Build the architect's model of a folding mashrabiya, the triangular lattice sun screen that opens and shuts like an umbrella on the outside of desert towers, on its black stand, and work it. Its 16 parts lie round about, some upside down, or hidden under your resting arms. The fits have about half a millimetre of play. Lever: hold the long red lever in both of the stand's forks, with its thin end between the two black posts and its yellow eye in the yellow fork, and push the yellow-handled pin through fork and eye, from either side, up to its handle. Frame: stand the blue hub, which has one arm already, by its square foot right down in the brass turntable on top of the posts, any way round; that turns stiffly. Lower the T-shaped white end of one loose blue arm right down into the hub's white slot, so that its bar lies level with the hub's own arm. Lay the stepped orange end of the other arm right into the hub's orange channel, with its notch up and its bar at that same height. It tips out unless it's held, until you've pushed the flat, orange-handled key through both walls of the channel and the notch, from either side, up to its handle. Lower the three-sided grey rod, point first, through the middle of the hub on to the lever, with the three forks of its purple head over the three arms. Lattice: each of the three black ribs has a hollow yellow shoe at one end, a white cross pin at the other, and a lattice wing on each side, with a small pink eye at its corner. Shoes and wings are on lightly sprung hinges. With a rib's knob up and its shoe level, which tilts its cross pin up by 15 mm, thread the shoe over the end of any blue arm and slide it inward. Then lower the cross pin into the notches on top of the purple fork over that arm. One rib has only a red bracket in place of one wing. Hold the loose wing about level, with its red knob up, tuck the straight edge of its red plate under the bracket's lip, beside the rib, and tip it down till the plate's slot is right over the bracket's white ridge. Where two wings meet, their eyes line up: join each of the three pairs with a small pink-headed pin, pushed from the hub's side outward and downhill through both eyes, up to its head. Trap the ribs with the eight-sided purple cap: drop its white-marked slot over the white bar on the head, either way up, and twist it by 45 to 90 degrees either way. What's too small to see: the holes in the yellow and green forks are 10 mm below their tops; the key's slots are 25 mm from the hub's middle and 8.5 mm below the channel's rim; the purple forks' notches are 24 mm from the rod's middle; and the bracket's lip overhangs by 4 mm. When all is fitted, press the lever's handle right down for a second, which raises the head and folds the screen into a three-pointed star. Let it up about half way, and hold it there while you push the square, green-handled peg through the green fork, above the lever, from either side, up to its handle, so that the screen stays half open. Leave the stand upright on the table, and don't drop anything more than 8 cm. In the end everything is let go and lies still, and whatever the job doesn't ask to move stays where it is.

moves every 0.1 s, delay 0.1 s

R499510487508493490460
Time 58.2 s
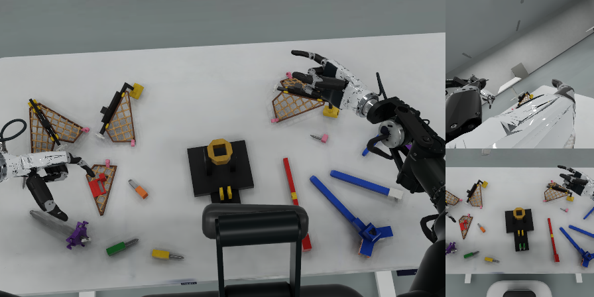C565 R535737407407474527509554584099e593706314 L426752346569557456533529590099e385681286

R499520473516486479460
R500526469521482475460
R499526468523479474463
R498525471523478474481
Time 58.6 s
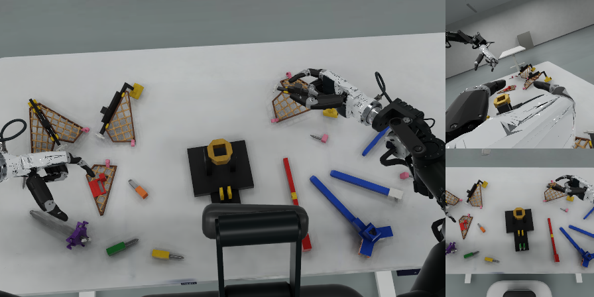C565 R533747394400506497499526597023e595704314 L426752346569557456533529590099e385681286

R498523473524478474500
R497523475524477475500
R497523475524475476500
R498523477524474477500
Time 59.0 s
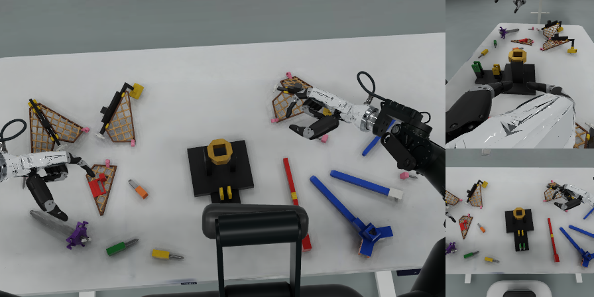C565 R532759382417549474468497595020e595700317 L426752346569557456533529590099e385681286

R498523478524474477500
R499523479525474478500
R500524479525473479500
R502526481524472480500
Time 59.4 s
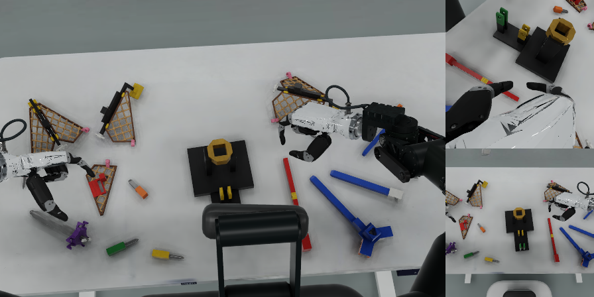C565 R532770372453583472431485570020e595696319 L426752346569557456533529590099e385681286

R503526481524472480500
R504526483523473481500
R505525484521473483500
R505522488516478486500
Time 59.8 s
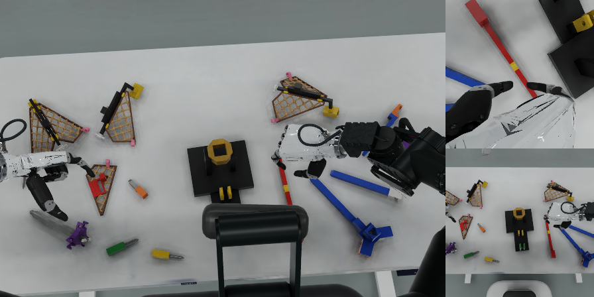C565 R535782365489599491405493531020e593693322 L426752346569557456533529590099e385681286

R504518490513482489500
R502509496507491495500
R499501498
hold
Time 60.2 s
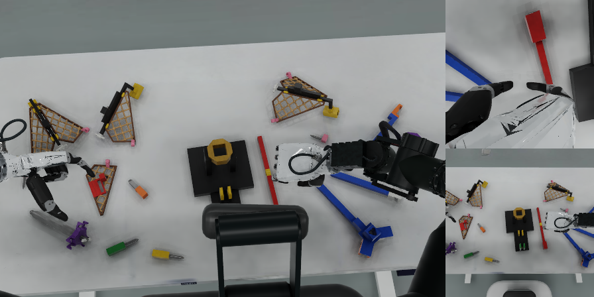C565 R536787363500600501401499516020e592693323 L426752346569557456533529590099e385681286

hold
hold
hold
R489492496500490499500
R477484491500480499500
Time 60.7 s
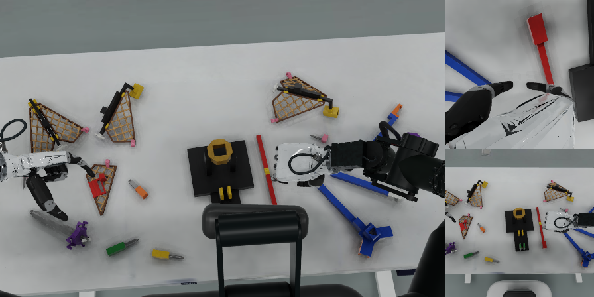C565 R535786362500600500401500511020e590693324 L426752346569557456533529590099e385681286

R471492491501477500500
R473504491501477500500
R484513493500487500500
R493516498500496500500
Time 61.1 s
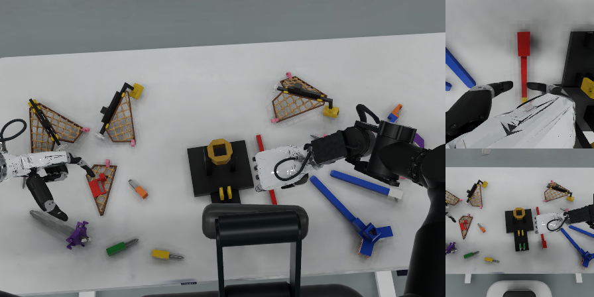C565 R525785359499600502402500483020e583693327 L426752346569557456533529590099e385681286

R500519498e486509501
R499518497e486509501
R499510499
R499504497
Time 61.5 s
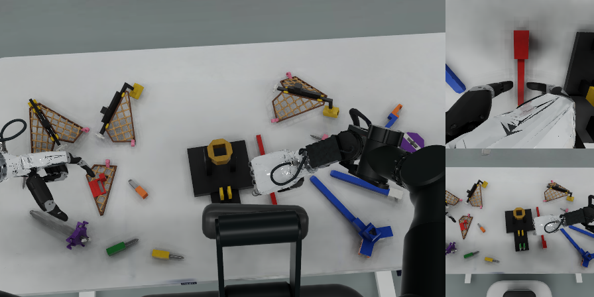C565 R525791359500600502402500482020e578697328 L426752346569557456533529590099e385681286

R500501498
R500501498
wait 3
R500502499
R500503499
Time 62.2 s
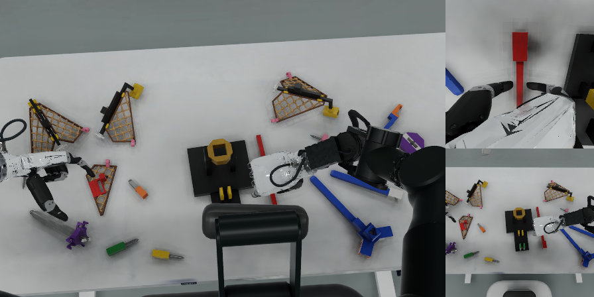C565 R525792359500600501402500482020e577697327 L426752346569557456533529590099e385681286

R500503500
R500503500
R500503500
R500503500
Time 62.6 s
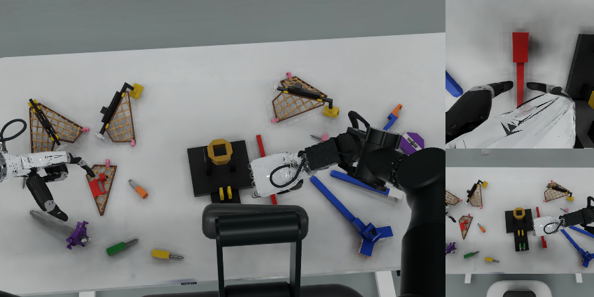C565 R525793359500600501402500482020e577698327 L426752346569557456533529590099e385681286

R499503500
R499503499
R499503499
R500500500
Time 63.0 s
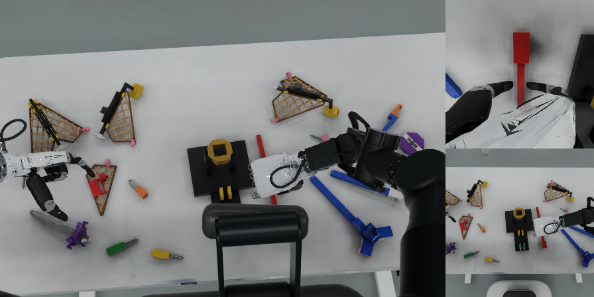C565 R525794359500600501402500481020e576699327 L426752346569557456533529590099e385681286

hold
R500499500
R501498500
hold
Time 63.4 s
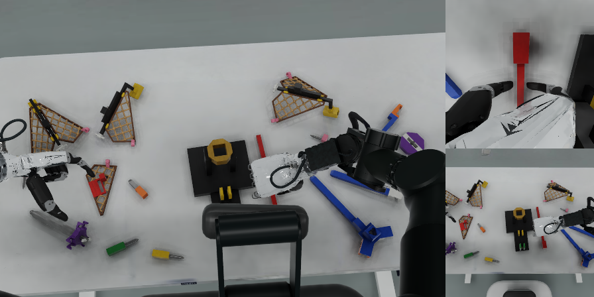C565 R525793358500600501402500482020e576699327 L426752346569557456533529590099e385681286

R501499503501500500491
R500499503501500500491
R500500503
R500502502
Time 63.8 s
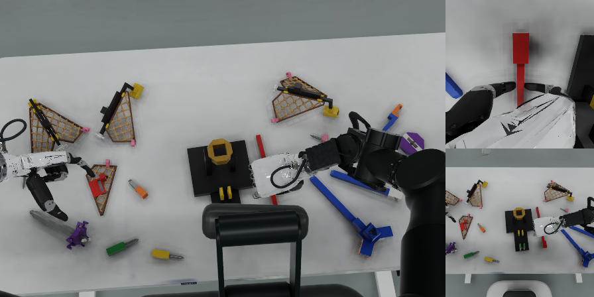C565 R526793359500600502402500482013e577699327 L426752346569557456533529590099e385681286

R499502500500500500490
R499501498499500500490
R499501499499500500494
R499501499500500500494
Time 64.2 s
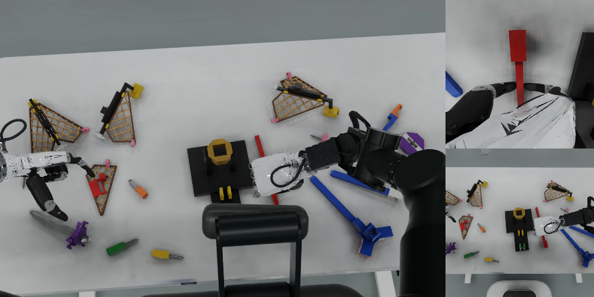C565 R525794360500600501402500482010e576699327 L426752346569557456533529590099e385681286

R499501499500500500494
hold
hold
hold
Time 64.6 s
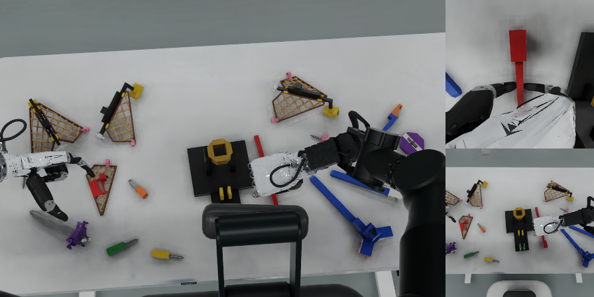C565 R525794359500600501402500482010e576699327 L426752346569557456533529590099e385681286

hold
R500490499 L517496502503496495460
R500480499 L533492503505493490460
R494466498497506504494 L544492499507490486460
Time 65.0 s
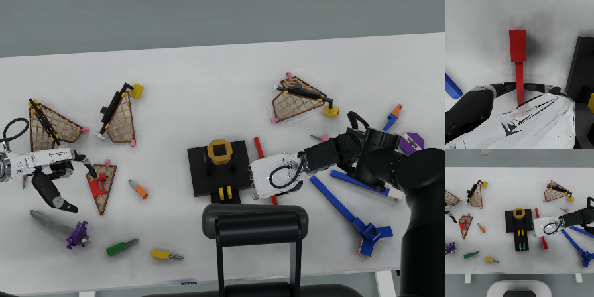C565 R525790358500600500402500482010e579696327 L433750347576553462531523592058e385682284

R488459492492511507494 L550491500509486482463
R484451489486515511494 L553492497509485479480
R482446488482519514494 L555493498510484477500
R485449490480519515494 L558492498511483475500
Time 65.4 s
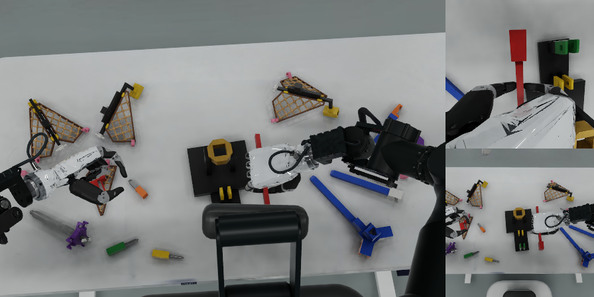C565 R518772352483597482402483506010e588689326 L454745349594532489511500599020e386690278

R487454492479519516494 L560491498512482473500
R488460493479518516494 L559490500511482473500
R489464493478517515494e515498491 L558490501511483474500
R489467495477517515494e513502491 L550491503510486478500
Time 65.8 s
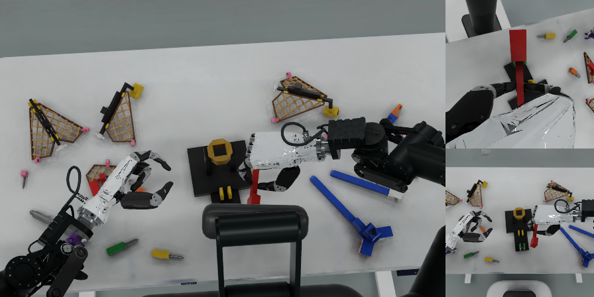C565 R511754349452579462414468540010e596687322 L476740350598495518481482597020e395709274

R489469496477516516495 L542494504507489481500e555553484
R490472498477516516495 L524496503504494489500e537532483
R490475499477516516495 L511502497499498495500
R489477501477515517495
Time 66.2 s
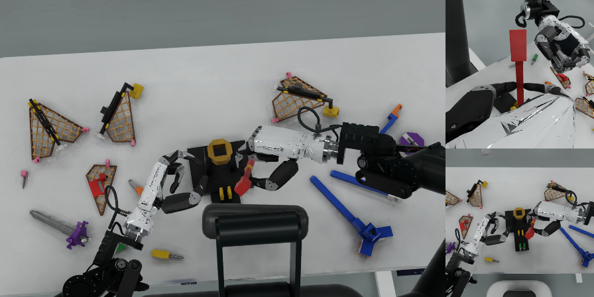C565 R506741349426549454436468570010e600690317 L487739350594478527469480593020e409725269

R488479501477515518495
R487483503479514518495e501527485 Le509506487
R486487504480512518495e498531485 Le511507485
R487492505484510516495 L502503497
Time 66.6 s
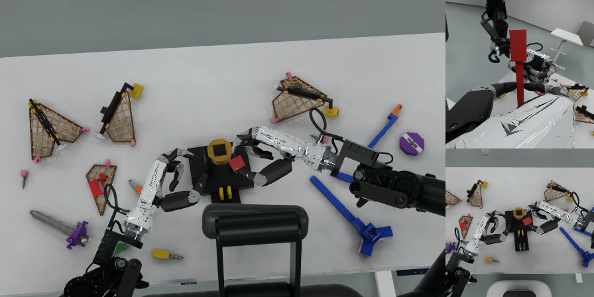C565 R501733351408512462460479589010e601698313 L487739350594478527469480593020e411726267

R488495506488508513495
R493496504494504508495 L499499502
R497498500498501503495e498508496 Le506503492
Re500504497 Le506503492
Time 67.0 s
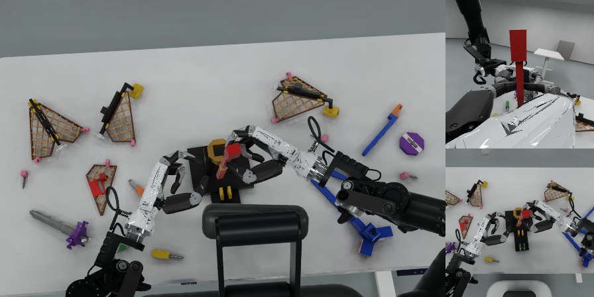C565 R498732352405497468469484594010e599705310 L487738351594478527469479593020e412726266

L500502499
hold
hold
hold
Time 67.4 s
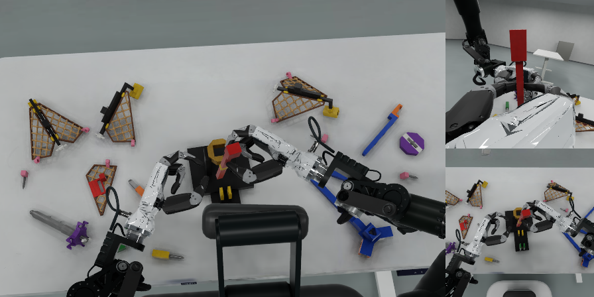C565 R498732352405497468469484594010e599706310 L487739351594478527469480593020e413727265

hold
hold
hold
L512498504500501500500
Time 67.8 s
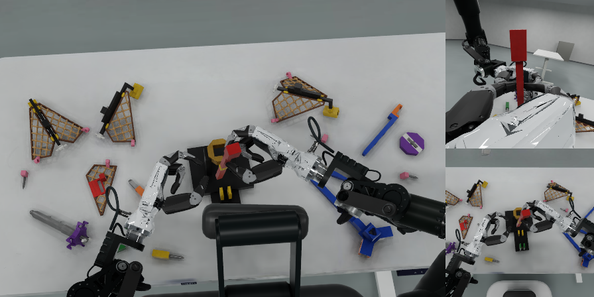C565 R498732352405497468469484594010e599706310 L487739351594478527469480593020e414727265

L524495509
L523492508
L516493506
L513496504e513506500
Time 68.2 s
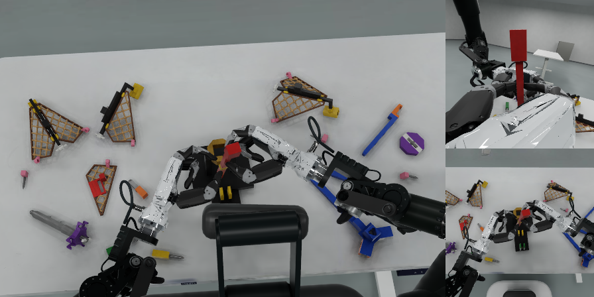C565 R498732352405497468469484594010e599706310 L495737353594478526469480593020e417729268

L513496504e514506499
L508498502499501499480
L503499501500501500480
L500499500500500500494
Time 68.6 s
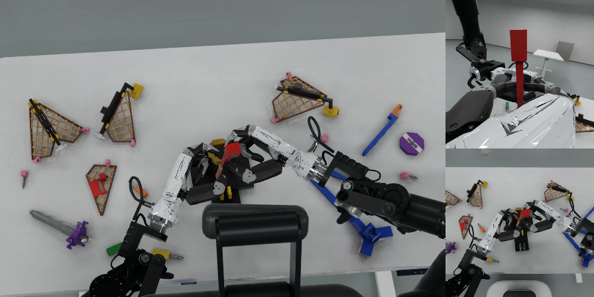C565 R498732352405497469469484594010e599706310 L498737354594478526470480593009e420731268

L500499500500500500494
L500499500500500500494
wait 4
R500500501
R501500501
R501500501501500500520
R501500501501500500520
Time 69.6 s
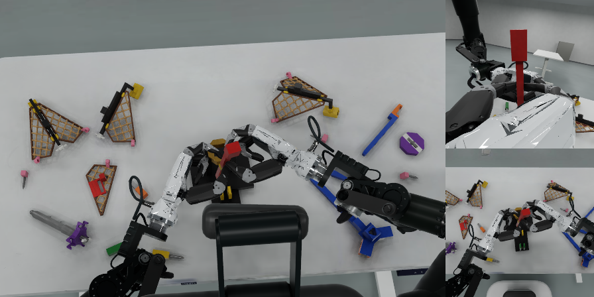C565 R498731352405497468469484594010e599706310 L498736354594478526470481593009e420731268

R501500501500500500511
hold
hold
hold
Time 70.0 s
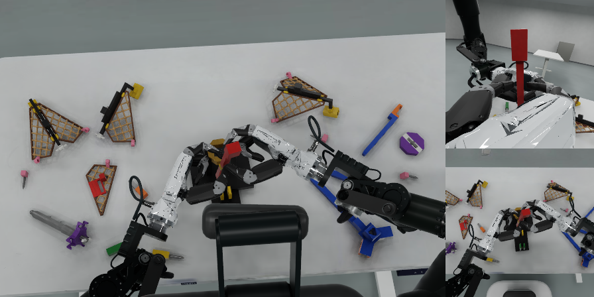C565 R498732353405497468469484594019e599706309 L498736354594478526470481593009e420731268

hold
R507500503
R513500505
R516501507e507503489
R517501507e507505488
R511504503
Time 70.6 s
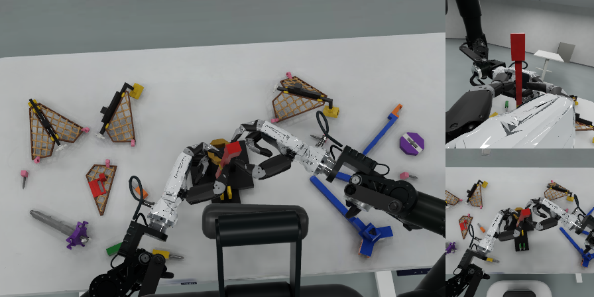C565 R504731355405497468469483593019e600706308 L498736354594478526470481593009e420731268

R504503500
hold
hold
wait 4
R508488505512496490519
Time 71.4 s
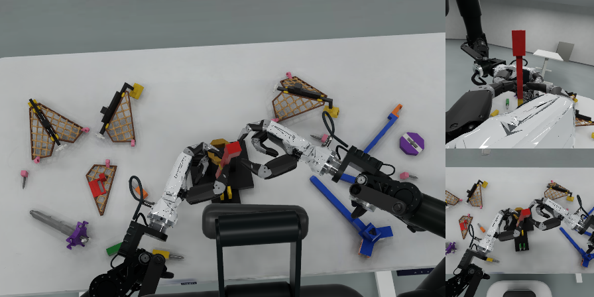C565 R505732355405497468469484594019e602703307 L498736354594478526470481593009e420731268

R517475510525491481519
R515463512534489476510
R508460507537489474500
R500458502538488475500e508456507 L497497498492505498494
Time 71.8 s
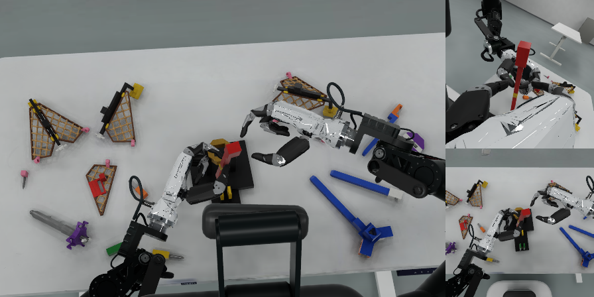C565 R510720357418544463446461575035e607689311 L498736354594478526470481593009e418730268

R496460500538488475500e503460506 L493493495483510496494
R492461497537487476500 L494484494479513495494
R489462495538487476500 L499479493476515495494
R486466494538487476500 L501476493479514495494
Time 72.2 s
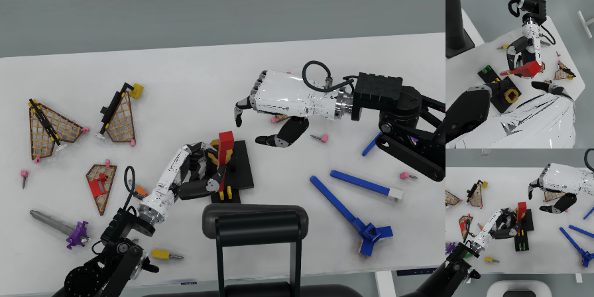C565 R507707356450585486418458539035e606673314 L497732352596477516487515598009e411726270

R485469492537486476500 L501477493484512496494
R483475491536486475500 L500487496492506499494
R482481490536487475500 L500495499
R485490489530490479500
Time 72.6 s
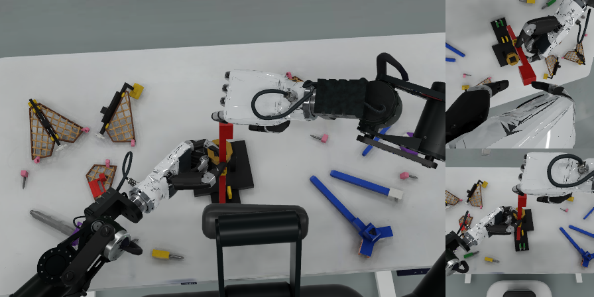C565 R502698354485595529402483505035e599660319 L497726350597477510497529596009e406722274

R488498489525492483500
R493501493513495491500
R495500496503498498500
hold
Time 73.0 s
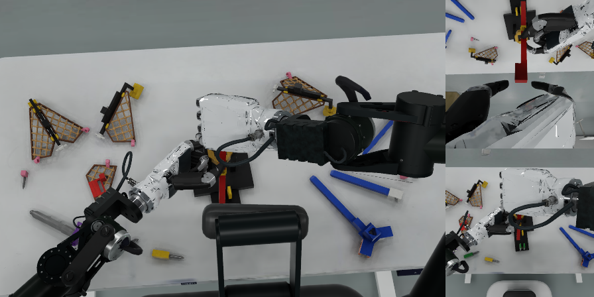C565 R499697351497588547400498496035e593654322 L497726350597477510497529596009e406722274

hold
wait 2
R499509505
R498519509501499500500
R499520508
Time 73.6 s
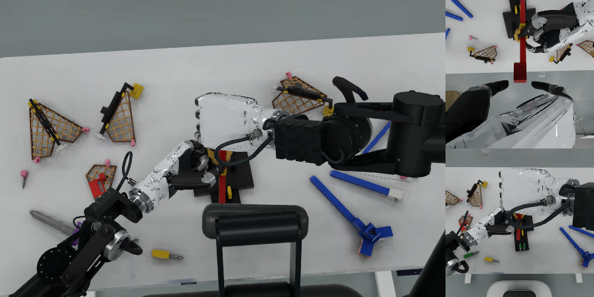C565 R499700353496587549400498496035e592655323 L497726350597477510497529596009e406722274

R500515506
R499513506
R499513506
R500508503499500500461
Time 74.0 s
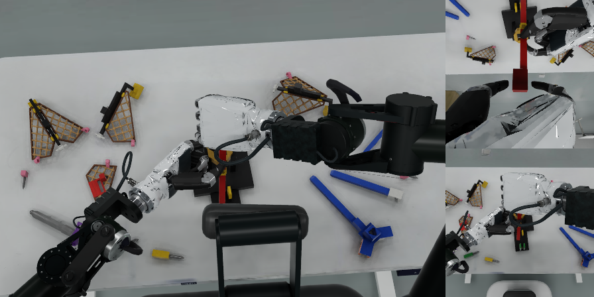C565 R499706356496587548400498495035e592657324 L497726350597477510497529596009e406722274

R500503501499500500461
R500501500500500501482
R500501499500500501482
R499500499500500500482
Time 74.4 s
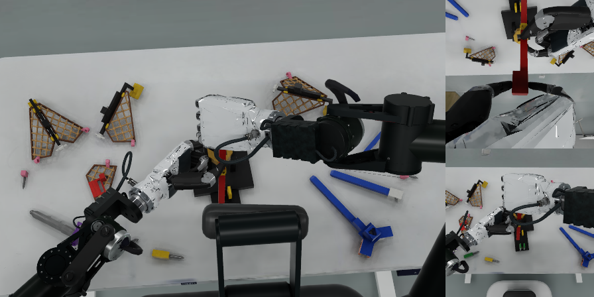C565 R499707356496588548400498496023e592658324 L497726350597477510497529596009e406722274

hold
hold
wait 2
L500500500500500499520
L500500500500500499520
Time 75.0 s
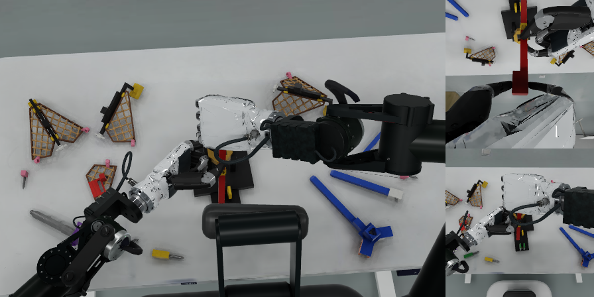C565 R499707356496588548400498496023e592658324 L497726350597477510497529596010e406722274

L500500500500500500511
hold
hold
hold
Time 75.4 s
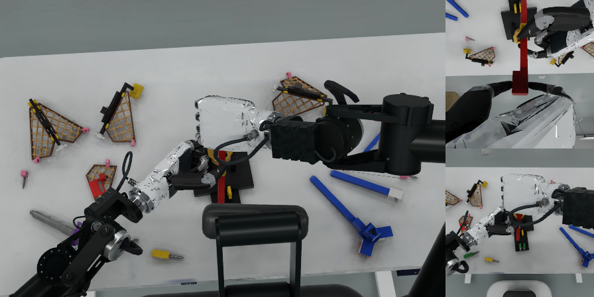C565 R499707356496588548400498496023e591658324 L497726350597476510498529596018e405721273

hold
L493503500
L486504498
L483506497
L483507497
L489505499
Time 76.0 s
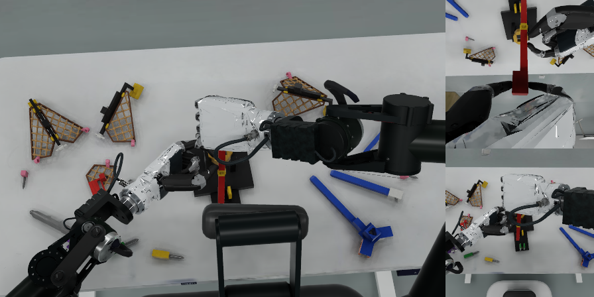C565 R499707356496588548400498496023e591658324 L491727350597476509498528596019e403720271

L496503499
hold
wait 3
L497501500
L495501499
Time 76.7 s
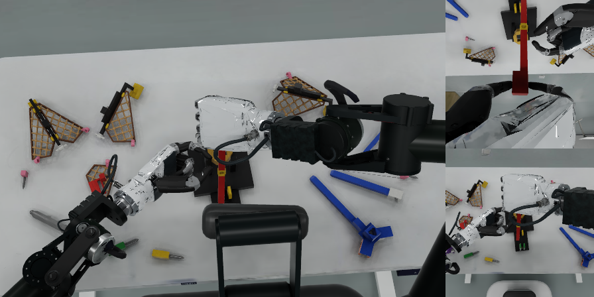C565 R499707356496588548400498496023e591658325 L490727350597476510498529596019e401717271

R501503497491507500490 L480514496505506513511
R502506495481513500490 L467526492510513526511
R500507491475512503490 L461540491514515534507
R501508488471511507490 L463549488515517537500
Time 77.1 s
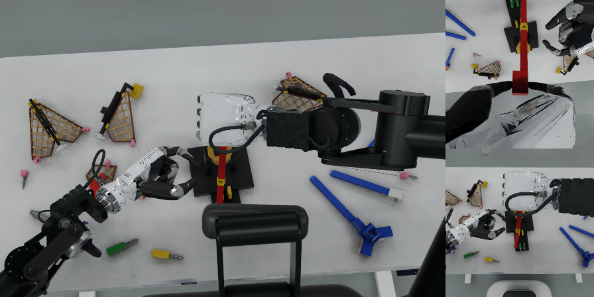C565 R499708353499597526401496510023e591660325 L480737346600506493506515599026e395710272

R503510487470510510490 L466554485514517536500
R505510487470509512490 L468552487514516534500
R505510487470509514490 L471553486512515531500
R505510489471510515490 L473552486512515529500
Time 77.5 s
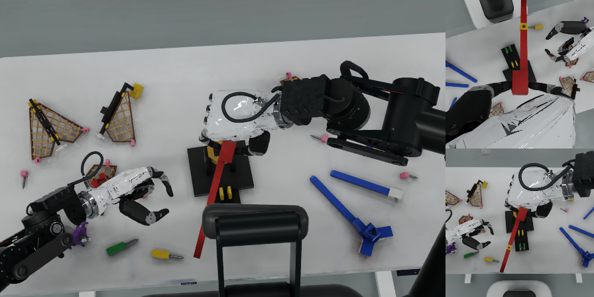C565 R499711347481597484405486526023e595668324 L467760339579557476527502596027e390703274

R506510489471510515490 L474550487511513526500
R506511489471511515490 L476546488510511523500
R505512490472512515490 L480539490507508518500
R505513489472513515490 L484532491505506513500
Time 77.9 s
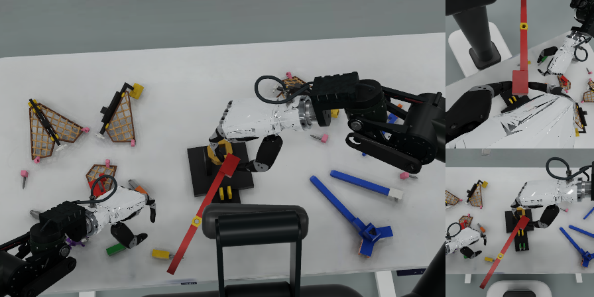C565 R501714342455576453415479548023e602677319 L457780334550583476544500590027e390703275

R506513490472514514490 L491517495503503506500
R506514490472514514490 L498505498
R505516490473516513490
R505518489472517512490
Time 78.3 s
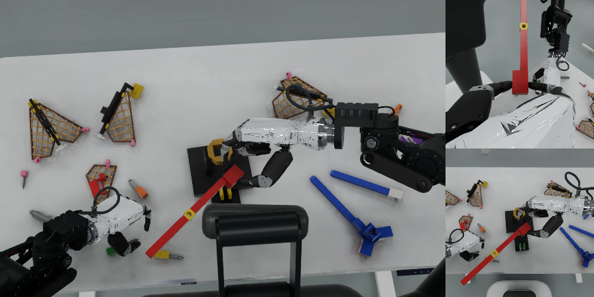C565 R502719338430541442432485572023e607686312 L454784333545586477546500589027e391704274

R504513492483509507490
R502507496495502501490
hold
hold
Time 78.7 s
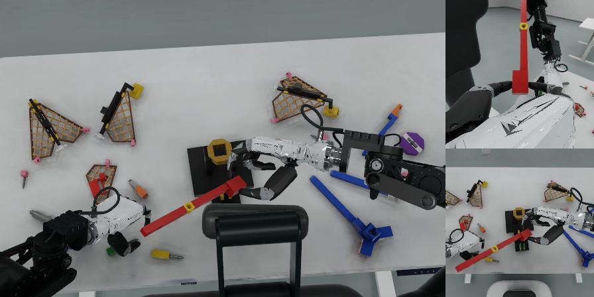C565 R503722336423529443439492579023e609691308 L454784333545586477546500589027e391704274

hold
hold
R502507497488508505490
R503513494477516509490
R505522490473518508490
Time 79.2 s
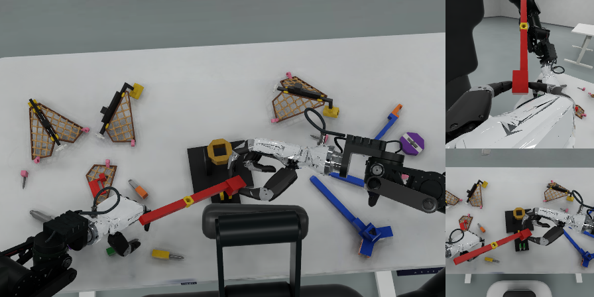C565 R503723336415514449449500586023e610693305 L454784333545586477546500589027e391704274

R505523489473519507490
R505524489473519506490
R504525488472519505490
R503526487472519504490
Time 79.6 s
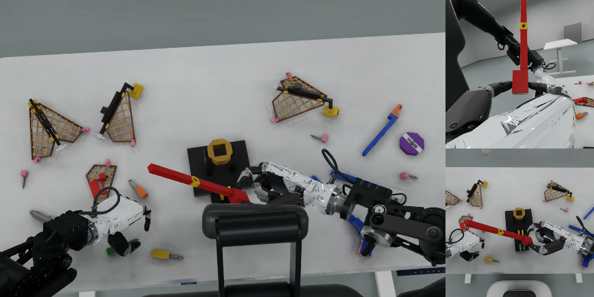C565 R505732333403490476474531591023e612700295 L454784333545586477546500589027e391704274

R503526486472518504490
R502526486471518503490
R501527486471518502490
R500527485471517501490
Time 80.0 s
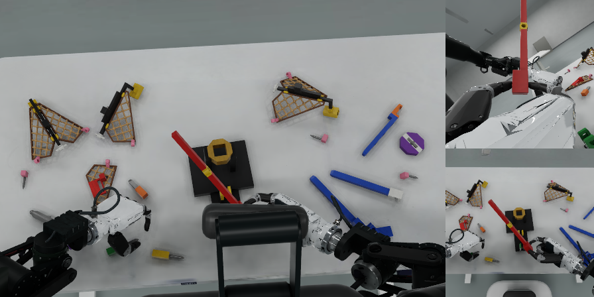C565 R506743329402482510496566575023e611707286 L454784333545586477546500589027e391704274

R500528485471516501490
R499528486471515502490
R499528486470515502490
R498524488474512502490
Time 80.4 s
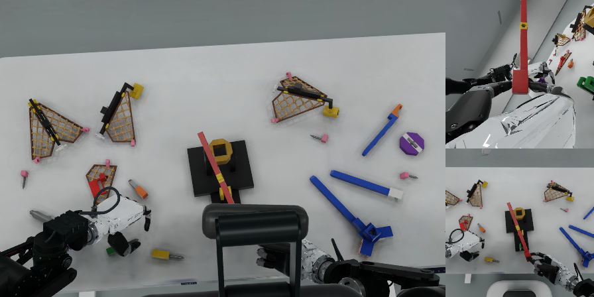C565 R507756324409492539509592539023e607714279 L454784333545586477546500589027e391704274

R497521489478510502490
R498519492480508502490
R497518492482507502490
R498515495486506502490
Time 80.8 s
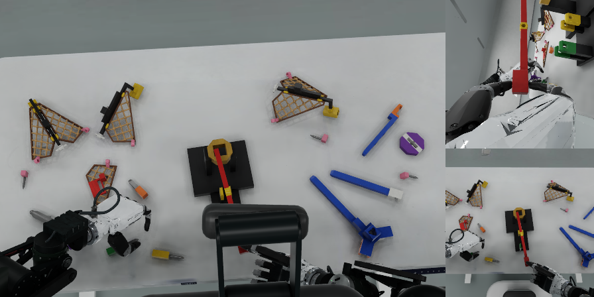C565 R507764320415503552509599509023e603718274 L454784333545586477546500589027e391704274

R497513494487505503490
R498513495487505503490
R499517494486504502490
R500512497492502500490
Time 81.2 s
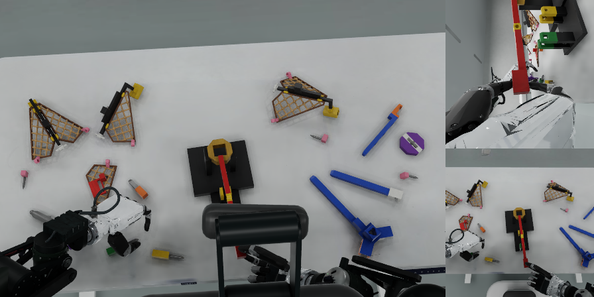C565 R505769319418508557503600491024e601721273 L454784333545586477546500589027e391704274

R500507501497500499490
R498505510
R497505519e497501522
R497504524e496500526
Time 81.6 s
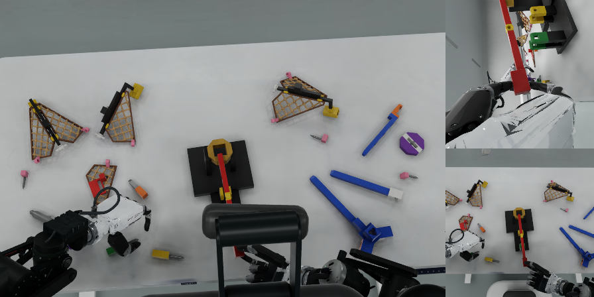C565 R504771323418510557503599488024e599722276 L454784333545586477546500589027e391704274

R497504525
R497503514
R499502504
hold
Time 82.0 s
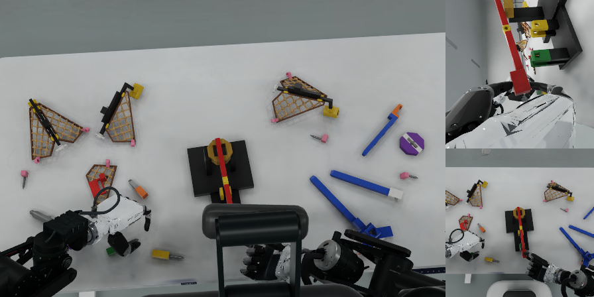C565 R504771330418510557504599489024e598722282 L454784333545586477546500589027e391704274

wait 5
R499502499498501500490
R498502499497502500490
R499502499
R501502499
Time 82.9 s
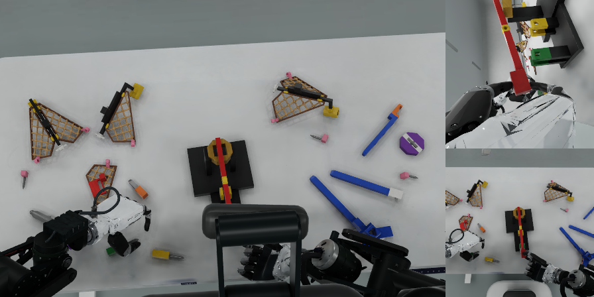C565 R503771330419510558503599486024e598722283 L454784333545586477546500589027e391704274

R502502499
R502502499
R502502499
R502502499
R502502499
R501502500
R502502498498500500490
R503503496497500500490
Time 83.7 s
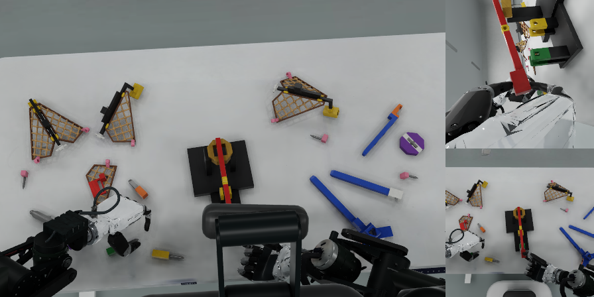C565 R503771330419510558502599486025e598722283 L454784333545586477546500589027e391704274

R503503496
R502503497e503497504
R502503497e502497504
R502503498
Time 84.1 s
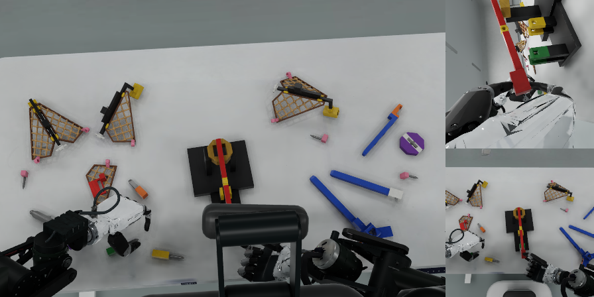C565 R503771329419511558502599485025e598722284 L454784333545586477546500589027e391704274

R501503498
R501502498
R501502498
R501502498
R501503498498500500490
R501503497497500501490
R501503497
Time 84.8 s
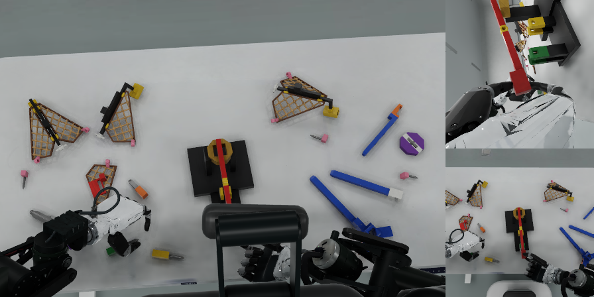C565 R503772329419511558501599483025e599721285 L454784333545586477546500589027e391704274

R502503497e502497504
R502503498e502498504
R502503499
R502503499
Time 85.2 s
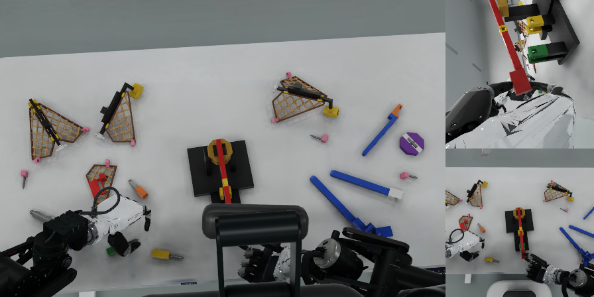C565 R503772329419511558501598483025e599721285 L454784333545586477546500589027e391704274

R502503499
R502502499
R502502499
R502504499
R501505499499501499490
R501506499
R502506498e501496510
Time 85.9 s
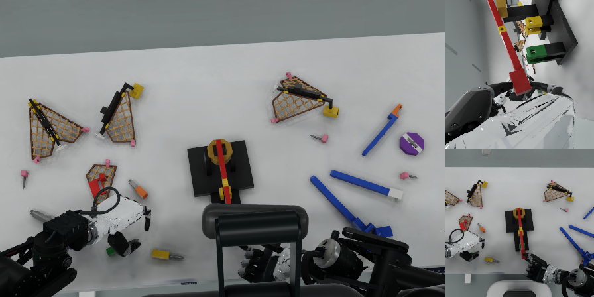C565 R503773329419511558501598482025e599721286 L454784333545586477546500589027e391704274

R502506498e502494513
R503507500
R502508500
R502509500
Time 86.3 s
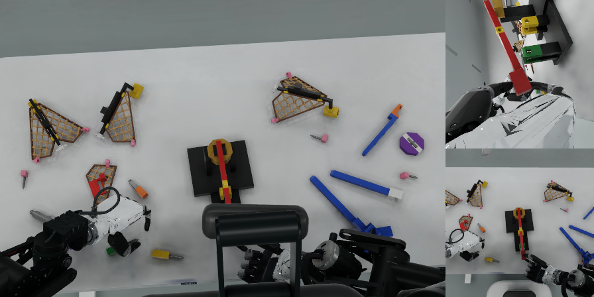C565 R503774328419511558501598482026e599719289 L454784333545586477546500589027e391704274

R501507499e500496510
R501507499e500495513
R502509499
R502507499
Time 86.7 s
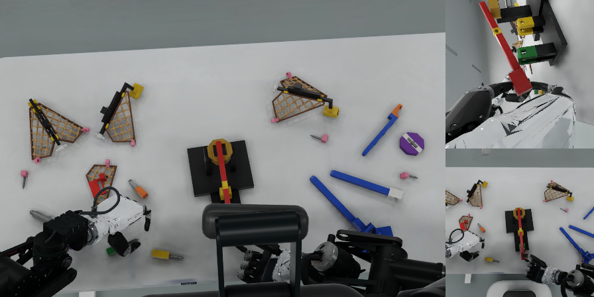C565 R503777329419511558501598482027e599719292 L454784333545586477546500589027e391704274

R502505499
R500500500500500500490
hold
R501500500
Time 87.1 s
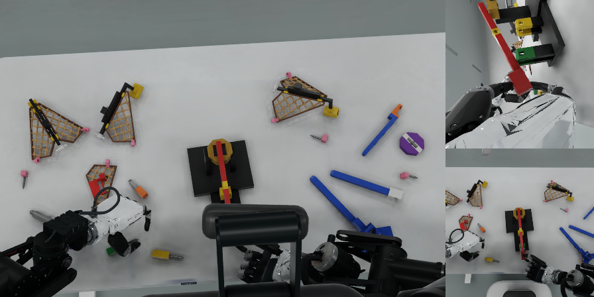C565 R503777329419511558500598482027e599719292 L454784333545586477546500589027e391704274

R501500500
R501501500498500500490
R501502500496500499490
R501503500497500499490
R501502500e500498505
R501502500e500498505
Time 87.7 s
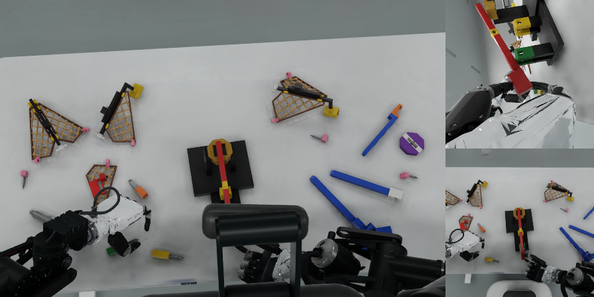C565 R503777329419512558500598479027e599718293 L454784333545586477546500589027e391704274

R502502500
R502502500
R502502500
R502502500
R502502500
R502499500499500499490
R503496500498500498490
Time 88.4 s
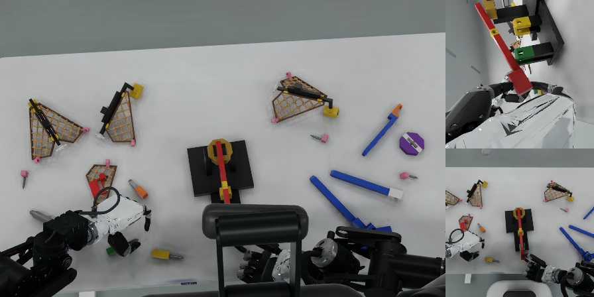C565 R503776329419513557501598478027e599718294 L454784333545586477546500589028e391704274

R503497500
Re501497505
Re500497505
hold
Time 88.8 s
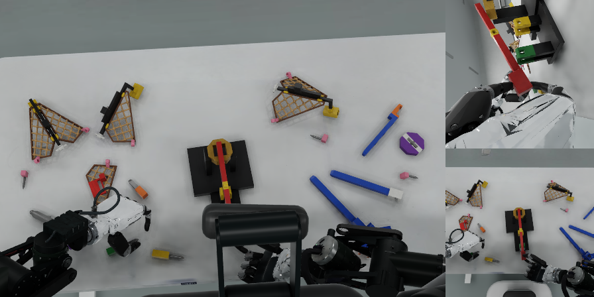C565 R503776328419515557502597477027e599717295 L454784333545586477546500589028e391704274

R500503501500501501490
R500506502
R500506501
R501504500e499497507
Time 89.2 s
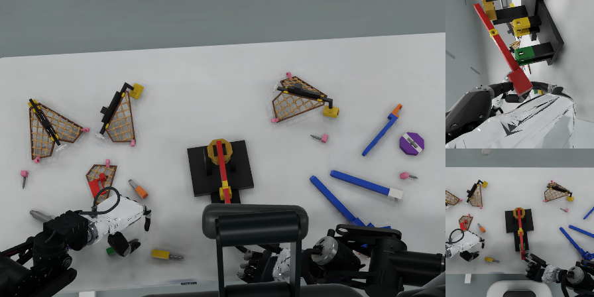C565 R503777329419514558500597477028e599717296 L454784333545586477546500589028e391704274

R500500500
R500500500500500500490
hold
hold
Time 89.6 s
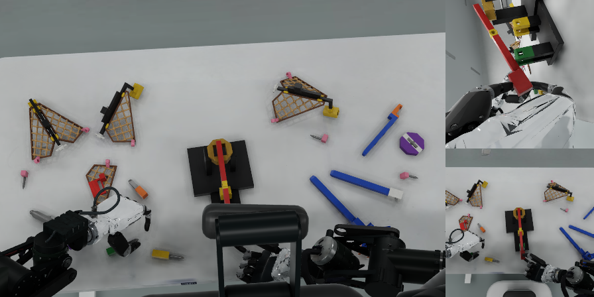C565 R503777329420513558500597477028e599716297 L454784333545586477546500589028e391704274

hold
hold
R502497500498500499490
R503494500496499498490
R503496500
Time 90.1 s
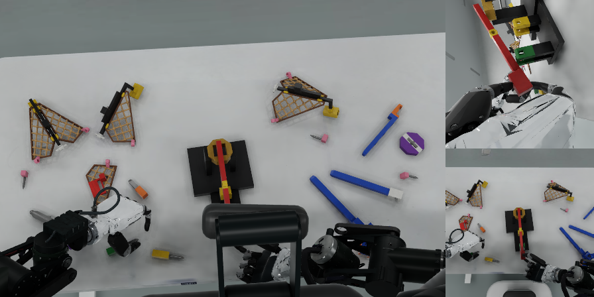C565 R503775329419516557501597474028e599716298 L454784333545586477546500589028e391704274

R502499501e501496506
Re500497505
hold
hold
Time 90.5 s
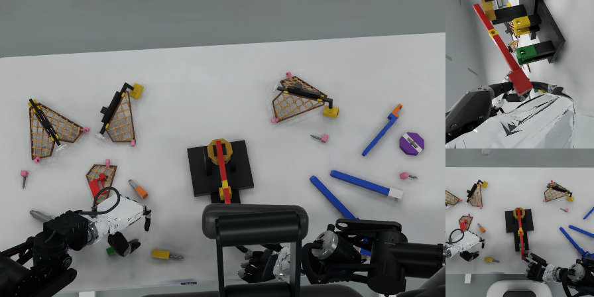C565 R503775329419517556501596473028e599714299 L454784333545586477546500589028e391704274

R500503501
R500505501
R501507501
R501508500
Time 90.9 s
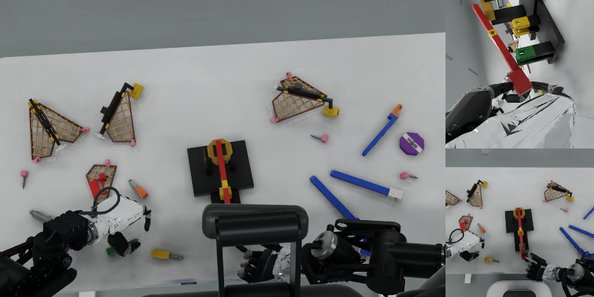C565 R503776329419516557501597474028e599714300 L454784333545586477546500589028e391704274

R501506500e498496508
R500500500500500500490
R500500500500500500490
hold
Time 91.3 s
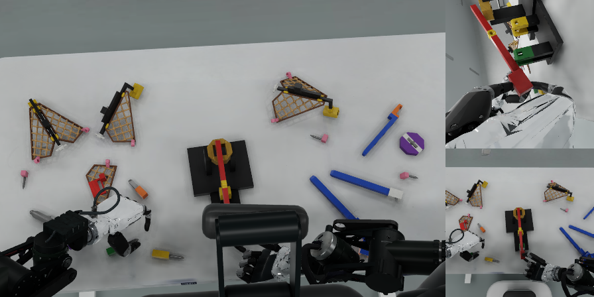C565 R502776329419516557500597474028e598714302 L454784333545586477546500589028e391704274

hold
R501500500497500498490
R501498500493501497490
R501498500492500496490
R500500500500500500490
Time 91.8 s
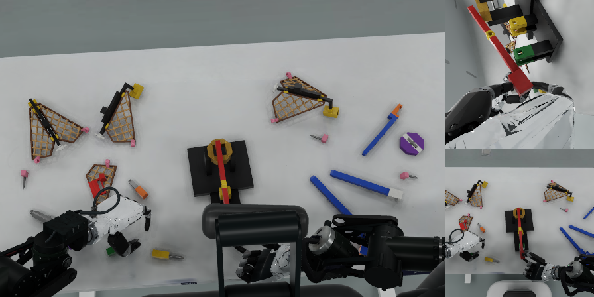C565 R502775329420522555503594467029e598713302 L454784333545586477546500589028e391704274

R500500500500500500490
hold
hold
hold
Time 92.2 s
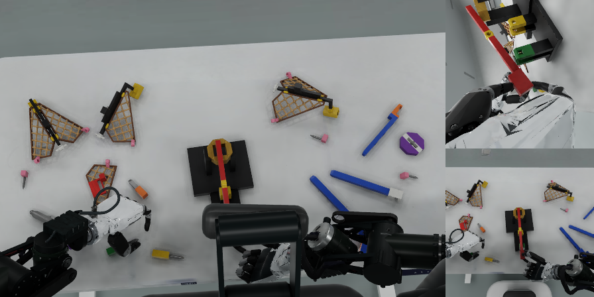C565 R502775329420522555503594467030e598713303 L454784333545586477546500589028e391704274

hold
R501499500497500498490
R501498500493500497490
R502499501492500496490
R502500502493500496490e495486520
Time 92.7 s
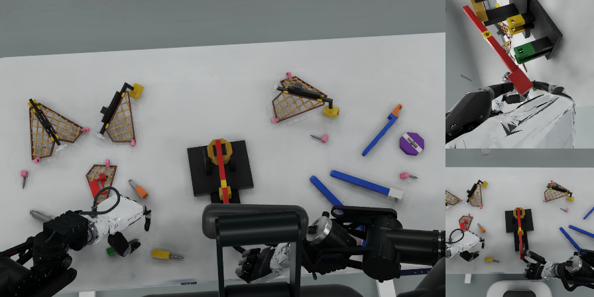C565 R502774329420528553505591459031e597711306 L454784333545586477546500589028e391704274

R503500502493500496490e494483523
R505501503493499495490
R505501503493500495490
R504501503493501495490
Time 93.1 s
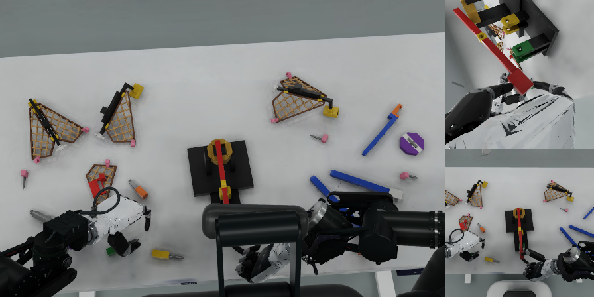C565 R502773329421537549509586449033e595706313 L454784333545586477546500589028e391704274

R503501503493500495490e491480521
R504500503494499495490e490478522
R501496504495499496490
R499496504494500497490
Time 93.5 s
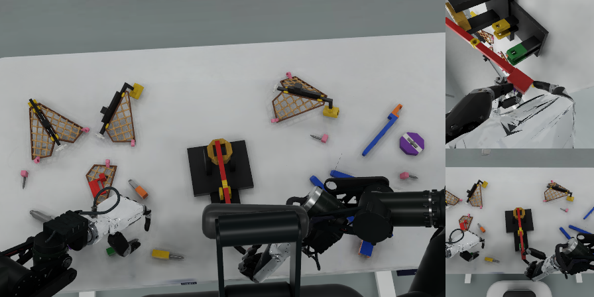C565 R504774329424548544515578439034e592699319 L454784333545586477546500589028e391704274

R498498504497500499490
R498500504e492487511
R498501501e491487511
R497501503
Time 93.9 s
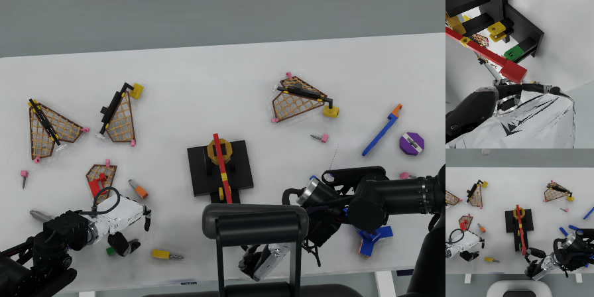C565 R504774329425551542516576436000e589695323 L454784333545586477546500589028e391704274

R497503502
R500500500500500500500
R500500500
hold
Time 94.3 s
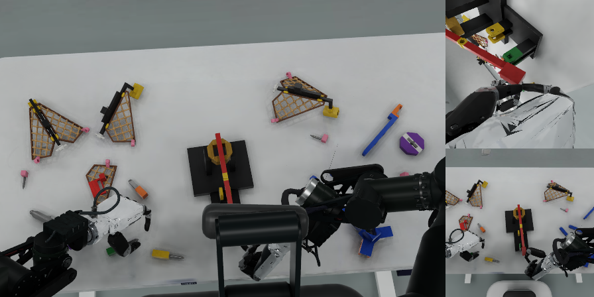C565 R504775329425552542516575436000e588694324 L454784333545586477546500589028e391704274

R498499501
R498499501
R498499501
R498499501
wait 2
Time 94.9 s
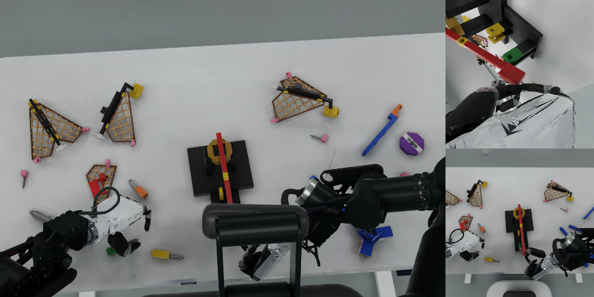C565 R504775329425551542516575436000e589694324 L454784333545586477546500589028e391704274

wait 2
R504498499
R509496499
R513496499
R513496499e502480506
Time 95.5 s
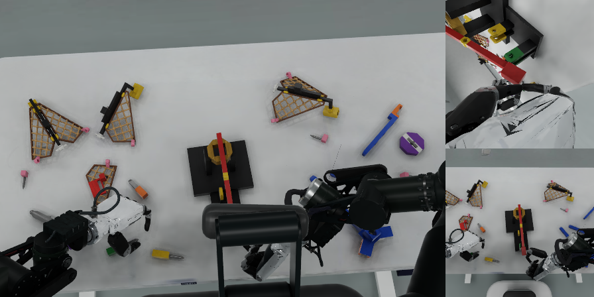C565 R506774329425551542516576437000e590693324 L454784333545586477546500589028e391704274

R508498501511496503540e502483505
R503499505523492507540
R503503500524492508526
R505505498523493507509
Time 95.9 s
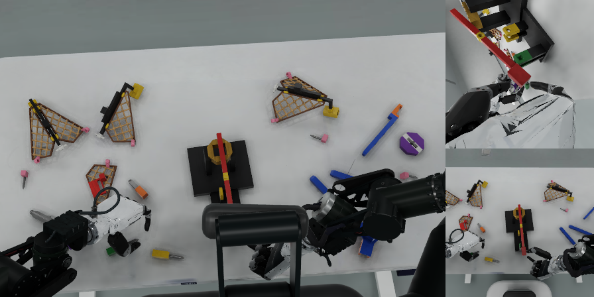C565 R508774330417532546514591462035e592691323 L454784333545586477546500589028e391704274

R504505499523493507505
R504506499523493507500
R504507499523493507500
R503507499523492507500
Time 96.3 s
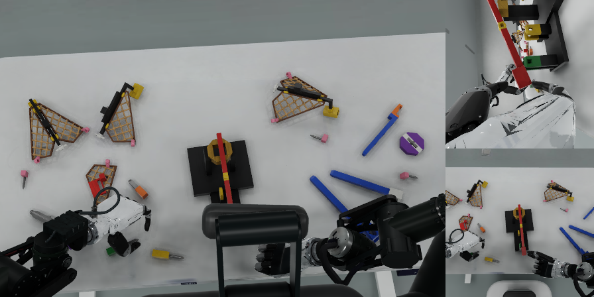C565 R509774331410505544505600500037e594697319 L454784333545586477546500589028e391704274

R503507499523492507500
R503507500523493507500
R503506498513496504500
R502505497e504507493
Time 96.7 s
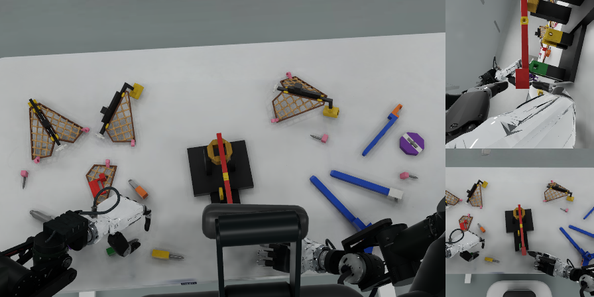C565 R510776331407485533495595530037e593704316 L454784333545586477546500589028e391704274

Re505502495
R502502500
R502501500
hold
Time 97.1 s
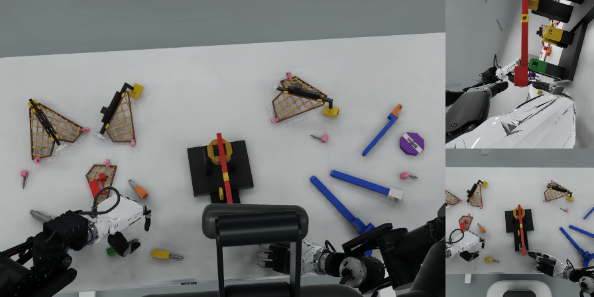C565 R510776331407485533495595530037e594705315 L454784333545586477546500589028e391704274

hold
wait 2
R495500502
R490499503
R487498503
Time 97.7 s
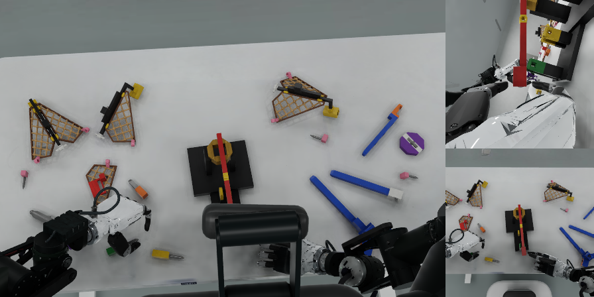C565 R509776332407486533496595529037e593705315 L454784333545586477546500589028e391704274

R487498502
R487498503e500507495
R487498503e500508494
R494501501499501500460
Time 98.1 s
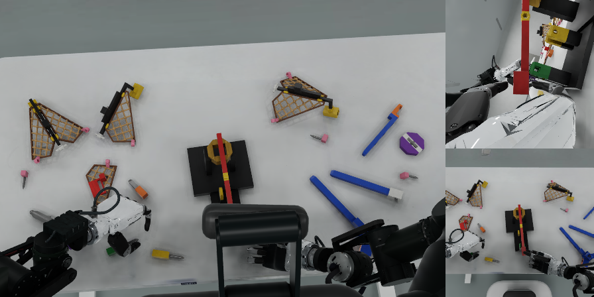C565 R503775333407485533496595530037e592707315 L454784333545586477546500589028e391704274

R498501499499500500460
R499501499499500500482
R500501499500500500482
R500501499500500500482
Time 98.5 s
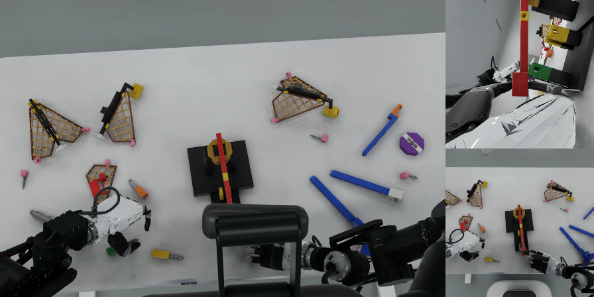C565 R503776333407485533495595529023e592707314 L454784333545586477546500589028e391704274

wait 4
R500493496496500499490
R500485493492500498490
R500480494491500498490
R499478496492501499490
R500483491493501499490
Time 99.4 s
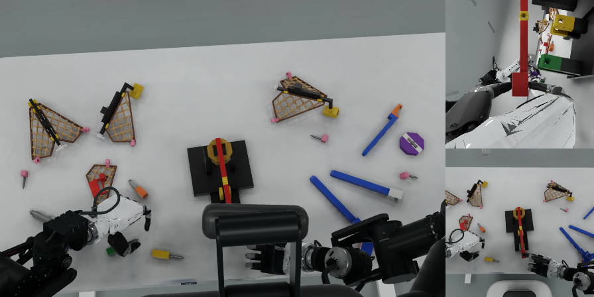C565 R502770329407493536498599516023e595703315 L454784333545586477546500589028e391704274

R502487485494500499490
R503489482494500499490e511496494
R503490482494500499490e510497493
R503493482493500500490
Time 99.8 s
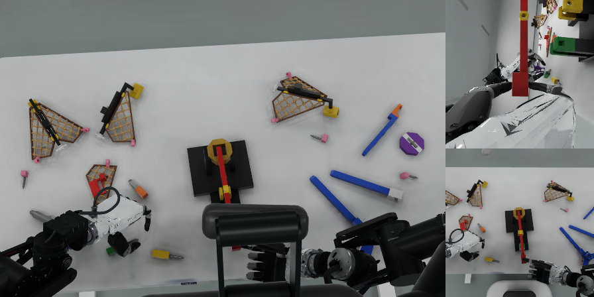C565 R503765322407498536500600506023e598700314 L454784333545586477546500589028e391704274

R503495484493500500490
R504497484494500499490
R504497483494500499490
R502502491488500498490
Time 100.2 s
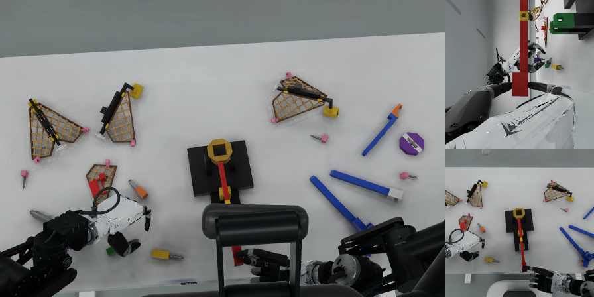C565 R504764315407502536501600496023e600699313 L454784333545586477546500589028e391704274

R500508500483500497490
R499503507492500498490
R499499505
R499498502
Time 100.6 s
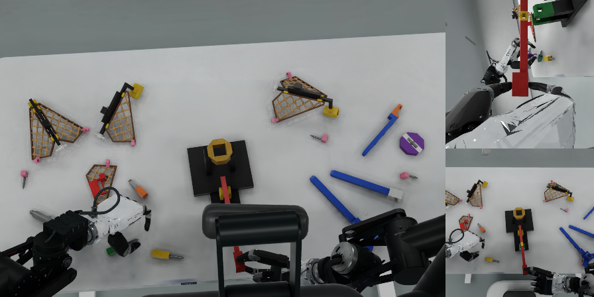C565 R505767314407511535504598481023e600697314 L454784333545586477546500589028e391704274

R499498501
R499498501
R499498501
R499499502
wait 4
R499504506502501501490
R498508511503501501490
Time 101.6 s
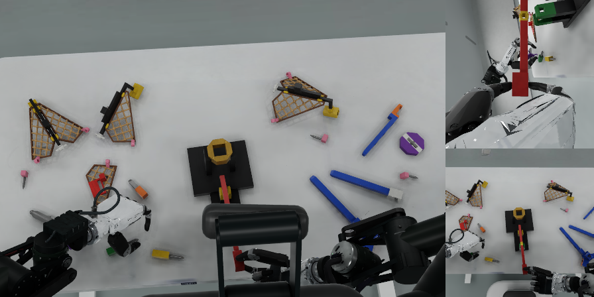C565 R504767316407509535503598483023e599697315 L454784333545586477546500589028e391704274

R498510512503500500490
R498509512503500501490
R497507516
R496505520
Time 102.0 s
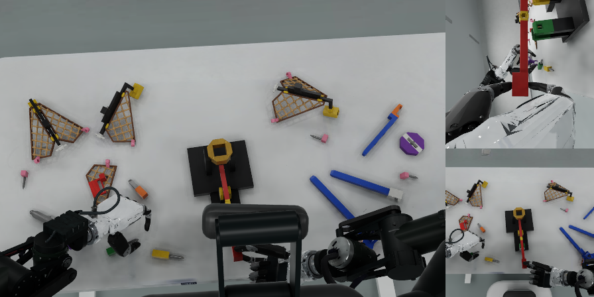C565 R504770322407507536502599486023e598699316 L454784333545586477546500589028e391704274

R495503524
R495503524
R497502514
R499500504
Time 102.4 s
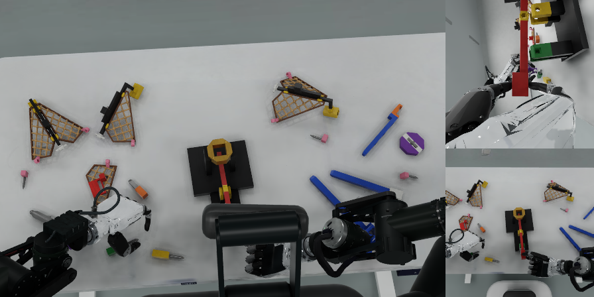C565 R502772330407507536502599487023e595698318 L454784333545586477546500589028e391704274

hold
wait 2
R500499499500499499490
R501501499
R500503499
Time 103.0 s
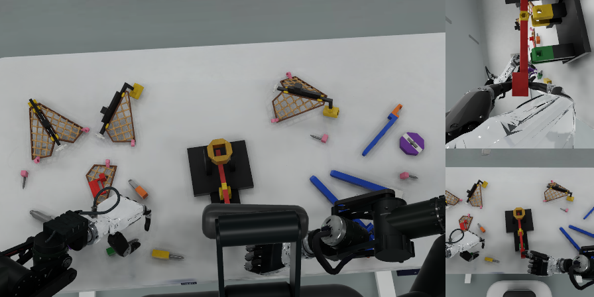C565 R502771330407507535503599487023e595698318 L454784333545586477546500589028e391704274

R500505499
R500505498
R501505499
R500504499
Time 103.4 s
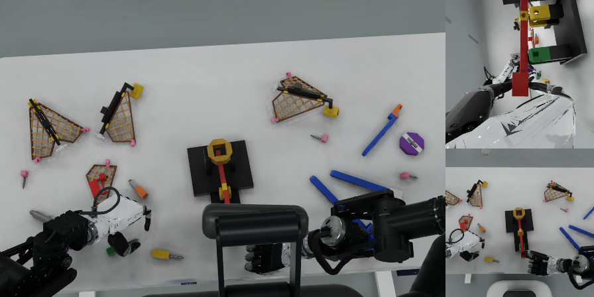C565 R502773331407507536503599487023e594699318 L454784333545586477546500589029e391704274

R500506498
R500508498
R500506497
R500506498
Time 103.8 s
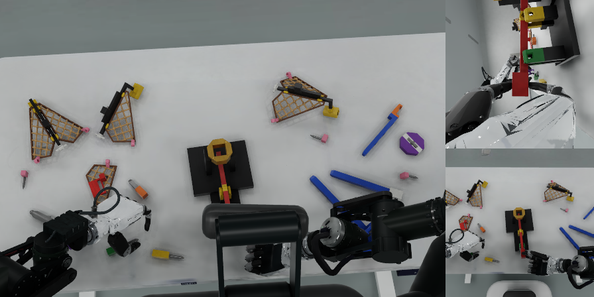C565 R502775331407507536503599487023e594700318 L454784333545586477546500589029e391704274

R500507498
R500506498
R500503498
R500501498
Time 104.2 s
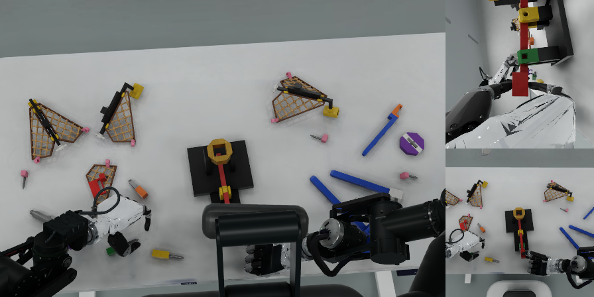C565 R502777331407507536503599487023e593701318 L454784333545586477546500589029e391704274

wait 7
R500501500499500500490
R500501499499499499490
hold
hold
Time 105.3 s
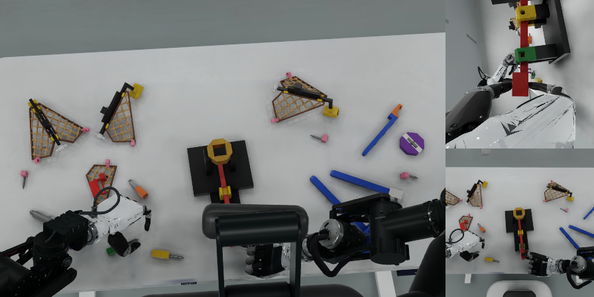C565 R502778330407509535504599486023e593701318 L454784333545586477546500589029e391704274

hold
hold
L507498493
L514497485
L516501482
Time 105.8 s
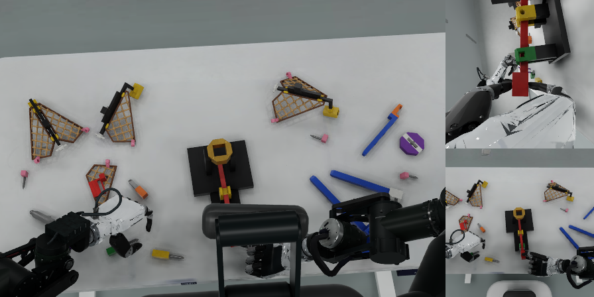C565 R502777330407509535504599486023e593701318 L457784330545587477546500589029e391705273

L514504484
L510510490
L506514496
L503516499
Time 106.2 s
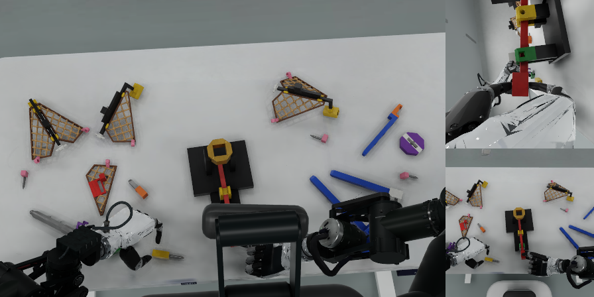C565 R502777330407509535504599486023e593701318 L460787326544587477546500589029e392707272

L503516499
L502510499
L502503499
hold
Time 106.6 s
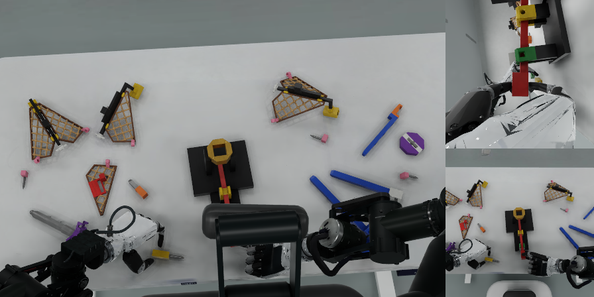C565 R502777330407509534504599486023e593701318 L461791326545586477546500589029e394710272

hold
L501501500
L501502500
L500503500
L500503500
L500503500
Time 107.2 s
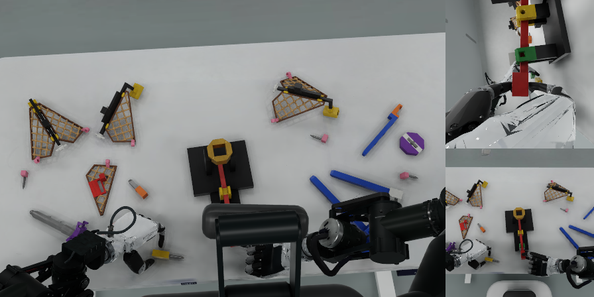C565 R502777330407509534504599486023e593701318 L461792326545586477546500589029e394710272

L500500500
L500500500
L500503501
hold
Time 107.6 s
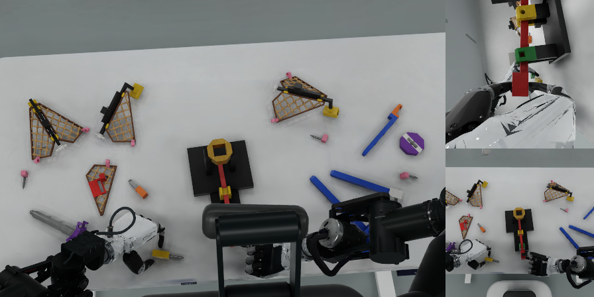C565 R502777330407509534504599486023e593701318 L461792326545586477546500589029e394710272

hold
L500500501500500500482
L500500500500500501482
L500501500500500501493
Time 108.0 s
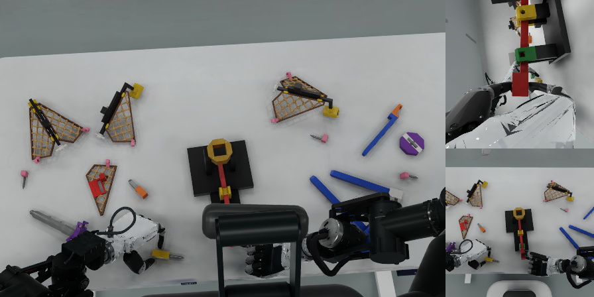C565 R502777330407509534504599486023e593701318 L461792326544587477546500589015e394710272

L501502500
L500502500500500500486
L500501500500500500486
L500500500500500500490
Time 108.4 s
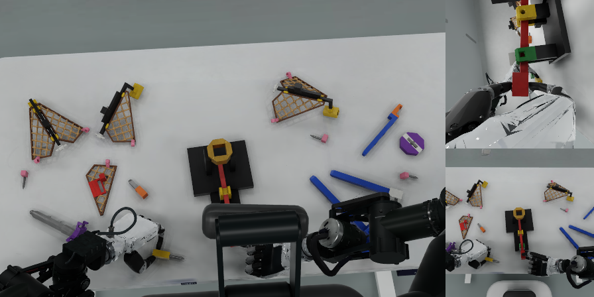C565 R502777330407509534504599486023e593701318 L461793326544587477546500589014e394710272

L500500500500500500490
L500500500500500500490
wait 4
L500490500
L500480500
L498486501
L497496501
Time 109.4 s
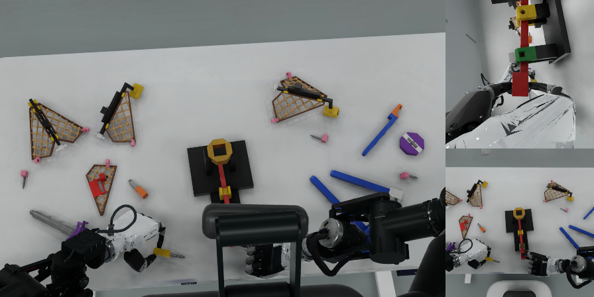C565 R502777330407509534504599486023e593701318 L462788326545586477546500589014e393708272

L498499501
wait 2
L500489510501495500490
L502478519501491499490
L509482532501488499490
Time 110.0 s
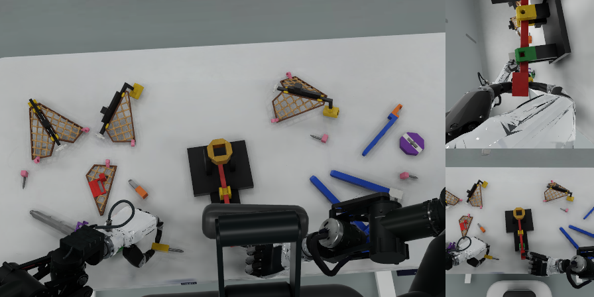C565 R502777330407509534504599486023e593701318 L462784330547586481539499592014e394709273

L512490544501486499490
L522496547502486498490
L525500545502487498490
L531500532502490497490
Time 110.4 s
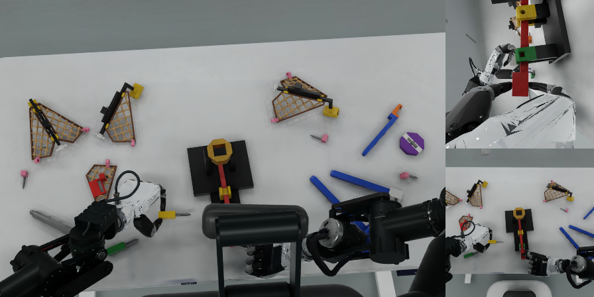C565 R502777330407509534504599486023e593701318 L467782347550586492519498598014e400716279

L532500523502492498490
L524500511501496499490
L515499504
L510500502
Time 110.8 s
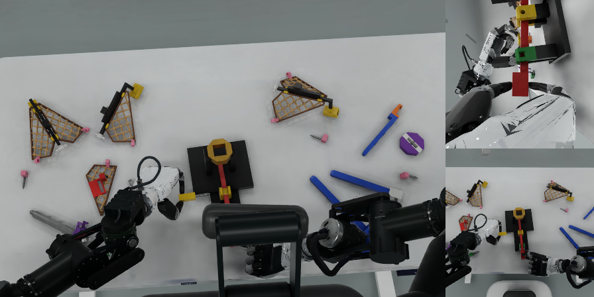C565 R502777330407509534504599486023e593701318 L476782353551586497512496599014e409722283

L512500502e513510497
L509500501e511508496
L507502496
L502501498
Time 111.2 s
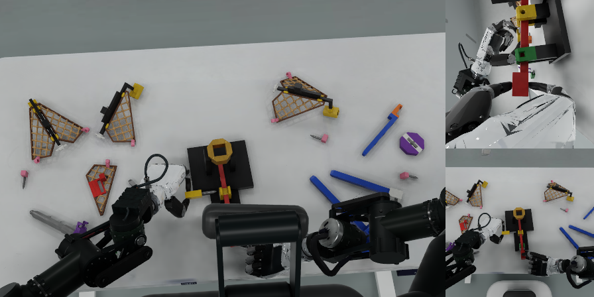C565 R502777330407509534504599486023e593701318 L479782354551586498512496599014e412724283

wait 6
R499500501499500499490
hold
hold
hold
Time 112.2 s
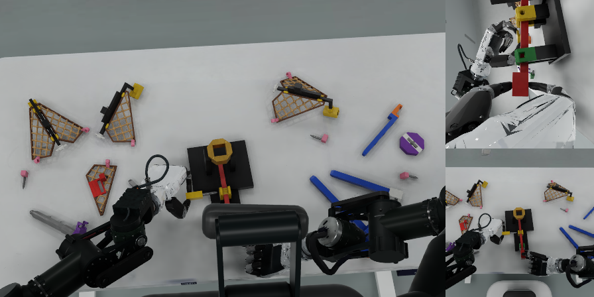C565 R502777330407510534505599485023e593701318 L479782354551586497512496599013e412724282

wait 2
L501501499
L501501499499501500490
L502500500
L503499502
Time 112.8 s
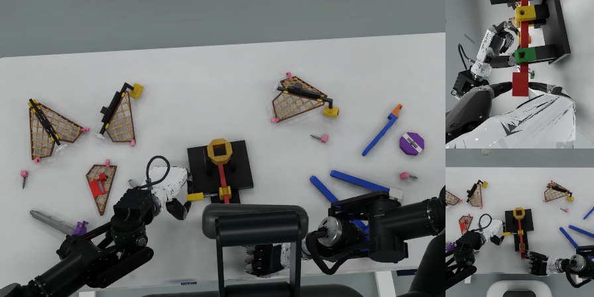C565 R502777330407510534505599485023e593701318 L479782353551586496513497599013e413725282

L503499502e509507494
L503500502e510508493
L506502498
L505500500
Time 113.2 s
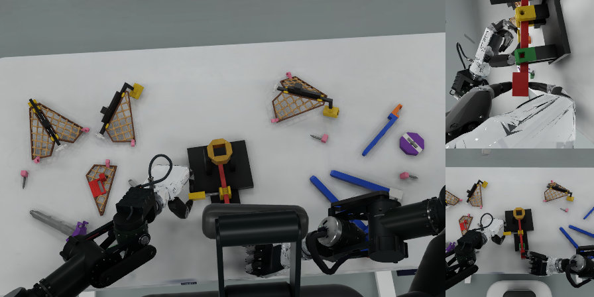C565 R502777330407510534505599485023e593701318 L481783354551586496513497599013e415726281

L503499501
L503499501
L504499501e509506495
L505499501e511507494
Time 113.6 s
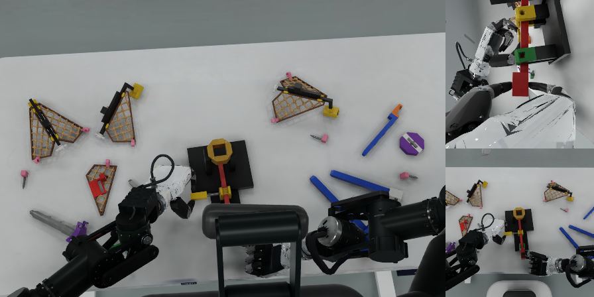C565 R502777330407510534505599485023e593701318 L481782354550586497513496599013e416727281

L505501498
L505500500
L506500500
L500500500500500500490
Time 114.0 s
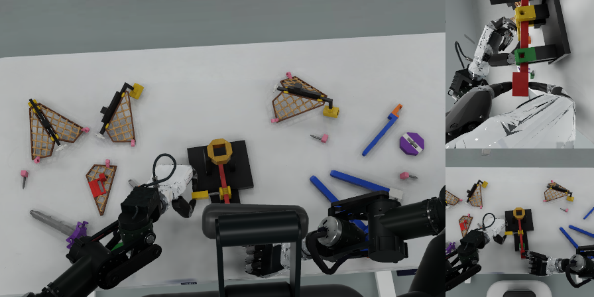C565 R502777330407510535505599485023e593701318 L482783354550586497512497599013e418728279

L500500500
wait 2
L500500500
L499500500
hold
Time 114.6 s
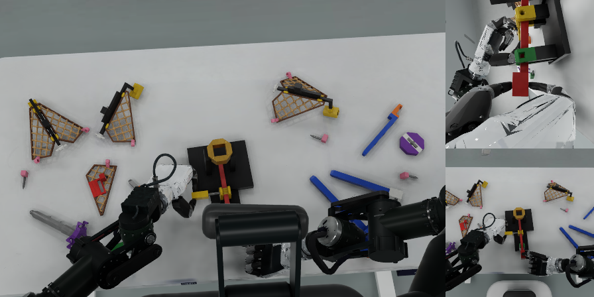C565 R502777330407510534505599485023e593701318 L482783354550586497512497599013e418728279

hold
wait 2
R501499499
R501498498
R501498499
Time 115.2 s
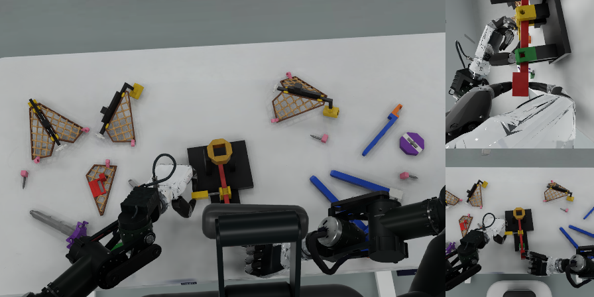C565 R502777330407510534505599485023e593701318 L482783354550586497512497599013e418728279

hold
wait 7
L501499500
L503499500
L504499500
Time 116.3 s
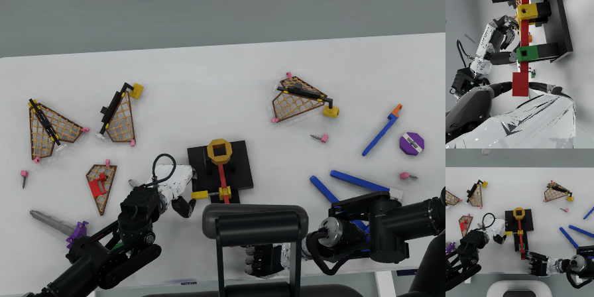C565 R502777329407510534505599485023e593700318 L482783354550586497512497599013e418729279

L504499500
L505499500e508504496
L506500501e509505496
L507500500
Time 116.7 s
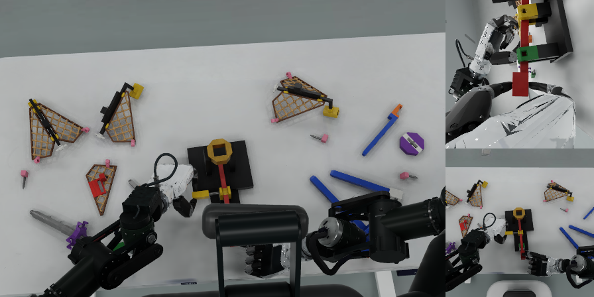C565 R502777330407510534505599485023e593700318 L483783354550586497512497599013e420729279

L505499500
R501501500499500499516 L505499500
R501501500499500499516 L506499500
R501501499500500499512 L507499500
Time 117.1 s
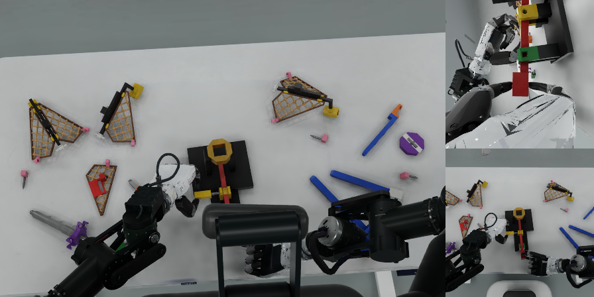C565 R502777330407510534505599485027e593700318 L484783354550586497512497599013e421730279

L505499500
L505499500
L506499500500500499490
L507499500
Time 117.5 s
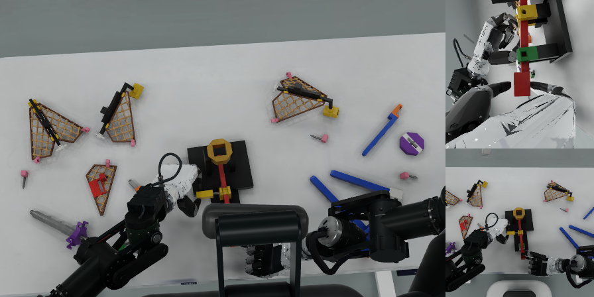C565 R502777330407511534506599485028e593700318 L485783355551586497511497599013e422730279

L506499500
L506499500
L507499500
L508499501
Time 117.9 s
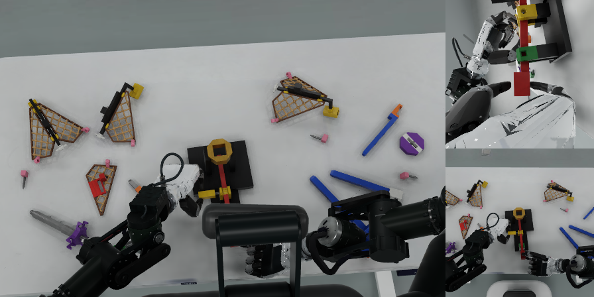C565 R502777330407511534506599485028e593700318 L486783355551586497511497599013e423730279

L507499500
L507498500
L500500500500500500490
hold
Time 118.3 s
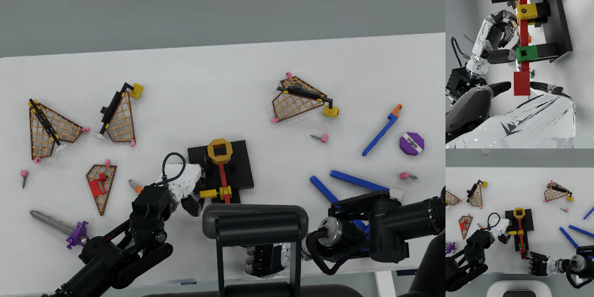C565 R502777330407511534506599485028e593700318 L486783355551586497511497599013e424731279

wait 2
L502499500
L504499500500499501490
L504499500
L500500500
L500500500
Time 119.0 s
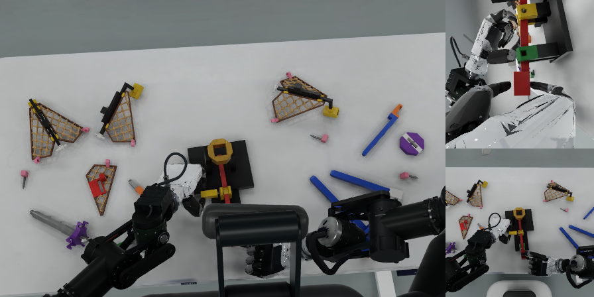C565 R502777330407511534506599485028e593700318 L487783355550587497510497599013e424731279

hold
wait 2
L501500500500500500518
L501500500500500500518
L500500500500500500509
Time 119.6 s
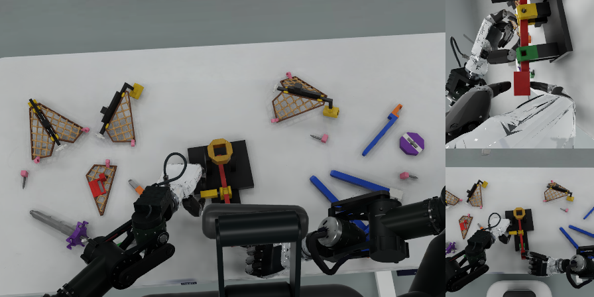C565 R502777330407511534506599485028e593700318 L487783355550586497510497599020e424731279

hold
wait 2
L497495500
L494489500
L490487501
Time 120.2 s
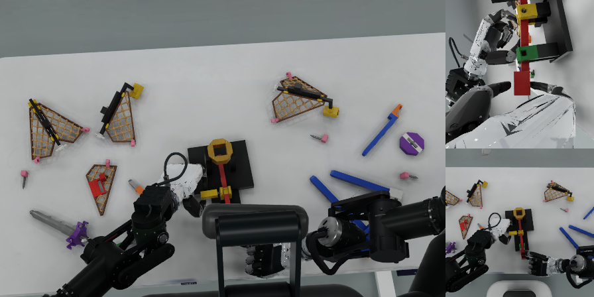C565 R502777330407511534506599485028e593700318 L486780355550586497510497599020e423731279

L490487501
L493493501
L497498501e502502496
Le504502497
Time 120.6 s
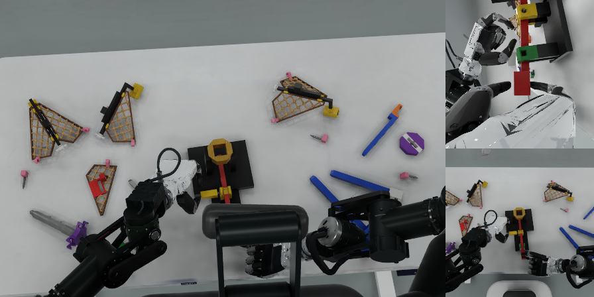C565 R502777330407511534506599485028e593700318 L483777355550587498510497599020e422730279

hold
hold
hold
L499497500
L498495500
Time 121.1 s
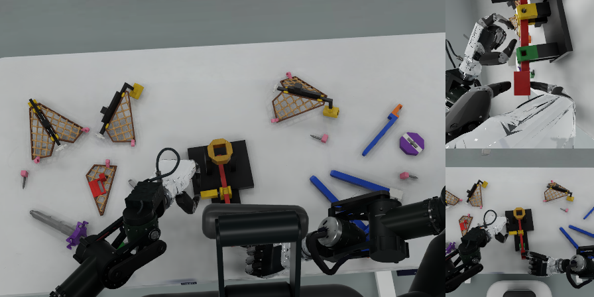C565 R502777330407511534506599485028e593700318 L484777355550586497510497599020e421730276

L492497500505497490476
L488500498511495480476
L488520494511494478500
L493534493509494479500
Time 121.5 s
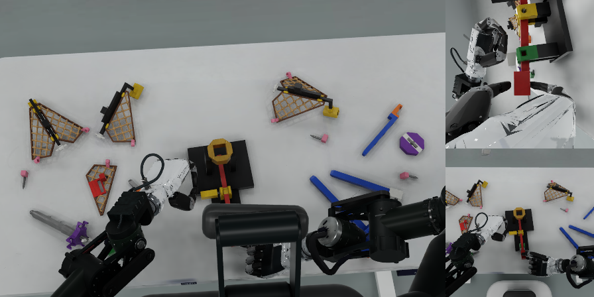C565 R502777330407511534506599485028e593700318 L482776355570570511503482598000e419730270

L501525495504496489500
L508510499
L508499502
L502499501
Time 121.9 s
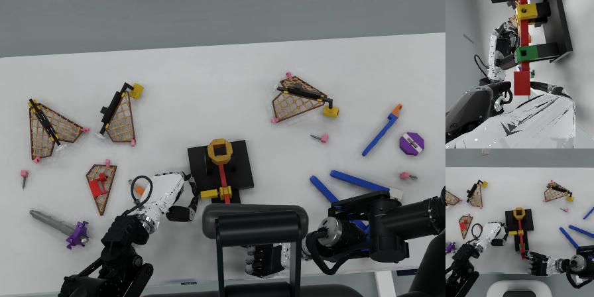C565 R502777330407511534506599485028e593700318 L484782354577562516498479598000e421731266

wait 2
L501500501
L503500501
L504500501
L503500501
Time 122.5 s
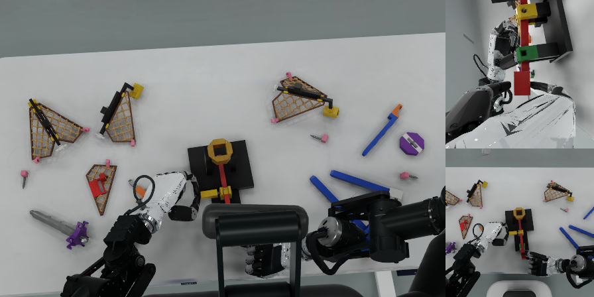C565 R502777330407511534506599485028e593700318 L485782354576563516497478598000e422731267

L503500501e497499507
L504500501e496498508
L500500503
L502500502
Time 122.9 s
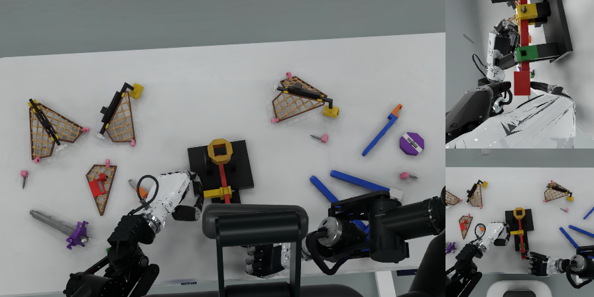C565 R502777330407511534506599485029e593700318 L486782354576563516497478598000e422731268

L503500502
L505500502
L500500500
L500500500
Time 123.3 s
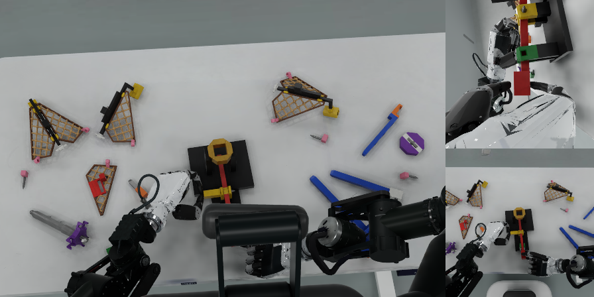C565 R502777330407511534506599485029e593700318 L486783355576563516497478598000e422731269

hold
hold
L498500500
L497500500
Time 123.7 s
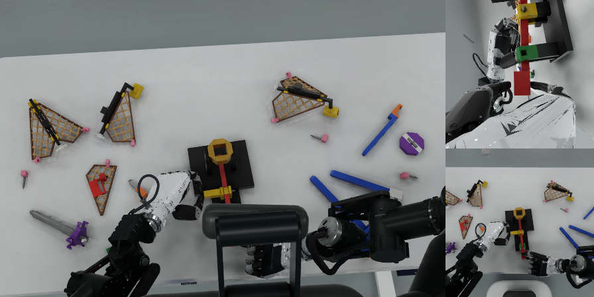C565 R502777330407511534506599485029e593700318 L486783355576563516498478598000e422731269

L496500500
L494500500
L494500499
L494501499
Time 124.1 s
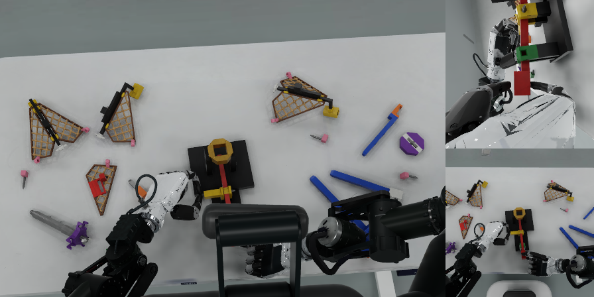C565 R502777330407511534506599485029e593700318 L485783355576562516498478598000e421731269

L495501499e493497503
L495501500e493497504
L495499502
L498499501
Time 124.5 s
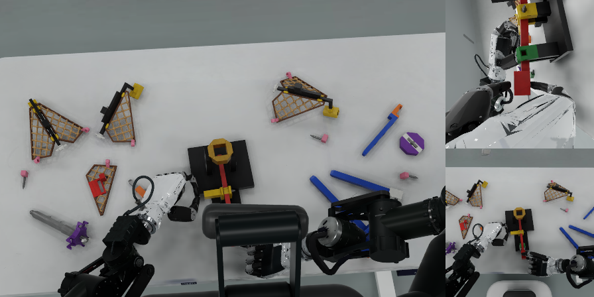C565 R502777330407511534506599485029e593700318 L484783354577562516498478598000e419730269

hold
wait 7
R505499498
R510499497
R512500497
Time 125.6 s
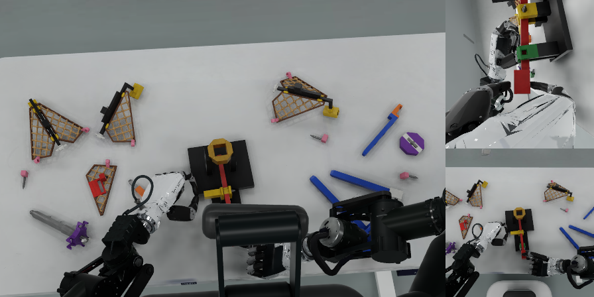C565 R504776329407511534506599485029e594699318 L484783354576563516498478598000e419730269

R512499496
R512499495
R512499496
R507500498
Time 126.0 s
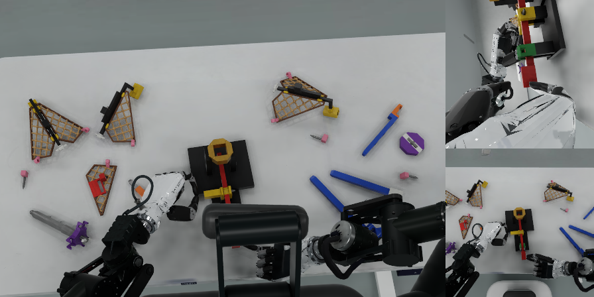C565 R509776327407511534506599485029e597698316 L484783354576563516498478598000e419730269

R503500499
hold
hold
hold
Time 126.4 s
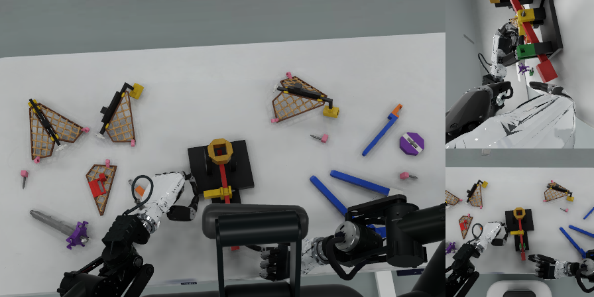C565 R509776327407511535506599485029e600696315 L484783354576563516498478598000e419730269

hold
R517488494510495501514
R535477490520490503514
R543472492529485499508
R540470494536481495500
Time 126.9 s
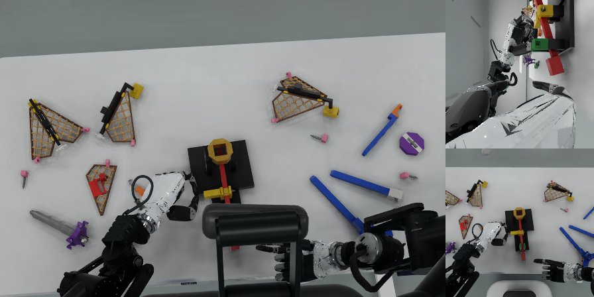C565 R520768322402502520505599513039e606690312 L484783354576563516498478598000e419730269

R528475500538482489500
R520483505539486484500
R512492511538492479500
R511502515537499475500
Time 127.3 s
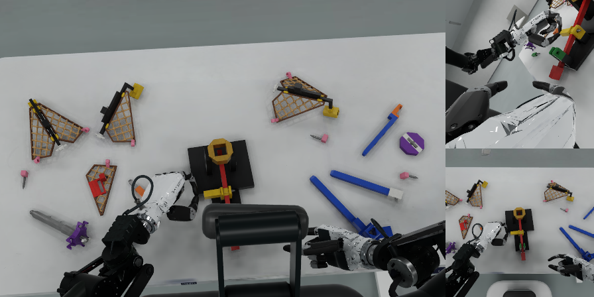C565 R530762324403522505520572566039e612684306 L484783354576563516498478598000e419730269

R532512519530503473500e531544413
R510511506515507483500e526568381
R536526515521518469500e505582354
R570539525522528454500e485577356
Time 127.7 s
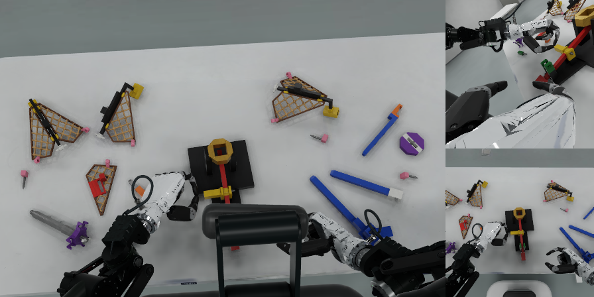C565 R523761324405531505521550584039e613696292 L484783354576563516498478598000e419730269

R602549536523538442500e424584302
R630553540518544437500e392572300
R666564539510551430500e374556316
R685571531502553430500e377536347
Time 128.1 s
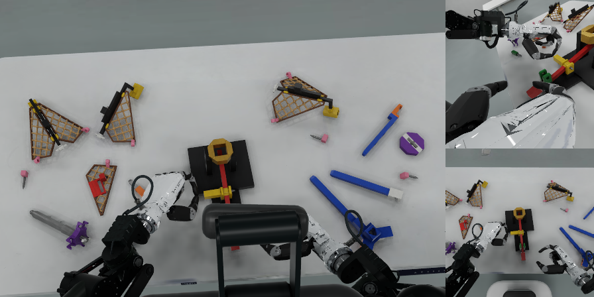C565 R518760330410540516528527592039e602714264 L484783354576563516498478598000e419730269

R694577518493553433500e390519389
R682577499485547442500e419507436
R634557486483534461500e453504476
R548519490491513490500
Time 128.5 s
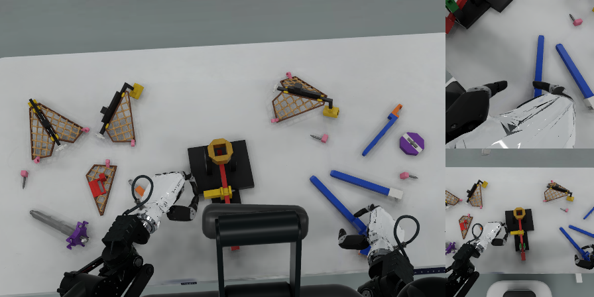C565 R572780332465585540576500565039e578721237 L484783354576563516498478598000e419730269

R519504501497503497500
R512502501499502497500
R503501501
hold
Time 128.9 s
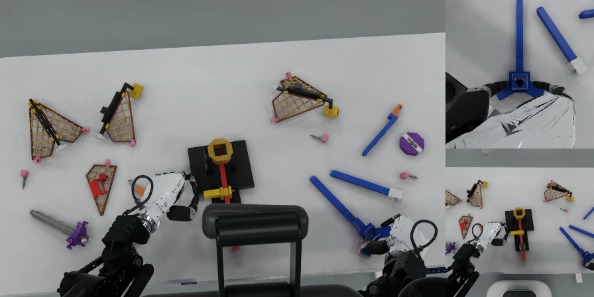C565 R577781332469587539578500562040e574723237 L484783354576563516498478598000e419730269

hold
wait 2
R499505503
R499510504
R498512503
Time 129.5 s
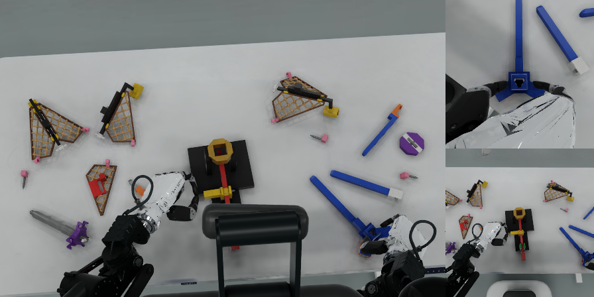C565 R576784333469587539578500562040e573723237 L484783354576563516498478598000e419730269

R498512502
R499507501
R500502501e505500502
hold
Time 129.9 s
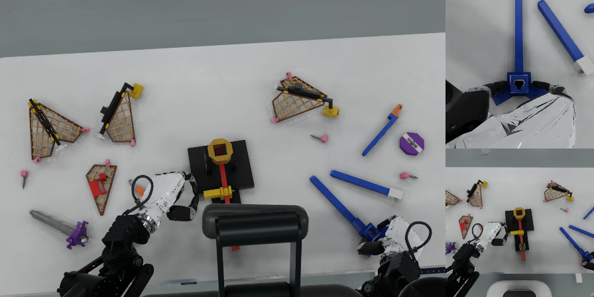C565 R576787334469587539578500562040e573724239 L484783354576563516498478598000e419730269

hold
R501501499
R500501498
R500501498499500500460
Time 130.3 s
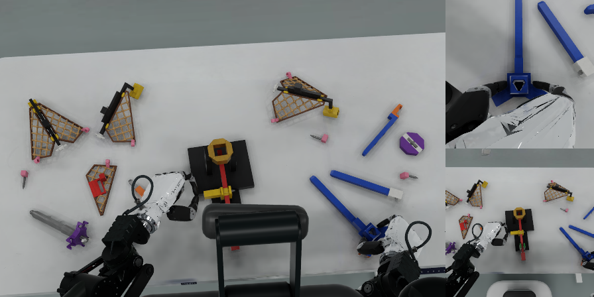C565 R576787334469587540578499562040e574724239 L484783354576563516498478598000e419730269

R500501499499500500460
R501500499500500500479
R501500499500500500479
R501500499500500500478
R500500499
R500500500
R500500500
hold
R500490500 L495500499
R500480500 L490500499
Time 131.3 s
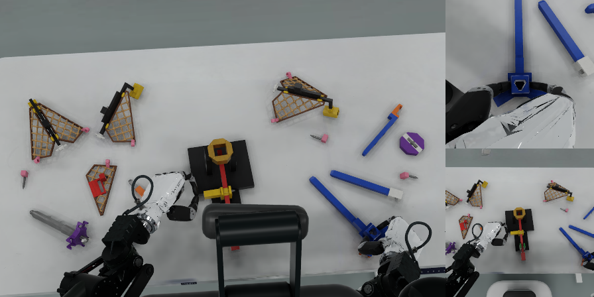C565 R576786333469587538578501562027e574724238 L483783354576563516498478598000e417729269

R490477506501495510490 L489484498508507509530
R480481509502492520490 L491466498516515518530
R476479513502489524490 L504451501517517520517
R474477514501487526490 L515443505517516520505
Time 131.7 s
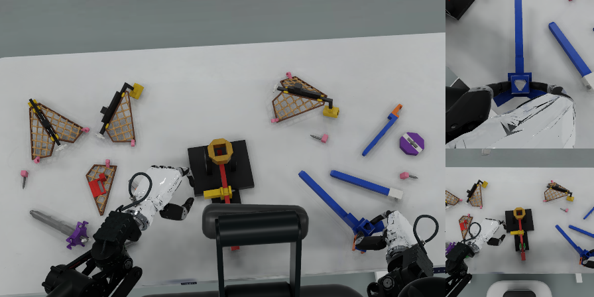C565 R568779335444576534569520569027e578723239 L481771354565574516519463591022e411725272

R472471520501487526490 L526438508518516517500
R472469522500487526490 L528439509517515516500e487481544
R467463528498489525490e525507540 L531440509516515517500e492478554
R464459532495491522490e532503551 L530437515518515518500
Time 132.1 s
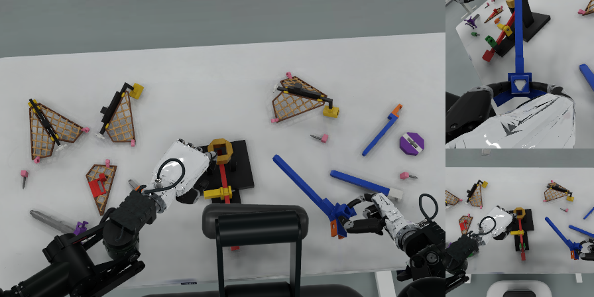C565 R555767342414546520543546578027e588723250 L493748356549585522549453573023e407719286

R461458532495491519490 L537440514519517517500
R462459532496492517490 L541443513520518518500
R467464528496492514490e532479558 L538461514519518518500e517461557
R469465528498493514490e513487550 L534477516518517517500e515455550
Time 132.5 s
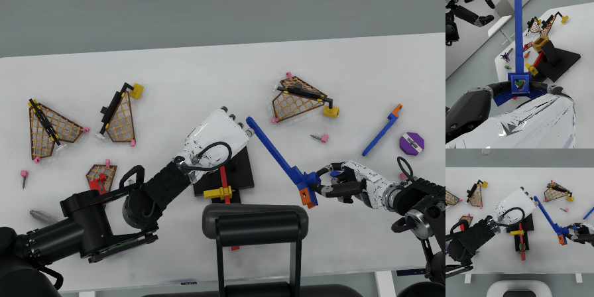C565 R538752353402521506518563576027e601720270 L508729359533588533577454545023e412710305

R472470523499494513490 L516485516512509510500
R475474519500494511490 L507490506504503502500
R485484511500497507490e499496519
R494491505e504494509 Le499493504
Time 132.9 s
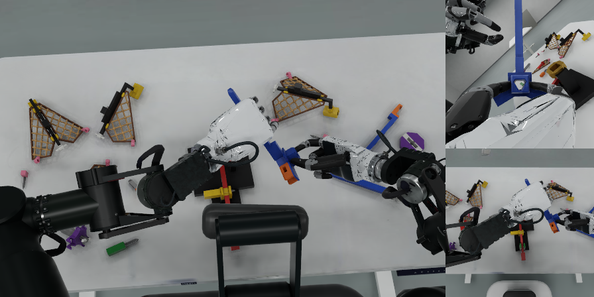C565 R529743360400505499503566575027e603718282 L512725363529587540583457534023e415701314

R500497502 Le499493504
R499496502 L499499502
R498495502
R498496502 L500502499
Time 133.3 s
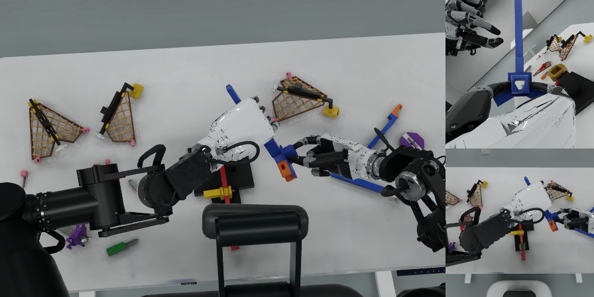C565 R530743360400506500504566575027e604717284 L512725363529587540584457534023e415700315

R499497501
R499498500
hold
hold
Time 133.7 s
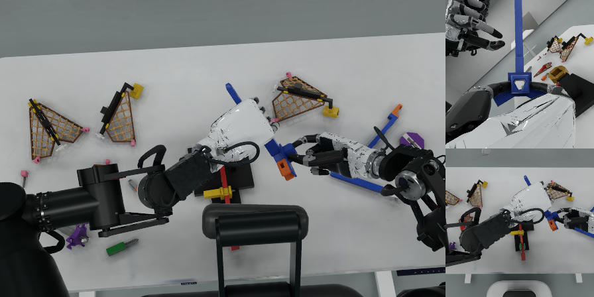C565 R529742361400505499503566575027e604717284 L512726363529587540584457534023e415700315

L504511504
L509522508
L509521506
L508515503e508490510
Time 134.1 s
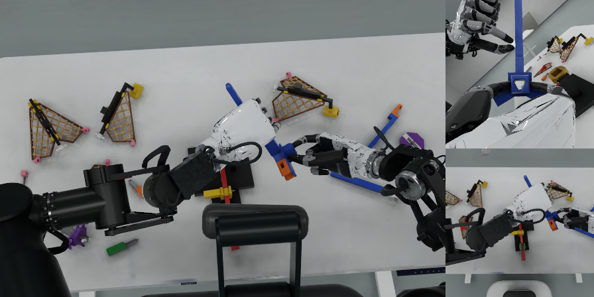C565 R529742361400505499503566575027e604717284 L514732365528587540583457534023e417700316

L506512504e507485512
L505503510
L504504503500500500473
L503502499499501500473
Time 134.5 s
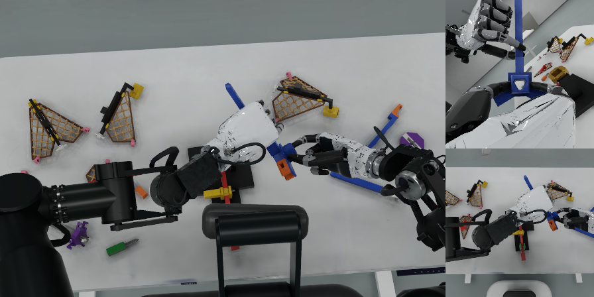C565 R529742361400505499503565576027e604717284 L515736367528587540583457535009e419698318

L502500499500501500494
L501500499500500500494
L501501498500500500494
L501500498
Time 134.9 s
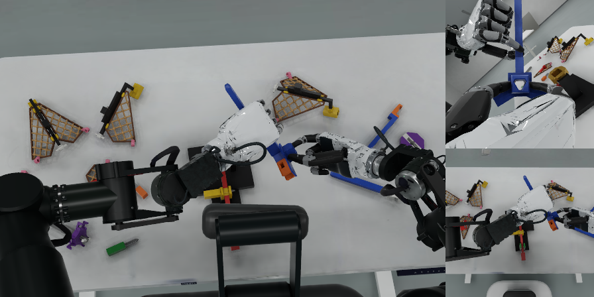C565 R529742361400505500503565576027e604717284 L515736367528587540583457535009e419698318

L501500499
L501501499
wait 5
R500500500500500500520
R500500500500500500520
R500500500500500500515
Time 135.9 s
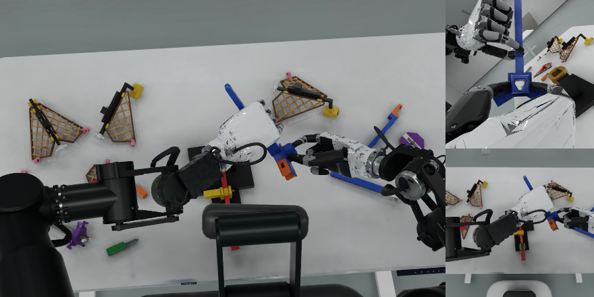C565 R529741361400505500503565576034e604717284 L516737366528588539584458534010e419699318

R501503499 L500496502
R501503499 L500496503
R501502500 L500497502
L500498501
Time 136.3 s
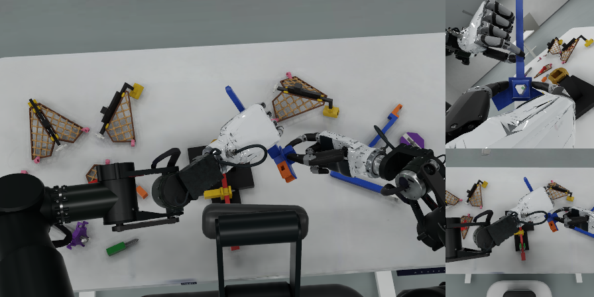C565 R529742361400505500503565576035e604717284 L516737367528587540584458534010e420699318

R507501500
R514500500
R519500501e517482500
R519500501e519477501
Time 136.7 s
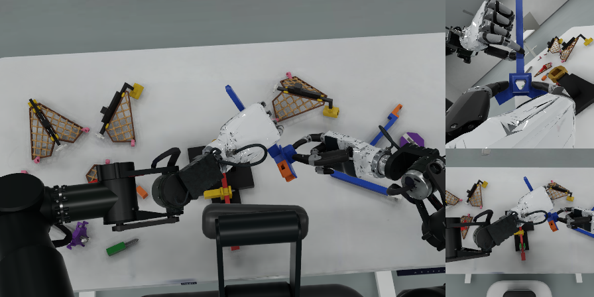C565 R533741360400504499502565576035e606715283 L516736367528587540584457534010e420699318

R514501502
R505500501
hold
hold
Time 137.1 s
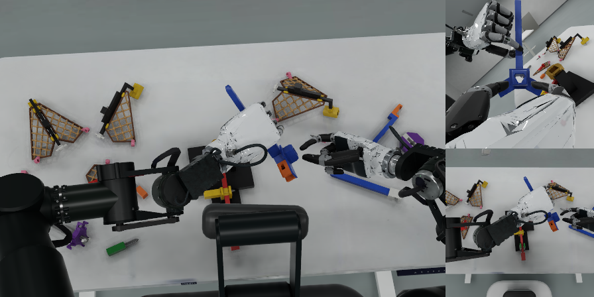C565 R536742361400505500503565576035e610710283 L516736367528587540584457534010e419698318

R505499500 L499497498489499496494
R510499500 L497494497478497491494
R525506501504500489485 L493495498474496489494
R536512502508500478485e522464500 L491500497472495488494
R543523501511499471494e522461500 L490504497472493487494
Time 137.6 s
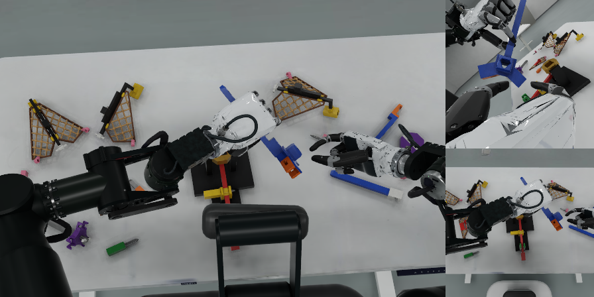C565 R545744361402520500512560579026e613705282 L515733365542590507574461554010e417699317

R547533501513498466500 L491506497472492486494
R542538500512499468500 L491507496471491486494
R538541498511499470500 L491508496471490485494
R536542498510499472500e501497500 L492509496473490485494
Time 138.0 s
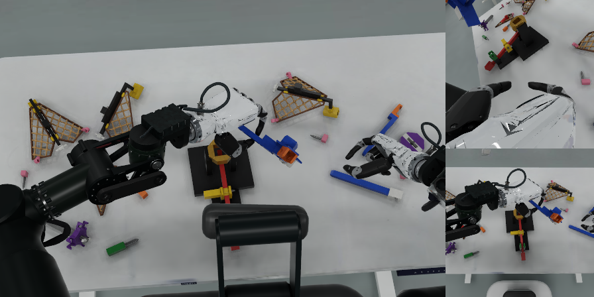C565 R564760361423564506534533588026e617697282 L512734364562576479558474577010e415702314

R535543498509499473500e499501502 L491510495473489485494
R534539500509499476500 L492510495473488485494
R530537500508499480500 L492511495473487485494
R526532498505500485500 L493511494473486485494
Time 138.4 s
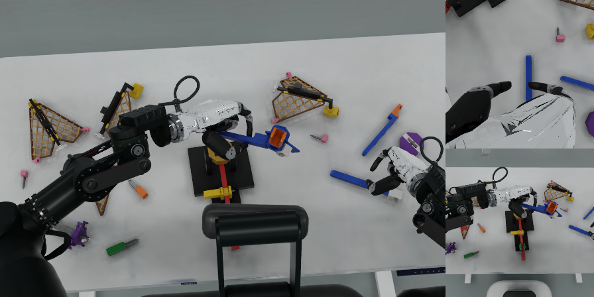C565 R579777361452586515540506592026e616699281 L508736364581548467539498592010e414708308

R522527498503501489500 L494511493473486485494
R512515499502500494500 L495511494474485485494
R502505498 L495511495474484485494
L496511493474483486494
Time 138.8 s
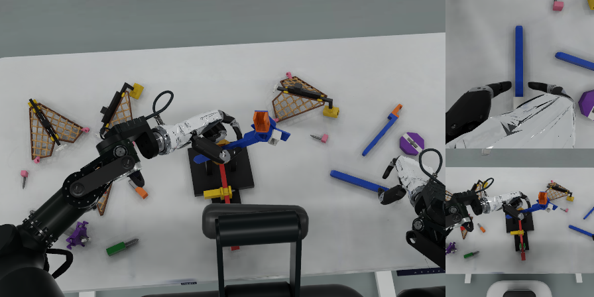C565 R584783360461590517540500592026e615702281 L505740363595518476519528594010e413715302

L496511493474483487494e496508484
L497510492474484487494e494505487
L493510495475483489494
L494510495475482489494
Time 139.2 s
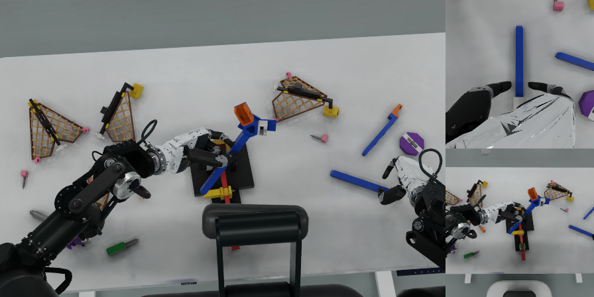C565 R584783360461590517540500592026e615702281 L502744362600496500502561579010e412719295

L497511494475482489494
L499511494474483490494e496500494
L499510494474483490494e494497499
L494508500476483493494
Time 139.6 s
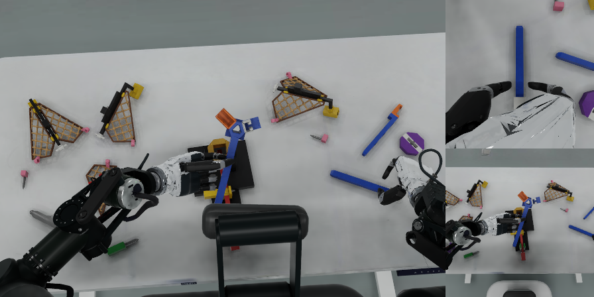C565 R584783360461590517540500592026e615702281 L500749360594489531494587548010e413721291

L496509498475483492494
L501510496476485492494
L502509496478487492494e502499504
L502507498482490494494e499495508
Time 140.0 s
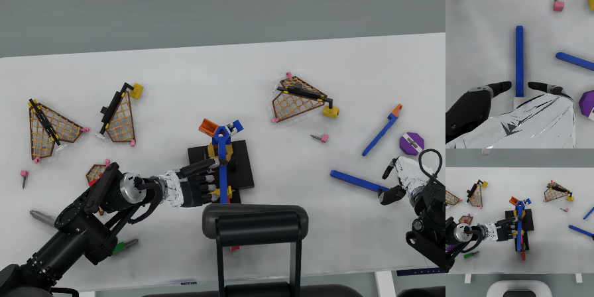C565 R584783360461590517540500592026e615702281 L499753359583496556498599511010e414722291

L497507503486492498494
L500507503493496498494
L497510504e494490509
L499507502e495493506
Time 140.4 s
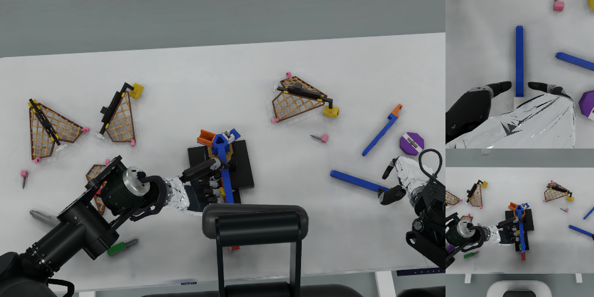C565 R584783360461590517540500592026e615702281 L499757359579502561499600497010e413720294

L498500503
L500498502
hold
hold
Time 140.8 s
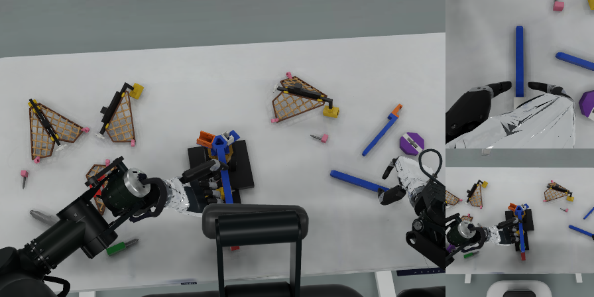C565 R584783360461590517540500592025e615702281 L498758359579502561499600498010e412718295

hold
hold
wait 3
L501501501500499500494
L502501503
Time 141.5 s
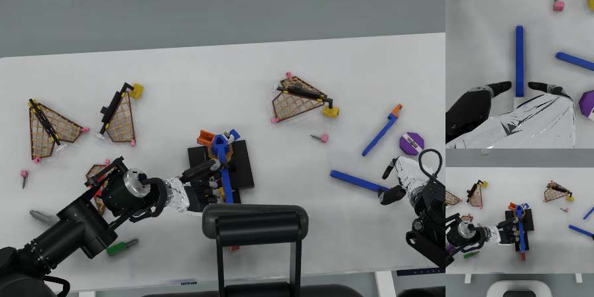C565 R584783360461590517540500592025e615702281 L498757360579502562499600499010e412718295

L502501502500499500494
L501501502e497493507
L501502501e495491509
L497501506
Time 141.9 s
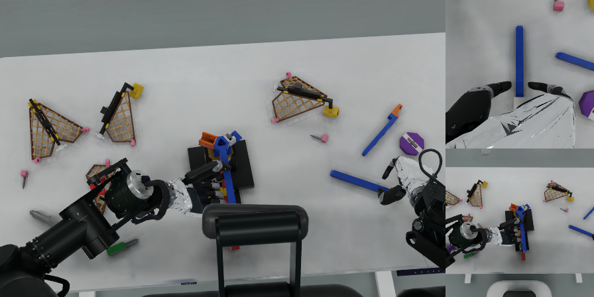C565 R584783360461590517540500592025e615702281 L499758360578502562499600499010e412717297

L498502505
L500502502
L500502501
L500504501e497493507
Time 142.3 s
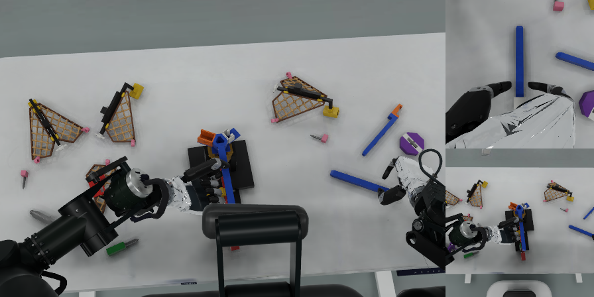C565 R584783360461590517540500592025e615702281 L499759361578501562499600499010e411716298

L500504501e496491508
L500500500500500500494
L500500500
hold
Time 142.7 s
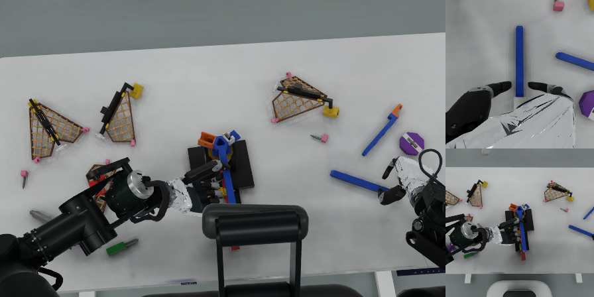C565 R584783360461590517540500592025e615702281 L499760360578501562499600498010e411714299

hold
hold
L500502500
L500504500
L500504500
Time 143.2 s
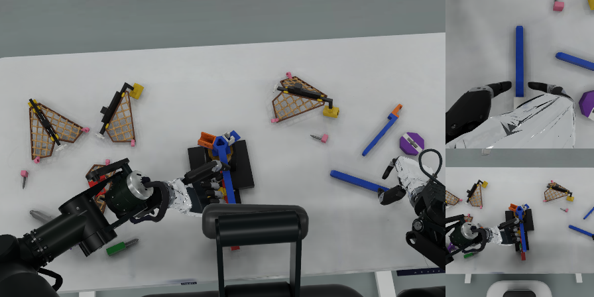C565 R584783360461590517540500592025e615702281 L499761360578501562500600499010e410714300

L500503500e499494506
L499504501499501501494e498493507
L499503501
L500503501
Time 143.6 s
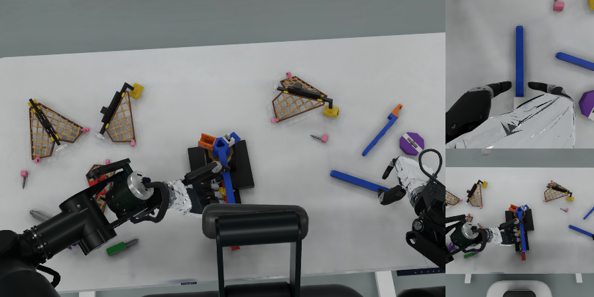C565 R584783360461590517540500592025e615702281 L499762360579502561499600498010e410713301

L500503501
L500503501
L499504501e498493506
L499505501e498492507
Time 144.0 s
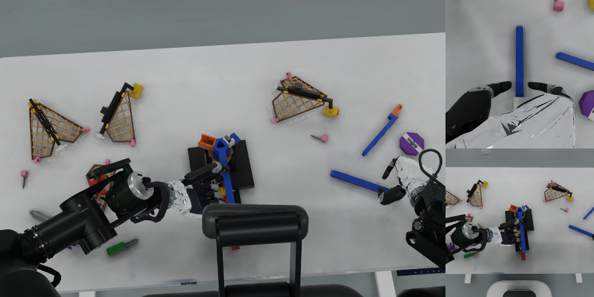C565 R584783360461590517540500592025e615702281 L499763360579501561500600498010e411713301

L500500500500500500494
hold
hold
hold
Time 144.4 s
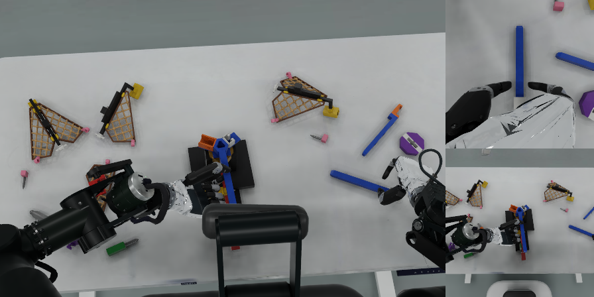C565 R584783360461590517540500592025e615702281 L500763360579501561500600498010e410711303

hold
L500501500500500500517
L500501500500500500517
L500500500500500500509
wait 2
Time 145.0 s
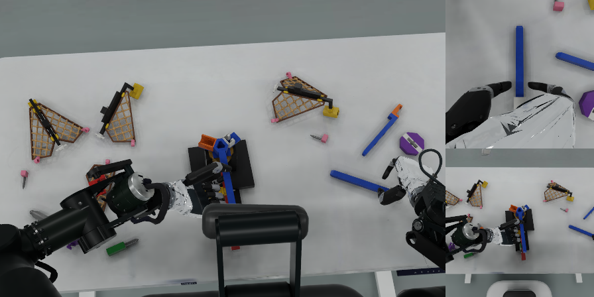C565 R584783360461590517540500592025e615702281 L500763360579501561500600498016e410711302

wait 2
L495501497
L491501493
L489501491
L488500491
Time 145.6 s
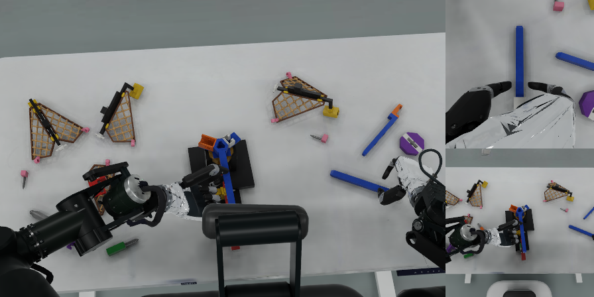C565 R584783360461590517540500592025e615702281 L497763358579501561500600498016e408711301

L492500495e493493499
L497501499e497494503
L500498502
hold
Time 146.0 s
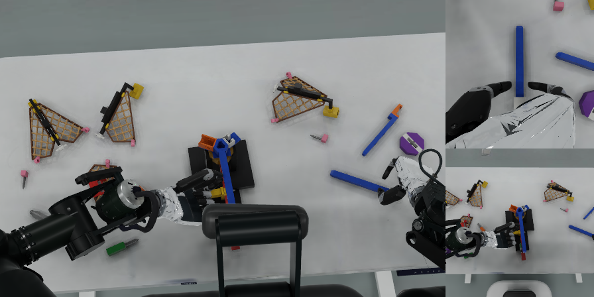C565 R584783360461590517540500592025e615703281 L495763357579501561500600498016e406709301

hold
hold
R502505500
R503509499
R501514499
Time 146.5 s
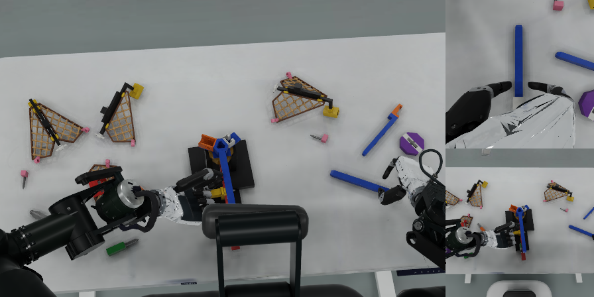C565 R585785360461590518540500592025e614704281 L495763357579501561500600498016e406709301

R498516500
R497517501
R497516502
R498509501500501500477
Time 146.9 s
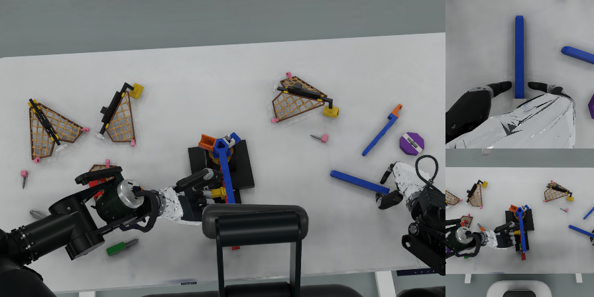C565 R585792360461590517540500592025e612707282 L495763357579501561500600498016e406709301

R498502501500500500477
R499500501500500500491
R500499501500500500491
R500499501500500500491
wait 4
R500490500 L492500494
R500480500 L484500487
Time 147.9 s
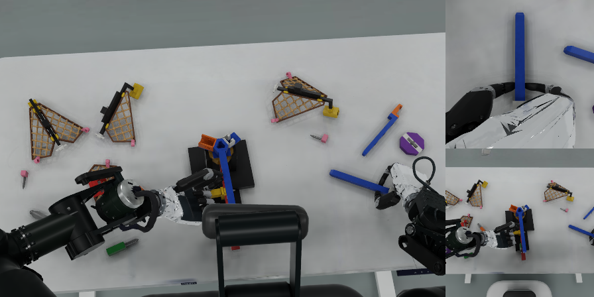C565 R584791360461590517540500591014e612706282 L494762356579501561500600499017e404708300

R494471501495498507491 L483488493510503503513
R488467499489497513491 L486475502520506506513
R477460504487495516491 L503463506526505507508
R466460504485494519491 L517457506528505507500
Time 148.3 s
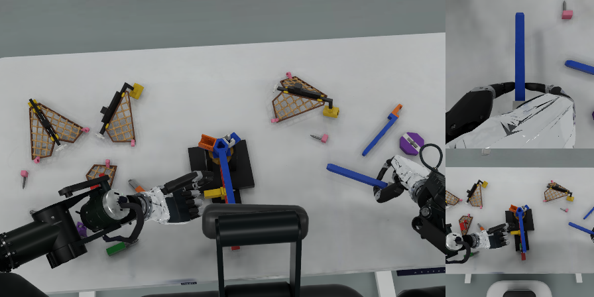C565 R577779359445583502535521591014e616700284 L490754356583491556494597524026e401705299

R458460505486495519491 L531461507527506506500e511498517
R456463505486495518491 L537466511528505506500e519503523
R453465504486495518491 L535475514526505504500
R452466505487496517491e490496530 L529487513522505503500
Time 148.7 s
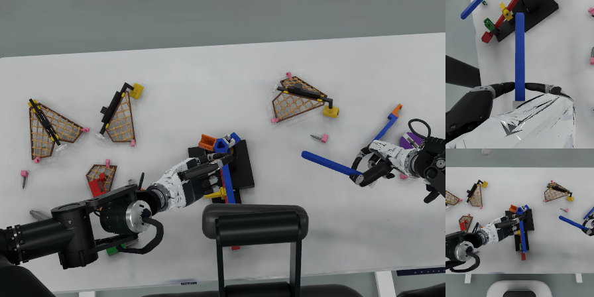C565 R559763359424562480519550585014e614697292 L502740360588478543490579561027e405705303

R450467504488496516491e488493531 L515496508512502502500
R452466505489495515491 L507497502
R455468504490496514491 L502500500
R458472503491497512491
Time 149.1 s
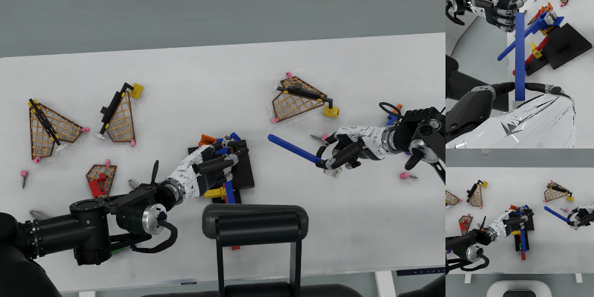C565 R539750361414538467501567574014e610696303 L506739362589475539490572569027e409706306

R465476501493497510491e488490522
R471479501495497507491e490487520
R485487504498499503491 Le500496504
R495495503 Le500496504
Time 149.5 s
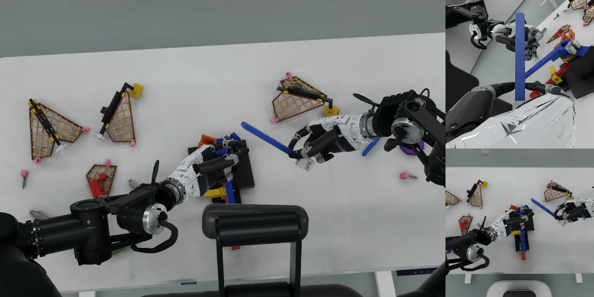C565 R528742361411525461491572569014e606694310 L506740362589475539489572569027e409706306

R500501500 L500497502
hold
hold
hold
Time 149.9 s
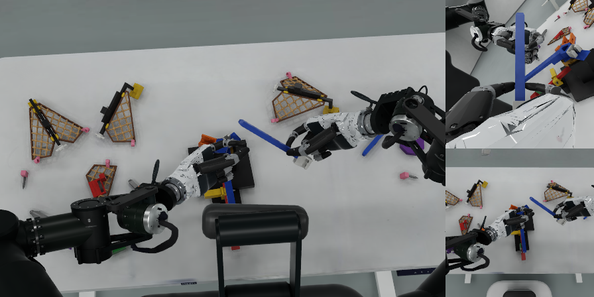C565 R528742361411526461491572569014e606694310 L507739362589475539490571569027e410706307

L511498504498500500500
L522495508
L524492507
L518494505
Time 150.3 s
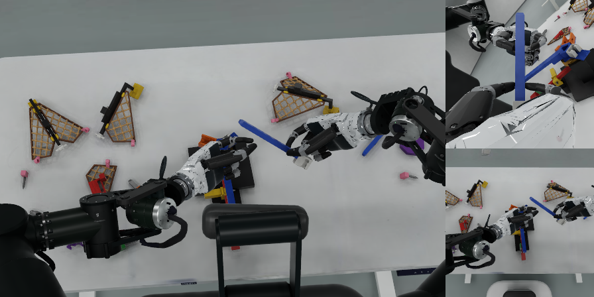C565 R528742361411525461491572569014e606694310 L512738365589476540489573568027e413706310

L514496505
L514496505
L509497503500500499469
L504498500500500499469
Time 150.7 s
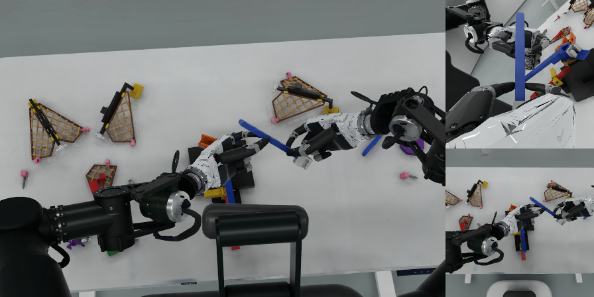C565 R528742361411526462491572569014e606694310 L517736366589475539490573568012e417707312

L500500500499500500492e501496503
L500500500499500500491e501496503
L500499500500500500491
hold
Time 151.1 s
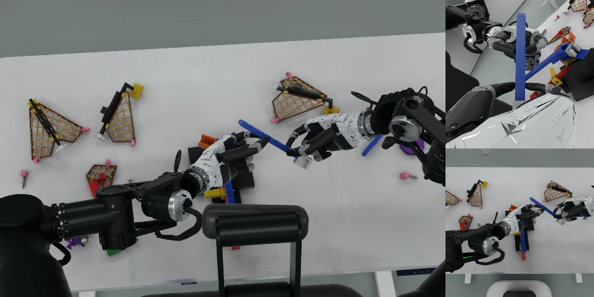C565 R528742361411526462491572569014e606694310 L517737366588476540490573567013e418706313

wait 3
R499499500500500500520
R500499500500500500520
R500500500500500500513
R501501502500500500505
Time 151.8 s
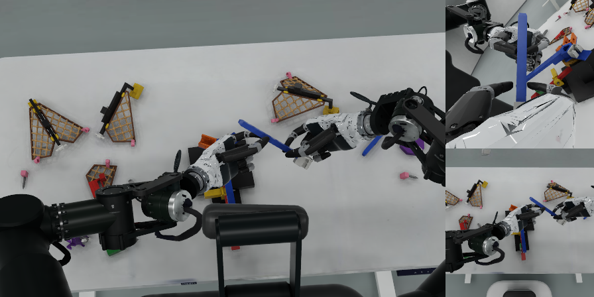C565 R527742361411525461490572569023e606694310 L517736367588475540490573567013e418706313

hold
hold
hold
R507499503
R513497505
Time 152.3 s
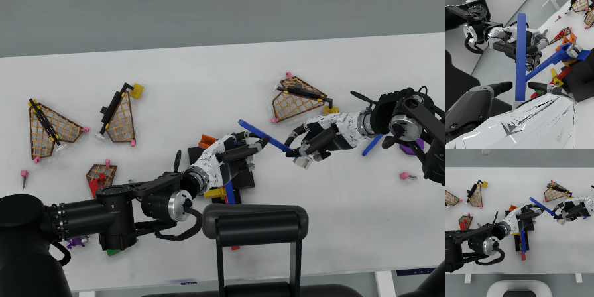C565 R528742361411525461490572568023e606693311 L517736366588475540490573567013e418706313

R516496507
R516495508e505482503
R510497505e503483503
R506498504
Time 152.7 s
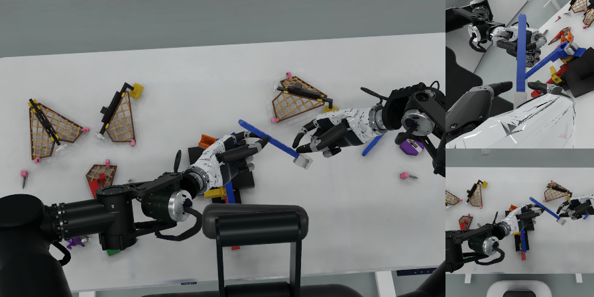C565 R534741364411525461490572568024e607690311 L517736366588475540490573567013e418706313

hold
hold
hold
R503499501 L484495493506506501491
R505499502 L467489486512511502491
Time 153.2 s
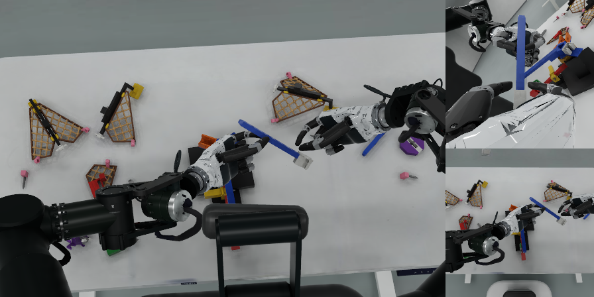C565 R534740364411525461490572569024e607688312 L516735364590474535494571570013e414703312

R496484503505496502500 L453484483517515506491
R485469503509490506500e497482509 L451480478520519508491
R471461494511484509500e494480513 L458478478521521510491
R465460486512482509500 L466478478521521511491
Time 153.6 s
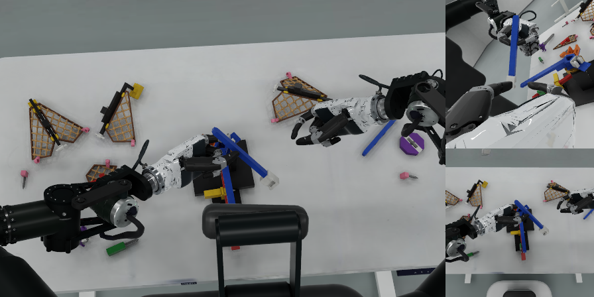C565 R529730364415523452476564573024e605685314 L499728354597477500511549586013e400690307

R459466477515476513500 L477476480521521510491
R458472473516471516500 L485476481521521510491
R470485480512473515500 L493477484521522509491
R482495489509476513500 L498477486522523508491
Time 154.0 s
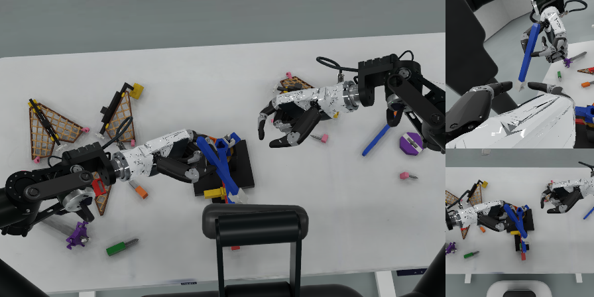C565 R514719355434522428438538568024e600685319 L493719345593496463537525590013e394678304

R486501488504488507500e485492512 L504480492521522506491
R486501484502495502500 L509481497519521505491
R488503483 L512486500515518504491
R489505483 L512488504512515503491
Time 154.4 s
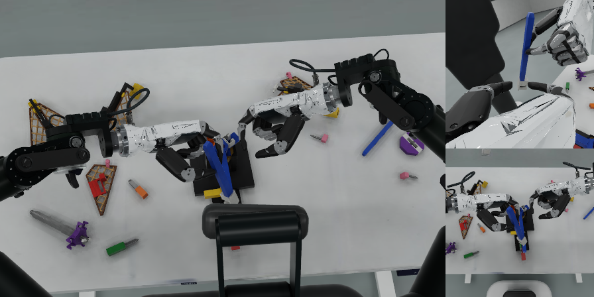C565 R508719350441521422429531563024e595685323 L495712342577516438562505578013e397673308

R494505489 L507494503507508502491
R499503496e500494501 L504496501502502500491
Re500494502
hold
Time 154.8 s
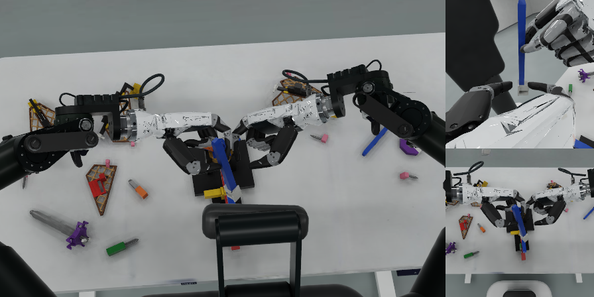C565 R507721347441521422429532562024e596685322 L497710343572521434567502574013e400672311

hold
hold
R493503492
R486505483499501501500
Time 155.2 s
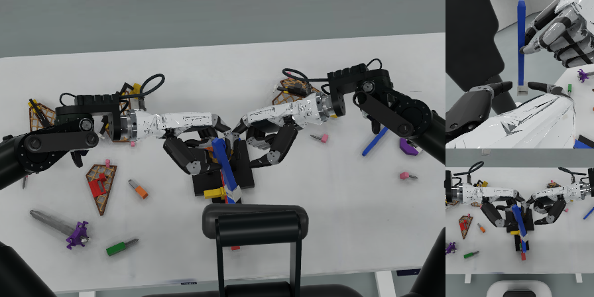C565 R505721346441521422429532563024e596685322 L497710343572521434567502574013e400672311

R487505482
R492505486
R493503489
R493503489e499497501
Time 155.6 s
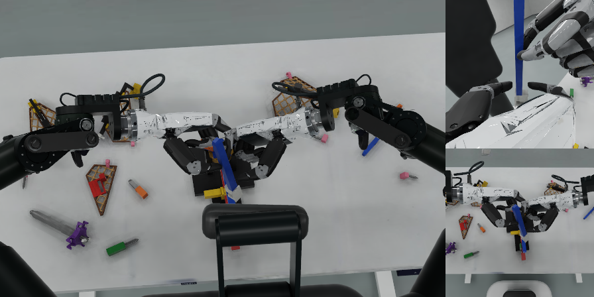C565 R501722340440520422429531563024e597685322 L497710343572521434567502574013e400672311

R496503493500499500473e499496502
R499500498500499500473
R500499501500500500495
R500500500500500500495
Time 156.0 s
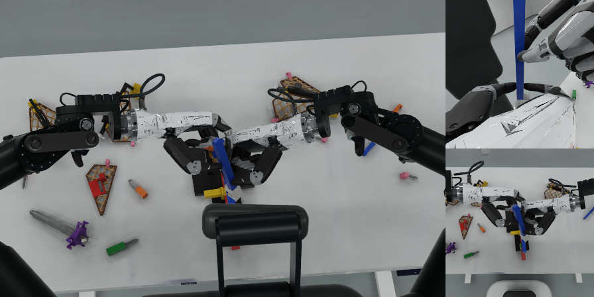C565 R500723339441520422429532562010e597685322 L497710343572521434567502574013e400672311

R500500500500500500495
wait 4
L500501500500500500520
L500501500500500500520
L500500500501500500511
L500500501500500500505
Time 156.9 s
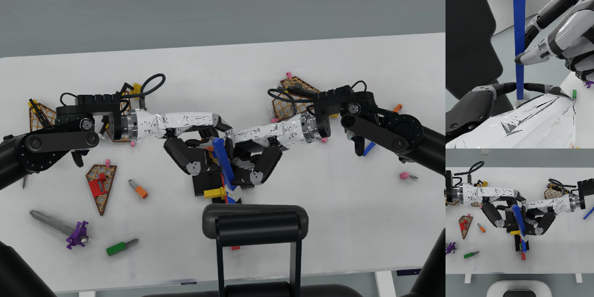C565 R500723338441520422429532562010e597685322 L497710342572521434567502574022e400672311

hold
hold
hold
L494498505
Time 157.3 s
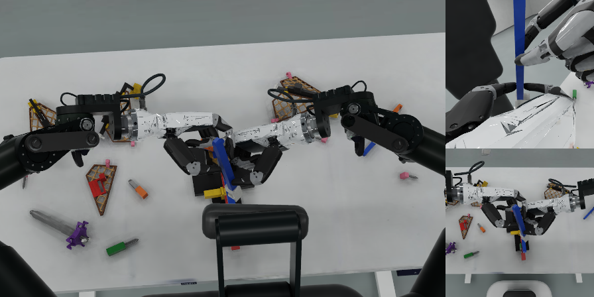C565 R500723338441520422429532562010e597685322 L497710343572521434567502574023e400672311

L489497509
L487497512
L487496512
L492498508
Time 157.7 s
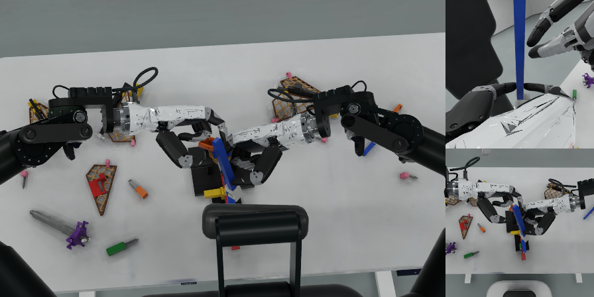C565 R500723338441520422429532562010e597685322 L493709346572520434567502574023e400672311

L497499503
hold
hold
R504500510493508500495 L485497506501497504500
R509500519486515500495 L470495512502495508500
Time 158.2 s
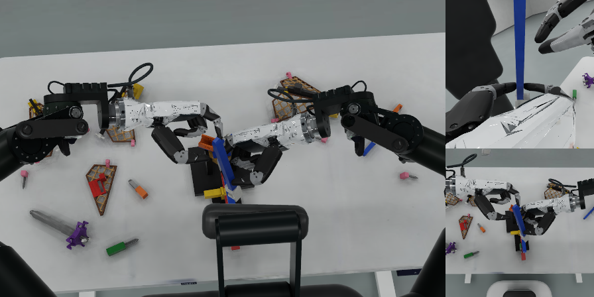C565 R500722340437516424431534564010e597685321 L490709348572522435566503575023e398670309

R513508526482520498495 L455496508504492511500
R512511529479523498495 L446499501504490513500
R508509517488513499495 L441500494504489513500
R504505504497503499495 L441500491504489513500
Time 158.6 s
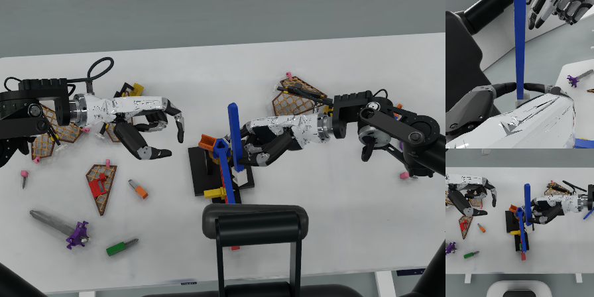C565 R504724350419500441449550570010e600685319 L471708348574538445556509582023e391664298

L444501490503491512500
L447500490503492511500
L456500492502493508500
L462499495502494506500
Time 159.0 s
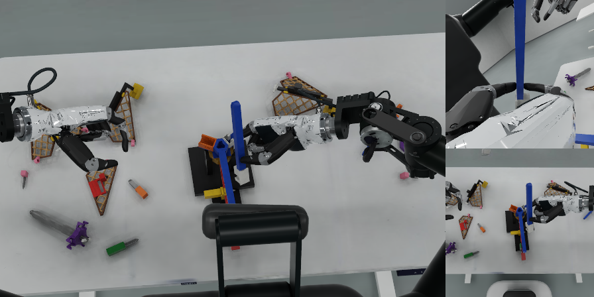C565 R504724350419500441449551570010e600685319 L450709345573551455545513588023e386659283

L479500498501497503500
L492499500
hold
hold
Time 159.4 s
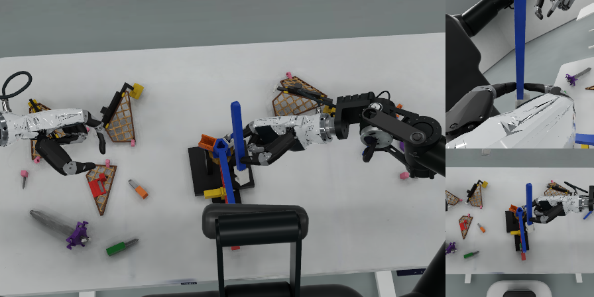C565 R504724350419500441449551570010e601686319 L445708344573553457543514589023e385658279

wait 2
R503506513491510500495
R506511526481520500495
R508518530478524499495
R506518529479524499495
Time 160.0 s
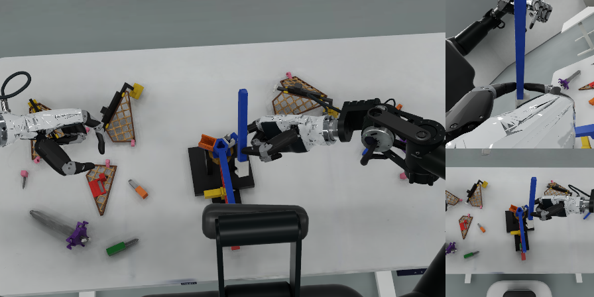C565 R506728359408488464465566567010e601687318 L444708344573554457543514589023e385658279

R505519528479523499495
R504520527479522500495
R502520526478523500495
R501521525478523500495
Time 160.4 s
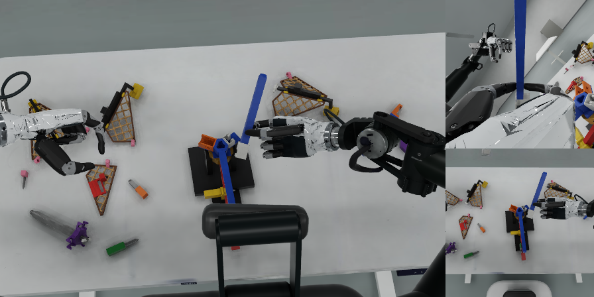C565 R508736371402483504487586550010e600691317 L444708344573554457543514589023e385658279

R500522523479522500495
R500523523479522500495
R498522519480521500495
R498522517482520500495
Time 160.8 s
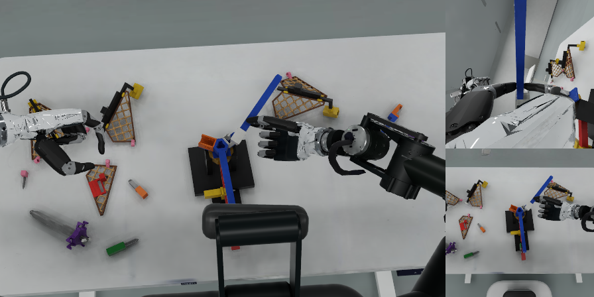C565 R509746381409490541499597523010e597695318 L444708344573554457543514589023e385658279

R497520511485517500495
R497518507487514500495
R497512503493507501495
R498507502
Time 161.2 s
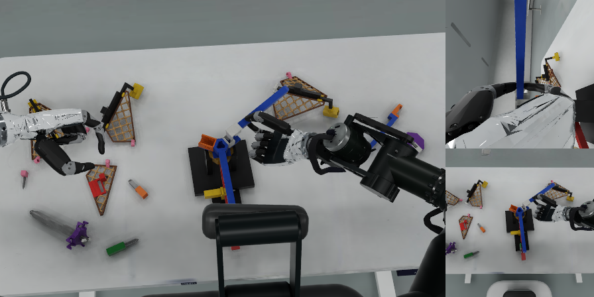C565 R509753385419499559502600504010e593700319 L444708344573554457543514589023e385658279

R499508502
R499511502
R499508500
R499502500
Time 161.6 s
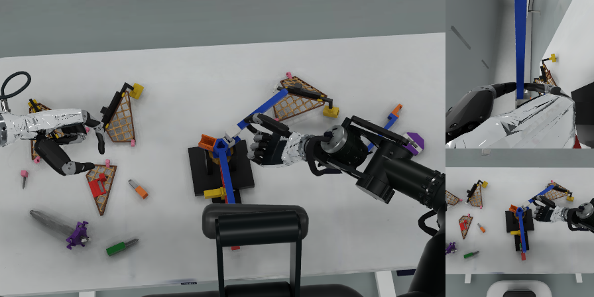C565 R509756385419498559501600505010e591702319 L444708344573554457543514589023e385658279

hold
hold
R499501501501499499495
R498502502
R498502503
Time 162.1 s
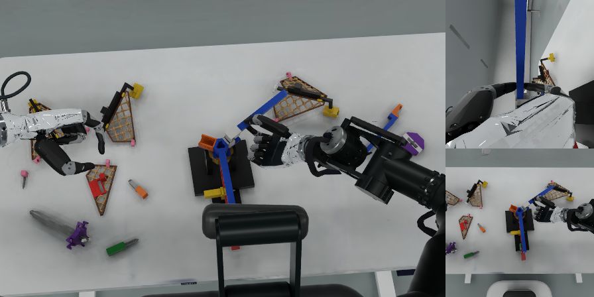C565 R509757386419499559502600505010e591702319 L444708344573554457543514589023e385658279

R498502503
R499503502
R499502501
R499504500
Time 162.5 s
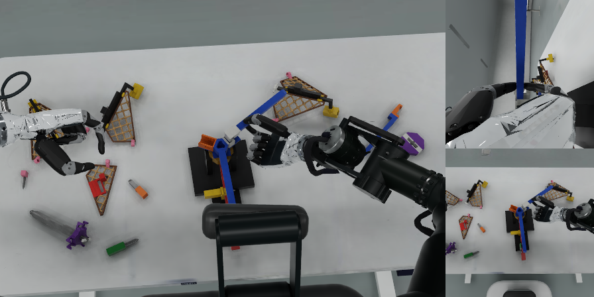C565 R509758386419499559502600505010e590703319 L444708344573554457543514589023e385658279

R500507500
R500508499
R500508499
R500507500
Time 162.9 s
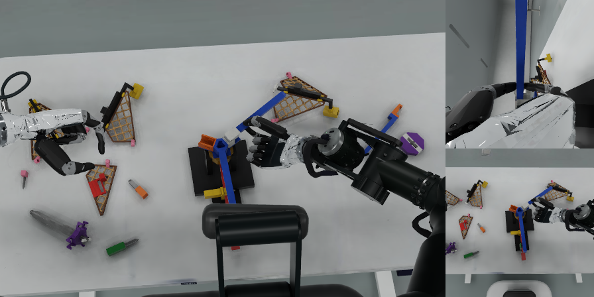C565 R509761386419499559502600505010e589704319 L444708344573554457543514589023e385658279

R500507500
R499505500
R500503500
R500502499
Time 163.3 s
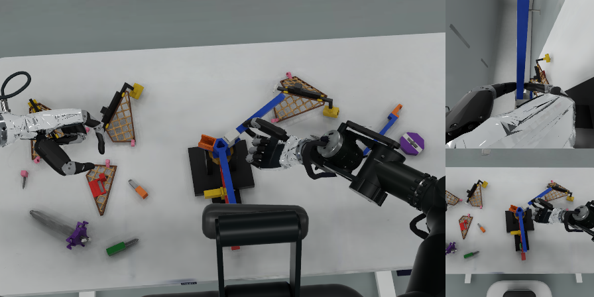C565 R508762386419498559502600506010e588704319 L444708344573554457543514589023e385658279

R500502499
R500502499
R500502499
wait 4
R500501499
R500500500
R500500500500500500518
R500500500500500500518
R500500500500500500509
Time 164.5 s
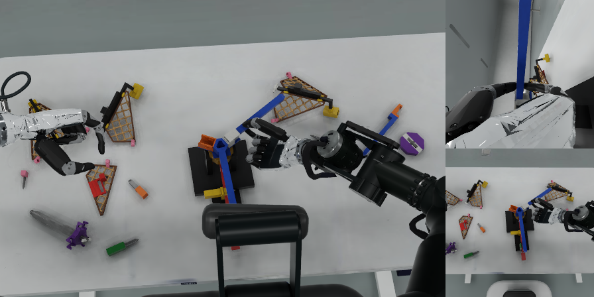C565 R508763386419499558502600505016e588705319 L444708344573554457543514589023e385658279

R500498502
R500498502
R500498501
R500498501
R505499498
R509499494
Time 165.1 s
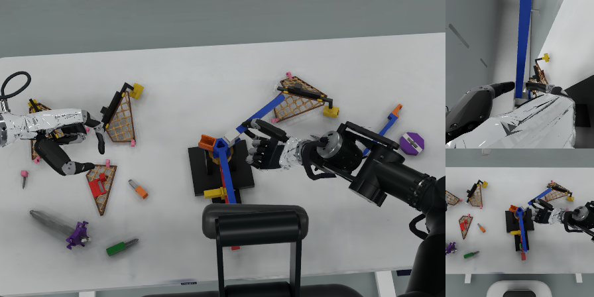C565 R509763386419498558502600506017e589704318 L444708344573554457543514589023e385658279

R513501493
R513501493
R509501496
R504501499
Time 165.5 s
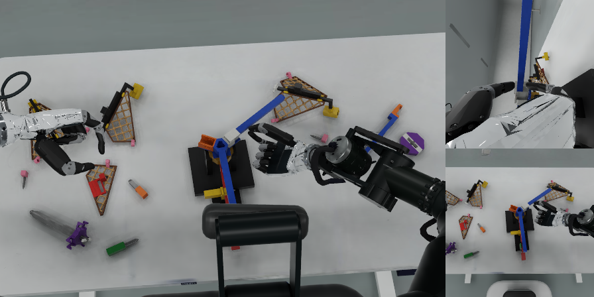C565 R513763383419498558502600505017e592704317 L444708344573554457543514589023e385658279

hold
hold
hold
R503501499 L513512498504502501473
R505501497 L526524497507504502473
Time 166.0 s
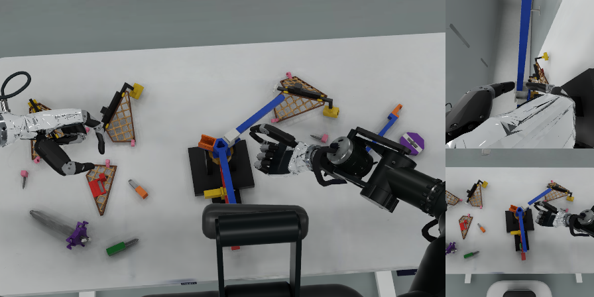C565 R513763383419498558502600506017e594703316 L446710345572556459543511590007e385659280

R519497497503496498509 L538533492509507502500
R531493497506491496509 L544536491512508503500
R548490498510485492506 L547538489513510503500
R556485497513481490500 L549537489513511503500
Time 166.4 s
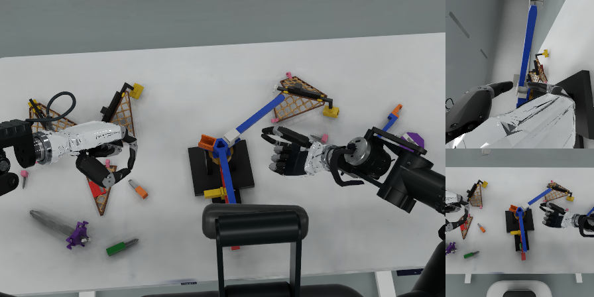C565 R523760380411498545505599515023e599698314 L462724343565567464552496586000e386663286

R562483498517477487500 L550538489514511503500
R560481497519473485500 L550537488515511503500
R551482498521472482500 L550538487515511503500
R542483499523471481500 L550538487516512503500
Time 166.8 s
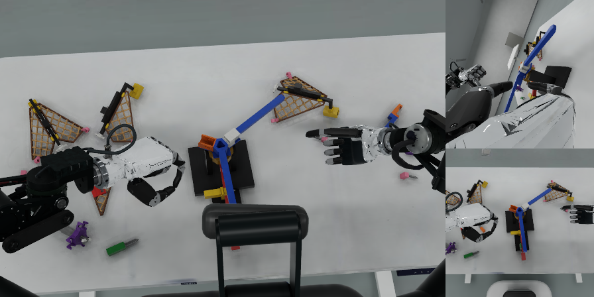C565 R547754376401513508515588545023e607687312 L480740340555579474564480574000e391672299

R531487499524471481500 L546538488516512503500
R525491500524472480500e502478502 L540538490515512503500
R517497500525473481500e501482502 L530535491513510503500
R514501503526473481500 L521532493512508502500e518532508
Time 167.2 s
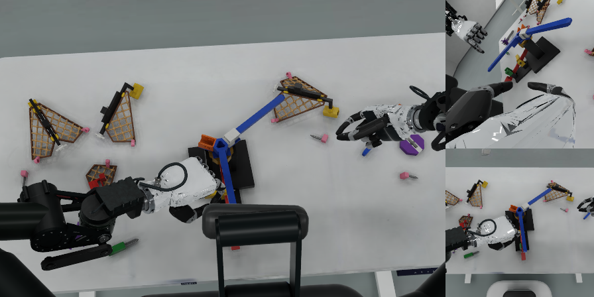C565 R558752375414545477511561578023e608679312 L494755337547587486576468556000e400685309

R514509504525473481500 L511523495506504501500e510524501
R514514507526474481500 L505517496
R516521511526474480500 L503512499
R519526513525474480500 L502512499
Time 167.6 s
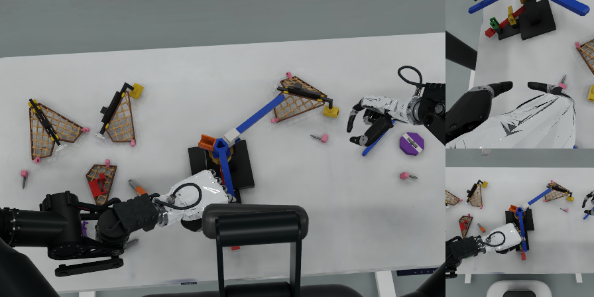C565 R565759378446579472489526596023e607678313 L496763336545589490578466552000e404692310

R524532519524475480500 L502507498
R529538523523476479500 L502502498
R527535522517482482500 L502500498
R522531519512487486500 L502500498
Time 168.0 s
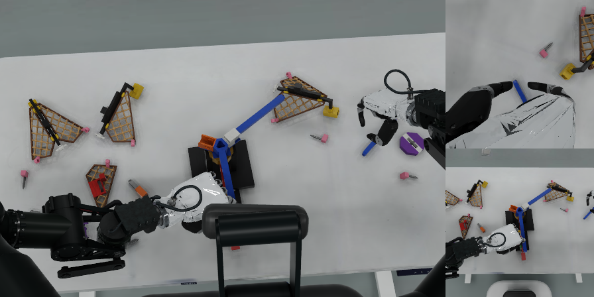C565 R578772387480597489461503592023e603684316 L496765336545589490579466552000e404694310

R519526518510491489500 L502500498
R516523515508493491500
R508513507504496495500
R500505500
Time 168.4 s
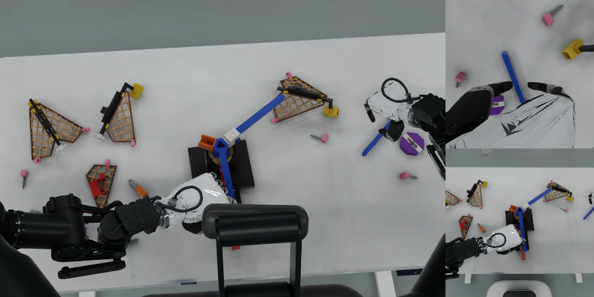C565 R585780393494600499452498587023e598691319 L497765336545588489579466552000e404694310

hold
hold
hold
L503500501
L506500502
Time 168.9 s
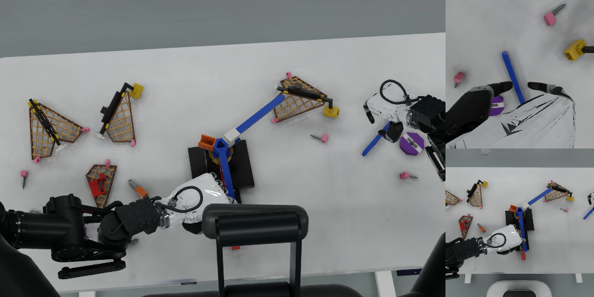C565 R585780393494600498451499587023e597692320 L497765335546588489579466552000e406695311

L518500504
L529500506
L534499509
L535499510
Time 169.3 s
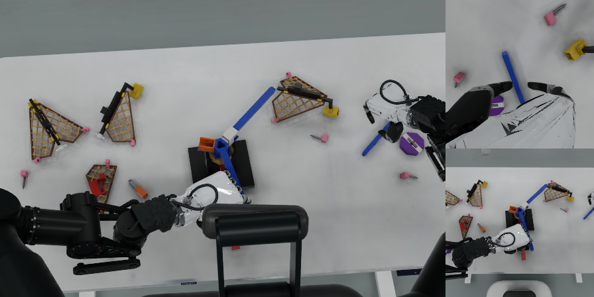C565 R585780393494600498451499587023e597692320 L507765338545588489578466552000e412698314

L534499513
L533499515
L530499518
L529499520
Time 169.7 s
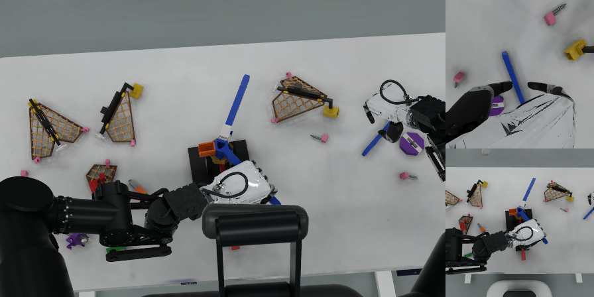C565 R585780393494600498451499587023e597692320 L519765344545588489578466552000e423701319

L527499523
L525499525
L513499513
L503498499
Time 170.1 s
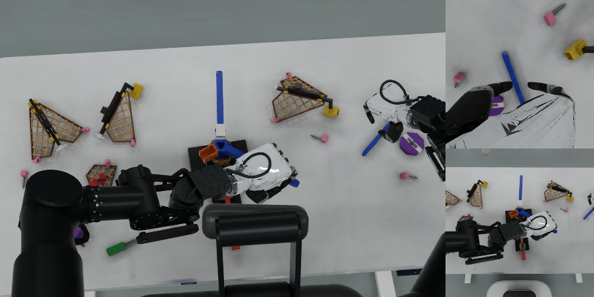C565 R585780393494600498451499587023e597692320 L528765352546588489578466552000e431701321

L499489497
L498481500e491494500
L498485503e493497500
L497497502
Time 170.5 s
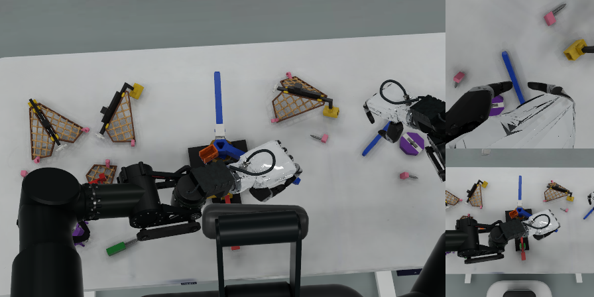C565 R585780393494600498451499587023e597692320 L529759350546588489578465551000e430700321

L497501502
L498500501
L498500501
L498500501
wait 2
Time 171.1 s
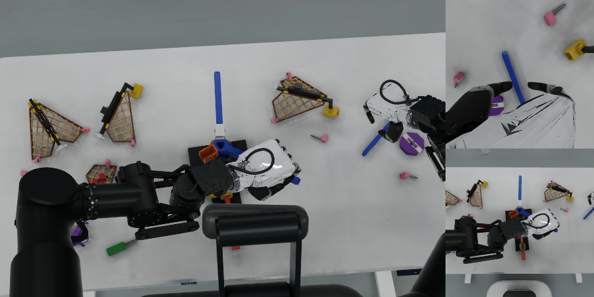C565 R585780393494600498451499587023e597691320 L528760351546588489578466552000e428700321

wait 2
R487494503504498492500 L486490497497496500500
R474488505509495484500 L472480493494492500500
R489500503516486479500 L453485490493490500500
R514518500521480474500 L440495487493489500500
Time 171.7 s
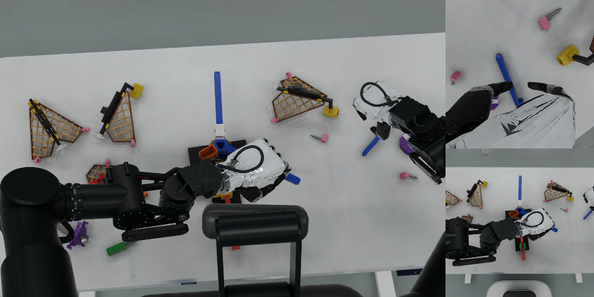C565 R580778396516598514442498582023e597689321 L518754347547587487574470560000e419697318

R525529493517483479500 L432503485493488501500
R523530489512486485500 L431507484493489501500
R517524493506493492500 L431509485493490501500
R504520495 L431509484493490501500
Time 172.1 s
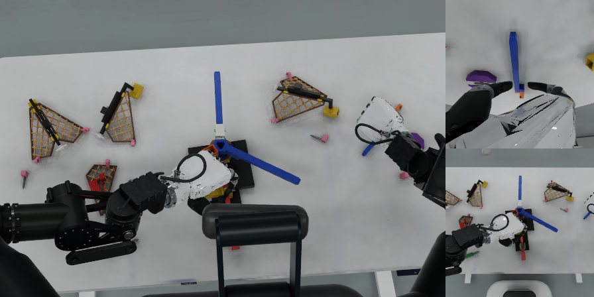C565 R590788394534587537427499568023e595695320 L492755341548586485565476573000e400690306

R500516499 L431509484494491501500
R500516499 L431509484494491501500
R500510499 L435508485495491501500e477477457
R499505498 L439507485496492501500e483478461
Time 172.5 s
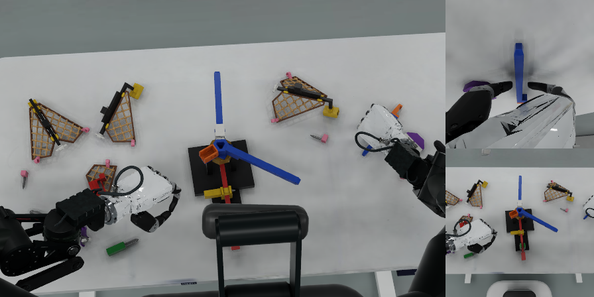C565 R590793394533587537426499568023e592701319 L466758335550585484556482581000e388681291

R500502499 L447507486496494502500
R500502499 L455505489496495502500
R500501498 L475502495498497501500
R500501498 L490501499
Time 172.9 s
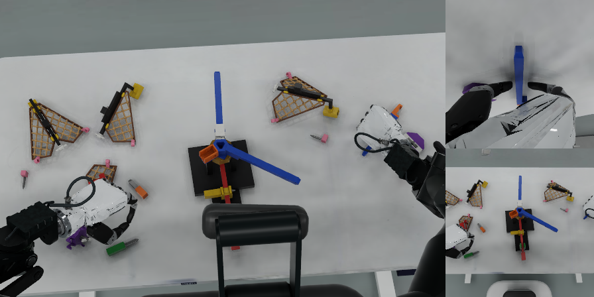C565 R589793394533587537426499568023e592701319 L449760332550585483551487585000e384675282

hold
hold
hold
hold
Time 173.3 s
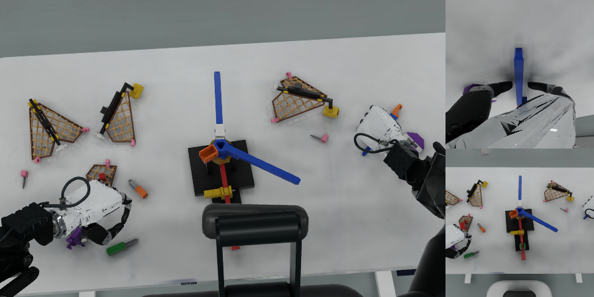C565 R589793394533587537426499568023e592701319 L449760332550585483551487585000e383674281

R500501500500500500484
R500501500500500500484
R499500500500500500494
hold
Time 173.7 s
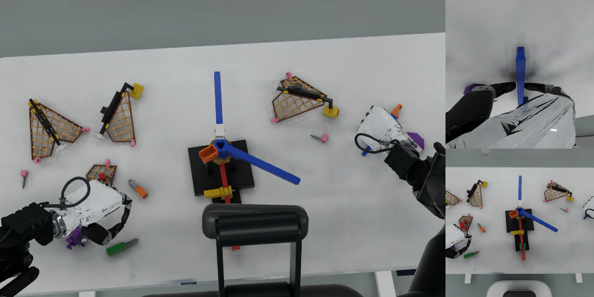C565 R590794393533587537427499568012e592701318 L449760332550585483551487585000e383674281

hold
hold
R500500501
R500502501
R499502500500500500489
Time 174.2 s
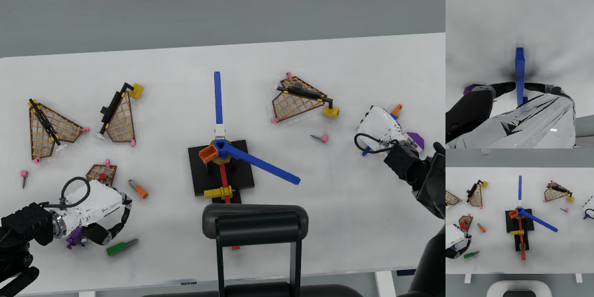C565 R590793394534586537427499568012e592702319 L449760332550585483551487585000e383674281

R499503498499500500489
R499502498499500500494
R499502498499500500494
R499502498499500500494
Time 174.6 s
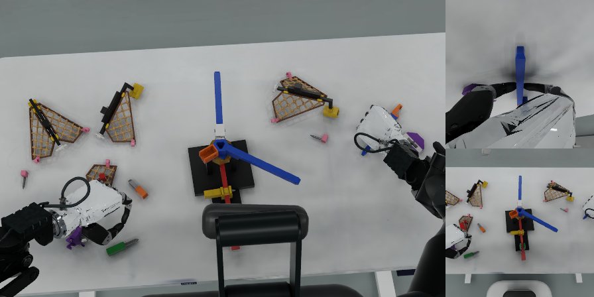C565 R590794394534586537427499568010e592701319 L449760332550585483551487585000e383674282

R499502498
R499502498
R499502498
R499502498
R499502498
R499502498
R499502498
R499502498
R499492498 L514496508500498495530
R499482498 L528491517499497490530
R498473500498502510495 L540487525498497486517
R496469501495505519495 L546486529497497483505
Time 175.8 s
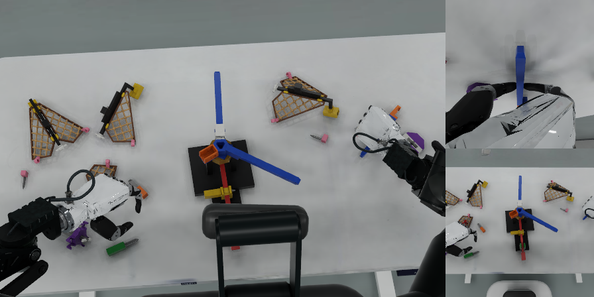C565 R587789392528590533427497568010e596696319 L458757337561578484544484588022e385679285

R489467497493507524495 L549485530497497481500
R481465493492508527495 L549484530497496479500
R475466490491508529495 L549484530497495478500
R472467488491508529495e521492482 L550486529496495477500
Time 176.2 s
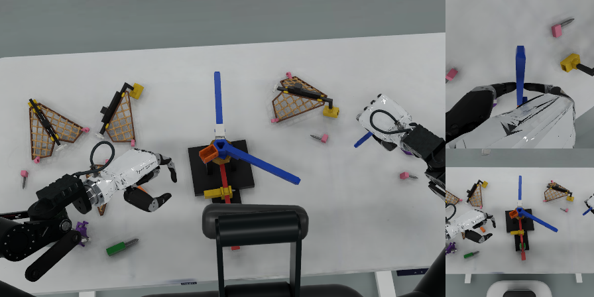C565 R578777388492598520440479577010e604688315 L476750351582555486531477592023e391690294

R468469485491507529495e519497481 L551486527496495476500
R468472481490508529495 L552486526496495475500
R465472480490508529495 L551488522495495475500
R462471479490507529495 L550490518495495476500
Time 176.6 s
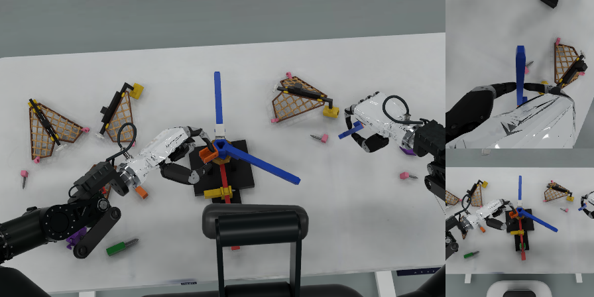C565 R562763382451587510461468587010e610687308 L495743362597522492514475596023e403704301

R459471478490507529495 L545494511496495480500
R457471478490507529495 L540497505496496483500
R456470477490507528495 L524498501498499490500
R456470476490507527495 L510499499499500497500
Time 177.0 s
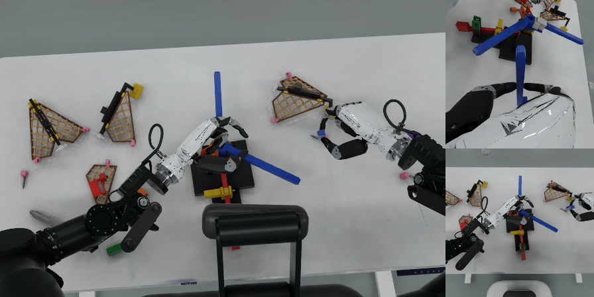C565 R542750373419559507485469594010e612689304 L509742365600499497503478598023e414715302

R460472478492506524495 L502499501
R462475480493505521495
R468479484494504516495e498518491 Le502504496
R473481486495503513495e498518491 Le502504496
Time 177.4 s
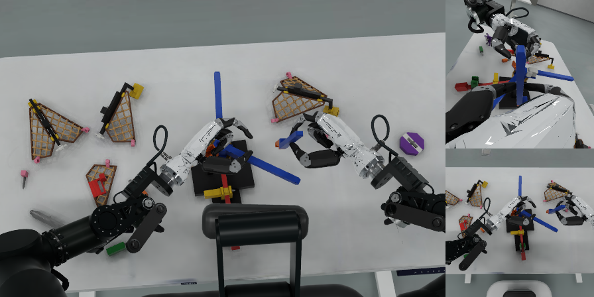C565 R526739365406532509501476597010e612693301 L509741366600499498502478598023e416716302

R486491492497502507495 L502502497
R496499498
R501501502
R501500502
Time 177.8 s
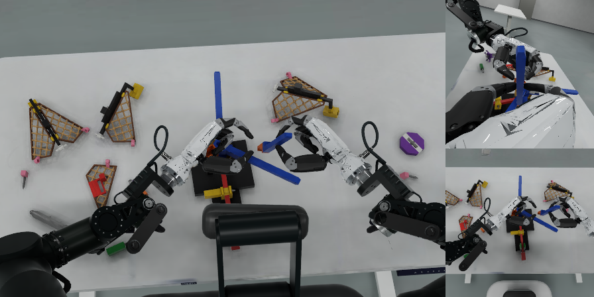C565 R522737363404526509504478598010e612696300 L510742366600499497502479598023e416717302

hold
hold
hold
hold
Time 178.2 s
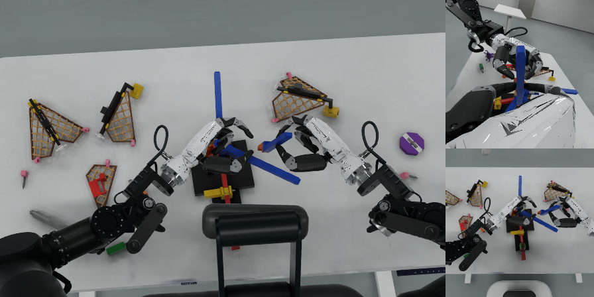C565 R523737363404526510504478598010e612696300 L510742366600499497502479598023e417717302

L511500500
L523499499
L523499499
L518499500
L514500501
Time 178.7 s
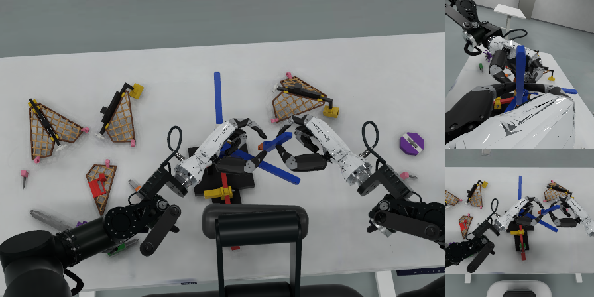C565 R523737363404526510504478598010e612696300 L518742365600499497502479598023e421719303

L514499500
L508500500501500500473
L503500500501500500473
L500501500500500501494
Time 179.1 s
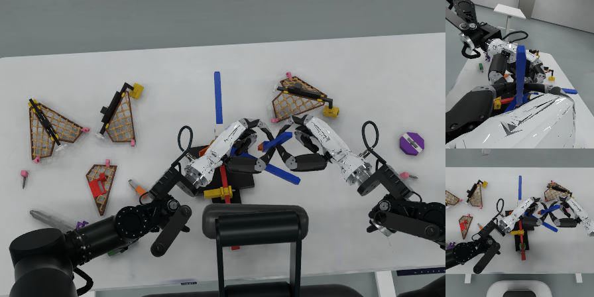C565 R523737363404526510504478598010e612696300 L521741365600499497502479598009e424719304

L500501500500500501494
L500500500500500500494
hold
hold
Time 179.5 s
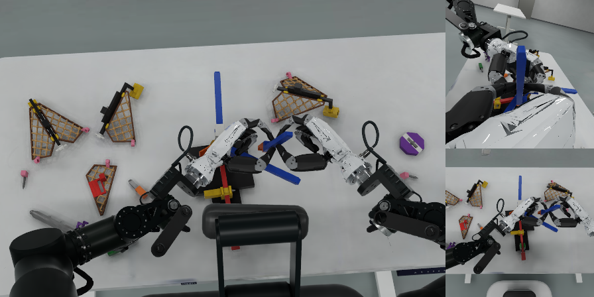C565 R523737364404526510504478598010e612696300 L521741365600499497502479598009e424719304

hold
hold
R500500499500500500520
R500500499500500500520
R500500500500500500511
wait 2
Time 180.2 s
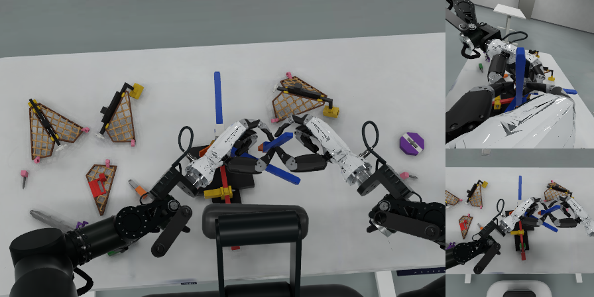C565 R523736364404526510504478597019e612696300 L521742365600499497503479598009e424719304

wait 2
R507499499
R514497499
R517497499
R517497498
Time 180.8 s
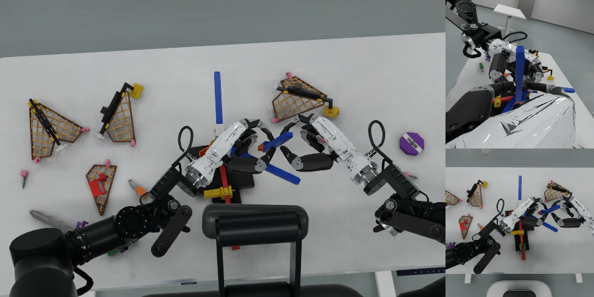C565 R527735363404526510504478597019e613694298 L521741365600499497502479598009e424719304

R510498498e505499490
R504500499e502503493
R501502499
R500502499
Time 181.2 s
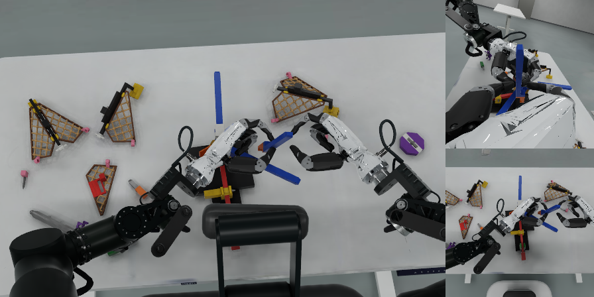C565 R530734363404526510504478597019e615693295 L521741365600499497502479598009e423718304

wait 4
R514499500 L493494491505508507494
R528497500 L487488481510515514494
R540500504 L473497477515518520494
R544502505 L464509473516520522494
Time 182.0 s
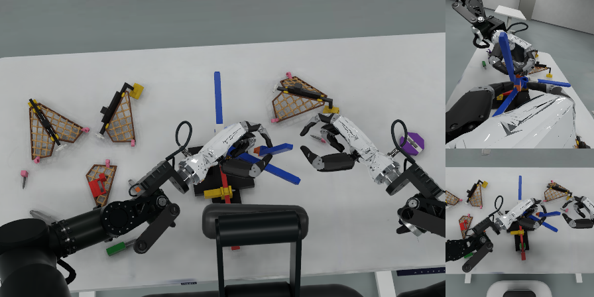C565 R538734363404525509504478598020e617690292 L517740357596517479525469592009e415711307

R541503505 L456524474516520523494
R536503504 L453533475516519523494
R520502503e502502491 L453540479515518522494
R507501502e501505492 L455542482515517521494
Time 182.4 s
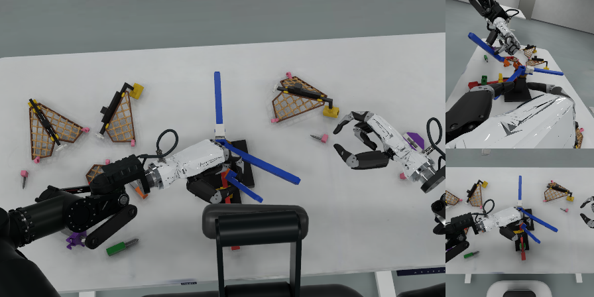C565 R552734365404526510504477597020e619687289 L499753345575553461562463570009e405700308

R500502499 L457545484515518521494
L458545486515519521494
L461544491516519522494
L465543494516520522494
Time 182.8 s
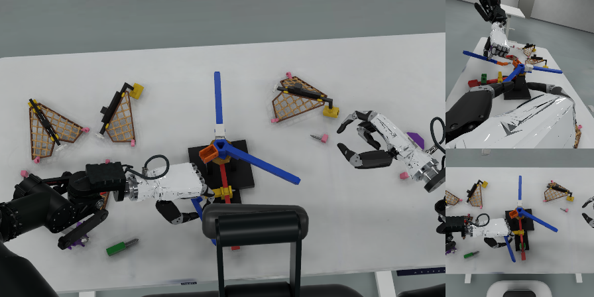C565 R552735364404526510504478597020e619688287 L481773338541582460588475540009e404696309

L473536499514520520494
Re500506494 L479530502513519518494
Re500507493 L487521506511516515494
R500501498 L492514506509513512494
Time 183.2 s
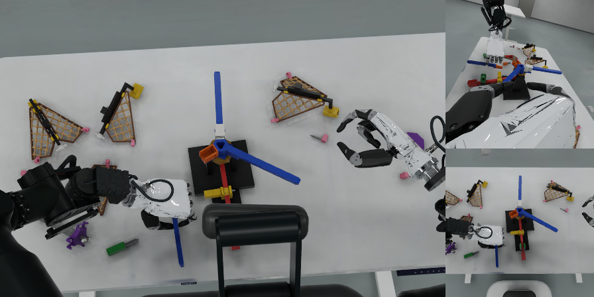C565 R552735364404526510504478597020e619689287 L471786338507595470599496511009e408694313

R500500500 L498510504505507506494
R501498501 L501509501
L501507499
L500504497
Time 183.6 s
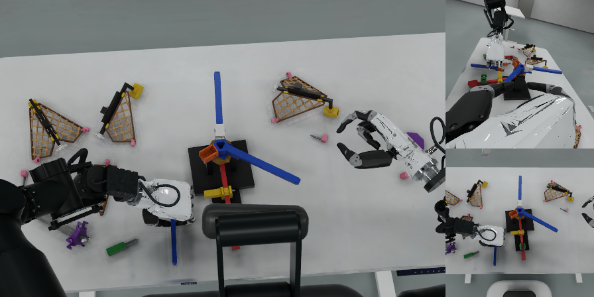C565 R552735364404526510504478597020e619689286 L470790340501597475600501506009e411695315

L500502498
L500501498
L501501498
L500501498
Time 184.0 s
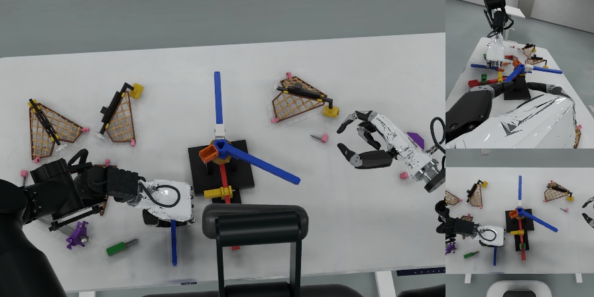C565 R552735364404526510504478597020e619690286 L470790340501597474600501506009e411695315

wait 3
L500502499
L501503499
L501504499
L501504500
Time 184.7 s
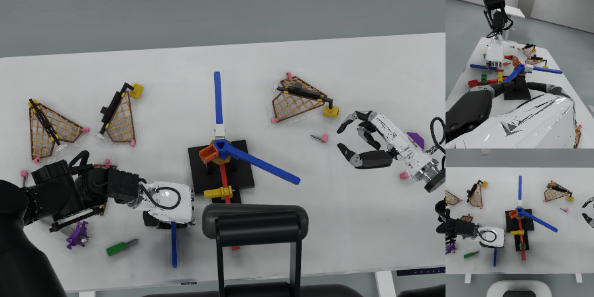C565 R552735364404526510504478597020e619690286 L471791339500597474600501505009e412696315

L500504500
L500504500
L500503500e505498504
L500503500e505497505
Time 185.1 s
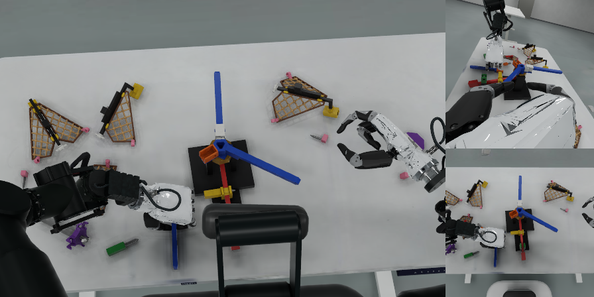C565 R552735364404526510504478597020e619690286 L470793338500596474600501505009e412696315

L501501504
L500500500
L500500500
hold
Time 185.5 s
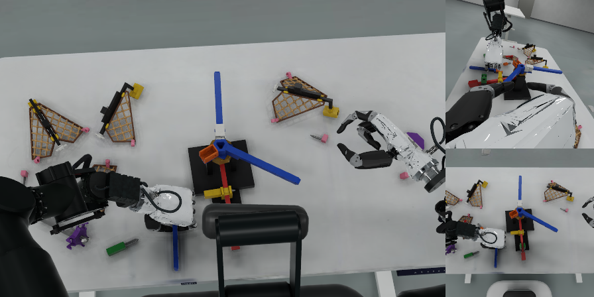C565 R552735364404526510504478597020e619690286 L471793338501597474600500505009e413696316

hold
L499500502500500500518
L499500502500500500518
L499500501500500500509
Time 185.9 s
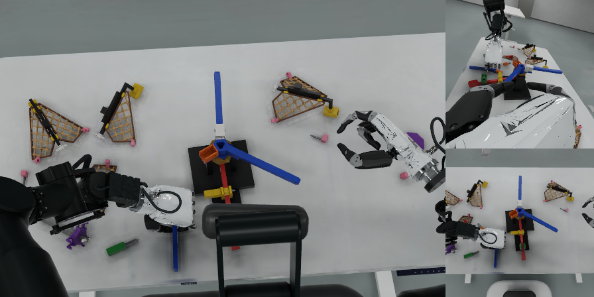C565 R552735364404526510504478597020e619690286 L470793338500597474600501505016e413696316

hold
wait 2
L501494501
L500487501
L499484502
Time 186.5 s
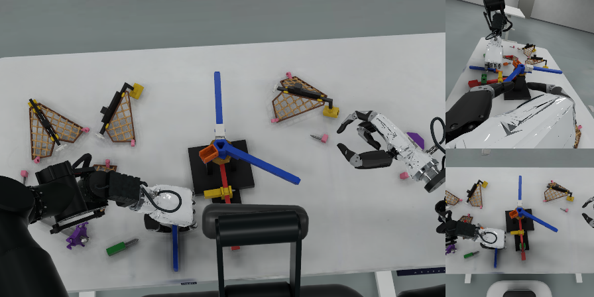C565 R552735364404526510504478597020e619690286 L471791338501596473600500504016e413695316

L498484503
L499490503
L499496503
hold
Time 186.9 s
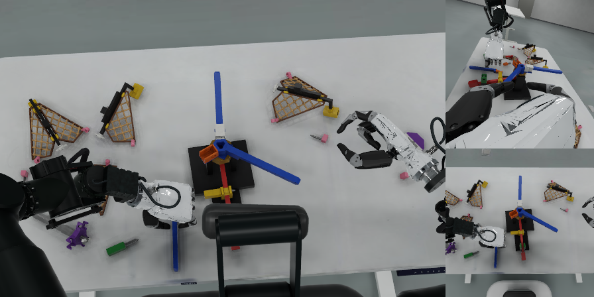C565 R552735364404526510504478597020e619690286 L471787338501597474600501504016e411691317

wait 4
L500497501
L500495501
L493485508504491502513
L487476515508483504513
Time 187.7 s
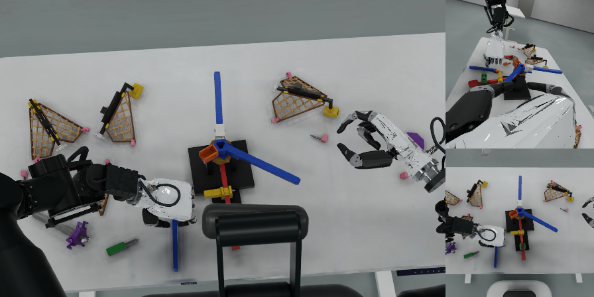C565 R552735364404526510504478597020e619690286 L470784340501597476599501510021e408689315

L473479527511477505508
L463487536513473505500
L460499536513471506500
L463509533512472506500
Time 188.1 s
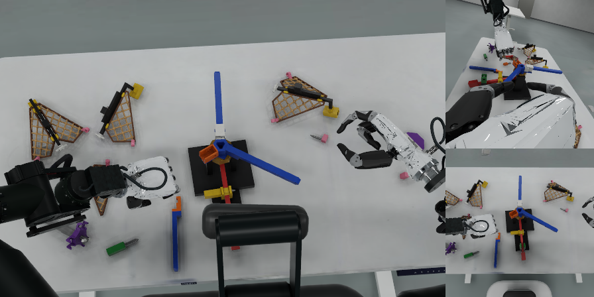C565 R552735364404526510504478597020e619690286 L458778355499600496588503547026e401685311

L474520521509478504500
L484527512507482503500
L496519502503491502500
L503508497
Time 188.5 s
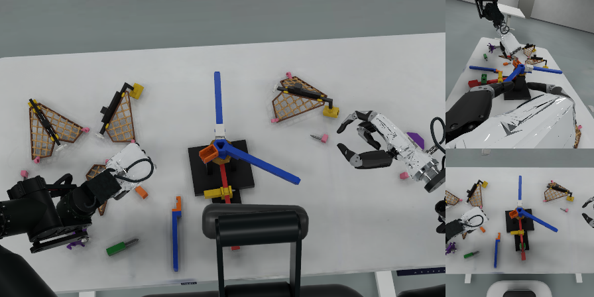C565 R552735364404526510504478597020e619690286 L450785362494600506573500569026e401690309

L502502499
hold
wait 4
L501507499
L501514498500501499500
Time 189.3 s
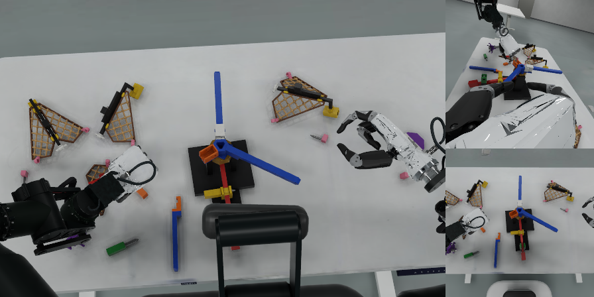C565 R552735364404526510504478597020e619690286 L450786362494600506573500569026e402692309

L502518497
L501518497
L502511498
L501504498
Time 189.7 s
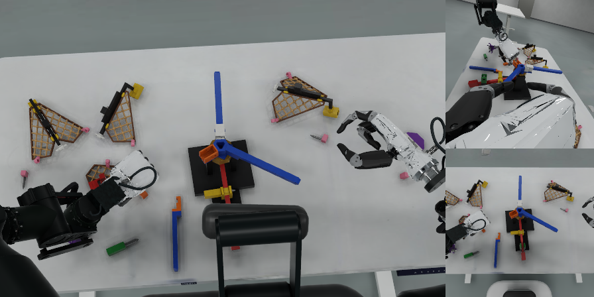C565 R552735364404526510504478597020e619690286 L450792362495600506573500568027e404696309

hold
hold
hold
L500501499500500500470
L500501499500500500469
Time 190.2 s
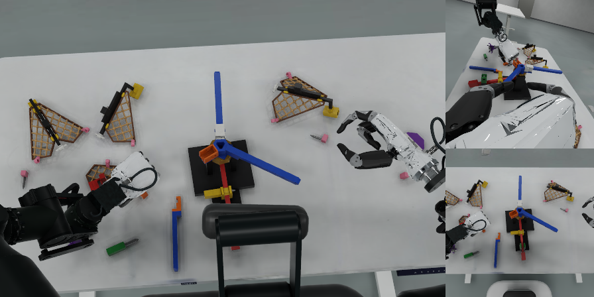C565 R552735364404526510504478597020e619690286 L450792362495600506573500568012e404696309

L500501500500500500491
L500501500500500500491
L500501500500500500491
hold
R481498498504497494510 L500491499
R462495496508494489510 L500481499
R446487494512490485507 L500469503495496493491
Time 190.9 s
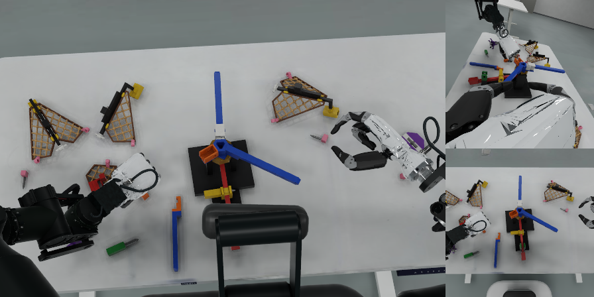C565 R545735363407535508498473596026e618690288 L451790360495600505574500567012e403694309

R440485493514489482500 L502464505490493485491
R437480494516487481500 L505459506488490480491
R437480493517486479500 L509458505486489477491
R436479493518486478500 L512458505485489476491
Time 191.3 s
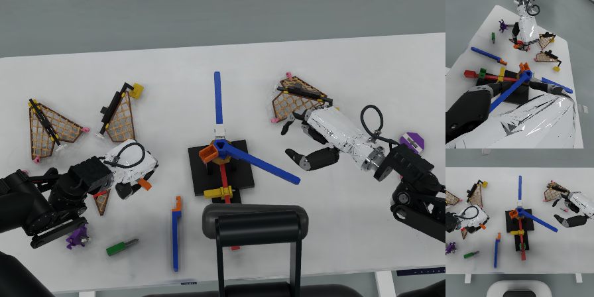C565 R520731361422562502470460587027e613690300 L456774360525596486564495577012e398686306

R434479492519485478500 L513459505484488476491
R433480491520483476500 L515459504484488476491
R432482491520482474500 L517459504484489476491
R433486492522481472500 L518459504485490477491
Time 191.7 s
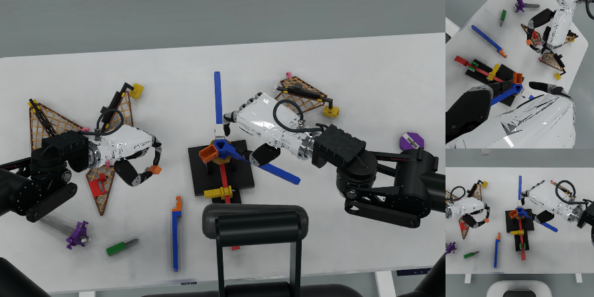C565 R495726359451587507437459566028e597689319 L464757361561574470547497588012e395683304

R435490493524481470500 L519459503486490478491
R451500496520483475500 L517463502489491482491
R465508499517485479500 L514468500491494486491
R484508501509493488500 L507482500495497493491
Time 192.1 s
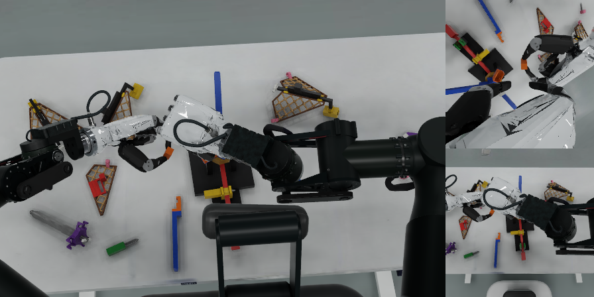C565 R476727359484595526411475538028e574682333 L471741362582548467536503593012e394682303

R493499499502497497500e492501501 L501494501
L499498502
L499498502
L500498502
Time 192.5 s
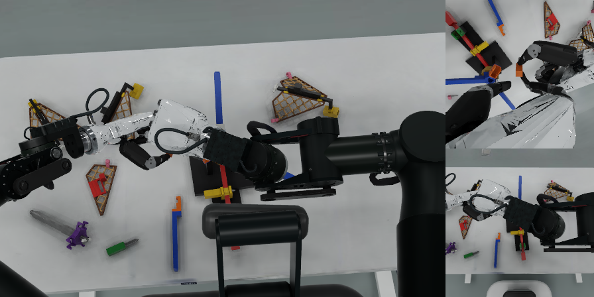C565 R475727359486595527409477535028e569680334 L471741362582547467535503594012e393682302

L500498501
hold
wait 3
R498512503
R496524507
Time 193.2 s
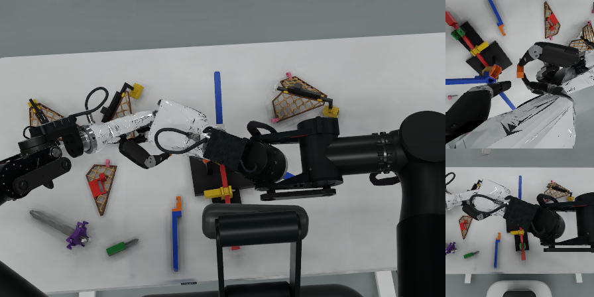C565 R474728359486595528409476535028e569681334 L471740362582547468535503594012e393682302

R497524505
R498517503
R498513502
R498513503
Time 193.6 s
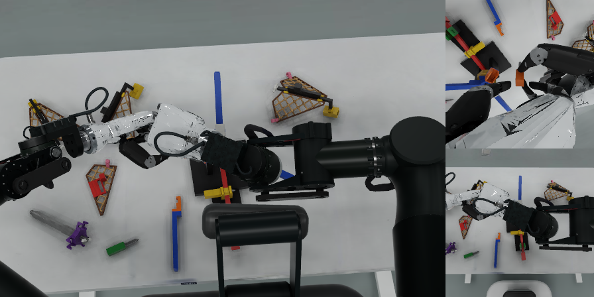C565 R473736361486595527409477535028e567685333 L471740362582547468535503594012e393682302

R499508501
R500503500e501506499
R500501500500500501469
R500501499500501501469
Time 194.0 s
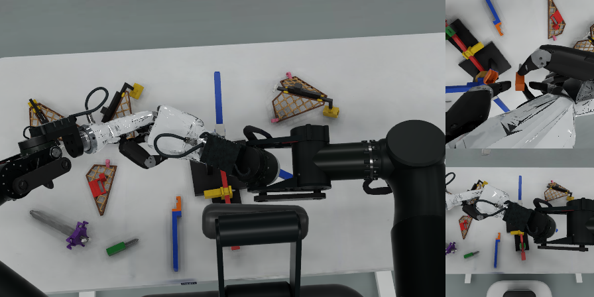C565 R473738362486595527409477535012e567687333 L471740362582547468535503594012e393682302

R500500499500501500492
R500500500500500500492
R500500500500500500492
hold
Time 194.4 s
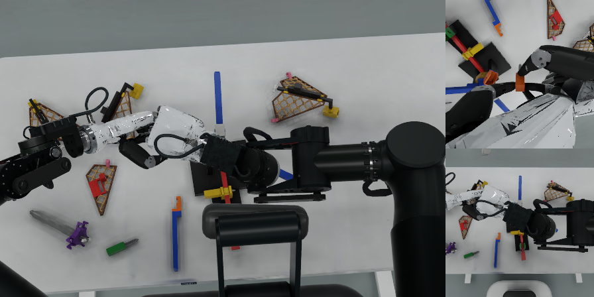C565 R473738362486595527409476535012e567687333 L471740362582547468535503594012e393682302

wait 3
L500500500500500500521
L500500500500500500521
L500500500500500500511
hold
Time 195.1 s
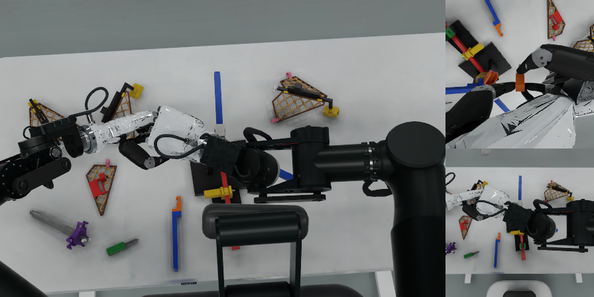C565 R473738362486595527409477535012e567687333 L471740362582547468535503594022e393681302

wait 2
L494497503
L488493505
L484492506
L484492506
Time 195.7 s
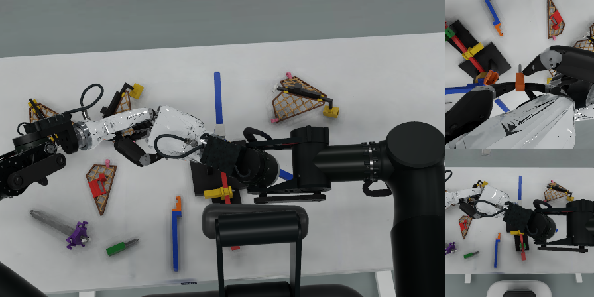C565 R473738362486595527409476535012e567687333 L468738363582546467536503593022e393681302

L490496504
L496499502
hold
hold
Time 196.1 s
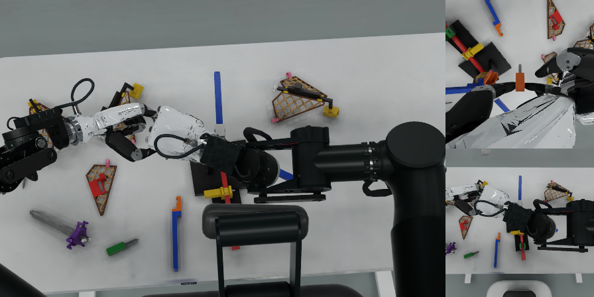C565 R473738362486595527409476535012e569687333 L466737365582547468535503594022e392681300

R513497496489504501492 L489515499494491492500
R526495492479509502492 L480530499488482485500
R530495494474511505492 L484540490482474481500
R527497493470510509492 L496537483479469477500
R525498494470510511492 L504533477476468476500
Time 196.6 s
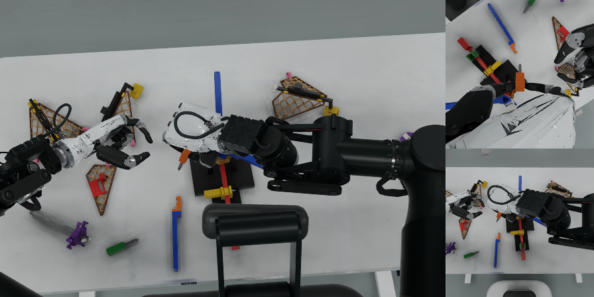C565 R482736356478597491417486554012e577689330 L460747364599515495502518598022e391689295

R523500495471511511492 L508529476475469477500
R520502495471512513492 L513523477474471476500
R518502496471512514492 L514520479473471475500
R517503496471513514492 L515518481473473474500
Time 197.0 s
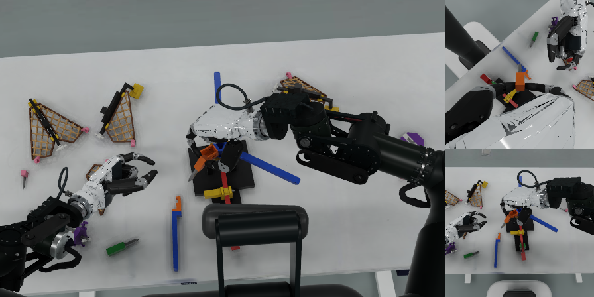C565 R490735353455578457428497570012e587694325 L462756358590488541472557577022e391699286

R516504496472513514492 L515516482473475473500
R515505496473514514492 L514515485473477471500
R514506497473516514492 L514514486473478470500
R513506497473517514492 L513514487473480469500
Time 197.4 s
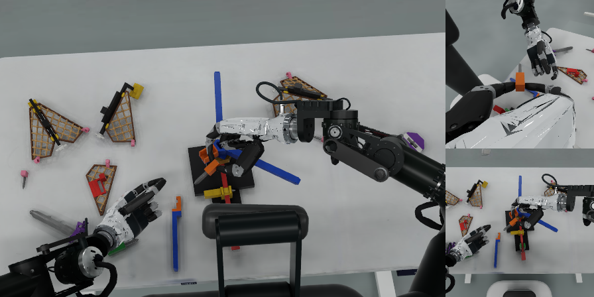C565 R495736351430544444443513581012e594701317 L466761353561481577482591537022e394708278

R513507497473517513492 L512515488474481467500
R512508497473518512492 L510516489475482466500
R512510497474519511492 L509517489476482465500
R511510496474520510492 L507518490477483464500
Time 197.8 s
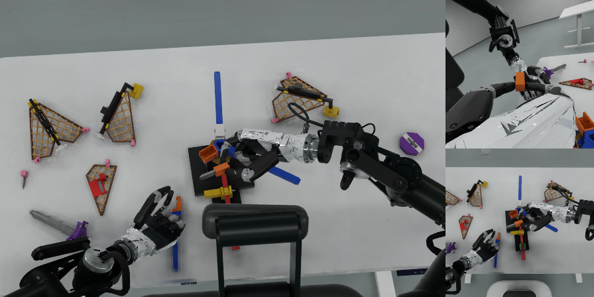C565 R499737350411507455460536584012e599708307 L470767350528492596525597500022e398715272

R511510497474520510492 L506520490478484463500
R510511497474520509492 L504521491479483463500
R510513497474521507492 L503522491480483463500
R509513496474521505492 L503514493489491479500
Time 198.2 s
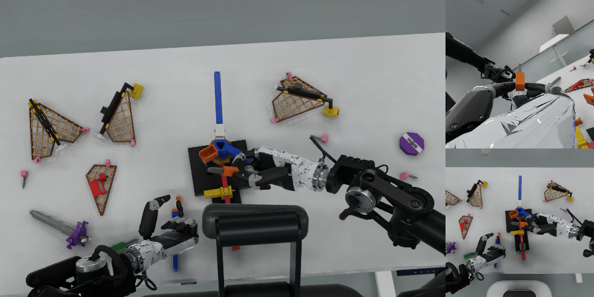C565 R502741350402482487479563575012e602713296 L471775347506516599574565486022e403720266

R509513497473521505492 L502506496497498495500
R508514497473521504492 L502500499
R507515497473521503492
R506516497473521502492
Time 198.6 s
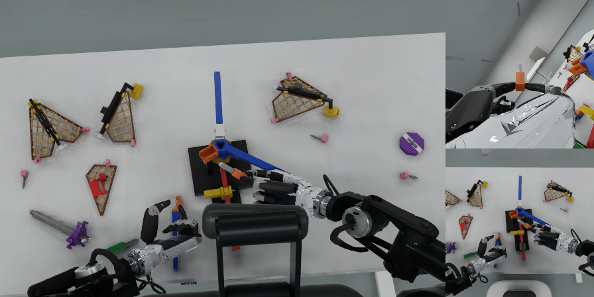C565 R506747349406479528495587548012e602717286 L471776346504518598577562485022e404721264

R505517498473520502492
R503517499476518502492
R502517501478517502492
R501515502481515503492
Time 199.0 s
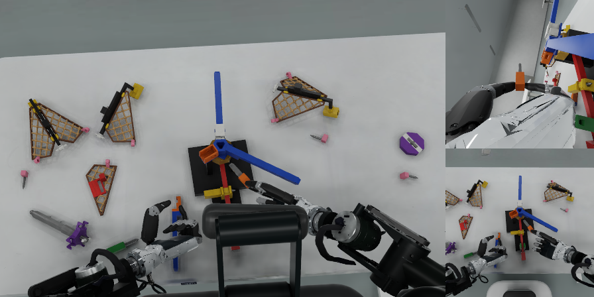C565 R509755350419493559501599513012e599721282 L471776346504518598577562485023e405721264

R500514503485512503492e506489527
R501509503493506500492e510486528
R505503506500502497492e506491515
R502500503
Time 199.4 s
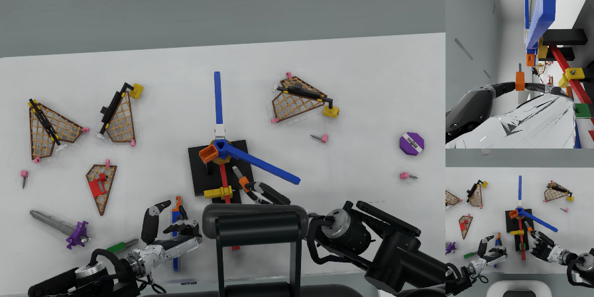C565 R509758350426499568499600500012e598721286 L471776346504518598577562485023e405721264

hold
hold
L500510497492492484500
L500519494484485468500
L499525490483484467500
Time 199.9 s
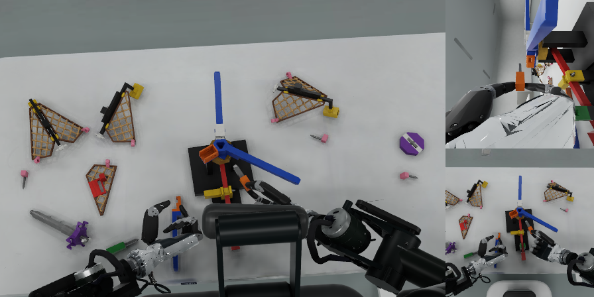C565 R509758350426499568499600500012e599720287 L471779345499529596591540488023e408723262

L499523492484485470500
L499520493486488476500
L499516495489490481500
L499515498494494490500
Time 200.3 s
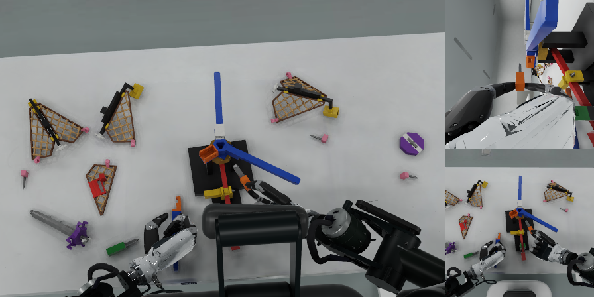C565 R509758351426499568499600500012e599720287 L470786343497550587600502503023e414727259

L500515501
L501513503
L502513503
L502508502
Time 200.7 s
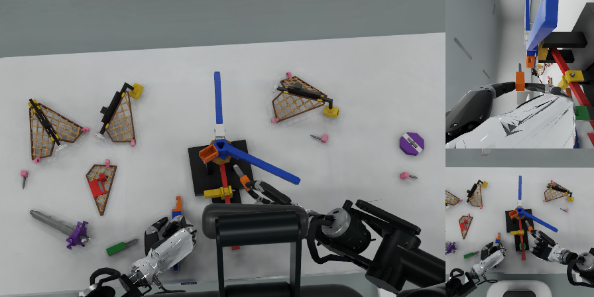C565 R509758351426499568499600500012e599720287 L470792343496551586600500505023e418729260

L501502501
hold
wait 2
L501502500
L502503499
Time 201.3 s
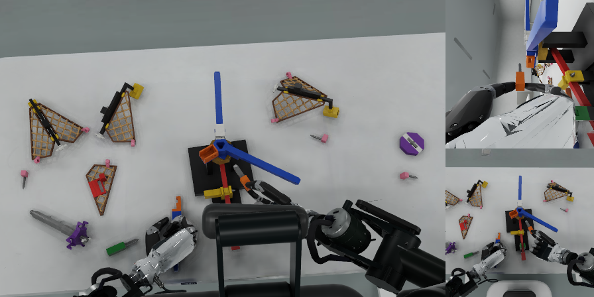C565 R509758351426499568499600500012e599720287 L470793344496551586600500504023e419730261

L502502499500501500474
L501500500500501500474
L500500501500500500494
L500500500500500501494
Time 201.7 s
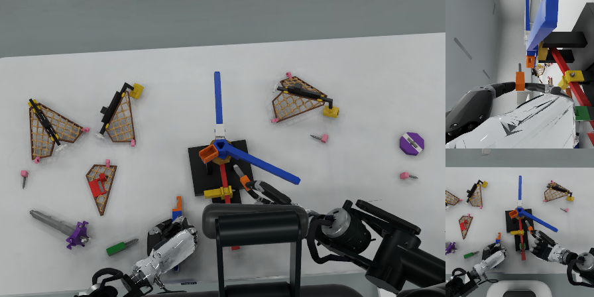C565 R509758351426499568499600500012e599720287 L471793343497551586600500504009e419730262

L499500500500500501494
hold
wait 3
L500490500
L500480500
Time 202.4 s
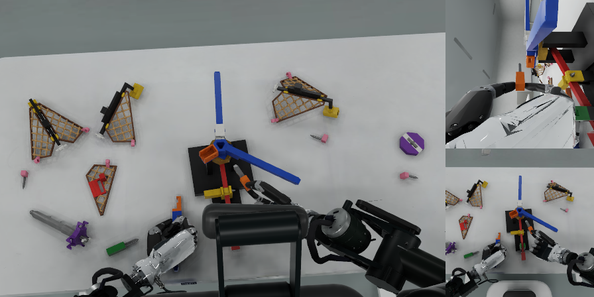C565 R509758351426499568499600500012e599720287 L471792343497551586600501503009e418729261

L501481496505505510494
L502486491509510521494
L501493494505506513494
L499497498
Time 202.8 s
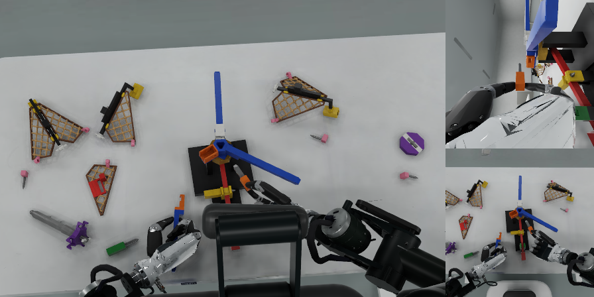C565 R509758351426499568499600500012e599720287 L472785342496543590598518496009e414727258

hold
hold
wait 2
L502493497505505512494
L505485493509511524494
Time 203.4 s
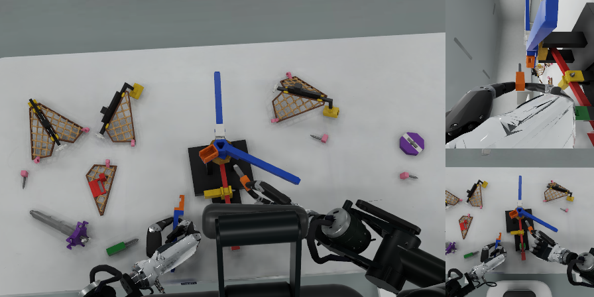C565 R509758351426499568499600500012e599720287 L472785341495540592596526493009e412725258

L507480492511513526494
L506479493512513526494
L507479495512513526494
L507476498513512526494
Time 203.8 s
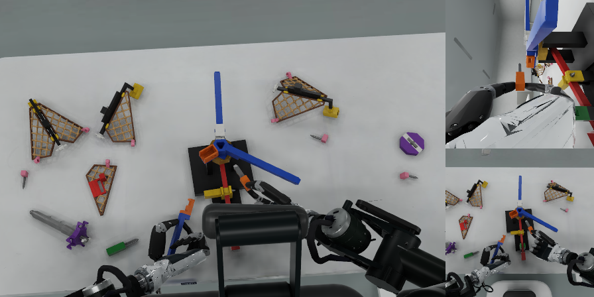C565 R509758351426499568499600500012e599720287 L475777337502522597576563484009e406722258

L507474500514512525494
L506474502514513524494
L503473508516514524494
L500472514518514523494
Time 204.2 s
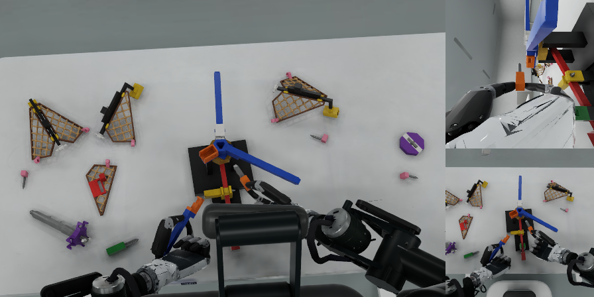C565 R509758351426499568499600500012e599720287 L477767338516503599545589490009e402719263

L497471528516514523494
L494470540514515523494
L499471550508513523494
L504478552500509523494
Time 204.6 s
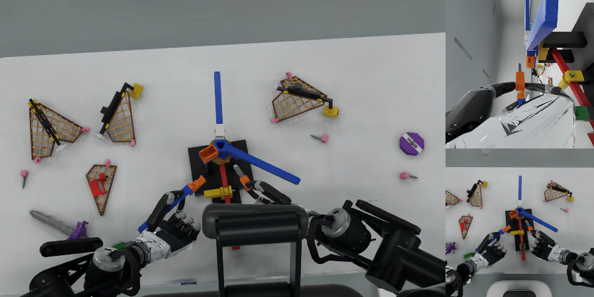C565 R509758351426499568499600500012e599720287 L475758351536497593511599498009e400714278

L513482543497507519494e508476575
L516488534496506516494e508456581
L506488530503503510494
L503493522506501503494
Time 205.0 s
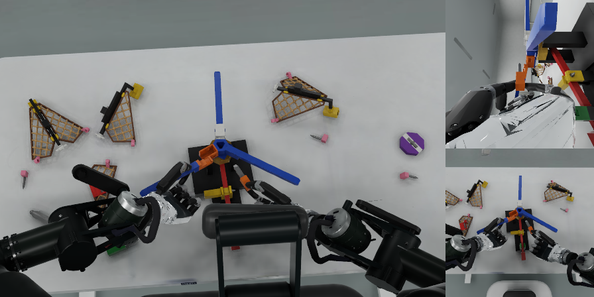C565 R509758351426499568499600500012e599720287 L480755363543511590489599493009e403706300

L500504506e502494508
L502501501e500493506
L500496504
L499499502
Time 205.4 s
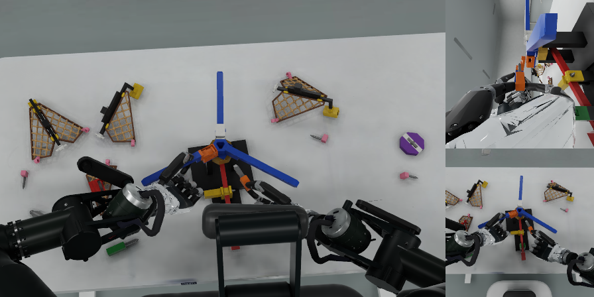C565 R509758351426499568499600500012e599720287 L481756365543511590489599494009e404703304

hold
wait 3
L500500502501501500494
L499500503501502500494
L498500503501502501494
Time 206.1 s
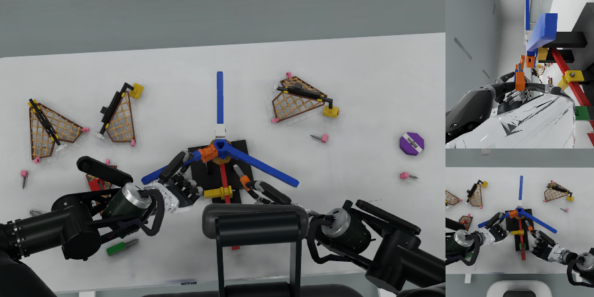C565 R509758351426499568499600500012e599720287 L481756365544510589489599495009e404702305

L498501503e500484512
L500502502e501483514
L500500500500500500494
L500500500
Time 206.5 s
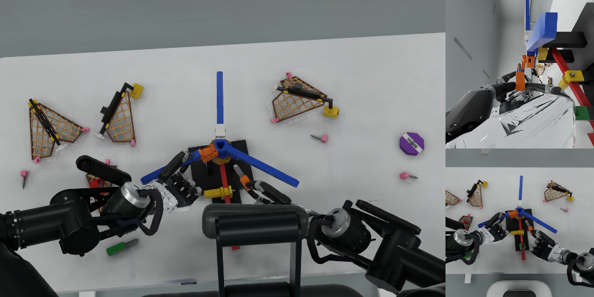C565 R509758351426499568499600500012e599720287 L480757366545510589488599495009e404699307

hold
hold
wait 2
L500498500
L500497500
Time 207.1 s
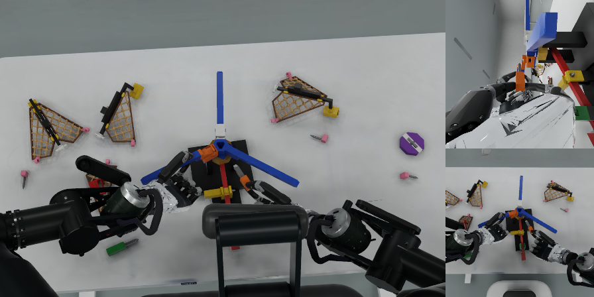C565 R509758351426499568499600500012e599720287 L480757365545511589488599494009e404698308

L500496500501501502494
L500496500502501503494e503487510
L501498500e503488510
L502495503
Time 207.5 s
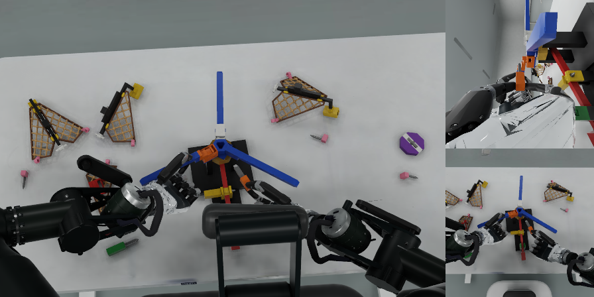C565 R509758351426499568499600500012e599720287 L480756365545510589486599496009e404696309

hold
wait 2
L501501500
L501502501
L501503501
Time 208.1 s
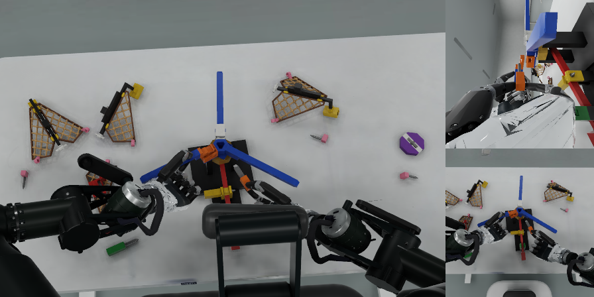C565 R509758351426499568499600500012e599720287 L480756366545510589486599496009e405694310

L501503502e504492508
L501504502e505490509
L502498504
L502500502
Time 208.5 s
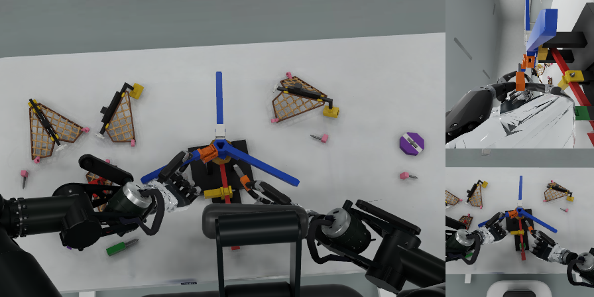C565 R509758351426499568499600500012e599720287 L480757366545510589486599496009e406693312

L501504500
L500503500
L500503500e503495504
L500504500500500499494e503496504
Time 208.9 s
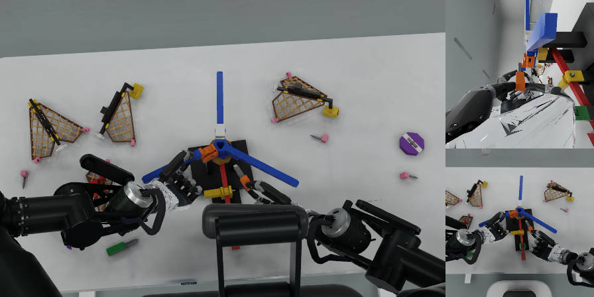C565 R509758351426499568499600500012e599720287 L480759366545511589486599495009e406693313

L501502502
L501502501
L500503501500500499494
L500504501
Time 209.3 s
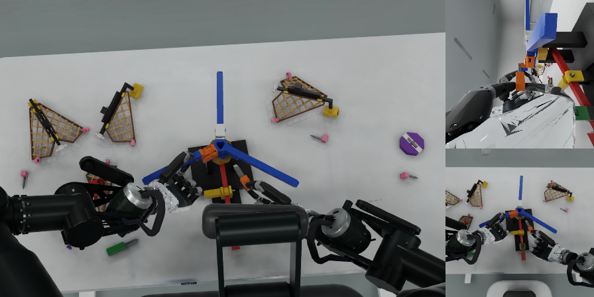C565 R509758351426499568499600500012e599720287 L481759366546509588487599496009e407692313

L500505500501499499494
L500503500
L500500500
L500500500
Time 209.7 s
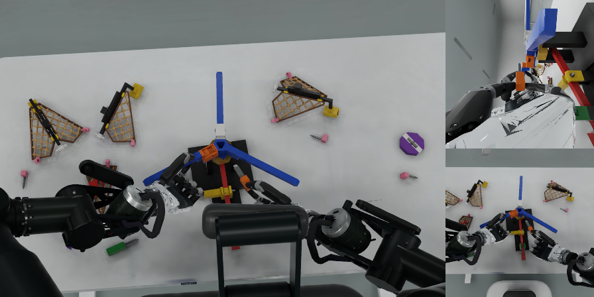C565 R509758351426499568499600500012e599720287 L481761366545508589488599497009e407693313

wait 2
L500502500
L500503500
L501504500
L501504501
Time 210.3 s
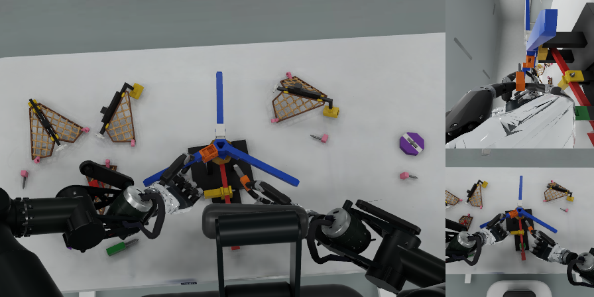C565 R509758351426499568499600500012e599720287 L481761366545508589488599497009e407694313

L501503501
L501503501501500499494
L500500500500500500494
L500500500
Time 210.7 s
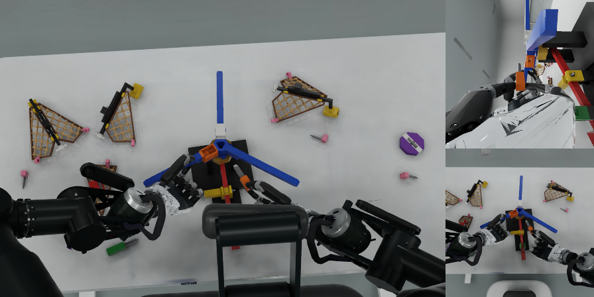C565 R509758351426499568499600500012e599720287 L481762366545508589488599497009e408694313

hold
hold
hold
R494507499
R488515497
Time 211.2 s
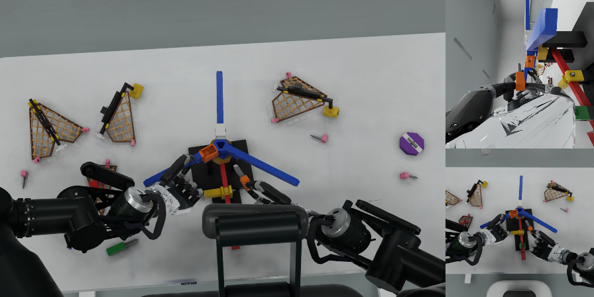C565 R509760351426499568500600501012e597721287 L481762366545508589488599497009e408694313

R483515499500501500492
R483513503
R486506507e490500517
R490500509e495495521
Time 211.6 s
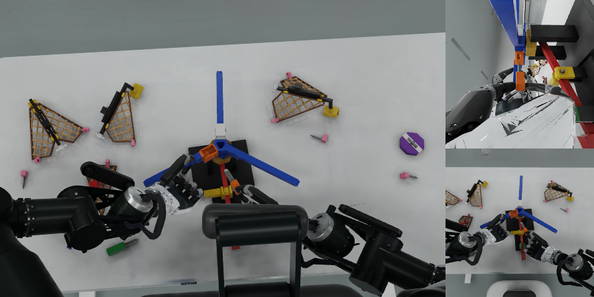C565 R502766351427500569499600499012e593724289 L481762366545508589488599497009e408694313

R493497513
R493499512
R492499510
R492499510e495495517
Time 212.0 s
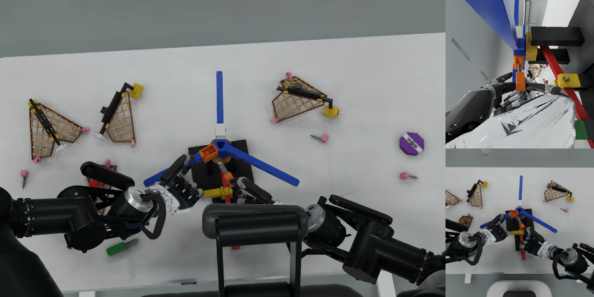C565 R500765356427500568500600501012e591723295 L481762366545508589488599497009e408694313

R494499506e497494514
R498498503
R500499500
hold
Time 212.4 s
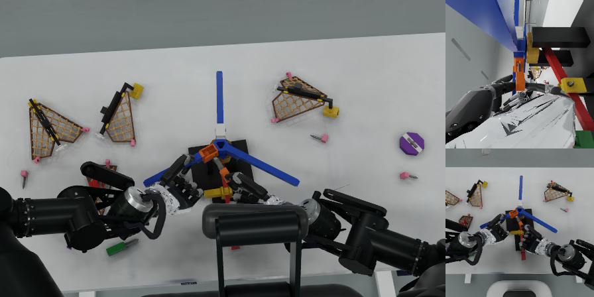C565 R499765358427499568500600501012e590721299 L481762366545508589488599497009e408694313

hold
R499499502
R498499503500499499492
R498500502
R498499502e501492512
R498500501e501491514
R499499506
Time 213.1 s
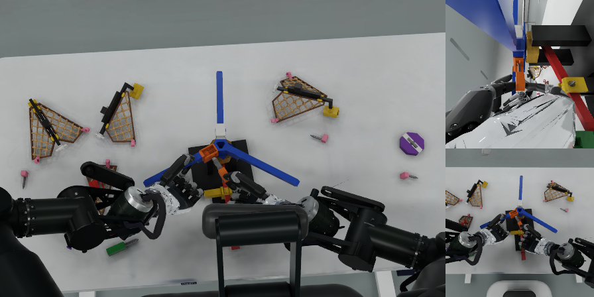C565 R498765358426500568500600500012e590720302 L481762366545508589488599497009e408694313

R498500504
R498499502
R498500502e499492511
R498500503e499490514
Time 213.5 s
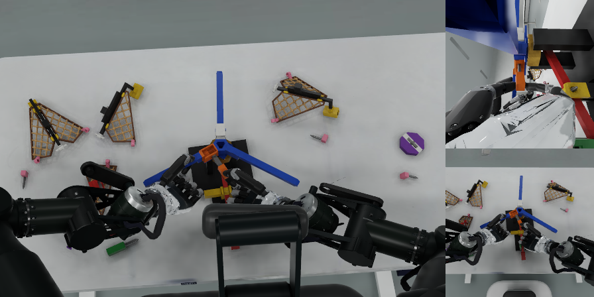C565 R497765359427500568500600500012e589718304 L481762367545508589488599497009e408694313

R499499505
R498500504 L500500500501500499516
R498500504 L500500500501500499516
R498500504e497492511 L500500500500500500508
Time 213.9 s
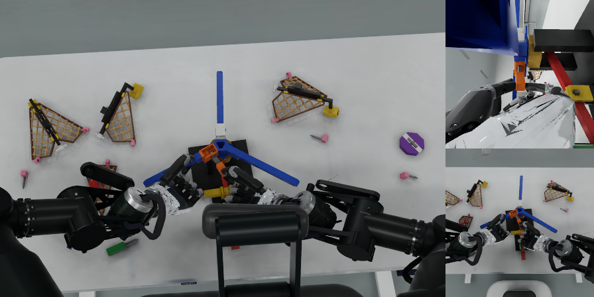C565 R497765361426500568500600501012e589716308 L481762366545508589489599497014e408694313

R499500503e498490512
R499500503
R499500504
R498501504
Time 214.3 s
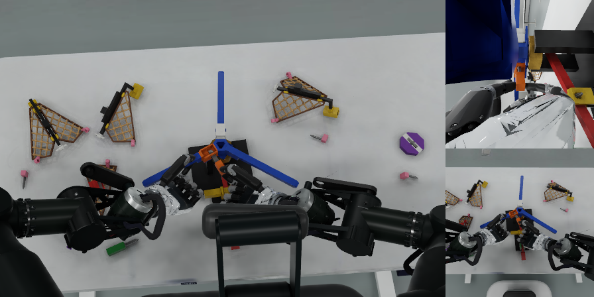C565 R496765362426500568500600500012e588713311 L481763366545508589488599497015e408695313

R498501504e497493509 Le498504497
R498501504e497491511 Le498504497
R499500504 L499502499
R500500502
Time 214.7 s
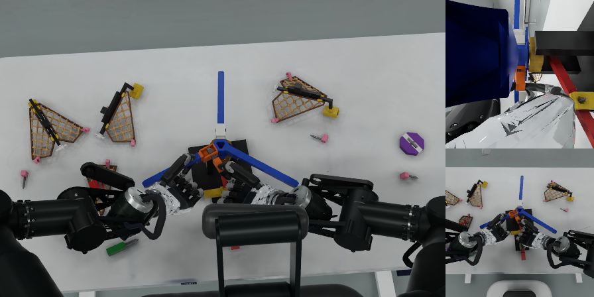C565 R495764363426500568500600501012e587712314 L481762366545508589488599497015e407695312

R499501503
R498501504
R499501504e496493509
R500500500
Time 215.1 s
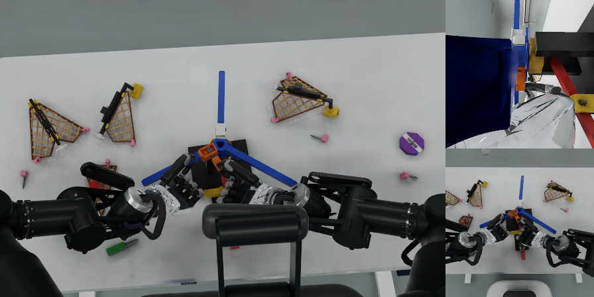C565 R495765364426500568500600500012e586711315 L481762367545508589488599497015e407695312

R500500500500500500492
hold
hold
hold
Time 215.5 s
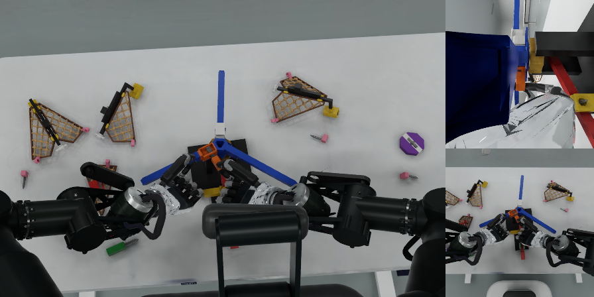C565 R495765364426500568500600500012e586710316 L481762367545508589488599497015e407695312

hold
R499500501
R498501503500501500492
R500500500500500500492
R500500500
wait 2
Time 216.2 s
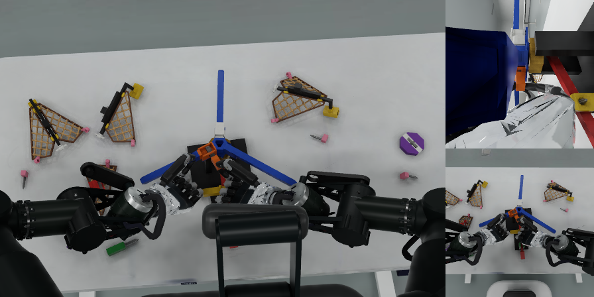C565 R494765364427500568499600500012e586710316 L481762367545508589488599497015e407695312

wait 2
R500500500500500500520
R500500500500500500520
R500500500500500500510
hold
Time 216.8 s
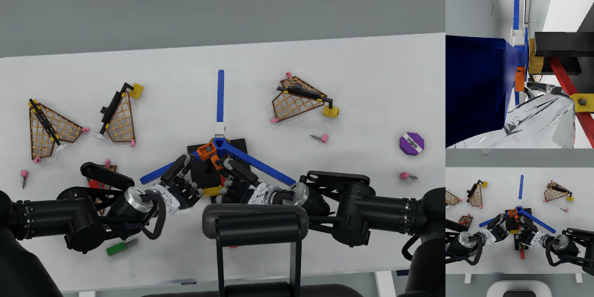C565 R494765365427500568500600500021e586710316 L481762367545508589488599497015e407695312

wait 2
R503500497 L498500495
R507500493 L496499491
R511501492 L495499489
R511502492 L494499489
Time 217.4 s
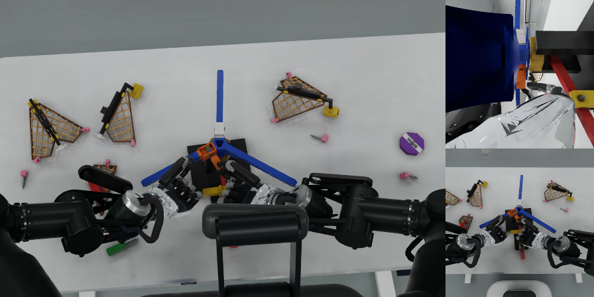C565 R496764362426499568499600500021e588709315 L480762364545508589488599497016e406695311

R511502492 L494500488
R510501491e508494500 L494500488
R507501495e504494502 L497500493
R503499500 L499500497
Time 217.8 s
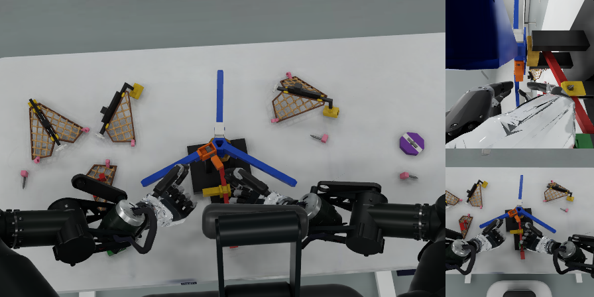C565 R500765359426500568500600500021e591708314 L477762360545508589488599497016e403695309

hold
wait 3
R505500496 L499500497
R509500492 L498500495
R512502490 L513508489505506497481
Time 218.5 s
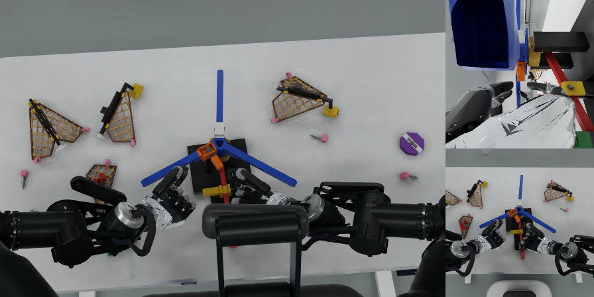C565 R501764358426499568499600500021e593707313 L477762359545508589488599497016e404696309

R513502489 L529515484510512494481
R525500483 L542510489506517498500
R537497477498501500500 L548498499503521504500
R552498476496501499500 L540494513504518504500e519498518
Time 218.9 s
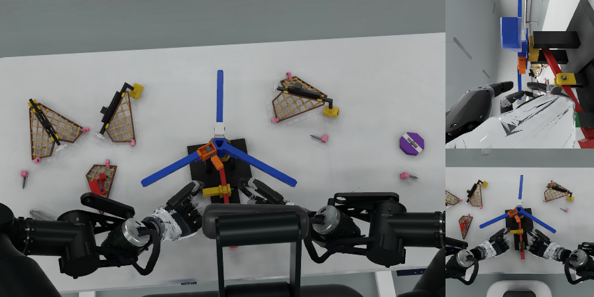C565 R510763351426499568499600500021e601703308 L491765355565499576491599509000e408699311

R560499476496501498500 L528500518503513502500e517501513
R565502489497501497500 L510504514501506501500
R565505501497501497500 L500499512
R555506525500502497500 L498499507
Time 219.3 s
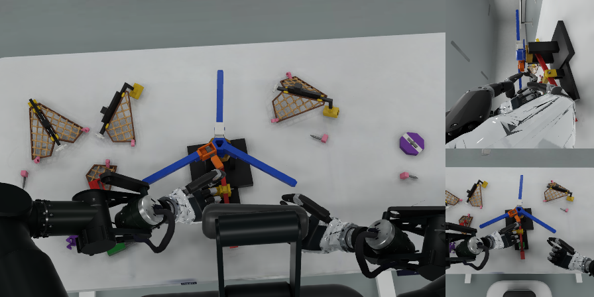C565 R534763345426503567500600495021e613692300 L497765361573498568491599513000e413698315

R543507541502501499500 L499499503
R526502544505500501500
R516500539506500501500
R504499521503500501500
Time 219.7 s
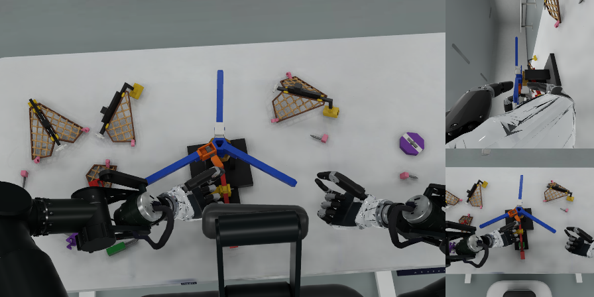C565 R547765360427500568500600499021e615688299 L497765361573498568491599513000e413698315

R500500507
R498501500
hold
L499500501
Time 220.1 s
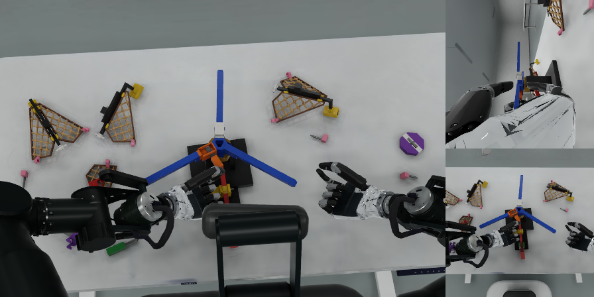C565 R547765362427500568500600500021e614688301 L497765361573498568491599513000e413698315

L499500502
L498500503
L498500503
L498500504
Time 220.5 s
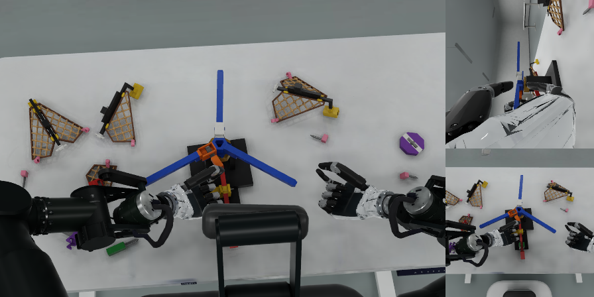C565 R547765362427500568500600500021e614688301 L497765362573498568491599513000e413697315

L497500504
L497500505
L496500505
L496499506
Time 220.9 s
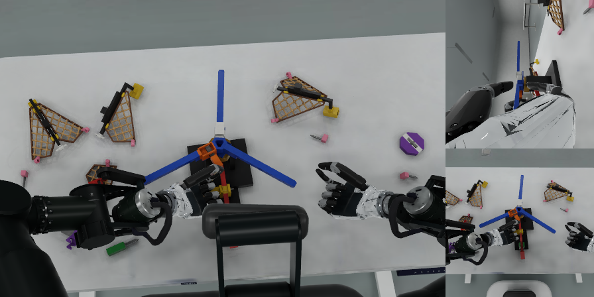C565 R547765362427500568500600500021e614688301 L497765362574498568491599512000e413697315

L496499507
L495500507
L500500500500500500500
hold
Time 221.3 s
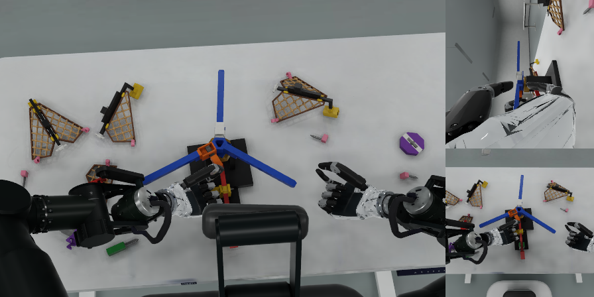C565 R547765362427500568500600500021e614688301 L497765363574498567492599512000e413697315

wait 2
L500500500
L501500498
L502500497
L503501496
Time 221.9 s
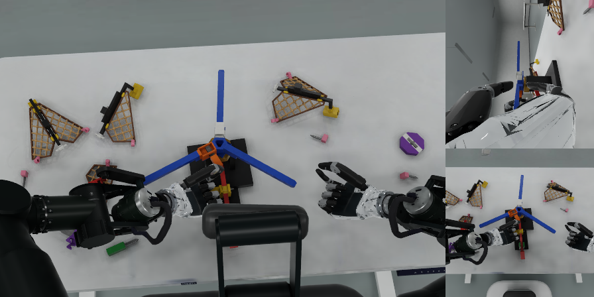C565 R547765362427500568500600500021e614688301 L497765363574498568491599513000e413697315

L503501495
L504501494
L504501494
L504501495
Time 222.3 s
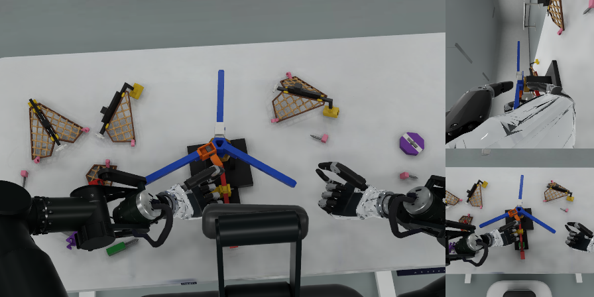C565 R547765362427500568500600500021e614688301 L497765361574498568491599513000e413697315

L503501496
L502501497
L502501497
L502501498
L501501498
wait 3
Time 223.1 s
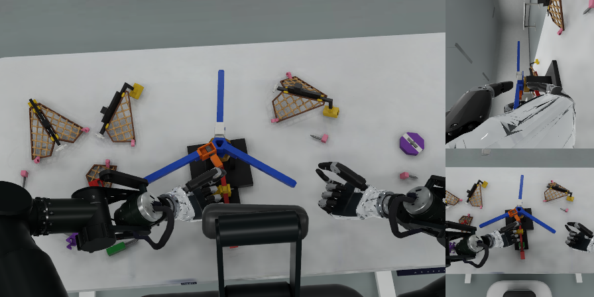C565 R547765362427500568500600500021e614688301 L498765361574498567491599512000e413698315

hold
L500499498
L500499496
L497499503
L493500509
L494499509
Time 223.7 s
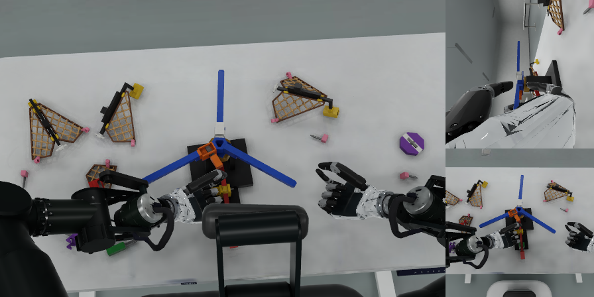C565 R547765362427500568500600500021e614688301 L498765360574499567492599511000e413698315

L497499505
L499499502
L499499502
L499499502
L499499502
L499499502
hold
L499499502
L499500503
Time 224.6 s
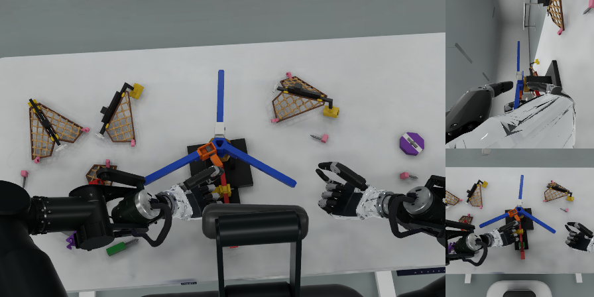C565 R547765362427500568500600500021e614688301 L497765362574499567491599512000e412697315

L498500504
L499499503
L499499503
L498499504
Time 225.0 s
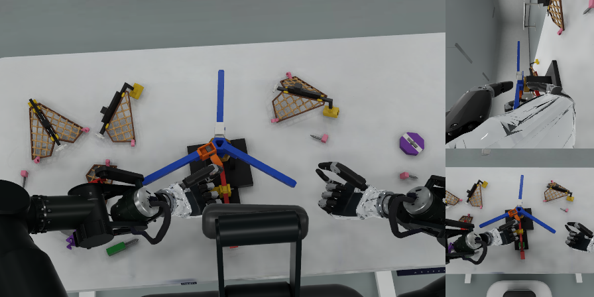C565 R547765362427500568500600500021e614688301 L496765362574499567491599512000e412697315

L497499505
L496499506
L496499507
L496499508
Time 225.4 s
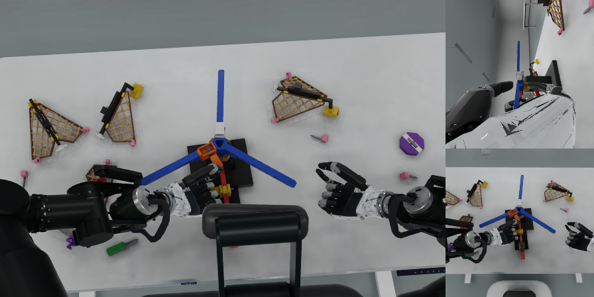C565 R547765362427500568500600500021e614688301 L496765363575499567492599511000e412697315

L500500500500500500500
hold
hold
hold
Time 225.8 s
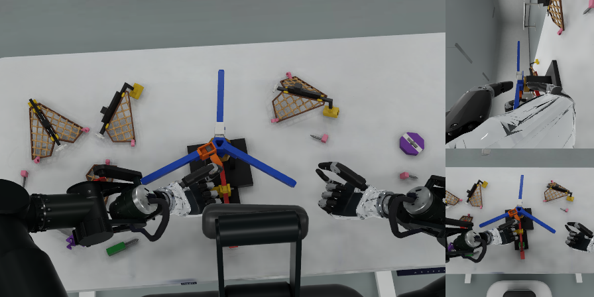C565 R547765362427500568500600500021e614688301 L496765363575499567492599511000e412696315

L500500499
L501500498
L502501497
L503501496
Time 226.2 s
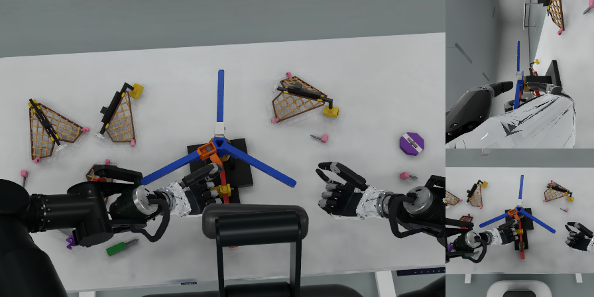C565 R547765362427500568500600500022e614688301 L496765363574499567492599511000e412697315

L503501495
L504501494
L504501494
L504501494
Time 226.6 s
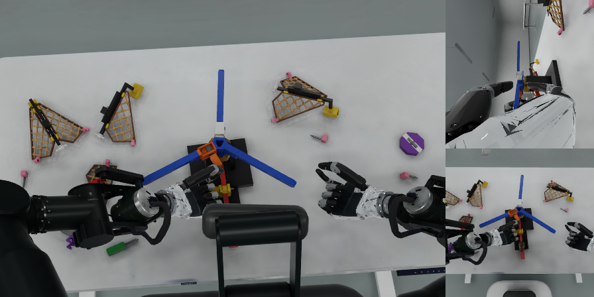C565 R547765362427500568500600500022e614688301 L497765362574498567492599512000e412697315

L503501496
L502501497
L502501497
L502501497
L501501498
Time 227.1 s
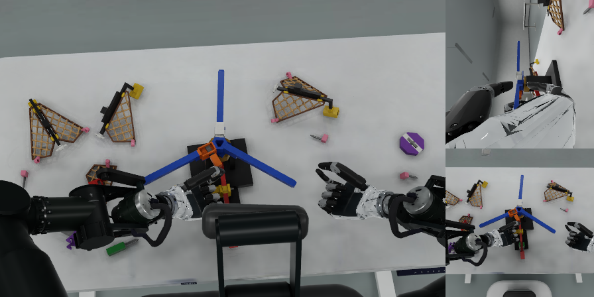C565 R547765362427500568500600500022e614688301 L497765361574499567492599511000e413697315

hold
hold
L501500497
L502499496
L498499502
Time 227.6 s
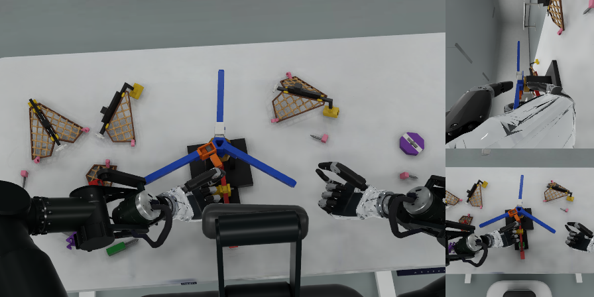C565 R547765362427500568500600500022e614688301 L498765360575499567492599511000e413697315

L495499508
L495499508
L497498505
L499499503
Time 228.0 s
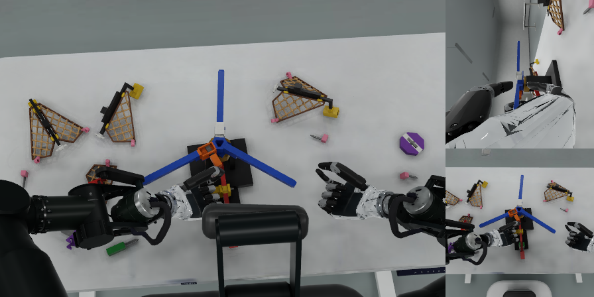C565 R547765362427500568500600500022e614688301 L497765361575499567492599510000e412697315

L499499503
L499499502
L499498502
L499499501
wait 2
L499500502
L499500503
L498499503
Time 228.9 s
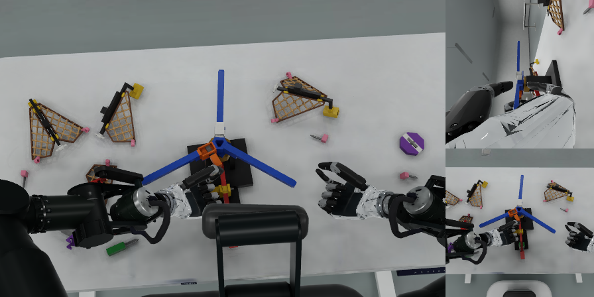C565 R547765362427500568500600500022e614688301 L496765362574499567492599511000e412696315

L498499503
L498499504
L498500504
L498500504
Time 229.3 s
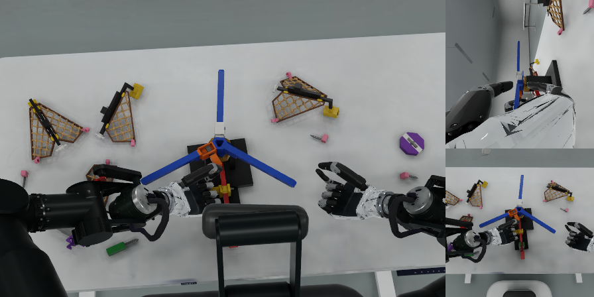C565 R547765362427500568500600500022e614688301 L496765363575499566492599510000e412696315

L498499504
L498499504
L498499505
L499499503
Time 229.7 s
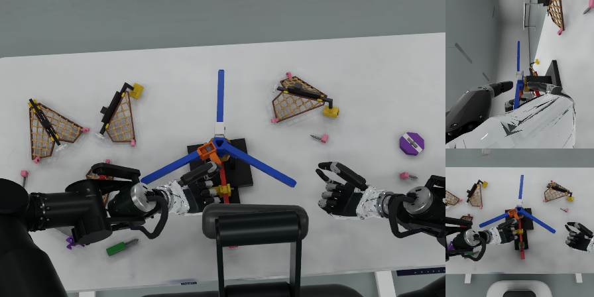C565 R547765362427500568500600500022e614688301 L495765364575499566492599510000e412696316

L500499500
L501499499
L502499498
L502500497
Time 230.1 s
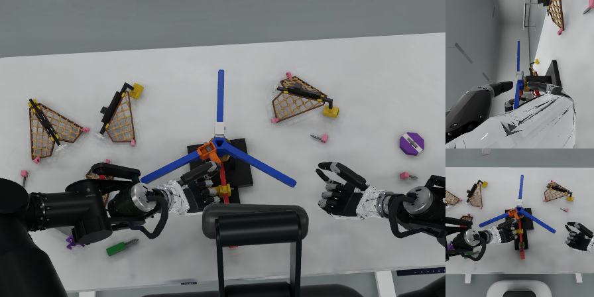C565 R547765362427500568500600500022e614688301 L496765364575499567492599511000e412696316

L502500496
L502501495
L502501496
L501501497
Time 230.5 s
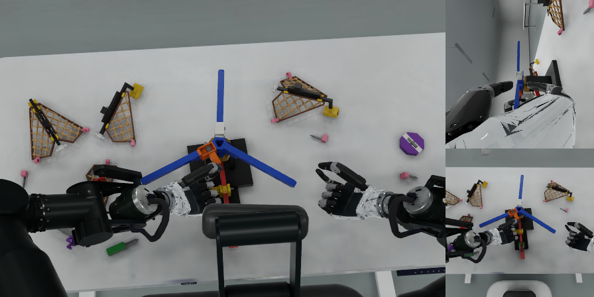C565 R547765362427500568500600500022e614688301 L496765363574499567492599511000e412696315

L501501498
hold
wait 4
L502500497
L503500495
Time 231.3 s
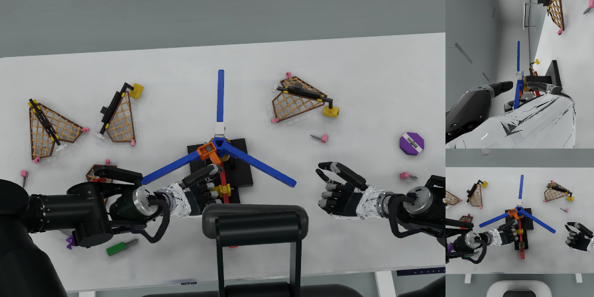C565 R547765362427500568500600500022e614688301 L496765362574499567492599511000e411696315

L494495483507504503536
L485490472514508505536
L469487465521510512521
L459485462527511518506
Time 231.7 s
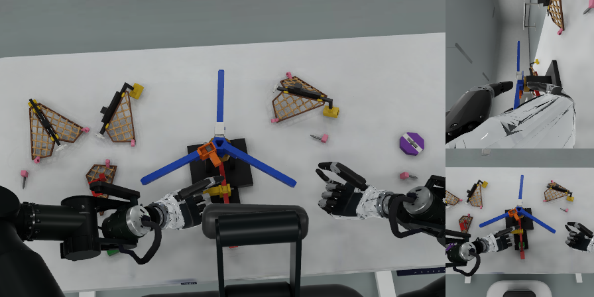C565 R547765362427500568500600500022e614688301 L491761351582493557485593533029e406694311

L453486466529509523500
L450489471530508527500e470491468
L451492476528508530500e471494463
L445500477525507529500
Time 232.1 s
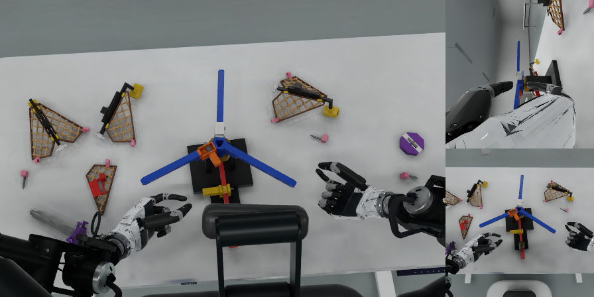C565 R547765362427500568500600500022e614688301 L473756339591504541464558573029e396689303

L466501487513504516500
L485503497502499505500
L497501500
hold
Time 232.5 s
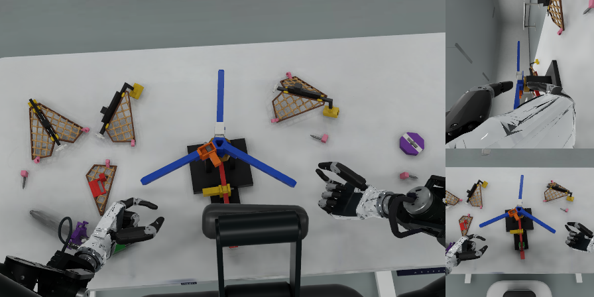C565 R547765362427500568500600500022e614688301 L464756336591511539460544581029e391687296

hold
L499499501
L499499501
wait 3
L486504501506506509500
L486505501506506509500
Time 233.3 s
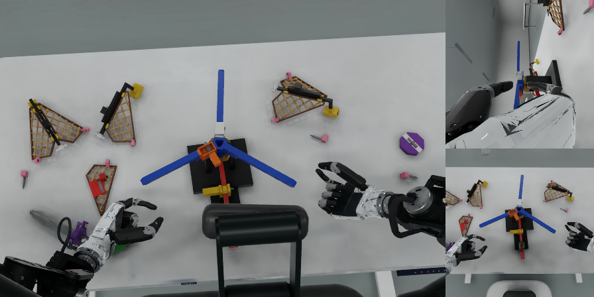C565 R547765362427500568500600500022e614688301 L462757335593514535462539584029e390687296

L492501504503501503500
Le497502493
Le497502494
L497504497
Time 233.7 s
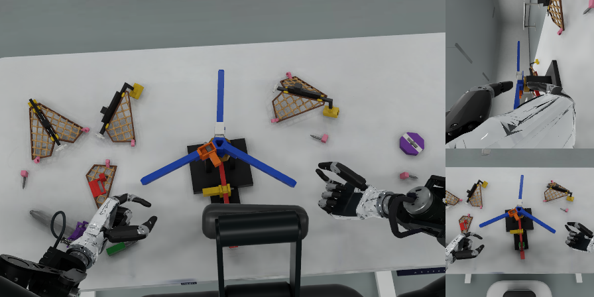C565 R547765362427500568500600500022e614688301 L461756336593516535462535586030e390686295

L499502499
hold
hold
hold
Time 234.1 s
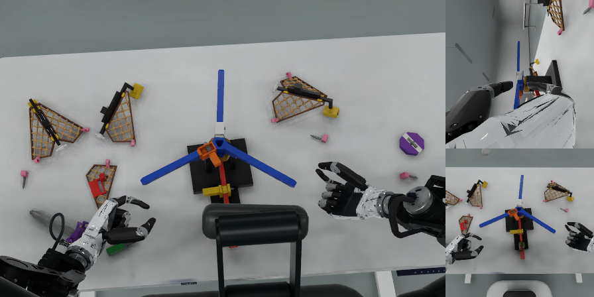C565 R547765362427500568500600500022e614688301 L460757336592516535462535585030e390686295

hold
hold
hold
Le495504486
Le491509473
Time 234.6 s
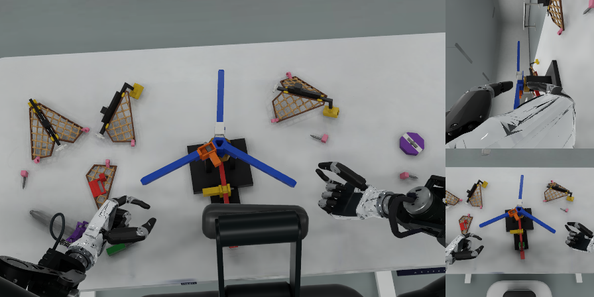C565 R547765362427500568500600500022e614688301 L462755338593514534463534587030e389687292

L495507494497498501500e491511466
L496505495e493513464
L495508492497499501500e495513461
L493511490496499503500e497514458
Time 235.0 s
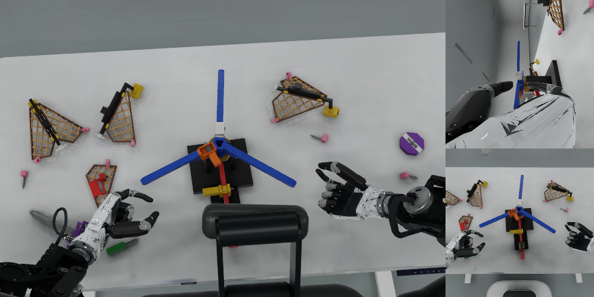C565 R547765362427500568500600500022e614688301 L462754339593512535463534587030e386691283

L492513488495500504500e499516455
L493510491497500504500e502517452
L493504498499500503500e506521446
L494503499e511526439
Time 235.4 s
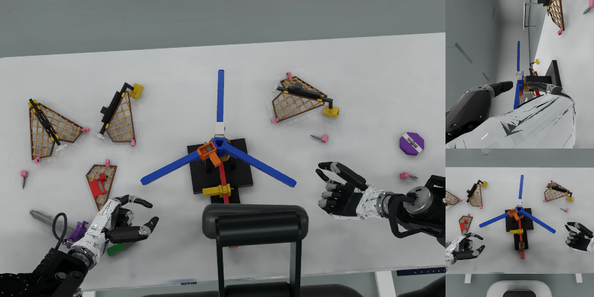C565 R547765362427500568500600500022e614688301 L462756336593513535463536585030e386694275

L493504499499500504500e516531432
L490505499499499505500e522534425
L486507499499499506500e528537419
L482508499499498507500e526533425
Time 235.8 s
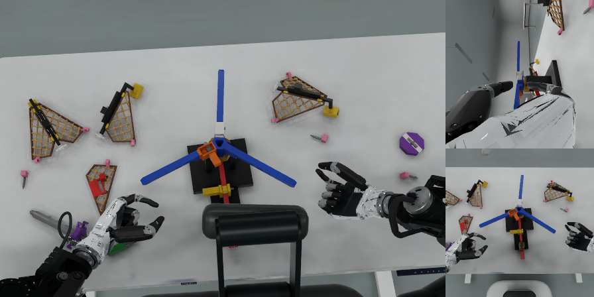C565 R547765362427500568500600500022e614688301 L466755336594509533466538586030e387698270

L478510499499497509500e525528430
L474512499499496510500e523524435
L471514499499496511500e520519441
L469515499498495512500e518515447
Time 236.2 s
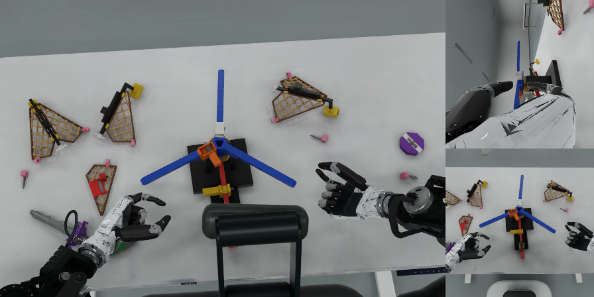C565 R547765362427500568500600500022e614688301 L468753336595506531469538587030e389702264

L468516499498495512500e516511453
L467516498498495512500
L468516498498495512500
L472513500498497511500e510505470
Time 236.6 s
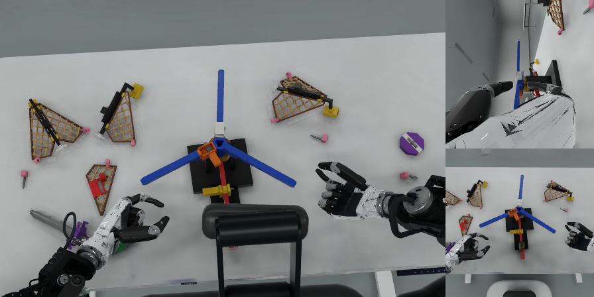C565 R547765362427500568500600500022e614688301 L466755336594508533466538586030e391704259

L476510501499498510500e510506472
L477513498498497509500
L475514498498496510500
L473513500498496511500
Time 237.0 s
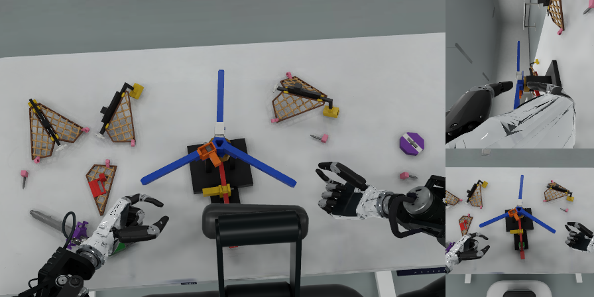C565 R547765362427500568500600500022e614688301 L465755336594510533466537586030e392706255

L480509501499497508500
L485503503500498505500
L489500505501498503500
L493500503
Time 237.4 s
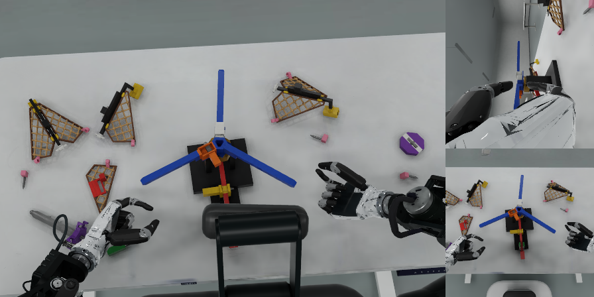C565 R547765362427500568500600500022e614688301 L461757335593516534462537585030e393705253

L496500503
L497499502
L498499502
hold
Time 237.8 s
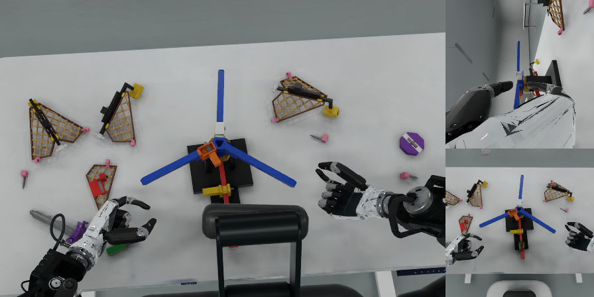C565 R547765362427500568500600500022e614688301 L460757336592516535461536585030e392704252

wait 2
L484505497505504508500
L468510494509508516500
L452516490512511525500
L445516488516513530500
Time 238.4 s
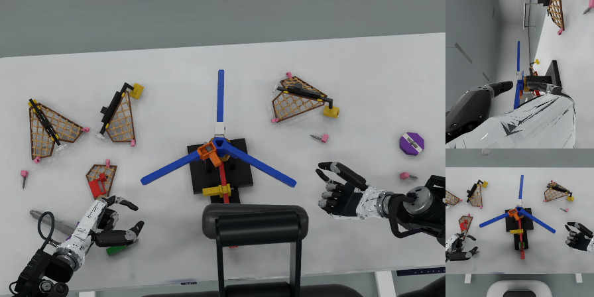C565 R547765362427500568500600500022e614688301 L450760335591531529466515593030e390699252

L443516487517513532500
L445515486517514533500
L449515488517514533500
L452515490518514533500
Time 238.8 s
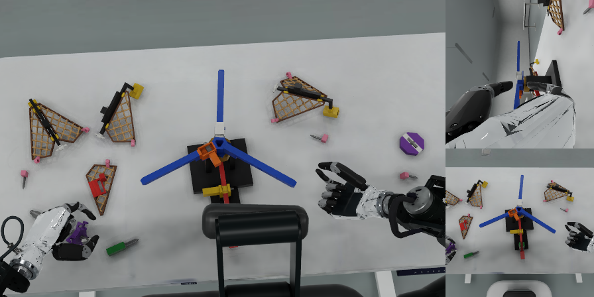C565 R547765362427500568500600500022e614688301 L427765331573563525489475596030e387692251

L460517493517514532500
L465520495517513531500e510519489
L479520503515511525500e518532484
L492526501510508518500
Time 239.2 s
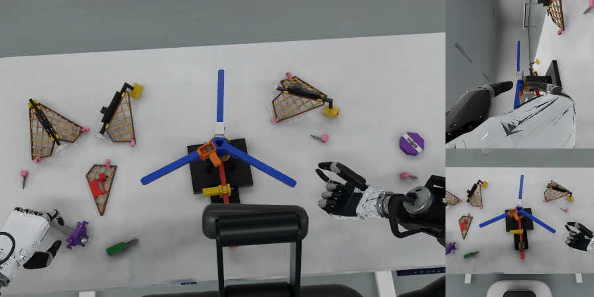C565 R547765362427500568500600500022e614688301 L413772330545584532526454585030e389696249

L501520505506503508500
L505517506e518526497
L506514508e515523500
L507515507
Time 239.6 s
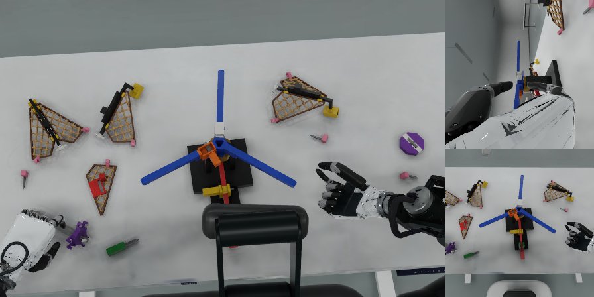C565 R547765362427500568500600500022e614688301 L414780332539585535532452582030e396706246

L504507505
L503502502
hold
hold
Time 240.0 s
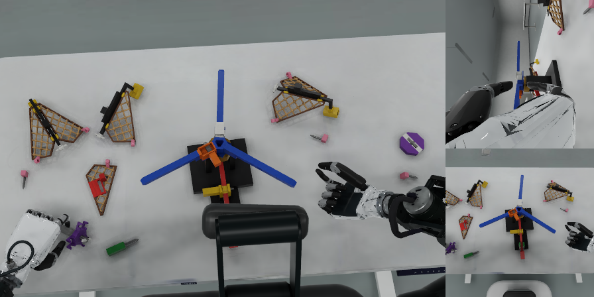C565 R547765362427500568500600500022e614688301 L414782333540585535531451582030e398710248

L503506503
L505511506
L506512508
L505513509
L503507506500500500466
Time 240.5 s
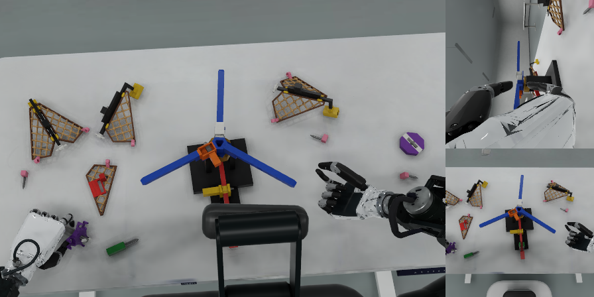C565 R547765362427500568500600500022e614688301 L416787335540585535531452582030e400713250

L502501503500500500466
L501500500500500500488
L501500500500500500488
L501500500500500500488
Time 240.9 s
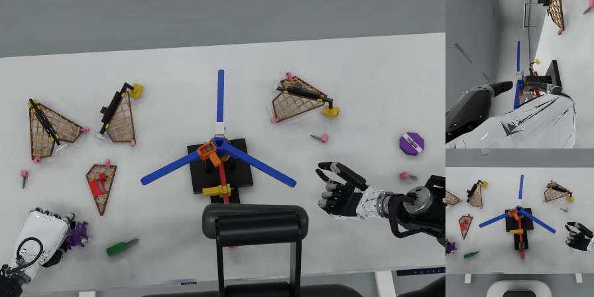C565 R547765362427500568500600500022e614688301 L416787336539585535531452582016e400713250

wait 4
L500490500
L500480500
L507469505496501493490
L516463508492501485490
L528457516491502483490
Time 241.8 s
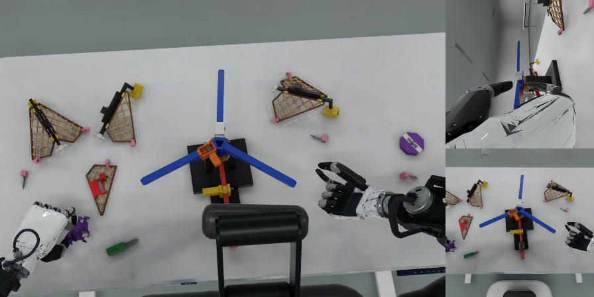C565 R547765362427500568500600500022e614688301 L421776338550581530525454585016e396709249

L537457520490502483490
L542455524492502484490
L543456525493501485490
L525473516497501491490
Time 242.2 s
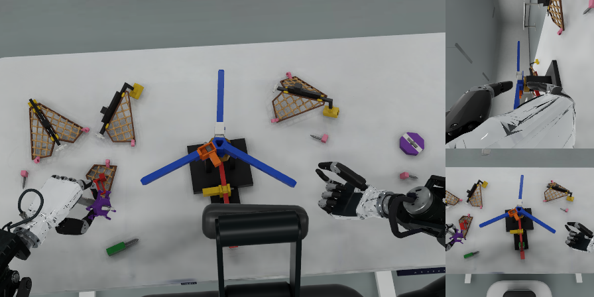C565 R547765362427500568500600500022e614688301 L438760346569570517515464592016e393705252

L507489507
L499499502
L499499502
hold
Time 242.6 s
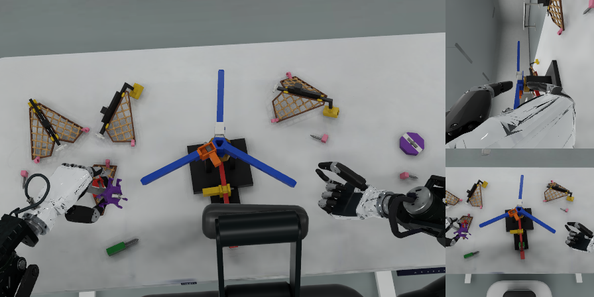C565 R547765362427500568500600500022e614688301 L440757347571569516515463592016e392705254

hold
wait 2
L519484510496500493490
L539468520492500486490
L551459527493502484490
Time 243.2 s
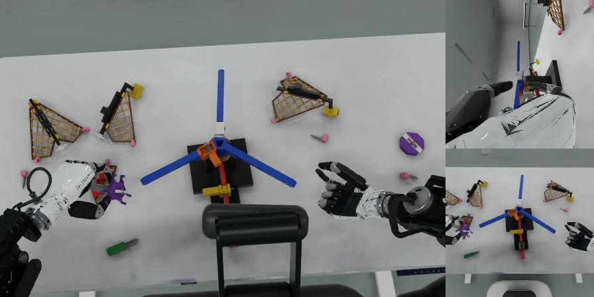C565 R547765362427500568500600500023e614688301 L447752351577562512511468594016e393708258

L551461527493502484490
L552461528493501483490
L553461528493501482490
L554463527492502482490
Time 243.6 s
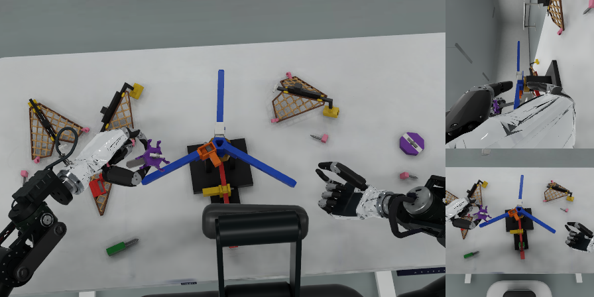C565 R547765362427500568500600500023e614688301 L467737361590543504505480598016e399715271

L553465528492502482490
L552469528491501480490
L552473526491501479490
L541487519491502480490
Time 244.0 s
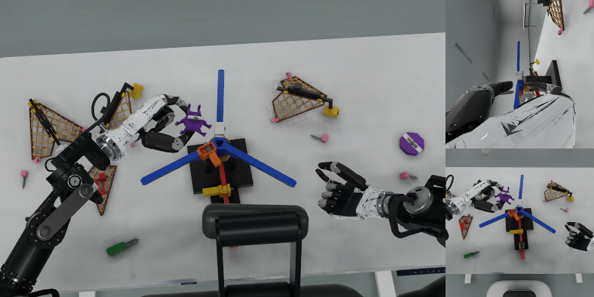C565 R547765362427500568500600500023e614688301 L487726372599517499502495600016e411722285

L530498515491501481490
L515506508494500490490
L507506501498501497490
L502508500e497498502
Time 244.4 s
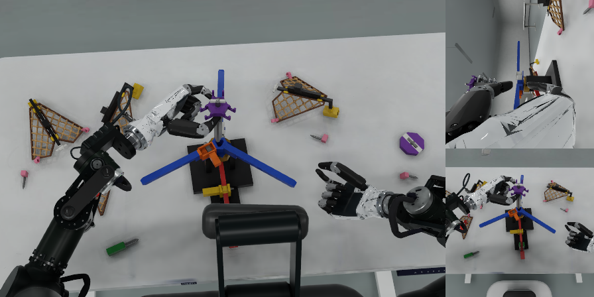C565 R547765362427500568500600500023e614688301 L495727375600500497503503600016e419725290

L502511500e497498502
L498506502
L499502500
L500501500
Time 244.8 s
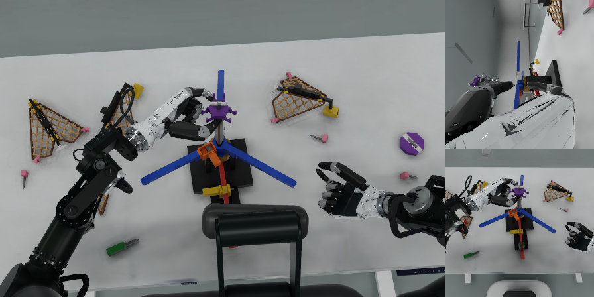C565 R547765362427500568500600500023e614688301 L495730376600500497503503600016e418725291

hold
L501502500
L501503501
L500504502
L501503501501500501490
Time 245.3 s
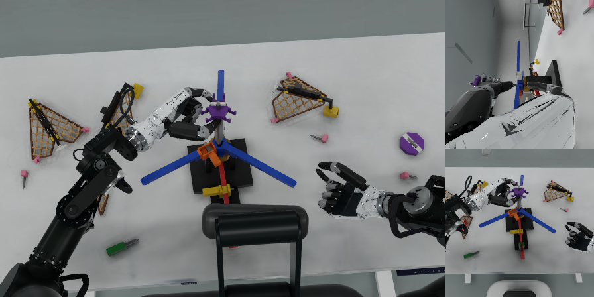C565 R547765362427500568500600500023e614688301 L495731376600501497503503600016e418725291

L502502501
L501502502
L501502502
L501503500
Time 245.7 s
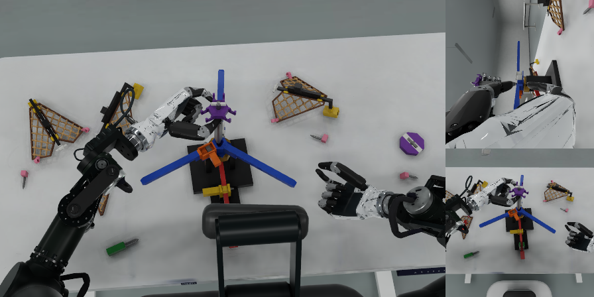C565 R547765362427500568500600500023e614688301 L495732377600502497503503600016e419725291

L502503499
L501503499
L501503499e496497502
L501504499e496497502
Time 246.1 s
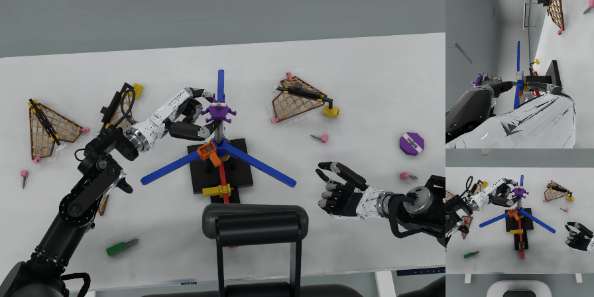C565 R547765362427500568500600500023e614688301 L496733376600501497503503600016e419724292

L498504501
L499504501
L500504500
L500504500
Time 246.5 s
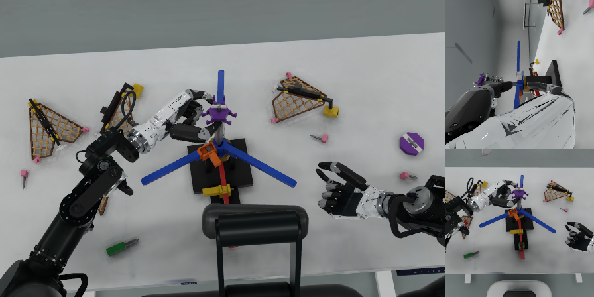C565 R547765362427500568500600500023e614688301 L495734377600501497503502600016e418724292

L500505500
L500505500
L500505500
L500506500
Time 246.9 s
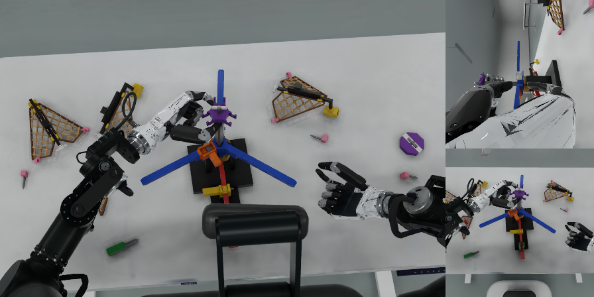C565 R547765362427500568500600500023e614688301 L495735377600501496504502600016e418724292

L500506500
L500506500
L500506500
L500506500
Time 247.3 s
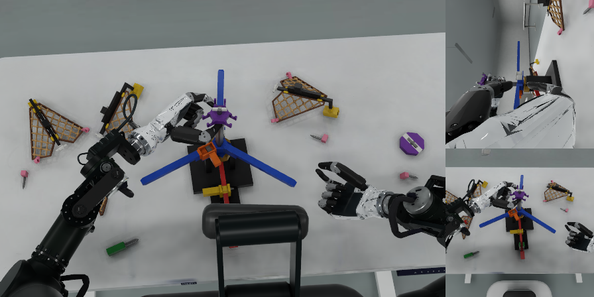C565 R547765362427500568500600500023e614688301 L495737377600501496504502600016e419724292

L500505500
L500504500
L500505500
L500506500e497497502
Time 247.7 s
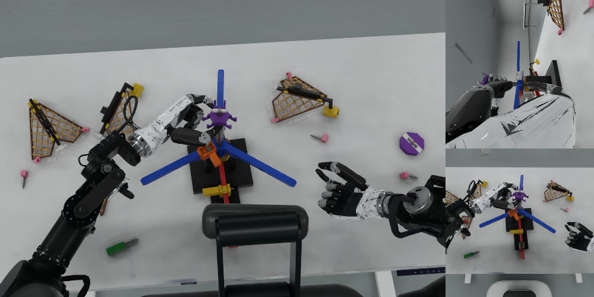C565 R547765362427500568500600500023e614688301 L495738377600501496503502600016e419724292

L500506500e497497502
L499503500
L499504500
L499505500
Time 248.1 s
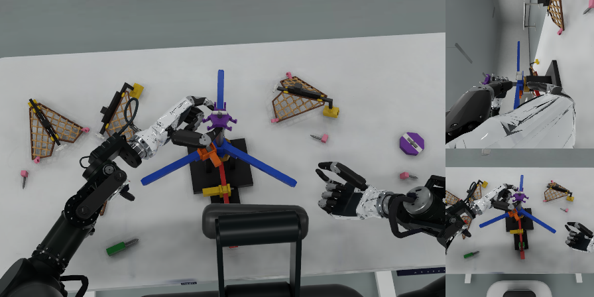C565 R547765362427500568500600500023e614688301 L495740376600501497503502600016e418724292

L500505500
L500504500
L500505500
L500505500
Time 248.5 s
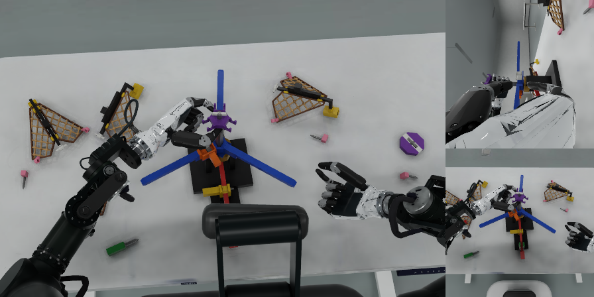C565 R547765362427500568500600500023e614688301 L495741376600501497503502600016e419724292

L500505500
L500505500
L500506500
L500506500
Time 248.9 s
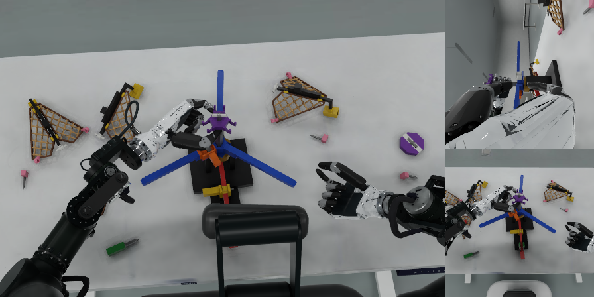C565 R547765362427500568500600500023e614688301 L495743376600501497503502600016e419724292

L500505500
L500504500
L500504500
L500505500e498497503
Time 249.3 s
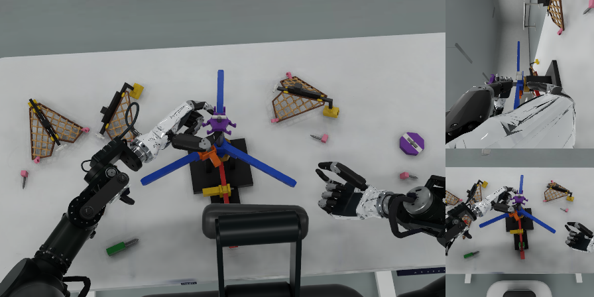C565 R547765362427500568500600500023e614688301 L495744376600501497503502600016e419724293

L500506500e498497504
L499504500
L500504500
L500505500
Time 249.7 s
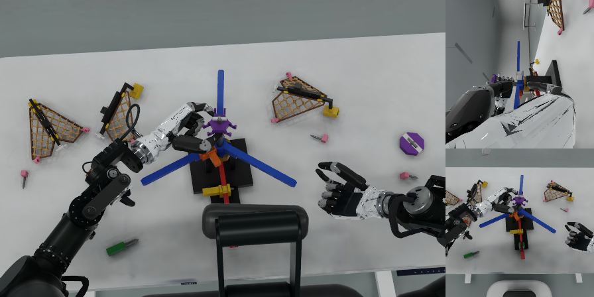C565 R547765362427500568500600500023e614688301 L495746376600501497503502600016e419724293

L500506500
L500504500
L500504500
L500505500
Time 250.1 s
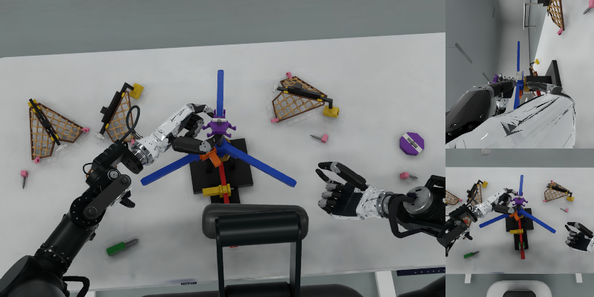C565 R547765362427500568500600500023e614688301 L495747376600501497503502600016e419724293

L500506500
L500505500
L500505500
L500505500
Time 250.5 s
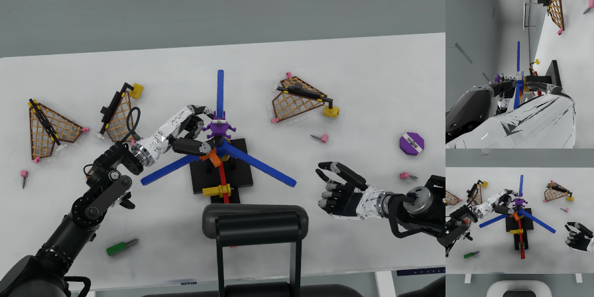C565 R547765362427500568500600500023e614688301 L495749376600501497503502600016e420724293

L500506500
L500505500
L500504500e498497504
L500505500e498497505
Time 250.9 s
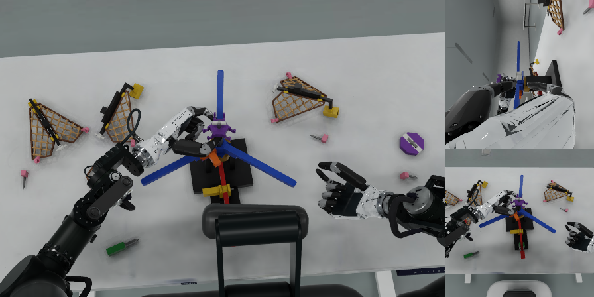C565 R547765362427500568500600500023e614688301 L495751376600501497503502600016e420724294

L500504500
L500504500
L500505500
L500505500
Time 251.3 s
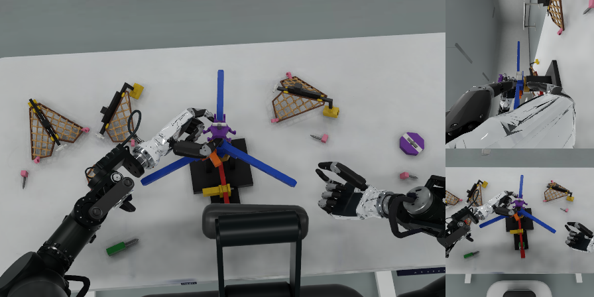C565 R547765362427500568500600500023e614688301 L495752376600501497503502600016e420724295

L500505500
L500505500
L500505500
L500505500
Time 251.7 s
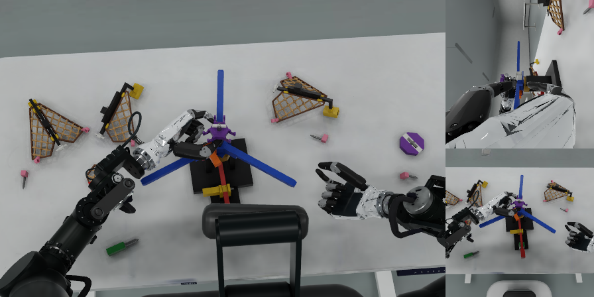C565 R547765362427500568500600500023e614688301 L495753376600501497503502600016e421724295

L500505500
L500505500
L500505500
L500505500
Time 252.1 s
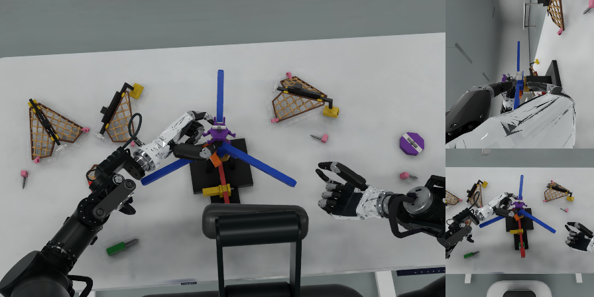C565 R547765362427500568500600500023e614688301 L495755376600501497503502600016e421724295

L500505500e499497505
L500504500e498496505
hold
hold
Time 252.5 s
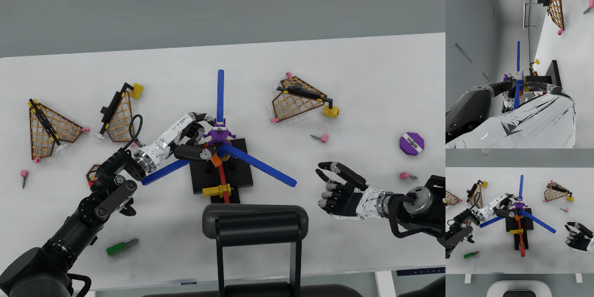C565 R547765362427500568500600500023e614688301 L495756376600501497503502600016e421723296

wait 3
L500501500500500500518
L500501500500500500518
L500501500500500500513
hold
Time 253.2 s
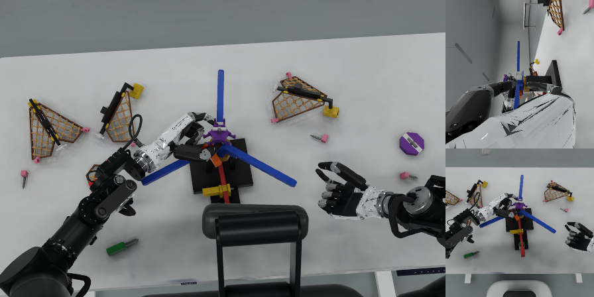C565 R547765362427500568500600500023e614688301 L495756377600501497503502600023e421723296

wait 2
L493500500
L486500500
L480500501
L479500501
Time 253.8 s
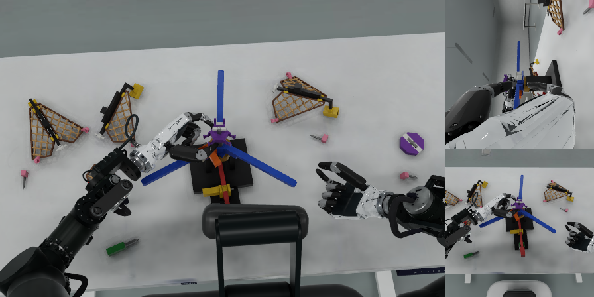C565 R547765362427500568500600500023e614688301 L491756376600501496504502600023e419722296

L479501501
L480501500
L487501500
L494501500
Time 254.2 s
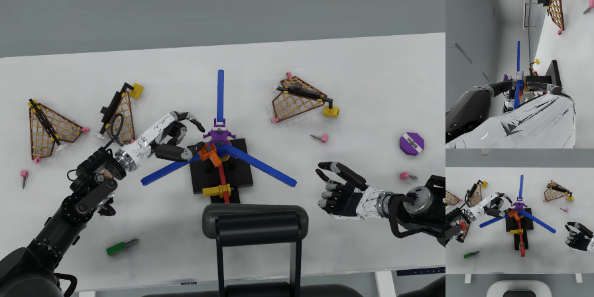C565 R547765362427500568500600500023e614688301 L485756377600501496504502600023e417721296

L498500500
L498500500
hold
hold
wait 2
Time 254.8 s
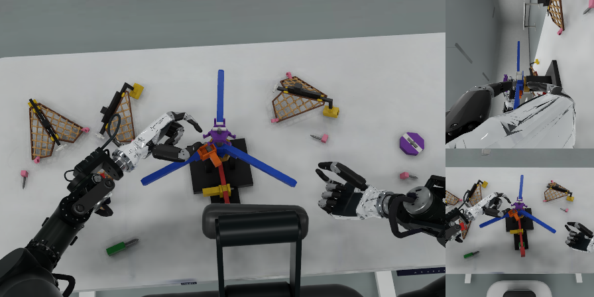C565 R547765362427500568500600500023e614688301 L484756377600501497503502600023e415721294

hold
L483498504499495503508
L467496507498490505508
L450498509498486508506
L443500509498484509500
L439503510498483510500
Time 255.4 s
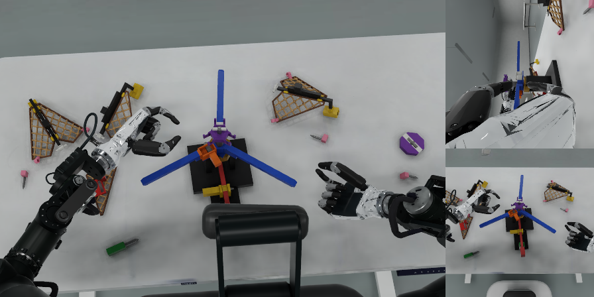C565 R547765362427500568500600500023e614688301 L467754381598510515484504599028e408718289

L439507510498483511500
L438509510498483511500
L439510509499483511500
L440512508499482511500
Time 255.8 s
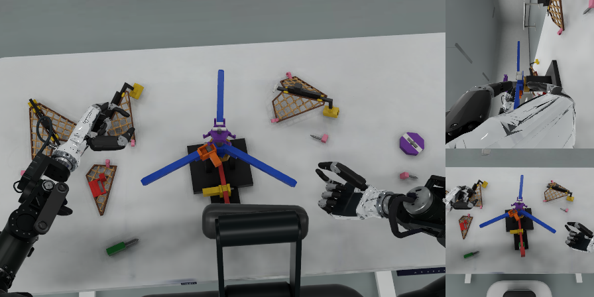C565 R547765362427500568500600500023e614688301 L441757387589525539459501591029e401715284

L440514507499482512500
L440516506499483512500
L440516506499483511500
L444516506500483510500
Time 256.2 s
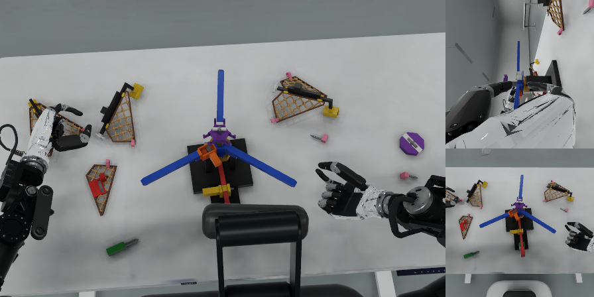C565 R547765362427500568500600500023e614688301 L416762390570539559438493578029e400714283

L449516507500485509500
L461514508500488506500
L468511509500489505500
L485511508500494503500
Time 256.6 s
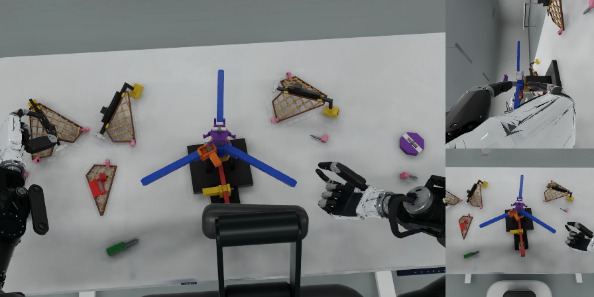C565 R547765362427500568500600500023e614688301 L398768393553546572425486564029e403716286

L499511506
L504507504
L503503502
L502501501
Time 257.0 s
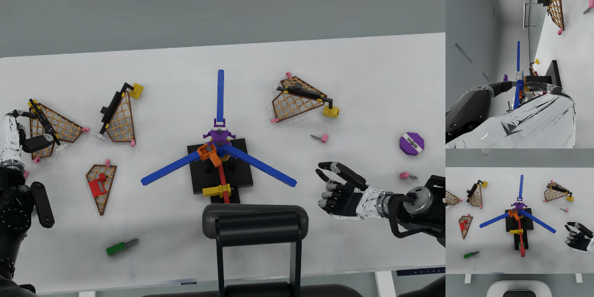C565 R547765362427500568500600500023e614688301 L397771394551546573424485563029e405717288

L502501500
L503501500
L502501501
L502500501
hold
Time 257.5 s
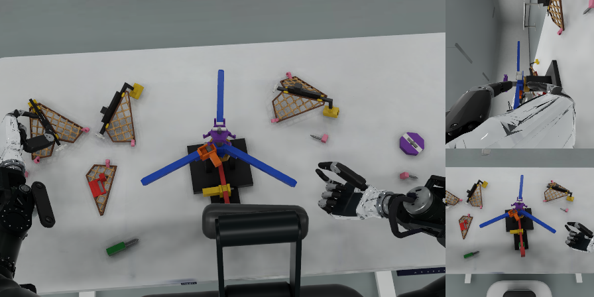C565 R547765362427500568500600500023e614688301 L397771394551546573424485563029e405717289

hold
hold
hold
L500506501
L500511502
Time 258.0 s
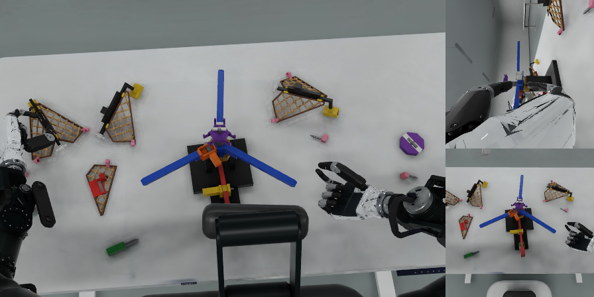C565 R547765362427500568500600500023e614688301 L397772395551546573424485563029e407717290

L502513504
L503512505
L503506504501501499467
L503501502501501499467
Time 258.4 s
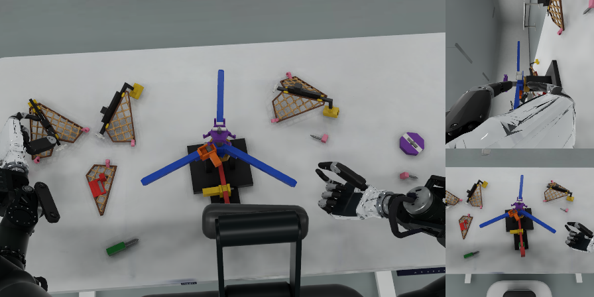C565 R547765362427500568500600500023e614688301 L397777396552546572424485564015e410718293

L501500501500500500488
L501500500500500500488
L501500500500500500488
hold
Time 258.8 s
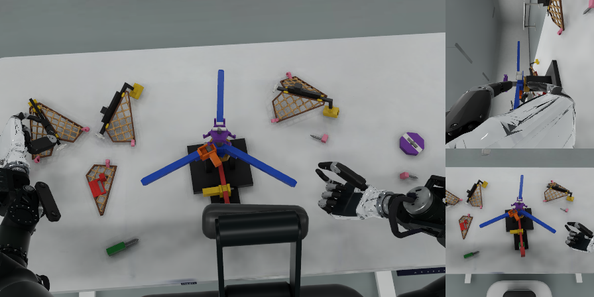C565 R547765362427500568500600500023e614688301 L397777396552546572425484564016e410718293

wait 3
L500490500
L500480500
L508469497499505499490
L519464494496509497490
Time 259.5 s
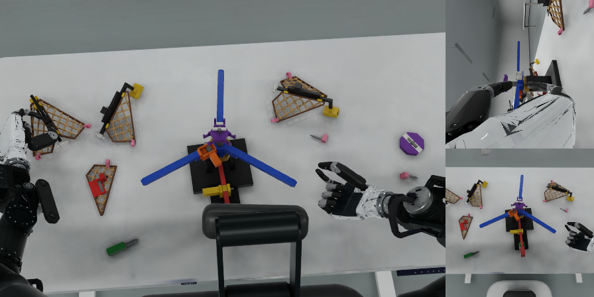C565 R547765362427500568500600500023e614688301 L401770396554546570426487566016e406716290

L533461499496511497490
L543462504496511498490
L528476504498507498490
L506488503
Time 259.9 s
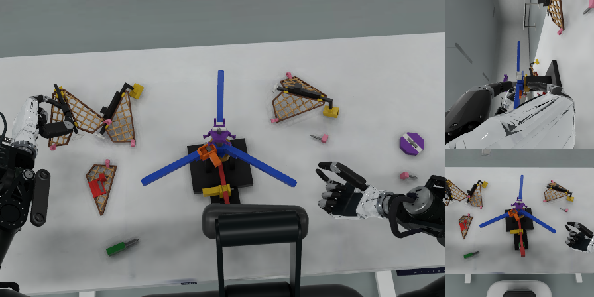C565 R547765362427500568500600500023e614688301 L415757396566547559436494576016e399711287

L496498500
L498499501
L498499501
L498498501
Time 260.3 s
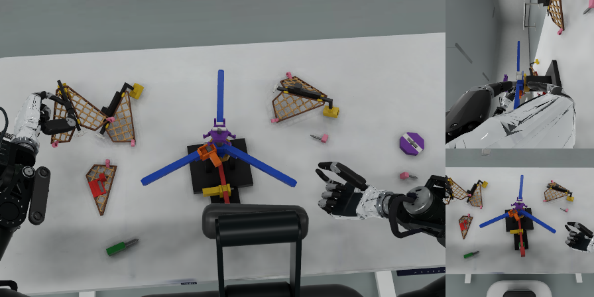C565 R547765362427500568500600500023e614688301 L415757396565547559436494576016e398711287

L499498501
hold
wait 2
L523488506499504499490
L547477512497508498490
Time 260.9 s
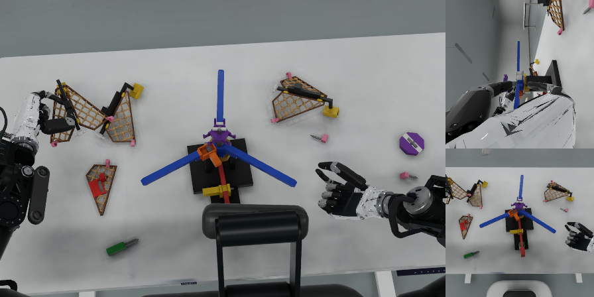C565 R547765362427500568500600500023e614688301 L417756396566548558436495577016e399710289

L562472517498510498490
L563474519498510498490
L564477520498510498490
L565478521499509498490
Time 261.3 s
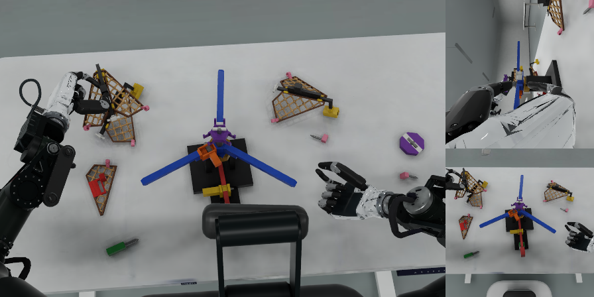C565 R547765362427500568500600500023e614688301 L441746403574549546447501585016e404709298

L566483520498509499490
L567485520498510499490
L567487519498510499490
L567490517498510500490
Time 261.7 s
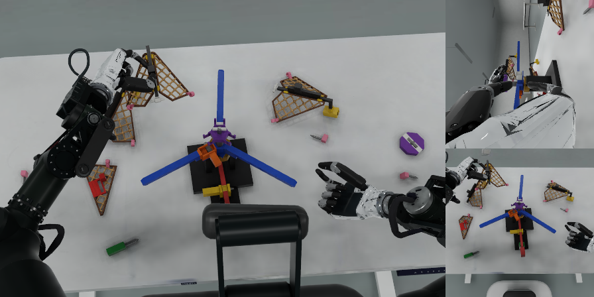C565 R547765362427500568500600500023e614688301 L466741410580549534458505591016e416706311

L565494512498511501490e538485530
L564497508497511501490e539483526
L551500503498510501490
L545505496498510500490
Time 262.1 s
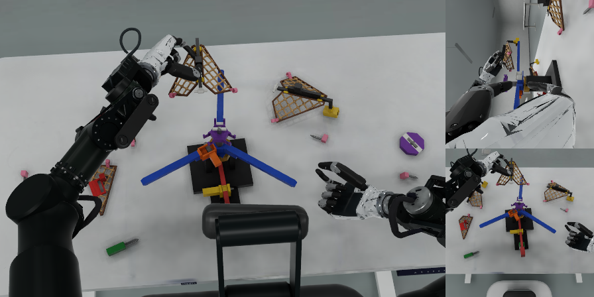C565 R547765362427500568500600500023e614688301 L489741413583552520472508596016e429702320

L524507490498505500490
L510502487
L501502492
L498503497e495496501
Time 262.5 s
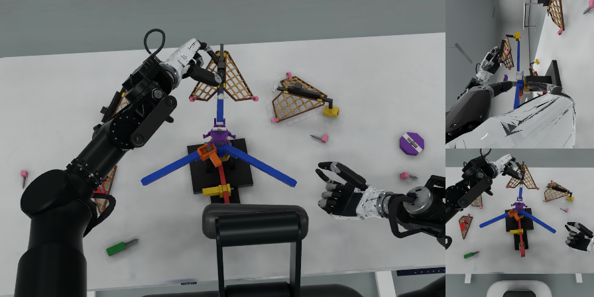C565 R547765362427500568500600500023e614688301 L496742409584552516476509597016e433702321

L499502499e497495502
L499497502
hold
hold
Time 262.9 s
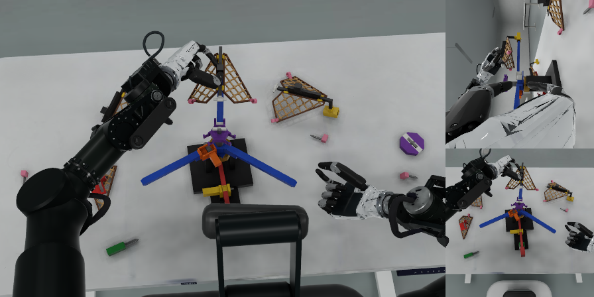C565 R547765362427500568500600500023e614688301 L495742409584552516476509597016e432701321

hold
hold
hold
hold
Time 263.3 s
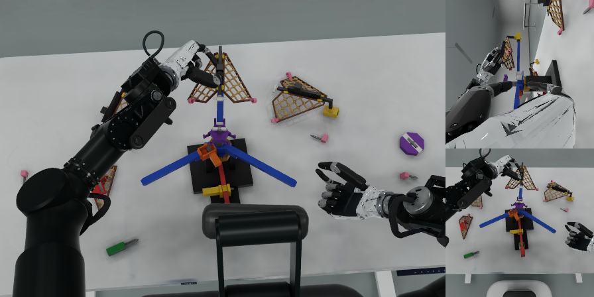C565 R547765362427500568500600500023e614688301 L495743409584552516476509597016e432701321

hold
L501500499500501501490
L501501499
L501501498
L500501496
L500501496
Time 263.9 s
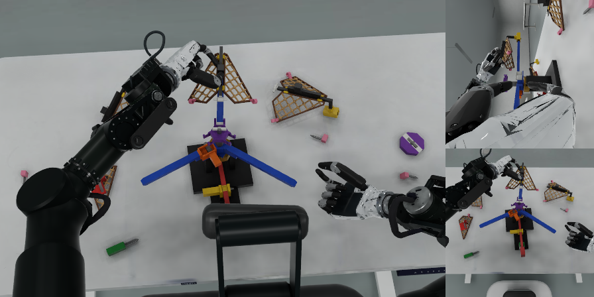C565 R547765362427500568500600500023e614688301 L496742408584552515477509597016e432701322

L498502497e494494502
L498501497e494493502
L497496499
L498500497
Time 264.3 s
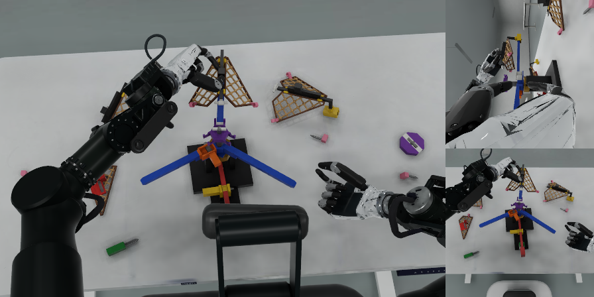C565 R547765362427500568500600500023e614688301 L496742407584553515477509597016e430700322

L499502497
L498502497
L498501497e495494501
L498501496e494493502
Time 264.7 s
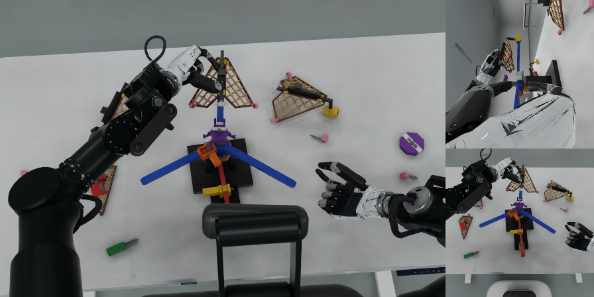C565 R547765362427500568500600500023e614688301 L496744405584553515477510597016e429700321

L498497498
L498499497
L498501497
L498502496
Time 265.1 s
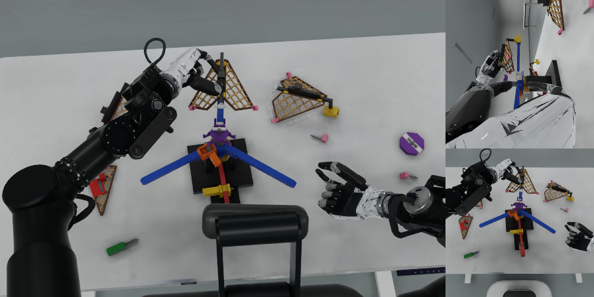C565 R547765362427500568500600500023e614688301 L496743404584553515477509597016e427698322

L499501496
L499501496e495493501
L498501496e495492502
L498497498
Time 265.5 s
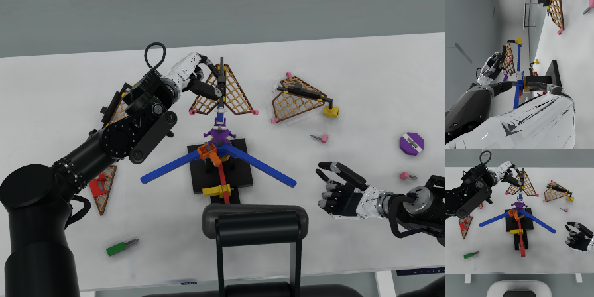C565 R547765362427500568500600500024e614688301 L496743403584553515477509597016e426697321

L499499498
L499501497
L498501496
L498501495
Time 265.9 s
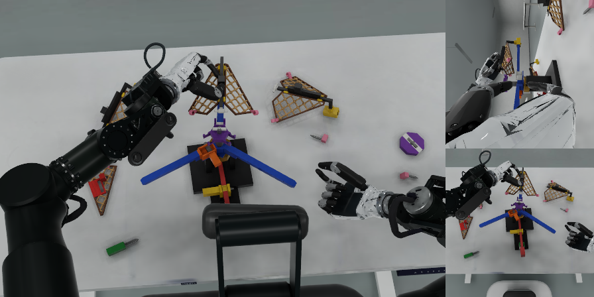C565 R547765362427500568500600500024e614688301 L496743402584552515477509597016e425696322

L498501495e496492501
L498501496e496491502
L498497499
L499499498
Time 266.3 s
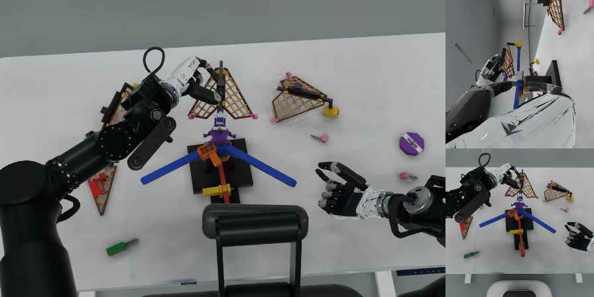C565 R547765362427500568500600500024e614688301 L496743400584553515477509597016e423695322

L499501496
L499501496
L498501496e497493501
L498501496e497491502
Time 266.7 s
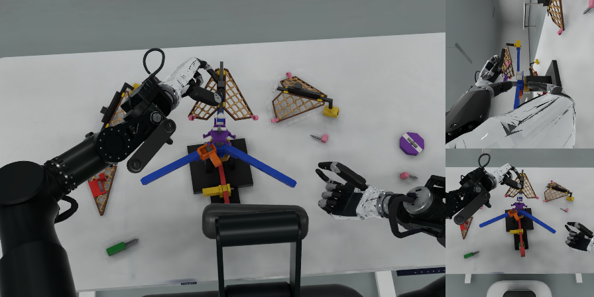C565 R547765362427500568500600500024e614688301 L496744398584553515477510597016e422694322

L499497498
hold
hold
hold
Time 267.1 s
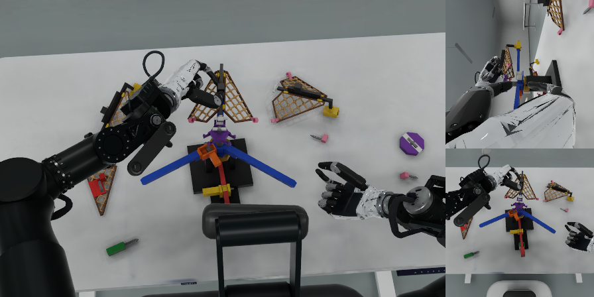C565 R547765362427500568500600500024e614688301 L496743398584553515477509597016e422693322

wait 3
L499501499501500500490
L499502499503500500490
L499502498503501500490
L500502497503501500490
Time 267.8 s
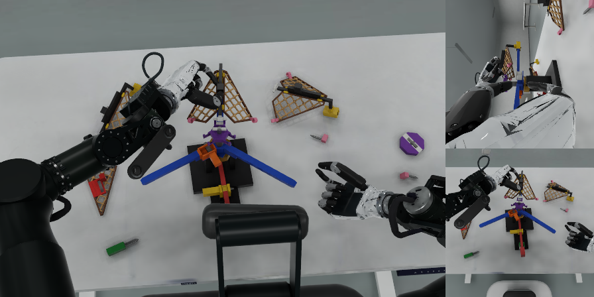C565 R547765362427500568500600500024e614688301 L495743397584552516477506597016e421693321

L500503498505500500490
L500504498505500500490e499500500
L500504498505500500490e499500500
L500502499505500500490
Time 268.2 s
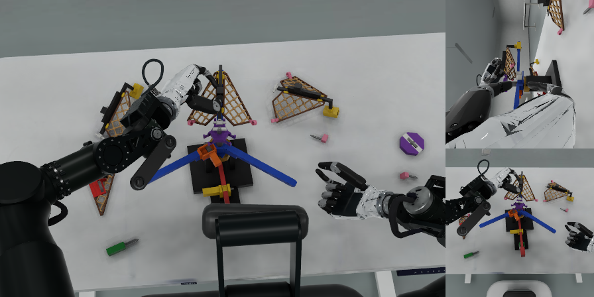C565 R547765362427500568500600500024e614688301 L495744397584551520477499597016e420694321

L500502499503500500490
L501502499
L500502499
L500502499
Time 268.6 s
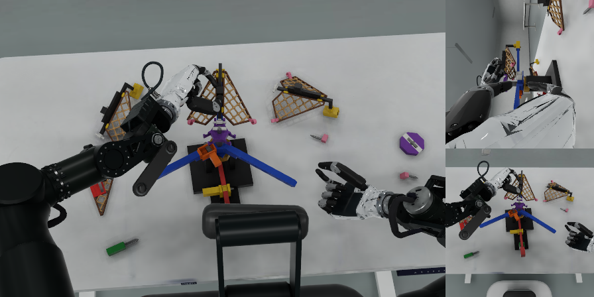C565 R547765362427500568500600500024e614688301 L495744397584550522477496597016e420694321

L501502499
L501502499
L500502499
L500502499
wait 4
L500501499500500500517
L500501499500500500517
L500501499500501500513
hold
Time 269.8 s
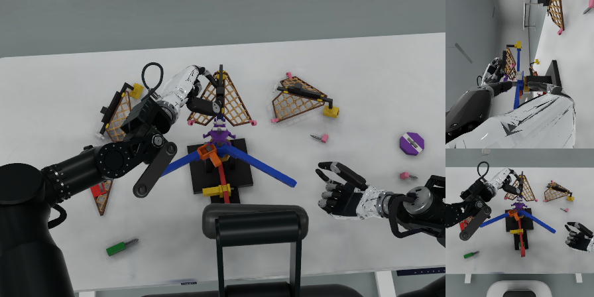C565 R547765362427500568500600500024e614688301 L495745396584550521477496597022e420694320

hold
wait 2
L495497499
L491493498499499500500
L488491498
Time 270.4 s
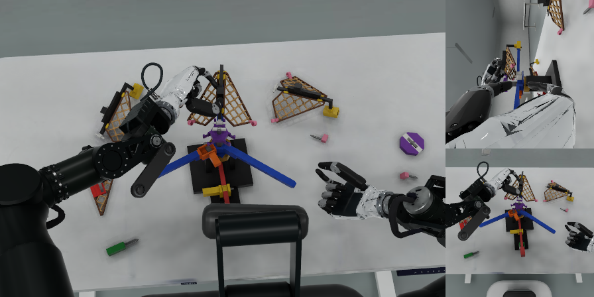C565 R547765362427500568500600500024e614688301 L494744395584551521477498597023e419694320

L487489500
L492492501
L497494503
L500494503
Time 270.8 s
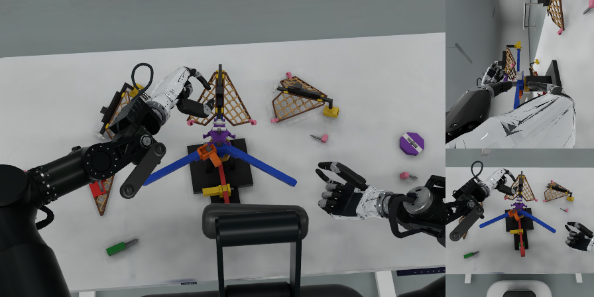C565 R547765362427500568500600500024e614688301 L491743395583551521477498597023e416692319

L500495503
L500495503
L500495503
L500496502
L500497501
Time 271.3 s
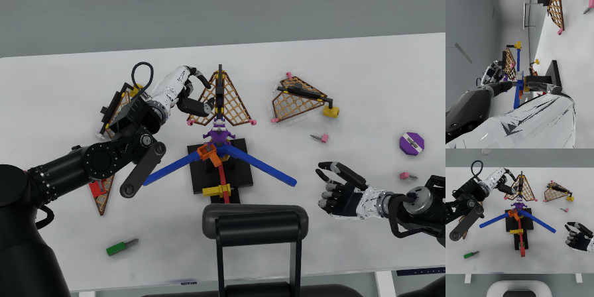C565 R547765362427500568500600500024e614688301 L491742395583551521477498597023e416692319

hold
hold
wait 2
L498499500
L496497499
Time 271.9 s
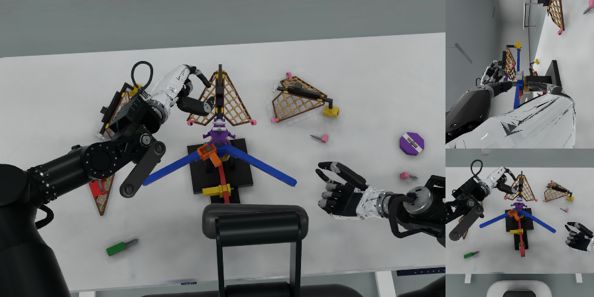C565 R547765362427500568500600500024e614688301 L490742395584551521477497597023e415692319

L480497498498495500507
L465497498495489500507
L450505502494486500505
L444512505494485500500
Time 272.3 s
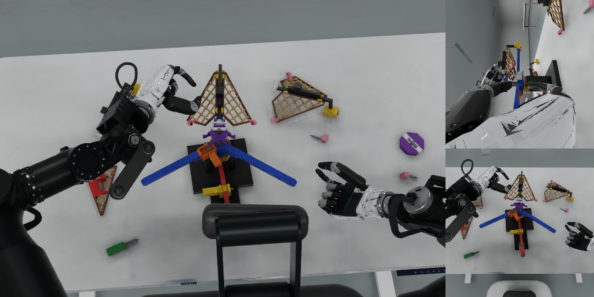C565 R547765362427500568500600500024e614688301 L479741395581551529465502594027e410690316

L441520506493484500500
L442522507493484500500
L443526508492484500500
L444528509492485500500
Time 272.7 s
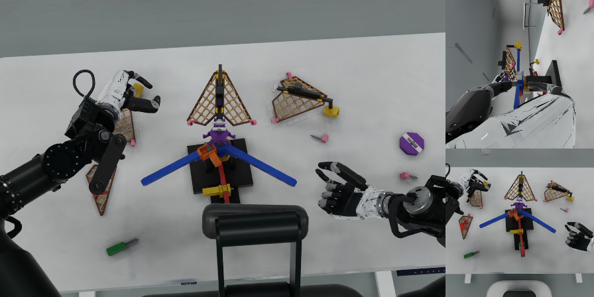C565 R547765362427500568500600500024e614688301 L455749399573554541445511583027e405691312

L447531508493485500500
L449533508493485500500
L457535507492486500500
L463535508493486500500
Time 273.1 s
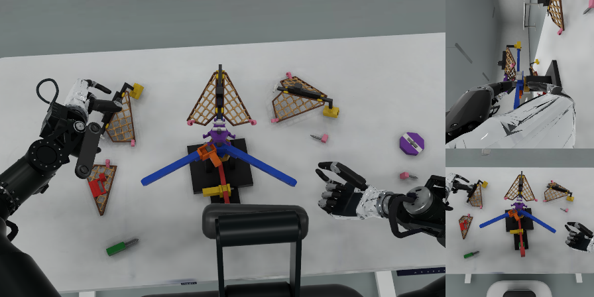C565 R547765362427500568500600500024e614688301 L433761404563559551428519567027e407695312

L478535506493487499500
L490535504494488499500
L502527501496494499500
L509519499
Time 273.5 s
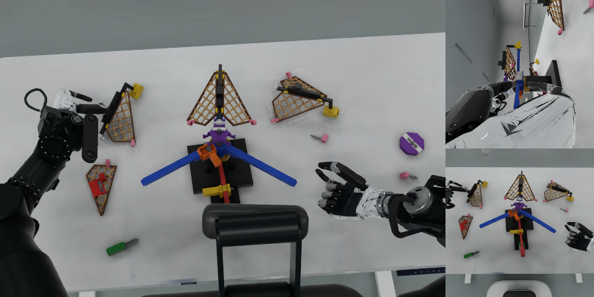C565 R547765362427500568500600500024e614688301 L426773406554563556418523553027e414700315

L507510499
L504505499
L502502499
L501502499
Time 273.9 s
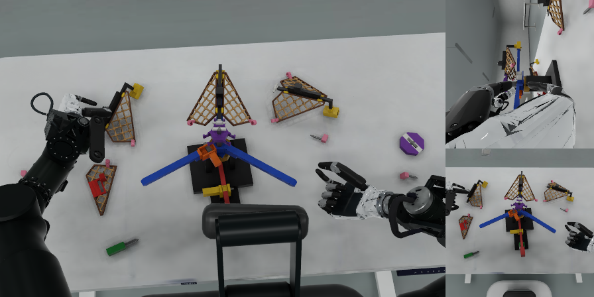C565 R547765362427500568500600500024e614688301 L427775406554563556418524553027e417702315

L501502499
L501502499
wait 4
L502505500
L504511500
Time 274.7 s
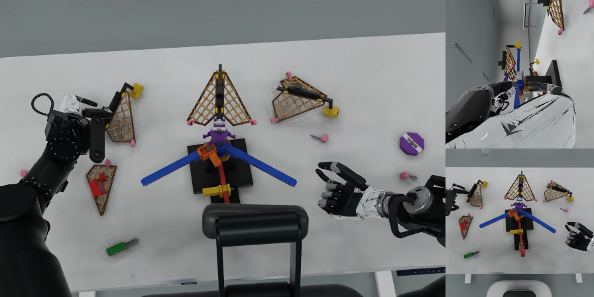C565 R547765362427500568500600500024e614688301 L427776406554563555419524553027e418703315

L506514500
L506514500
L504508500500500500469
L503503499500500500469
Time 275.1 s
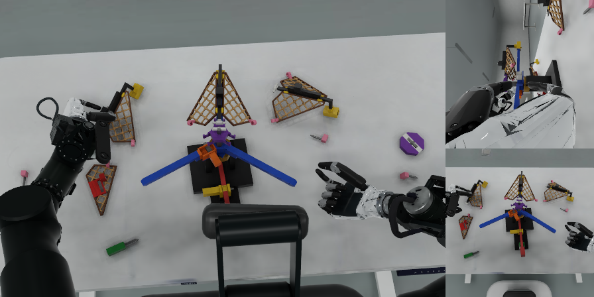C565 R547765362427500568500600500024e614688301 L429781406555563555419524553012e422705316

L500500500500500500491
L500500500500500500491
L500500500500500500491
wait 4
R507500493 L500490500
R514500486 L500480500
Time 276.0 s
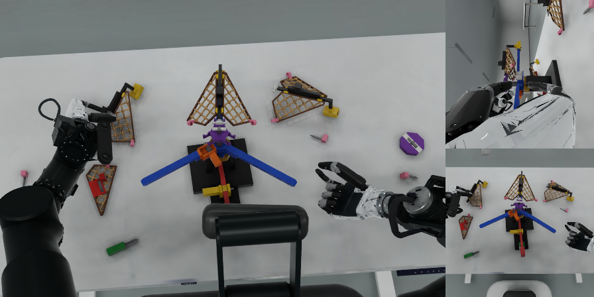C565 R548764361427499568499600501024e615688300 L430780406555563555419525553013e419703315

R519501482 L496463496502507499491
R519501483 L495453490504513498491
R512501490 L489469493503508500491
R505501496 L489489499
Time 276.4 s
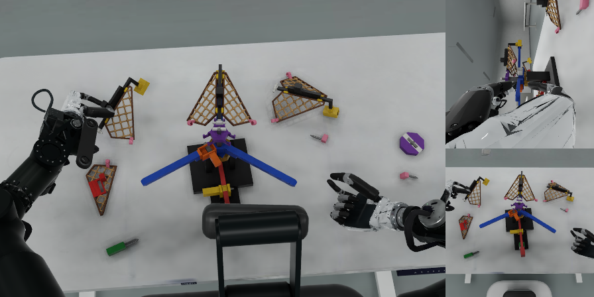C565 R554765355427500568500600500024e617685296 L430767403563560550426525562013e409698312

L498498501
L500498501
L500498501
L500498501
hold
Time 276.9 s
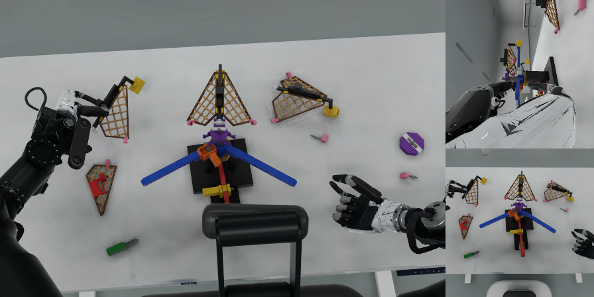C565 R554764355427500568499600500024e617685296 L430767403562560550426525563013e406695311

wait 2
L508478491502509500491
L517455481504517499491
L520447477504519500490
L523450476504519501490
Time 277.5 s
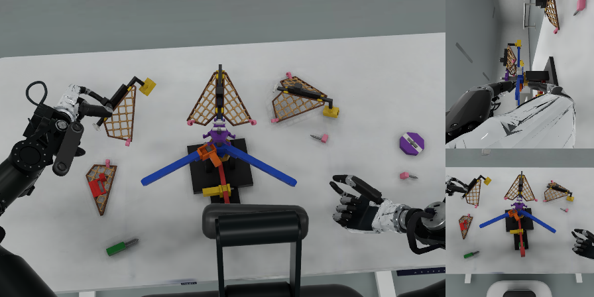C565 R554765355427500568500600500024e617685296 L437753396572558538441523577013e399689307

L532455476504519502490
L536458476504518503490
L542462475504519503490
L544466475504519504490e499475501
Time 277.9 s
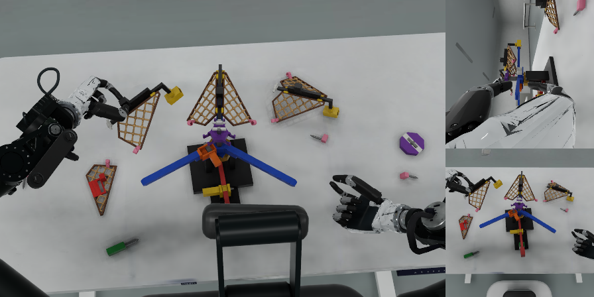C565 R554765355427500568500600500024e617685296 L453736385578559519465517592013e394679304

L547470475504518504490e503477507
L551466478506518504490
L553475476505519506490
L556481474504519506490
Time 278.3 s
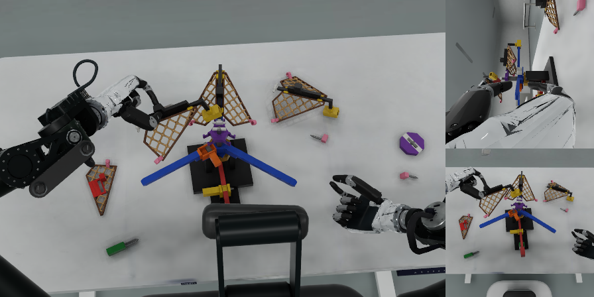C565 R554765355427500568500600500024e617685296 L472725374576564502489510599013e397671307

L560486474504520507490
L561490474505520508490e532480529
L563498476505520509490e541478532
L566497480507521509490
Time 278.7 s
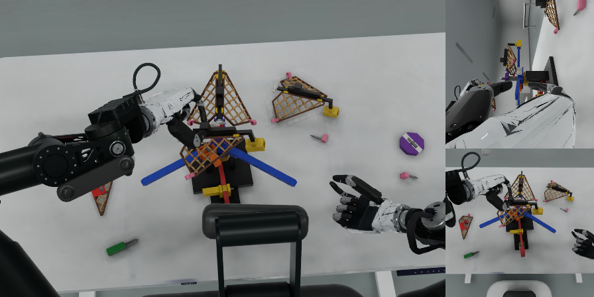C565 R554765355427500568500600500024e617685296 L495723363567573487515504599013e409667317

L562513482507521511490
L559525484506520513490
L550533489505516513490e562495520
L542536494505514512490e560495513
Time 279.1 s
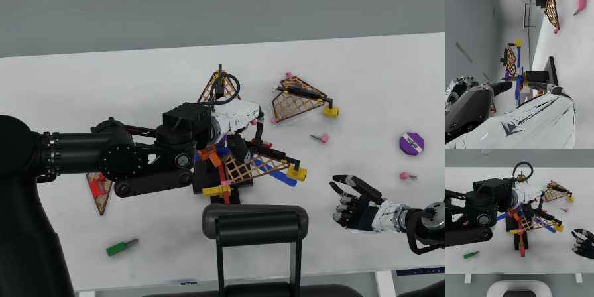C565 R554765355427500568500600500024e617685296 L516732358547585479540501592013e429665326

L531529499505511509490
L522528500504508507490
L507518502502503504490
L497506502e505493499
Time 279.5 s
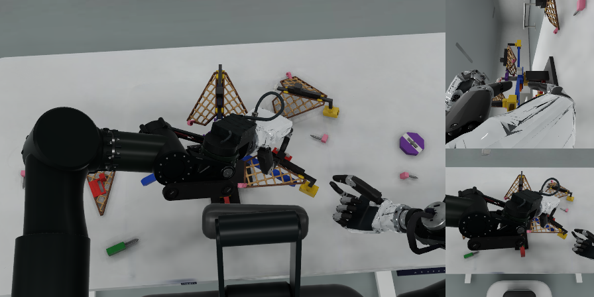C565 R554765355427500568500600500024e617685296 L525743358536591480550500587013e443665329

L495501503e501490499
L500496504
hold
hold
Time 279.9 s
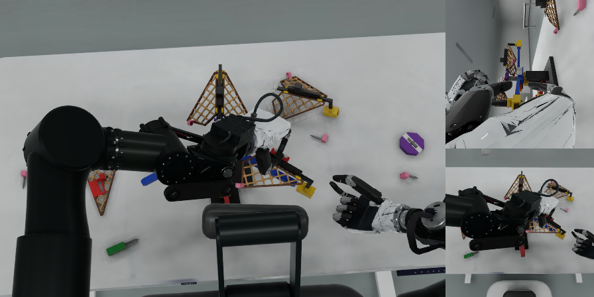C565 R554765355427500568500600500024e617685296 L523743359536591480550500587013e444664329

hold
L499500501
L497500502
L496500502
L496500501
L497501501e502492499
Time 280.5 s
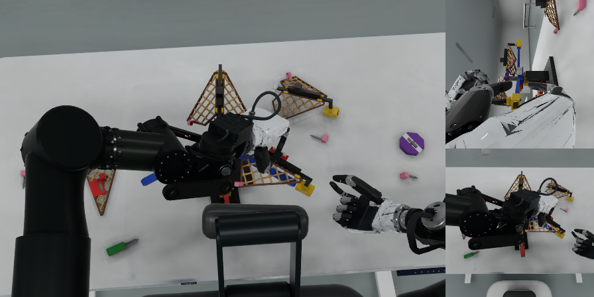C565 R554765355427500568500600500024e617685296 L523742360536591480550500587013e444663329

L497501502e503492499
L499498503
L498500502
L497501502
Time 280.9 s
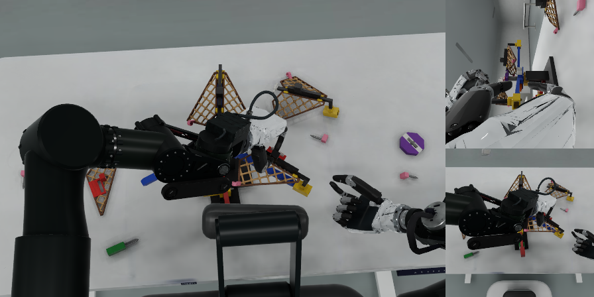C565 R554765355427500568500600500024e617685296 L521743360536591479550500587013e444662328

L497501502
L496500502
L496500502e500494499
L496501502e501494499
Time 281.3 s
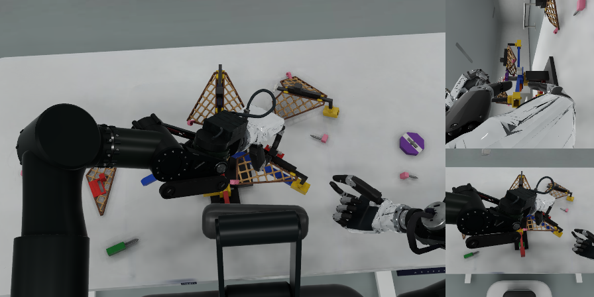C565 R554765355427500568500600500024e617685296 L520743361536591479550500587013e443662328

L498499503
L498500501
L497500502
L496500502
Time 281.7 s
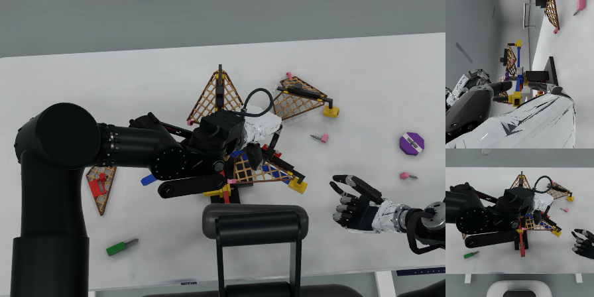C565 R554765355427500568500600500024e617685296 L519743362536591480550500587013e443660328

L496500503
L496500503
L495501503
L496501502
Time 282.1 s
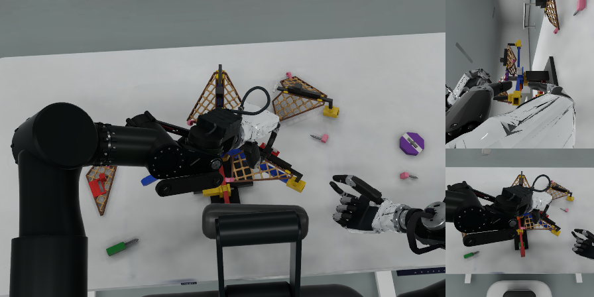C565 R554765355427500568500600500024e617685296 L518743363536591480550500587013e442660328

L496501502
L496500502
L496500502
L496501502
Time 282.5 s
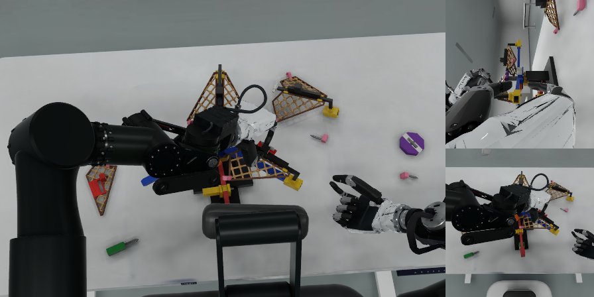C565 R554765355427500568500600500024e617685296 L517743363536591480550500587013e441660328

L495501502
L496501502
L497501502
L496501502
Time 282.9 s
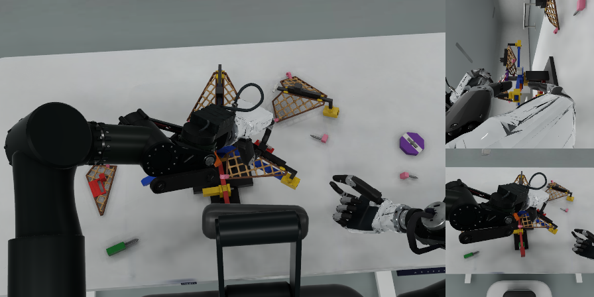C565 R554765355427500568500600500024e617685296 L516743364536591480550500587013e440660328

L495501503
L495501503
L496500502
L496500502
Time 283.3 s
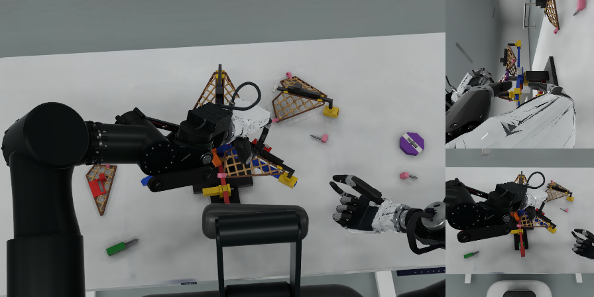C565 R554765355427500568500600500024e617685296 L514743365536591480550500587013e440660328

L498501501
hold
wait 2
L498501501499501499490
L498502501498500497490
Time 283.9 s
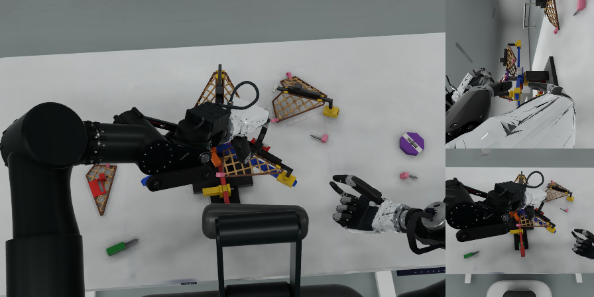C565 R554765355427500568500600500024e617685296 L514743365536591479551500586013e439660328

L497502502498499497490
L497502502499500497490
L498502502498500496490
L498503501497499496490
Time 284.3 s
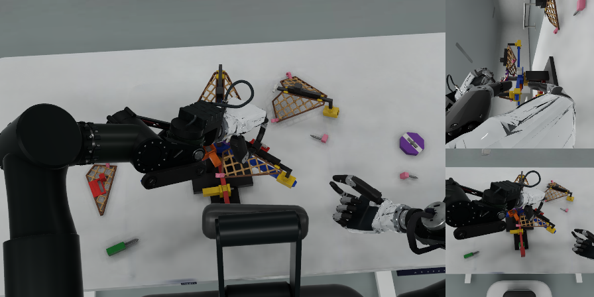C565 R554765355427500568500600500024e617685296 L513744365540588476551500586013e436662328

L498504501497499495490
L499504501497500495490
L499502501499499497490
hold
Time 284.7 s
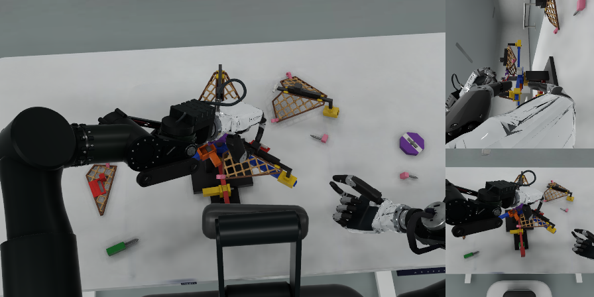C565 R554765355427500568500600500024e617685296 L513745366546585474551499586013e434664328

hold
hold
L499501500499500500518
L499501500499500500518
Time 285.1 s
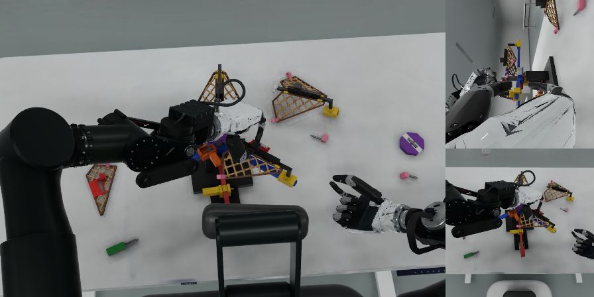C565 R554765355427500568500600500024e617685296 L513745366546585474550499586013e434664328

L499501500500500500509
hold
hold
hold
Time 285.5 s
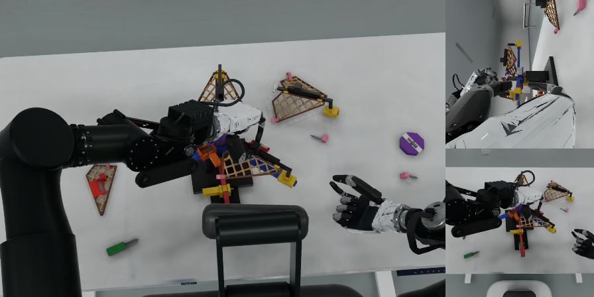C565 R554765355427500568500600500024e617685296 L513745366546585474550500586020e434664328

L498495501
L496490503
L495487504
L495486504
L497491502
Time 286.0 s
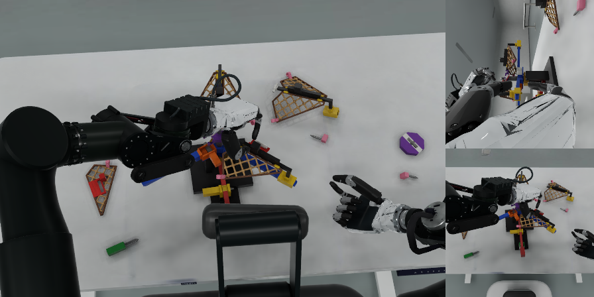C565 R554765355427500568500600500024e617685296 L510742367545585474550500586020e432662327

L500496501
L502498499
L502498499
L502498499
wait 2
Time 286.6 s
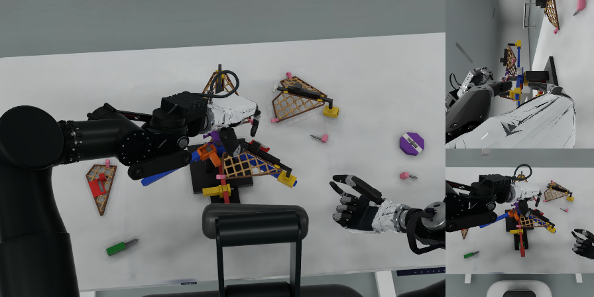C565 R554765355427500568500600500024e617685296 L510740367546585474550500586020e431661327

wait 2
L499498501
L498496501
L487490501503498497476
L477485499506496493476
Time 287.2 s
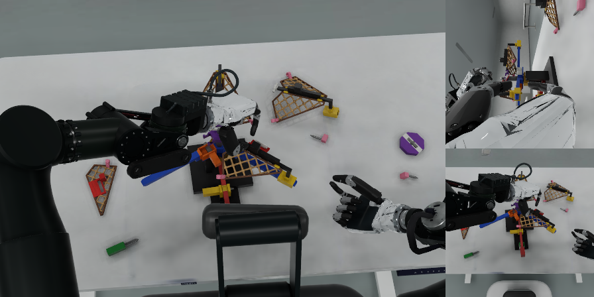C565 R554765355427500568500600500024e617685296 L509738367547584475550497586006e428661326

L464500491510494493500
L457517481513494493500
L456530475512492496500
L457534477511489498500
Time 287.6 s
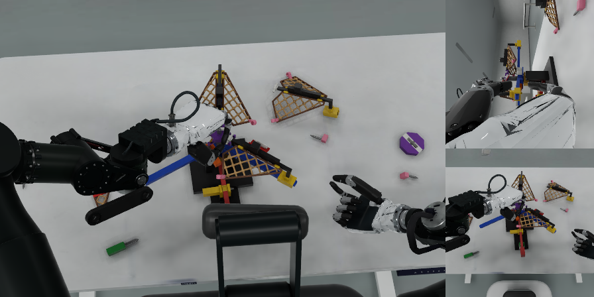C565 R554765355427500568500600500024e617685296 L493742362556583496542476588000e416665321

L462535480510489501500e476542489
L464536482508488504500e467555478
L458538491503487509500
L474528492499490508500e460593420
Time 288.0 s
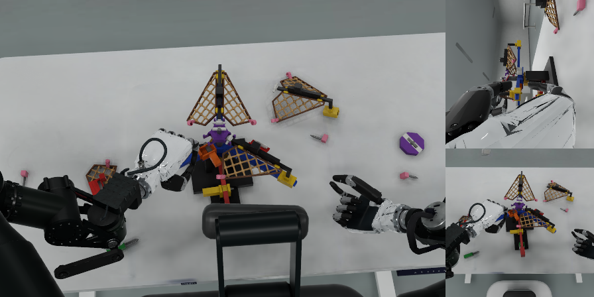C565 R554765355427500568500600500024e617685296 L481751359553583516533462587000e405684311

L471532492499487512500e484599410
L476536488497490509500e499575430
L480539486494492506500e506548451
L493536483493497501500
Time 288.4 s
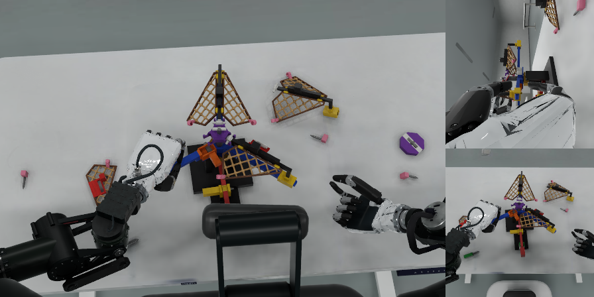C565 R554765355427500568500600500024e617685296 L473760358541588522527465590000e399708292

L502517495
L501508499
L501503498e503507493
Le502506494
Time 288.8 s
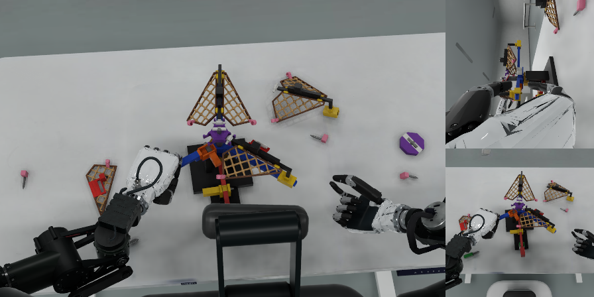C565 R554765355427500568500600500024e617685296 L473763358542588522526465590000e400712287

L502504496
L502502498
L501502499
hold
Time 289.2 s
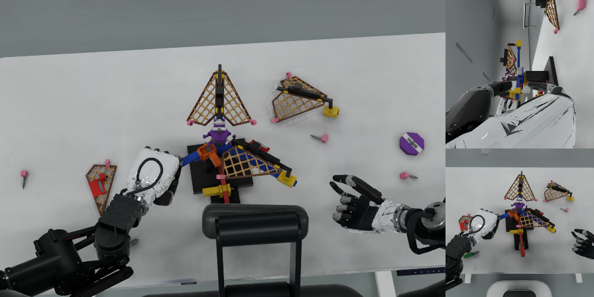C565 R554765355427500568500600500024e617685296 L474764357542588521527466590000e400713286

hold
L499500503
L497500505
L490500516
L483499526e501501500
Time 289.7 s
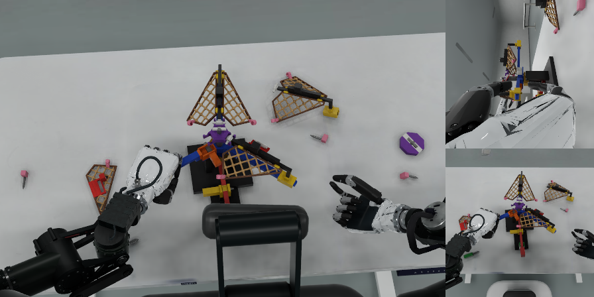C565 R554765355427500568500600500024e617685296 L473765359543588520527466590000e401713287

L480499533e503502503
L486505529
L491504531
L493503533
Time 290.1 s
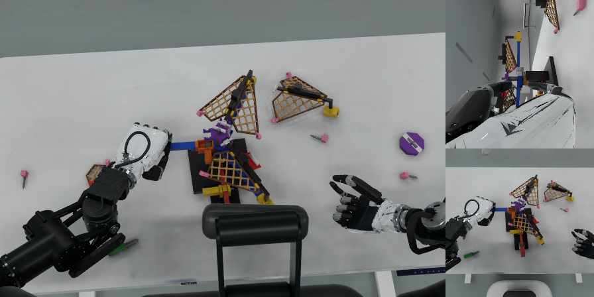C565 R554765355427500568500600500024e617685296 L468764373543588521527465590000e403713291

L498502534
L502501535
L508500534
L511499534
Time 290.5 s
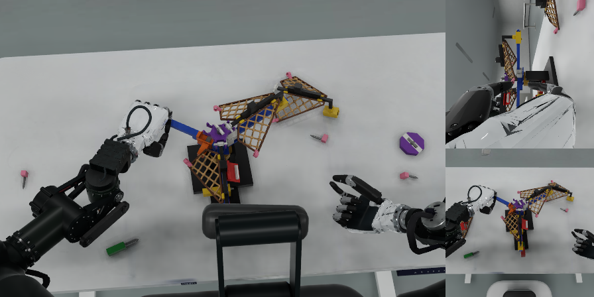C565 R554765355427500568500600500024e617685296 L469765387542588521527466590000e409713299

L517498532
L521498530
L527497526
L530497523
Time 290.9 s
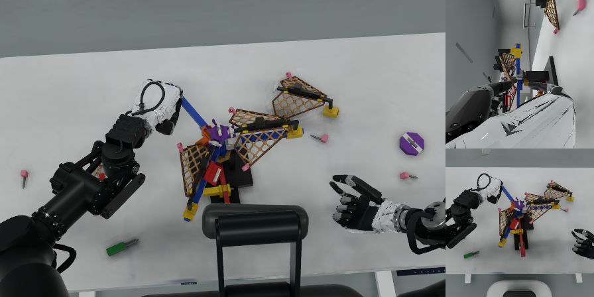C565 R554765355427500568500600500024e617685296 L476765399542588521526466591000e420713308

L533498519
L535498516
L521498508
L505497501
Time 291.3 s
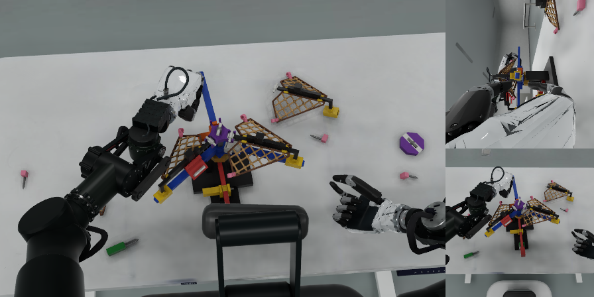C565 R554765355427500568500600500024e617685296 L487764404542588521526466590000e430712314

L497490500
L497481500
L498485501
L497494501e495494503
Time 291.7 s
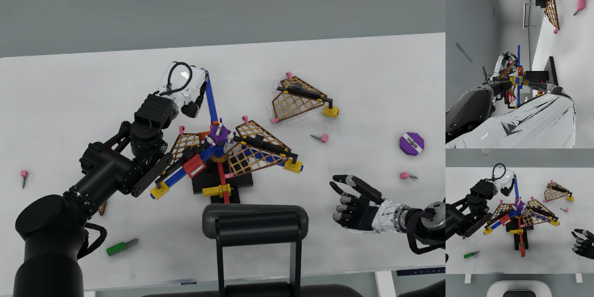C565 R554765355427500568500600500024e617685296 L487759404542588521527466590000e429711314

L497500500e497495503
L497497503
L499498502
hold
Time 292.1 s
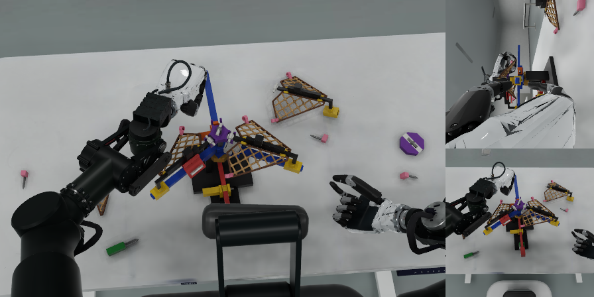C565 R554765355427500568500600500024e617685296 L486759404542588521526466590000e428709315

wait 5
L499496500
L499491500
L484492499497496499531
L467496498493493497531
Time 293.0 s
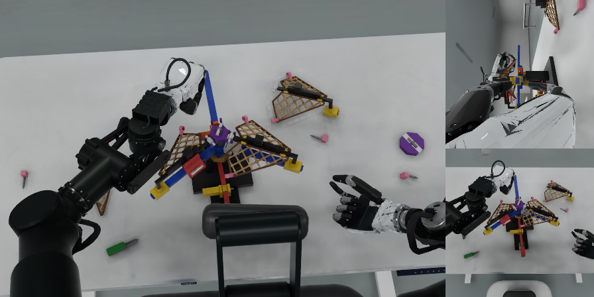C565 R554765355427500568500600500024e617685296 L484757404542588520524468591009e425709314

L454507488491488497519
L449514480491485497506
L450522471491485498500
L451524467492484498500
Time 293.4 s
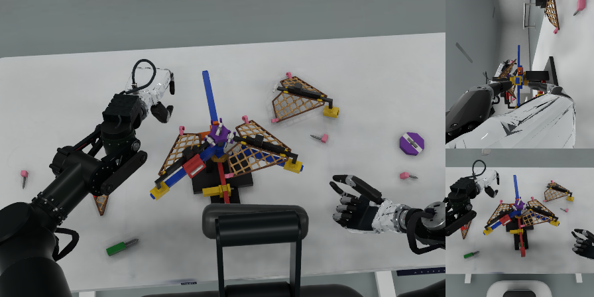C565 R554765355427500568500600500024e617685296 L465761398543589517504479598025e415710307

L456525463493485497500
L457526462494485497500
L458527461494484497500
L458527460494485496500
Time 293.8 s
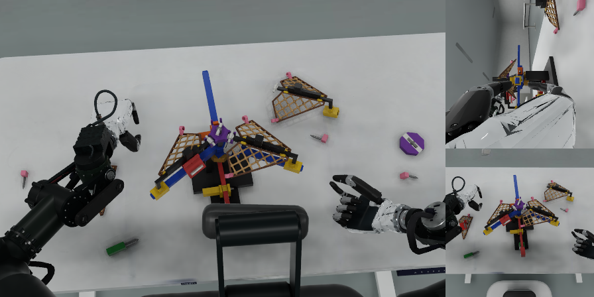C565 R554765355427500568500600500024e617685296 L447770384542589519481488597025e406714295

L462526463494486496500
L463525466494487496500
L470521473495490495500
L473519478495492496500
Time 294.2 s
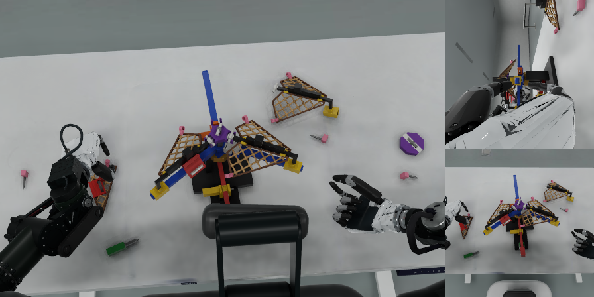C565 R554765355427500568500600500024e617685296 L432780372545587520463498593025e401715285

L485517489498496498500
L495515497
L502508500
L503502500e504505498
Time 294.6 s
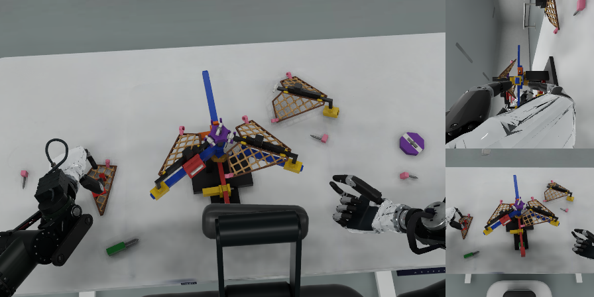C565 R554765355427500568500600500024e617685296 L428785369545587520460500592025e401715281

Le503504497
L503502498
L502501499
hold
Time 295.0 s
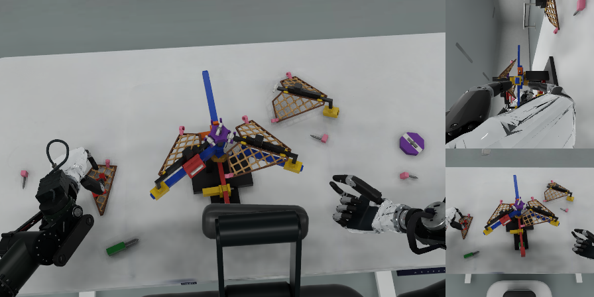C565 R554765355427500568500600500024e617685296 L428785369545587520460500592025e402716281

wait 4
L501505501
L502510501
L503513500
L503513501
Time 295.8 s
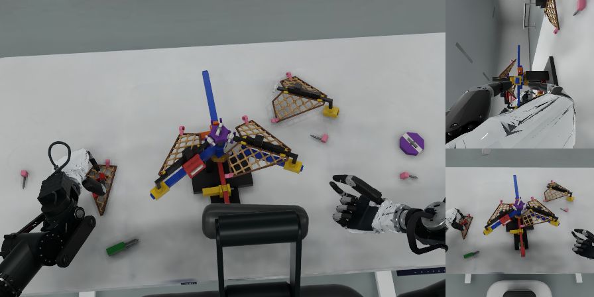C565 R554765355427500568500600500024e617685296 L429788369546587520460500592025e403718281

L502508501499500500471
L501502501499500500471
L500500500500500500493
L500500499500500500493
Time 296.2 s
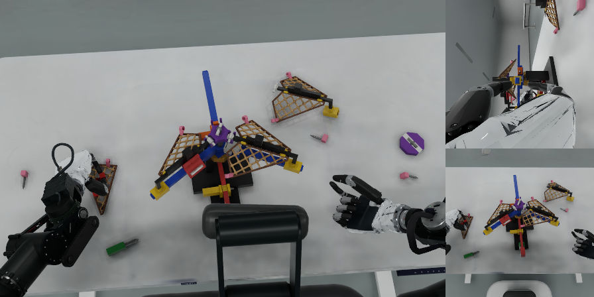C565 R554765355427500568500600500024e617685296 L429790369546587520460500592011e404718282

L500500499500500500493
L500500500
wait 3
L499490500
L499480500
L501466500499507499493
L504457499498513497493
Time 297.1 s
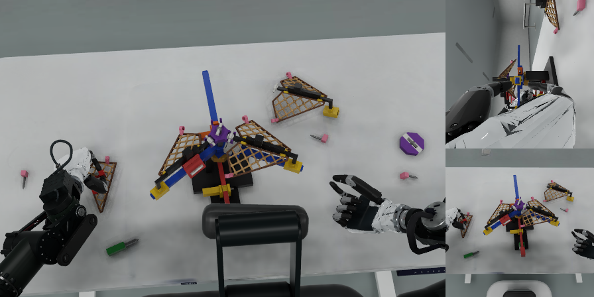C565 R554765355427500568500600500024e617685296 L431783368548586516464503593011e400715282

L509446500500518498493
L517443496501520499493
L510464499501512500493
L499488502501503501493
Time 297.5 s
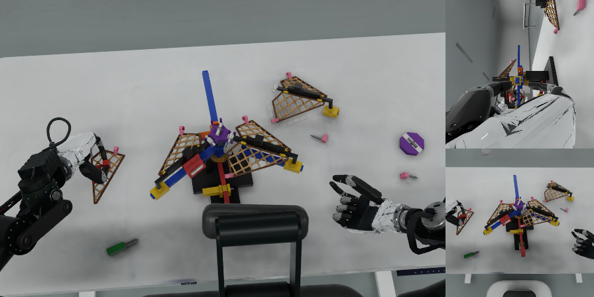C565 R554765355427500568500600500024e617685296 L436764367553585504486504599011e393706282

L498499501
hold
hold
L515478495500509500493
L529458490500517501493
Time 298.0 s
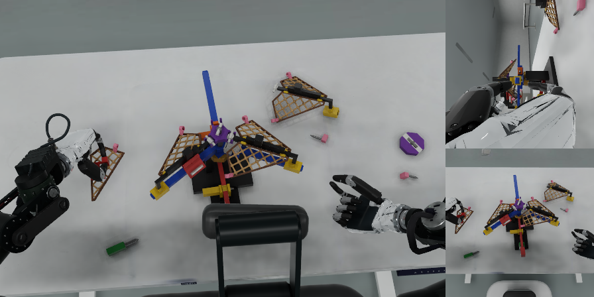C565 R554765355427500568500600500025e617685296 L438762366553585500491506599011e392704283

L537449490502520501493
L539452488502520502493
L543456487502521502493
L545459488502521502493
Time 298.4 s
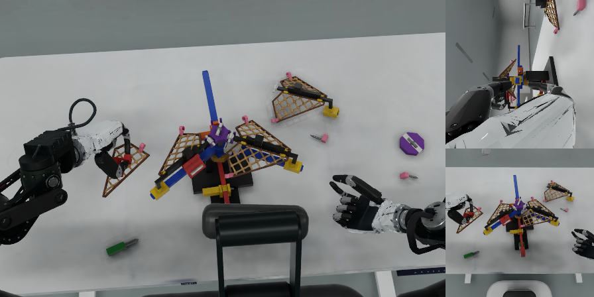C565 R554765355427500568500600500025e617685296 L455743359549586485521505598011e392698289

L549465487502522502493
L554468486503523501493
L559479488504526501493e518489538
L562490490505528501493e524488541
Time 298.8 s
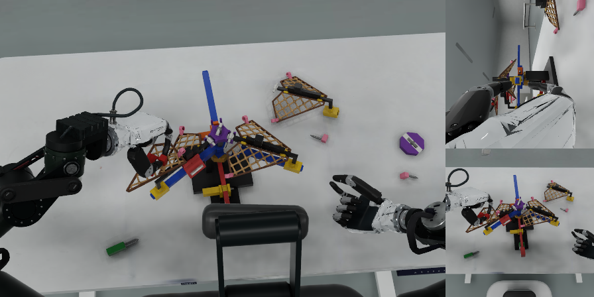C565 R554765355427500568500600500025e617685296 L476733352539587470552505585010e397696300

L547505502506523499493
L535523506505519497493
L520530507502511497493
L510526508501507497493
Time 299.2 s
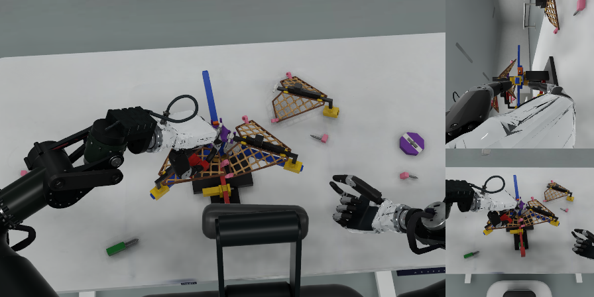C565 R554765355427500568500600500025e617685296 L490740353533589468573498568010e404696309

L504522505500503498493
L502518501
L502510498
L501504498
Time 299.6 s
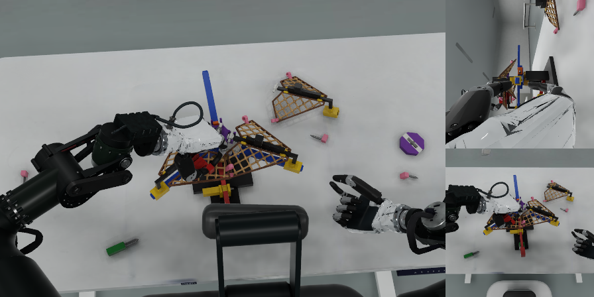C565 R554765355427500568500600500025e617685296 L491747355533588467575497566010e406699309

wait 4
L501501500
L500502501
L499503502500501501493
L499503502
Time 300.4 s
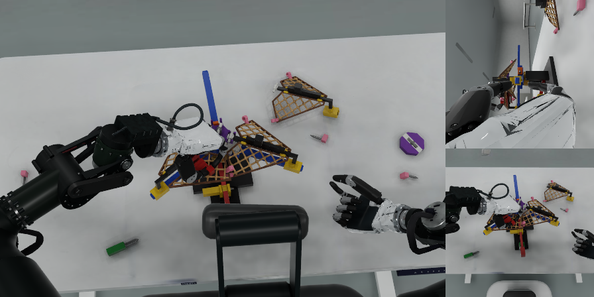C565 R554765355427500568500600500025e617685296 L491748355533588466575497566010e406699309

L499502502
L499503502
L499501503501500501493
L498499503502500502493
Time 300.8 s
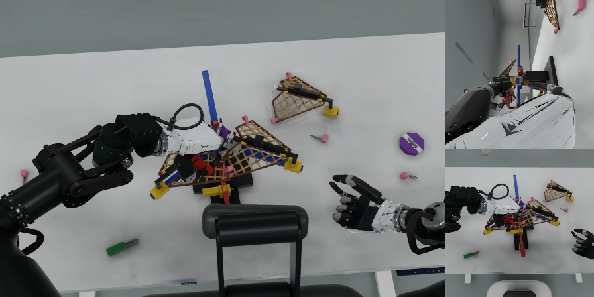C565 R554765355427500568500600500025e617685296 L491749355532589467576497565010e406699309

L498498502
L498498502502500502493
L497499503503500503493
L497499503
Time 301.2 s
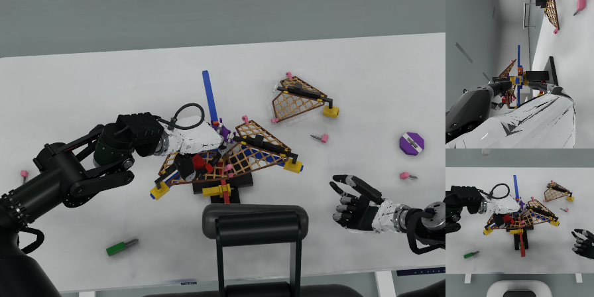C565 R554765355427500568500600500025e617685296 L490749356530590469576497565010e406699310

L498499502
L498499502
L498499501
L498499502
L498499502
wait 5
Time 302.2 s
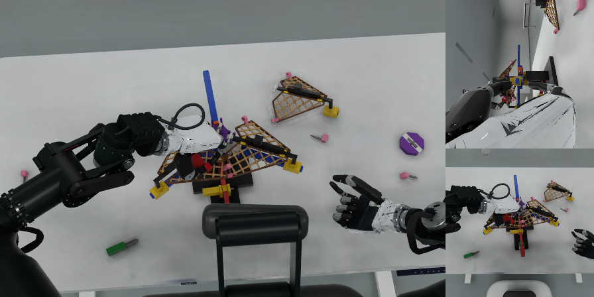C565 R554765355427500568500600500025e617685296 L490749356529591470576497565010e406698310

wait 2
L500501501503500503493
L499502501505500505493
L502502497506501506493
L501502498506500507493
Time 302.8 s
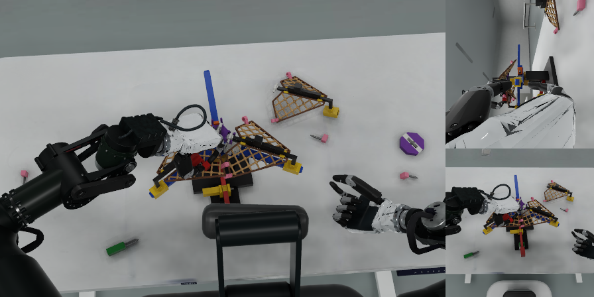C565 R554765355427500568500600500025e617685296 L489749357523594476576498565010e407698310

L502503498506500506493
L502504498506501506493
L502504498506501505493
L502503498506501505493
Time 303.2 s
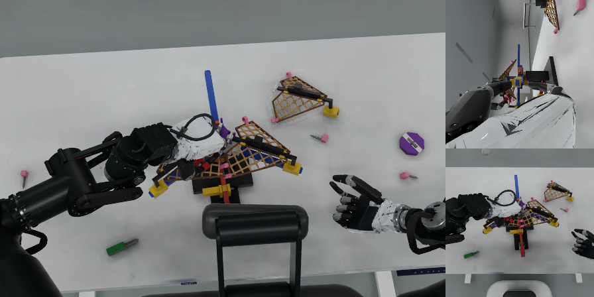C565 R554765355427500568500600500025e617685296 L489750357515598486576498565010e408699311

L502503497506500506493
L503504497506500506493
L503504497505501505493
L503503497505501504493
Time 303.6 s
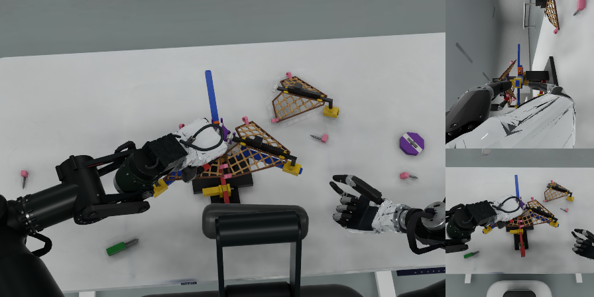C565 R554765355427500568500600500025e617685296 L489751358507600495575498566010e410700311

L503503497505501504493
L502504497505501505493
L503504497504501505493
L503504496504501504493
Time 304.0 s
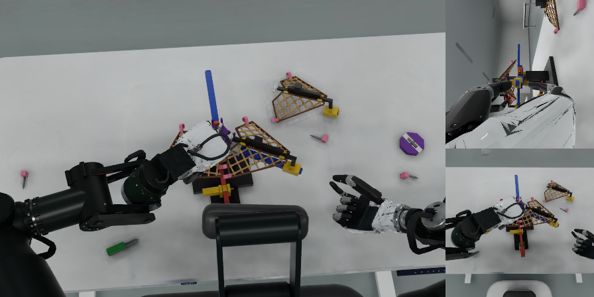C565 R554765355427500568500600500025e617685296 L489752358500600503576498565010e411701312

L503503496502501502493
L503502496
L503501497
L502501497
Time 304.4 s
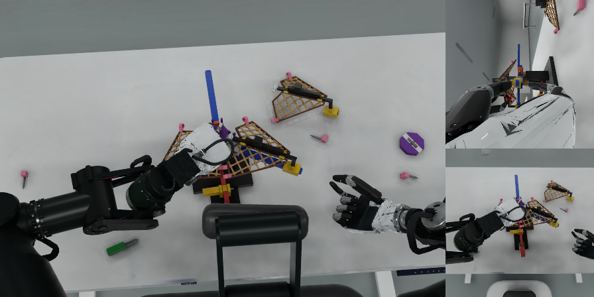C565 R554765355427500568500600500025e617685296 L489752358498600506576498565010e412702312

L502501497
L502501497
L502501498
L501501498
hold
L501500499500500500518
L500500500500500500518
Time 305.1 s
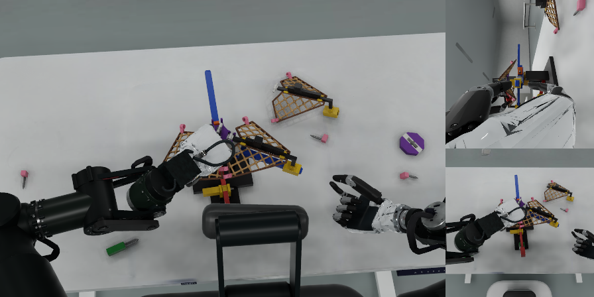C565 R554765355427500568500600500025e617685296 L489753357498600505576498565011e412702312

L500500500500500500510
L500500500500500500505
hold
hold
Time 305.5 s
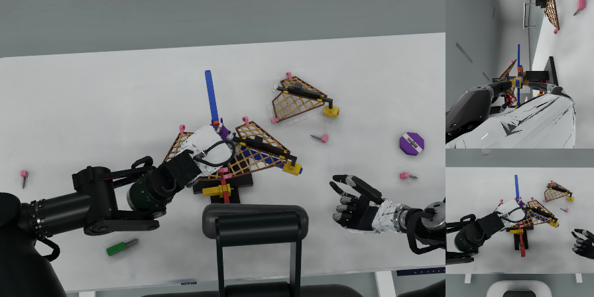C565 R554765355427500568500600500025e617685296 L489753357498600505576498565019e412702312

hold
L500494500
L500487500
L500483501
L499484501
L499490501
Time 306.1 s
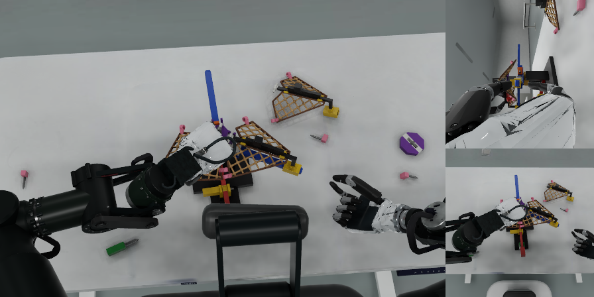C565 R554765355427500568500600500025e617685296 L490747356498600505576498565019e412701313

L499496502
hold
hold
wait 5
R507492514504492489490 L494496496500497491477
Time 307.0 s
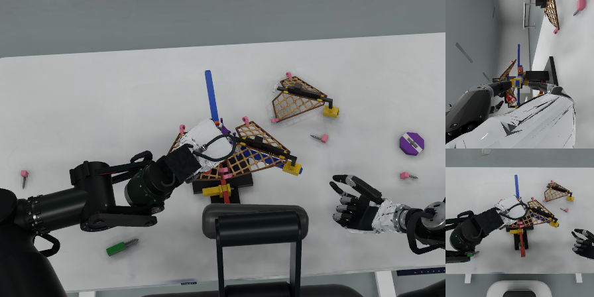C565 R554765355427500568500600500025e617683296 L490746357498600505576498565019e409701311

R515484527509485478490 L489492492500496481477
R518479543515482472500 L478496489498493476500
R515482546517480469500 L470499491497490474500
R510487548518480468500 L466506494497491478500
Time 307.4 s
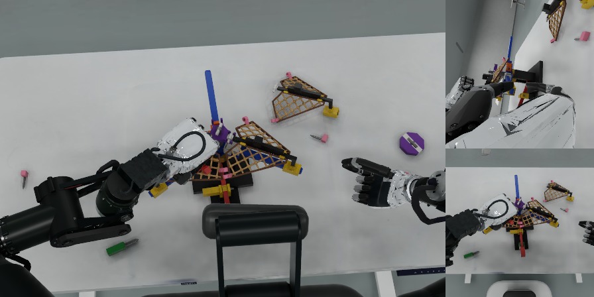C565 R561760368416523549537591520018e615678302 L484741355533594506565473571000e399700299

R505492547519481468500 L465510497497492483500
R500499547519482468500 L477514499497495492500
R496505548518483468500 L490517498
R492511551517484468500 L500514498
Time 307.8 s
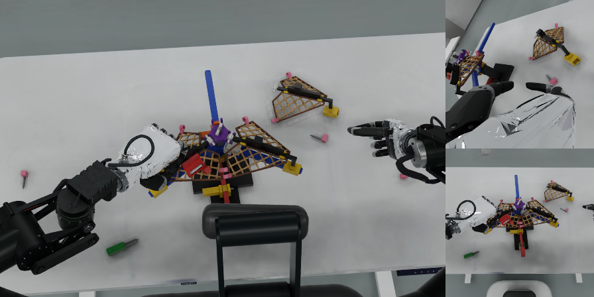C565 R565761387424554537565554553018e606678313 L475745354546589506555466576000e391699288

R490514553516484467500 L502513498
R488517550514487470500 L502508498
R487518547513489474500 L502503499
R488517538510492479500 L502501499
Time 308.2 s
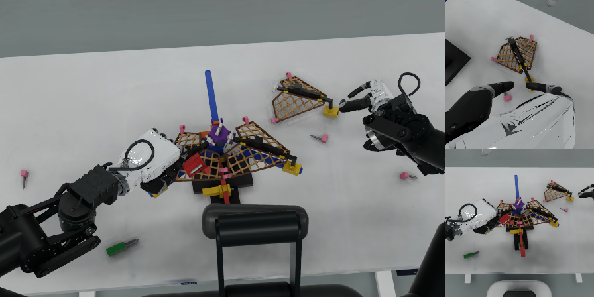C565 R565767409448576539568509573018e589684326 L475748354546589505555467576000e392700287

R488516530508495483500 L502501499
R491511514504497491500 L502500499
R493506501e495509499 L501500499
hold
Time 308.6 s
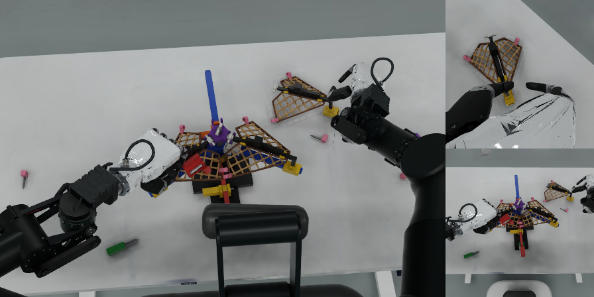C565 R562771416458581541564494577018e577691330 L475748354546589505556466576000e392700287

R502501500
hold
hold
hold
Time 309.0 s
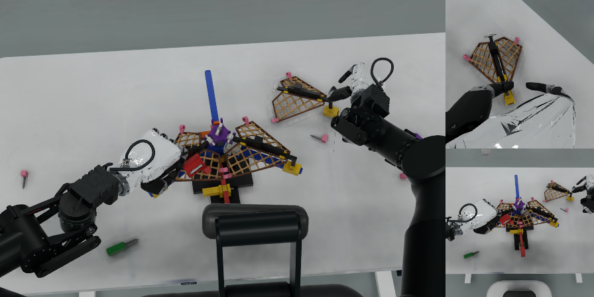C565 R562772416458581542565494576018e578692329 L475749354546588505556466576000e392700287

L498500502
L496500504
L487500516
L479499528
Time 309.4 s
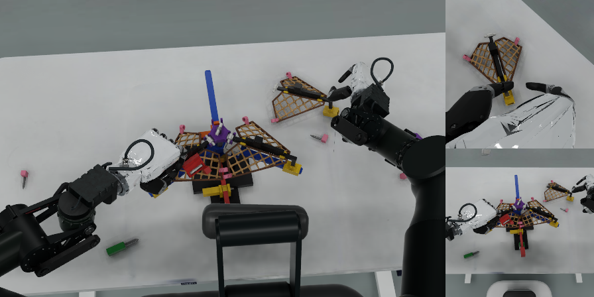C565 R562771416458581542565494576018e577692329 L474749356547588504556467576000e392700288

L478499535
L479498538
L487498538
L491498540
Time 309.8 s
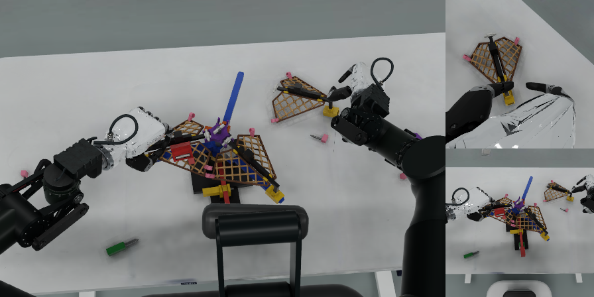C565 R562771416458581542565494576018e577692329 L467749370547588504556467576000e394699294

L498498540
L502497540
L509497538
L513497538
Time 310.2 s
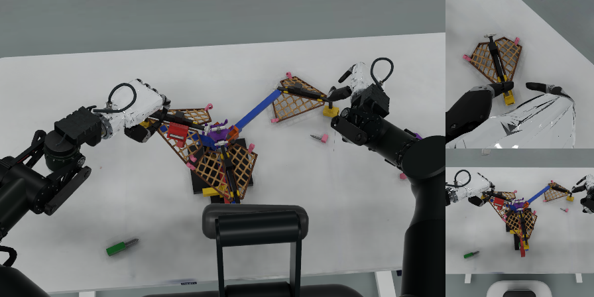C565 R562772416458581542565494576018e577692329 L467749385546588505555467576000e400700302

L509498520
L502498503
L498489497
L498480499
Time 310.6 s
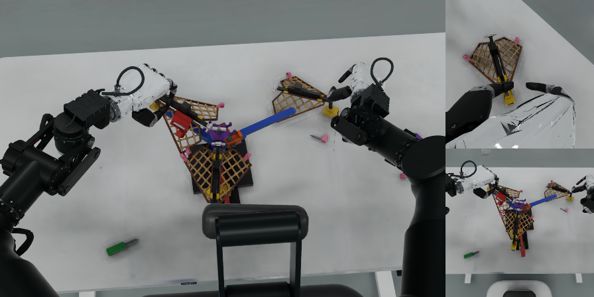C565 R562772416458581542565494576018e577692329 L469748389546588504556467576000e404700307

L498484502
L498493502
L499498501
L500498501
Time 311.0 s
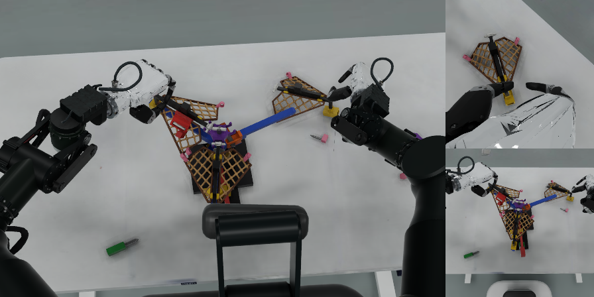C565 R562772416458581542565494576018e577692329 L469744390546588505556467576000e403698307

L499498501
L500498501
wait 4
R487496499 L500497500
R475493499501501500500 L500495500
R468498497 L485493497499493504530
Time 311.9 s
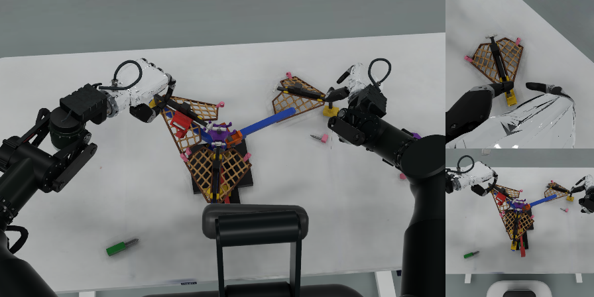C565 R558771416459581542566494575018e576692330 L469743390546588505556466576000e402698306

R470508493500498501500 L472492494497486508530
R481513495 L458506489496485510518
R494513499 L450519487496486510506
R499513501 L445527486496487509500
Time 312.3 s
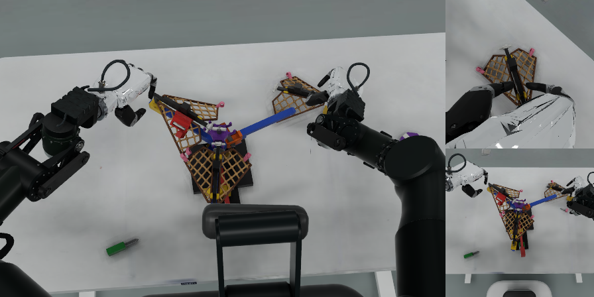C565 R551774415458580542564494576018e570695330 L454744387533594510542476587023e397695301

R498513501 L446529486496488508500
R497514500 L446531486496488507500
R497514500 L448532486496488507500
R498508500 L447533486496489507500
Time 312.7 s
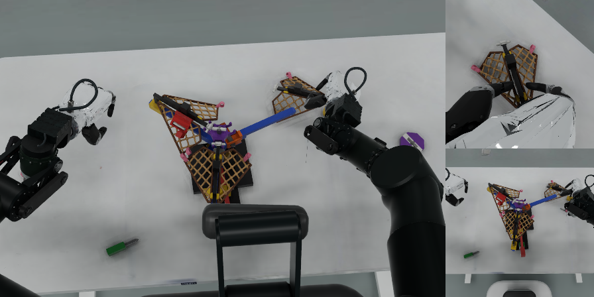C565 R550780415458580542564494576018e567700329 L433755383522597510528484594024e392695294

R498503500 L448532486497490507500
L447532486497490507500
L447532485497490507500
L447532485497490506500
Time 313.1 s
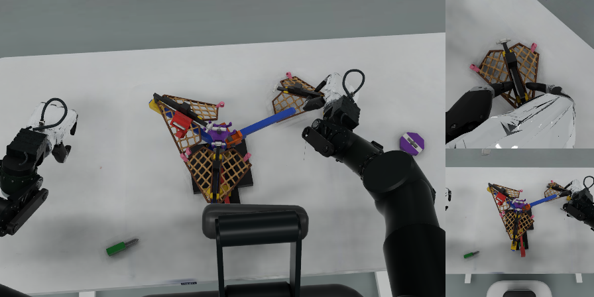C565 R550780415458580542564495576018e565702328 L411767379511599510516489598024e391696289

L448532486496490506500
L454529487497492505500
L461525489498494504500
L467522489498495503500
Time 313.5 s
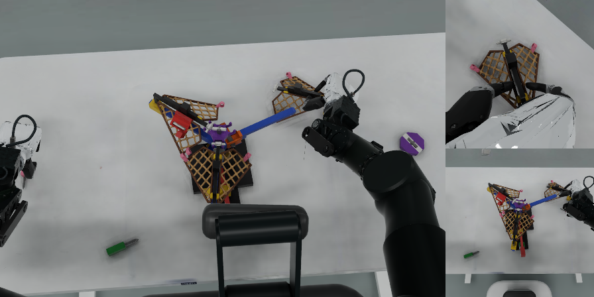C565 R550780415457580542564495576018e565702328 L391778375502600507504493600024e391698288

L472518491498496503500
L485511494
L497505498
L502503499
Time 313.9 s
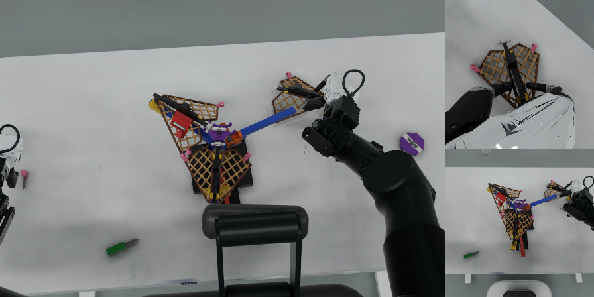C565 R550780415457580542564495576018e565702328 L384782373500600506500494600024e392700288

L501502499
L501502499
L501502499
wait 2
R500500500500500500484
R500500500500500500484
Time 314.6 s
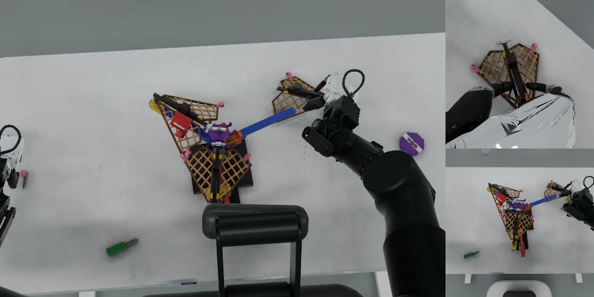C565 R550780415457580542564495576008e565702328 L384782373500600506501494600024e392700288

hold
hold
hold
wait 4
R500490500
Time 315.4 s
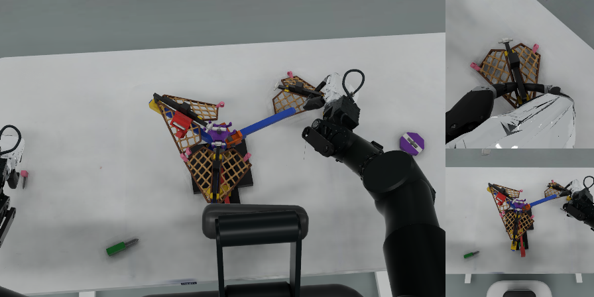C565 R550780415457580542564495576007e566700328 L384782373500600506501494600024e392700288

R500480500
R496463506500494503497
R490453511501487506497
R486441510502482508498
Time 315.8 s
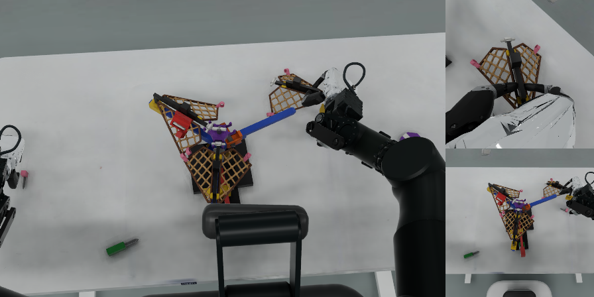C565 R546769415449579535557499582007e573691330 L384782373500600506501494600024e392700288

R484436504502479509498
R494458504502488506498
R503484505502498501498
R501498501
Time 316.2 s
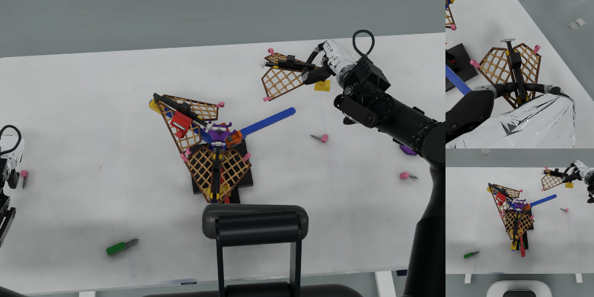C565 R542754416437573526541502591007e582681331 L384782373500600506501494600024e392700288

R500498501
R500498501
R500498501
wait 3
R493481484501487503498
R485462468503475505498
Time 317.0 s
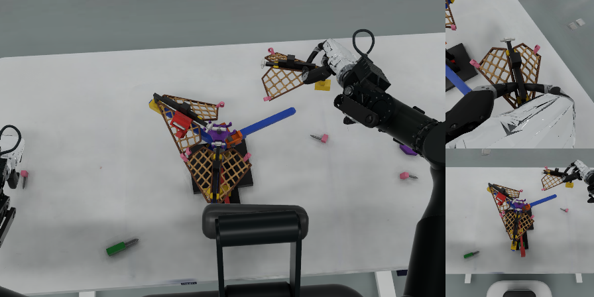C565 R539751413434573521532502595007e585679329 L384782373500600506501494600024e392700288

R492474460504472506498
R496496455504471506498
R499514465501476505498
R498518480500481505498
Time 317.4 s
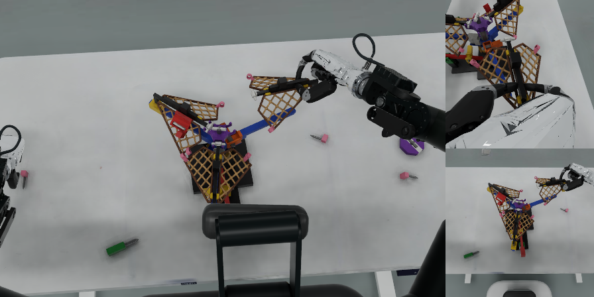C565 R535746397425566495491497600007e593675325 L384782373500600506501494600024e392700288

R494512489500490503498
R490507491
R493501496
R497500498
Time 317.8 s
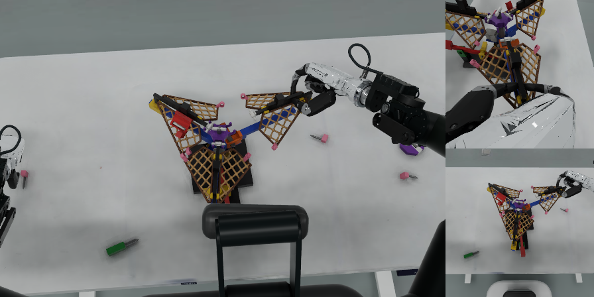C565 R532749394424564488482497598007e593678325 L384782373500600506501494600024e392700288

hold
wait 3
R497499500
R495500499501500501498
R494500498
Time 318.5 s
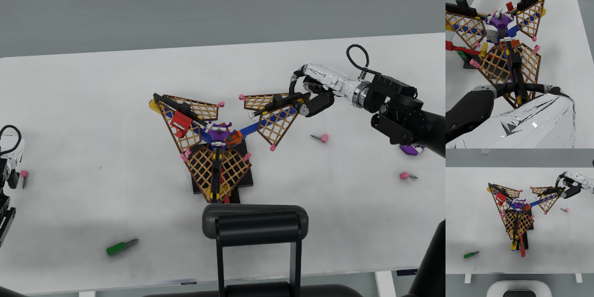C565 R532749394424564489483496598007e593678326 L384782373500600506501494600024e392700288

R495501497
R496502497
R496502497
R495501497
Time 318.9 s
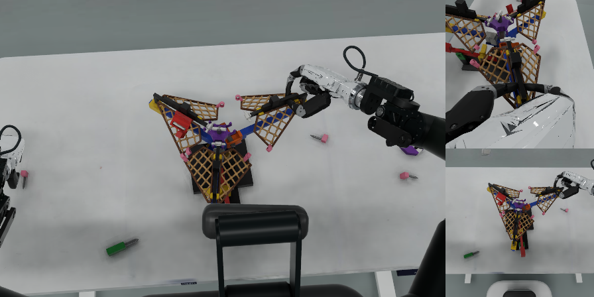C565 R530749393424564489482496598007e593678326 L384782373500600506501494600024e392700288

R493501496
R493500496
R492499496
R493500496
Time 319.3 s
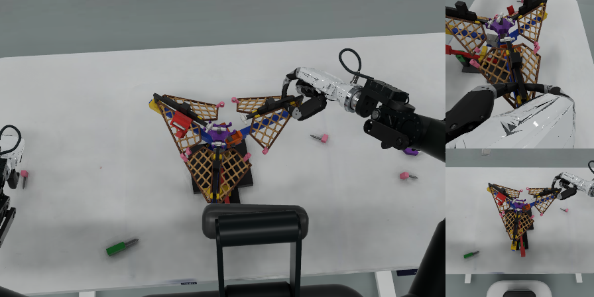C565 R528749392424564489483496598007e593678326 L384782373500600506501494600024e392700288

R493500496
R492500496
R492501495
R492501495
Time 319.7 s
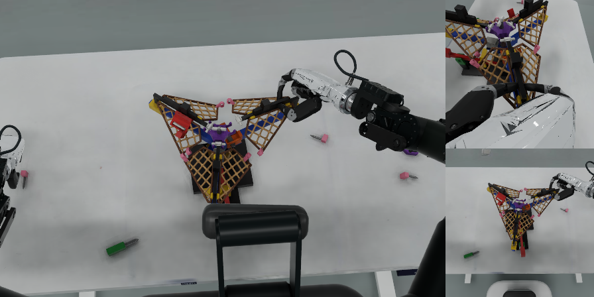C565 R525749391424564490483495598007e592678326 L384782373500600506501494600024e392700288

R493501495
R492501495
R493501495
R494501496
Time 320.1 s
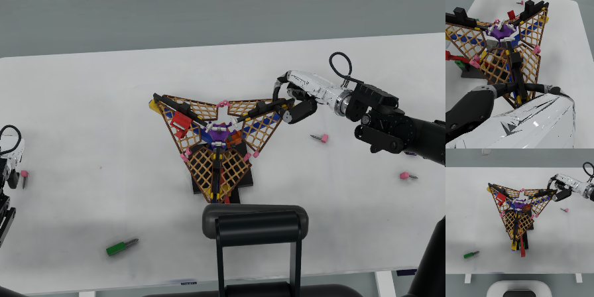C565 R523749390424564490483495598007e592678326 L384782373500600506501494600024e392700288

R500500500500500500498
R500500500
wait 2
R503500500499499502498
R507500501499498503498
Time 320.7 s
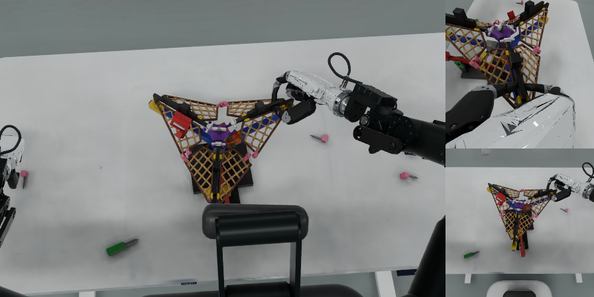C565 R523749390423563489482495598007e592678326 L384782373500600506501494600024e392700288

R507501502
R504501501
hold
hold
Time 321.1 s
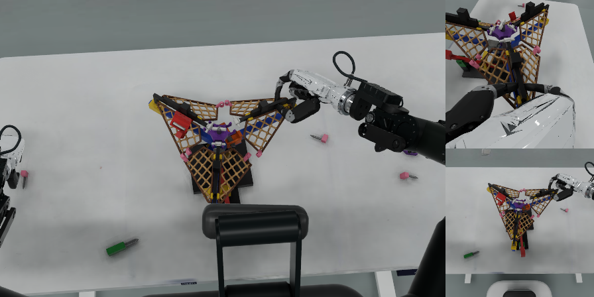C565 R525749390422562489482495598007e592678326 L384782373500600506501494600024e392700288

hold
R497501498
R495502497
R496502498
R495502497
R493502496
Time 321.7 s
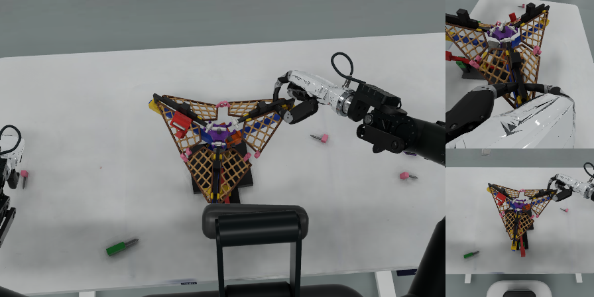C565 R523749390422562489482495598007e592678326 L384782373500600506501494600024e392700288

R494502496
R497502497
R499501498
R499501498
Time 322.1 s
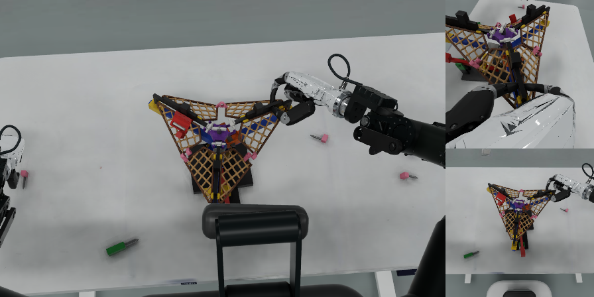C565 R522749389422562489482495598007e592678326 L384782373500600506501494600024e392700288

hold
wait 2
R498502499501500498498
R497502498502500496498
R497502498503499495498
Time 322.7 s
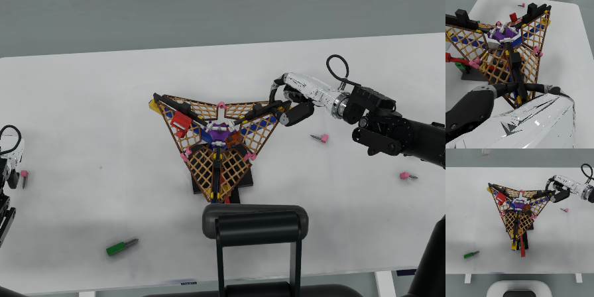C565 R522750389424564490482494598007e591678326 L384782373500600506501494600024e392700288

R498502498503499495498
R499502499502500495498
R499502500502500495498
R499501500502500497498
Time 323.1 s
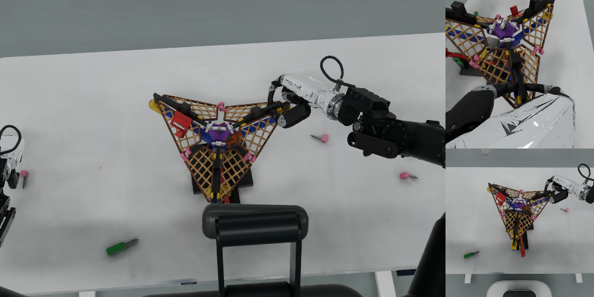C565 R521750389429570492481492598007e591676327 L384782373500600506501494600024e392700288

hold
hold
hold
hold
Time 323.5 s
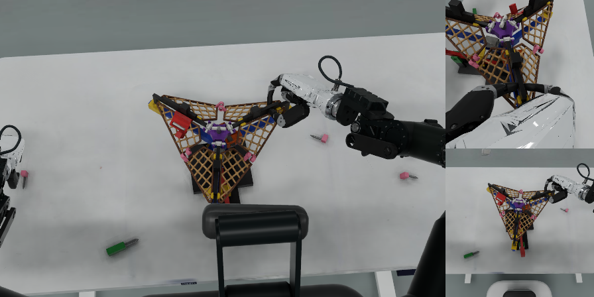C565 R521750389429570493481491598007e590676327 L384782373500600506501494600025e392700288

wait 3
R500502499499499500518
R500502499499499500518
R500501499500500500509
hold
hold
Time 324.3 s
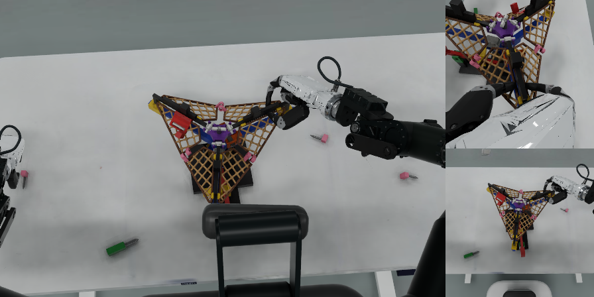C565 R521751388429570492481492598014e590676327 L384782373500600506501494600025e392700288

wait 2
R504495501
R508491502
R510489503
R509488502
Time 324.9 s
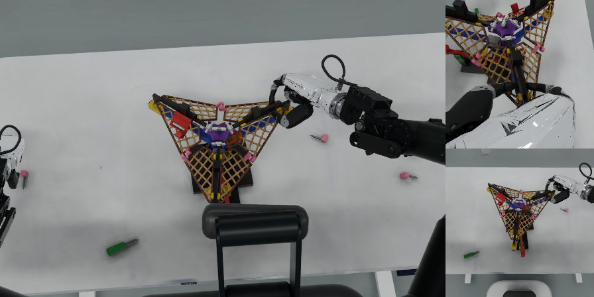C565 R523748389429570492481492598015e592674326 L384782373500600506501494600025e392700288

R505493501
R502497501
hold
hold
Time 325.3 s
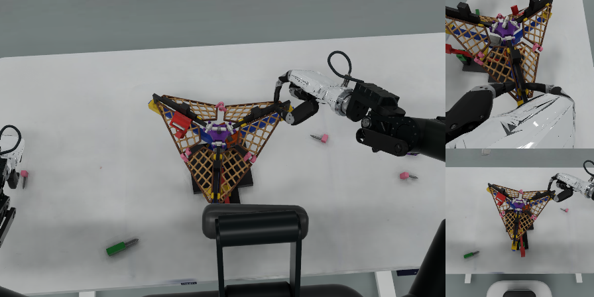C565 R525747389429570492481492598015e594672325 L384782373500600506501494600025e392701288

R507492501 L500505499
R514485502 L500509498
R523490504 L501514499
R528499504 L501516500
R534506504 L502517501
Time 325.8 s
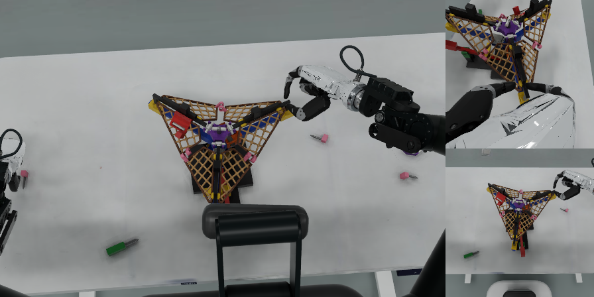C565 R533744389429570492480491598015e597671323 L383787372499600506501494600025e394703289

R536508503 L502516502
R534507503 L503509502
R530506502 L503503502
R517504501
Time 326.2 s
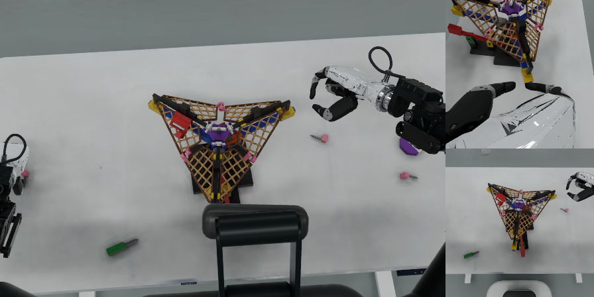C565 R546746390429570492480491598015e600672320 L384792372499600506501494600025e397706291

R506503501
R500501500
hold
hold
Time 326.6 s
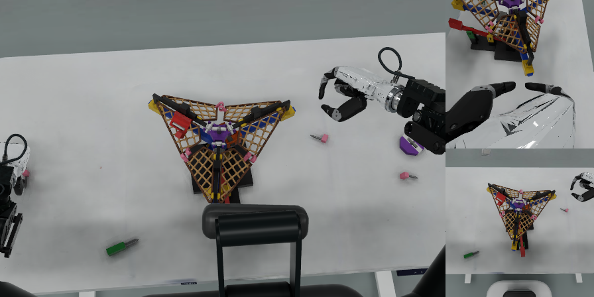C565 R548747390429570492481491598015e601672320 L384792372500600505501495600025e397706291

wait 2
L500500500500500499472
L500500500500500499472
L499499500500500500494
L500499500500500500494
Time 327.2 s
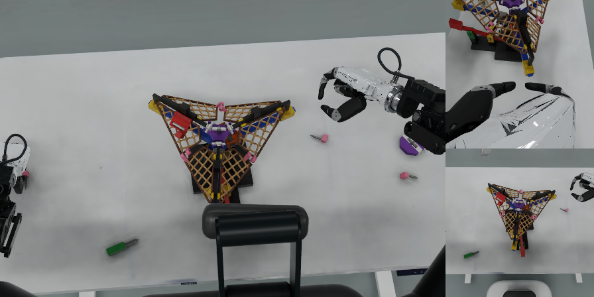C565 R547747390429570492481492598015e601672320 L384792372500600505501495600009e397706291

L500499500500500500494
hold
hold
hold
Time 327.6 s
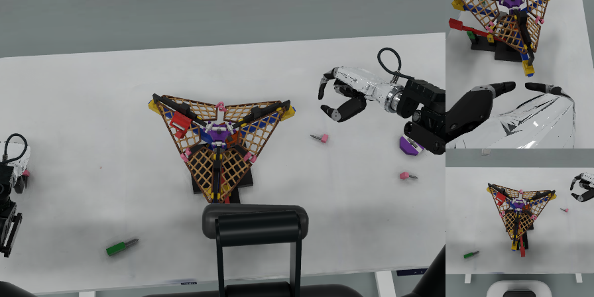C565 R547747390429570492481492598015e601673320 L384792372500600505501495600009e396705291

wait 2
L500490500
L500481500
L508471501503506499494
L519467500505513498494
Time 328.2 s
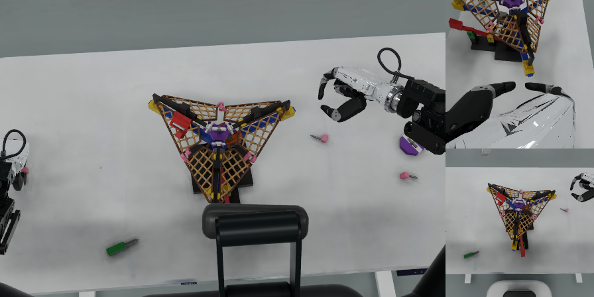C565 R547747390429570492481492598015e601673320 L387785373502600507505493600009e393702288

L532466499506516498494
L541466499506516498494
L547467500506515497494
L548468501506514498494
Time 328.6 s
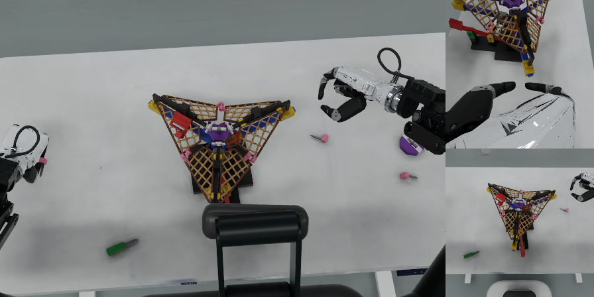C565 R547747390429570492481492598015e601673320 L404771372509599514527484595009e388694284

L551470501505514498494
L552471502505514498494
L553472503506514498494
L554473502506514498494
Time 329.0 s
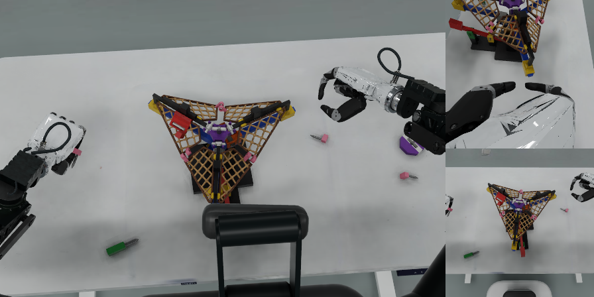C565 R547747390429570492481492598015e601673320 L426759372515597519545476586009e387691284

L556474502505514497494
L558475502505514497494
L559476502506515497494
L560476502506515497494
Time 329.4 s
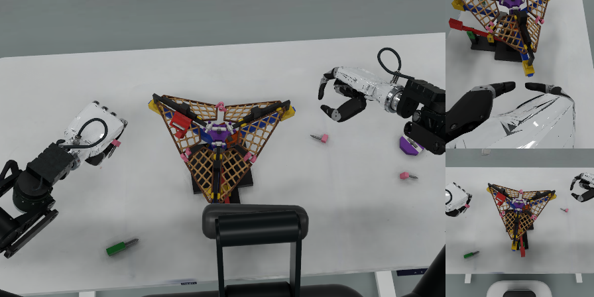C565 R547747390429570492481492598015e601673320 L449749372523595522560468573009e389692289

L561478502505515497494
L562479503506516496494
L538487502504510497494
L513495501501503499494
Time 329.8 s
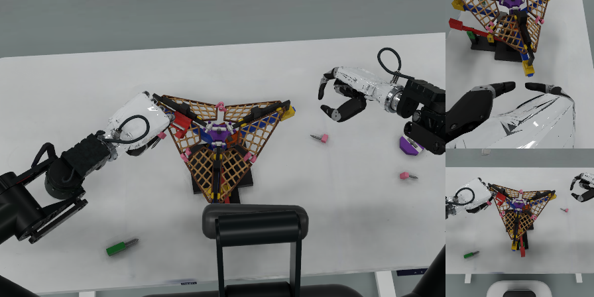C565 R547747390429570492481492598015e601673320 L470741372531592523571461559009e393694295

hold
hold
hold
hold
hold
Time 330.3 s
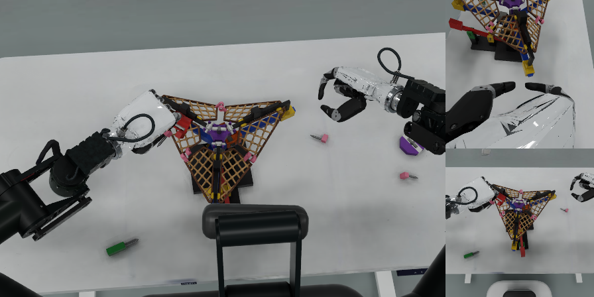C565 R547747390429570492481492598015e601673320 L470741372531592523571462559009e394695297

hold
L522496501503508499494
L544491501505515497494
L545495502506517496494
L535504502507517497494
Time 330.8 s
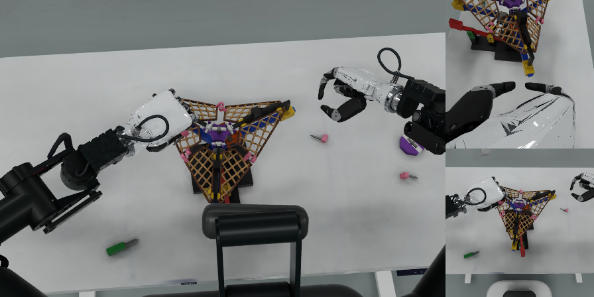C565 R547747390429570492481492598015e601673320 L482740372537590522579456543009e397697301

L517510502504509498494
L506510502e505497508
L501512500e502494507
L499507504
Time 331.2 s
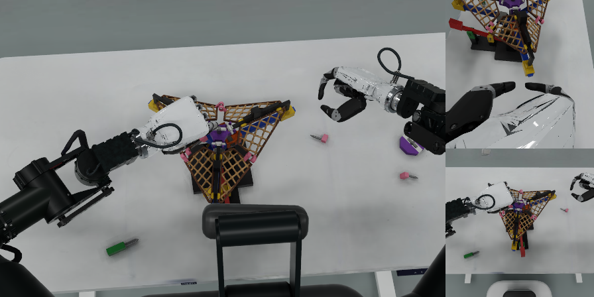C565 R547747390429570492481492598015e601673320 L487745372541589522581454535009e401699304

L500512502
L501516500
L500510499
L500504499e501496503
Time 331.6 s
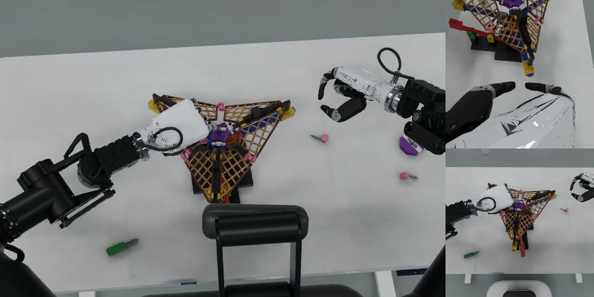C565 R547747390429570492481492598015e601673320 L487750372541589522581454535009e402699305

Le500495504
L499496504
L498498503
L498499502
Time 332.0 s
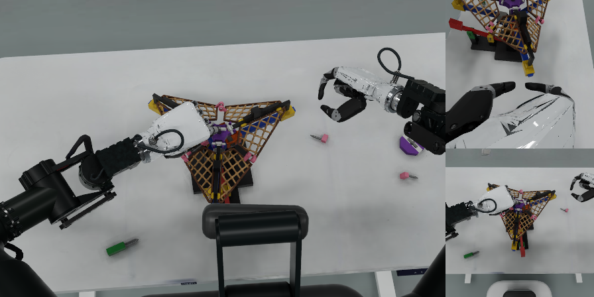C565 R547747390429570492481492598015e601673320 L487750372541588522581454535009e403699306

hold
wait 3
L499500499499501501494
L499500499499502502494
L498500500
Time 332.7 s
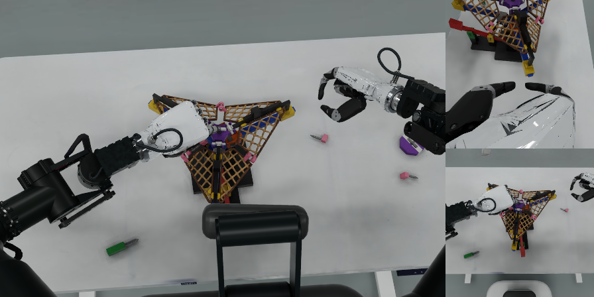C565 R547747390429570492481492598015e601673320 L487750372540589521582455535009e402698306

L497501499
L496502498e498492503
L497503497e498491503
L498498502
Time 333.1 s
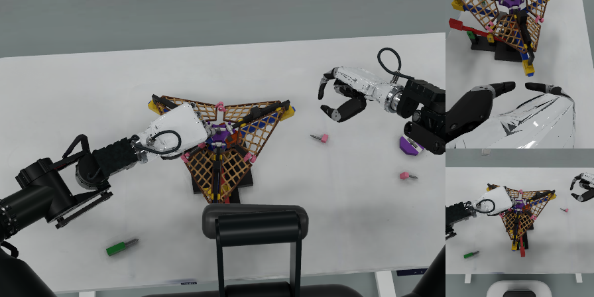C565 R547747390429570492481492598015e601673320 L486751371540589521583455534009e402696307

L498500500
L497501499
L497502498
L497502497
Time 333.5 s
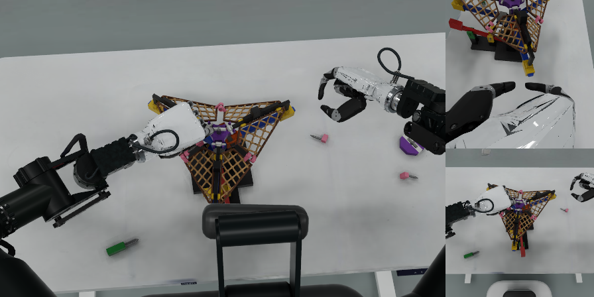C565 R547747390429570492481492598015e601673320 L485751372540589521582455534009e401695307

L497503497e499493502
L497503497e499492503
L498498500
L498499500
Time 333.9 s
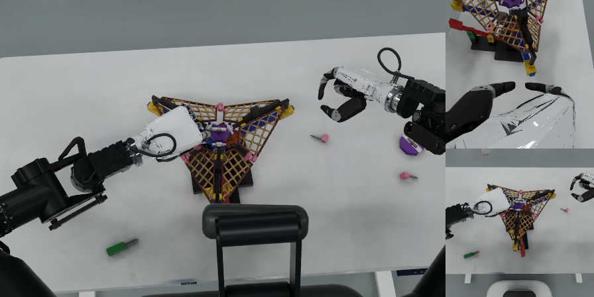C565 R547747390429570492481492598015e601673320 L483752371540589521583455534009e401694307

hold
hold
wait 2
L500500499500500500516
L500500499500500500516
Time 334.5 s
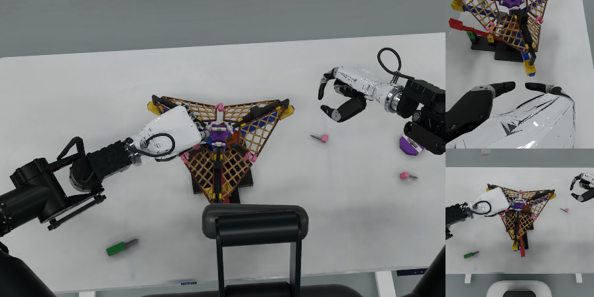C565 R547747390429570492481492598015e601673320 L483752370540589521583455534009e401693307

L500500500500500500508
hold
hold
hold
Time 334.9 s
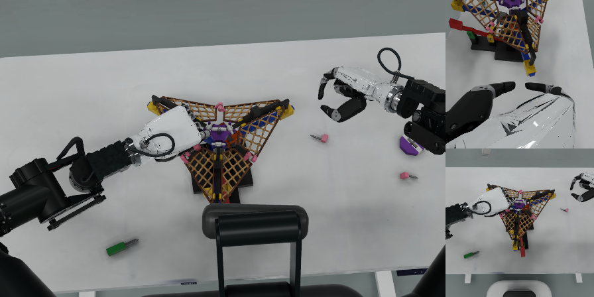C565 R547747390429570492481492598015e601673320 L483752370540589521583455534015e400693307

hold
L498495499
L495490498
L493486498
L493485498
L496491499
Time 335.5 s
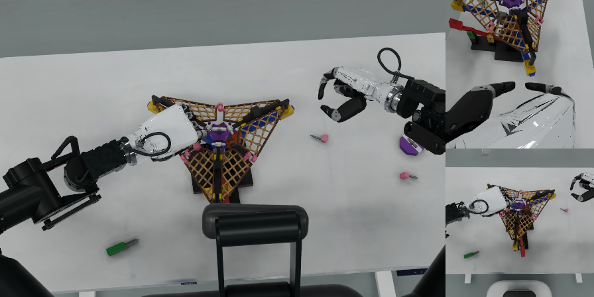C565 R547747390429570492481492598015e601673320 L481748369540589521583455534015e399691306

L498496500
hold
hold
hold
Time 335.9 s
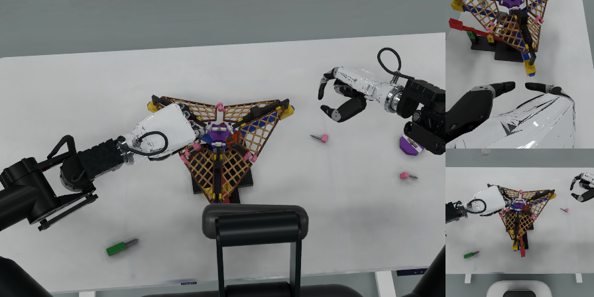C565 R547747390429570492481492598015e601673320 L480747369540589521583455534015e398690305

hold
L500496501490489498481
L501493502479480496481
L504492501475475495500
L505493502473471496500
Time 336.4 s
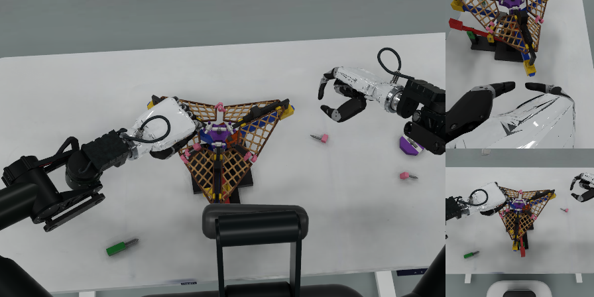C565 R547747390429570492481492598015e601673320 L480745371540591508566465566000e399689307

L510498500472471495500
L514500501472471495500
L518506500473472495500
L520508502475473495500
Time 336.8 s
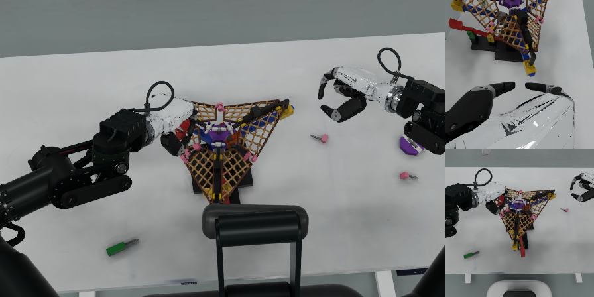C565 R547747390429570492481492598015e601673320 L483745372547588489526499597000e406688313

L521511501480480496500
L515496517489482498500e535451530
L508495511497492499500e520471514
L500498503
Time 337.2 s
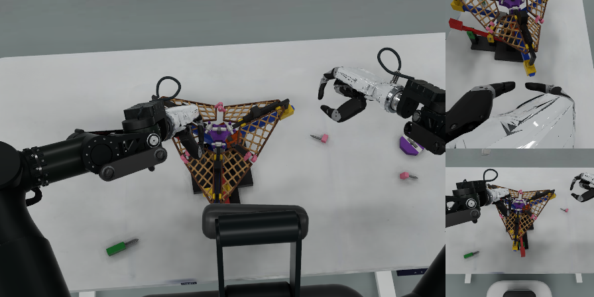C565 R547747390429570492481492598015e601673320 L488750371554582481503521598000e416678323

L497501498
L498501500
hold
hold
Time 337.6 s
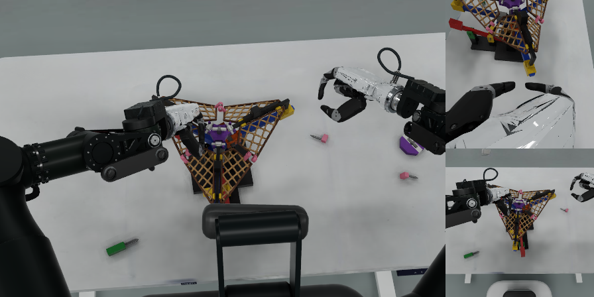C565 R547747390429570492481492598015e601673320 L487750371554582481504520598000e417676323

L498502499
L497502499
L497502498
L496502498e504486502
L496503498e506482503
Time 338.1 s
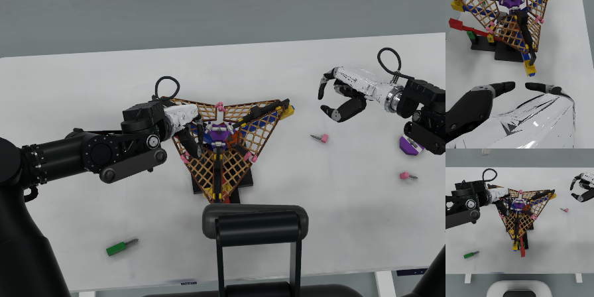C565 R547747390429570492481492598015e601673320 L486753369554582480503522597000e417675323

L500495504
L500498501
L498501498
L497502498e505488502
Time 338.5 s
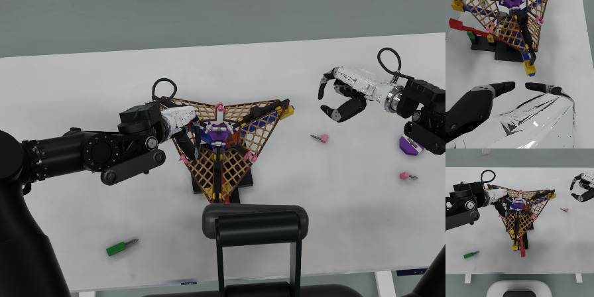C565 R547747390429570492481492598016e601673320 L485752370554582481504520598000e418670323

L497502499e507485503
L502496502
L500499499
L498502498
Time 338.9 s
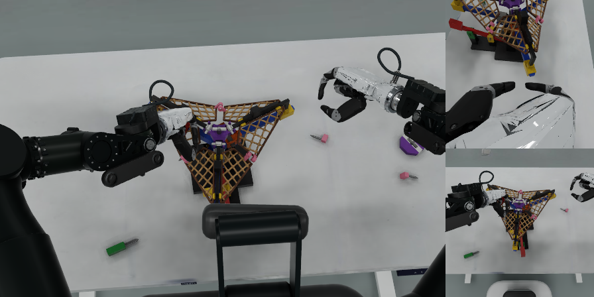C565 R547747390429570492481492598016e601673320 L484752369554582481504520598000e419667324

L497502499e505491501
L497502498e506489502
L501497500
L502499500
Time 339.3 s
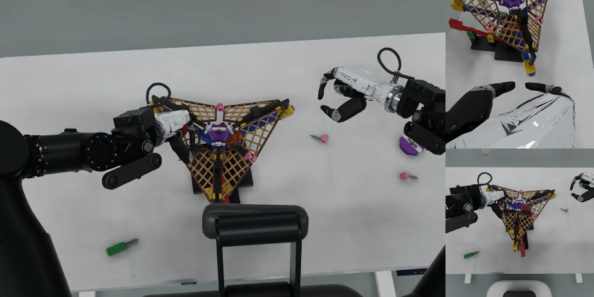C565 R547747390429570492481492598016e601673320 L483753369554582481504520598000e420665324

L503499501
L504498502
L504498502e510491503
L504498502e511490503
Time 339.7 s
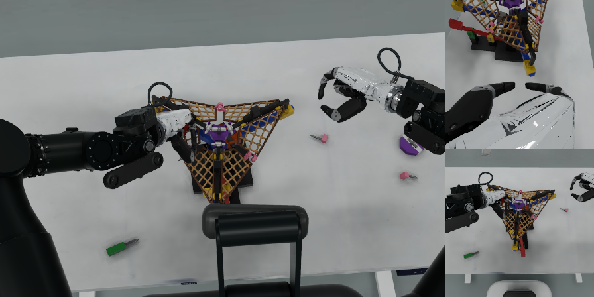C565 R547747390429570492481492598016e601673320 L483753368554582480503522598000e421664324

L506495504
L504497503
L503498502
L502499501
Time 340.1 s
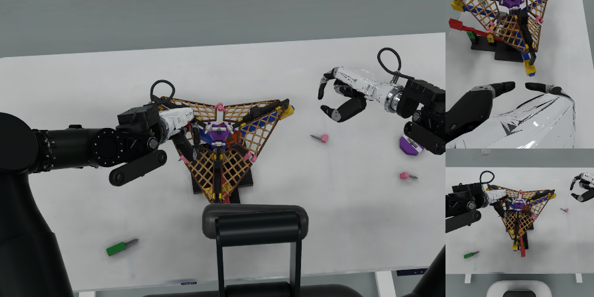C565 R547747390429570492481492598016e601673320 L485752370554582481504520598000e423662325

Le505496501
Le504496501
L502498502
hold
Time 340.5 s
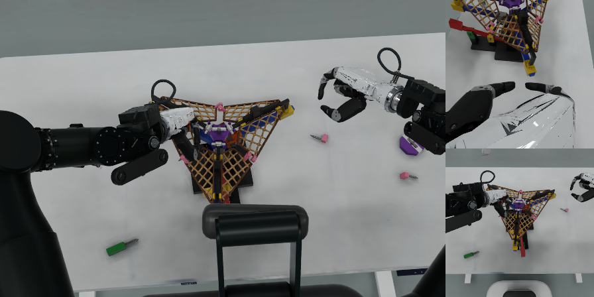C565 R547747390429570492481492598016e601673320 L485751370554582481504520598000e424661325

hold
hold
hold
hold
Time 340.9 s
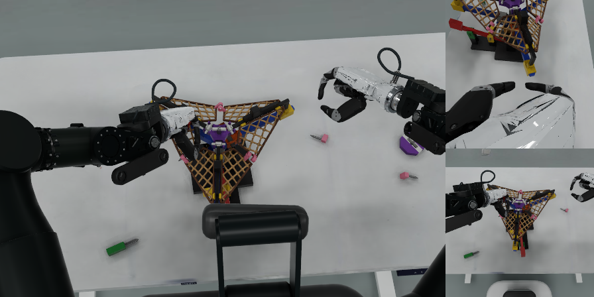C565 R547747390429570492481492598016e601673320 L485752370554582481504520598000e424661325

hold
R500518509498514497518 L506497503
R500536517497528493518 L511493506
R507550508495530494510 L510487504504502499500
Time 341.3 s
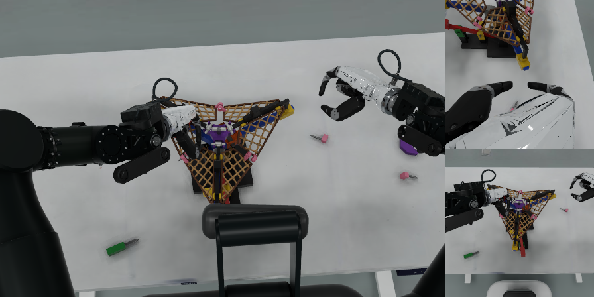C565 R549754395433574506502494600029e599676321 L487750371554582481503520598000e424660325

R517556502494530497500 L505484501507504498500
R526558495494526497500 L494474499516505496500
R526554492494520497500 L484466500524505494500e473483484
R524545493495516497500 L466470504531503496500
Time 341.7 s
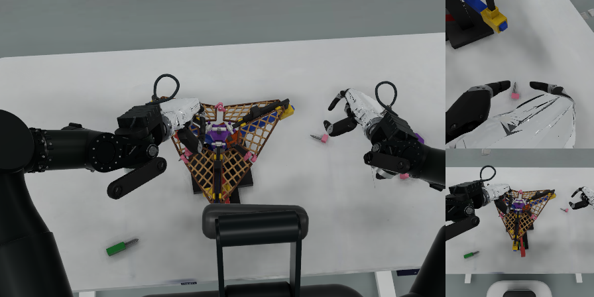C565 R559776395443578525540500592030e594687323 L486741371558581496512497599000e420658322

R520536494497512496500 L451477510538500500500
R510519496499506498500 L457499520525501507500
R502506498e502508495 L455520532515501514500e481529494
Re504505496 L473525533503503515500e496522501
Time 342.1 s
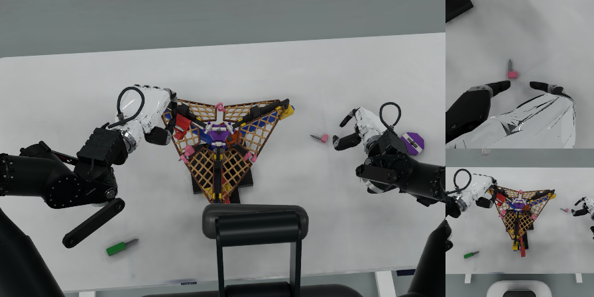C565 R563784393448580529549500587030e592694322 L471737381551582525520460589000e411662319

R503502499 L488526528495504513500
R502501500 L498519515497503507500
L502513504
L501514498e497517499
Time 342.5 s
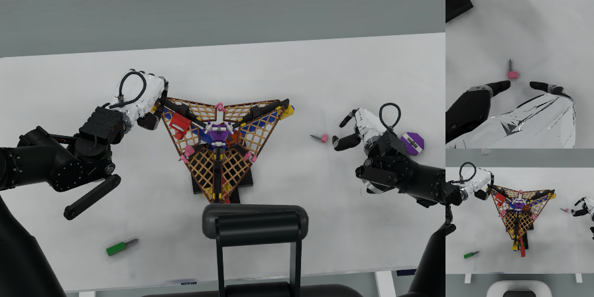C565 R564785393448581529549501587030e592695322 L468745388542588521527465590000e411668320

L500514499e495518498
L495512498
L497505499
hold
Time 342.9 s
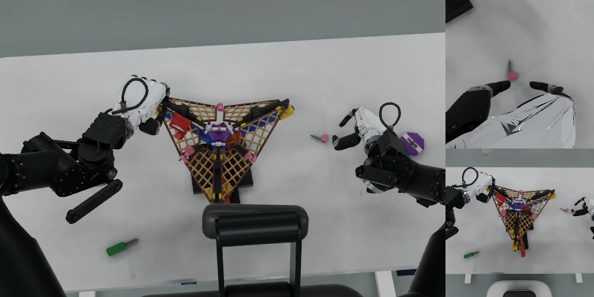C565 R564785393448580529549501587030e592695322 L468749388542588521527466590000e411672320

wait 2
L502501502
L503500505
L510500515
L515501524
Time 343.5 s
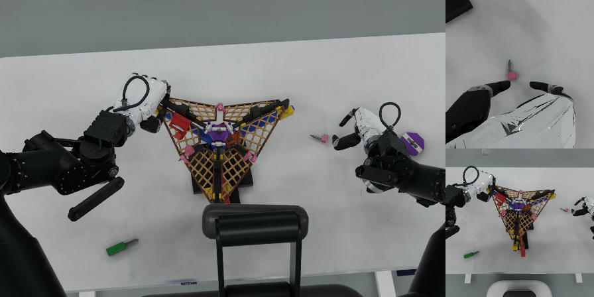C565 R564785393448580529549501587030e592695322 L469749391542588521527466590000e413673321

L521501524e517515509
L523502522e519515509
L524505518
L528503517
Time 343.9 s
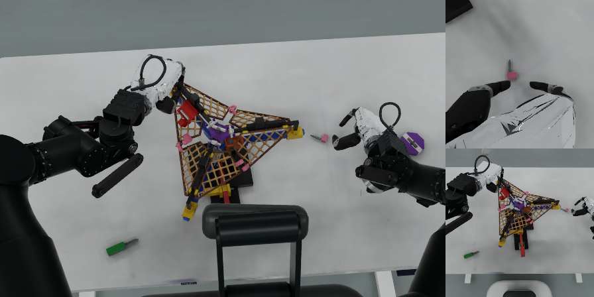C565 R564785393448580529549501587030e592695322 L477748401541588522527465590000e420677324

L517502507
L503502498
L497492497
L498482498
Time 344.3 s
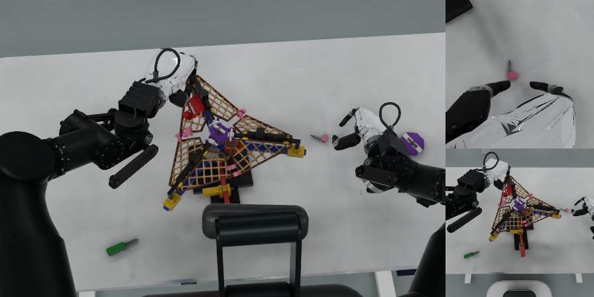C565 R564785393448580529549501587030e592695322 L481748403542589520528466590000e424678326

L499484501
L499493502
hold
hold
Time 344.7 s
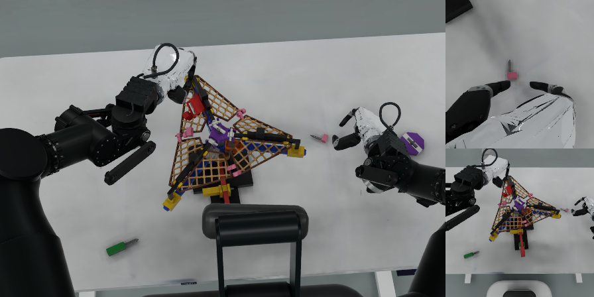C565 R564785393448580529549501587030e592695322 L481744403542588521528466590000e421674325

R490503497 L489489499
R479506495 L478479498
R481512496 L459486499
R491516498 L446499498
R497517500 L440510496
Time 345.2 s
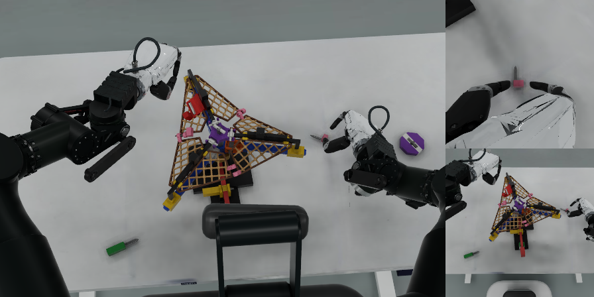C565 R559788393449581529550500587030e588698322 L468740402542588520528466590000e414672321

R496518499 L442513496
R497511499 L450511497
R497504498 L457508497
L476503498
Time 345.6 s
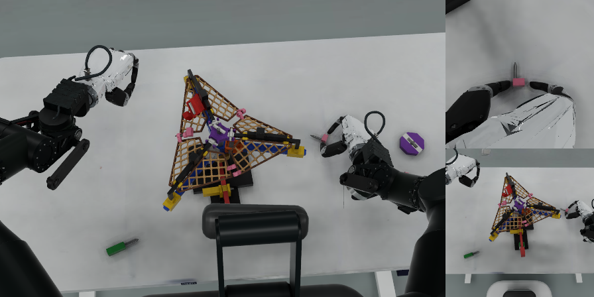C565 R558793393448581529550501587030e586702321 L449743401542588520528466590000e406672316

Re503503497 L489502499
Re503503497
R501502498
hold
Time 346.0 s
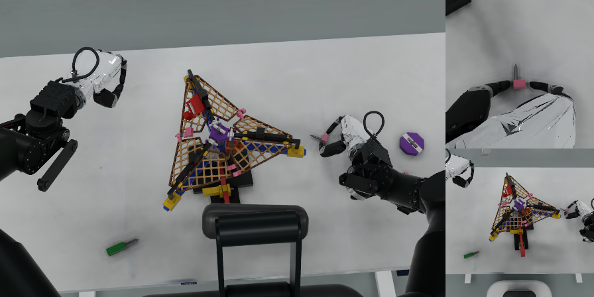C565 R558793392448581529550501587030e586703321 L446744401542588521527466590000e404673315

hold
R499499501500499500484
R499499501500500500484
R501500502500500500494
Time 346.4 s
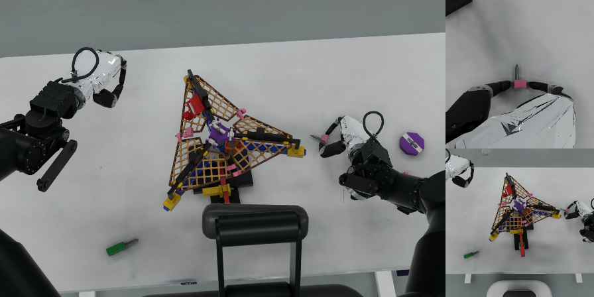C565 R557793393448581529549501587019e586703321 L446744401542588521527466590000e404673315

R500501501
R499501500500500500483
R498501499500500500483
R499501500500500500488
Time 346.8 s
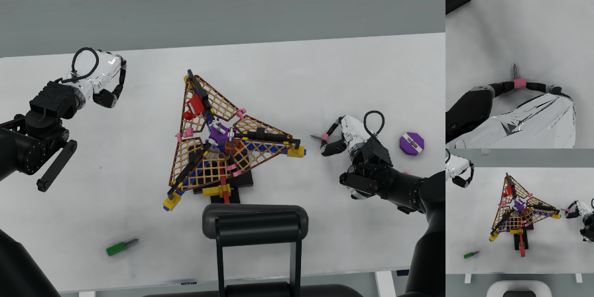C565 R558793393448581529549501587017e586703321 L446744401542588521527466590000e404673315

R499501500500500500488
R499500500500500500488
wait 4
R500490500
R500480500
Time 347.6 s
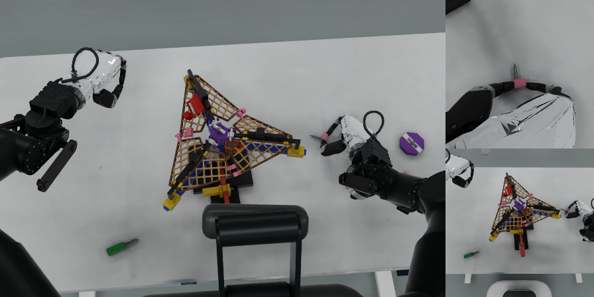C565 R557792392448581528549502587017e588702321 L446744401542588521527466590000e404673315

R499476486504494499490
R496479469508488498490
R499487452505481498490
R502492446501476499490e537487477
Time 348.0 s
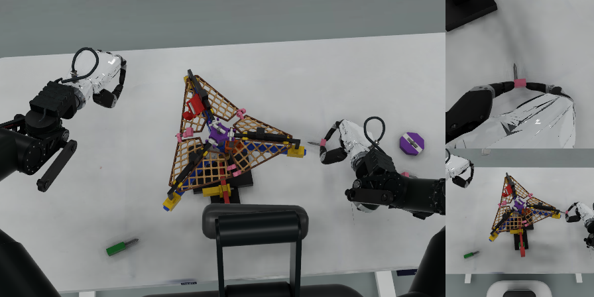C565 R553785380445580524532494595017e596696318 L446744401542588521527466590000e404673315

R512502458497473501490e533493475
R521513469494473502490
R522512483496477500490
R516510489499481500490
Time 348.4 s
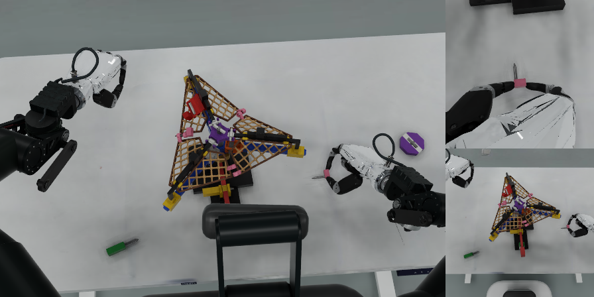C565 R557787365439579495492500600017e604694312 L446744401542588521527466590000e404673315

R508509496500490500490
R503511498
R499506499
hold
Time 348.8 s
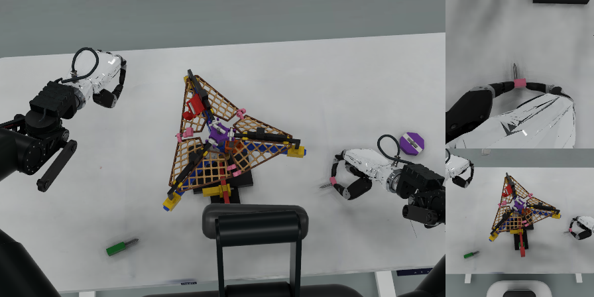C565 R559790364439579490484500599017e603696312 L446744401542588521527466590000e404673315

hold
hold
R500502501
R500505501500501500490
R500506500
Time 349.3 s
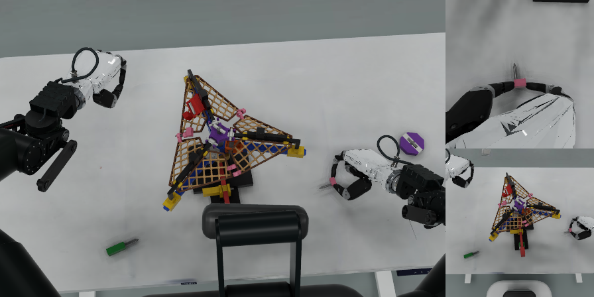C565 R560791364439579490484500599017e603697312 L446744401542588521527466590000e404673315

R500505500
R500503500
R499502500
R500502500
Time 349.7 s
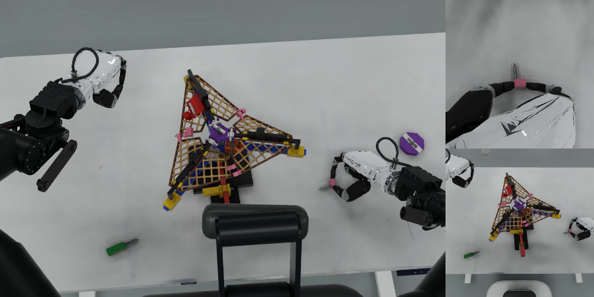C565 R560793364439579490484500599017e602698312 L446744401542588521527466590000e404673315

hold
hold
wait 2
R500500500500500500518
R500500500500500500518
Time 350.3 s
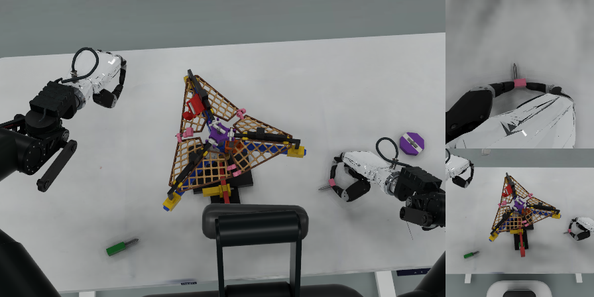C565 R559793364439579490484500599017e602699312 L446744401542588521527466590000e404673315

R500500500500500500512
R500500500500500500505
hold
hold
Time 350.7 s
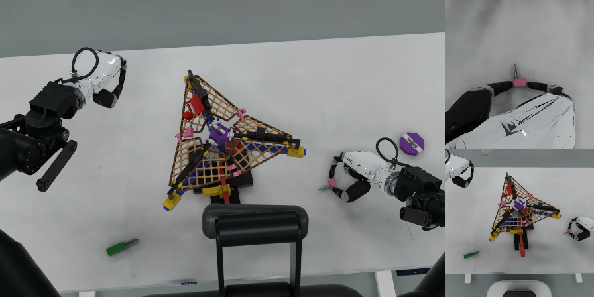C565 R559793364439579490484500599024e602698312 L446744401542588521527466590000e404673315

hold
R501494501
R502488501
R504484502
R504484502
R503490502
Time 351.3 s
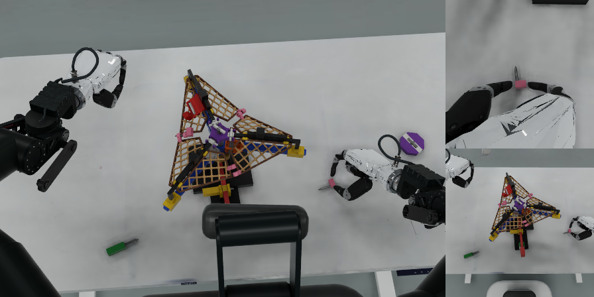C565 R560788364439578490484500599024e604695312 L446744401542588521527466590000e404673315

R502496501
hold
hold
hold
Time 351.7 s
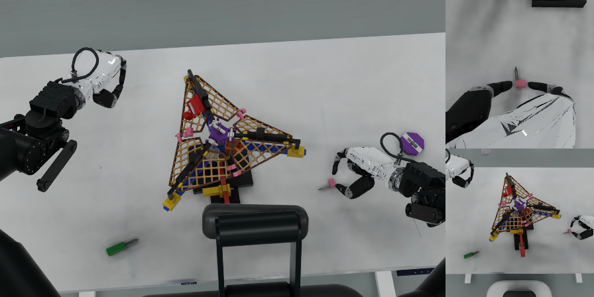C565 R560787364439579490484500599024e605692312 L446744401542588521527466590000e404673315

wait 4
R493494491508502491509
R485489482516504483509
R481490490509500477505
R485497502500498471500
R495497515499492474500e483490518
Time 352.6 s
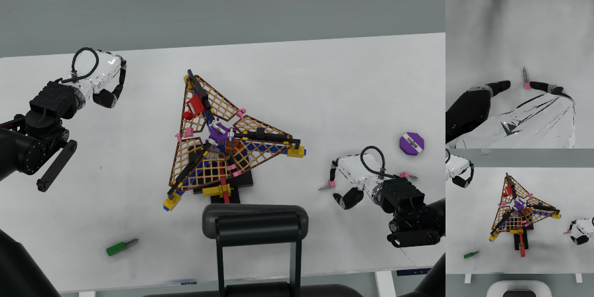C565 R558786361472596501486495599030e602687316 L446744401542588521527466590000e404673315

R507500517498488480500e492494508
R514509511499495489500
R502513505500498497500
R497517498
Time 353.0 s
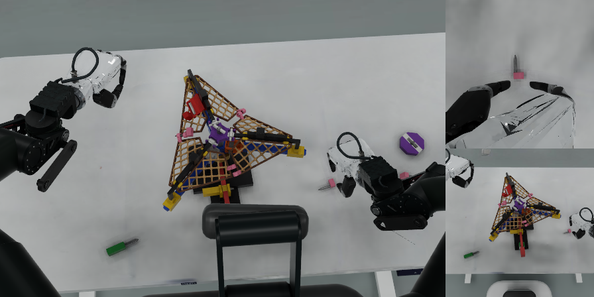C565 R560788366490599497475501597030e598686321 L446744401542588521527466590000e404673315

R498518497
R498511498
R498504498
R498501499
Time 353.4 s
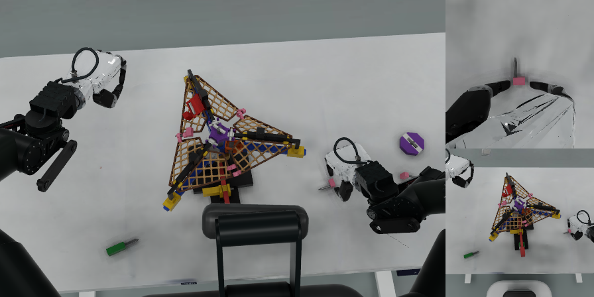C565 R560792365491599496474501597030e596689321 L446744401542588521527466590000e404673315

R498501499
R498501499
hold
hold
R499502499
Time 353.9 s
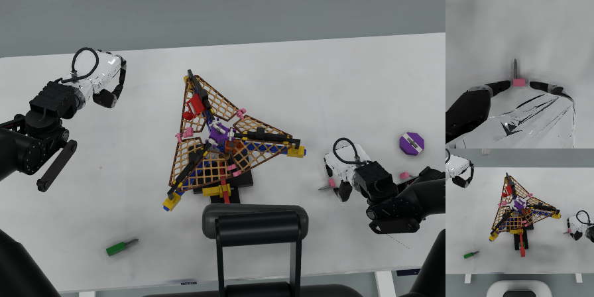C565 R560793365490599496474501597030e596689321 L446744401542588521527466590000e404673315

R499502499
R499502499500500500467
R500501499500500500467
R500500500500500500488
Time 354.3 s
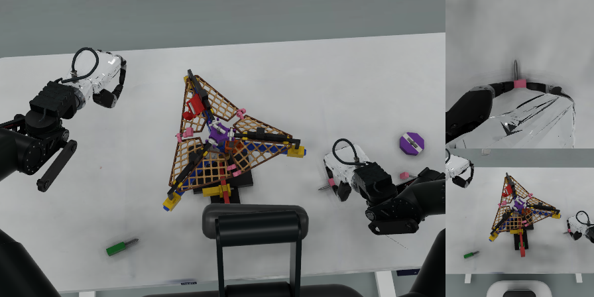C565 R559793365490599496475501597017e596689321 L446744401542588521527466590000e404673315

R500500500500500500488
R500500500500500500488
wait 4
R500490500
R500480500
R503465505500493502490
R505456506500487503490
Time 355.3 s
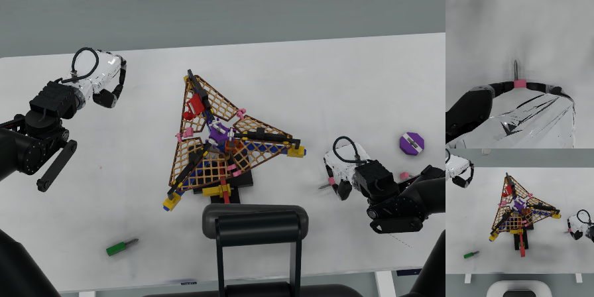C565 R558786364488599494470502595017e599683320 L446744401542588521527466590000e404673315

R503446508502483503490
R497441506502479503490
R499462507502488502490
R502486506
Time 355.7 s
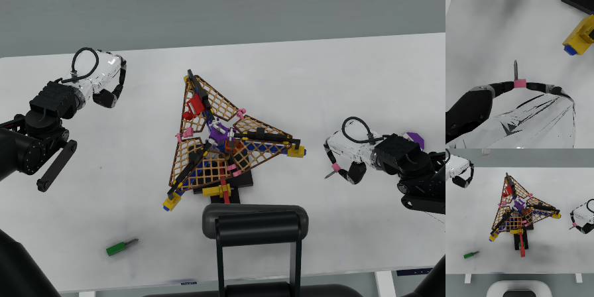C565 R558767366486599493448499585017e605670316 L446744401542588521527466590000e404673315

hold
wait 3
R489478499502487501490
R477456498504475502490
R467451501507472503490
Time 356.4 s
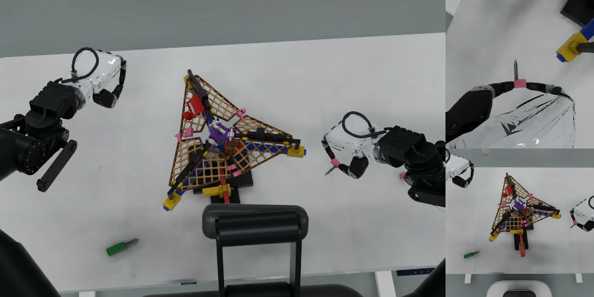C565 R553759364486599492433497574017e605665315 L446744401542588521527466590000e404673315

R461456500509472503490
R454465498509471502490
R450470499510470502490
R447479499511469502490
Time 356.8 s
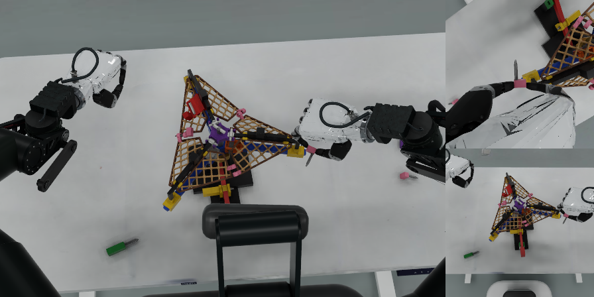C565 R535743364485599499409487538017e601660317 L446744401542588521527466590000e404673315

R445486499511470501490
R443495499511470501490
R443500501511470501490
R451510501510473500490
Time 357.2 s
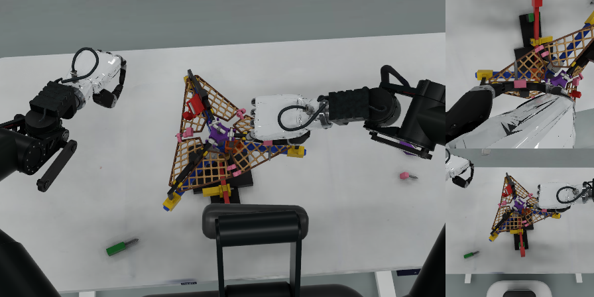C565 R513740366482598509402483493017e588662326 L446744401542588521527466590000e404673315

R457516502509476500490
R470517502507482500490
R479516501505488500490
R486515502504491500490e486520504
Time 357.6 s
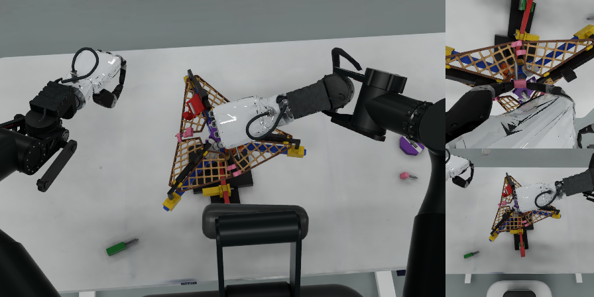C565 R501745368480597515407486465017e575669333 L446744401542588521527466590000e404673315

R488513502503492500490e488520503
R494516500501496501490
R497518499
R499512499
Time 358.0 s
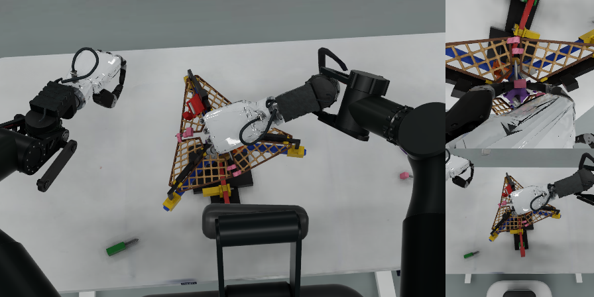C565 R498751369478596517410486458017e571675334 L446744401542588521527466590000e404673315

R500505498
hold
hold
hold
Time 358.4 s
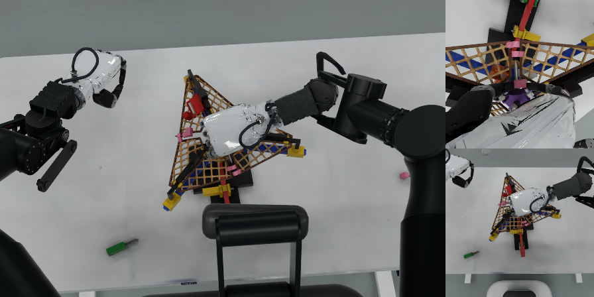C565 R498752369478596516410486458017e571676334 L446744401542588521527466590000e404673315

hold
R501501499498500499490
R501501498497500498490
R500501498
R500501497
R501501496
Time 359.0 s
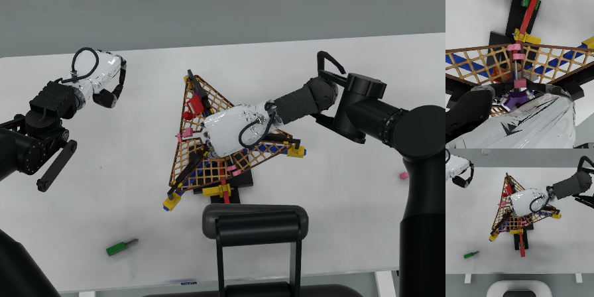C565 R498753368479597514410487458017e571676334 L446744401542588521527466590000e404673315

R502501497
R502502496
R503503495
R503503495
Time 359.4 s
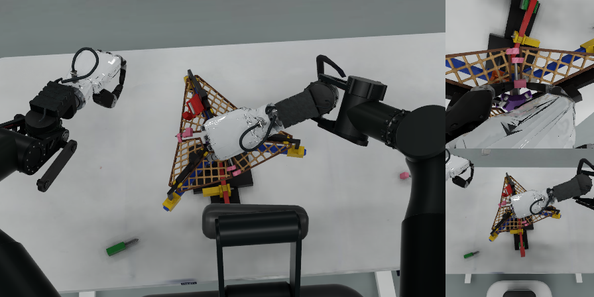C565 R499753366479597515410486459017e572676334 L446744401542588521527466590000e404673315

R503503495e507504499
R503504494e508505498
R503505494
R500500500500500500490
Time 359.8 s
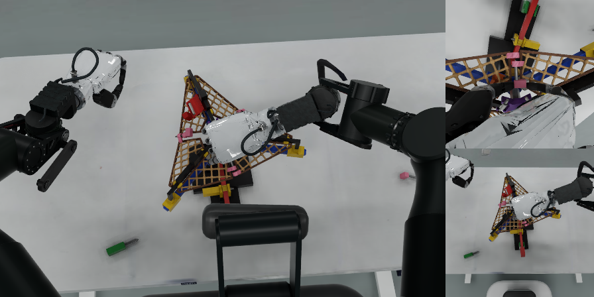C565 R499754364479597514410487458017e574677333 L446744401542588521527466590000e404673315

R500500500
hold
hold
hold
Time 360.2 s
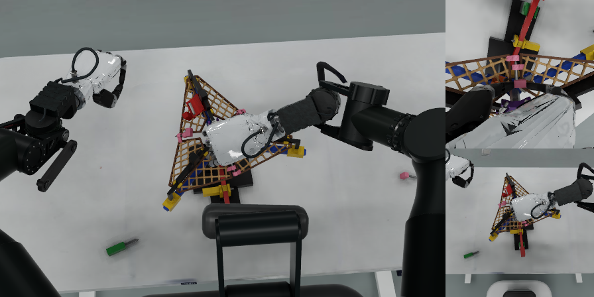C565 R499754365479596515410487458017e574677333 L446744401542588521527466590000e404673315

hold
R501501498
R502502495
R503503494499500501490
R503503495
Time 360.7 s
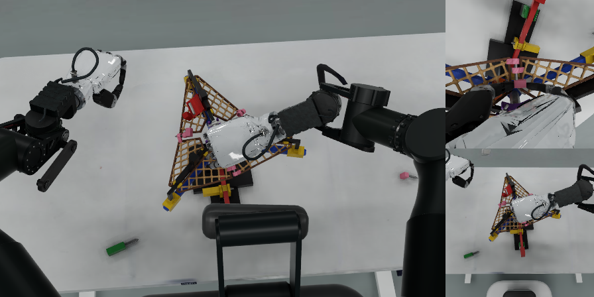C565 R500755363478596515410486458017e575677333 L446744401542588521527466590000e404673315

R503503495
R503503495500500501490
R502502497
R501501498
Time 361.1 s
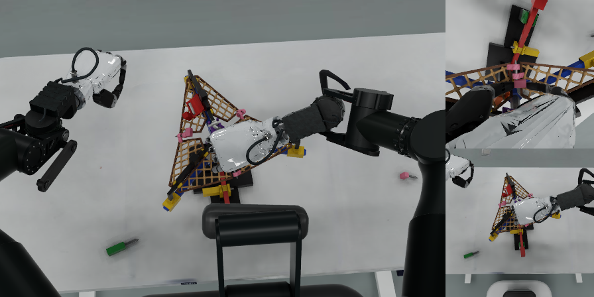C565 R501756362477596515410484459017e577678333 L446744401542588521527466590000e404673315

R501501498
R501501498
R501502498
R501502499
R501501499
R501501499
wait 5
R500501499500500500516
R500501499500500500516
R500501500500500500512
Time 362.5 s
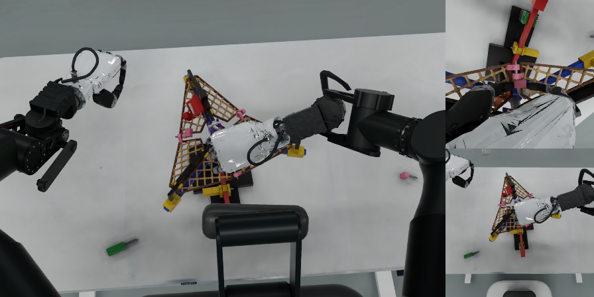C565 R501757361477596514410485458021e577678333 L446744401542588521527466590000e404673315

R498498502
R498498502
R499498501
R499498501
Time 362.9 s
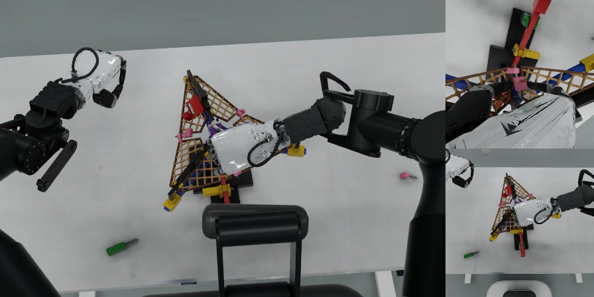C565 R501757361477596514410485458022e577677332 L446744401542588521527466590000e404673315

R501493499
R502488497
R503485497
R504485497
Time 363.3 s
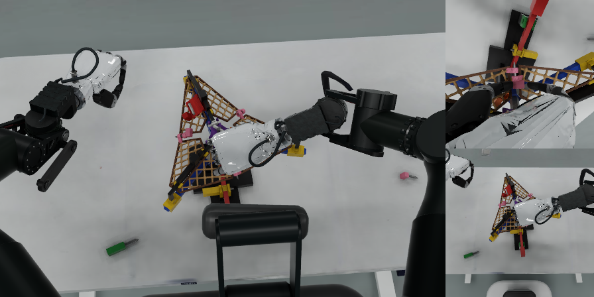C565 R502753359477596514410484458022e579675332 L446744401542588521527466590000e404673315

R502490499
R501496501
hold
hold
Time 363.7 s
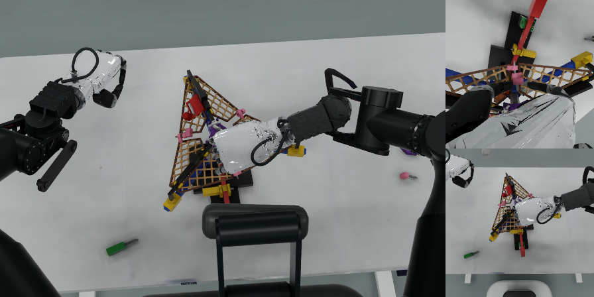C565 R502751359477596514410485458022e581673331 L446744401542588521527466590000e404673315

hold
R501497500
R501495499
R520488494498516502505
R539483488496532504505
R558492490497540502500
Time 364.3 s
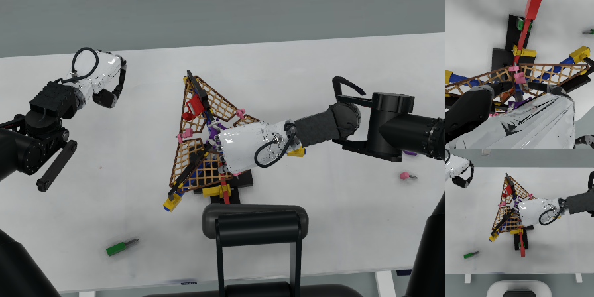C565 R509747356477596517404481480024e590670326 L446744401542588521527466590000e404673315

R564502494497544500500
R565514497496543499500
R563521500496541499500
R561528502496539499500
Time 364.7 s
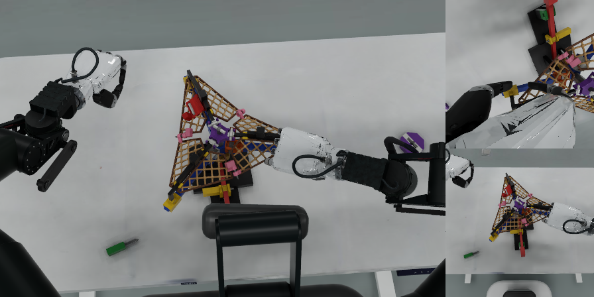C565 R535750356491596525411481542024e607668313 L446744401542588521527466590000e404673315

R559532504495537499500
R556535505495534500500
R555535508496532500500e508526488
R554536509495531500500e507527489
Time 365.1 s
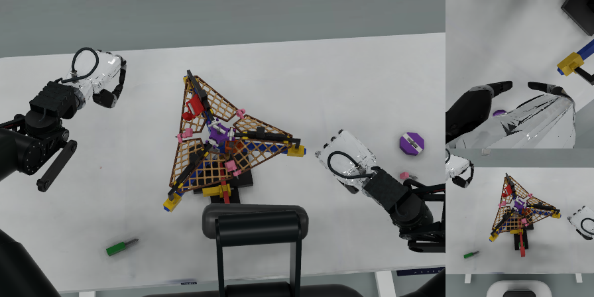C565 R558762360502598522444483581024e612675308 L446744401542588521527466590000e404673315

R555538508494530501500
R553535511494527501500
R553533513495526501500
R549528513495522501500e499517496
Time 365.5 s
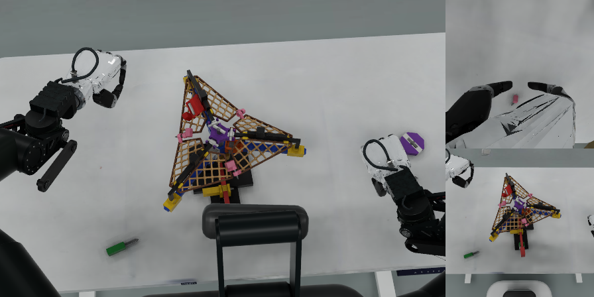C565 R582776364508599512484490598024e612683305 L446744401542588521527466590000e404673315

R545526511494518501500e499515497
R540521508493514501500
R533515508494510501500
R517512506497505500500
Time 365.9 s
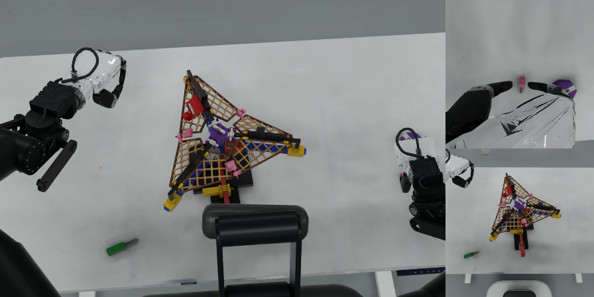C565 R599785368507600501506499600024e612688305 L446744401542588521527466590000e404673315

R505513501
R497510498
R499504498
R499502499
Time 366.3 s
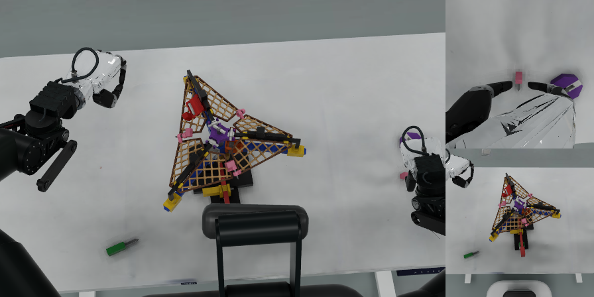C565 R600788369508600500507499600024e610690306 L446744401542588521527466590000e404673315

hold
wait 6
R500505499
R500511499500499500500
R500514499
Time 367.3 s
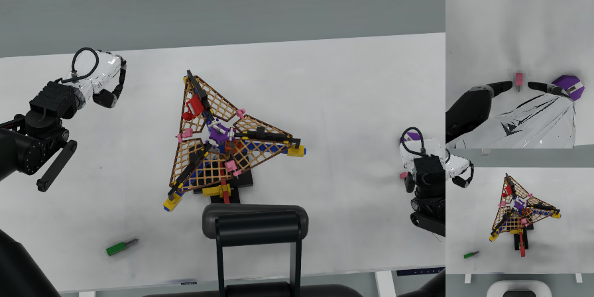C565 R600790368508600500506499600024e610691306 L446744401542588521527466590000e404673315

R500513499
R499508499
R499503499
hold
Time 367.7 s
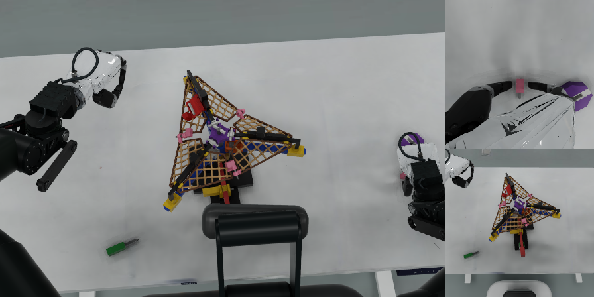C565 R600793368508600500506500600024e608694307 L446744401542588521527466590000e404673315

hold
R500500500500500500473
R500501500500500500473
R500501500500500500494
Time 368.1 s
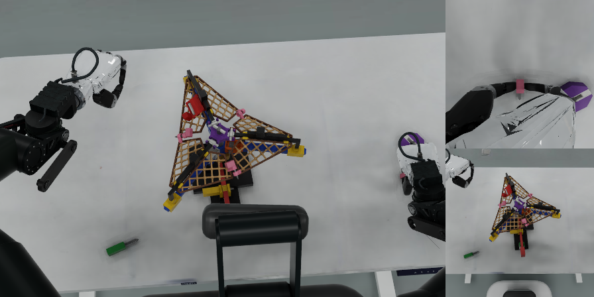C565 R600793368508600500506500600010e608694307 L446744401542588521527466590000e404673315

R500501500500500500494
R500501500500500500494
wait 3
R500498500
R500496500
R500496500500490500494
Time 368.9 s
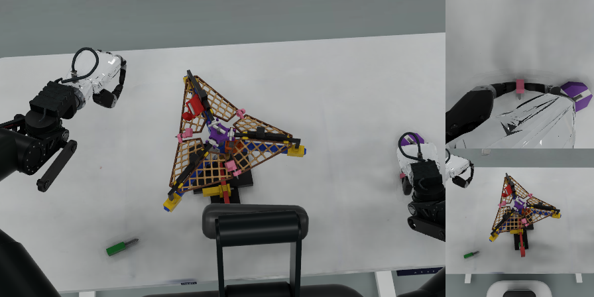C565 R600793368507600500505500600010e609693306 L446744401542588521527466590000e404673315

R501496502501480500494
R505497502501478500494
R505497502501478499494
R505498502501478499494
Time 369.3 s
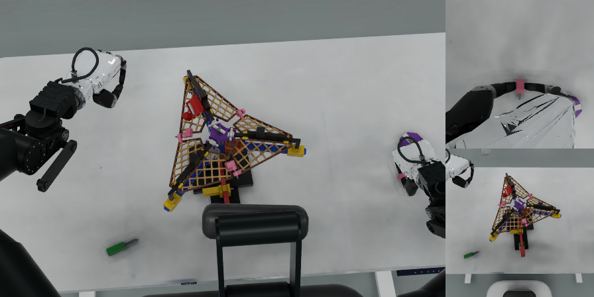C565 R599793368506600502473500596010e610692306 L446744401542588521527466590000e404673315

R504498503500478499494
R504499503500478499494
R502500503501478500494
R502502502501488500494
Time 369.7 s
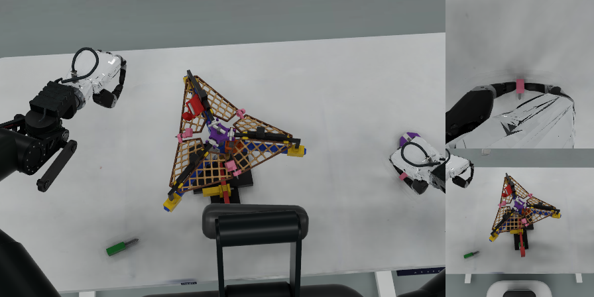C565 R600793368505600504442499582010e610692306 L446744401542588521527466590000e404673315

R502504501
R499502501
hold
hold
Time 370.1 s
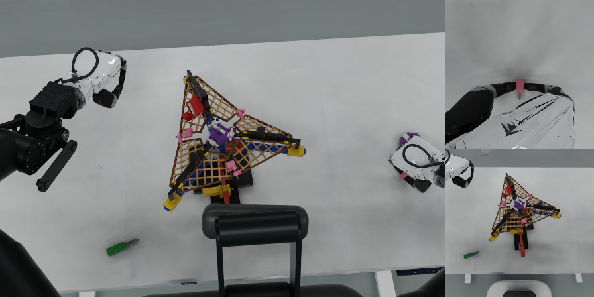C565 R600793368505600505440499580010e609694307 L446744401542588521527466590000e404673315

hold
R500500500500500500515
R500500500500500500515
R500500500500500500510
hold
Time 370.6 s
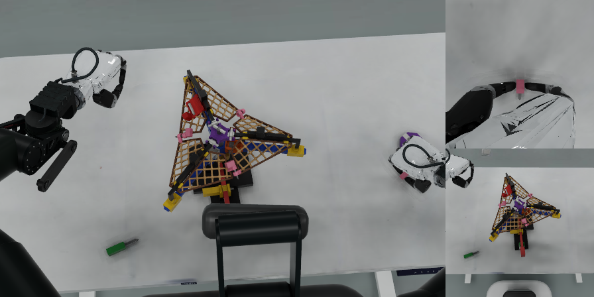C565 R600794368505600505440499580014e609694307 L446744401542588521527466590000e404673315

hold
hold
R501495501500500500520
R501490501500500500520
R499491506501500500511
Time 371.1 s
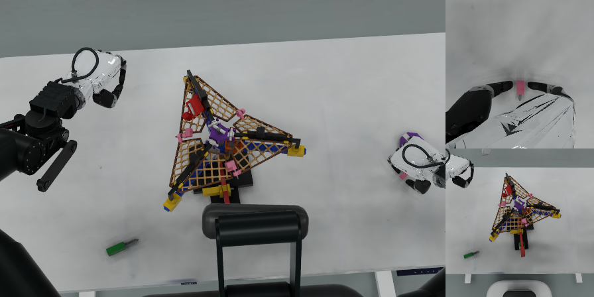C565 R600792368505600504440500580030e609693307 L446744401542588521527466590000e404673315

R497495510
R496498509
R495498508
R496498506
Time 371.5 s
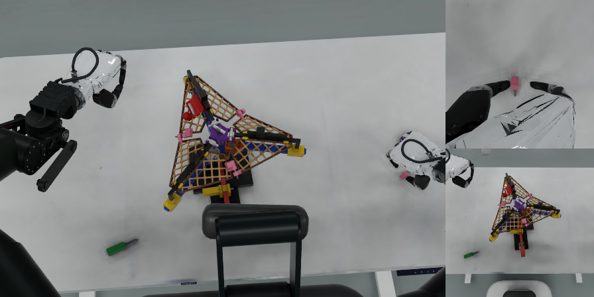C565 R599792370505600505440500580031e609692307 L446744401542588521527466590000e404673315

R496498506
R497498506
R497497507
R497492505
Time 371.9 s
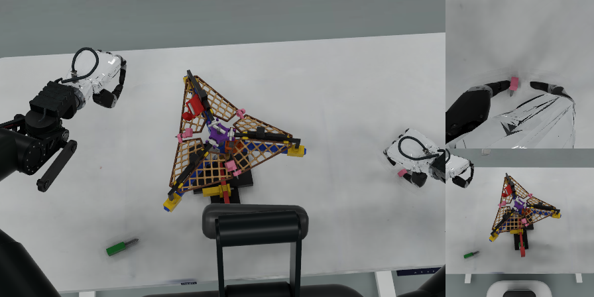C565 R598791372505600505440500580031e608692308 L446744401542588521527466590000e404673315

R498487504
R501483504e509490494
R502481503e509488493
R503489501
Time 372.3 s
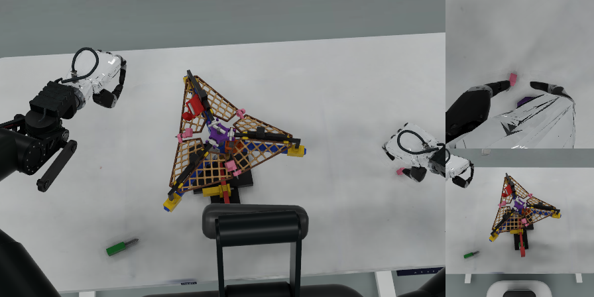C565 R596786373505600504440499580031e610689307 L446744401542588521527466590000e404673315

R503495502
R502498501
R501498501
R501499502
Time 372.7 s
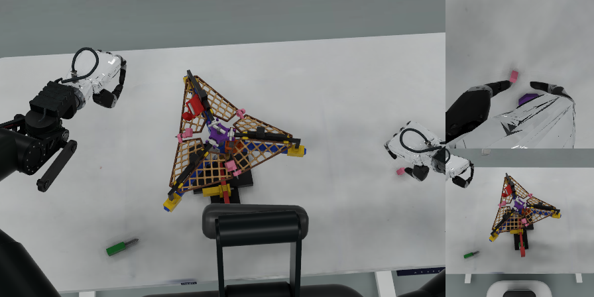C565 R597785373505600505440499580031e611688306 L446744401542588521527466590000e404673315

R501499502
hold
hold
hold
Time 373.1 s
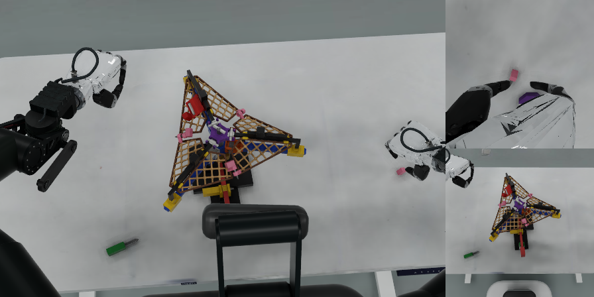C565 R597785373505600505440499580031e611689306 L446744401542588521527466590000e404673315

R500506498
R500512495
R500515494
R500515496
R499512499
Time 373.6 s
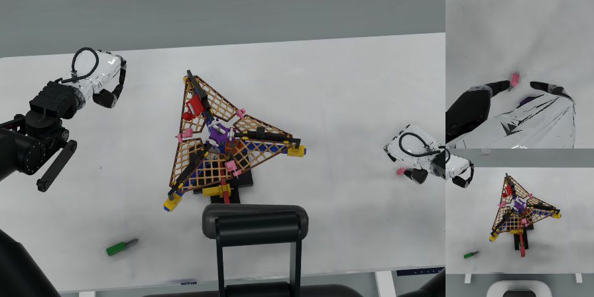C565 R598789372505600506440499580031e609691307 L446744401542588521527466590000e404673315

R498509499
R498504501
R499501502
R499499503
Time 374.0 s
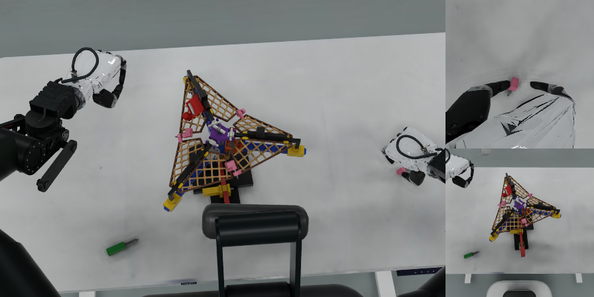C565 R597791373505600505440499580031e608693308 L446744401542588521527466590000e404673315

R499497504
R498496505
R498495505
R498495505
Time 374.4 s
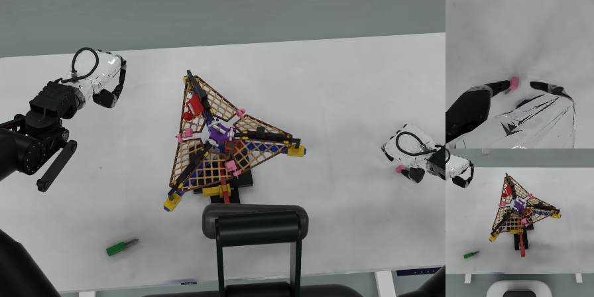C565 R596790374505600505440499580031e608693308 L446744401542588521527466590000e404673315

R499496505
R499495505
R499494505
R499490504
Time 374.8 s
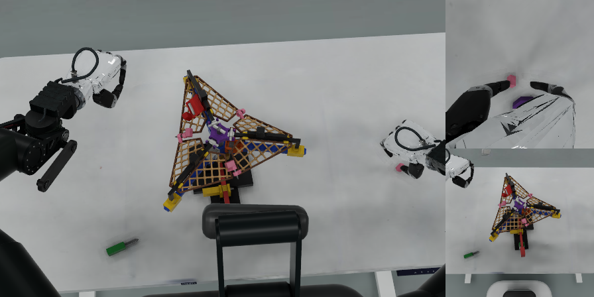C565 R596788376505600505440499580031e608691309 L446744401542588521527466590000e404673315

R500486503
R501490502
R502496501
hold
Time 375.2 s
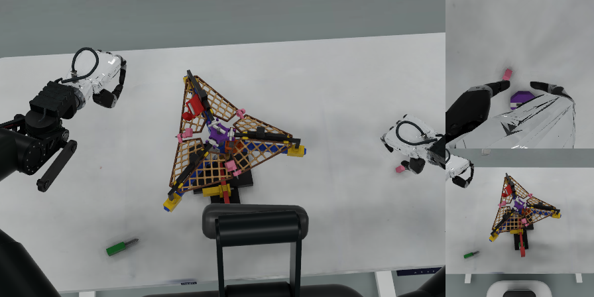C565 R595784377505600505440499580031e609689308 L446744401542588521527466590000e404673315

hold
R504497500502510499486
R506494500504520499486
R506496493505525502494
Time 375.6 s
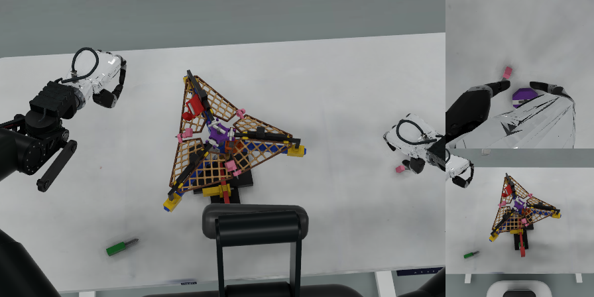C565 R597783377507599508452496588023e610688307 L446744401542588521527466590000e404673315

R507500486505528504500
R507508483506525504500
R505514484507519504500
R500519490503510503500
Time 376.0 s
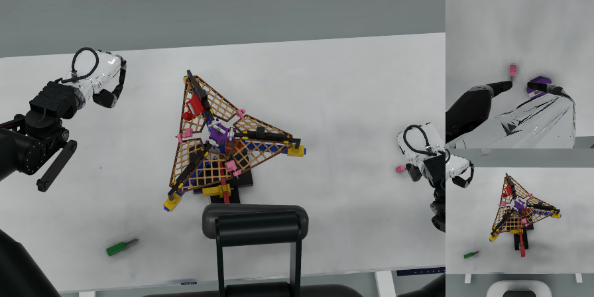C565 R600784373506598517487484598023e612690303 L446744401542588521527466590000e404673315

R498520496
R498517501
R499518501
R498512500
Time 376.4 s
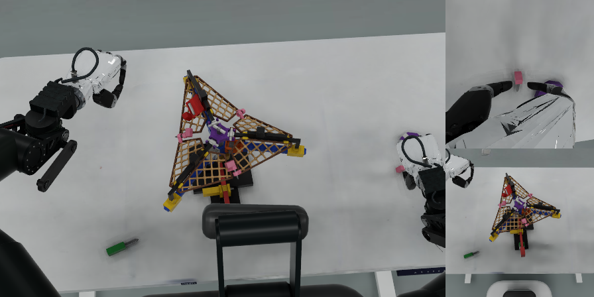C565 R600791373506598517490484598023e610695303 L446744401542588521527466590000e404673315

R498505499
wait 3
R500501498
R499501497
R499501498500500500480
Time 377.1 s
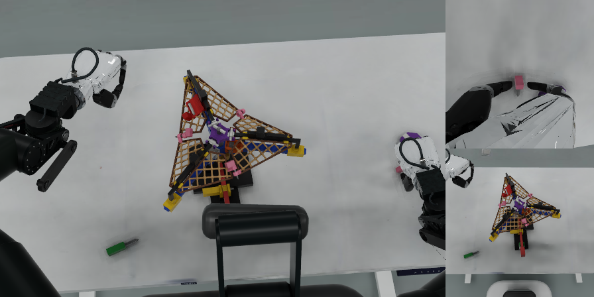C565 R599792372505599516490484598023e609697304 L446744401542588521527466590000e404673315

R500500499500500499480
R501500500500500499495
R500501500500500500495
R500500500500500500495
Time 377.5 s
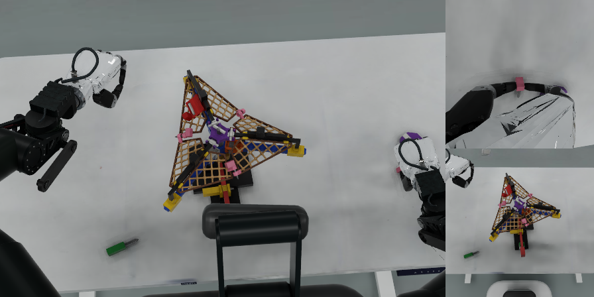C565 R599793372506598517490484598010e609697304 L446744401542588521527466590000e404673315

hold
hold
hold
hold
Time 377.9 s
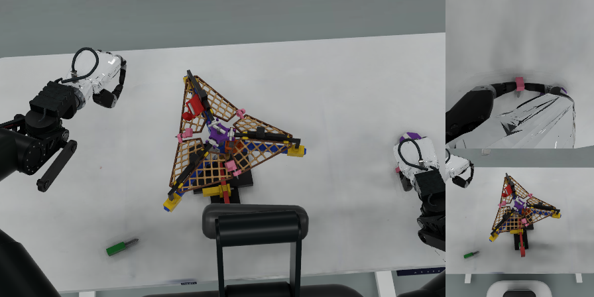C565 R599793372506598517490484598010e610695304 L446744401542588521527466590000e404673315

R501490500
R501480500
R495480499494493498495
R488486495486486497495
R479488491481483495495
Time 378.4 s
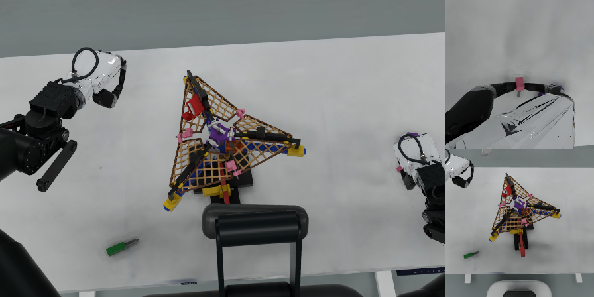C565 R596787370507600505479496598010e611690305 L446744401542588521527466590000e404673315

R474488488479482493495
R470492485478481492495
R471497483477481490495
R476503485477481492495
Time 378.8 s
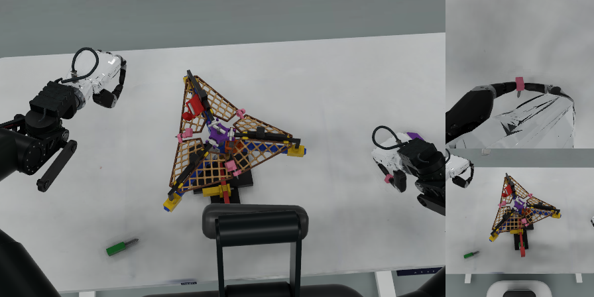C565 R586785361522594473457534584010e607684312 L446744401542588521527466590000e404673315

R482505490479482495495
R490506495483485496495
R493505498486487498495
R496507500493493499495
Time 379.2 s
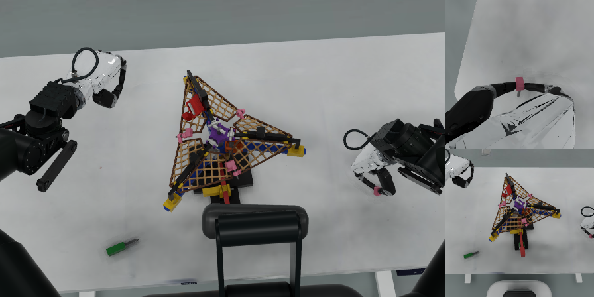C565 R582788357535582455442557559010e599685320 L446744401542588521527466590000e404673315

R497509502
R499506500
R499503499
hold
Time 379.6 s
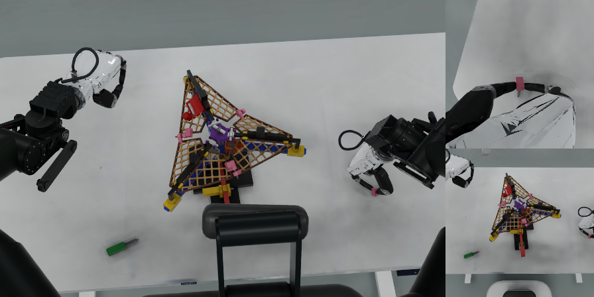C565 R582790358536582455442557558010e595687322 L446744401542588521527466590000e404673315

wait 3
R500501499
R500502499
R500503500
R499503500
R499503499
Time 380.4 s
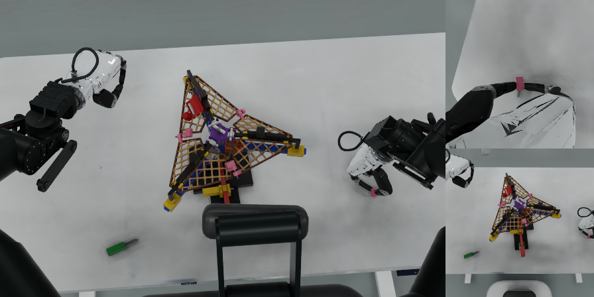C565 R582791358536582455442557558010e595688322 L446744401542588521527466590000e404673315

R500503499
R500503500
R500503500
R500502500
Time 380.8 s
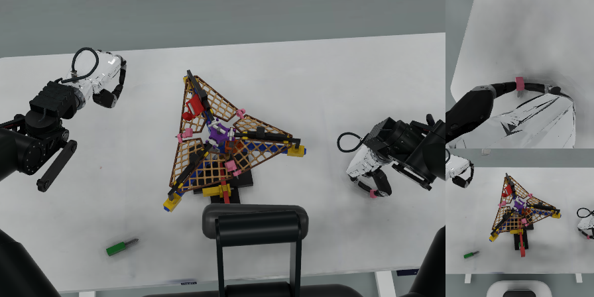C565 R582792358536582455442557558010e595688323 L446744401542588521527466590000e404673315

hold
hold
hold
R500500500500500500514
R500500500500500500512
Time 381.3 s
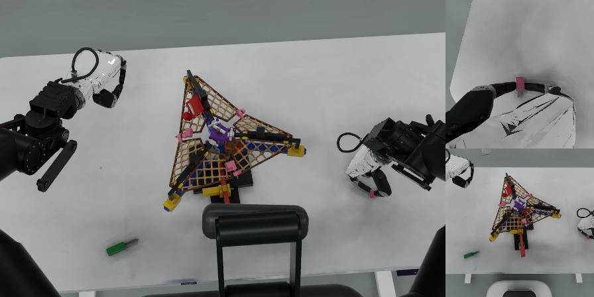C565 R582792358536582455442557558010e594689323 L446744401542588521527466590000e404673315

R499499501500500500511
R498499502500500500506
R497499504
R496498506
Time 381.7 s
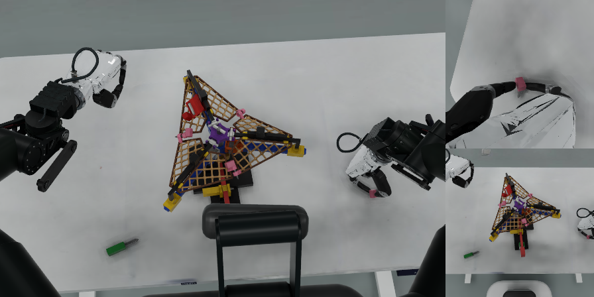C565 R581792358536581454442558557014e594689323 L446744401542588521527466590000e404673315

R494498508
R494498509
R494498508
R494497508
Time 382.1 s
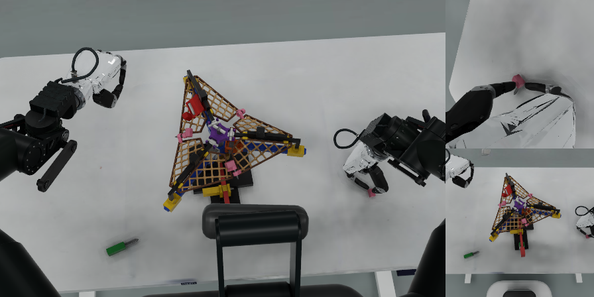C565 R580792360536582455442558557014e592689324 L446744401542588521527466590000e404673315

R495488506
R497481504
R499486504
R501494503
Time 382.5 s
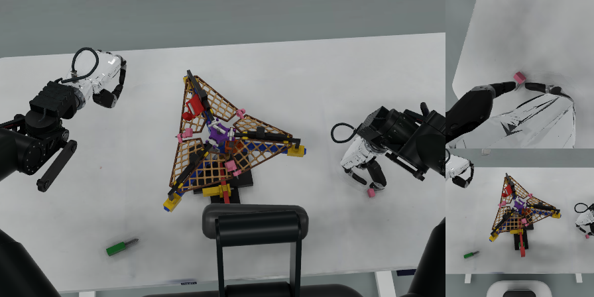C565 R578787362536582455442558557014e592687325 L446744401542588521527466590000e404673315

R500498502
R500498502
R500498502
R500499502
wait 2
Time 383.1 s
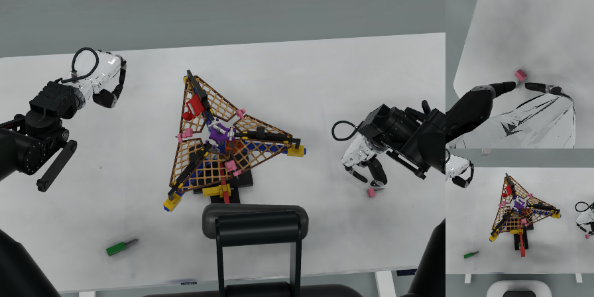C565 R579787362536582455442557558014e593686324 L446744401542588521527466590000e404673315

hold
hold
R500496499511510503519
R500493499522519506519
R508497490527525508510
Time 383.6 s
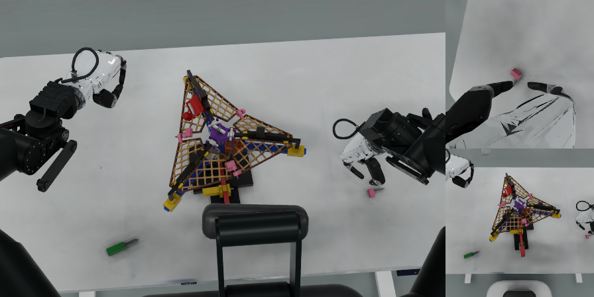C565 R577785364527590466449543574029e599686319 L446744401542588521527466590000e404673315

R510502486530528511500
R510508481526525509500
R509512480521521506500
R503515486510511503500
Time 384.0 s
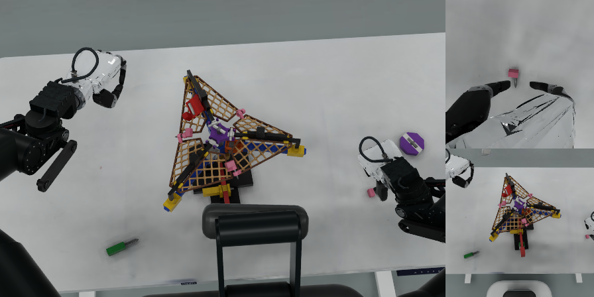C565 R580786361509600502478500598030e610689307 L446744401542588521527466590000e404673315

R500518490
R500515498
R499515498
R499510497e499509496
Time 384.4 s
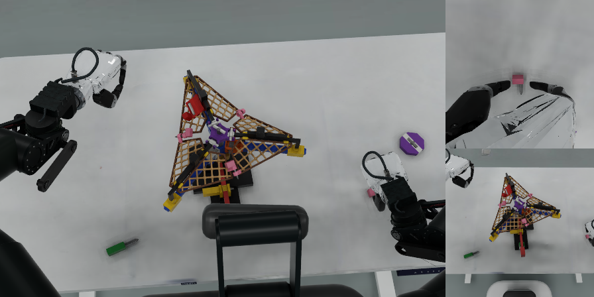C565 R581792359509600503481499598030e610694305 L446744401542588521527466590000e404673315

R499504497e501505495
R500502497
R500502498
hold
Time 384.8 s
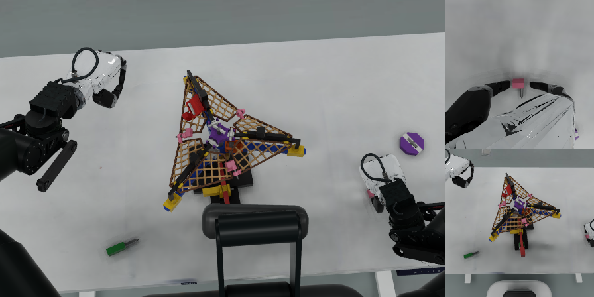C565 R580793359509600502480500598030e610695304 L446744401542588521527466590000e404673315

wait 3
R500501500500499500467
R500501500500499500467
R500500500500500500488
R500500499500500500488
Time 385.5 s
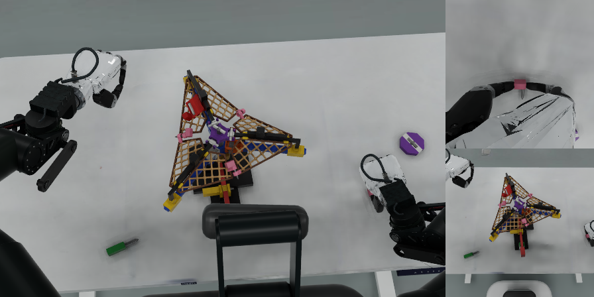C565 R580793359509600502480500598016e610695304 L446744401542588521527466590000e404673315

R500500499500500500488
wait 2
R500490500
R500480500
R489473511499498501490
R476472520498496502490
R464466528498492503490
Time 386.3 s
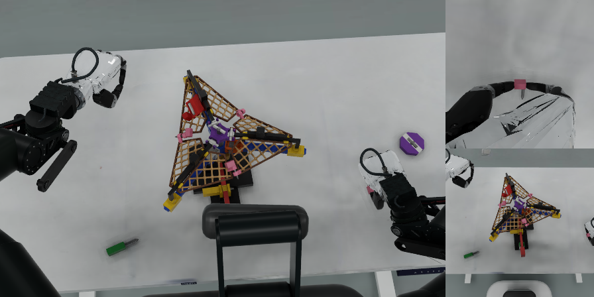C565 R576785361508600499477503597016e611690305 L446744401542588521527466590000e404673315

R460464529497490503490
R474476520499494502490e495495509
R491490509e499501501
hold
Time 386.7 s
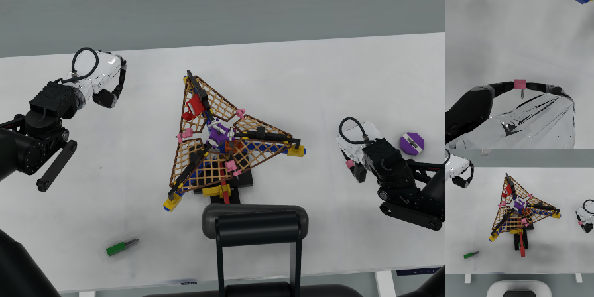C565 R566776368505600497469505595016e609687310 L446744401542588521527466590000e404673315

hold
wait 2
R482485511498495502490
R465471521495490503490
R456461530495487504490
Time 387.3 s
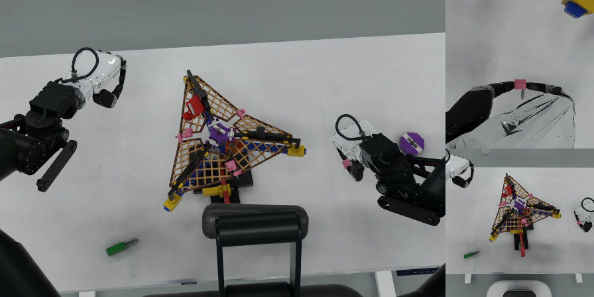C565 R560771371503600492462509592016e606686313 L446744401542588521527466590000e404673315

R456461528495486505490
R454461526495485505490
R453462524494484505490
R450463520494484505490
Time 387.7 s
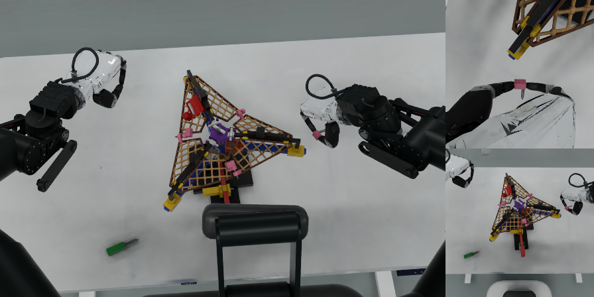C565 R542756381499598481442515580016e596680322 L446744401542588521527466590000e404673315

R449465517495483505490
R446470511496483505490
R444474506496483505490
R445485498497486505490
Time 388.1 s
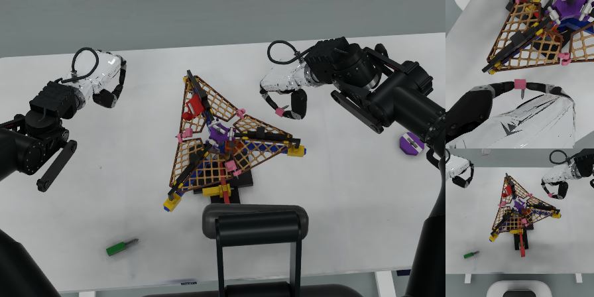C565 R521744386497596472423515562016e581677331 L446744401542588521527466590000e404673315

R448494493498489505490
R458504488499493504490
R467509488501496502490
R483512492
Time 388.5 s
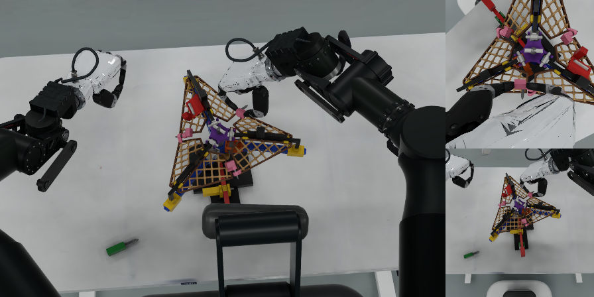C565 R504745383495596471416512554016e569678334 L446744401542588521527466590000e404673315

R494513496
R500515500
R500517500
R499511500
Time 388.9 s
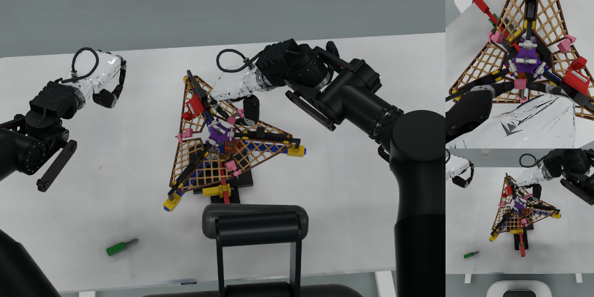C565 R502750382495596471416511553016e567681334 L446744401542588521527466590000e404673315

R499504499
hold
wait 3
R501500501501500501490
R501501502503501502490
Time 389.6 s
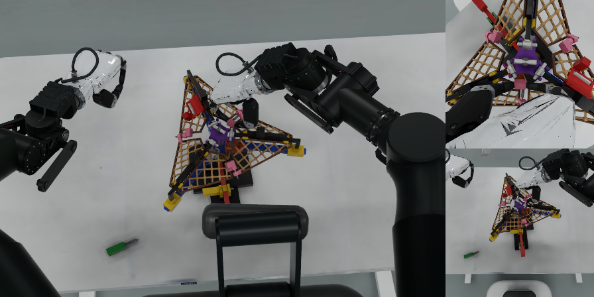C565 R502751382495596472416511552016e567682334 L446744401542588521527466590000e404673315

R502502503
R502501502
R502501503
R502502503
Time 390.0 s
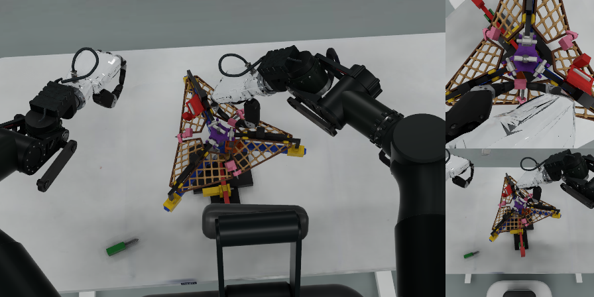C565 R503752383493596474416509554016e568683334 L446744401542588521527466590000e404673315

R503503504
R503504505
R503503504
R503503503
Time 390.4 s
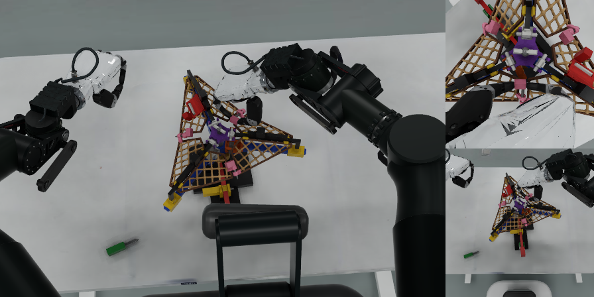C565 R504753385493596474416509554016e567683334 L446744401542588521527466590000e404673315

R503504504
R502503503
R502503503
R503503504
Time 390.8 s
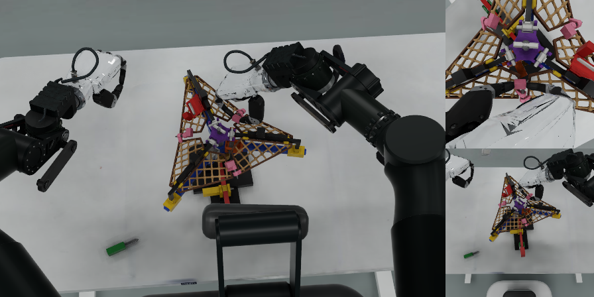C565 R505754386493596474416509554016e566684334 L446744401542588521527466590000e404673315

R503503504
R503503504
R503504505
R503503503
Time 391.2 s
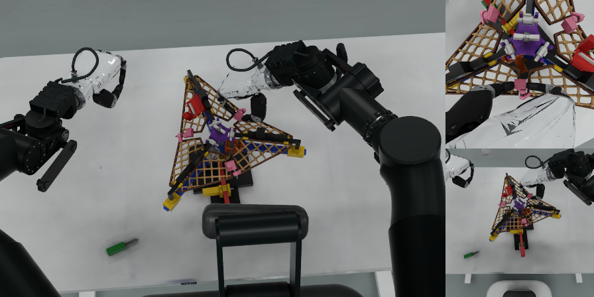C565 R506755388493596473416509554016e565684334 L446744401542588521527466590000e404673315

R501502501
R500500500
hold
R500499500
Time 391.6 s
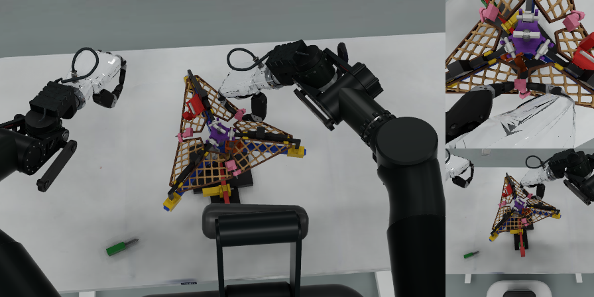C565 R506755388493596473416509554016e564685334 L446744401542588521527466590000e404673315

hold
hold
R501499500500500500516
R501499500500500500516
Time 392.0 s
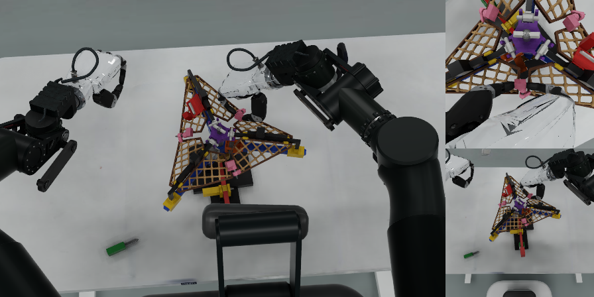C565 R506755388493596474416509554017e564685334 L446744401542588521527466590000e404673315

R500500501500500500512
hold
hold
hold
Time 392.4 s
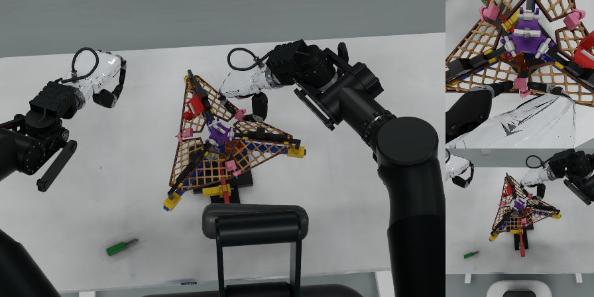C565 R507755388493596473416509554022e564684334 L446744401542588521527466590000e404673315

hold
R501494502
R502489504
R504486506
R504486507
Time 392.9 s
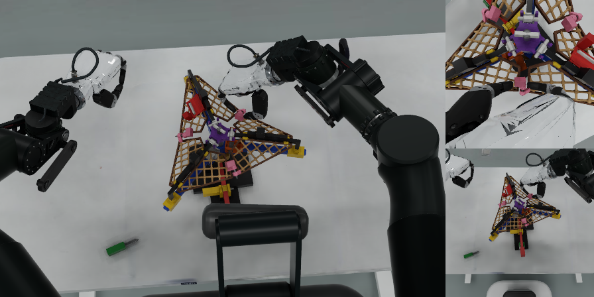C565 R507752389493596473416509553022e564683334 L446744401542588521527466590000e404673315

R503491505
R501497502
hold
hold
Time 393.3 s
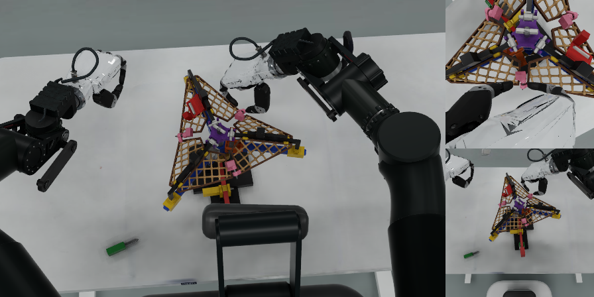C565 R507750390493596474416509553022e567681334 L446744401542588521527466590000e404673315

hold
R510488497506504502475
R518477493513508504475
R531476482516510505500e580489480
R526485483511507504500e555494482
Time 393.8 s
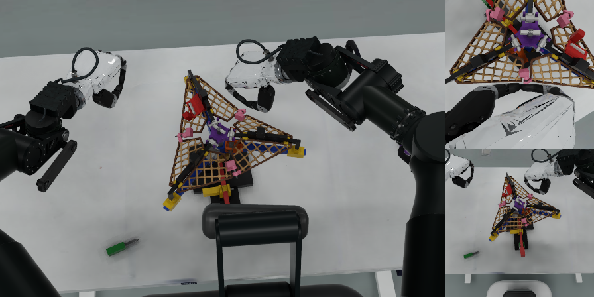C565 R512743387488599489420497560000e581679330 L446744401542588521527466590000e404673315

R530486476511507505500e554496474
R531492468516509507500
R533501461517511507500
R522515464512510507500
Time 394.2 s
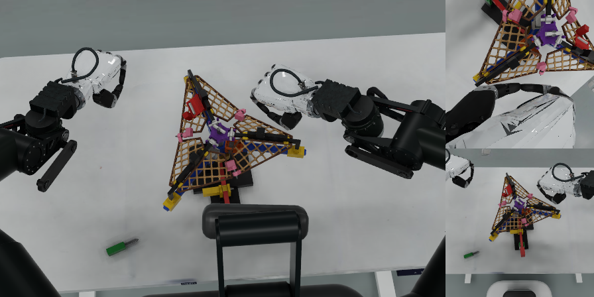C565 R522739375480597514429475566000e601679319 L446744401542588521527466590000e404673315

R511524471510508506500
R504523483504504503500
R500519491
R499513499
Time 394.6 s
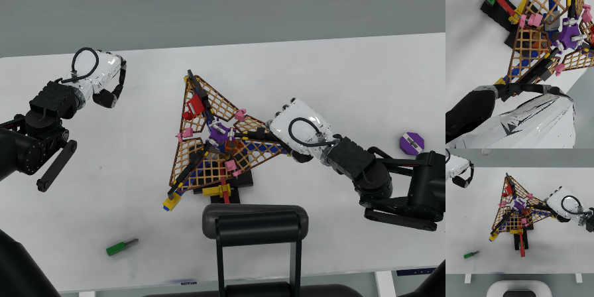C565 R525746368476594524435466568000e607685313 L446744401542588521527466590000e404673315

R500514499
R500509499
R500504499e500507497
Re501505497
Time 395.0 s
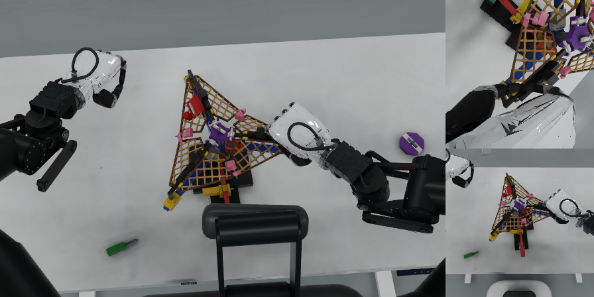C565 R525749368476594524435466568000e606687313 L446744401542588521527466590000e404673315

R500502499
R500502499
hold
hold
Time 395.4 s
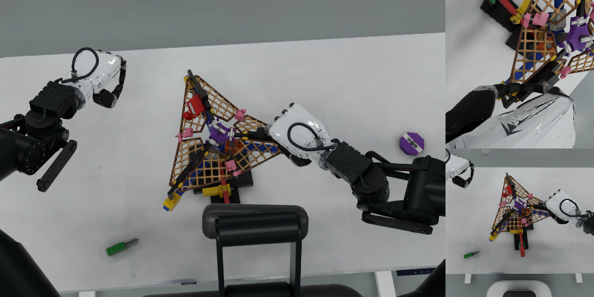C565 R525750368476594524435466568000e606688312 L446744401542588521527466590000e404673315

hold
R500500503
R500500506
R501499519
R502498531
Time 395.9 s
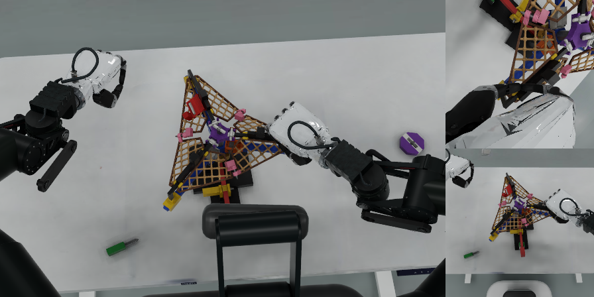C565 R525751371476594523435467568000e605688314 L446744401542588521527466590000e404673315

R500498536
R497498537
R491498535
R488499534
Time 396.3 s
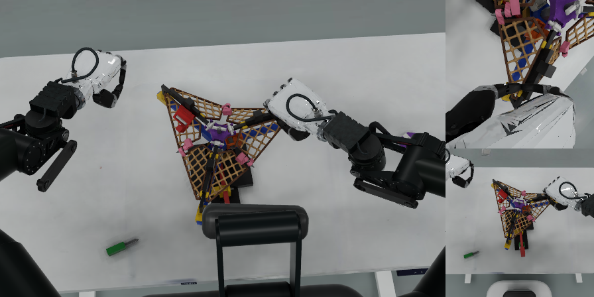C565 R524750386476594523435466568000e599689318 L446744401542588521527466590000e404673315

R483499531
R481499530
R476499527
R473499524
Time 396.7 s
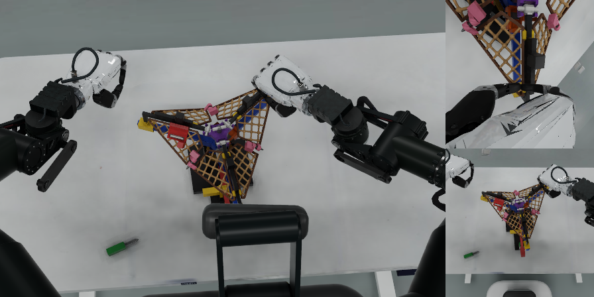C565 R517750398476594524436466569000e589691325 L446744401542588521527466590000e404673315

R469498519
R468498517
R465498512
R463499509
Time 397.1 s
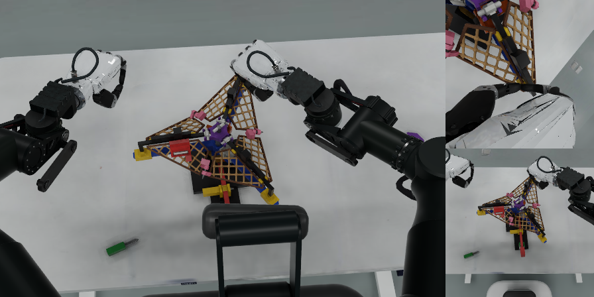C565 R506750406476594524436466569000e577692329 L446744401542588521527466590000e404673315

R479499503
R496499499
R504490500
R503480500
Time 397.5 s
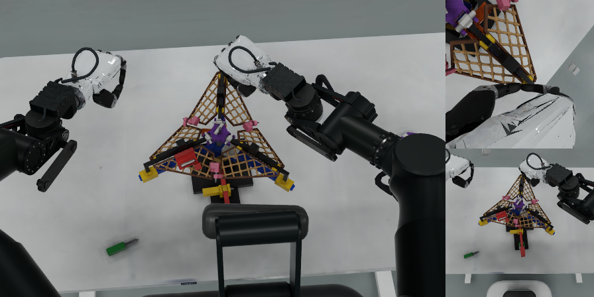C565 R501749406476594523435467568000e572692331 L446744401542588521527466590000e404673315

R501483502
R501493502
hold
hold
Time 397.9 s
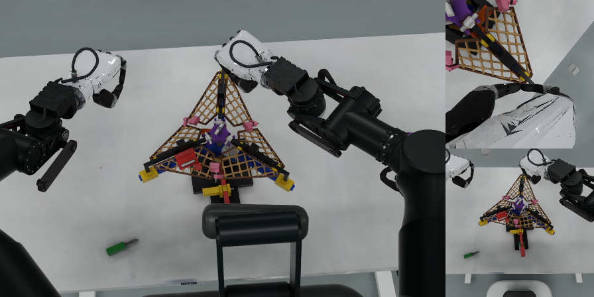C565 R501745407476594524435466568000e576691330 L446744401542588521527466590000e403673314

R501499501
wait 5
R517496498498512505540 L498509481500497499534
R534492495495524509540 L495519461500495499534
R552503491494525509540 L493528446499493499519
R559511489494523509539 L494529443500491499505
R564518490494523509527 L498531439498489499500e484520479
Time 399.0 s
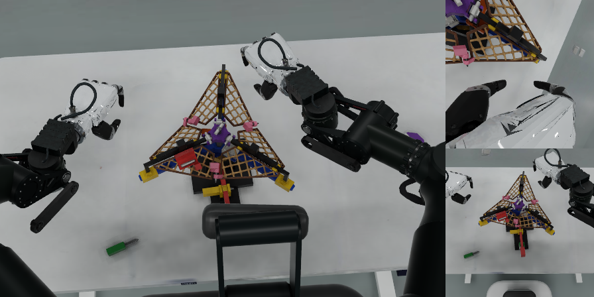C565 R519744404472592527468465588058e586693325 L444753382540588527518464591026e398675308

R563520490495521508511 L501532439496487498500e486527479
R562523489495520507500 L498537435491486497500
R562523489495520507500 L498536436489488494500
R537515493497511504500 L499522460493491498500e485574407
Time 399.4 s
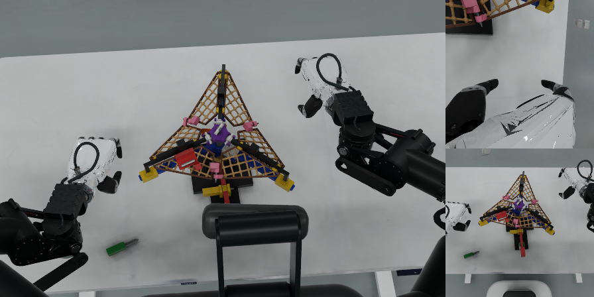C565 R544752399469590530500468595066e599697316 L446762361542586529502468595026e392686297

R537515493497511503500 L488535448487490499500e492557415
R548518492496516506500 L483543433482488496500e496536427
R561526490495519507500 L479553421478491494500e495512444
R561526490496519507500 L485545431481497493500
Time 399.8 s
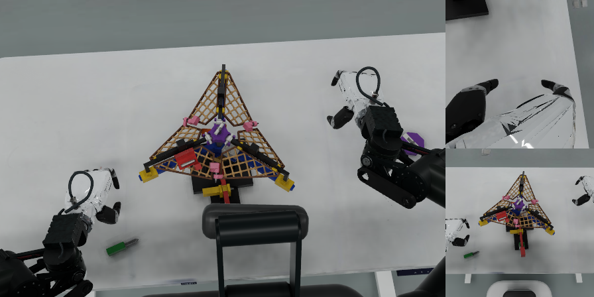C565 R562758396468589532522474594066e605698308 L441775341544588516490487599027e388699275

R560528489495519506500 L486528456489499494500
R559528489495519507500 L486523466492500496500
R558529490495519507500 L491513481495500498500
R558530490495520507500 L495504494
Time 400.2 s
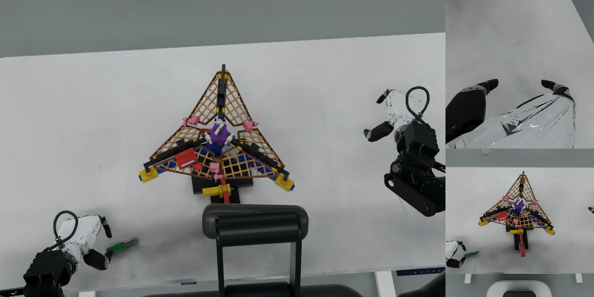C565 R586769392467588536550484585066e608701302 L437784327550587506489500599027e386697268

R553531491495521507500
R549532492495521507500 Le501503493
R535532494496520508500 Le502503492
R525531496496519508500 L502503494
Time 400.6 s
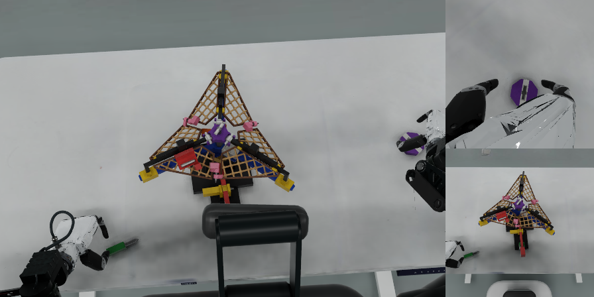C565 R606781389470586540575495566066e607705300 L436784327550587505489500599027e386697267

R509519498497510505500
R500506500 L500499503
R498500501 L500499502
hold
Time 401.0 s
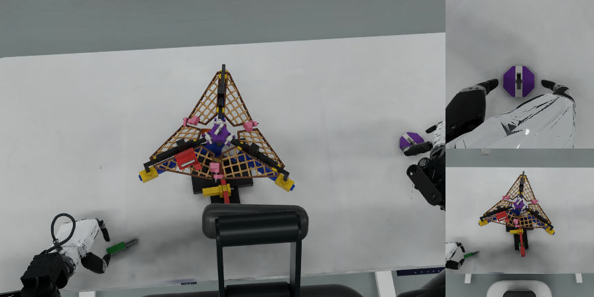C565 R609786388470586541581500559066e604708301 L436784327550587505489500599027e387697266

hold
hold
hold
R498506501
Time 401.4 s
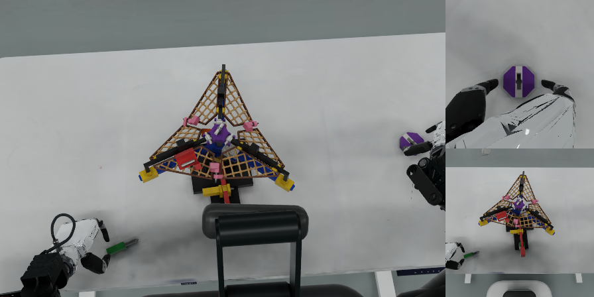C565 R609786388470586541581500559067e603708301 L436784327550587505489500599027e387697266

R497512501
R497514501
R498514501
R499508501500501500460
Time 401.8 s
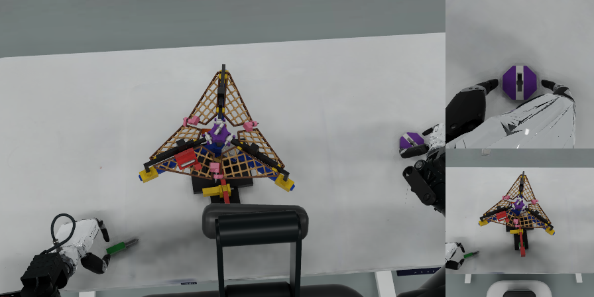C565 R608791388470586541581500559067e601710302 L436784327550587505489500599027e387697266

R499503500500501500460
R500500500500500499460
R501500500500500499460
R500500500500500500460
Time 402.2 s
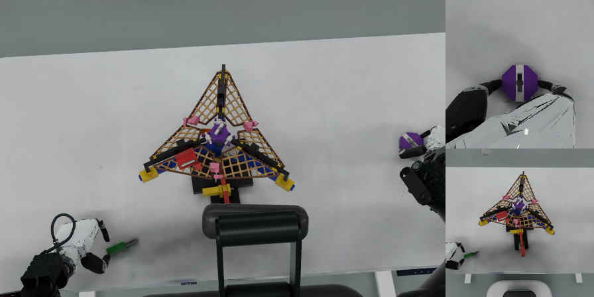C565 R608792388470586541581500559054e600711302 L436784327550587505489500599027e387697266

hold
R500490500
R500480500
R488472501501490499490
R473468502501480499490
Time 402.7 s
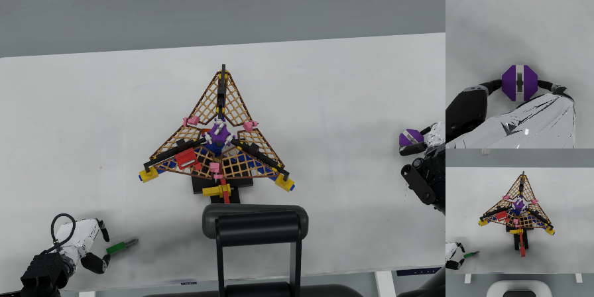C565 R605785389467586540577500563054e604707301 L436784327550587505489500599027e387697266

R460465500500474499490
R454461500501472499490
R473475501501484500490
R495492501501497500490
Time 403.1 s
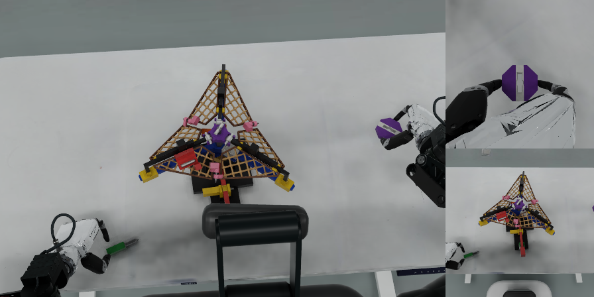C565 R589773389456586527552500585054e610700300 L436784327550587505489500599027e387697266

R502500500
Re501496502
hold
R478484500500488499490
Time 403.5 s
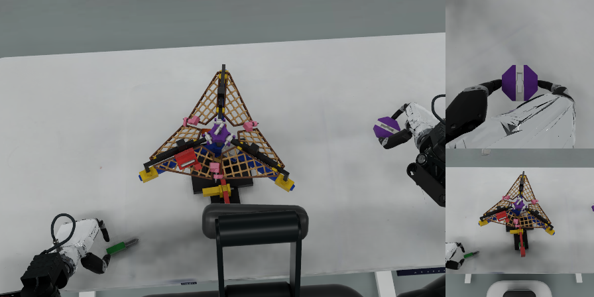C565 R589773389457586527553500585054e610698300 L436784327550587505489500599027e387697266

R453471497500477500490
R443465497501474501490
R445468496500475501490
R443469495500474501490
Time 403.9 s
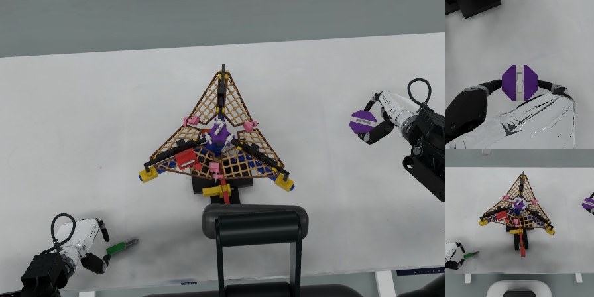C565 R568761388450586509520501598054e611693304 L436784327550587505489500599027e387697266

R442469494500474501490
R440471493500474501490
R439472493501474501490
R438473492501474501490
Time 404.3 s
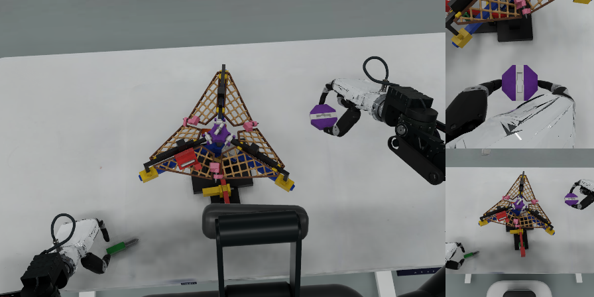C565 R544749385449586490482501598054e606690311 L436784327550587505489500599027e387697266

R437474491500474501490
R436476490500473501490
R435477489500472501490
R437482488500472501490
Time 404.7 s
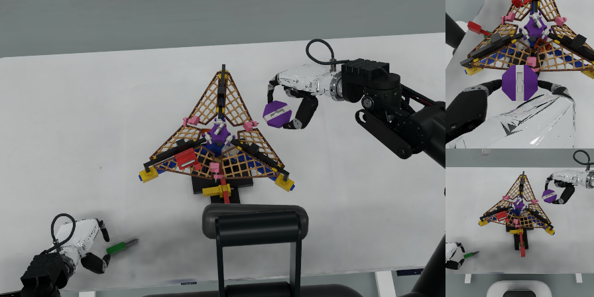C565 R519740381457585471445501584054e594687322 L436784327550587505489500599027e387697266

R439486487501473501490
R449496487501476500490
R457502488500478499490
R476505493500488499490
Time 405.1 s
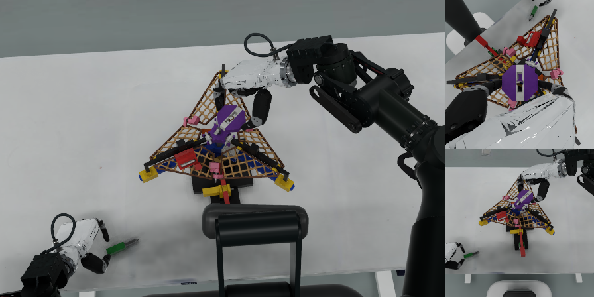C565 R499738377470585457419501559054e578685331 L436784327550587505489500599027e387697266

R490504498501497500490
R500510500
R501515500
R501510499
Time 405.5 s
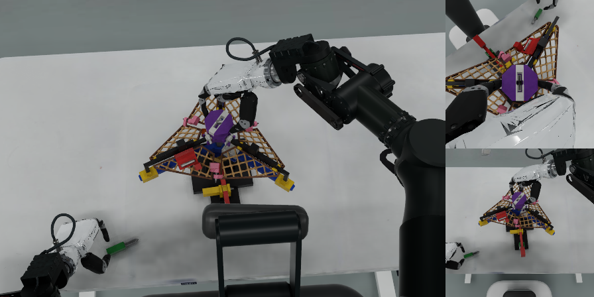C565 R496741377471586458418500557054e572685333 L436784327550587505489500599027e387697266

R500504499
hold
hold
hold
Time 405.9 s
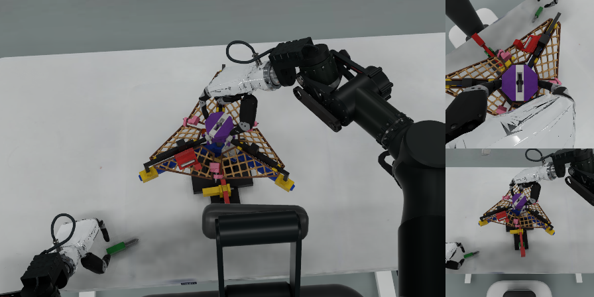C565 R496742377471586458418500557054e572686333 L436784327550587505489500599027e387697266

hold
hold
hold
hold
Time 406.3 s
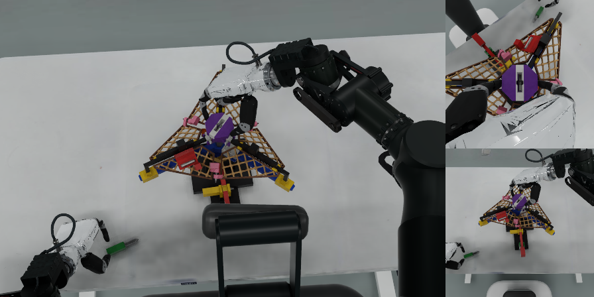C565 R496742377471586457418501557054e571686333 L436784327550587505489500599027e387697266

hold
R500500500
R500502499500499500490
R500503499
R500504500
R500504500
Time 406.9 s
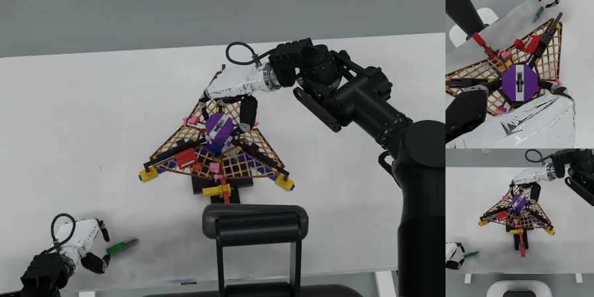C565 R496743377471586457417500556054e571686333 L436784327550587505489500599027e387697266

R500505499
R500507499
R500508499
R500508499
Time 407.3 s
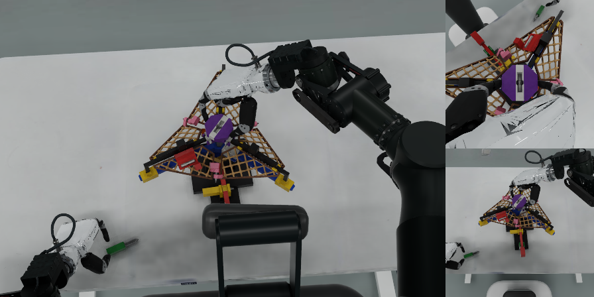C565 R496745377471586457417500556054e571687333 L436784327550587505489500599027e387697266

R501507499
R501507499
R500508499
R500506499
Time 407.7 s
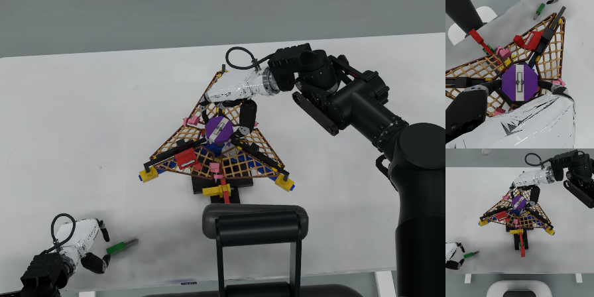C565 R496747377471586457417500556054e570688332 L436784327550587505489500599027e387697266

R500503499
R501502499
R501502499
R501502500
R500500500
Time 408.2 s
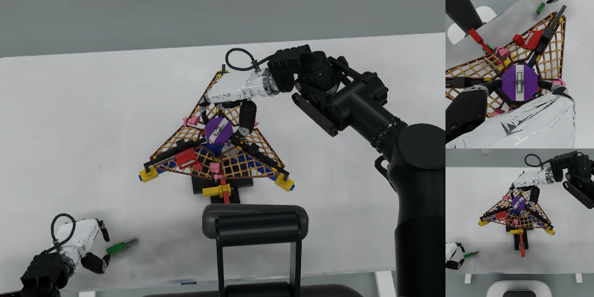C565 R496747377471586457417500556054e570688332 L436784327550587505489500599027e387697266

hold
hold
hold
R500500500500509500490
R501501500500517499490
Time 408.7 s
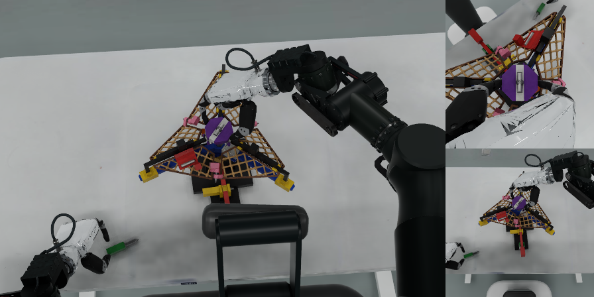C565 R495747377469586459420500561054e572689331 L436784327550587505489500599027e387697266

R503502498500519499490
R503502498500520500490
R502502498500520500490
R502502498499520500490
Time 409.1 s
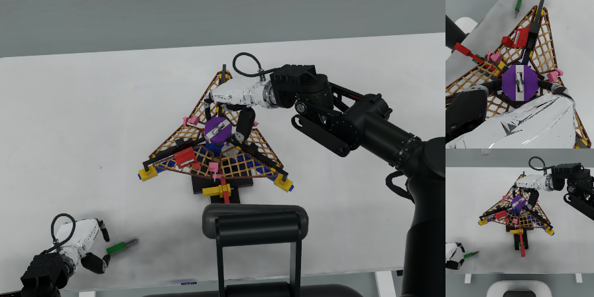C565 R496747377459586470442500581054e579694328 L436784327550587505489500599027e387697266

R502502499499519500490
R501502499500519500490
R501501499500520500490
R501502498500520500490
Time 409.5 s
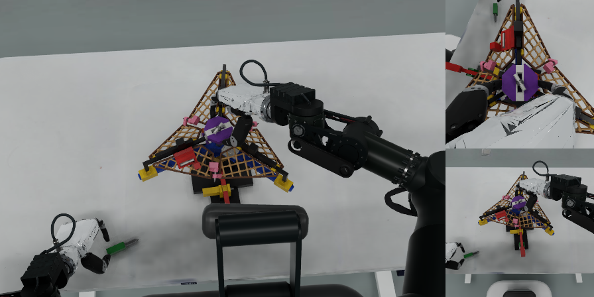C565 R496747376452586483468500595054e580694327 L436784327550587505489500599027e387697266

R501502498500520500490
R501501499500519499490
R506501501500520496490e456413522
R506500501501520495490e448434510
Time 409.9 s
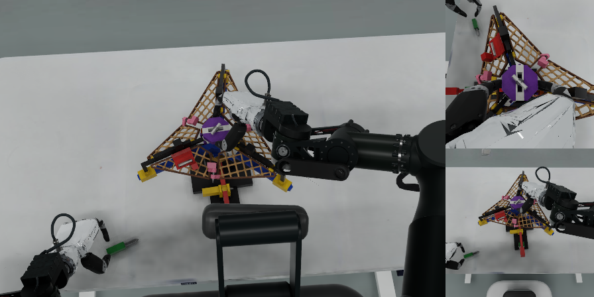C565 R495747376445584497499502600054e575679332 L436784327550587505489500599027e387697266

R503500500502510495490
R500501499501501497490
hold
hold
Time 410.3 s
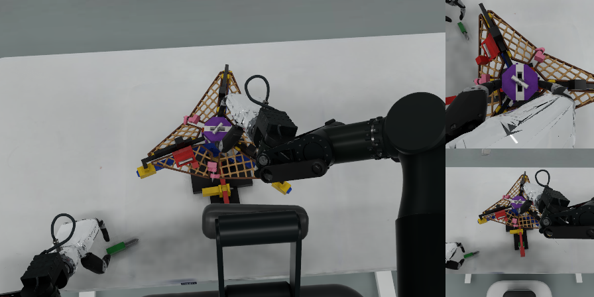C565 R496747376449586503507501600054e565667334 L436784327550587505489500599027e387697266

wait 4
R501501500
R501501500500500500490
R501501500500500500523
R501501500500500500523e495494499
R501501500500500500518e495494499
R499498501501500500505
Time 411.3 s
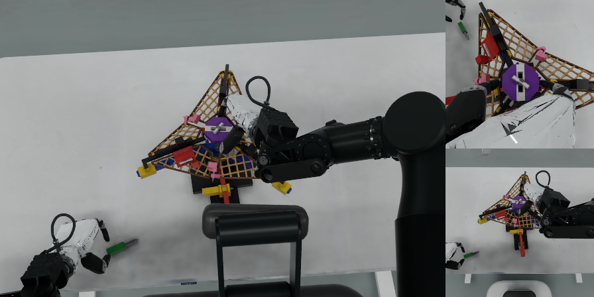C565 R496748376449586503507501600064e564666334 L436784327550587505489500599027e387697266

hold
hold
hold
R501494500
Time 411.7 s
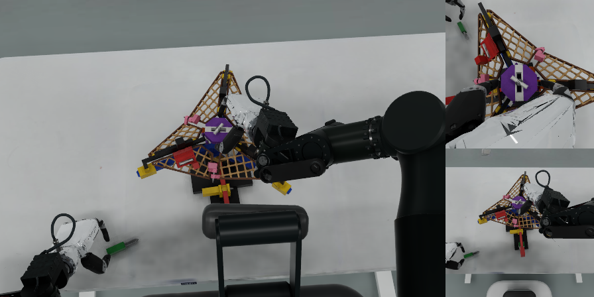C565 R496748376448586503507501600065e564665334 L436784327550587505489500599027e387697266

R502488500
R503484501
R503484501e496477496
R502490501e494482496
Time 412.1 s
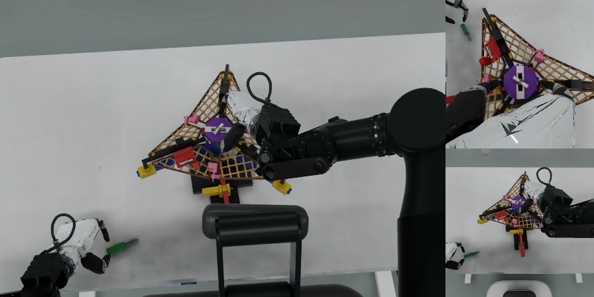C565 R497743375448585502508502600065e565662334 L436784327550587505489500599027e387697266

R500494503
hold
hold
hold
R512486491505491501460 L498502501
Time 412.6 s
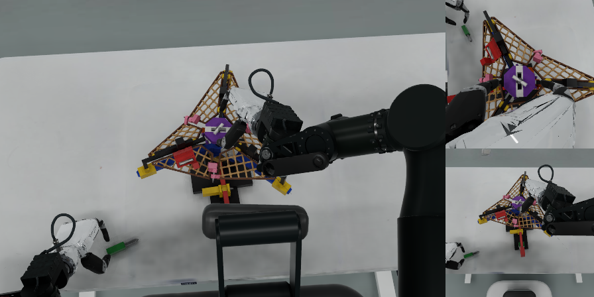C565 R497742376448586503507501600065e567657332 L436784327550587505489500599027e387697266

R523473482510483502460 L497505501
R538477473513479505460 L498510501
R543486463514475507475 L501514501
R546504457513477506500 L503516500
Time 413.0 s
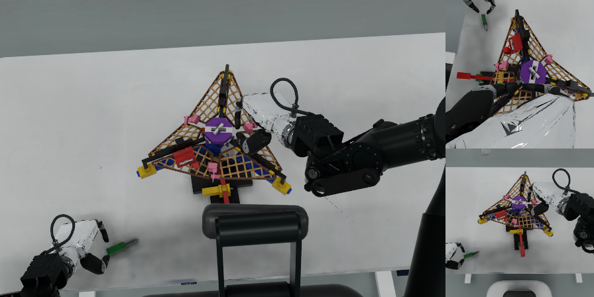C565 R508733363443582500473481594000e583655326 L436788327550587505489501599028e388699266

R543517457514479506500 L503516501
R542530455515479506500e572558461 L502509501500500500483
R542537454517478506500e566564448 L501503501500500500483
R543542451521473501500e553559442 L500502501501500500493e503504495
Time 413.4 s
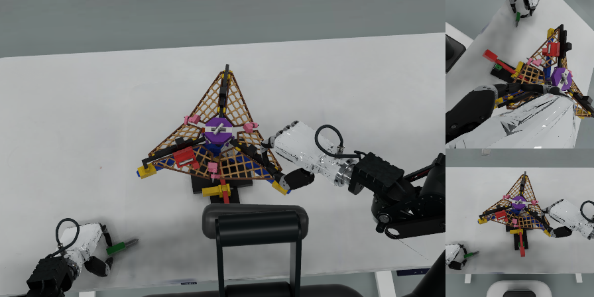C565 R519739346435576500446454570000e605668314 L436792327550587505489501599015e389703266

R544546449523471496500e539551437 L500503500e503505494
R536536455519469490500 L501504496499500500486
R528524458517467485500 L500502499499500500486
R517506473516468483500e505489493 L499501500500500500490
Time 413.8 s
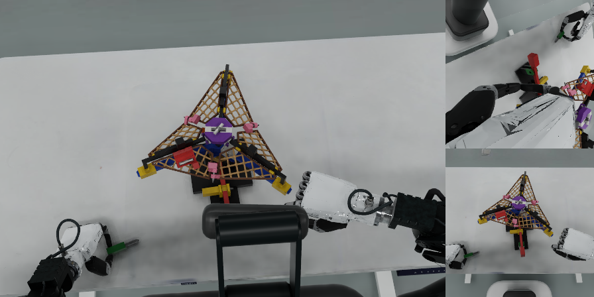C565 R532752326447585494416449519000e617680299 L436793327550587506489500599014e390704265

R513499481514470480500e503487497 L499501500500500500490
R510496487510477483500 L499501500500500500490
R506494493508483486500
R503496498504491492500
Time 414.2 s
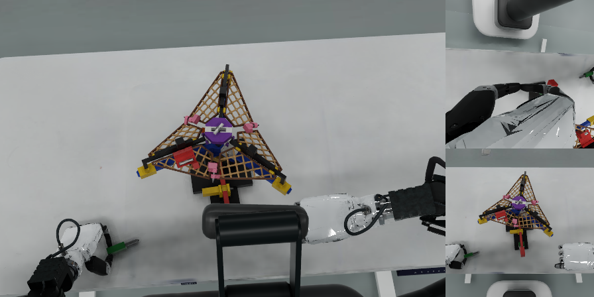C565 R536752319474596493406473480000e617676298 L436793327550586506489500599014e390704265

R500497501501497499500
hold
hold
hold
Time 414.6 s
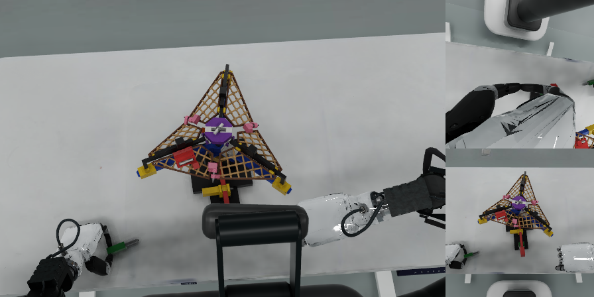C565 R537751319475597493406474478000e617674299 L436793327550586506489500599014e390703265

hold
L499490500
L499480500
L506473503500503500490
L512472504499505501490
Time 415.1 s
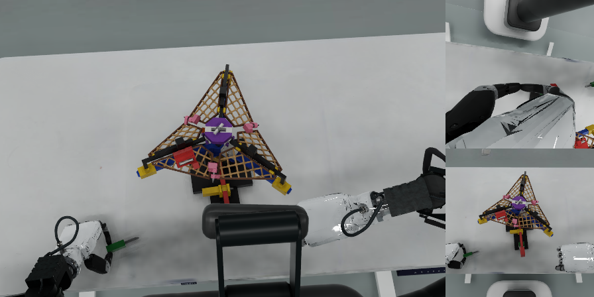C565 R536751319475597493406474478000e617674299 L438787327550586504490501600014e388701265

L508481505501503501490
L501493504
L498499501
hold
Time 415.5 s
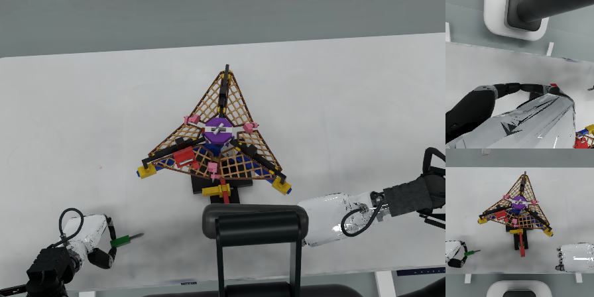C565 R536751319475597493406474478000e617674299 L440782328550587503493500600014e388700267

hold
L518494507500504500490
L538489513500508499490
L553489519501509498490
L555494520501508499490
L555497518502508498490
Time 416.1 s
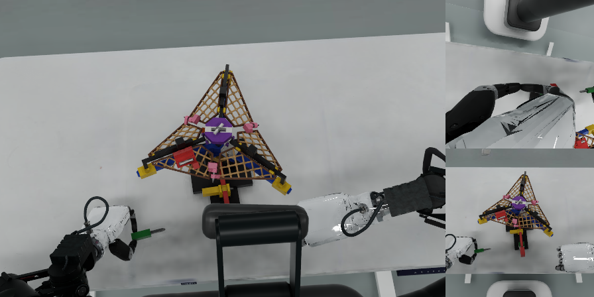C565 R536751319475597493406474478000e617674299 L457780333549587497504501600014e392707272

L551498516502507498490e528534514
L542499513501505498490e527530508
L538501507499503498490
L524500504
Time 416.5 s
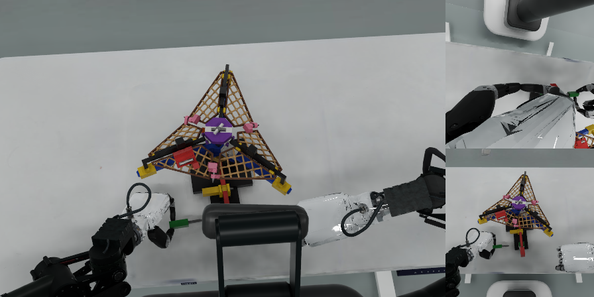C565 R536751319475597493406474478000e617674299 L473780338549587494511501599014e401717277

L515498503
L511500502e513512491
L512500502e516515489
L511502496
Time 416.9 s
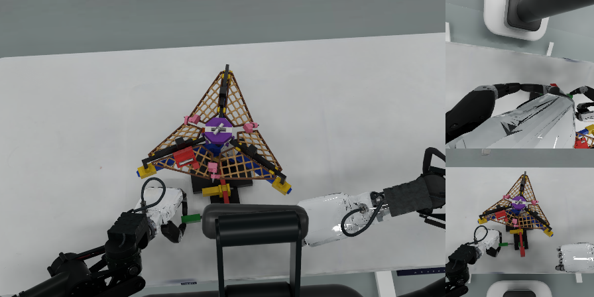C565 R536751319475597493406474478000e617674299 L479780339549587494512500599014e406721277

L505500499
hold
hold
hold
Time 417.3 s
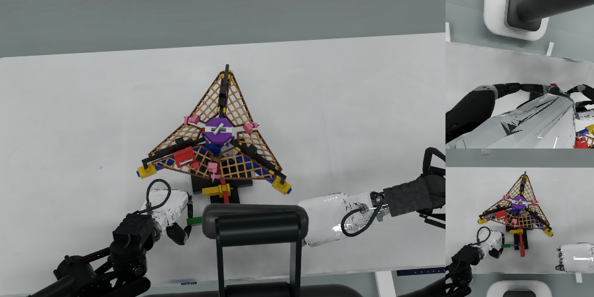C565 R536751319475597493406474478000e615676301 L480780339550586494512500599014e408723276

hold
R482505506
R465510511
R449511515
R441511517
R439513517e456520541
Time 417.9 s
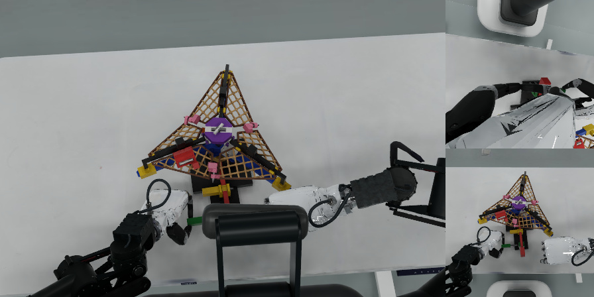C565 R519756327476597493406475479000e607683312 L480780339550586494512500599014e408723276

R442516516e451517537
R459523511
R473530505
R488527500
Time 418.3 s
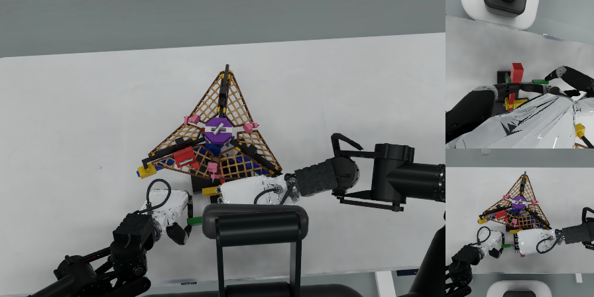C565 R502765333475597494406474478000e593691323 L480780339550586494512500599014e408723276

R496519497e488504505
R500510499e493498504
R500502501
hold
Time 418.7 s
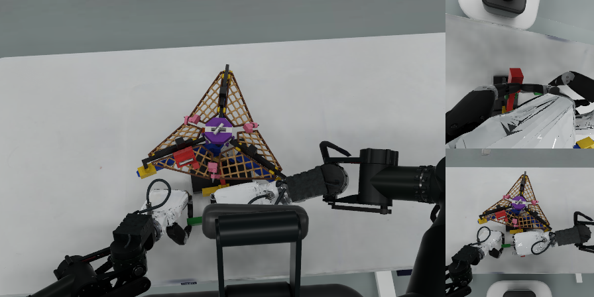C565 R501770332475597493406474478000e588694324 L480780339550586494512500599013e408723276

hold
R500504499
R500507498
R501509496
R501510496e494498503
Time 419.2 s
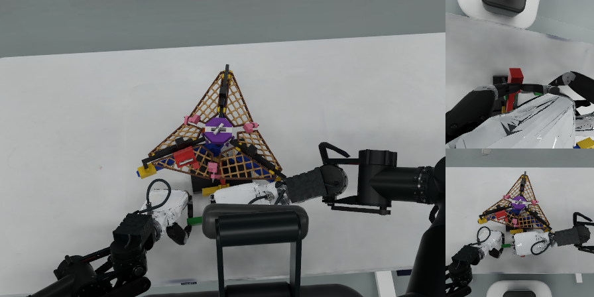C565 R500771332474596494406473477000e588694325 L480780339550586494512500599013e408723276

R502512495e493498504
R502511496
R502511496
R503513496
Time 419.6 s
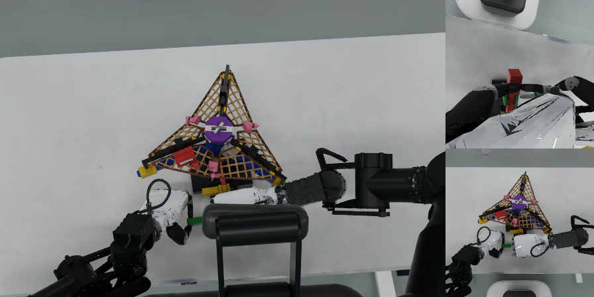C565 R500775331474596494406473477000e586695325 L480780339550586494512500599013e408723276

R503513497
R503513497e493501503
R503513497e492500503
R502512498
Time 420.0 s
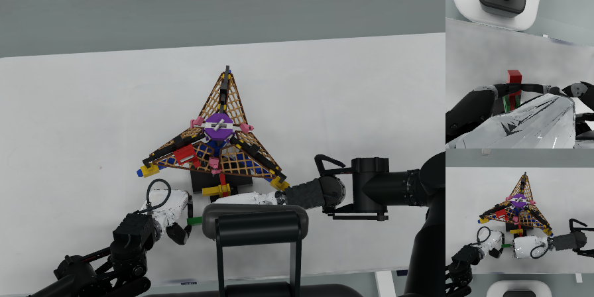C565 R500779330474596493406473478000e584696325 L480780339550586494512500599013e408723276

R502512499
R502513499
R502511499
R502509499
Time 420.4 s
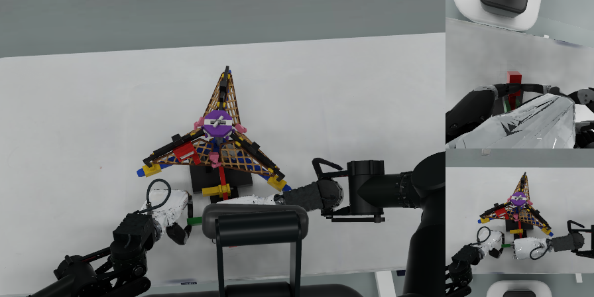C565 R500782330474596493406473477000e582698325 L480780339550586494512500599013e408723276

R503510500
R503509500
R503509500
R503509500
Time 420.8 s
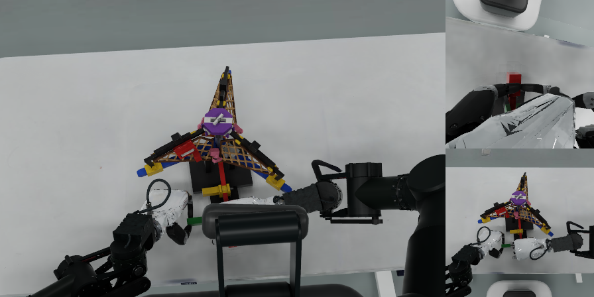C565 R500785330474596493406473477000e581700325 L480780339550586494512500599013e408723276

R503509500e495500502
R503507500e495499502
R503505500
R503504500
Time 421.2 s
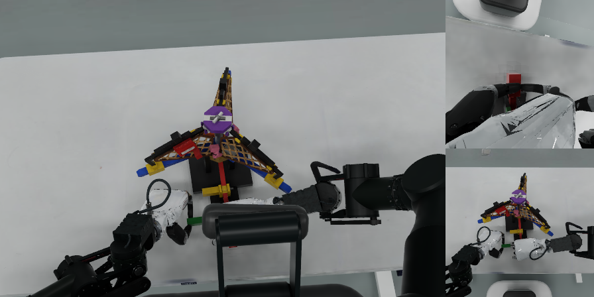C565 R500786330474596493406473478000e579700325 L480780339550586494512500599013e408723276

R503504500
R503503500
R503503500
R503503500
R503503500
R503503500
R503503500
R503503500
R503503500
R503503500
R503503500
R503503500
R503504500
R503505500
R503505500
R503504499
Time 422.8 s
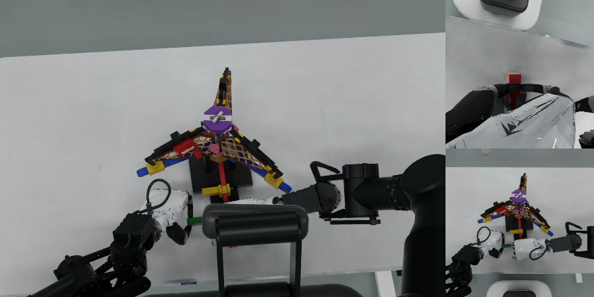C565 R500787330474596493407473477000e579700326 L480780339550586494512500599013e408723276

R503504499
R503504500
R503504500
R503504499
R503504499
R503504500
R503504500
R503504499
R503504499
R503504500
R503504500
R503504499
R503504499
R503504500
R503504500
R503504499
R503504499
R503504500
R503504500
R503504499
R503504499
R503504500
R503504500
R503499499
R503494498
R503492499
R503493500
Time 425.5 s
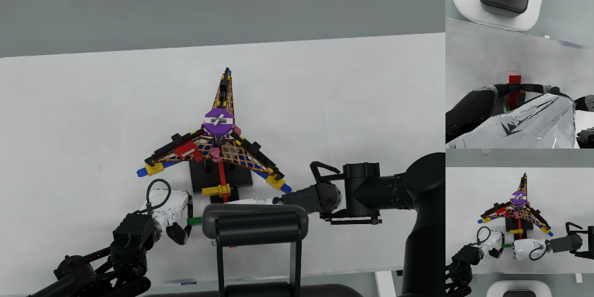C565 R500784329474596493406473477000e580699326 L480780339550586494512500599013e408723276

R503493500
R502493501
R502493501
R502493501
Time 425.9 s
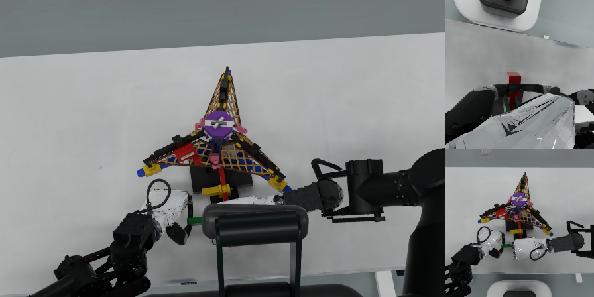C565 R500781329474596493406473477000e582696326 L480780339550586494512500599013e408723276

R503497501
R503500501
R502501501
R502501500
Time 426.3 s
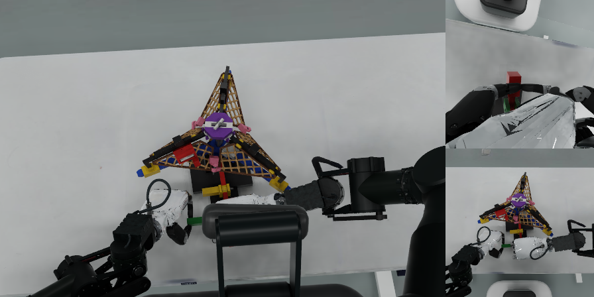C565 R500780330474596493406473477000e582695327 L480780339550586494512500599013e408723276

R502502500
R502502501
R502502500
R502502500
R502501500 L500500500501499499490
L500500500501497499490
L502501499e510508486
L504499500e513510485
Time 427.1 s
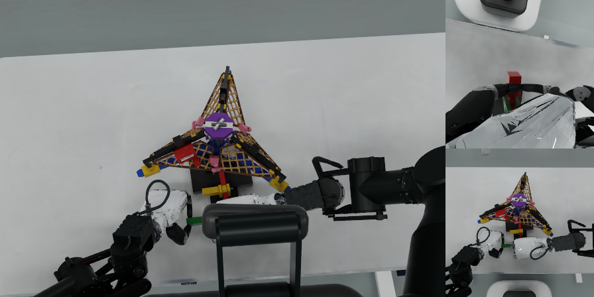C565 R500780330474596493406473477000e582695327 L479779340550587497509498600013e409724274

L506502495
L505501498
L504500500e511507489
L504500501e514509486
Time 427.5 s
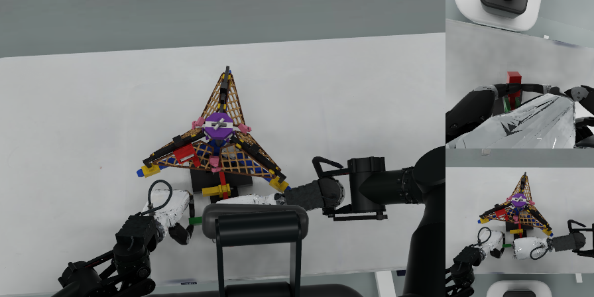C565 R500780330474596493406474477000e582695327 L480779340550587497509498600013e412727271

L507502496
L504500498
L503500500
L504500500e513506489
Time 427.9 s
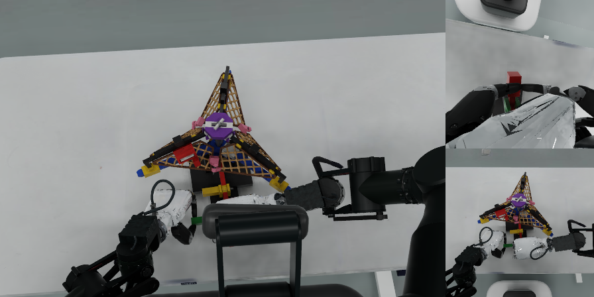C565 R500780330474596493406474477000e582695327 L482779339551586496509499600013e416729268

L505500501e515507488
L507502497
L505500499
L505500499
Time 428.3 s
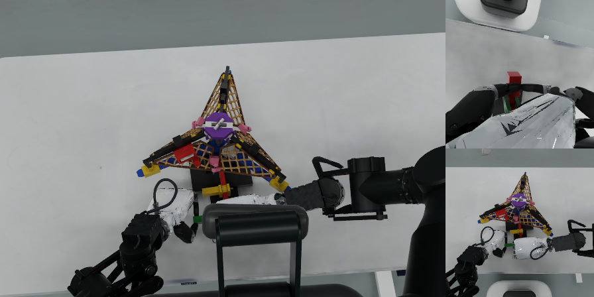C565 R501780330474596493406474477000e582695327 L483779340551586496509499600013e420730266

L506500499
L506500499e508503496
L506500499e508503496
L506500499
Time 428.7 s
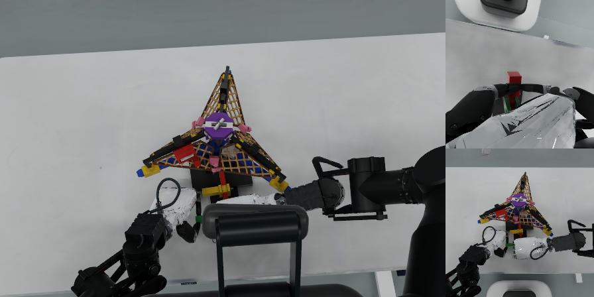C565 R501780330474596493406474477000e582695327 L485779340550586496509499600013e421731265

L506500499
L505500499
L506500499
L506500499
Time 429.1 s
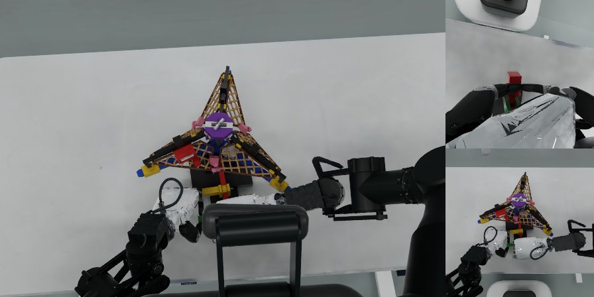C565 R501780330474596493406474477000e582695327 L486779340551586496509499600013e423732265

L506500499
L505500499
L506500499
L506500499
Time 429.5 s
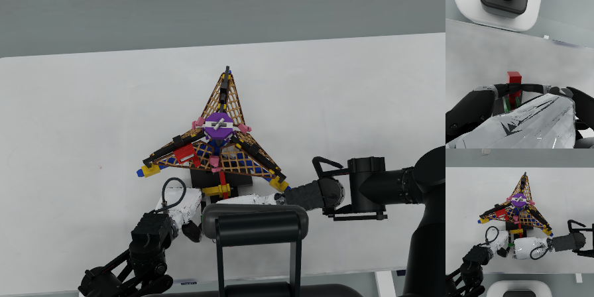C565 R501780330474596493406474477000e582695327 L487779340551586496508499600013e424732266

L507500499
L506500499
L505500499
L500500500500500500490
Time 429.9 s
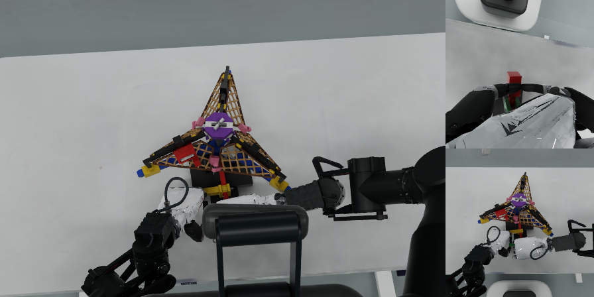C565 R501780330475597493406474478000e582695327 L488780340550586496508499600013e425732266

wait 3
L502500500500499500490
L504500499500498501490
L505499499500497501490
L506499499500497500490
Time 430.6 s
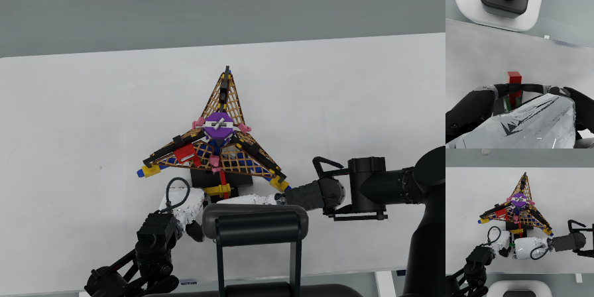C565 R501780330475597493406474478000e582695327 L488780340549587498505500600013e426733266

L506499499
L504499499
L503499499
L503499499
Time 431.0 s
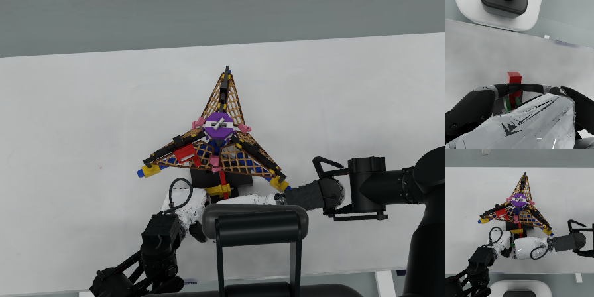C565 R501780330475597493406474478000e582695327 L489780340549587499504499600013e428733265

L503499499
L503499499
L502499499
L502499500
L502499500
R500498500 L502499499
R500496500 L502499499
R499495501 L502499500
R498494501 L502499500
R498493501 L502500500
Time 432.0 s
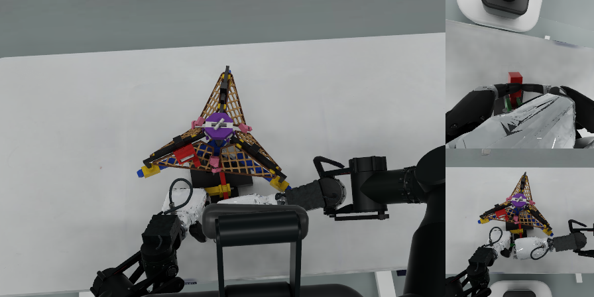C565 R501779329476597493406475478000e583694327 L489780340549587499504499600013e428733265

R498492501 L502500499
R498492501 L502500499
R498492501
R497488501
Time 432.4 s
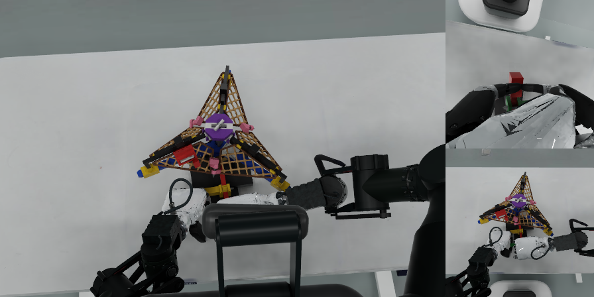C565 R502777329476597493406475478000e584692327 L489780340549587499504499600013e428733265

R496486501
R496482502
R496480502
R496486502
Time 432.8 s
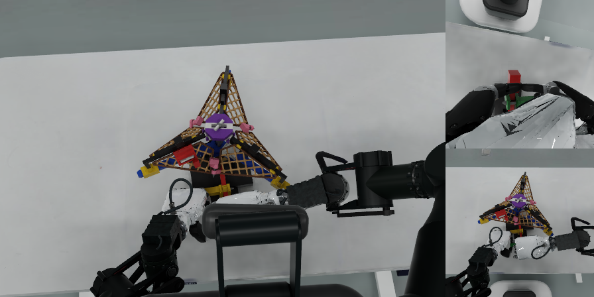C565 R502772329476597493406475478000e585690327 L489780340549587499504499600013e428733265

R497493502
R497495501
R496495501
R496496501
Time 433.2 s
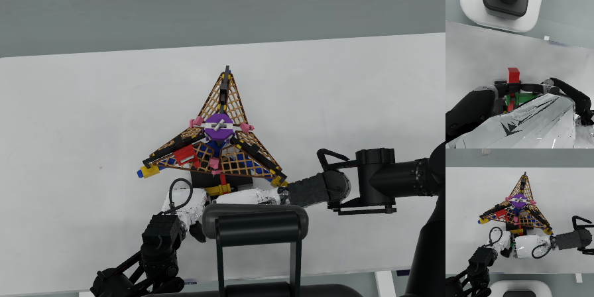C565 R502771329476597493406475478000e586688327 L489779340549587499504499600013e428733265

R496496501
R497497501
R498498501
hold
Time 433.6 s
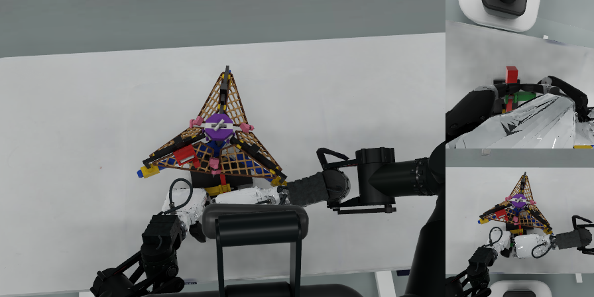C565 R501770330475597493406474478000e586688328 L489779340549587499504499600013e428733265

hold
L502499500500500500518
L502499500500500500518
L502500500500500499510
L497501501
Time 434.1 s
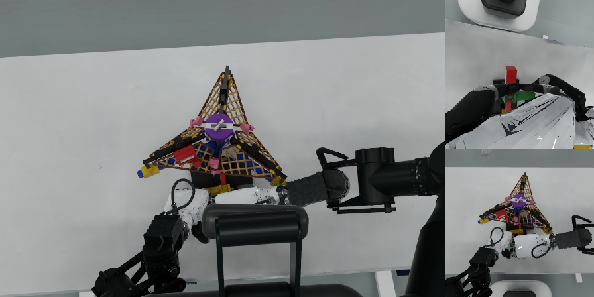C565 R501770330475597493406474478000e586688328 L491779340550587498505499600020e428733265

L496501501
L497501501
L498501500
L495496500
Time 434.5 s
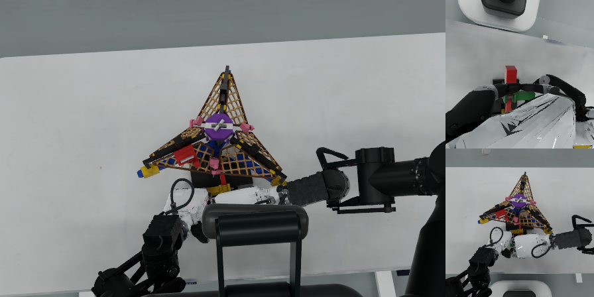C565 R501770330475597493406474478000e586688328 L490779340550587499504499600020e428733265

L492491500
L493488500
L494489500
L497493500
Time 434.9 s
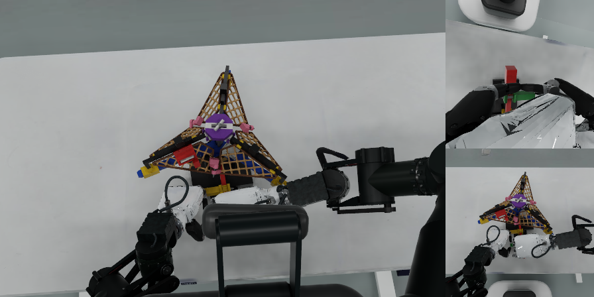C565 R501770330475597493406474478000e586688328 L487775340550587499504499600020e427733264

L499498499
hold
hold
hold
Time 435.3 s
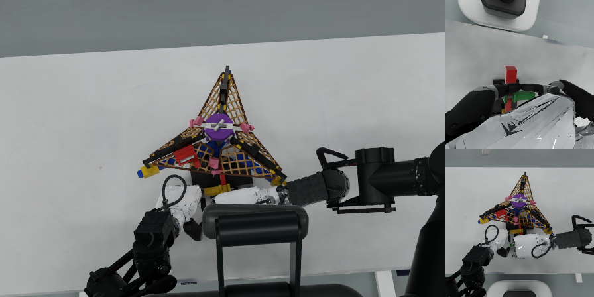C565 R501770330475597493406474478000e587688327 L487775340550587499504500600021e426733263

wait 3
R502495501494511500500 L498495500
R504489503488522501500 L496491500
R522492492485526499500 L484493495501501500500
R538496481483527496500 L473496490502501499500
R550503482485524496500 L458502484
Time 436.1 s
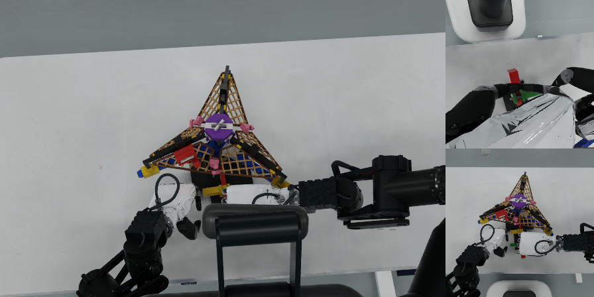C565 R508766327471594483405474517000e596686321 L481771339551586500504497600021e422730260

R555507489489521498500 L451505479500500500500
R553509496491519499500 L450510479498499502500e470475470
R549508499491517499500 L451514480496499504500e476477476
R541507501493514499500 L460510485497500502500
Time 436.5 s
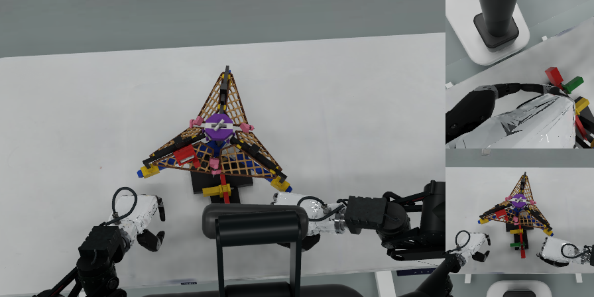C565 R528768323466591477413479545000e608683311 L462773333551586500503498600021e410722251

R535507503495512499500 L464505490
R520505501497506500500 L479503494
R508503499e505502493 L493503496
R501501499
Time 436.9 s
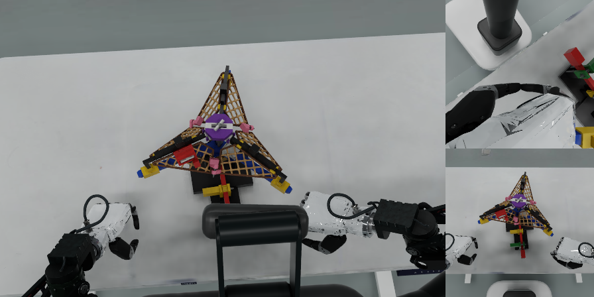C565 R536770324464590477418481554000e613681306 L453774331549587499503499600021e404716247

R502501498
R502501498
R501501499
hold
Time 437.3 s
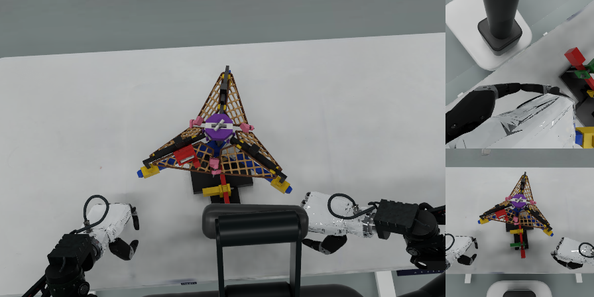C565 R536770324464590477418481554000e613681305 L453774331549587499503499600021e404716247

hold
R500500499499500500534
R500500500500500500534
R500500501500500500519
R500500500500501500505
hold
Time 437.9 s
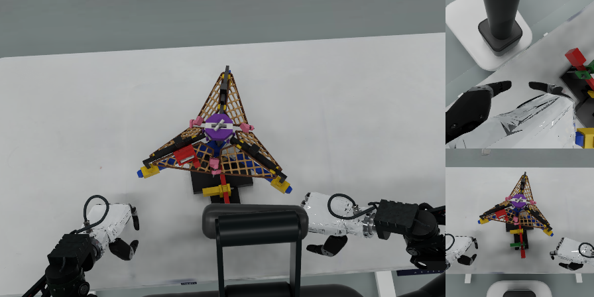C565 R536770324464590477418482555027e613681305 L453774331549587499503499600021e404716247

hold
hold
hold
hold
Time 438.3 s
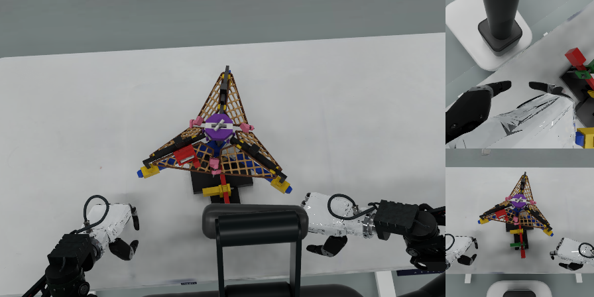C565 R536770324464590477418482555027e613681305 L453774331549587499503499600021e404716247

hold
hold
hold
hold
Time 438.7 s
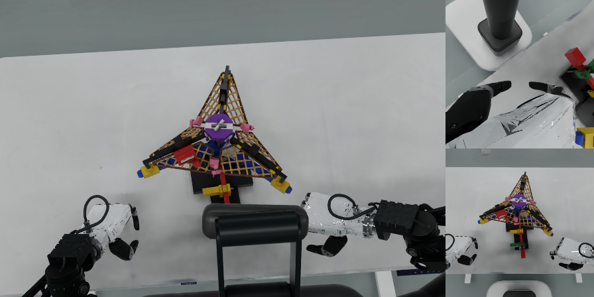C565 R536770324464590477418482555027e613681305 L453774331549587499503499600021e404716247

hold
hold
hold
hold
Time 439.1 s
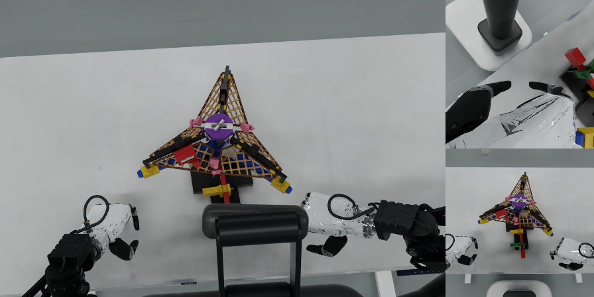C565 R536770324464590477418482555027e613681305 L453774331549587499503499600021e404716247

done
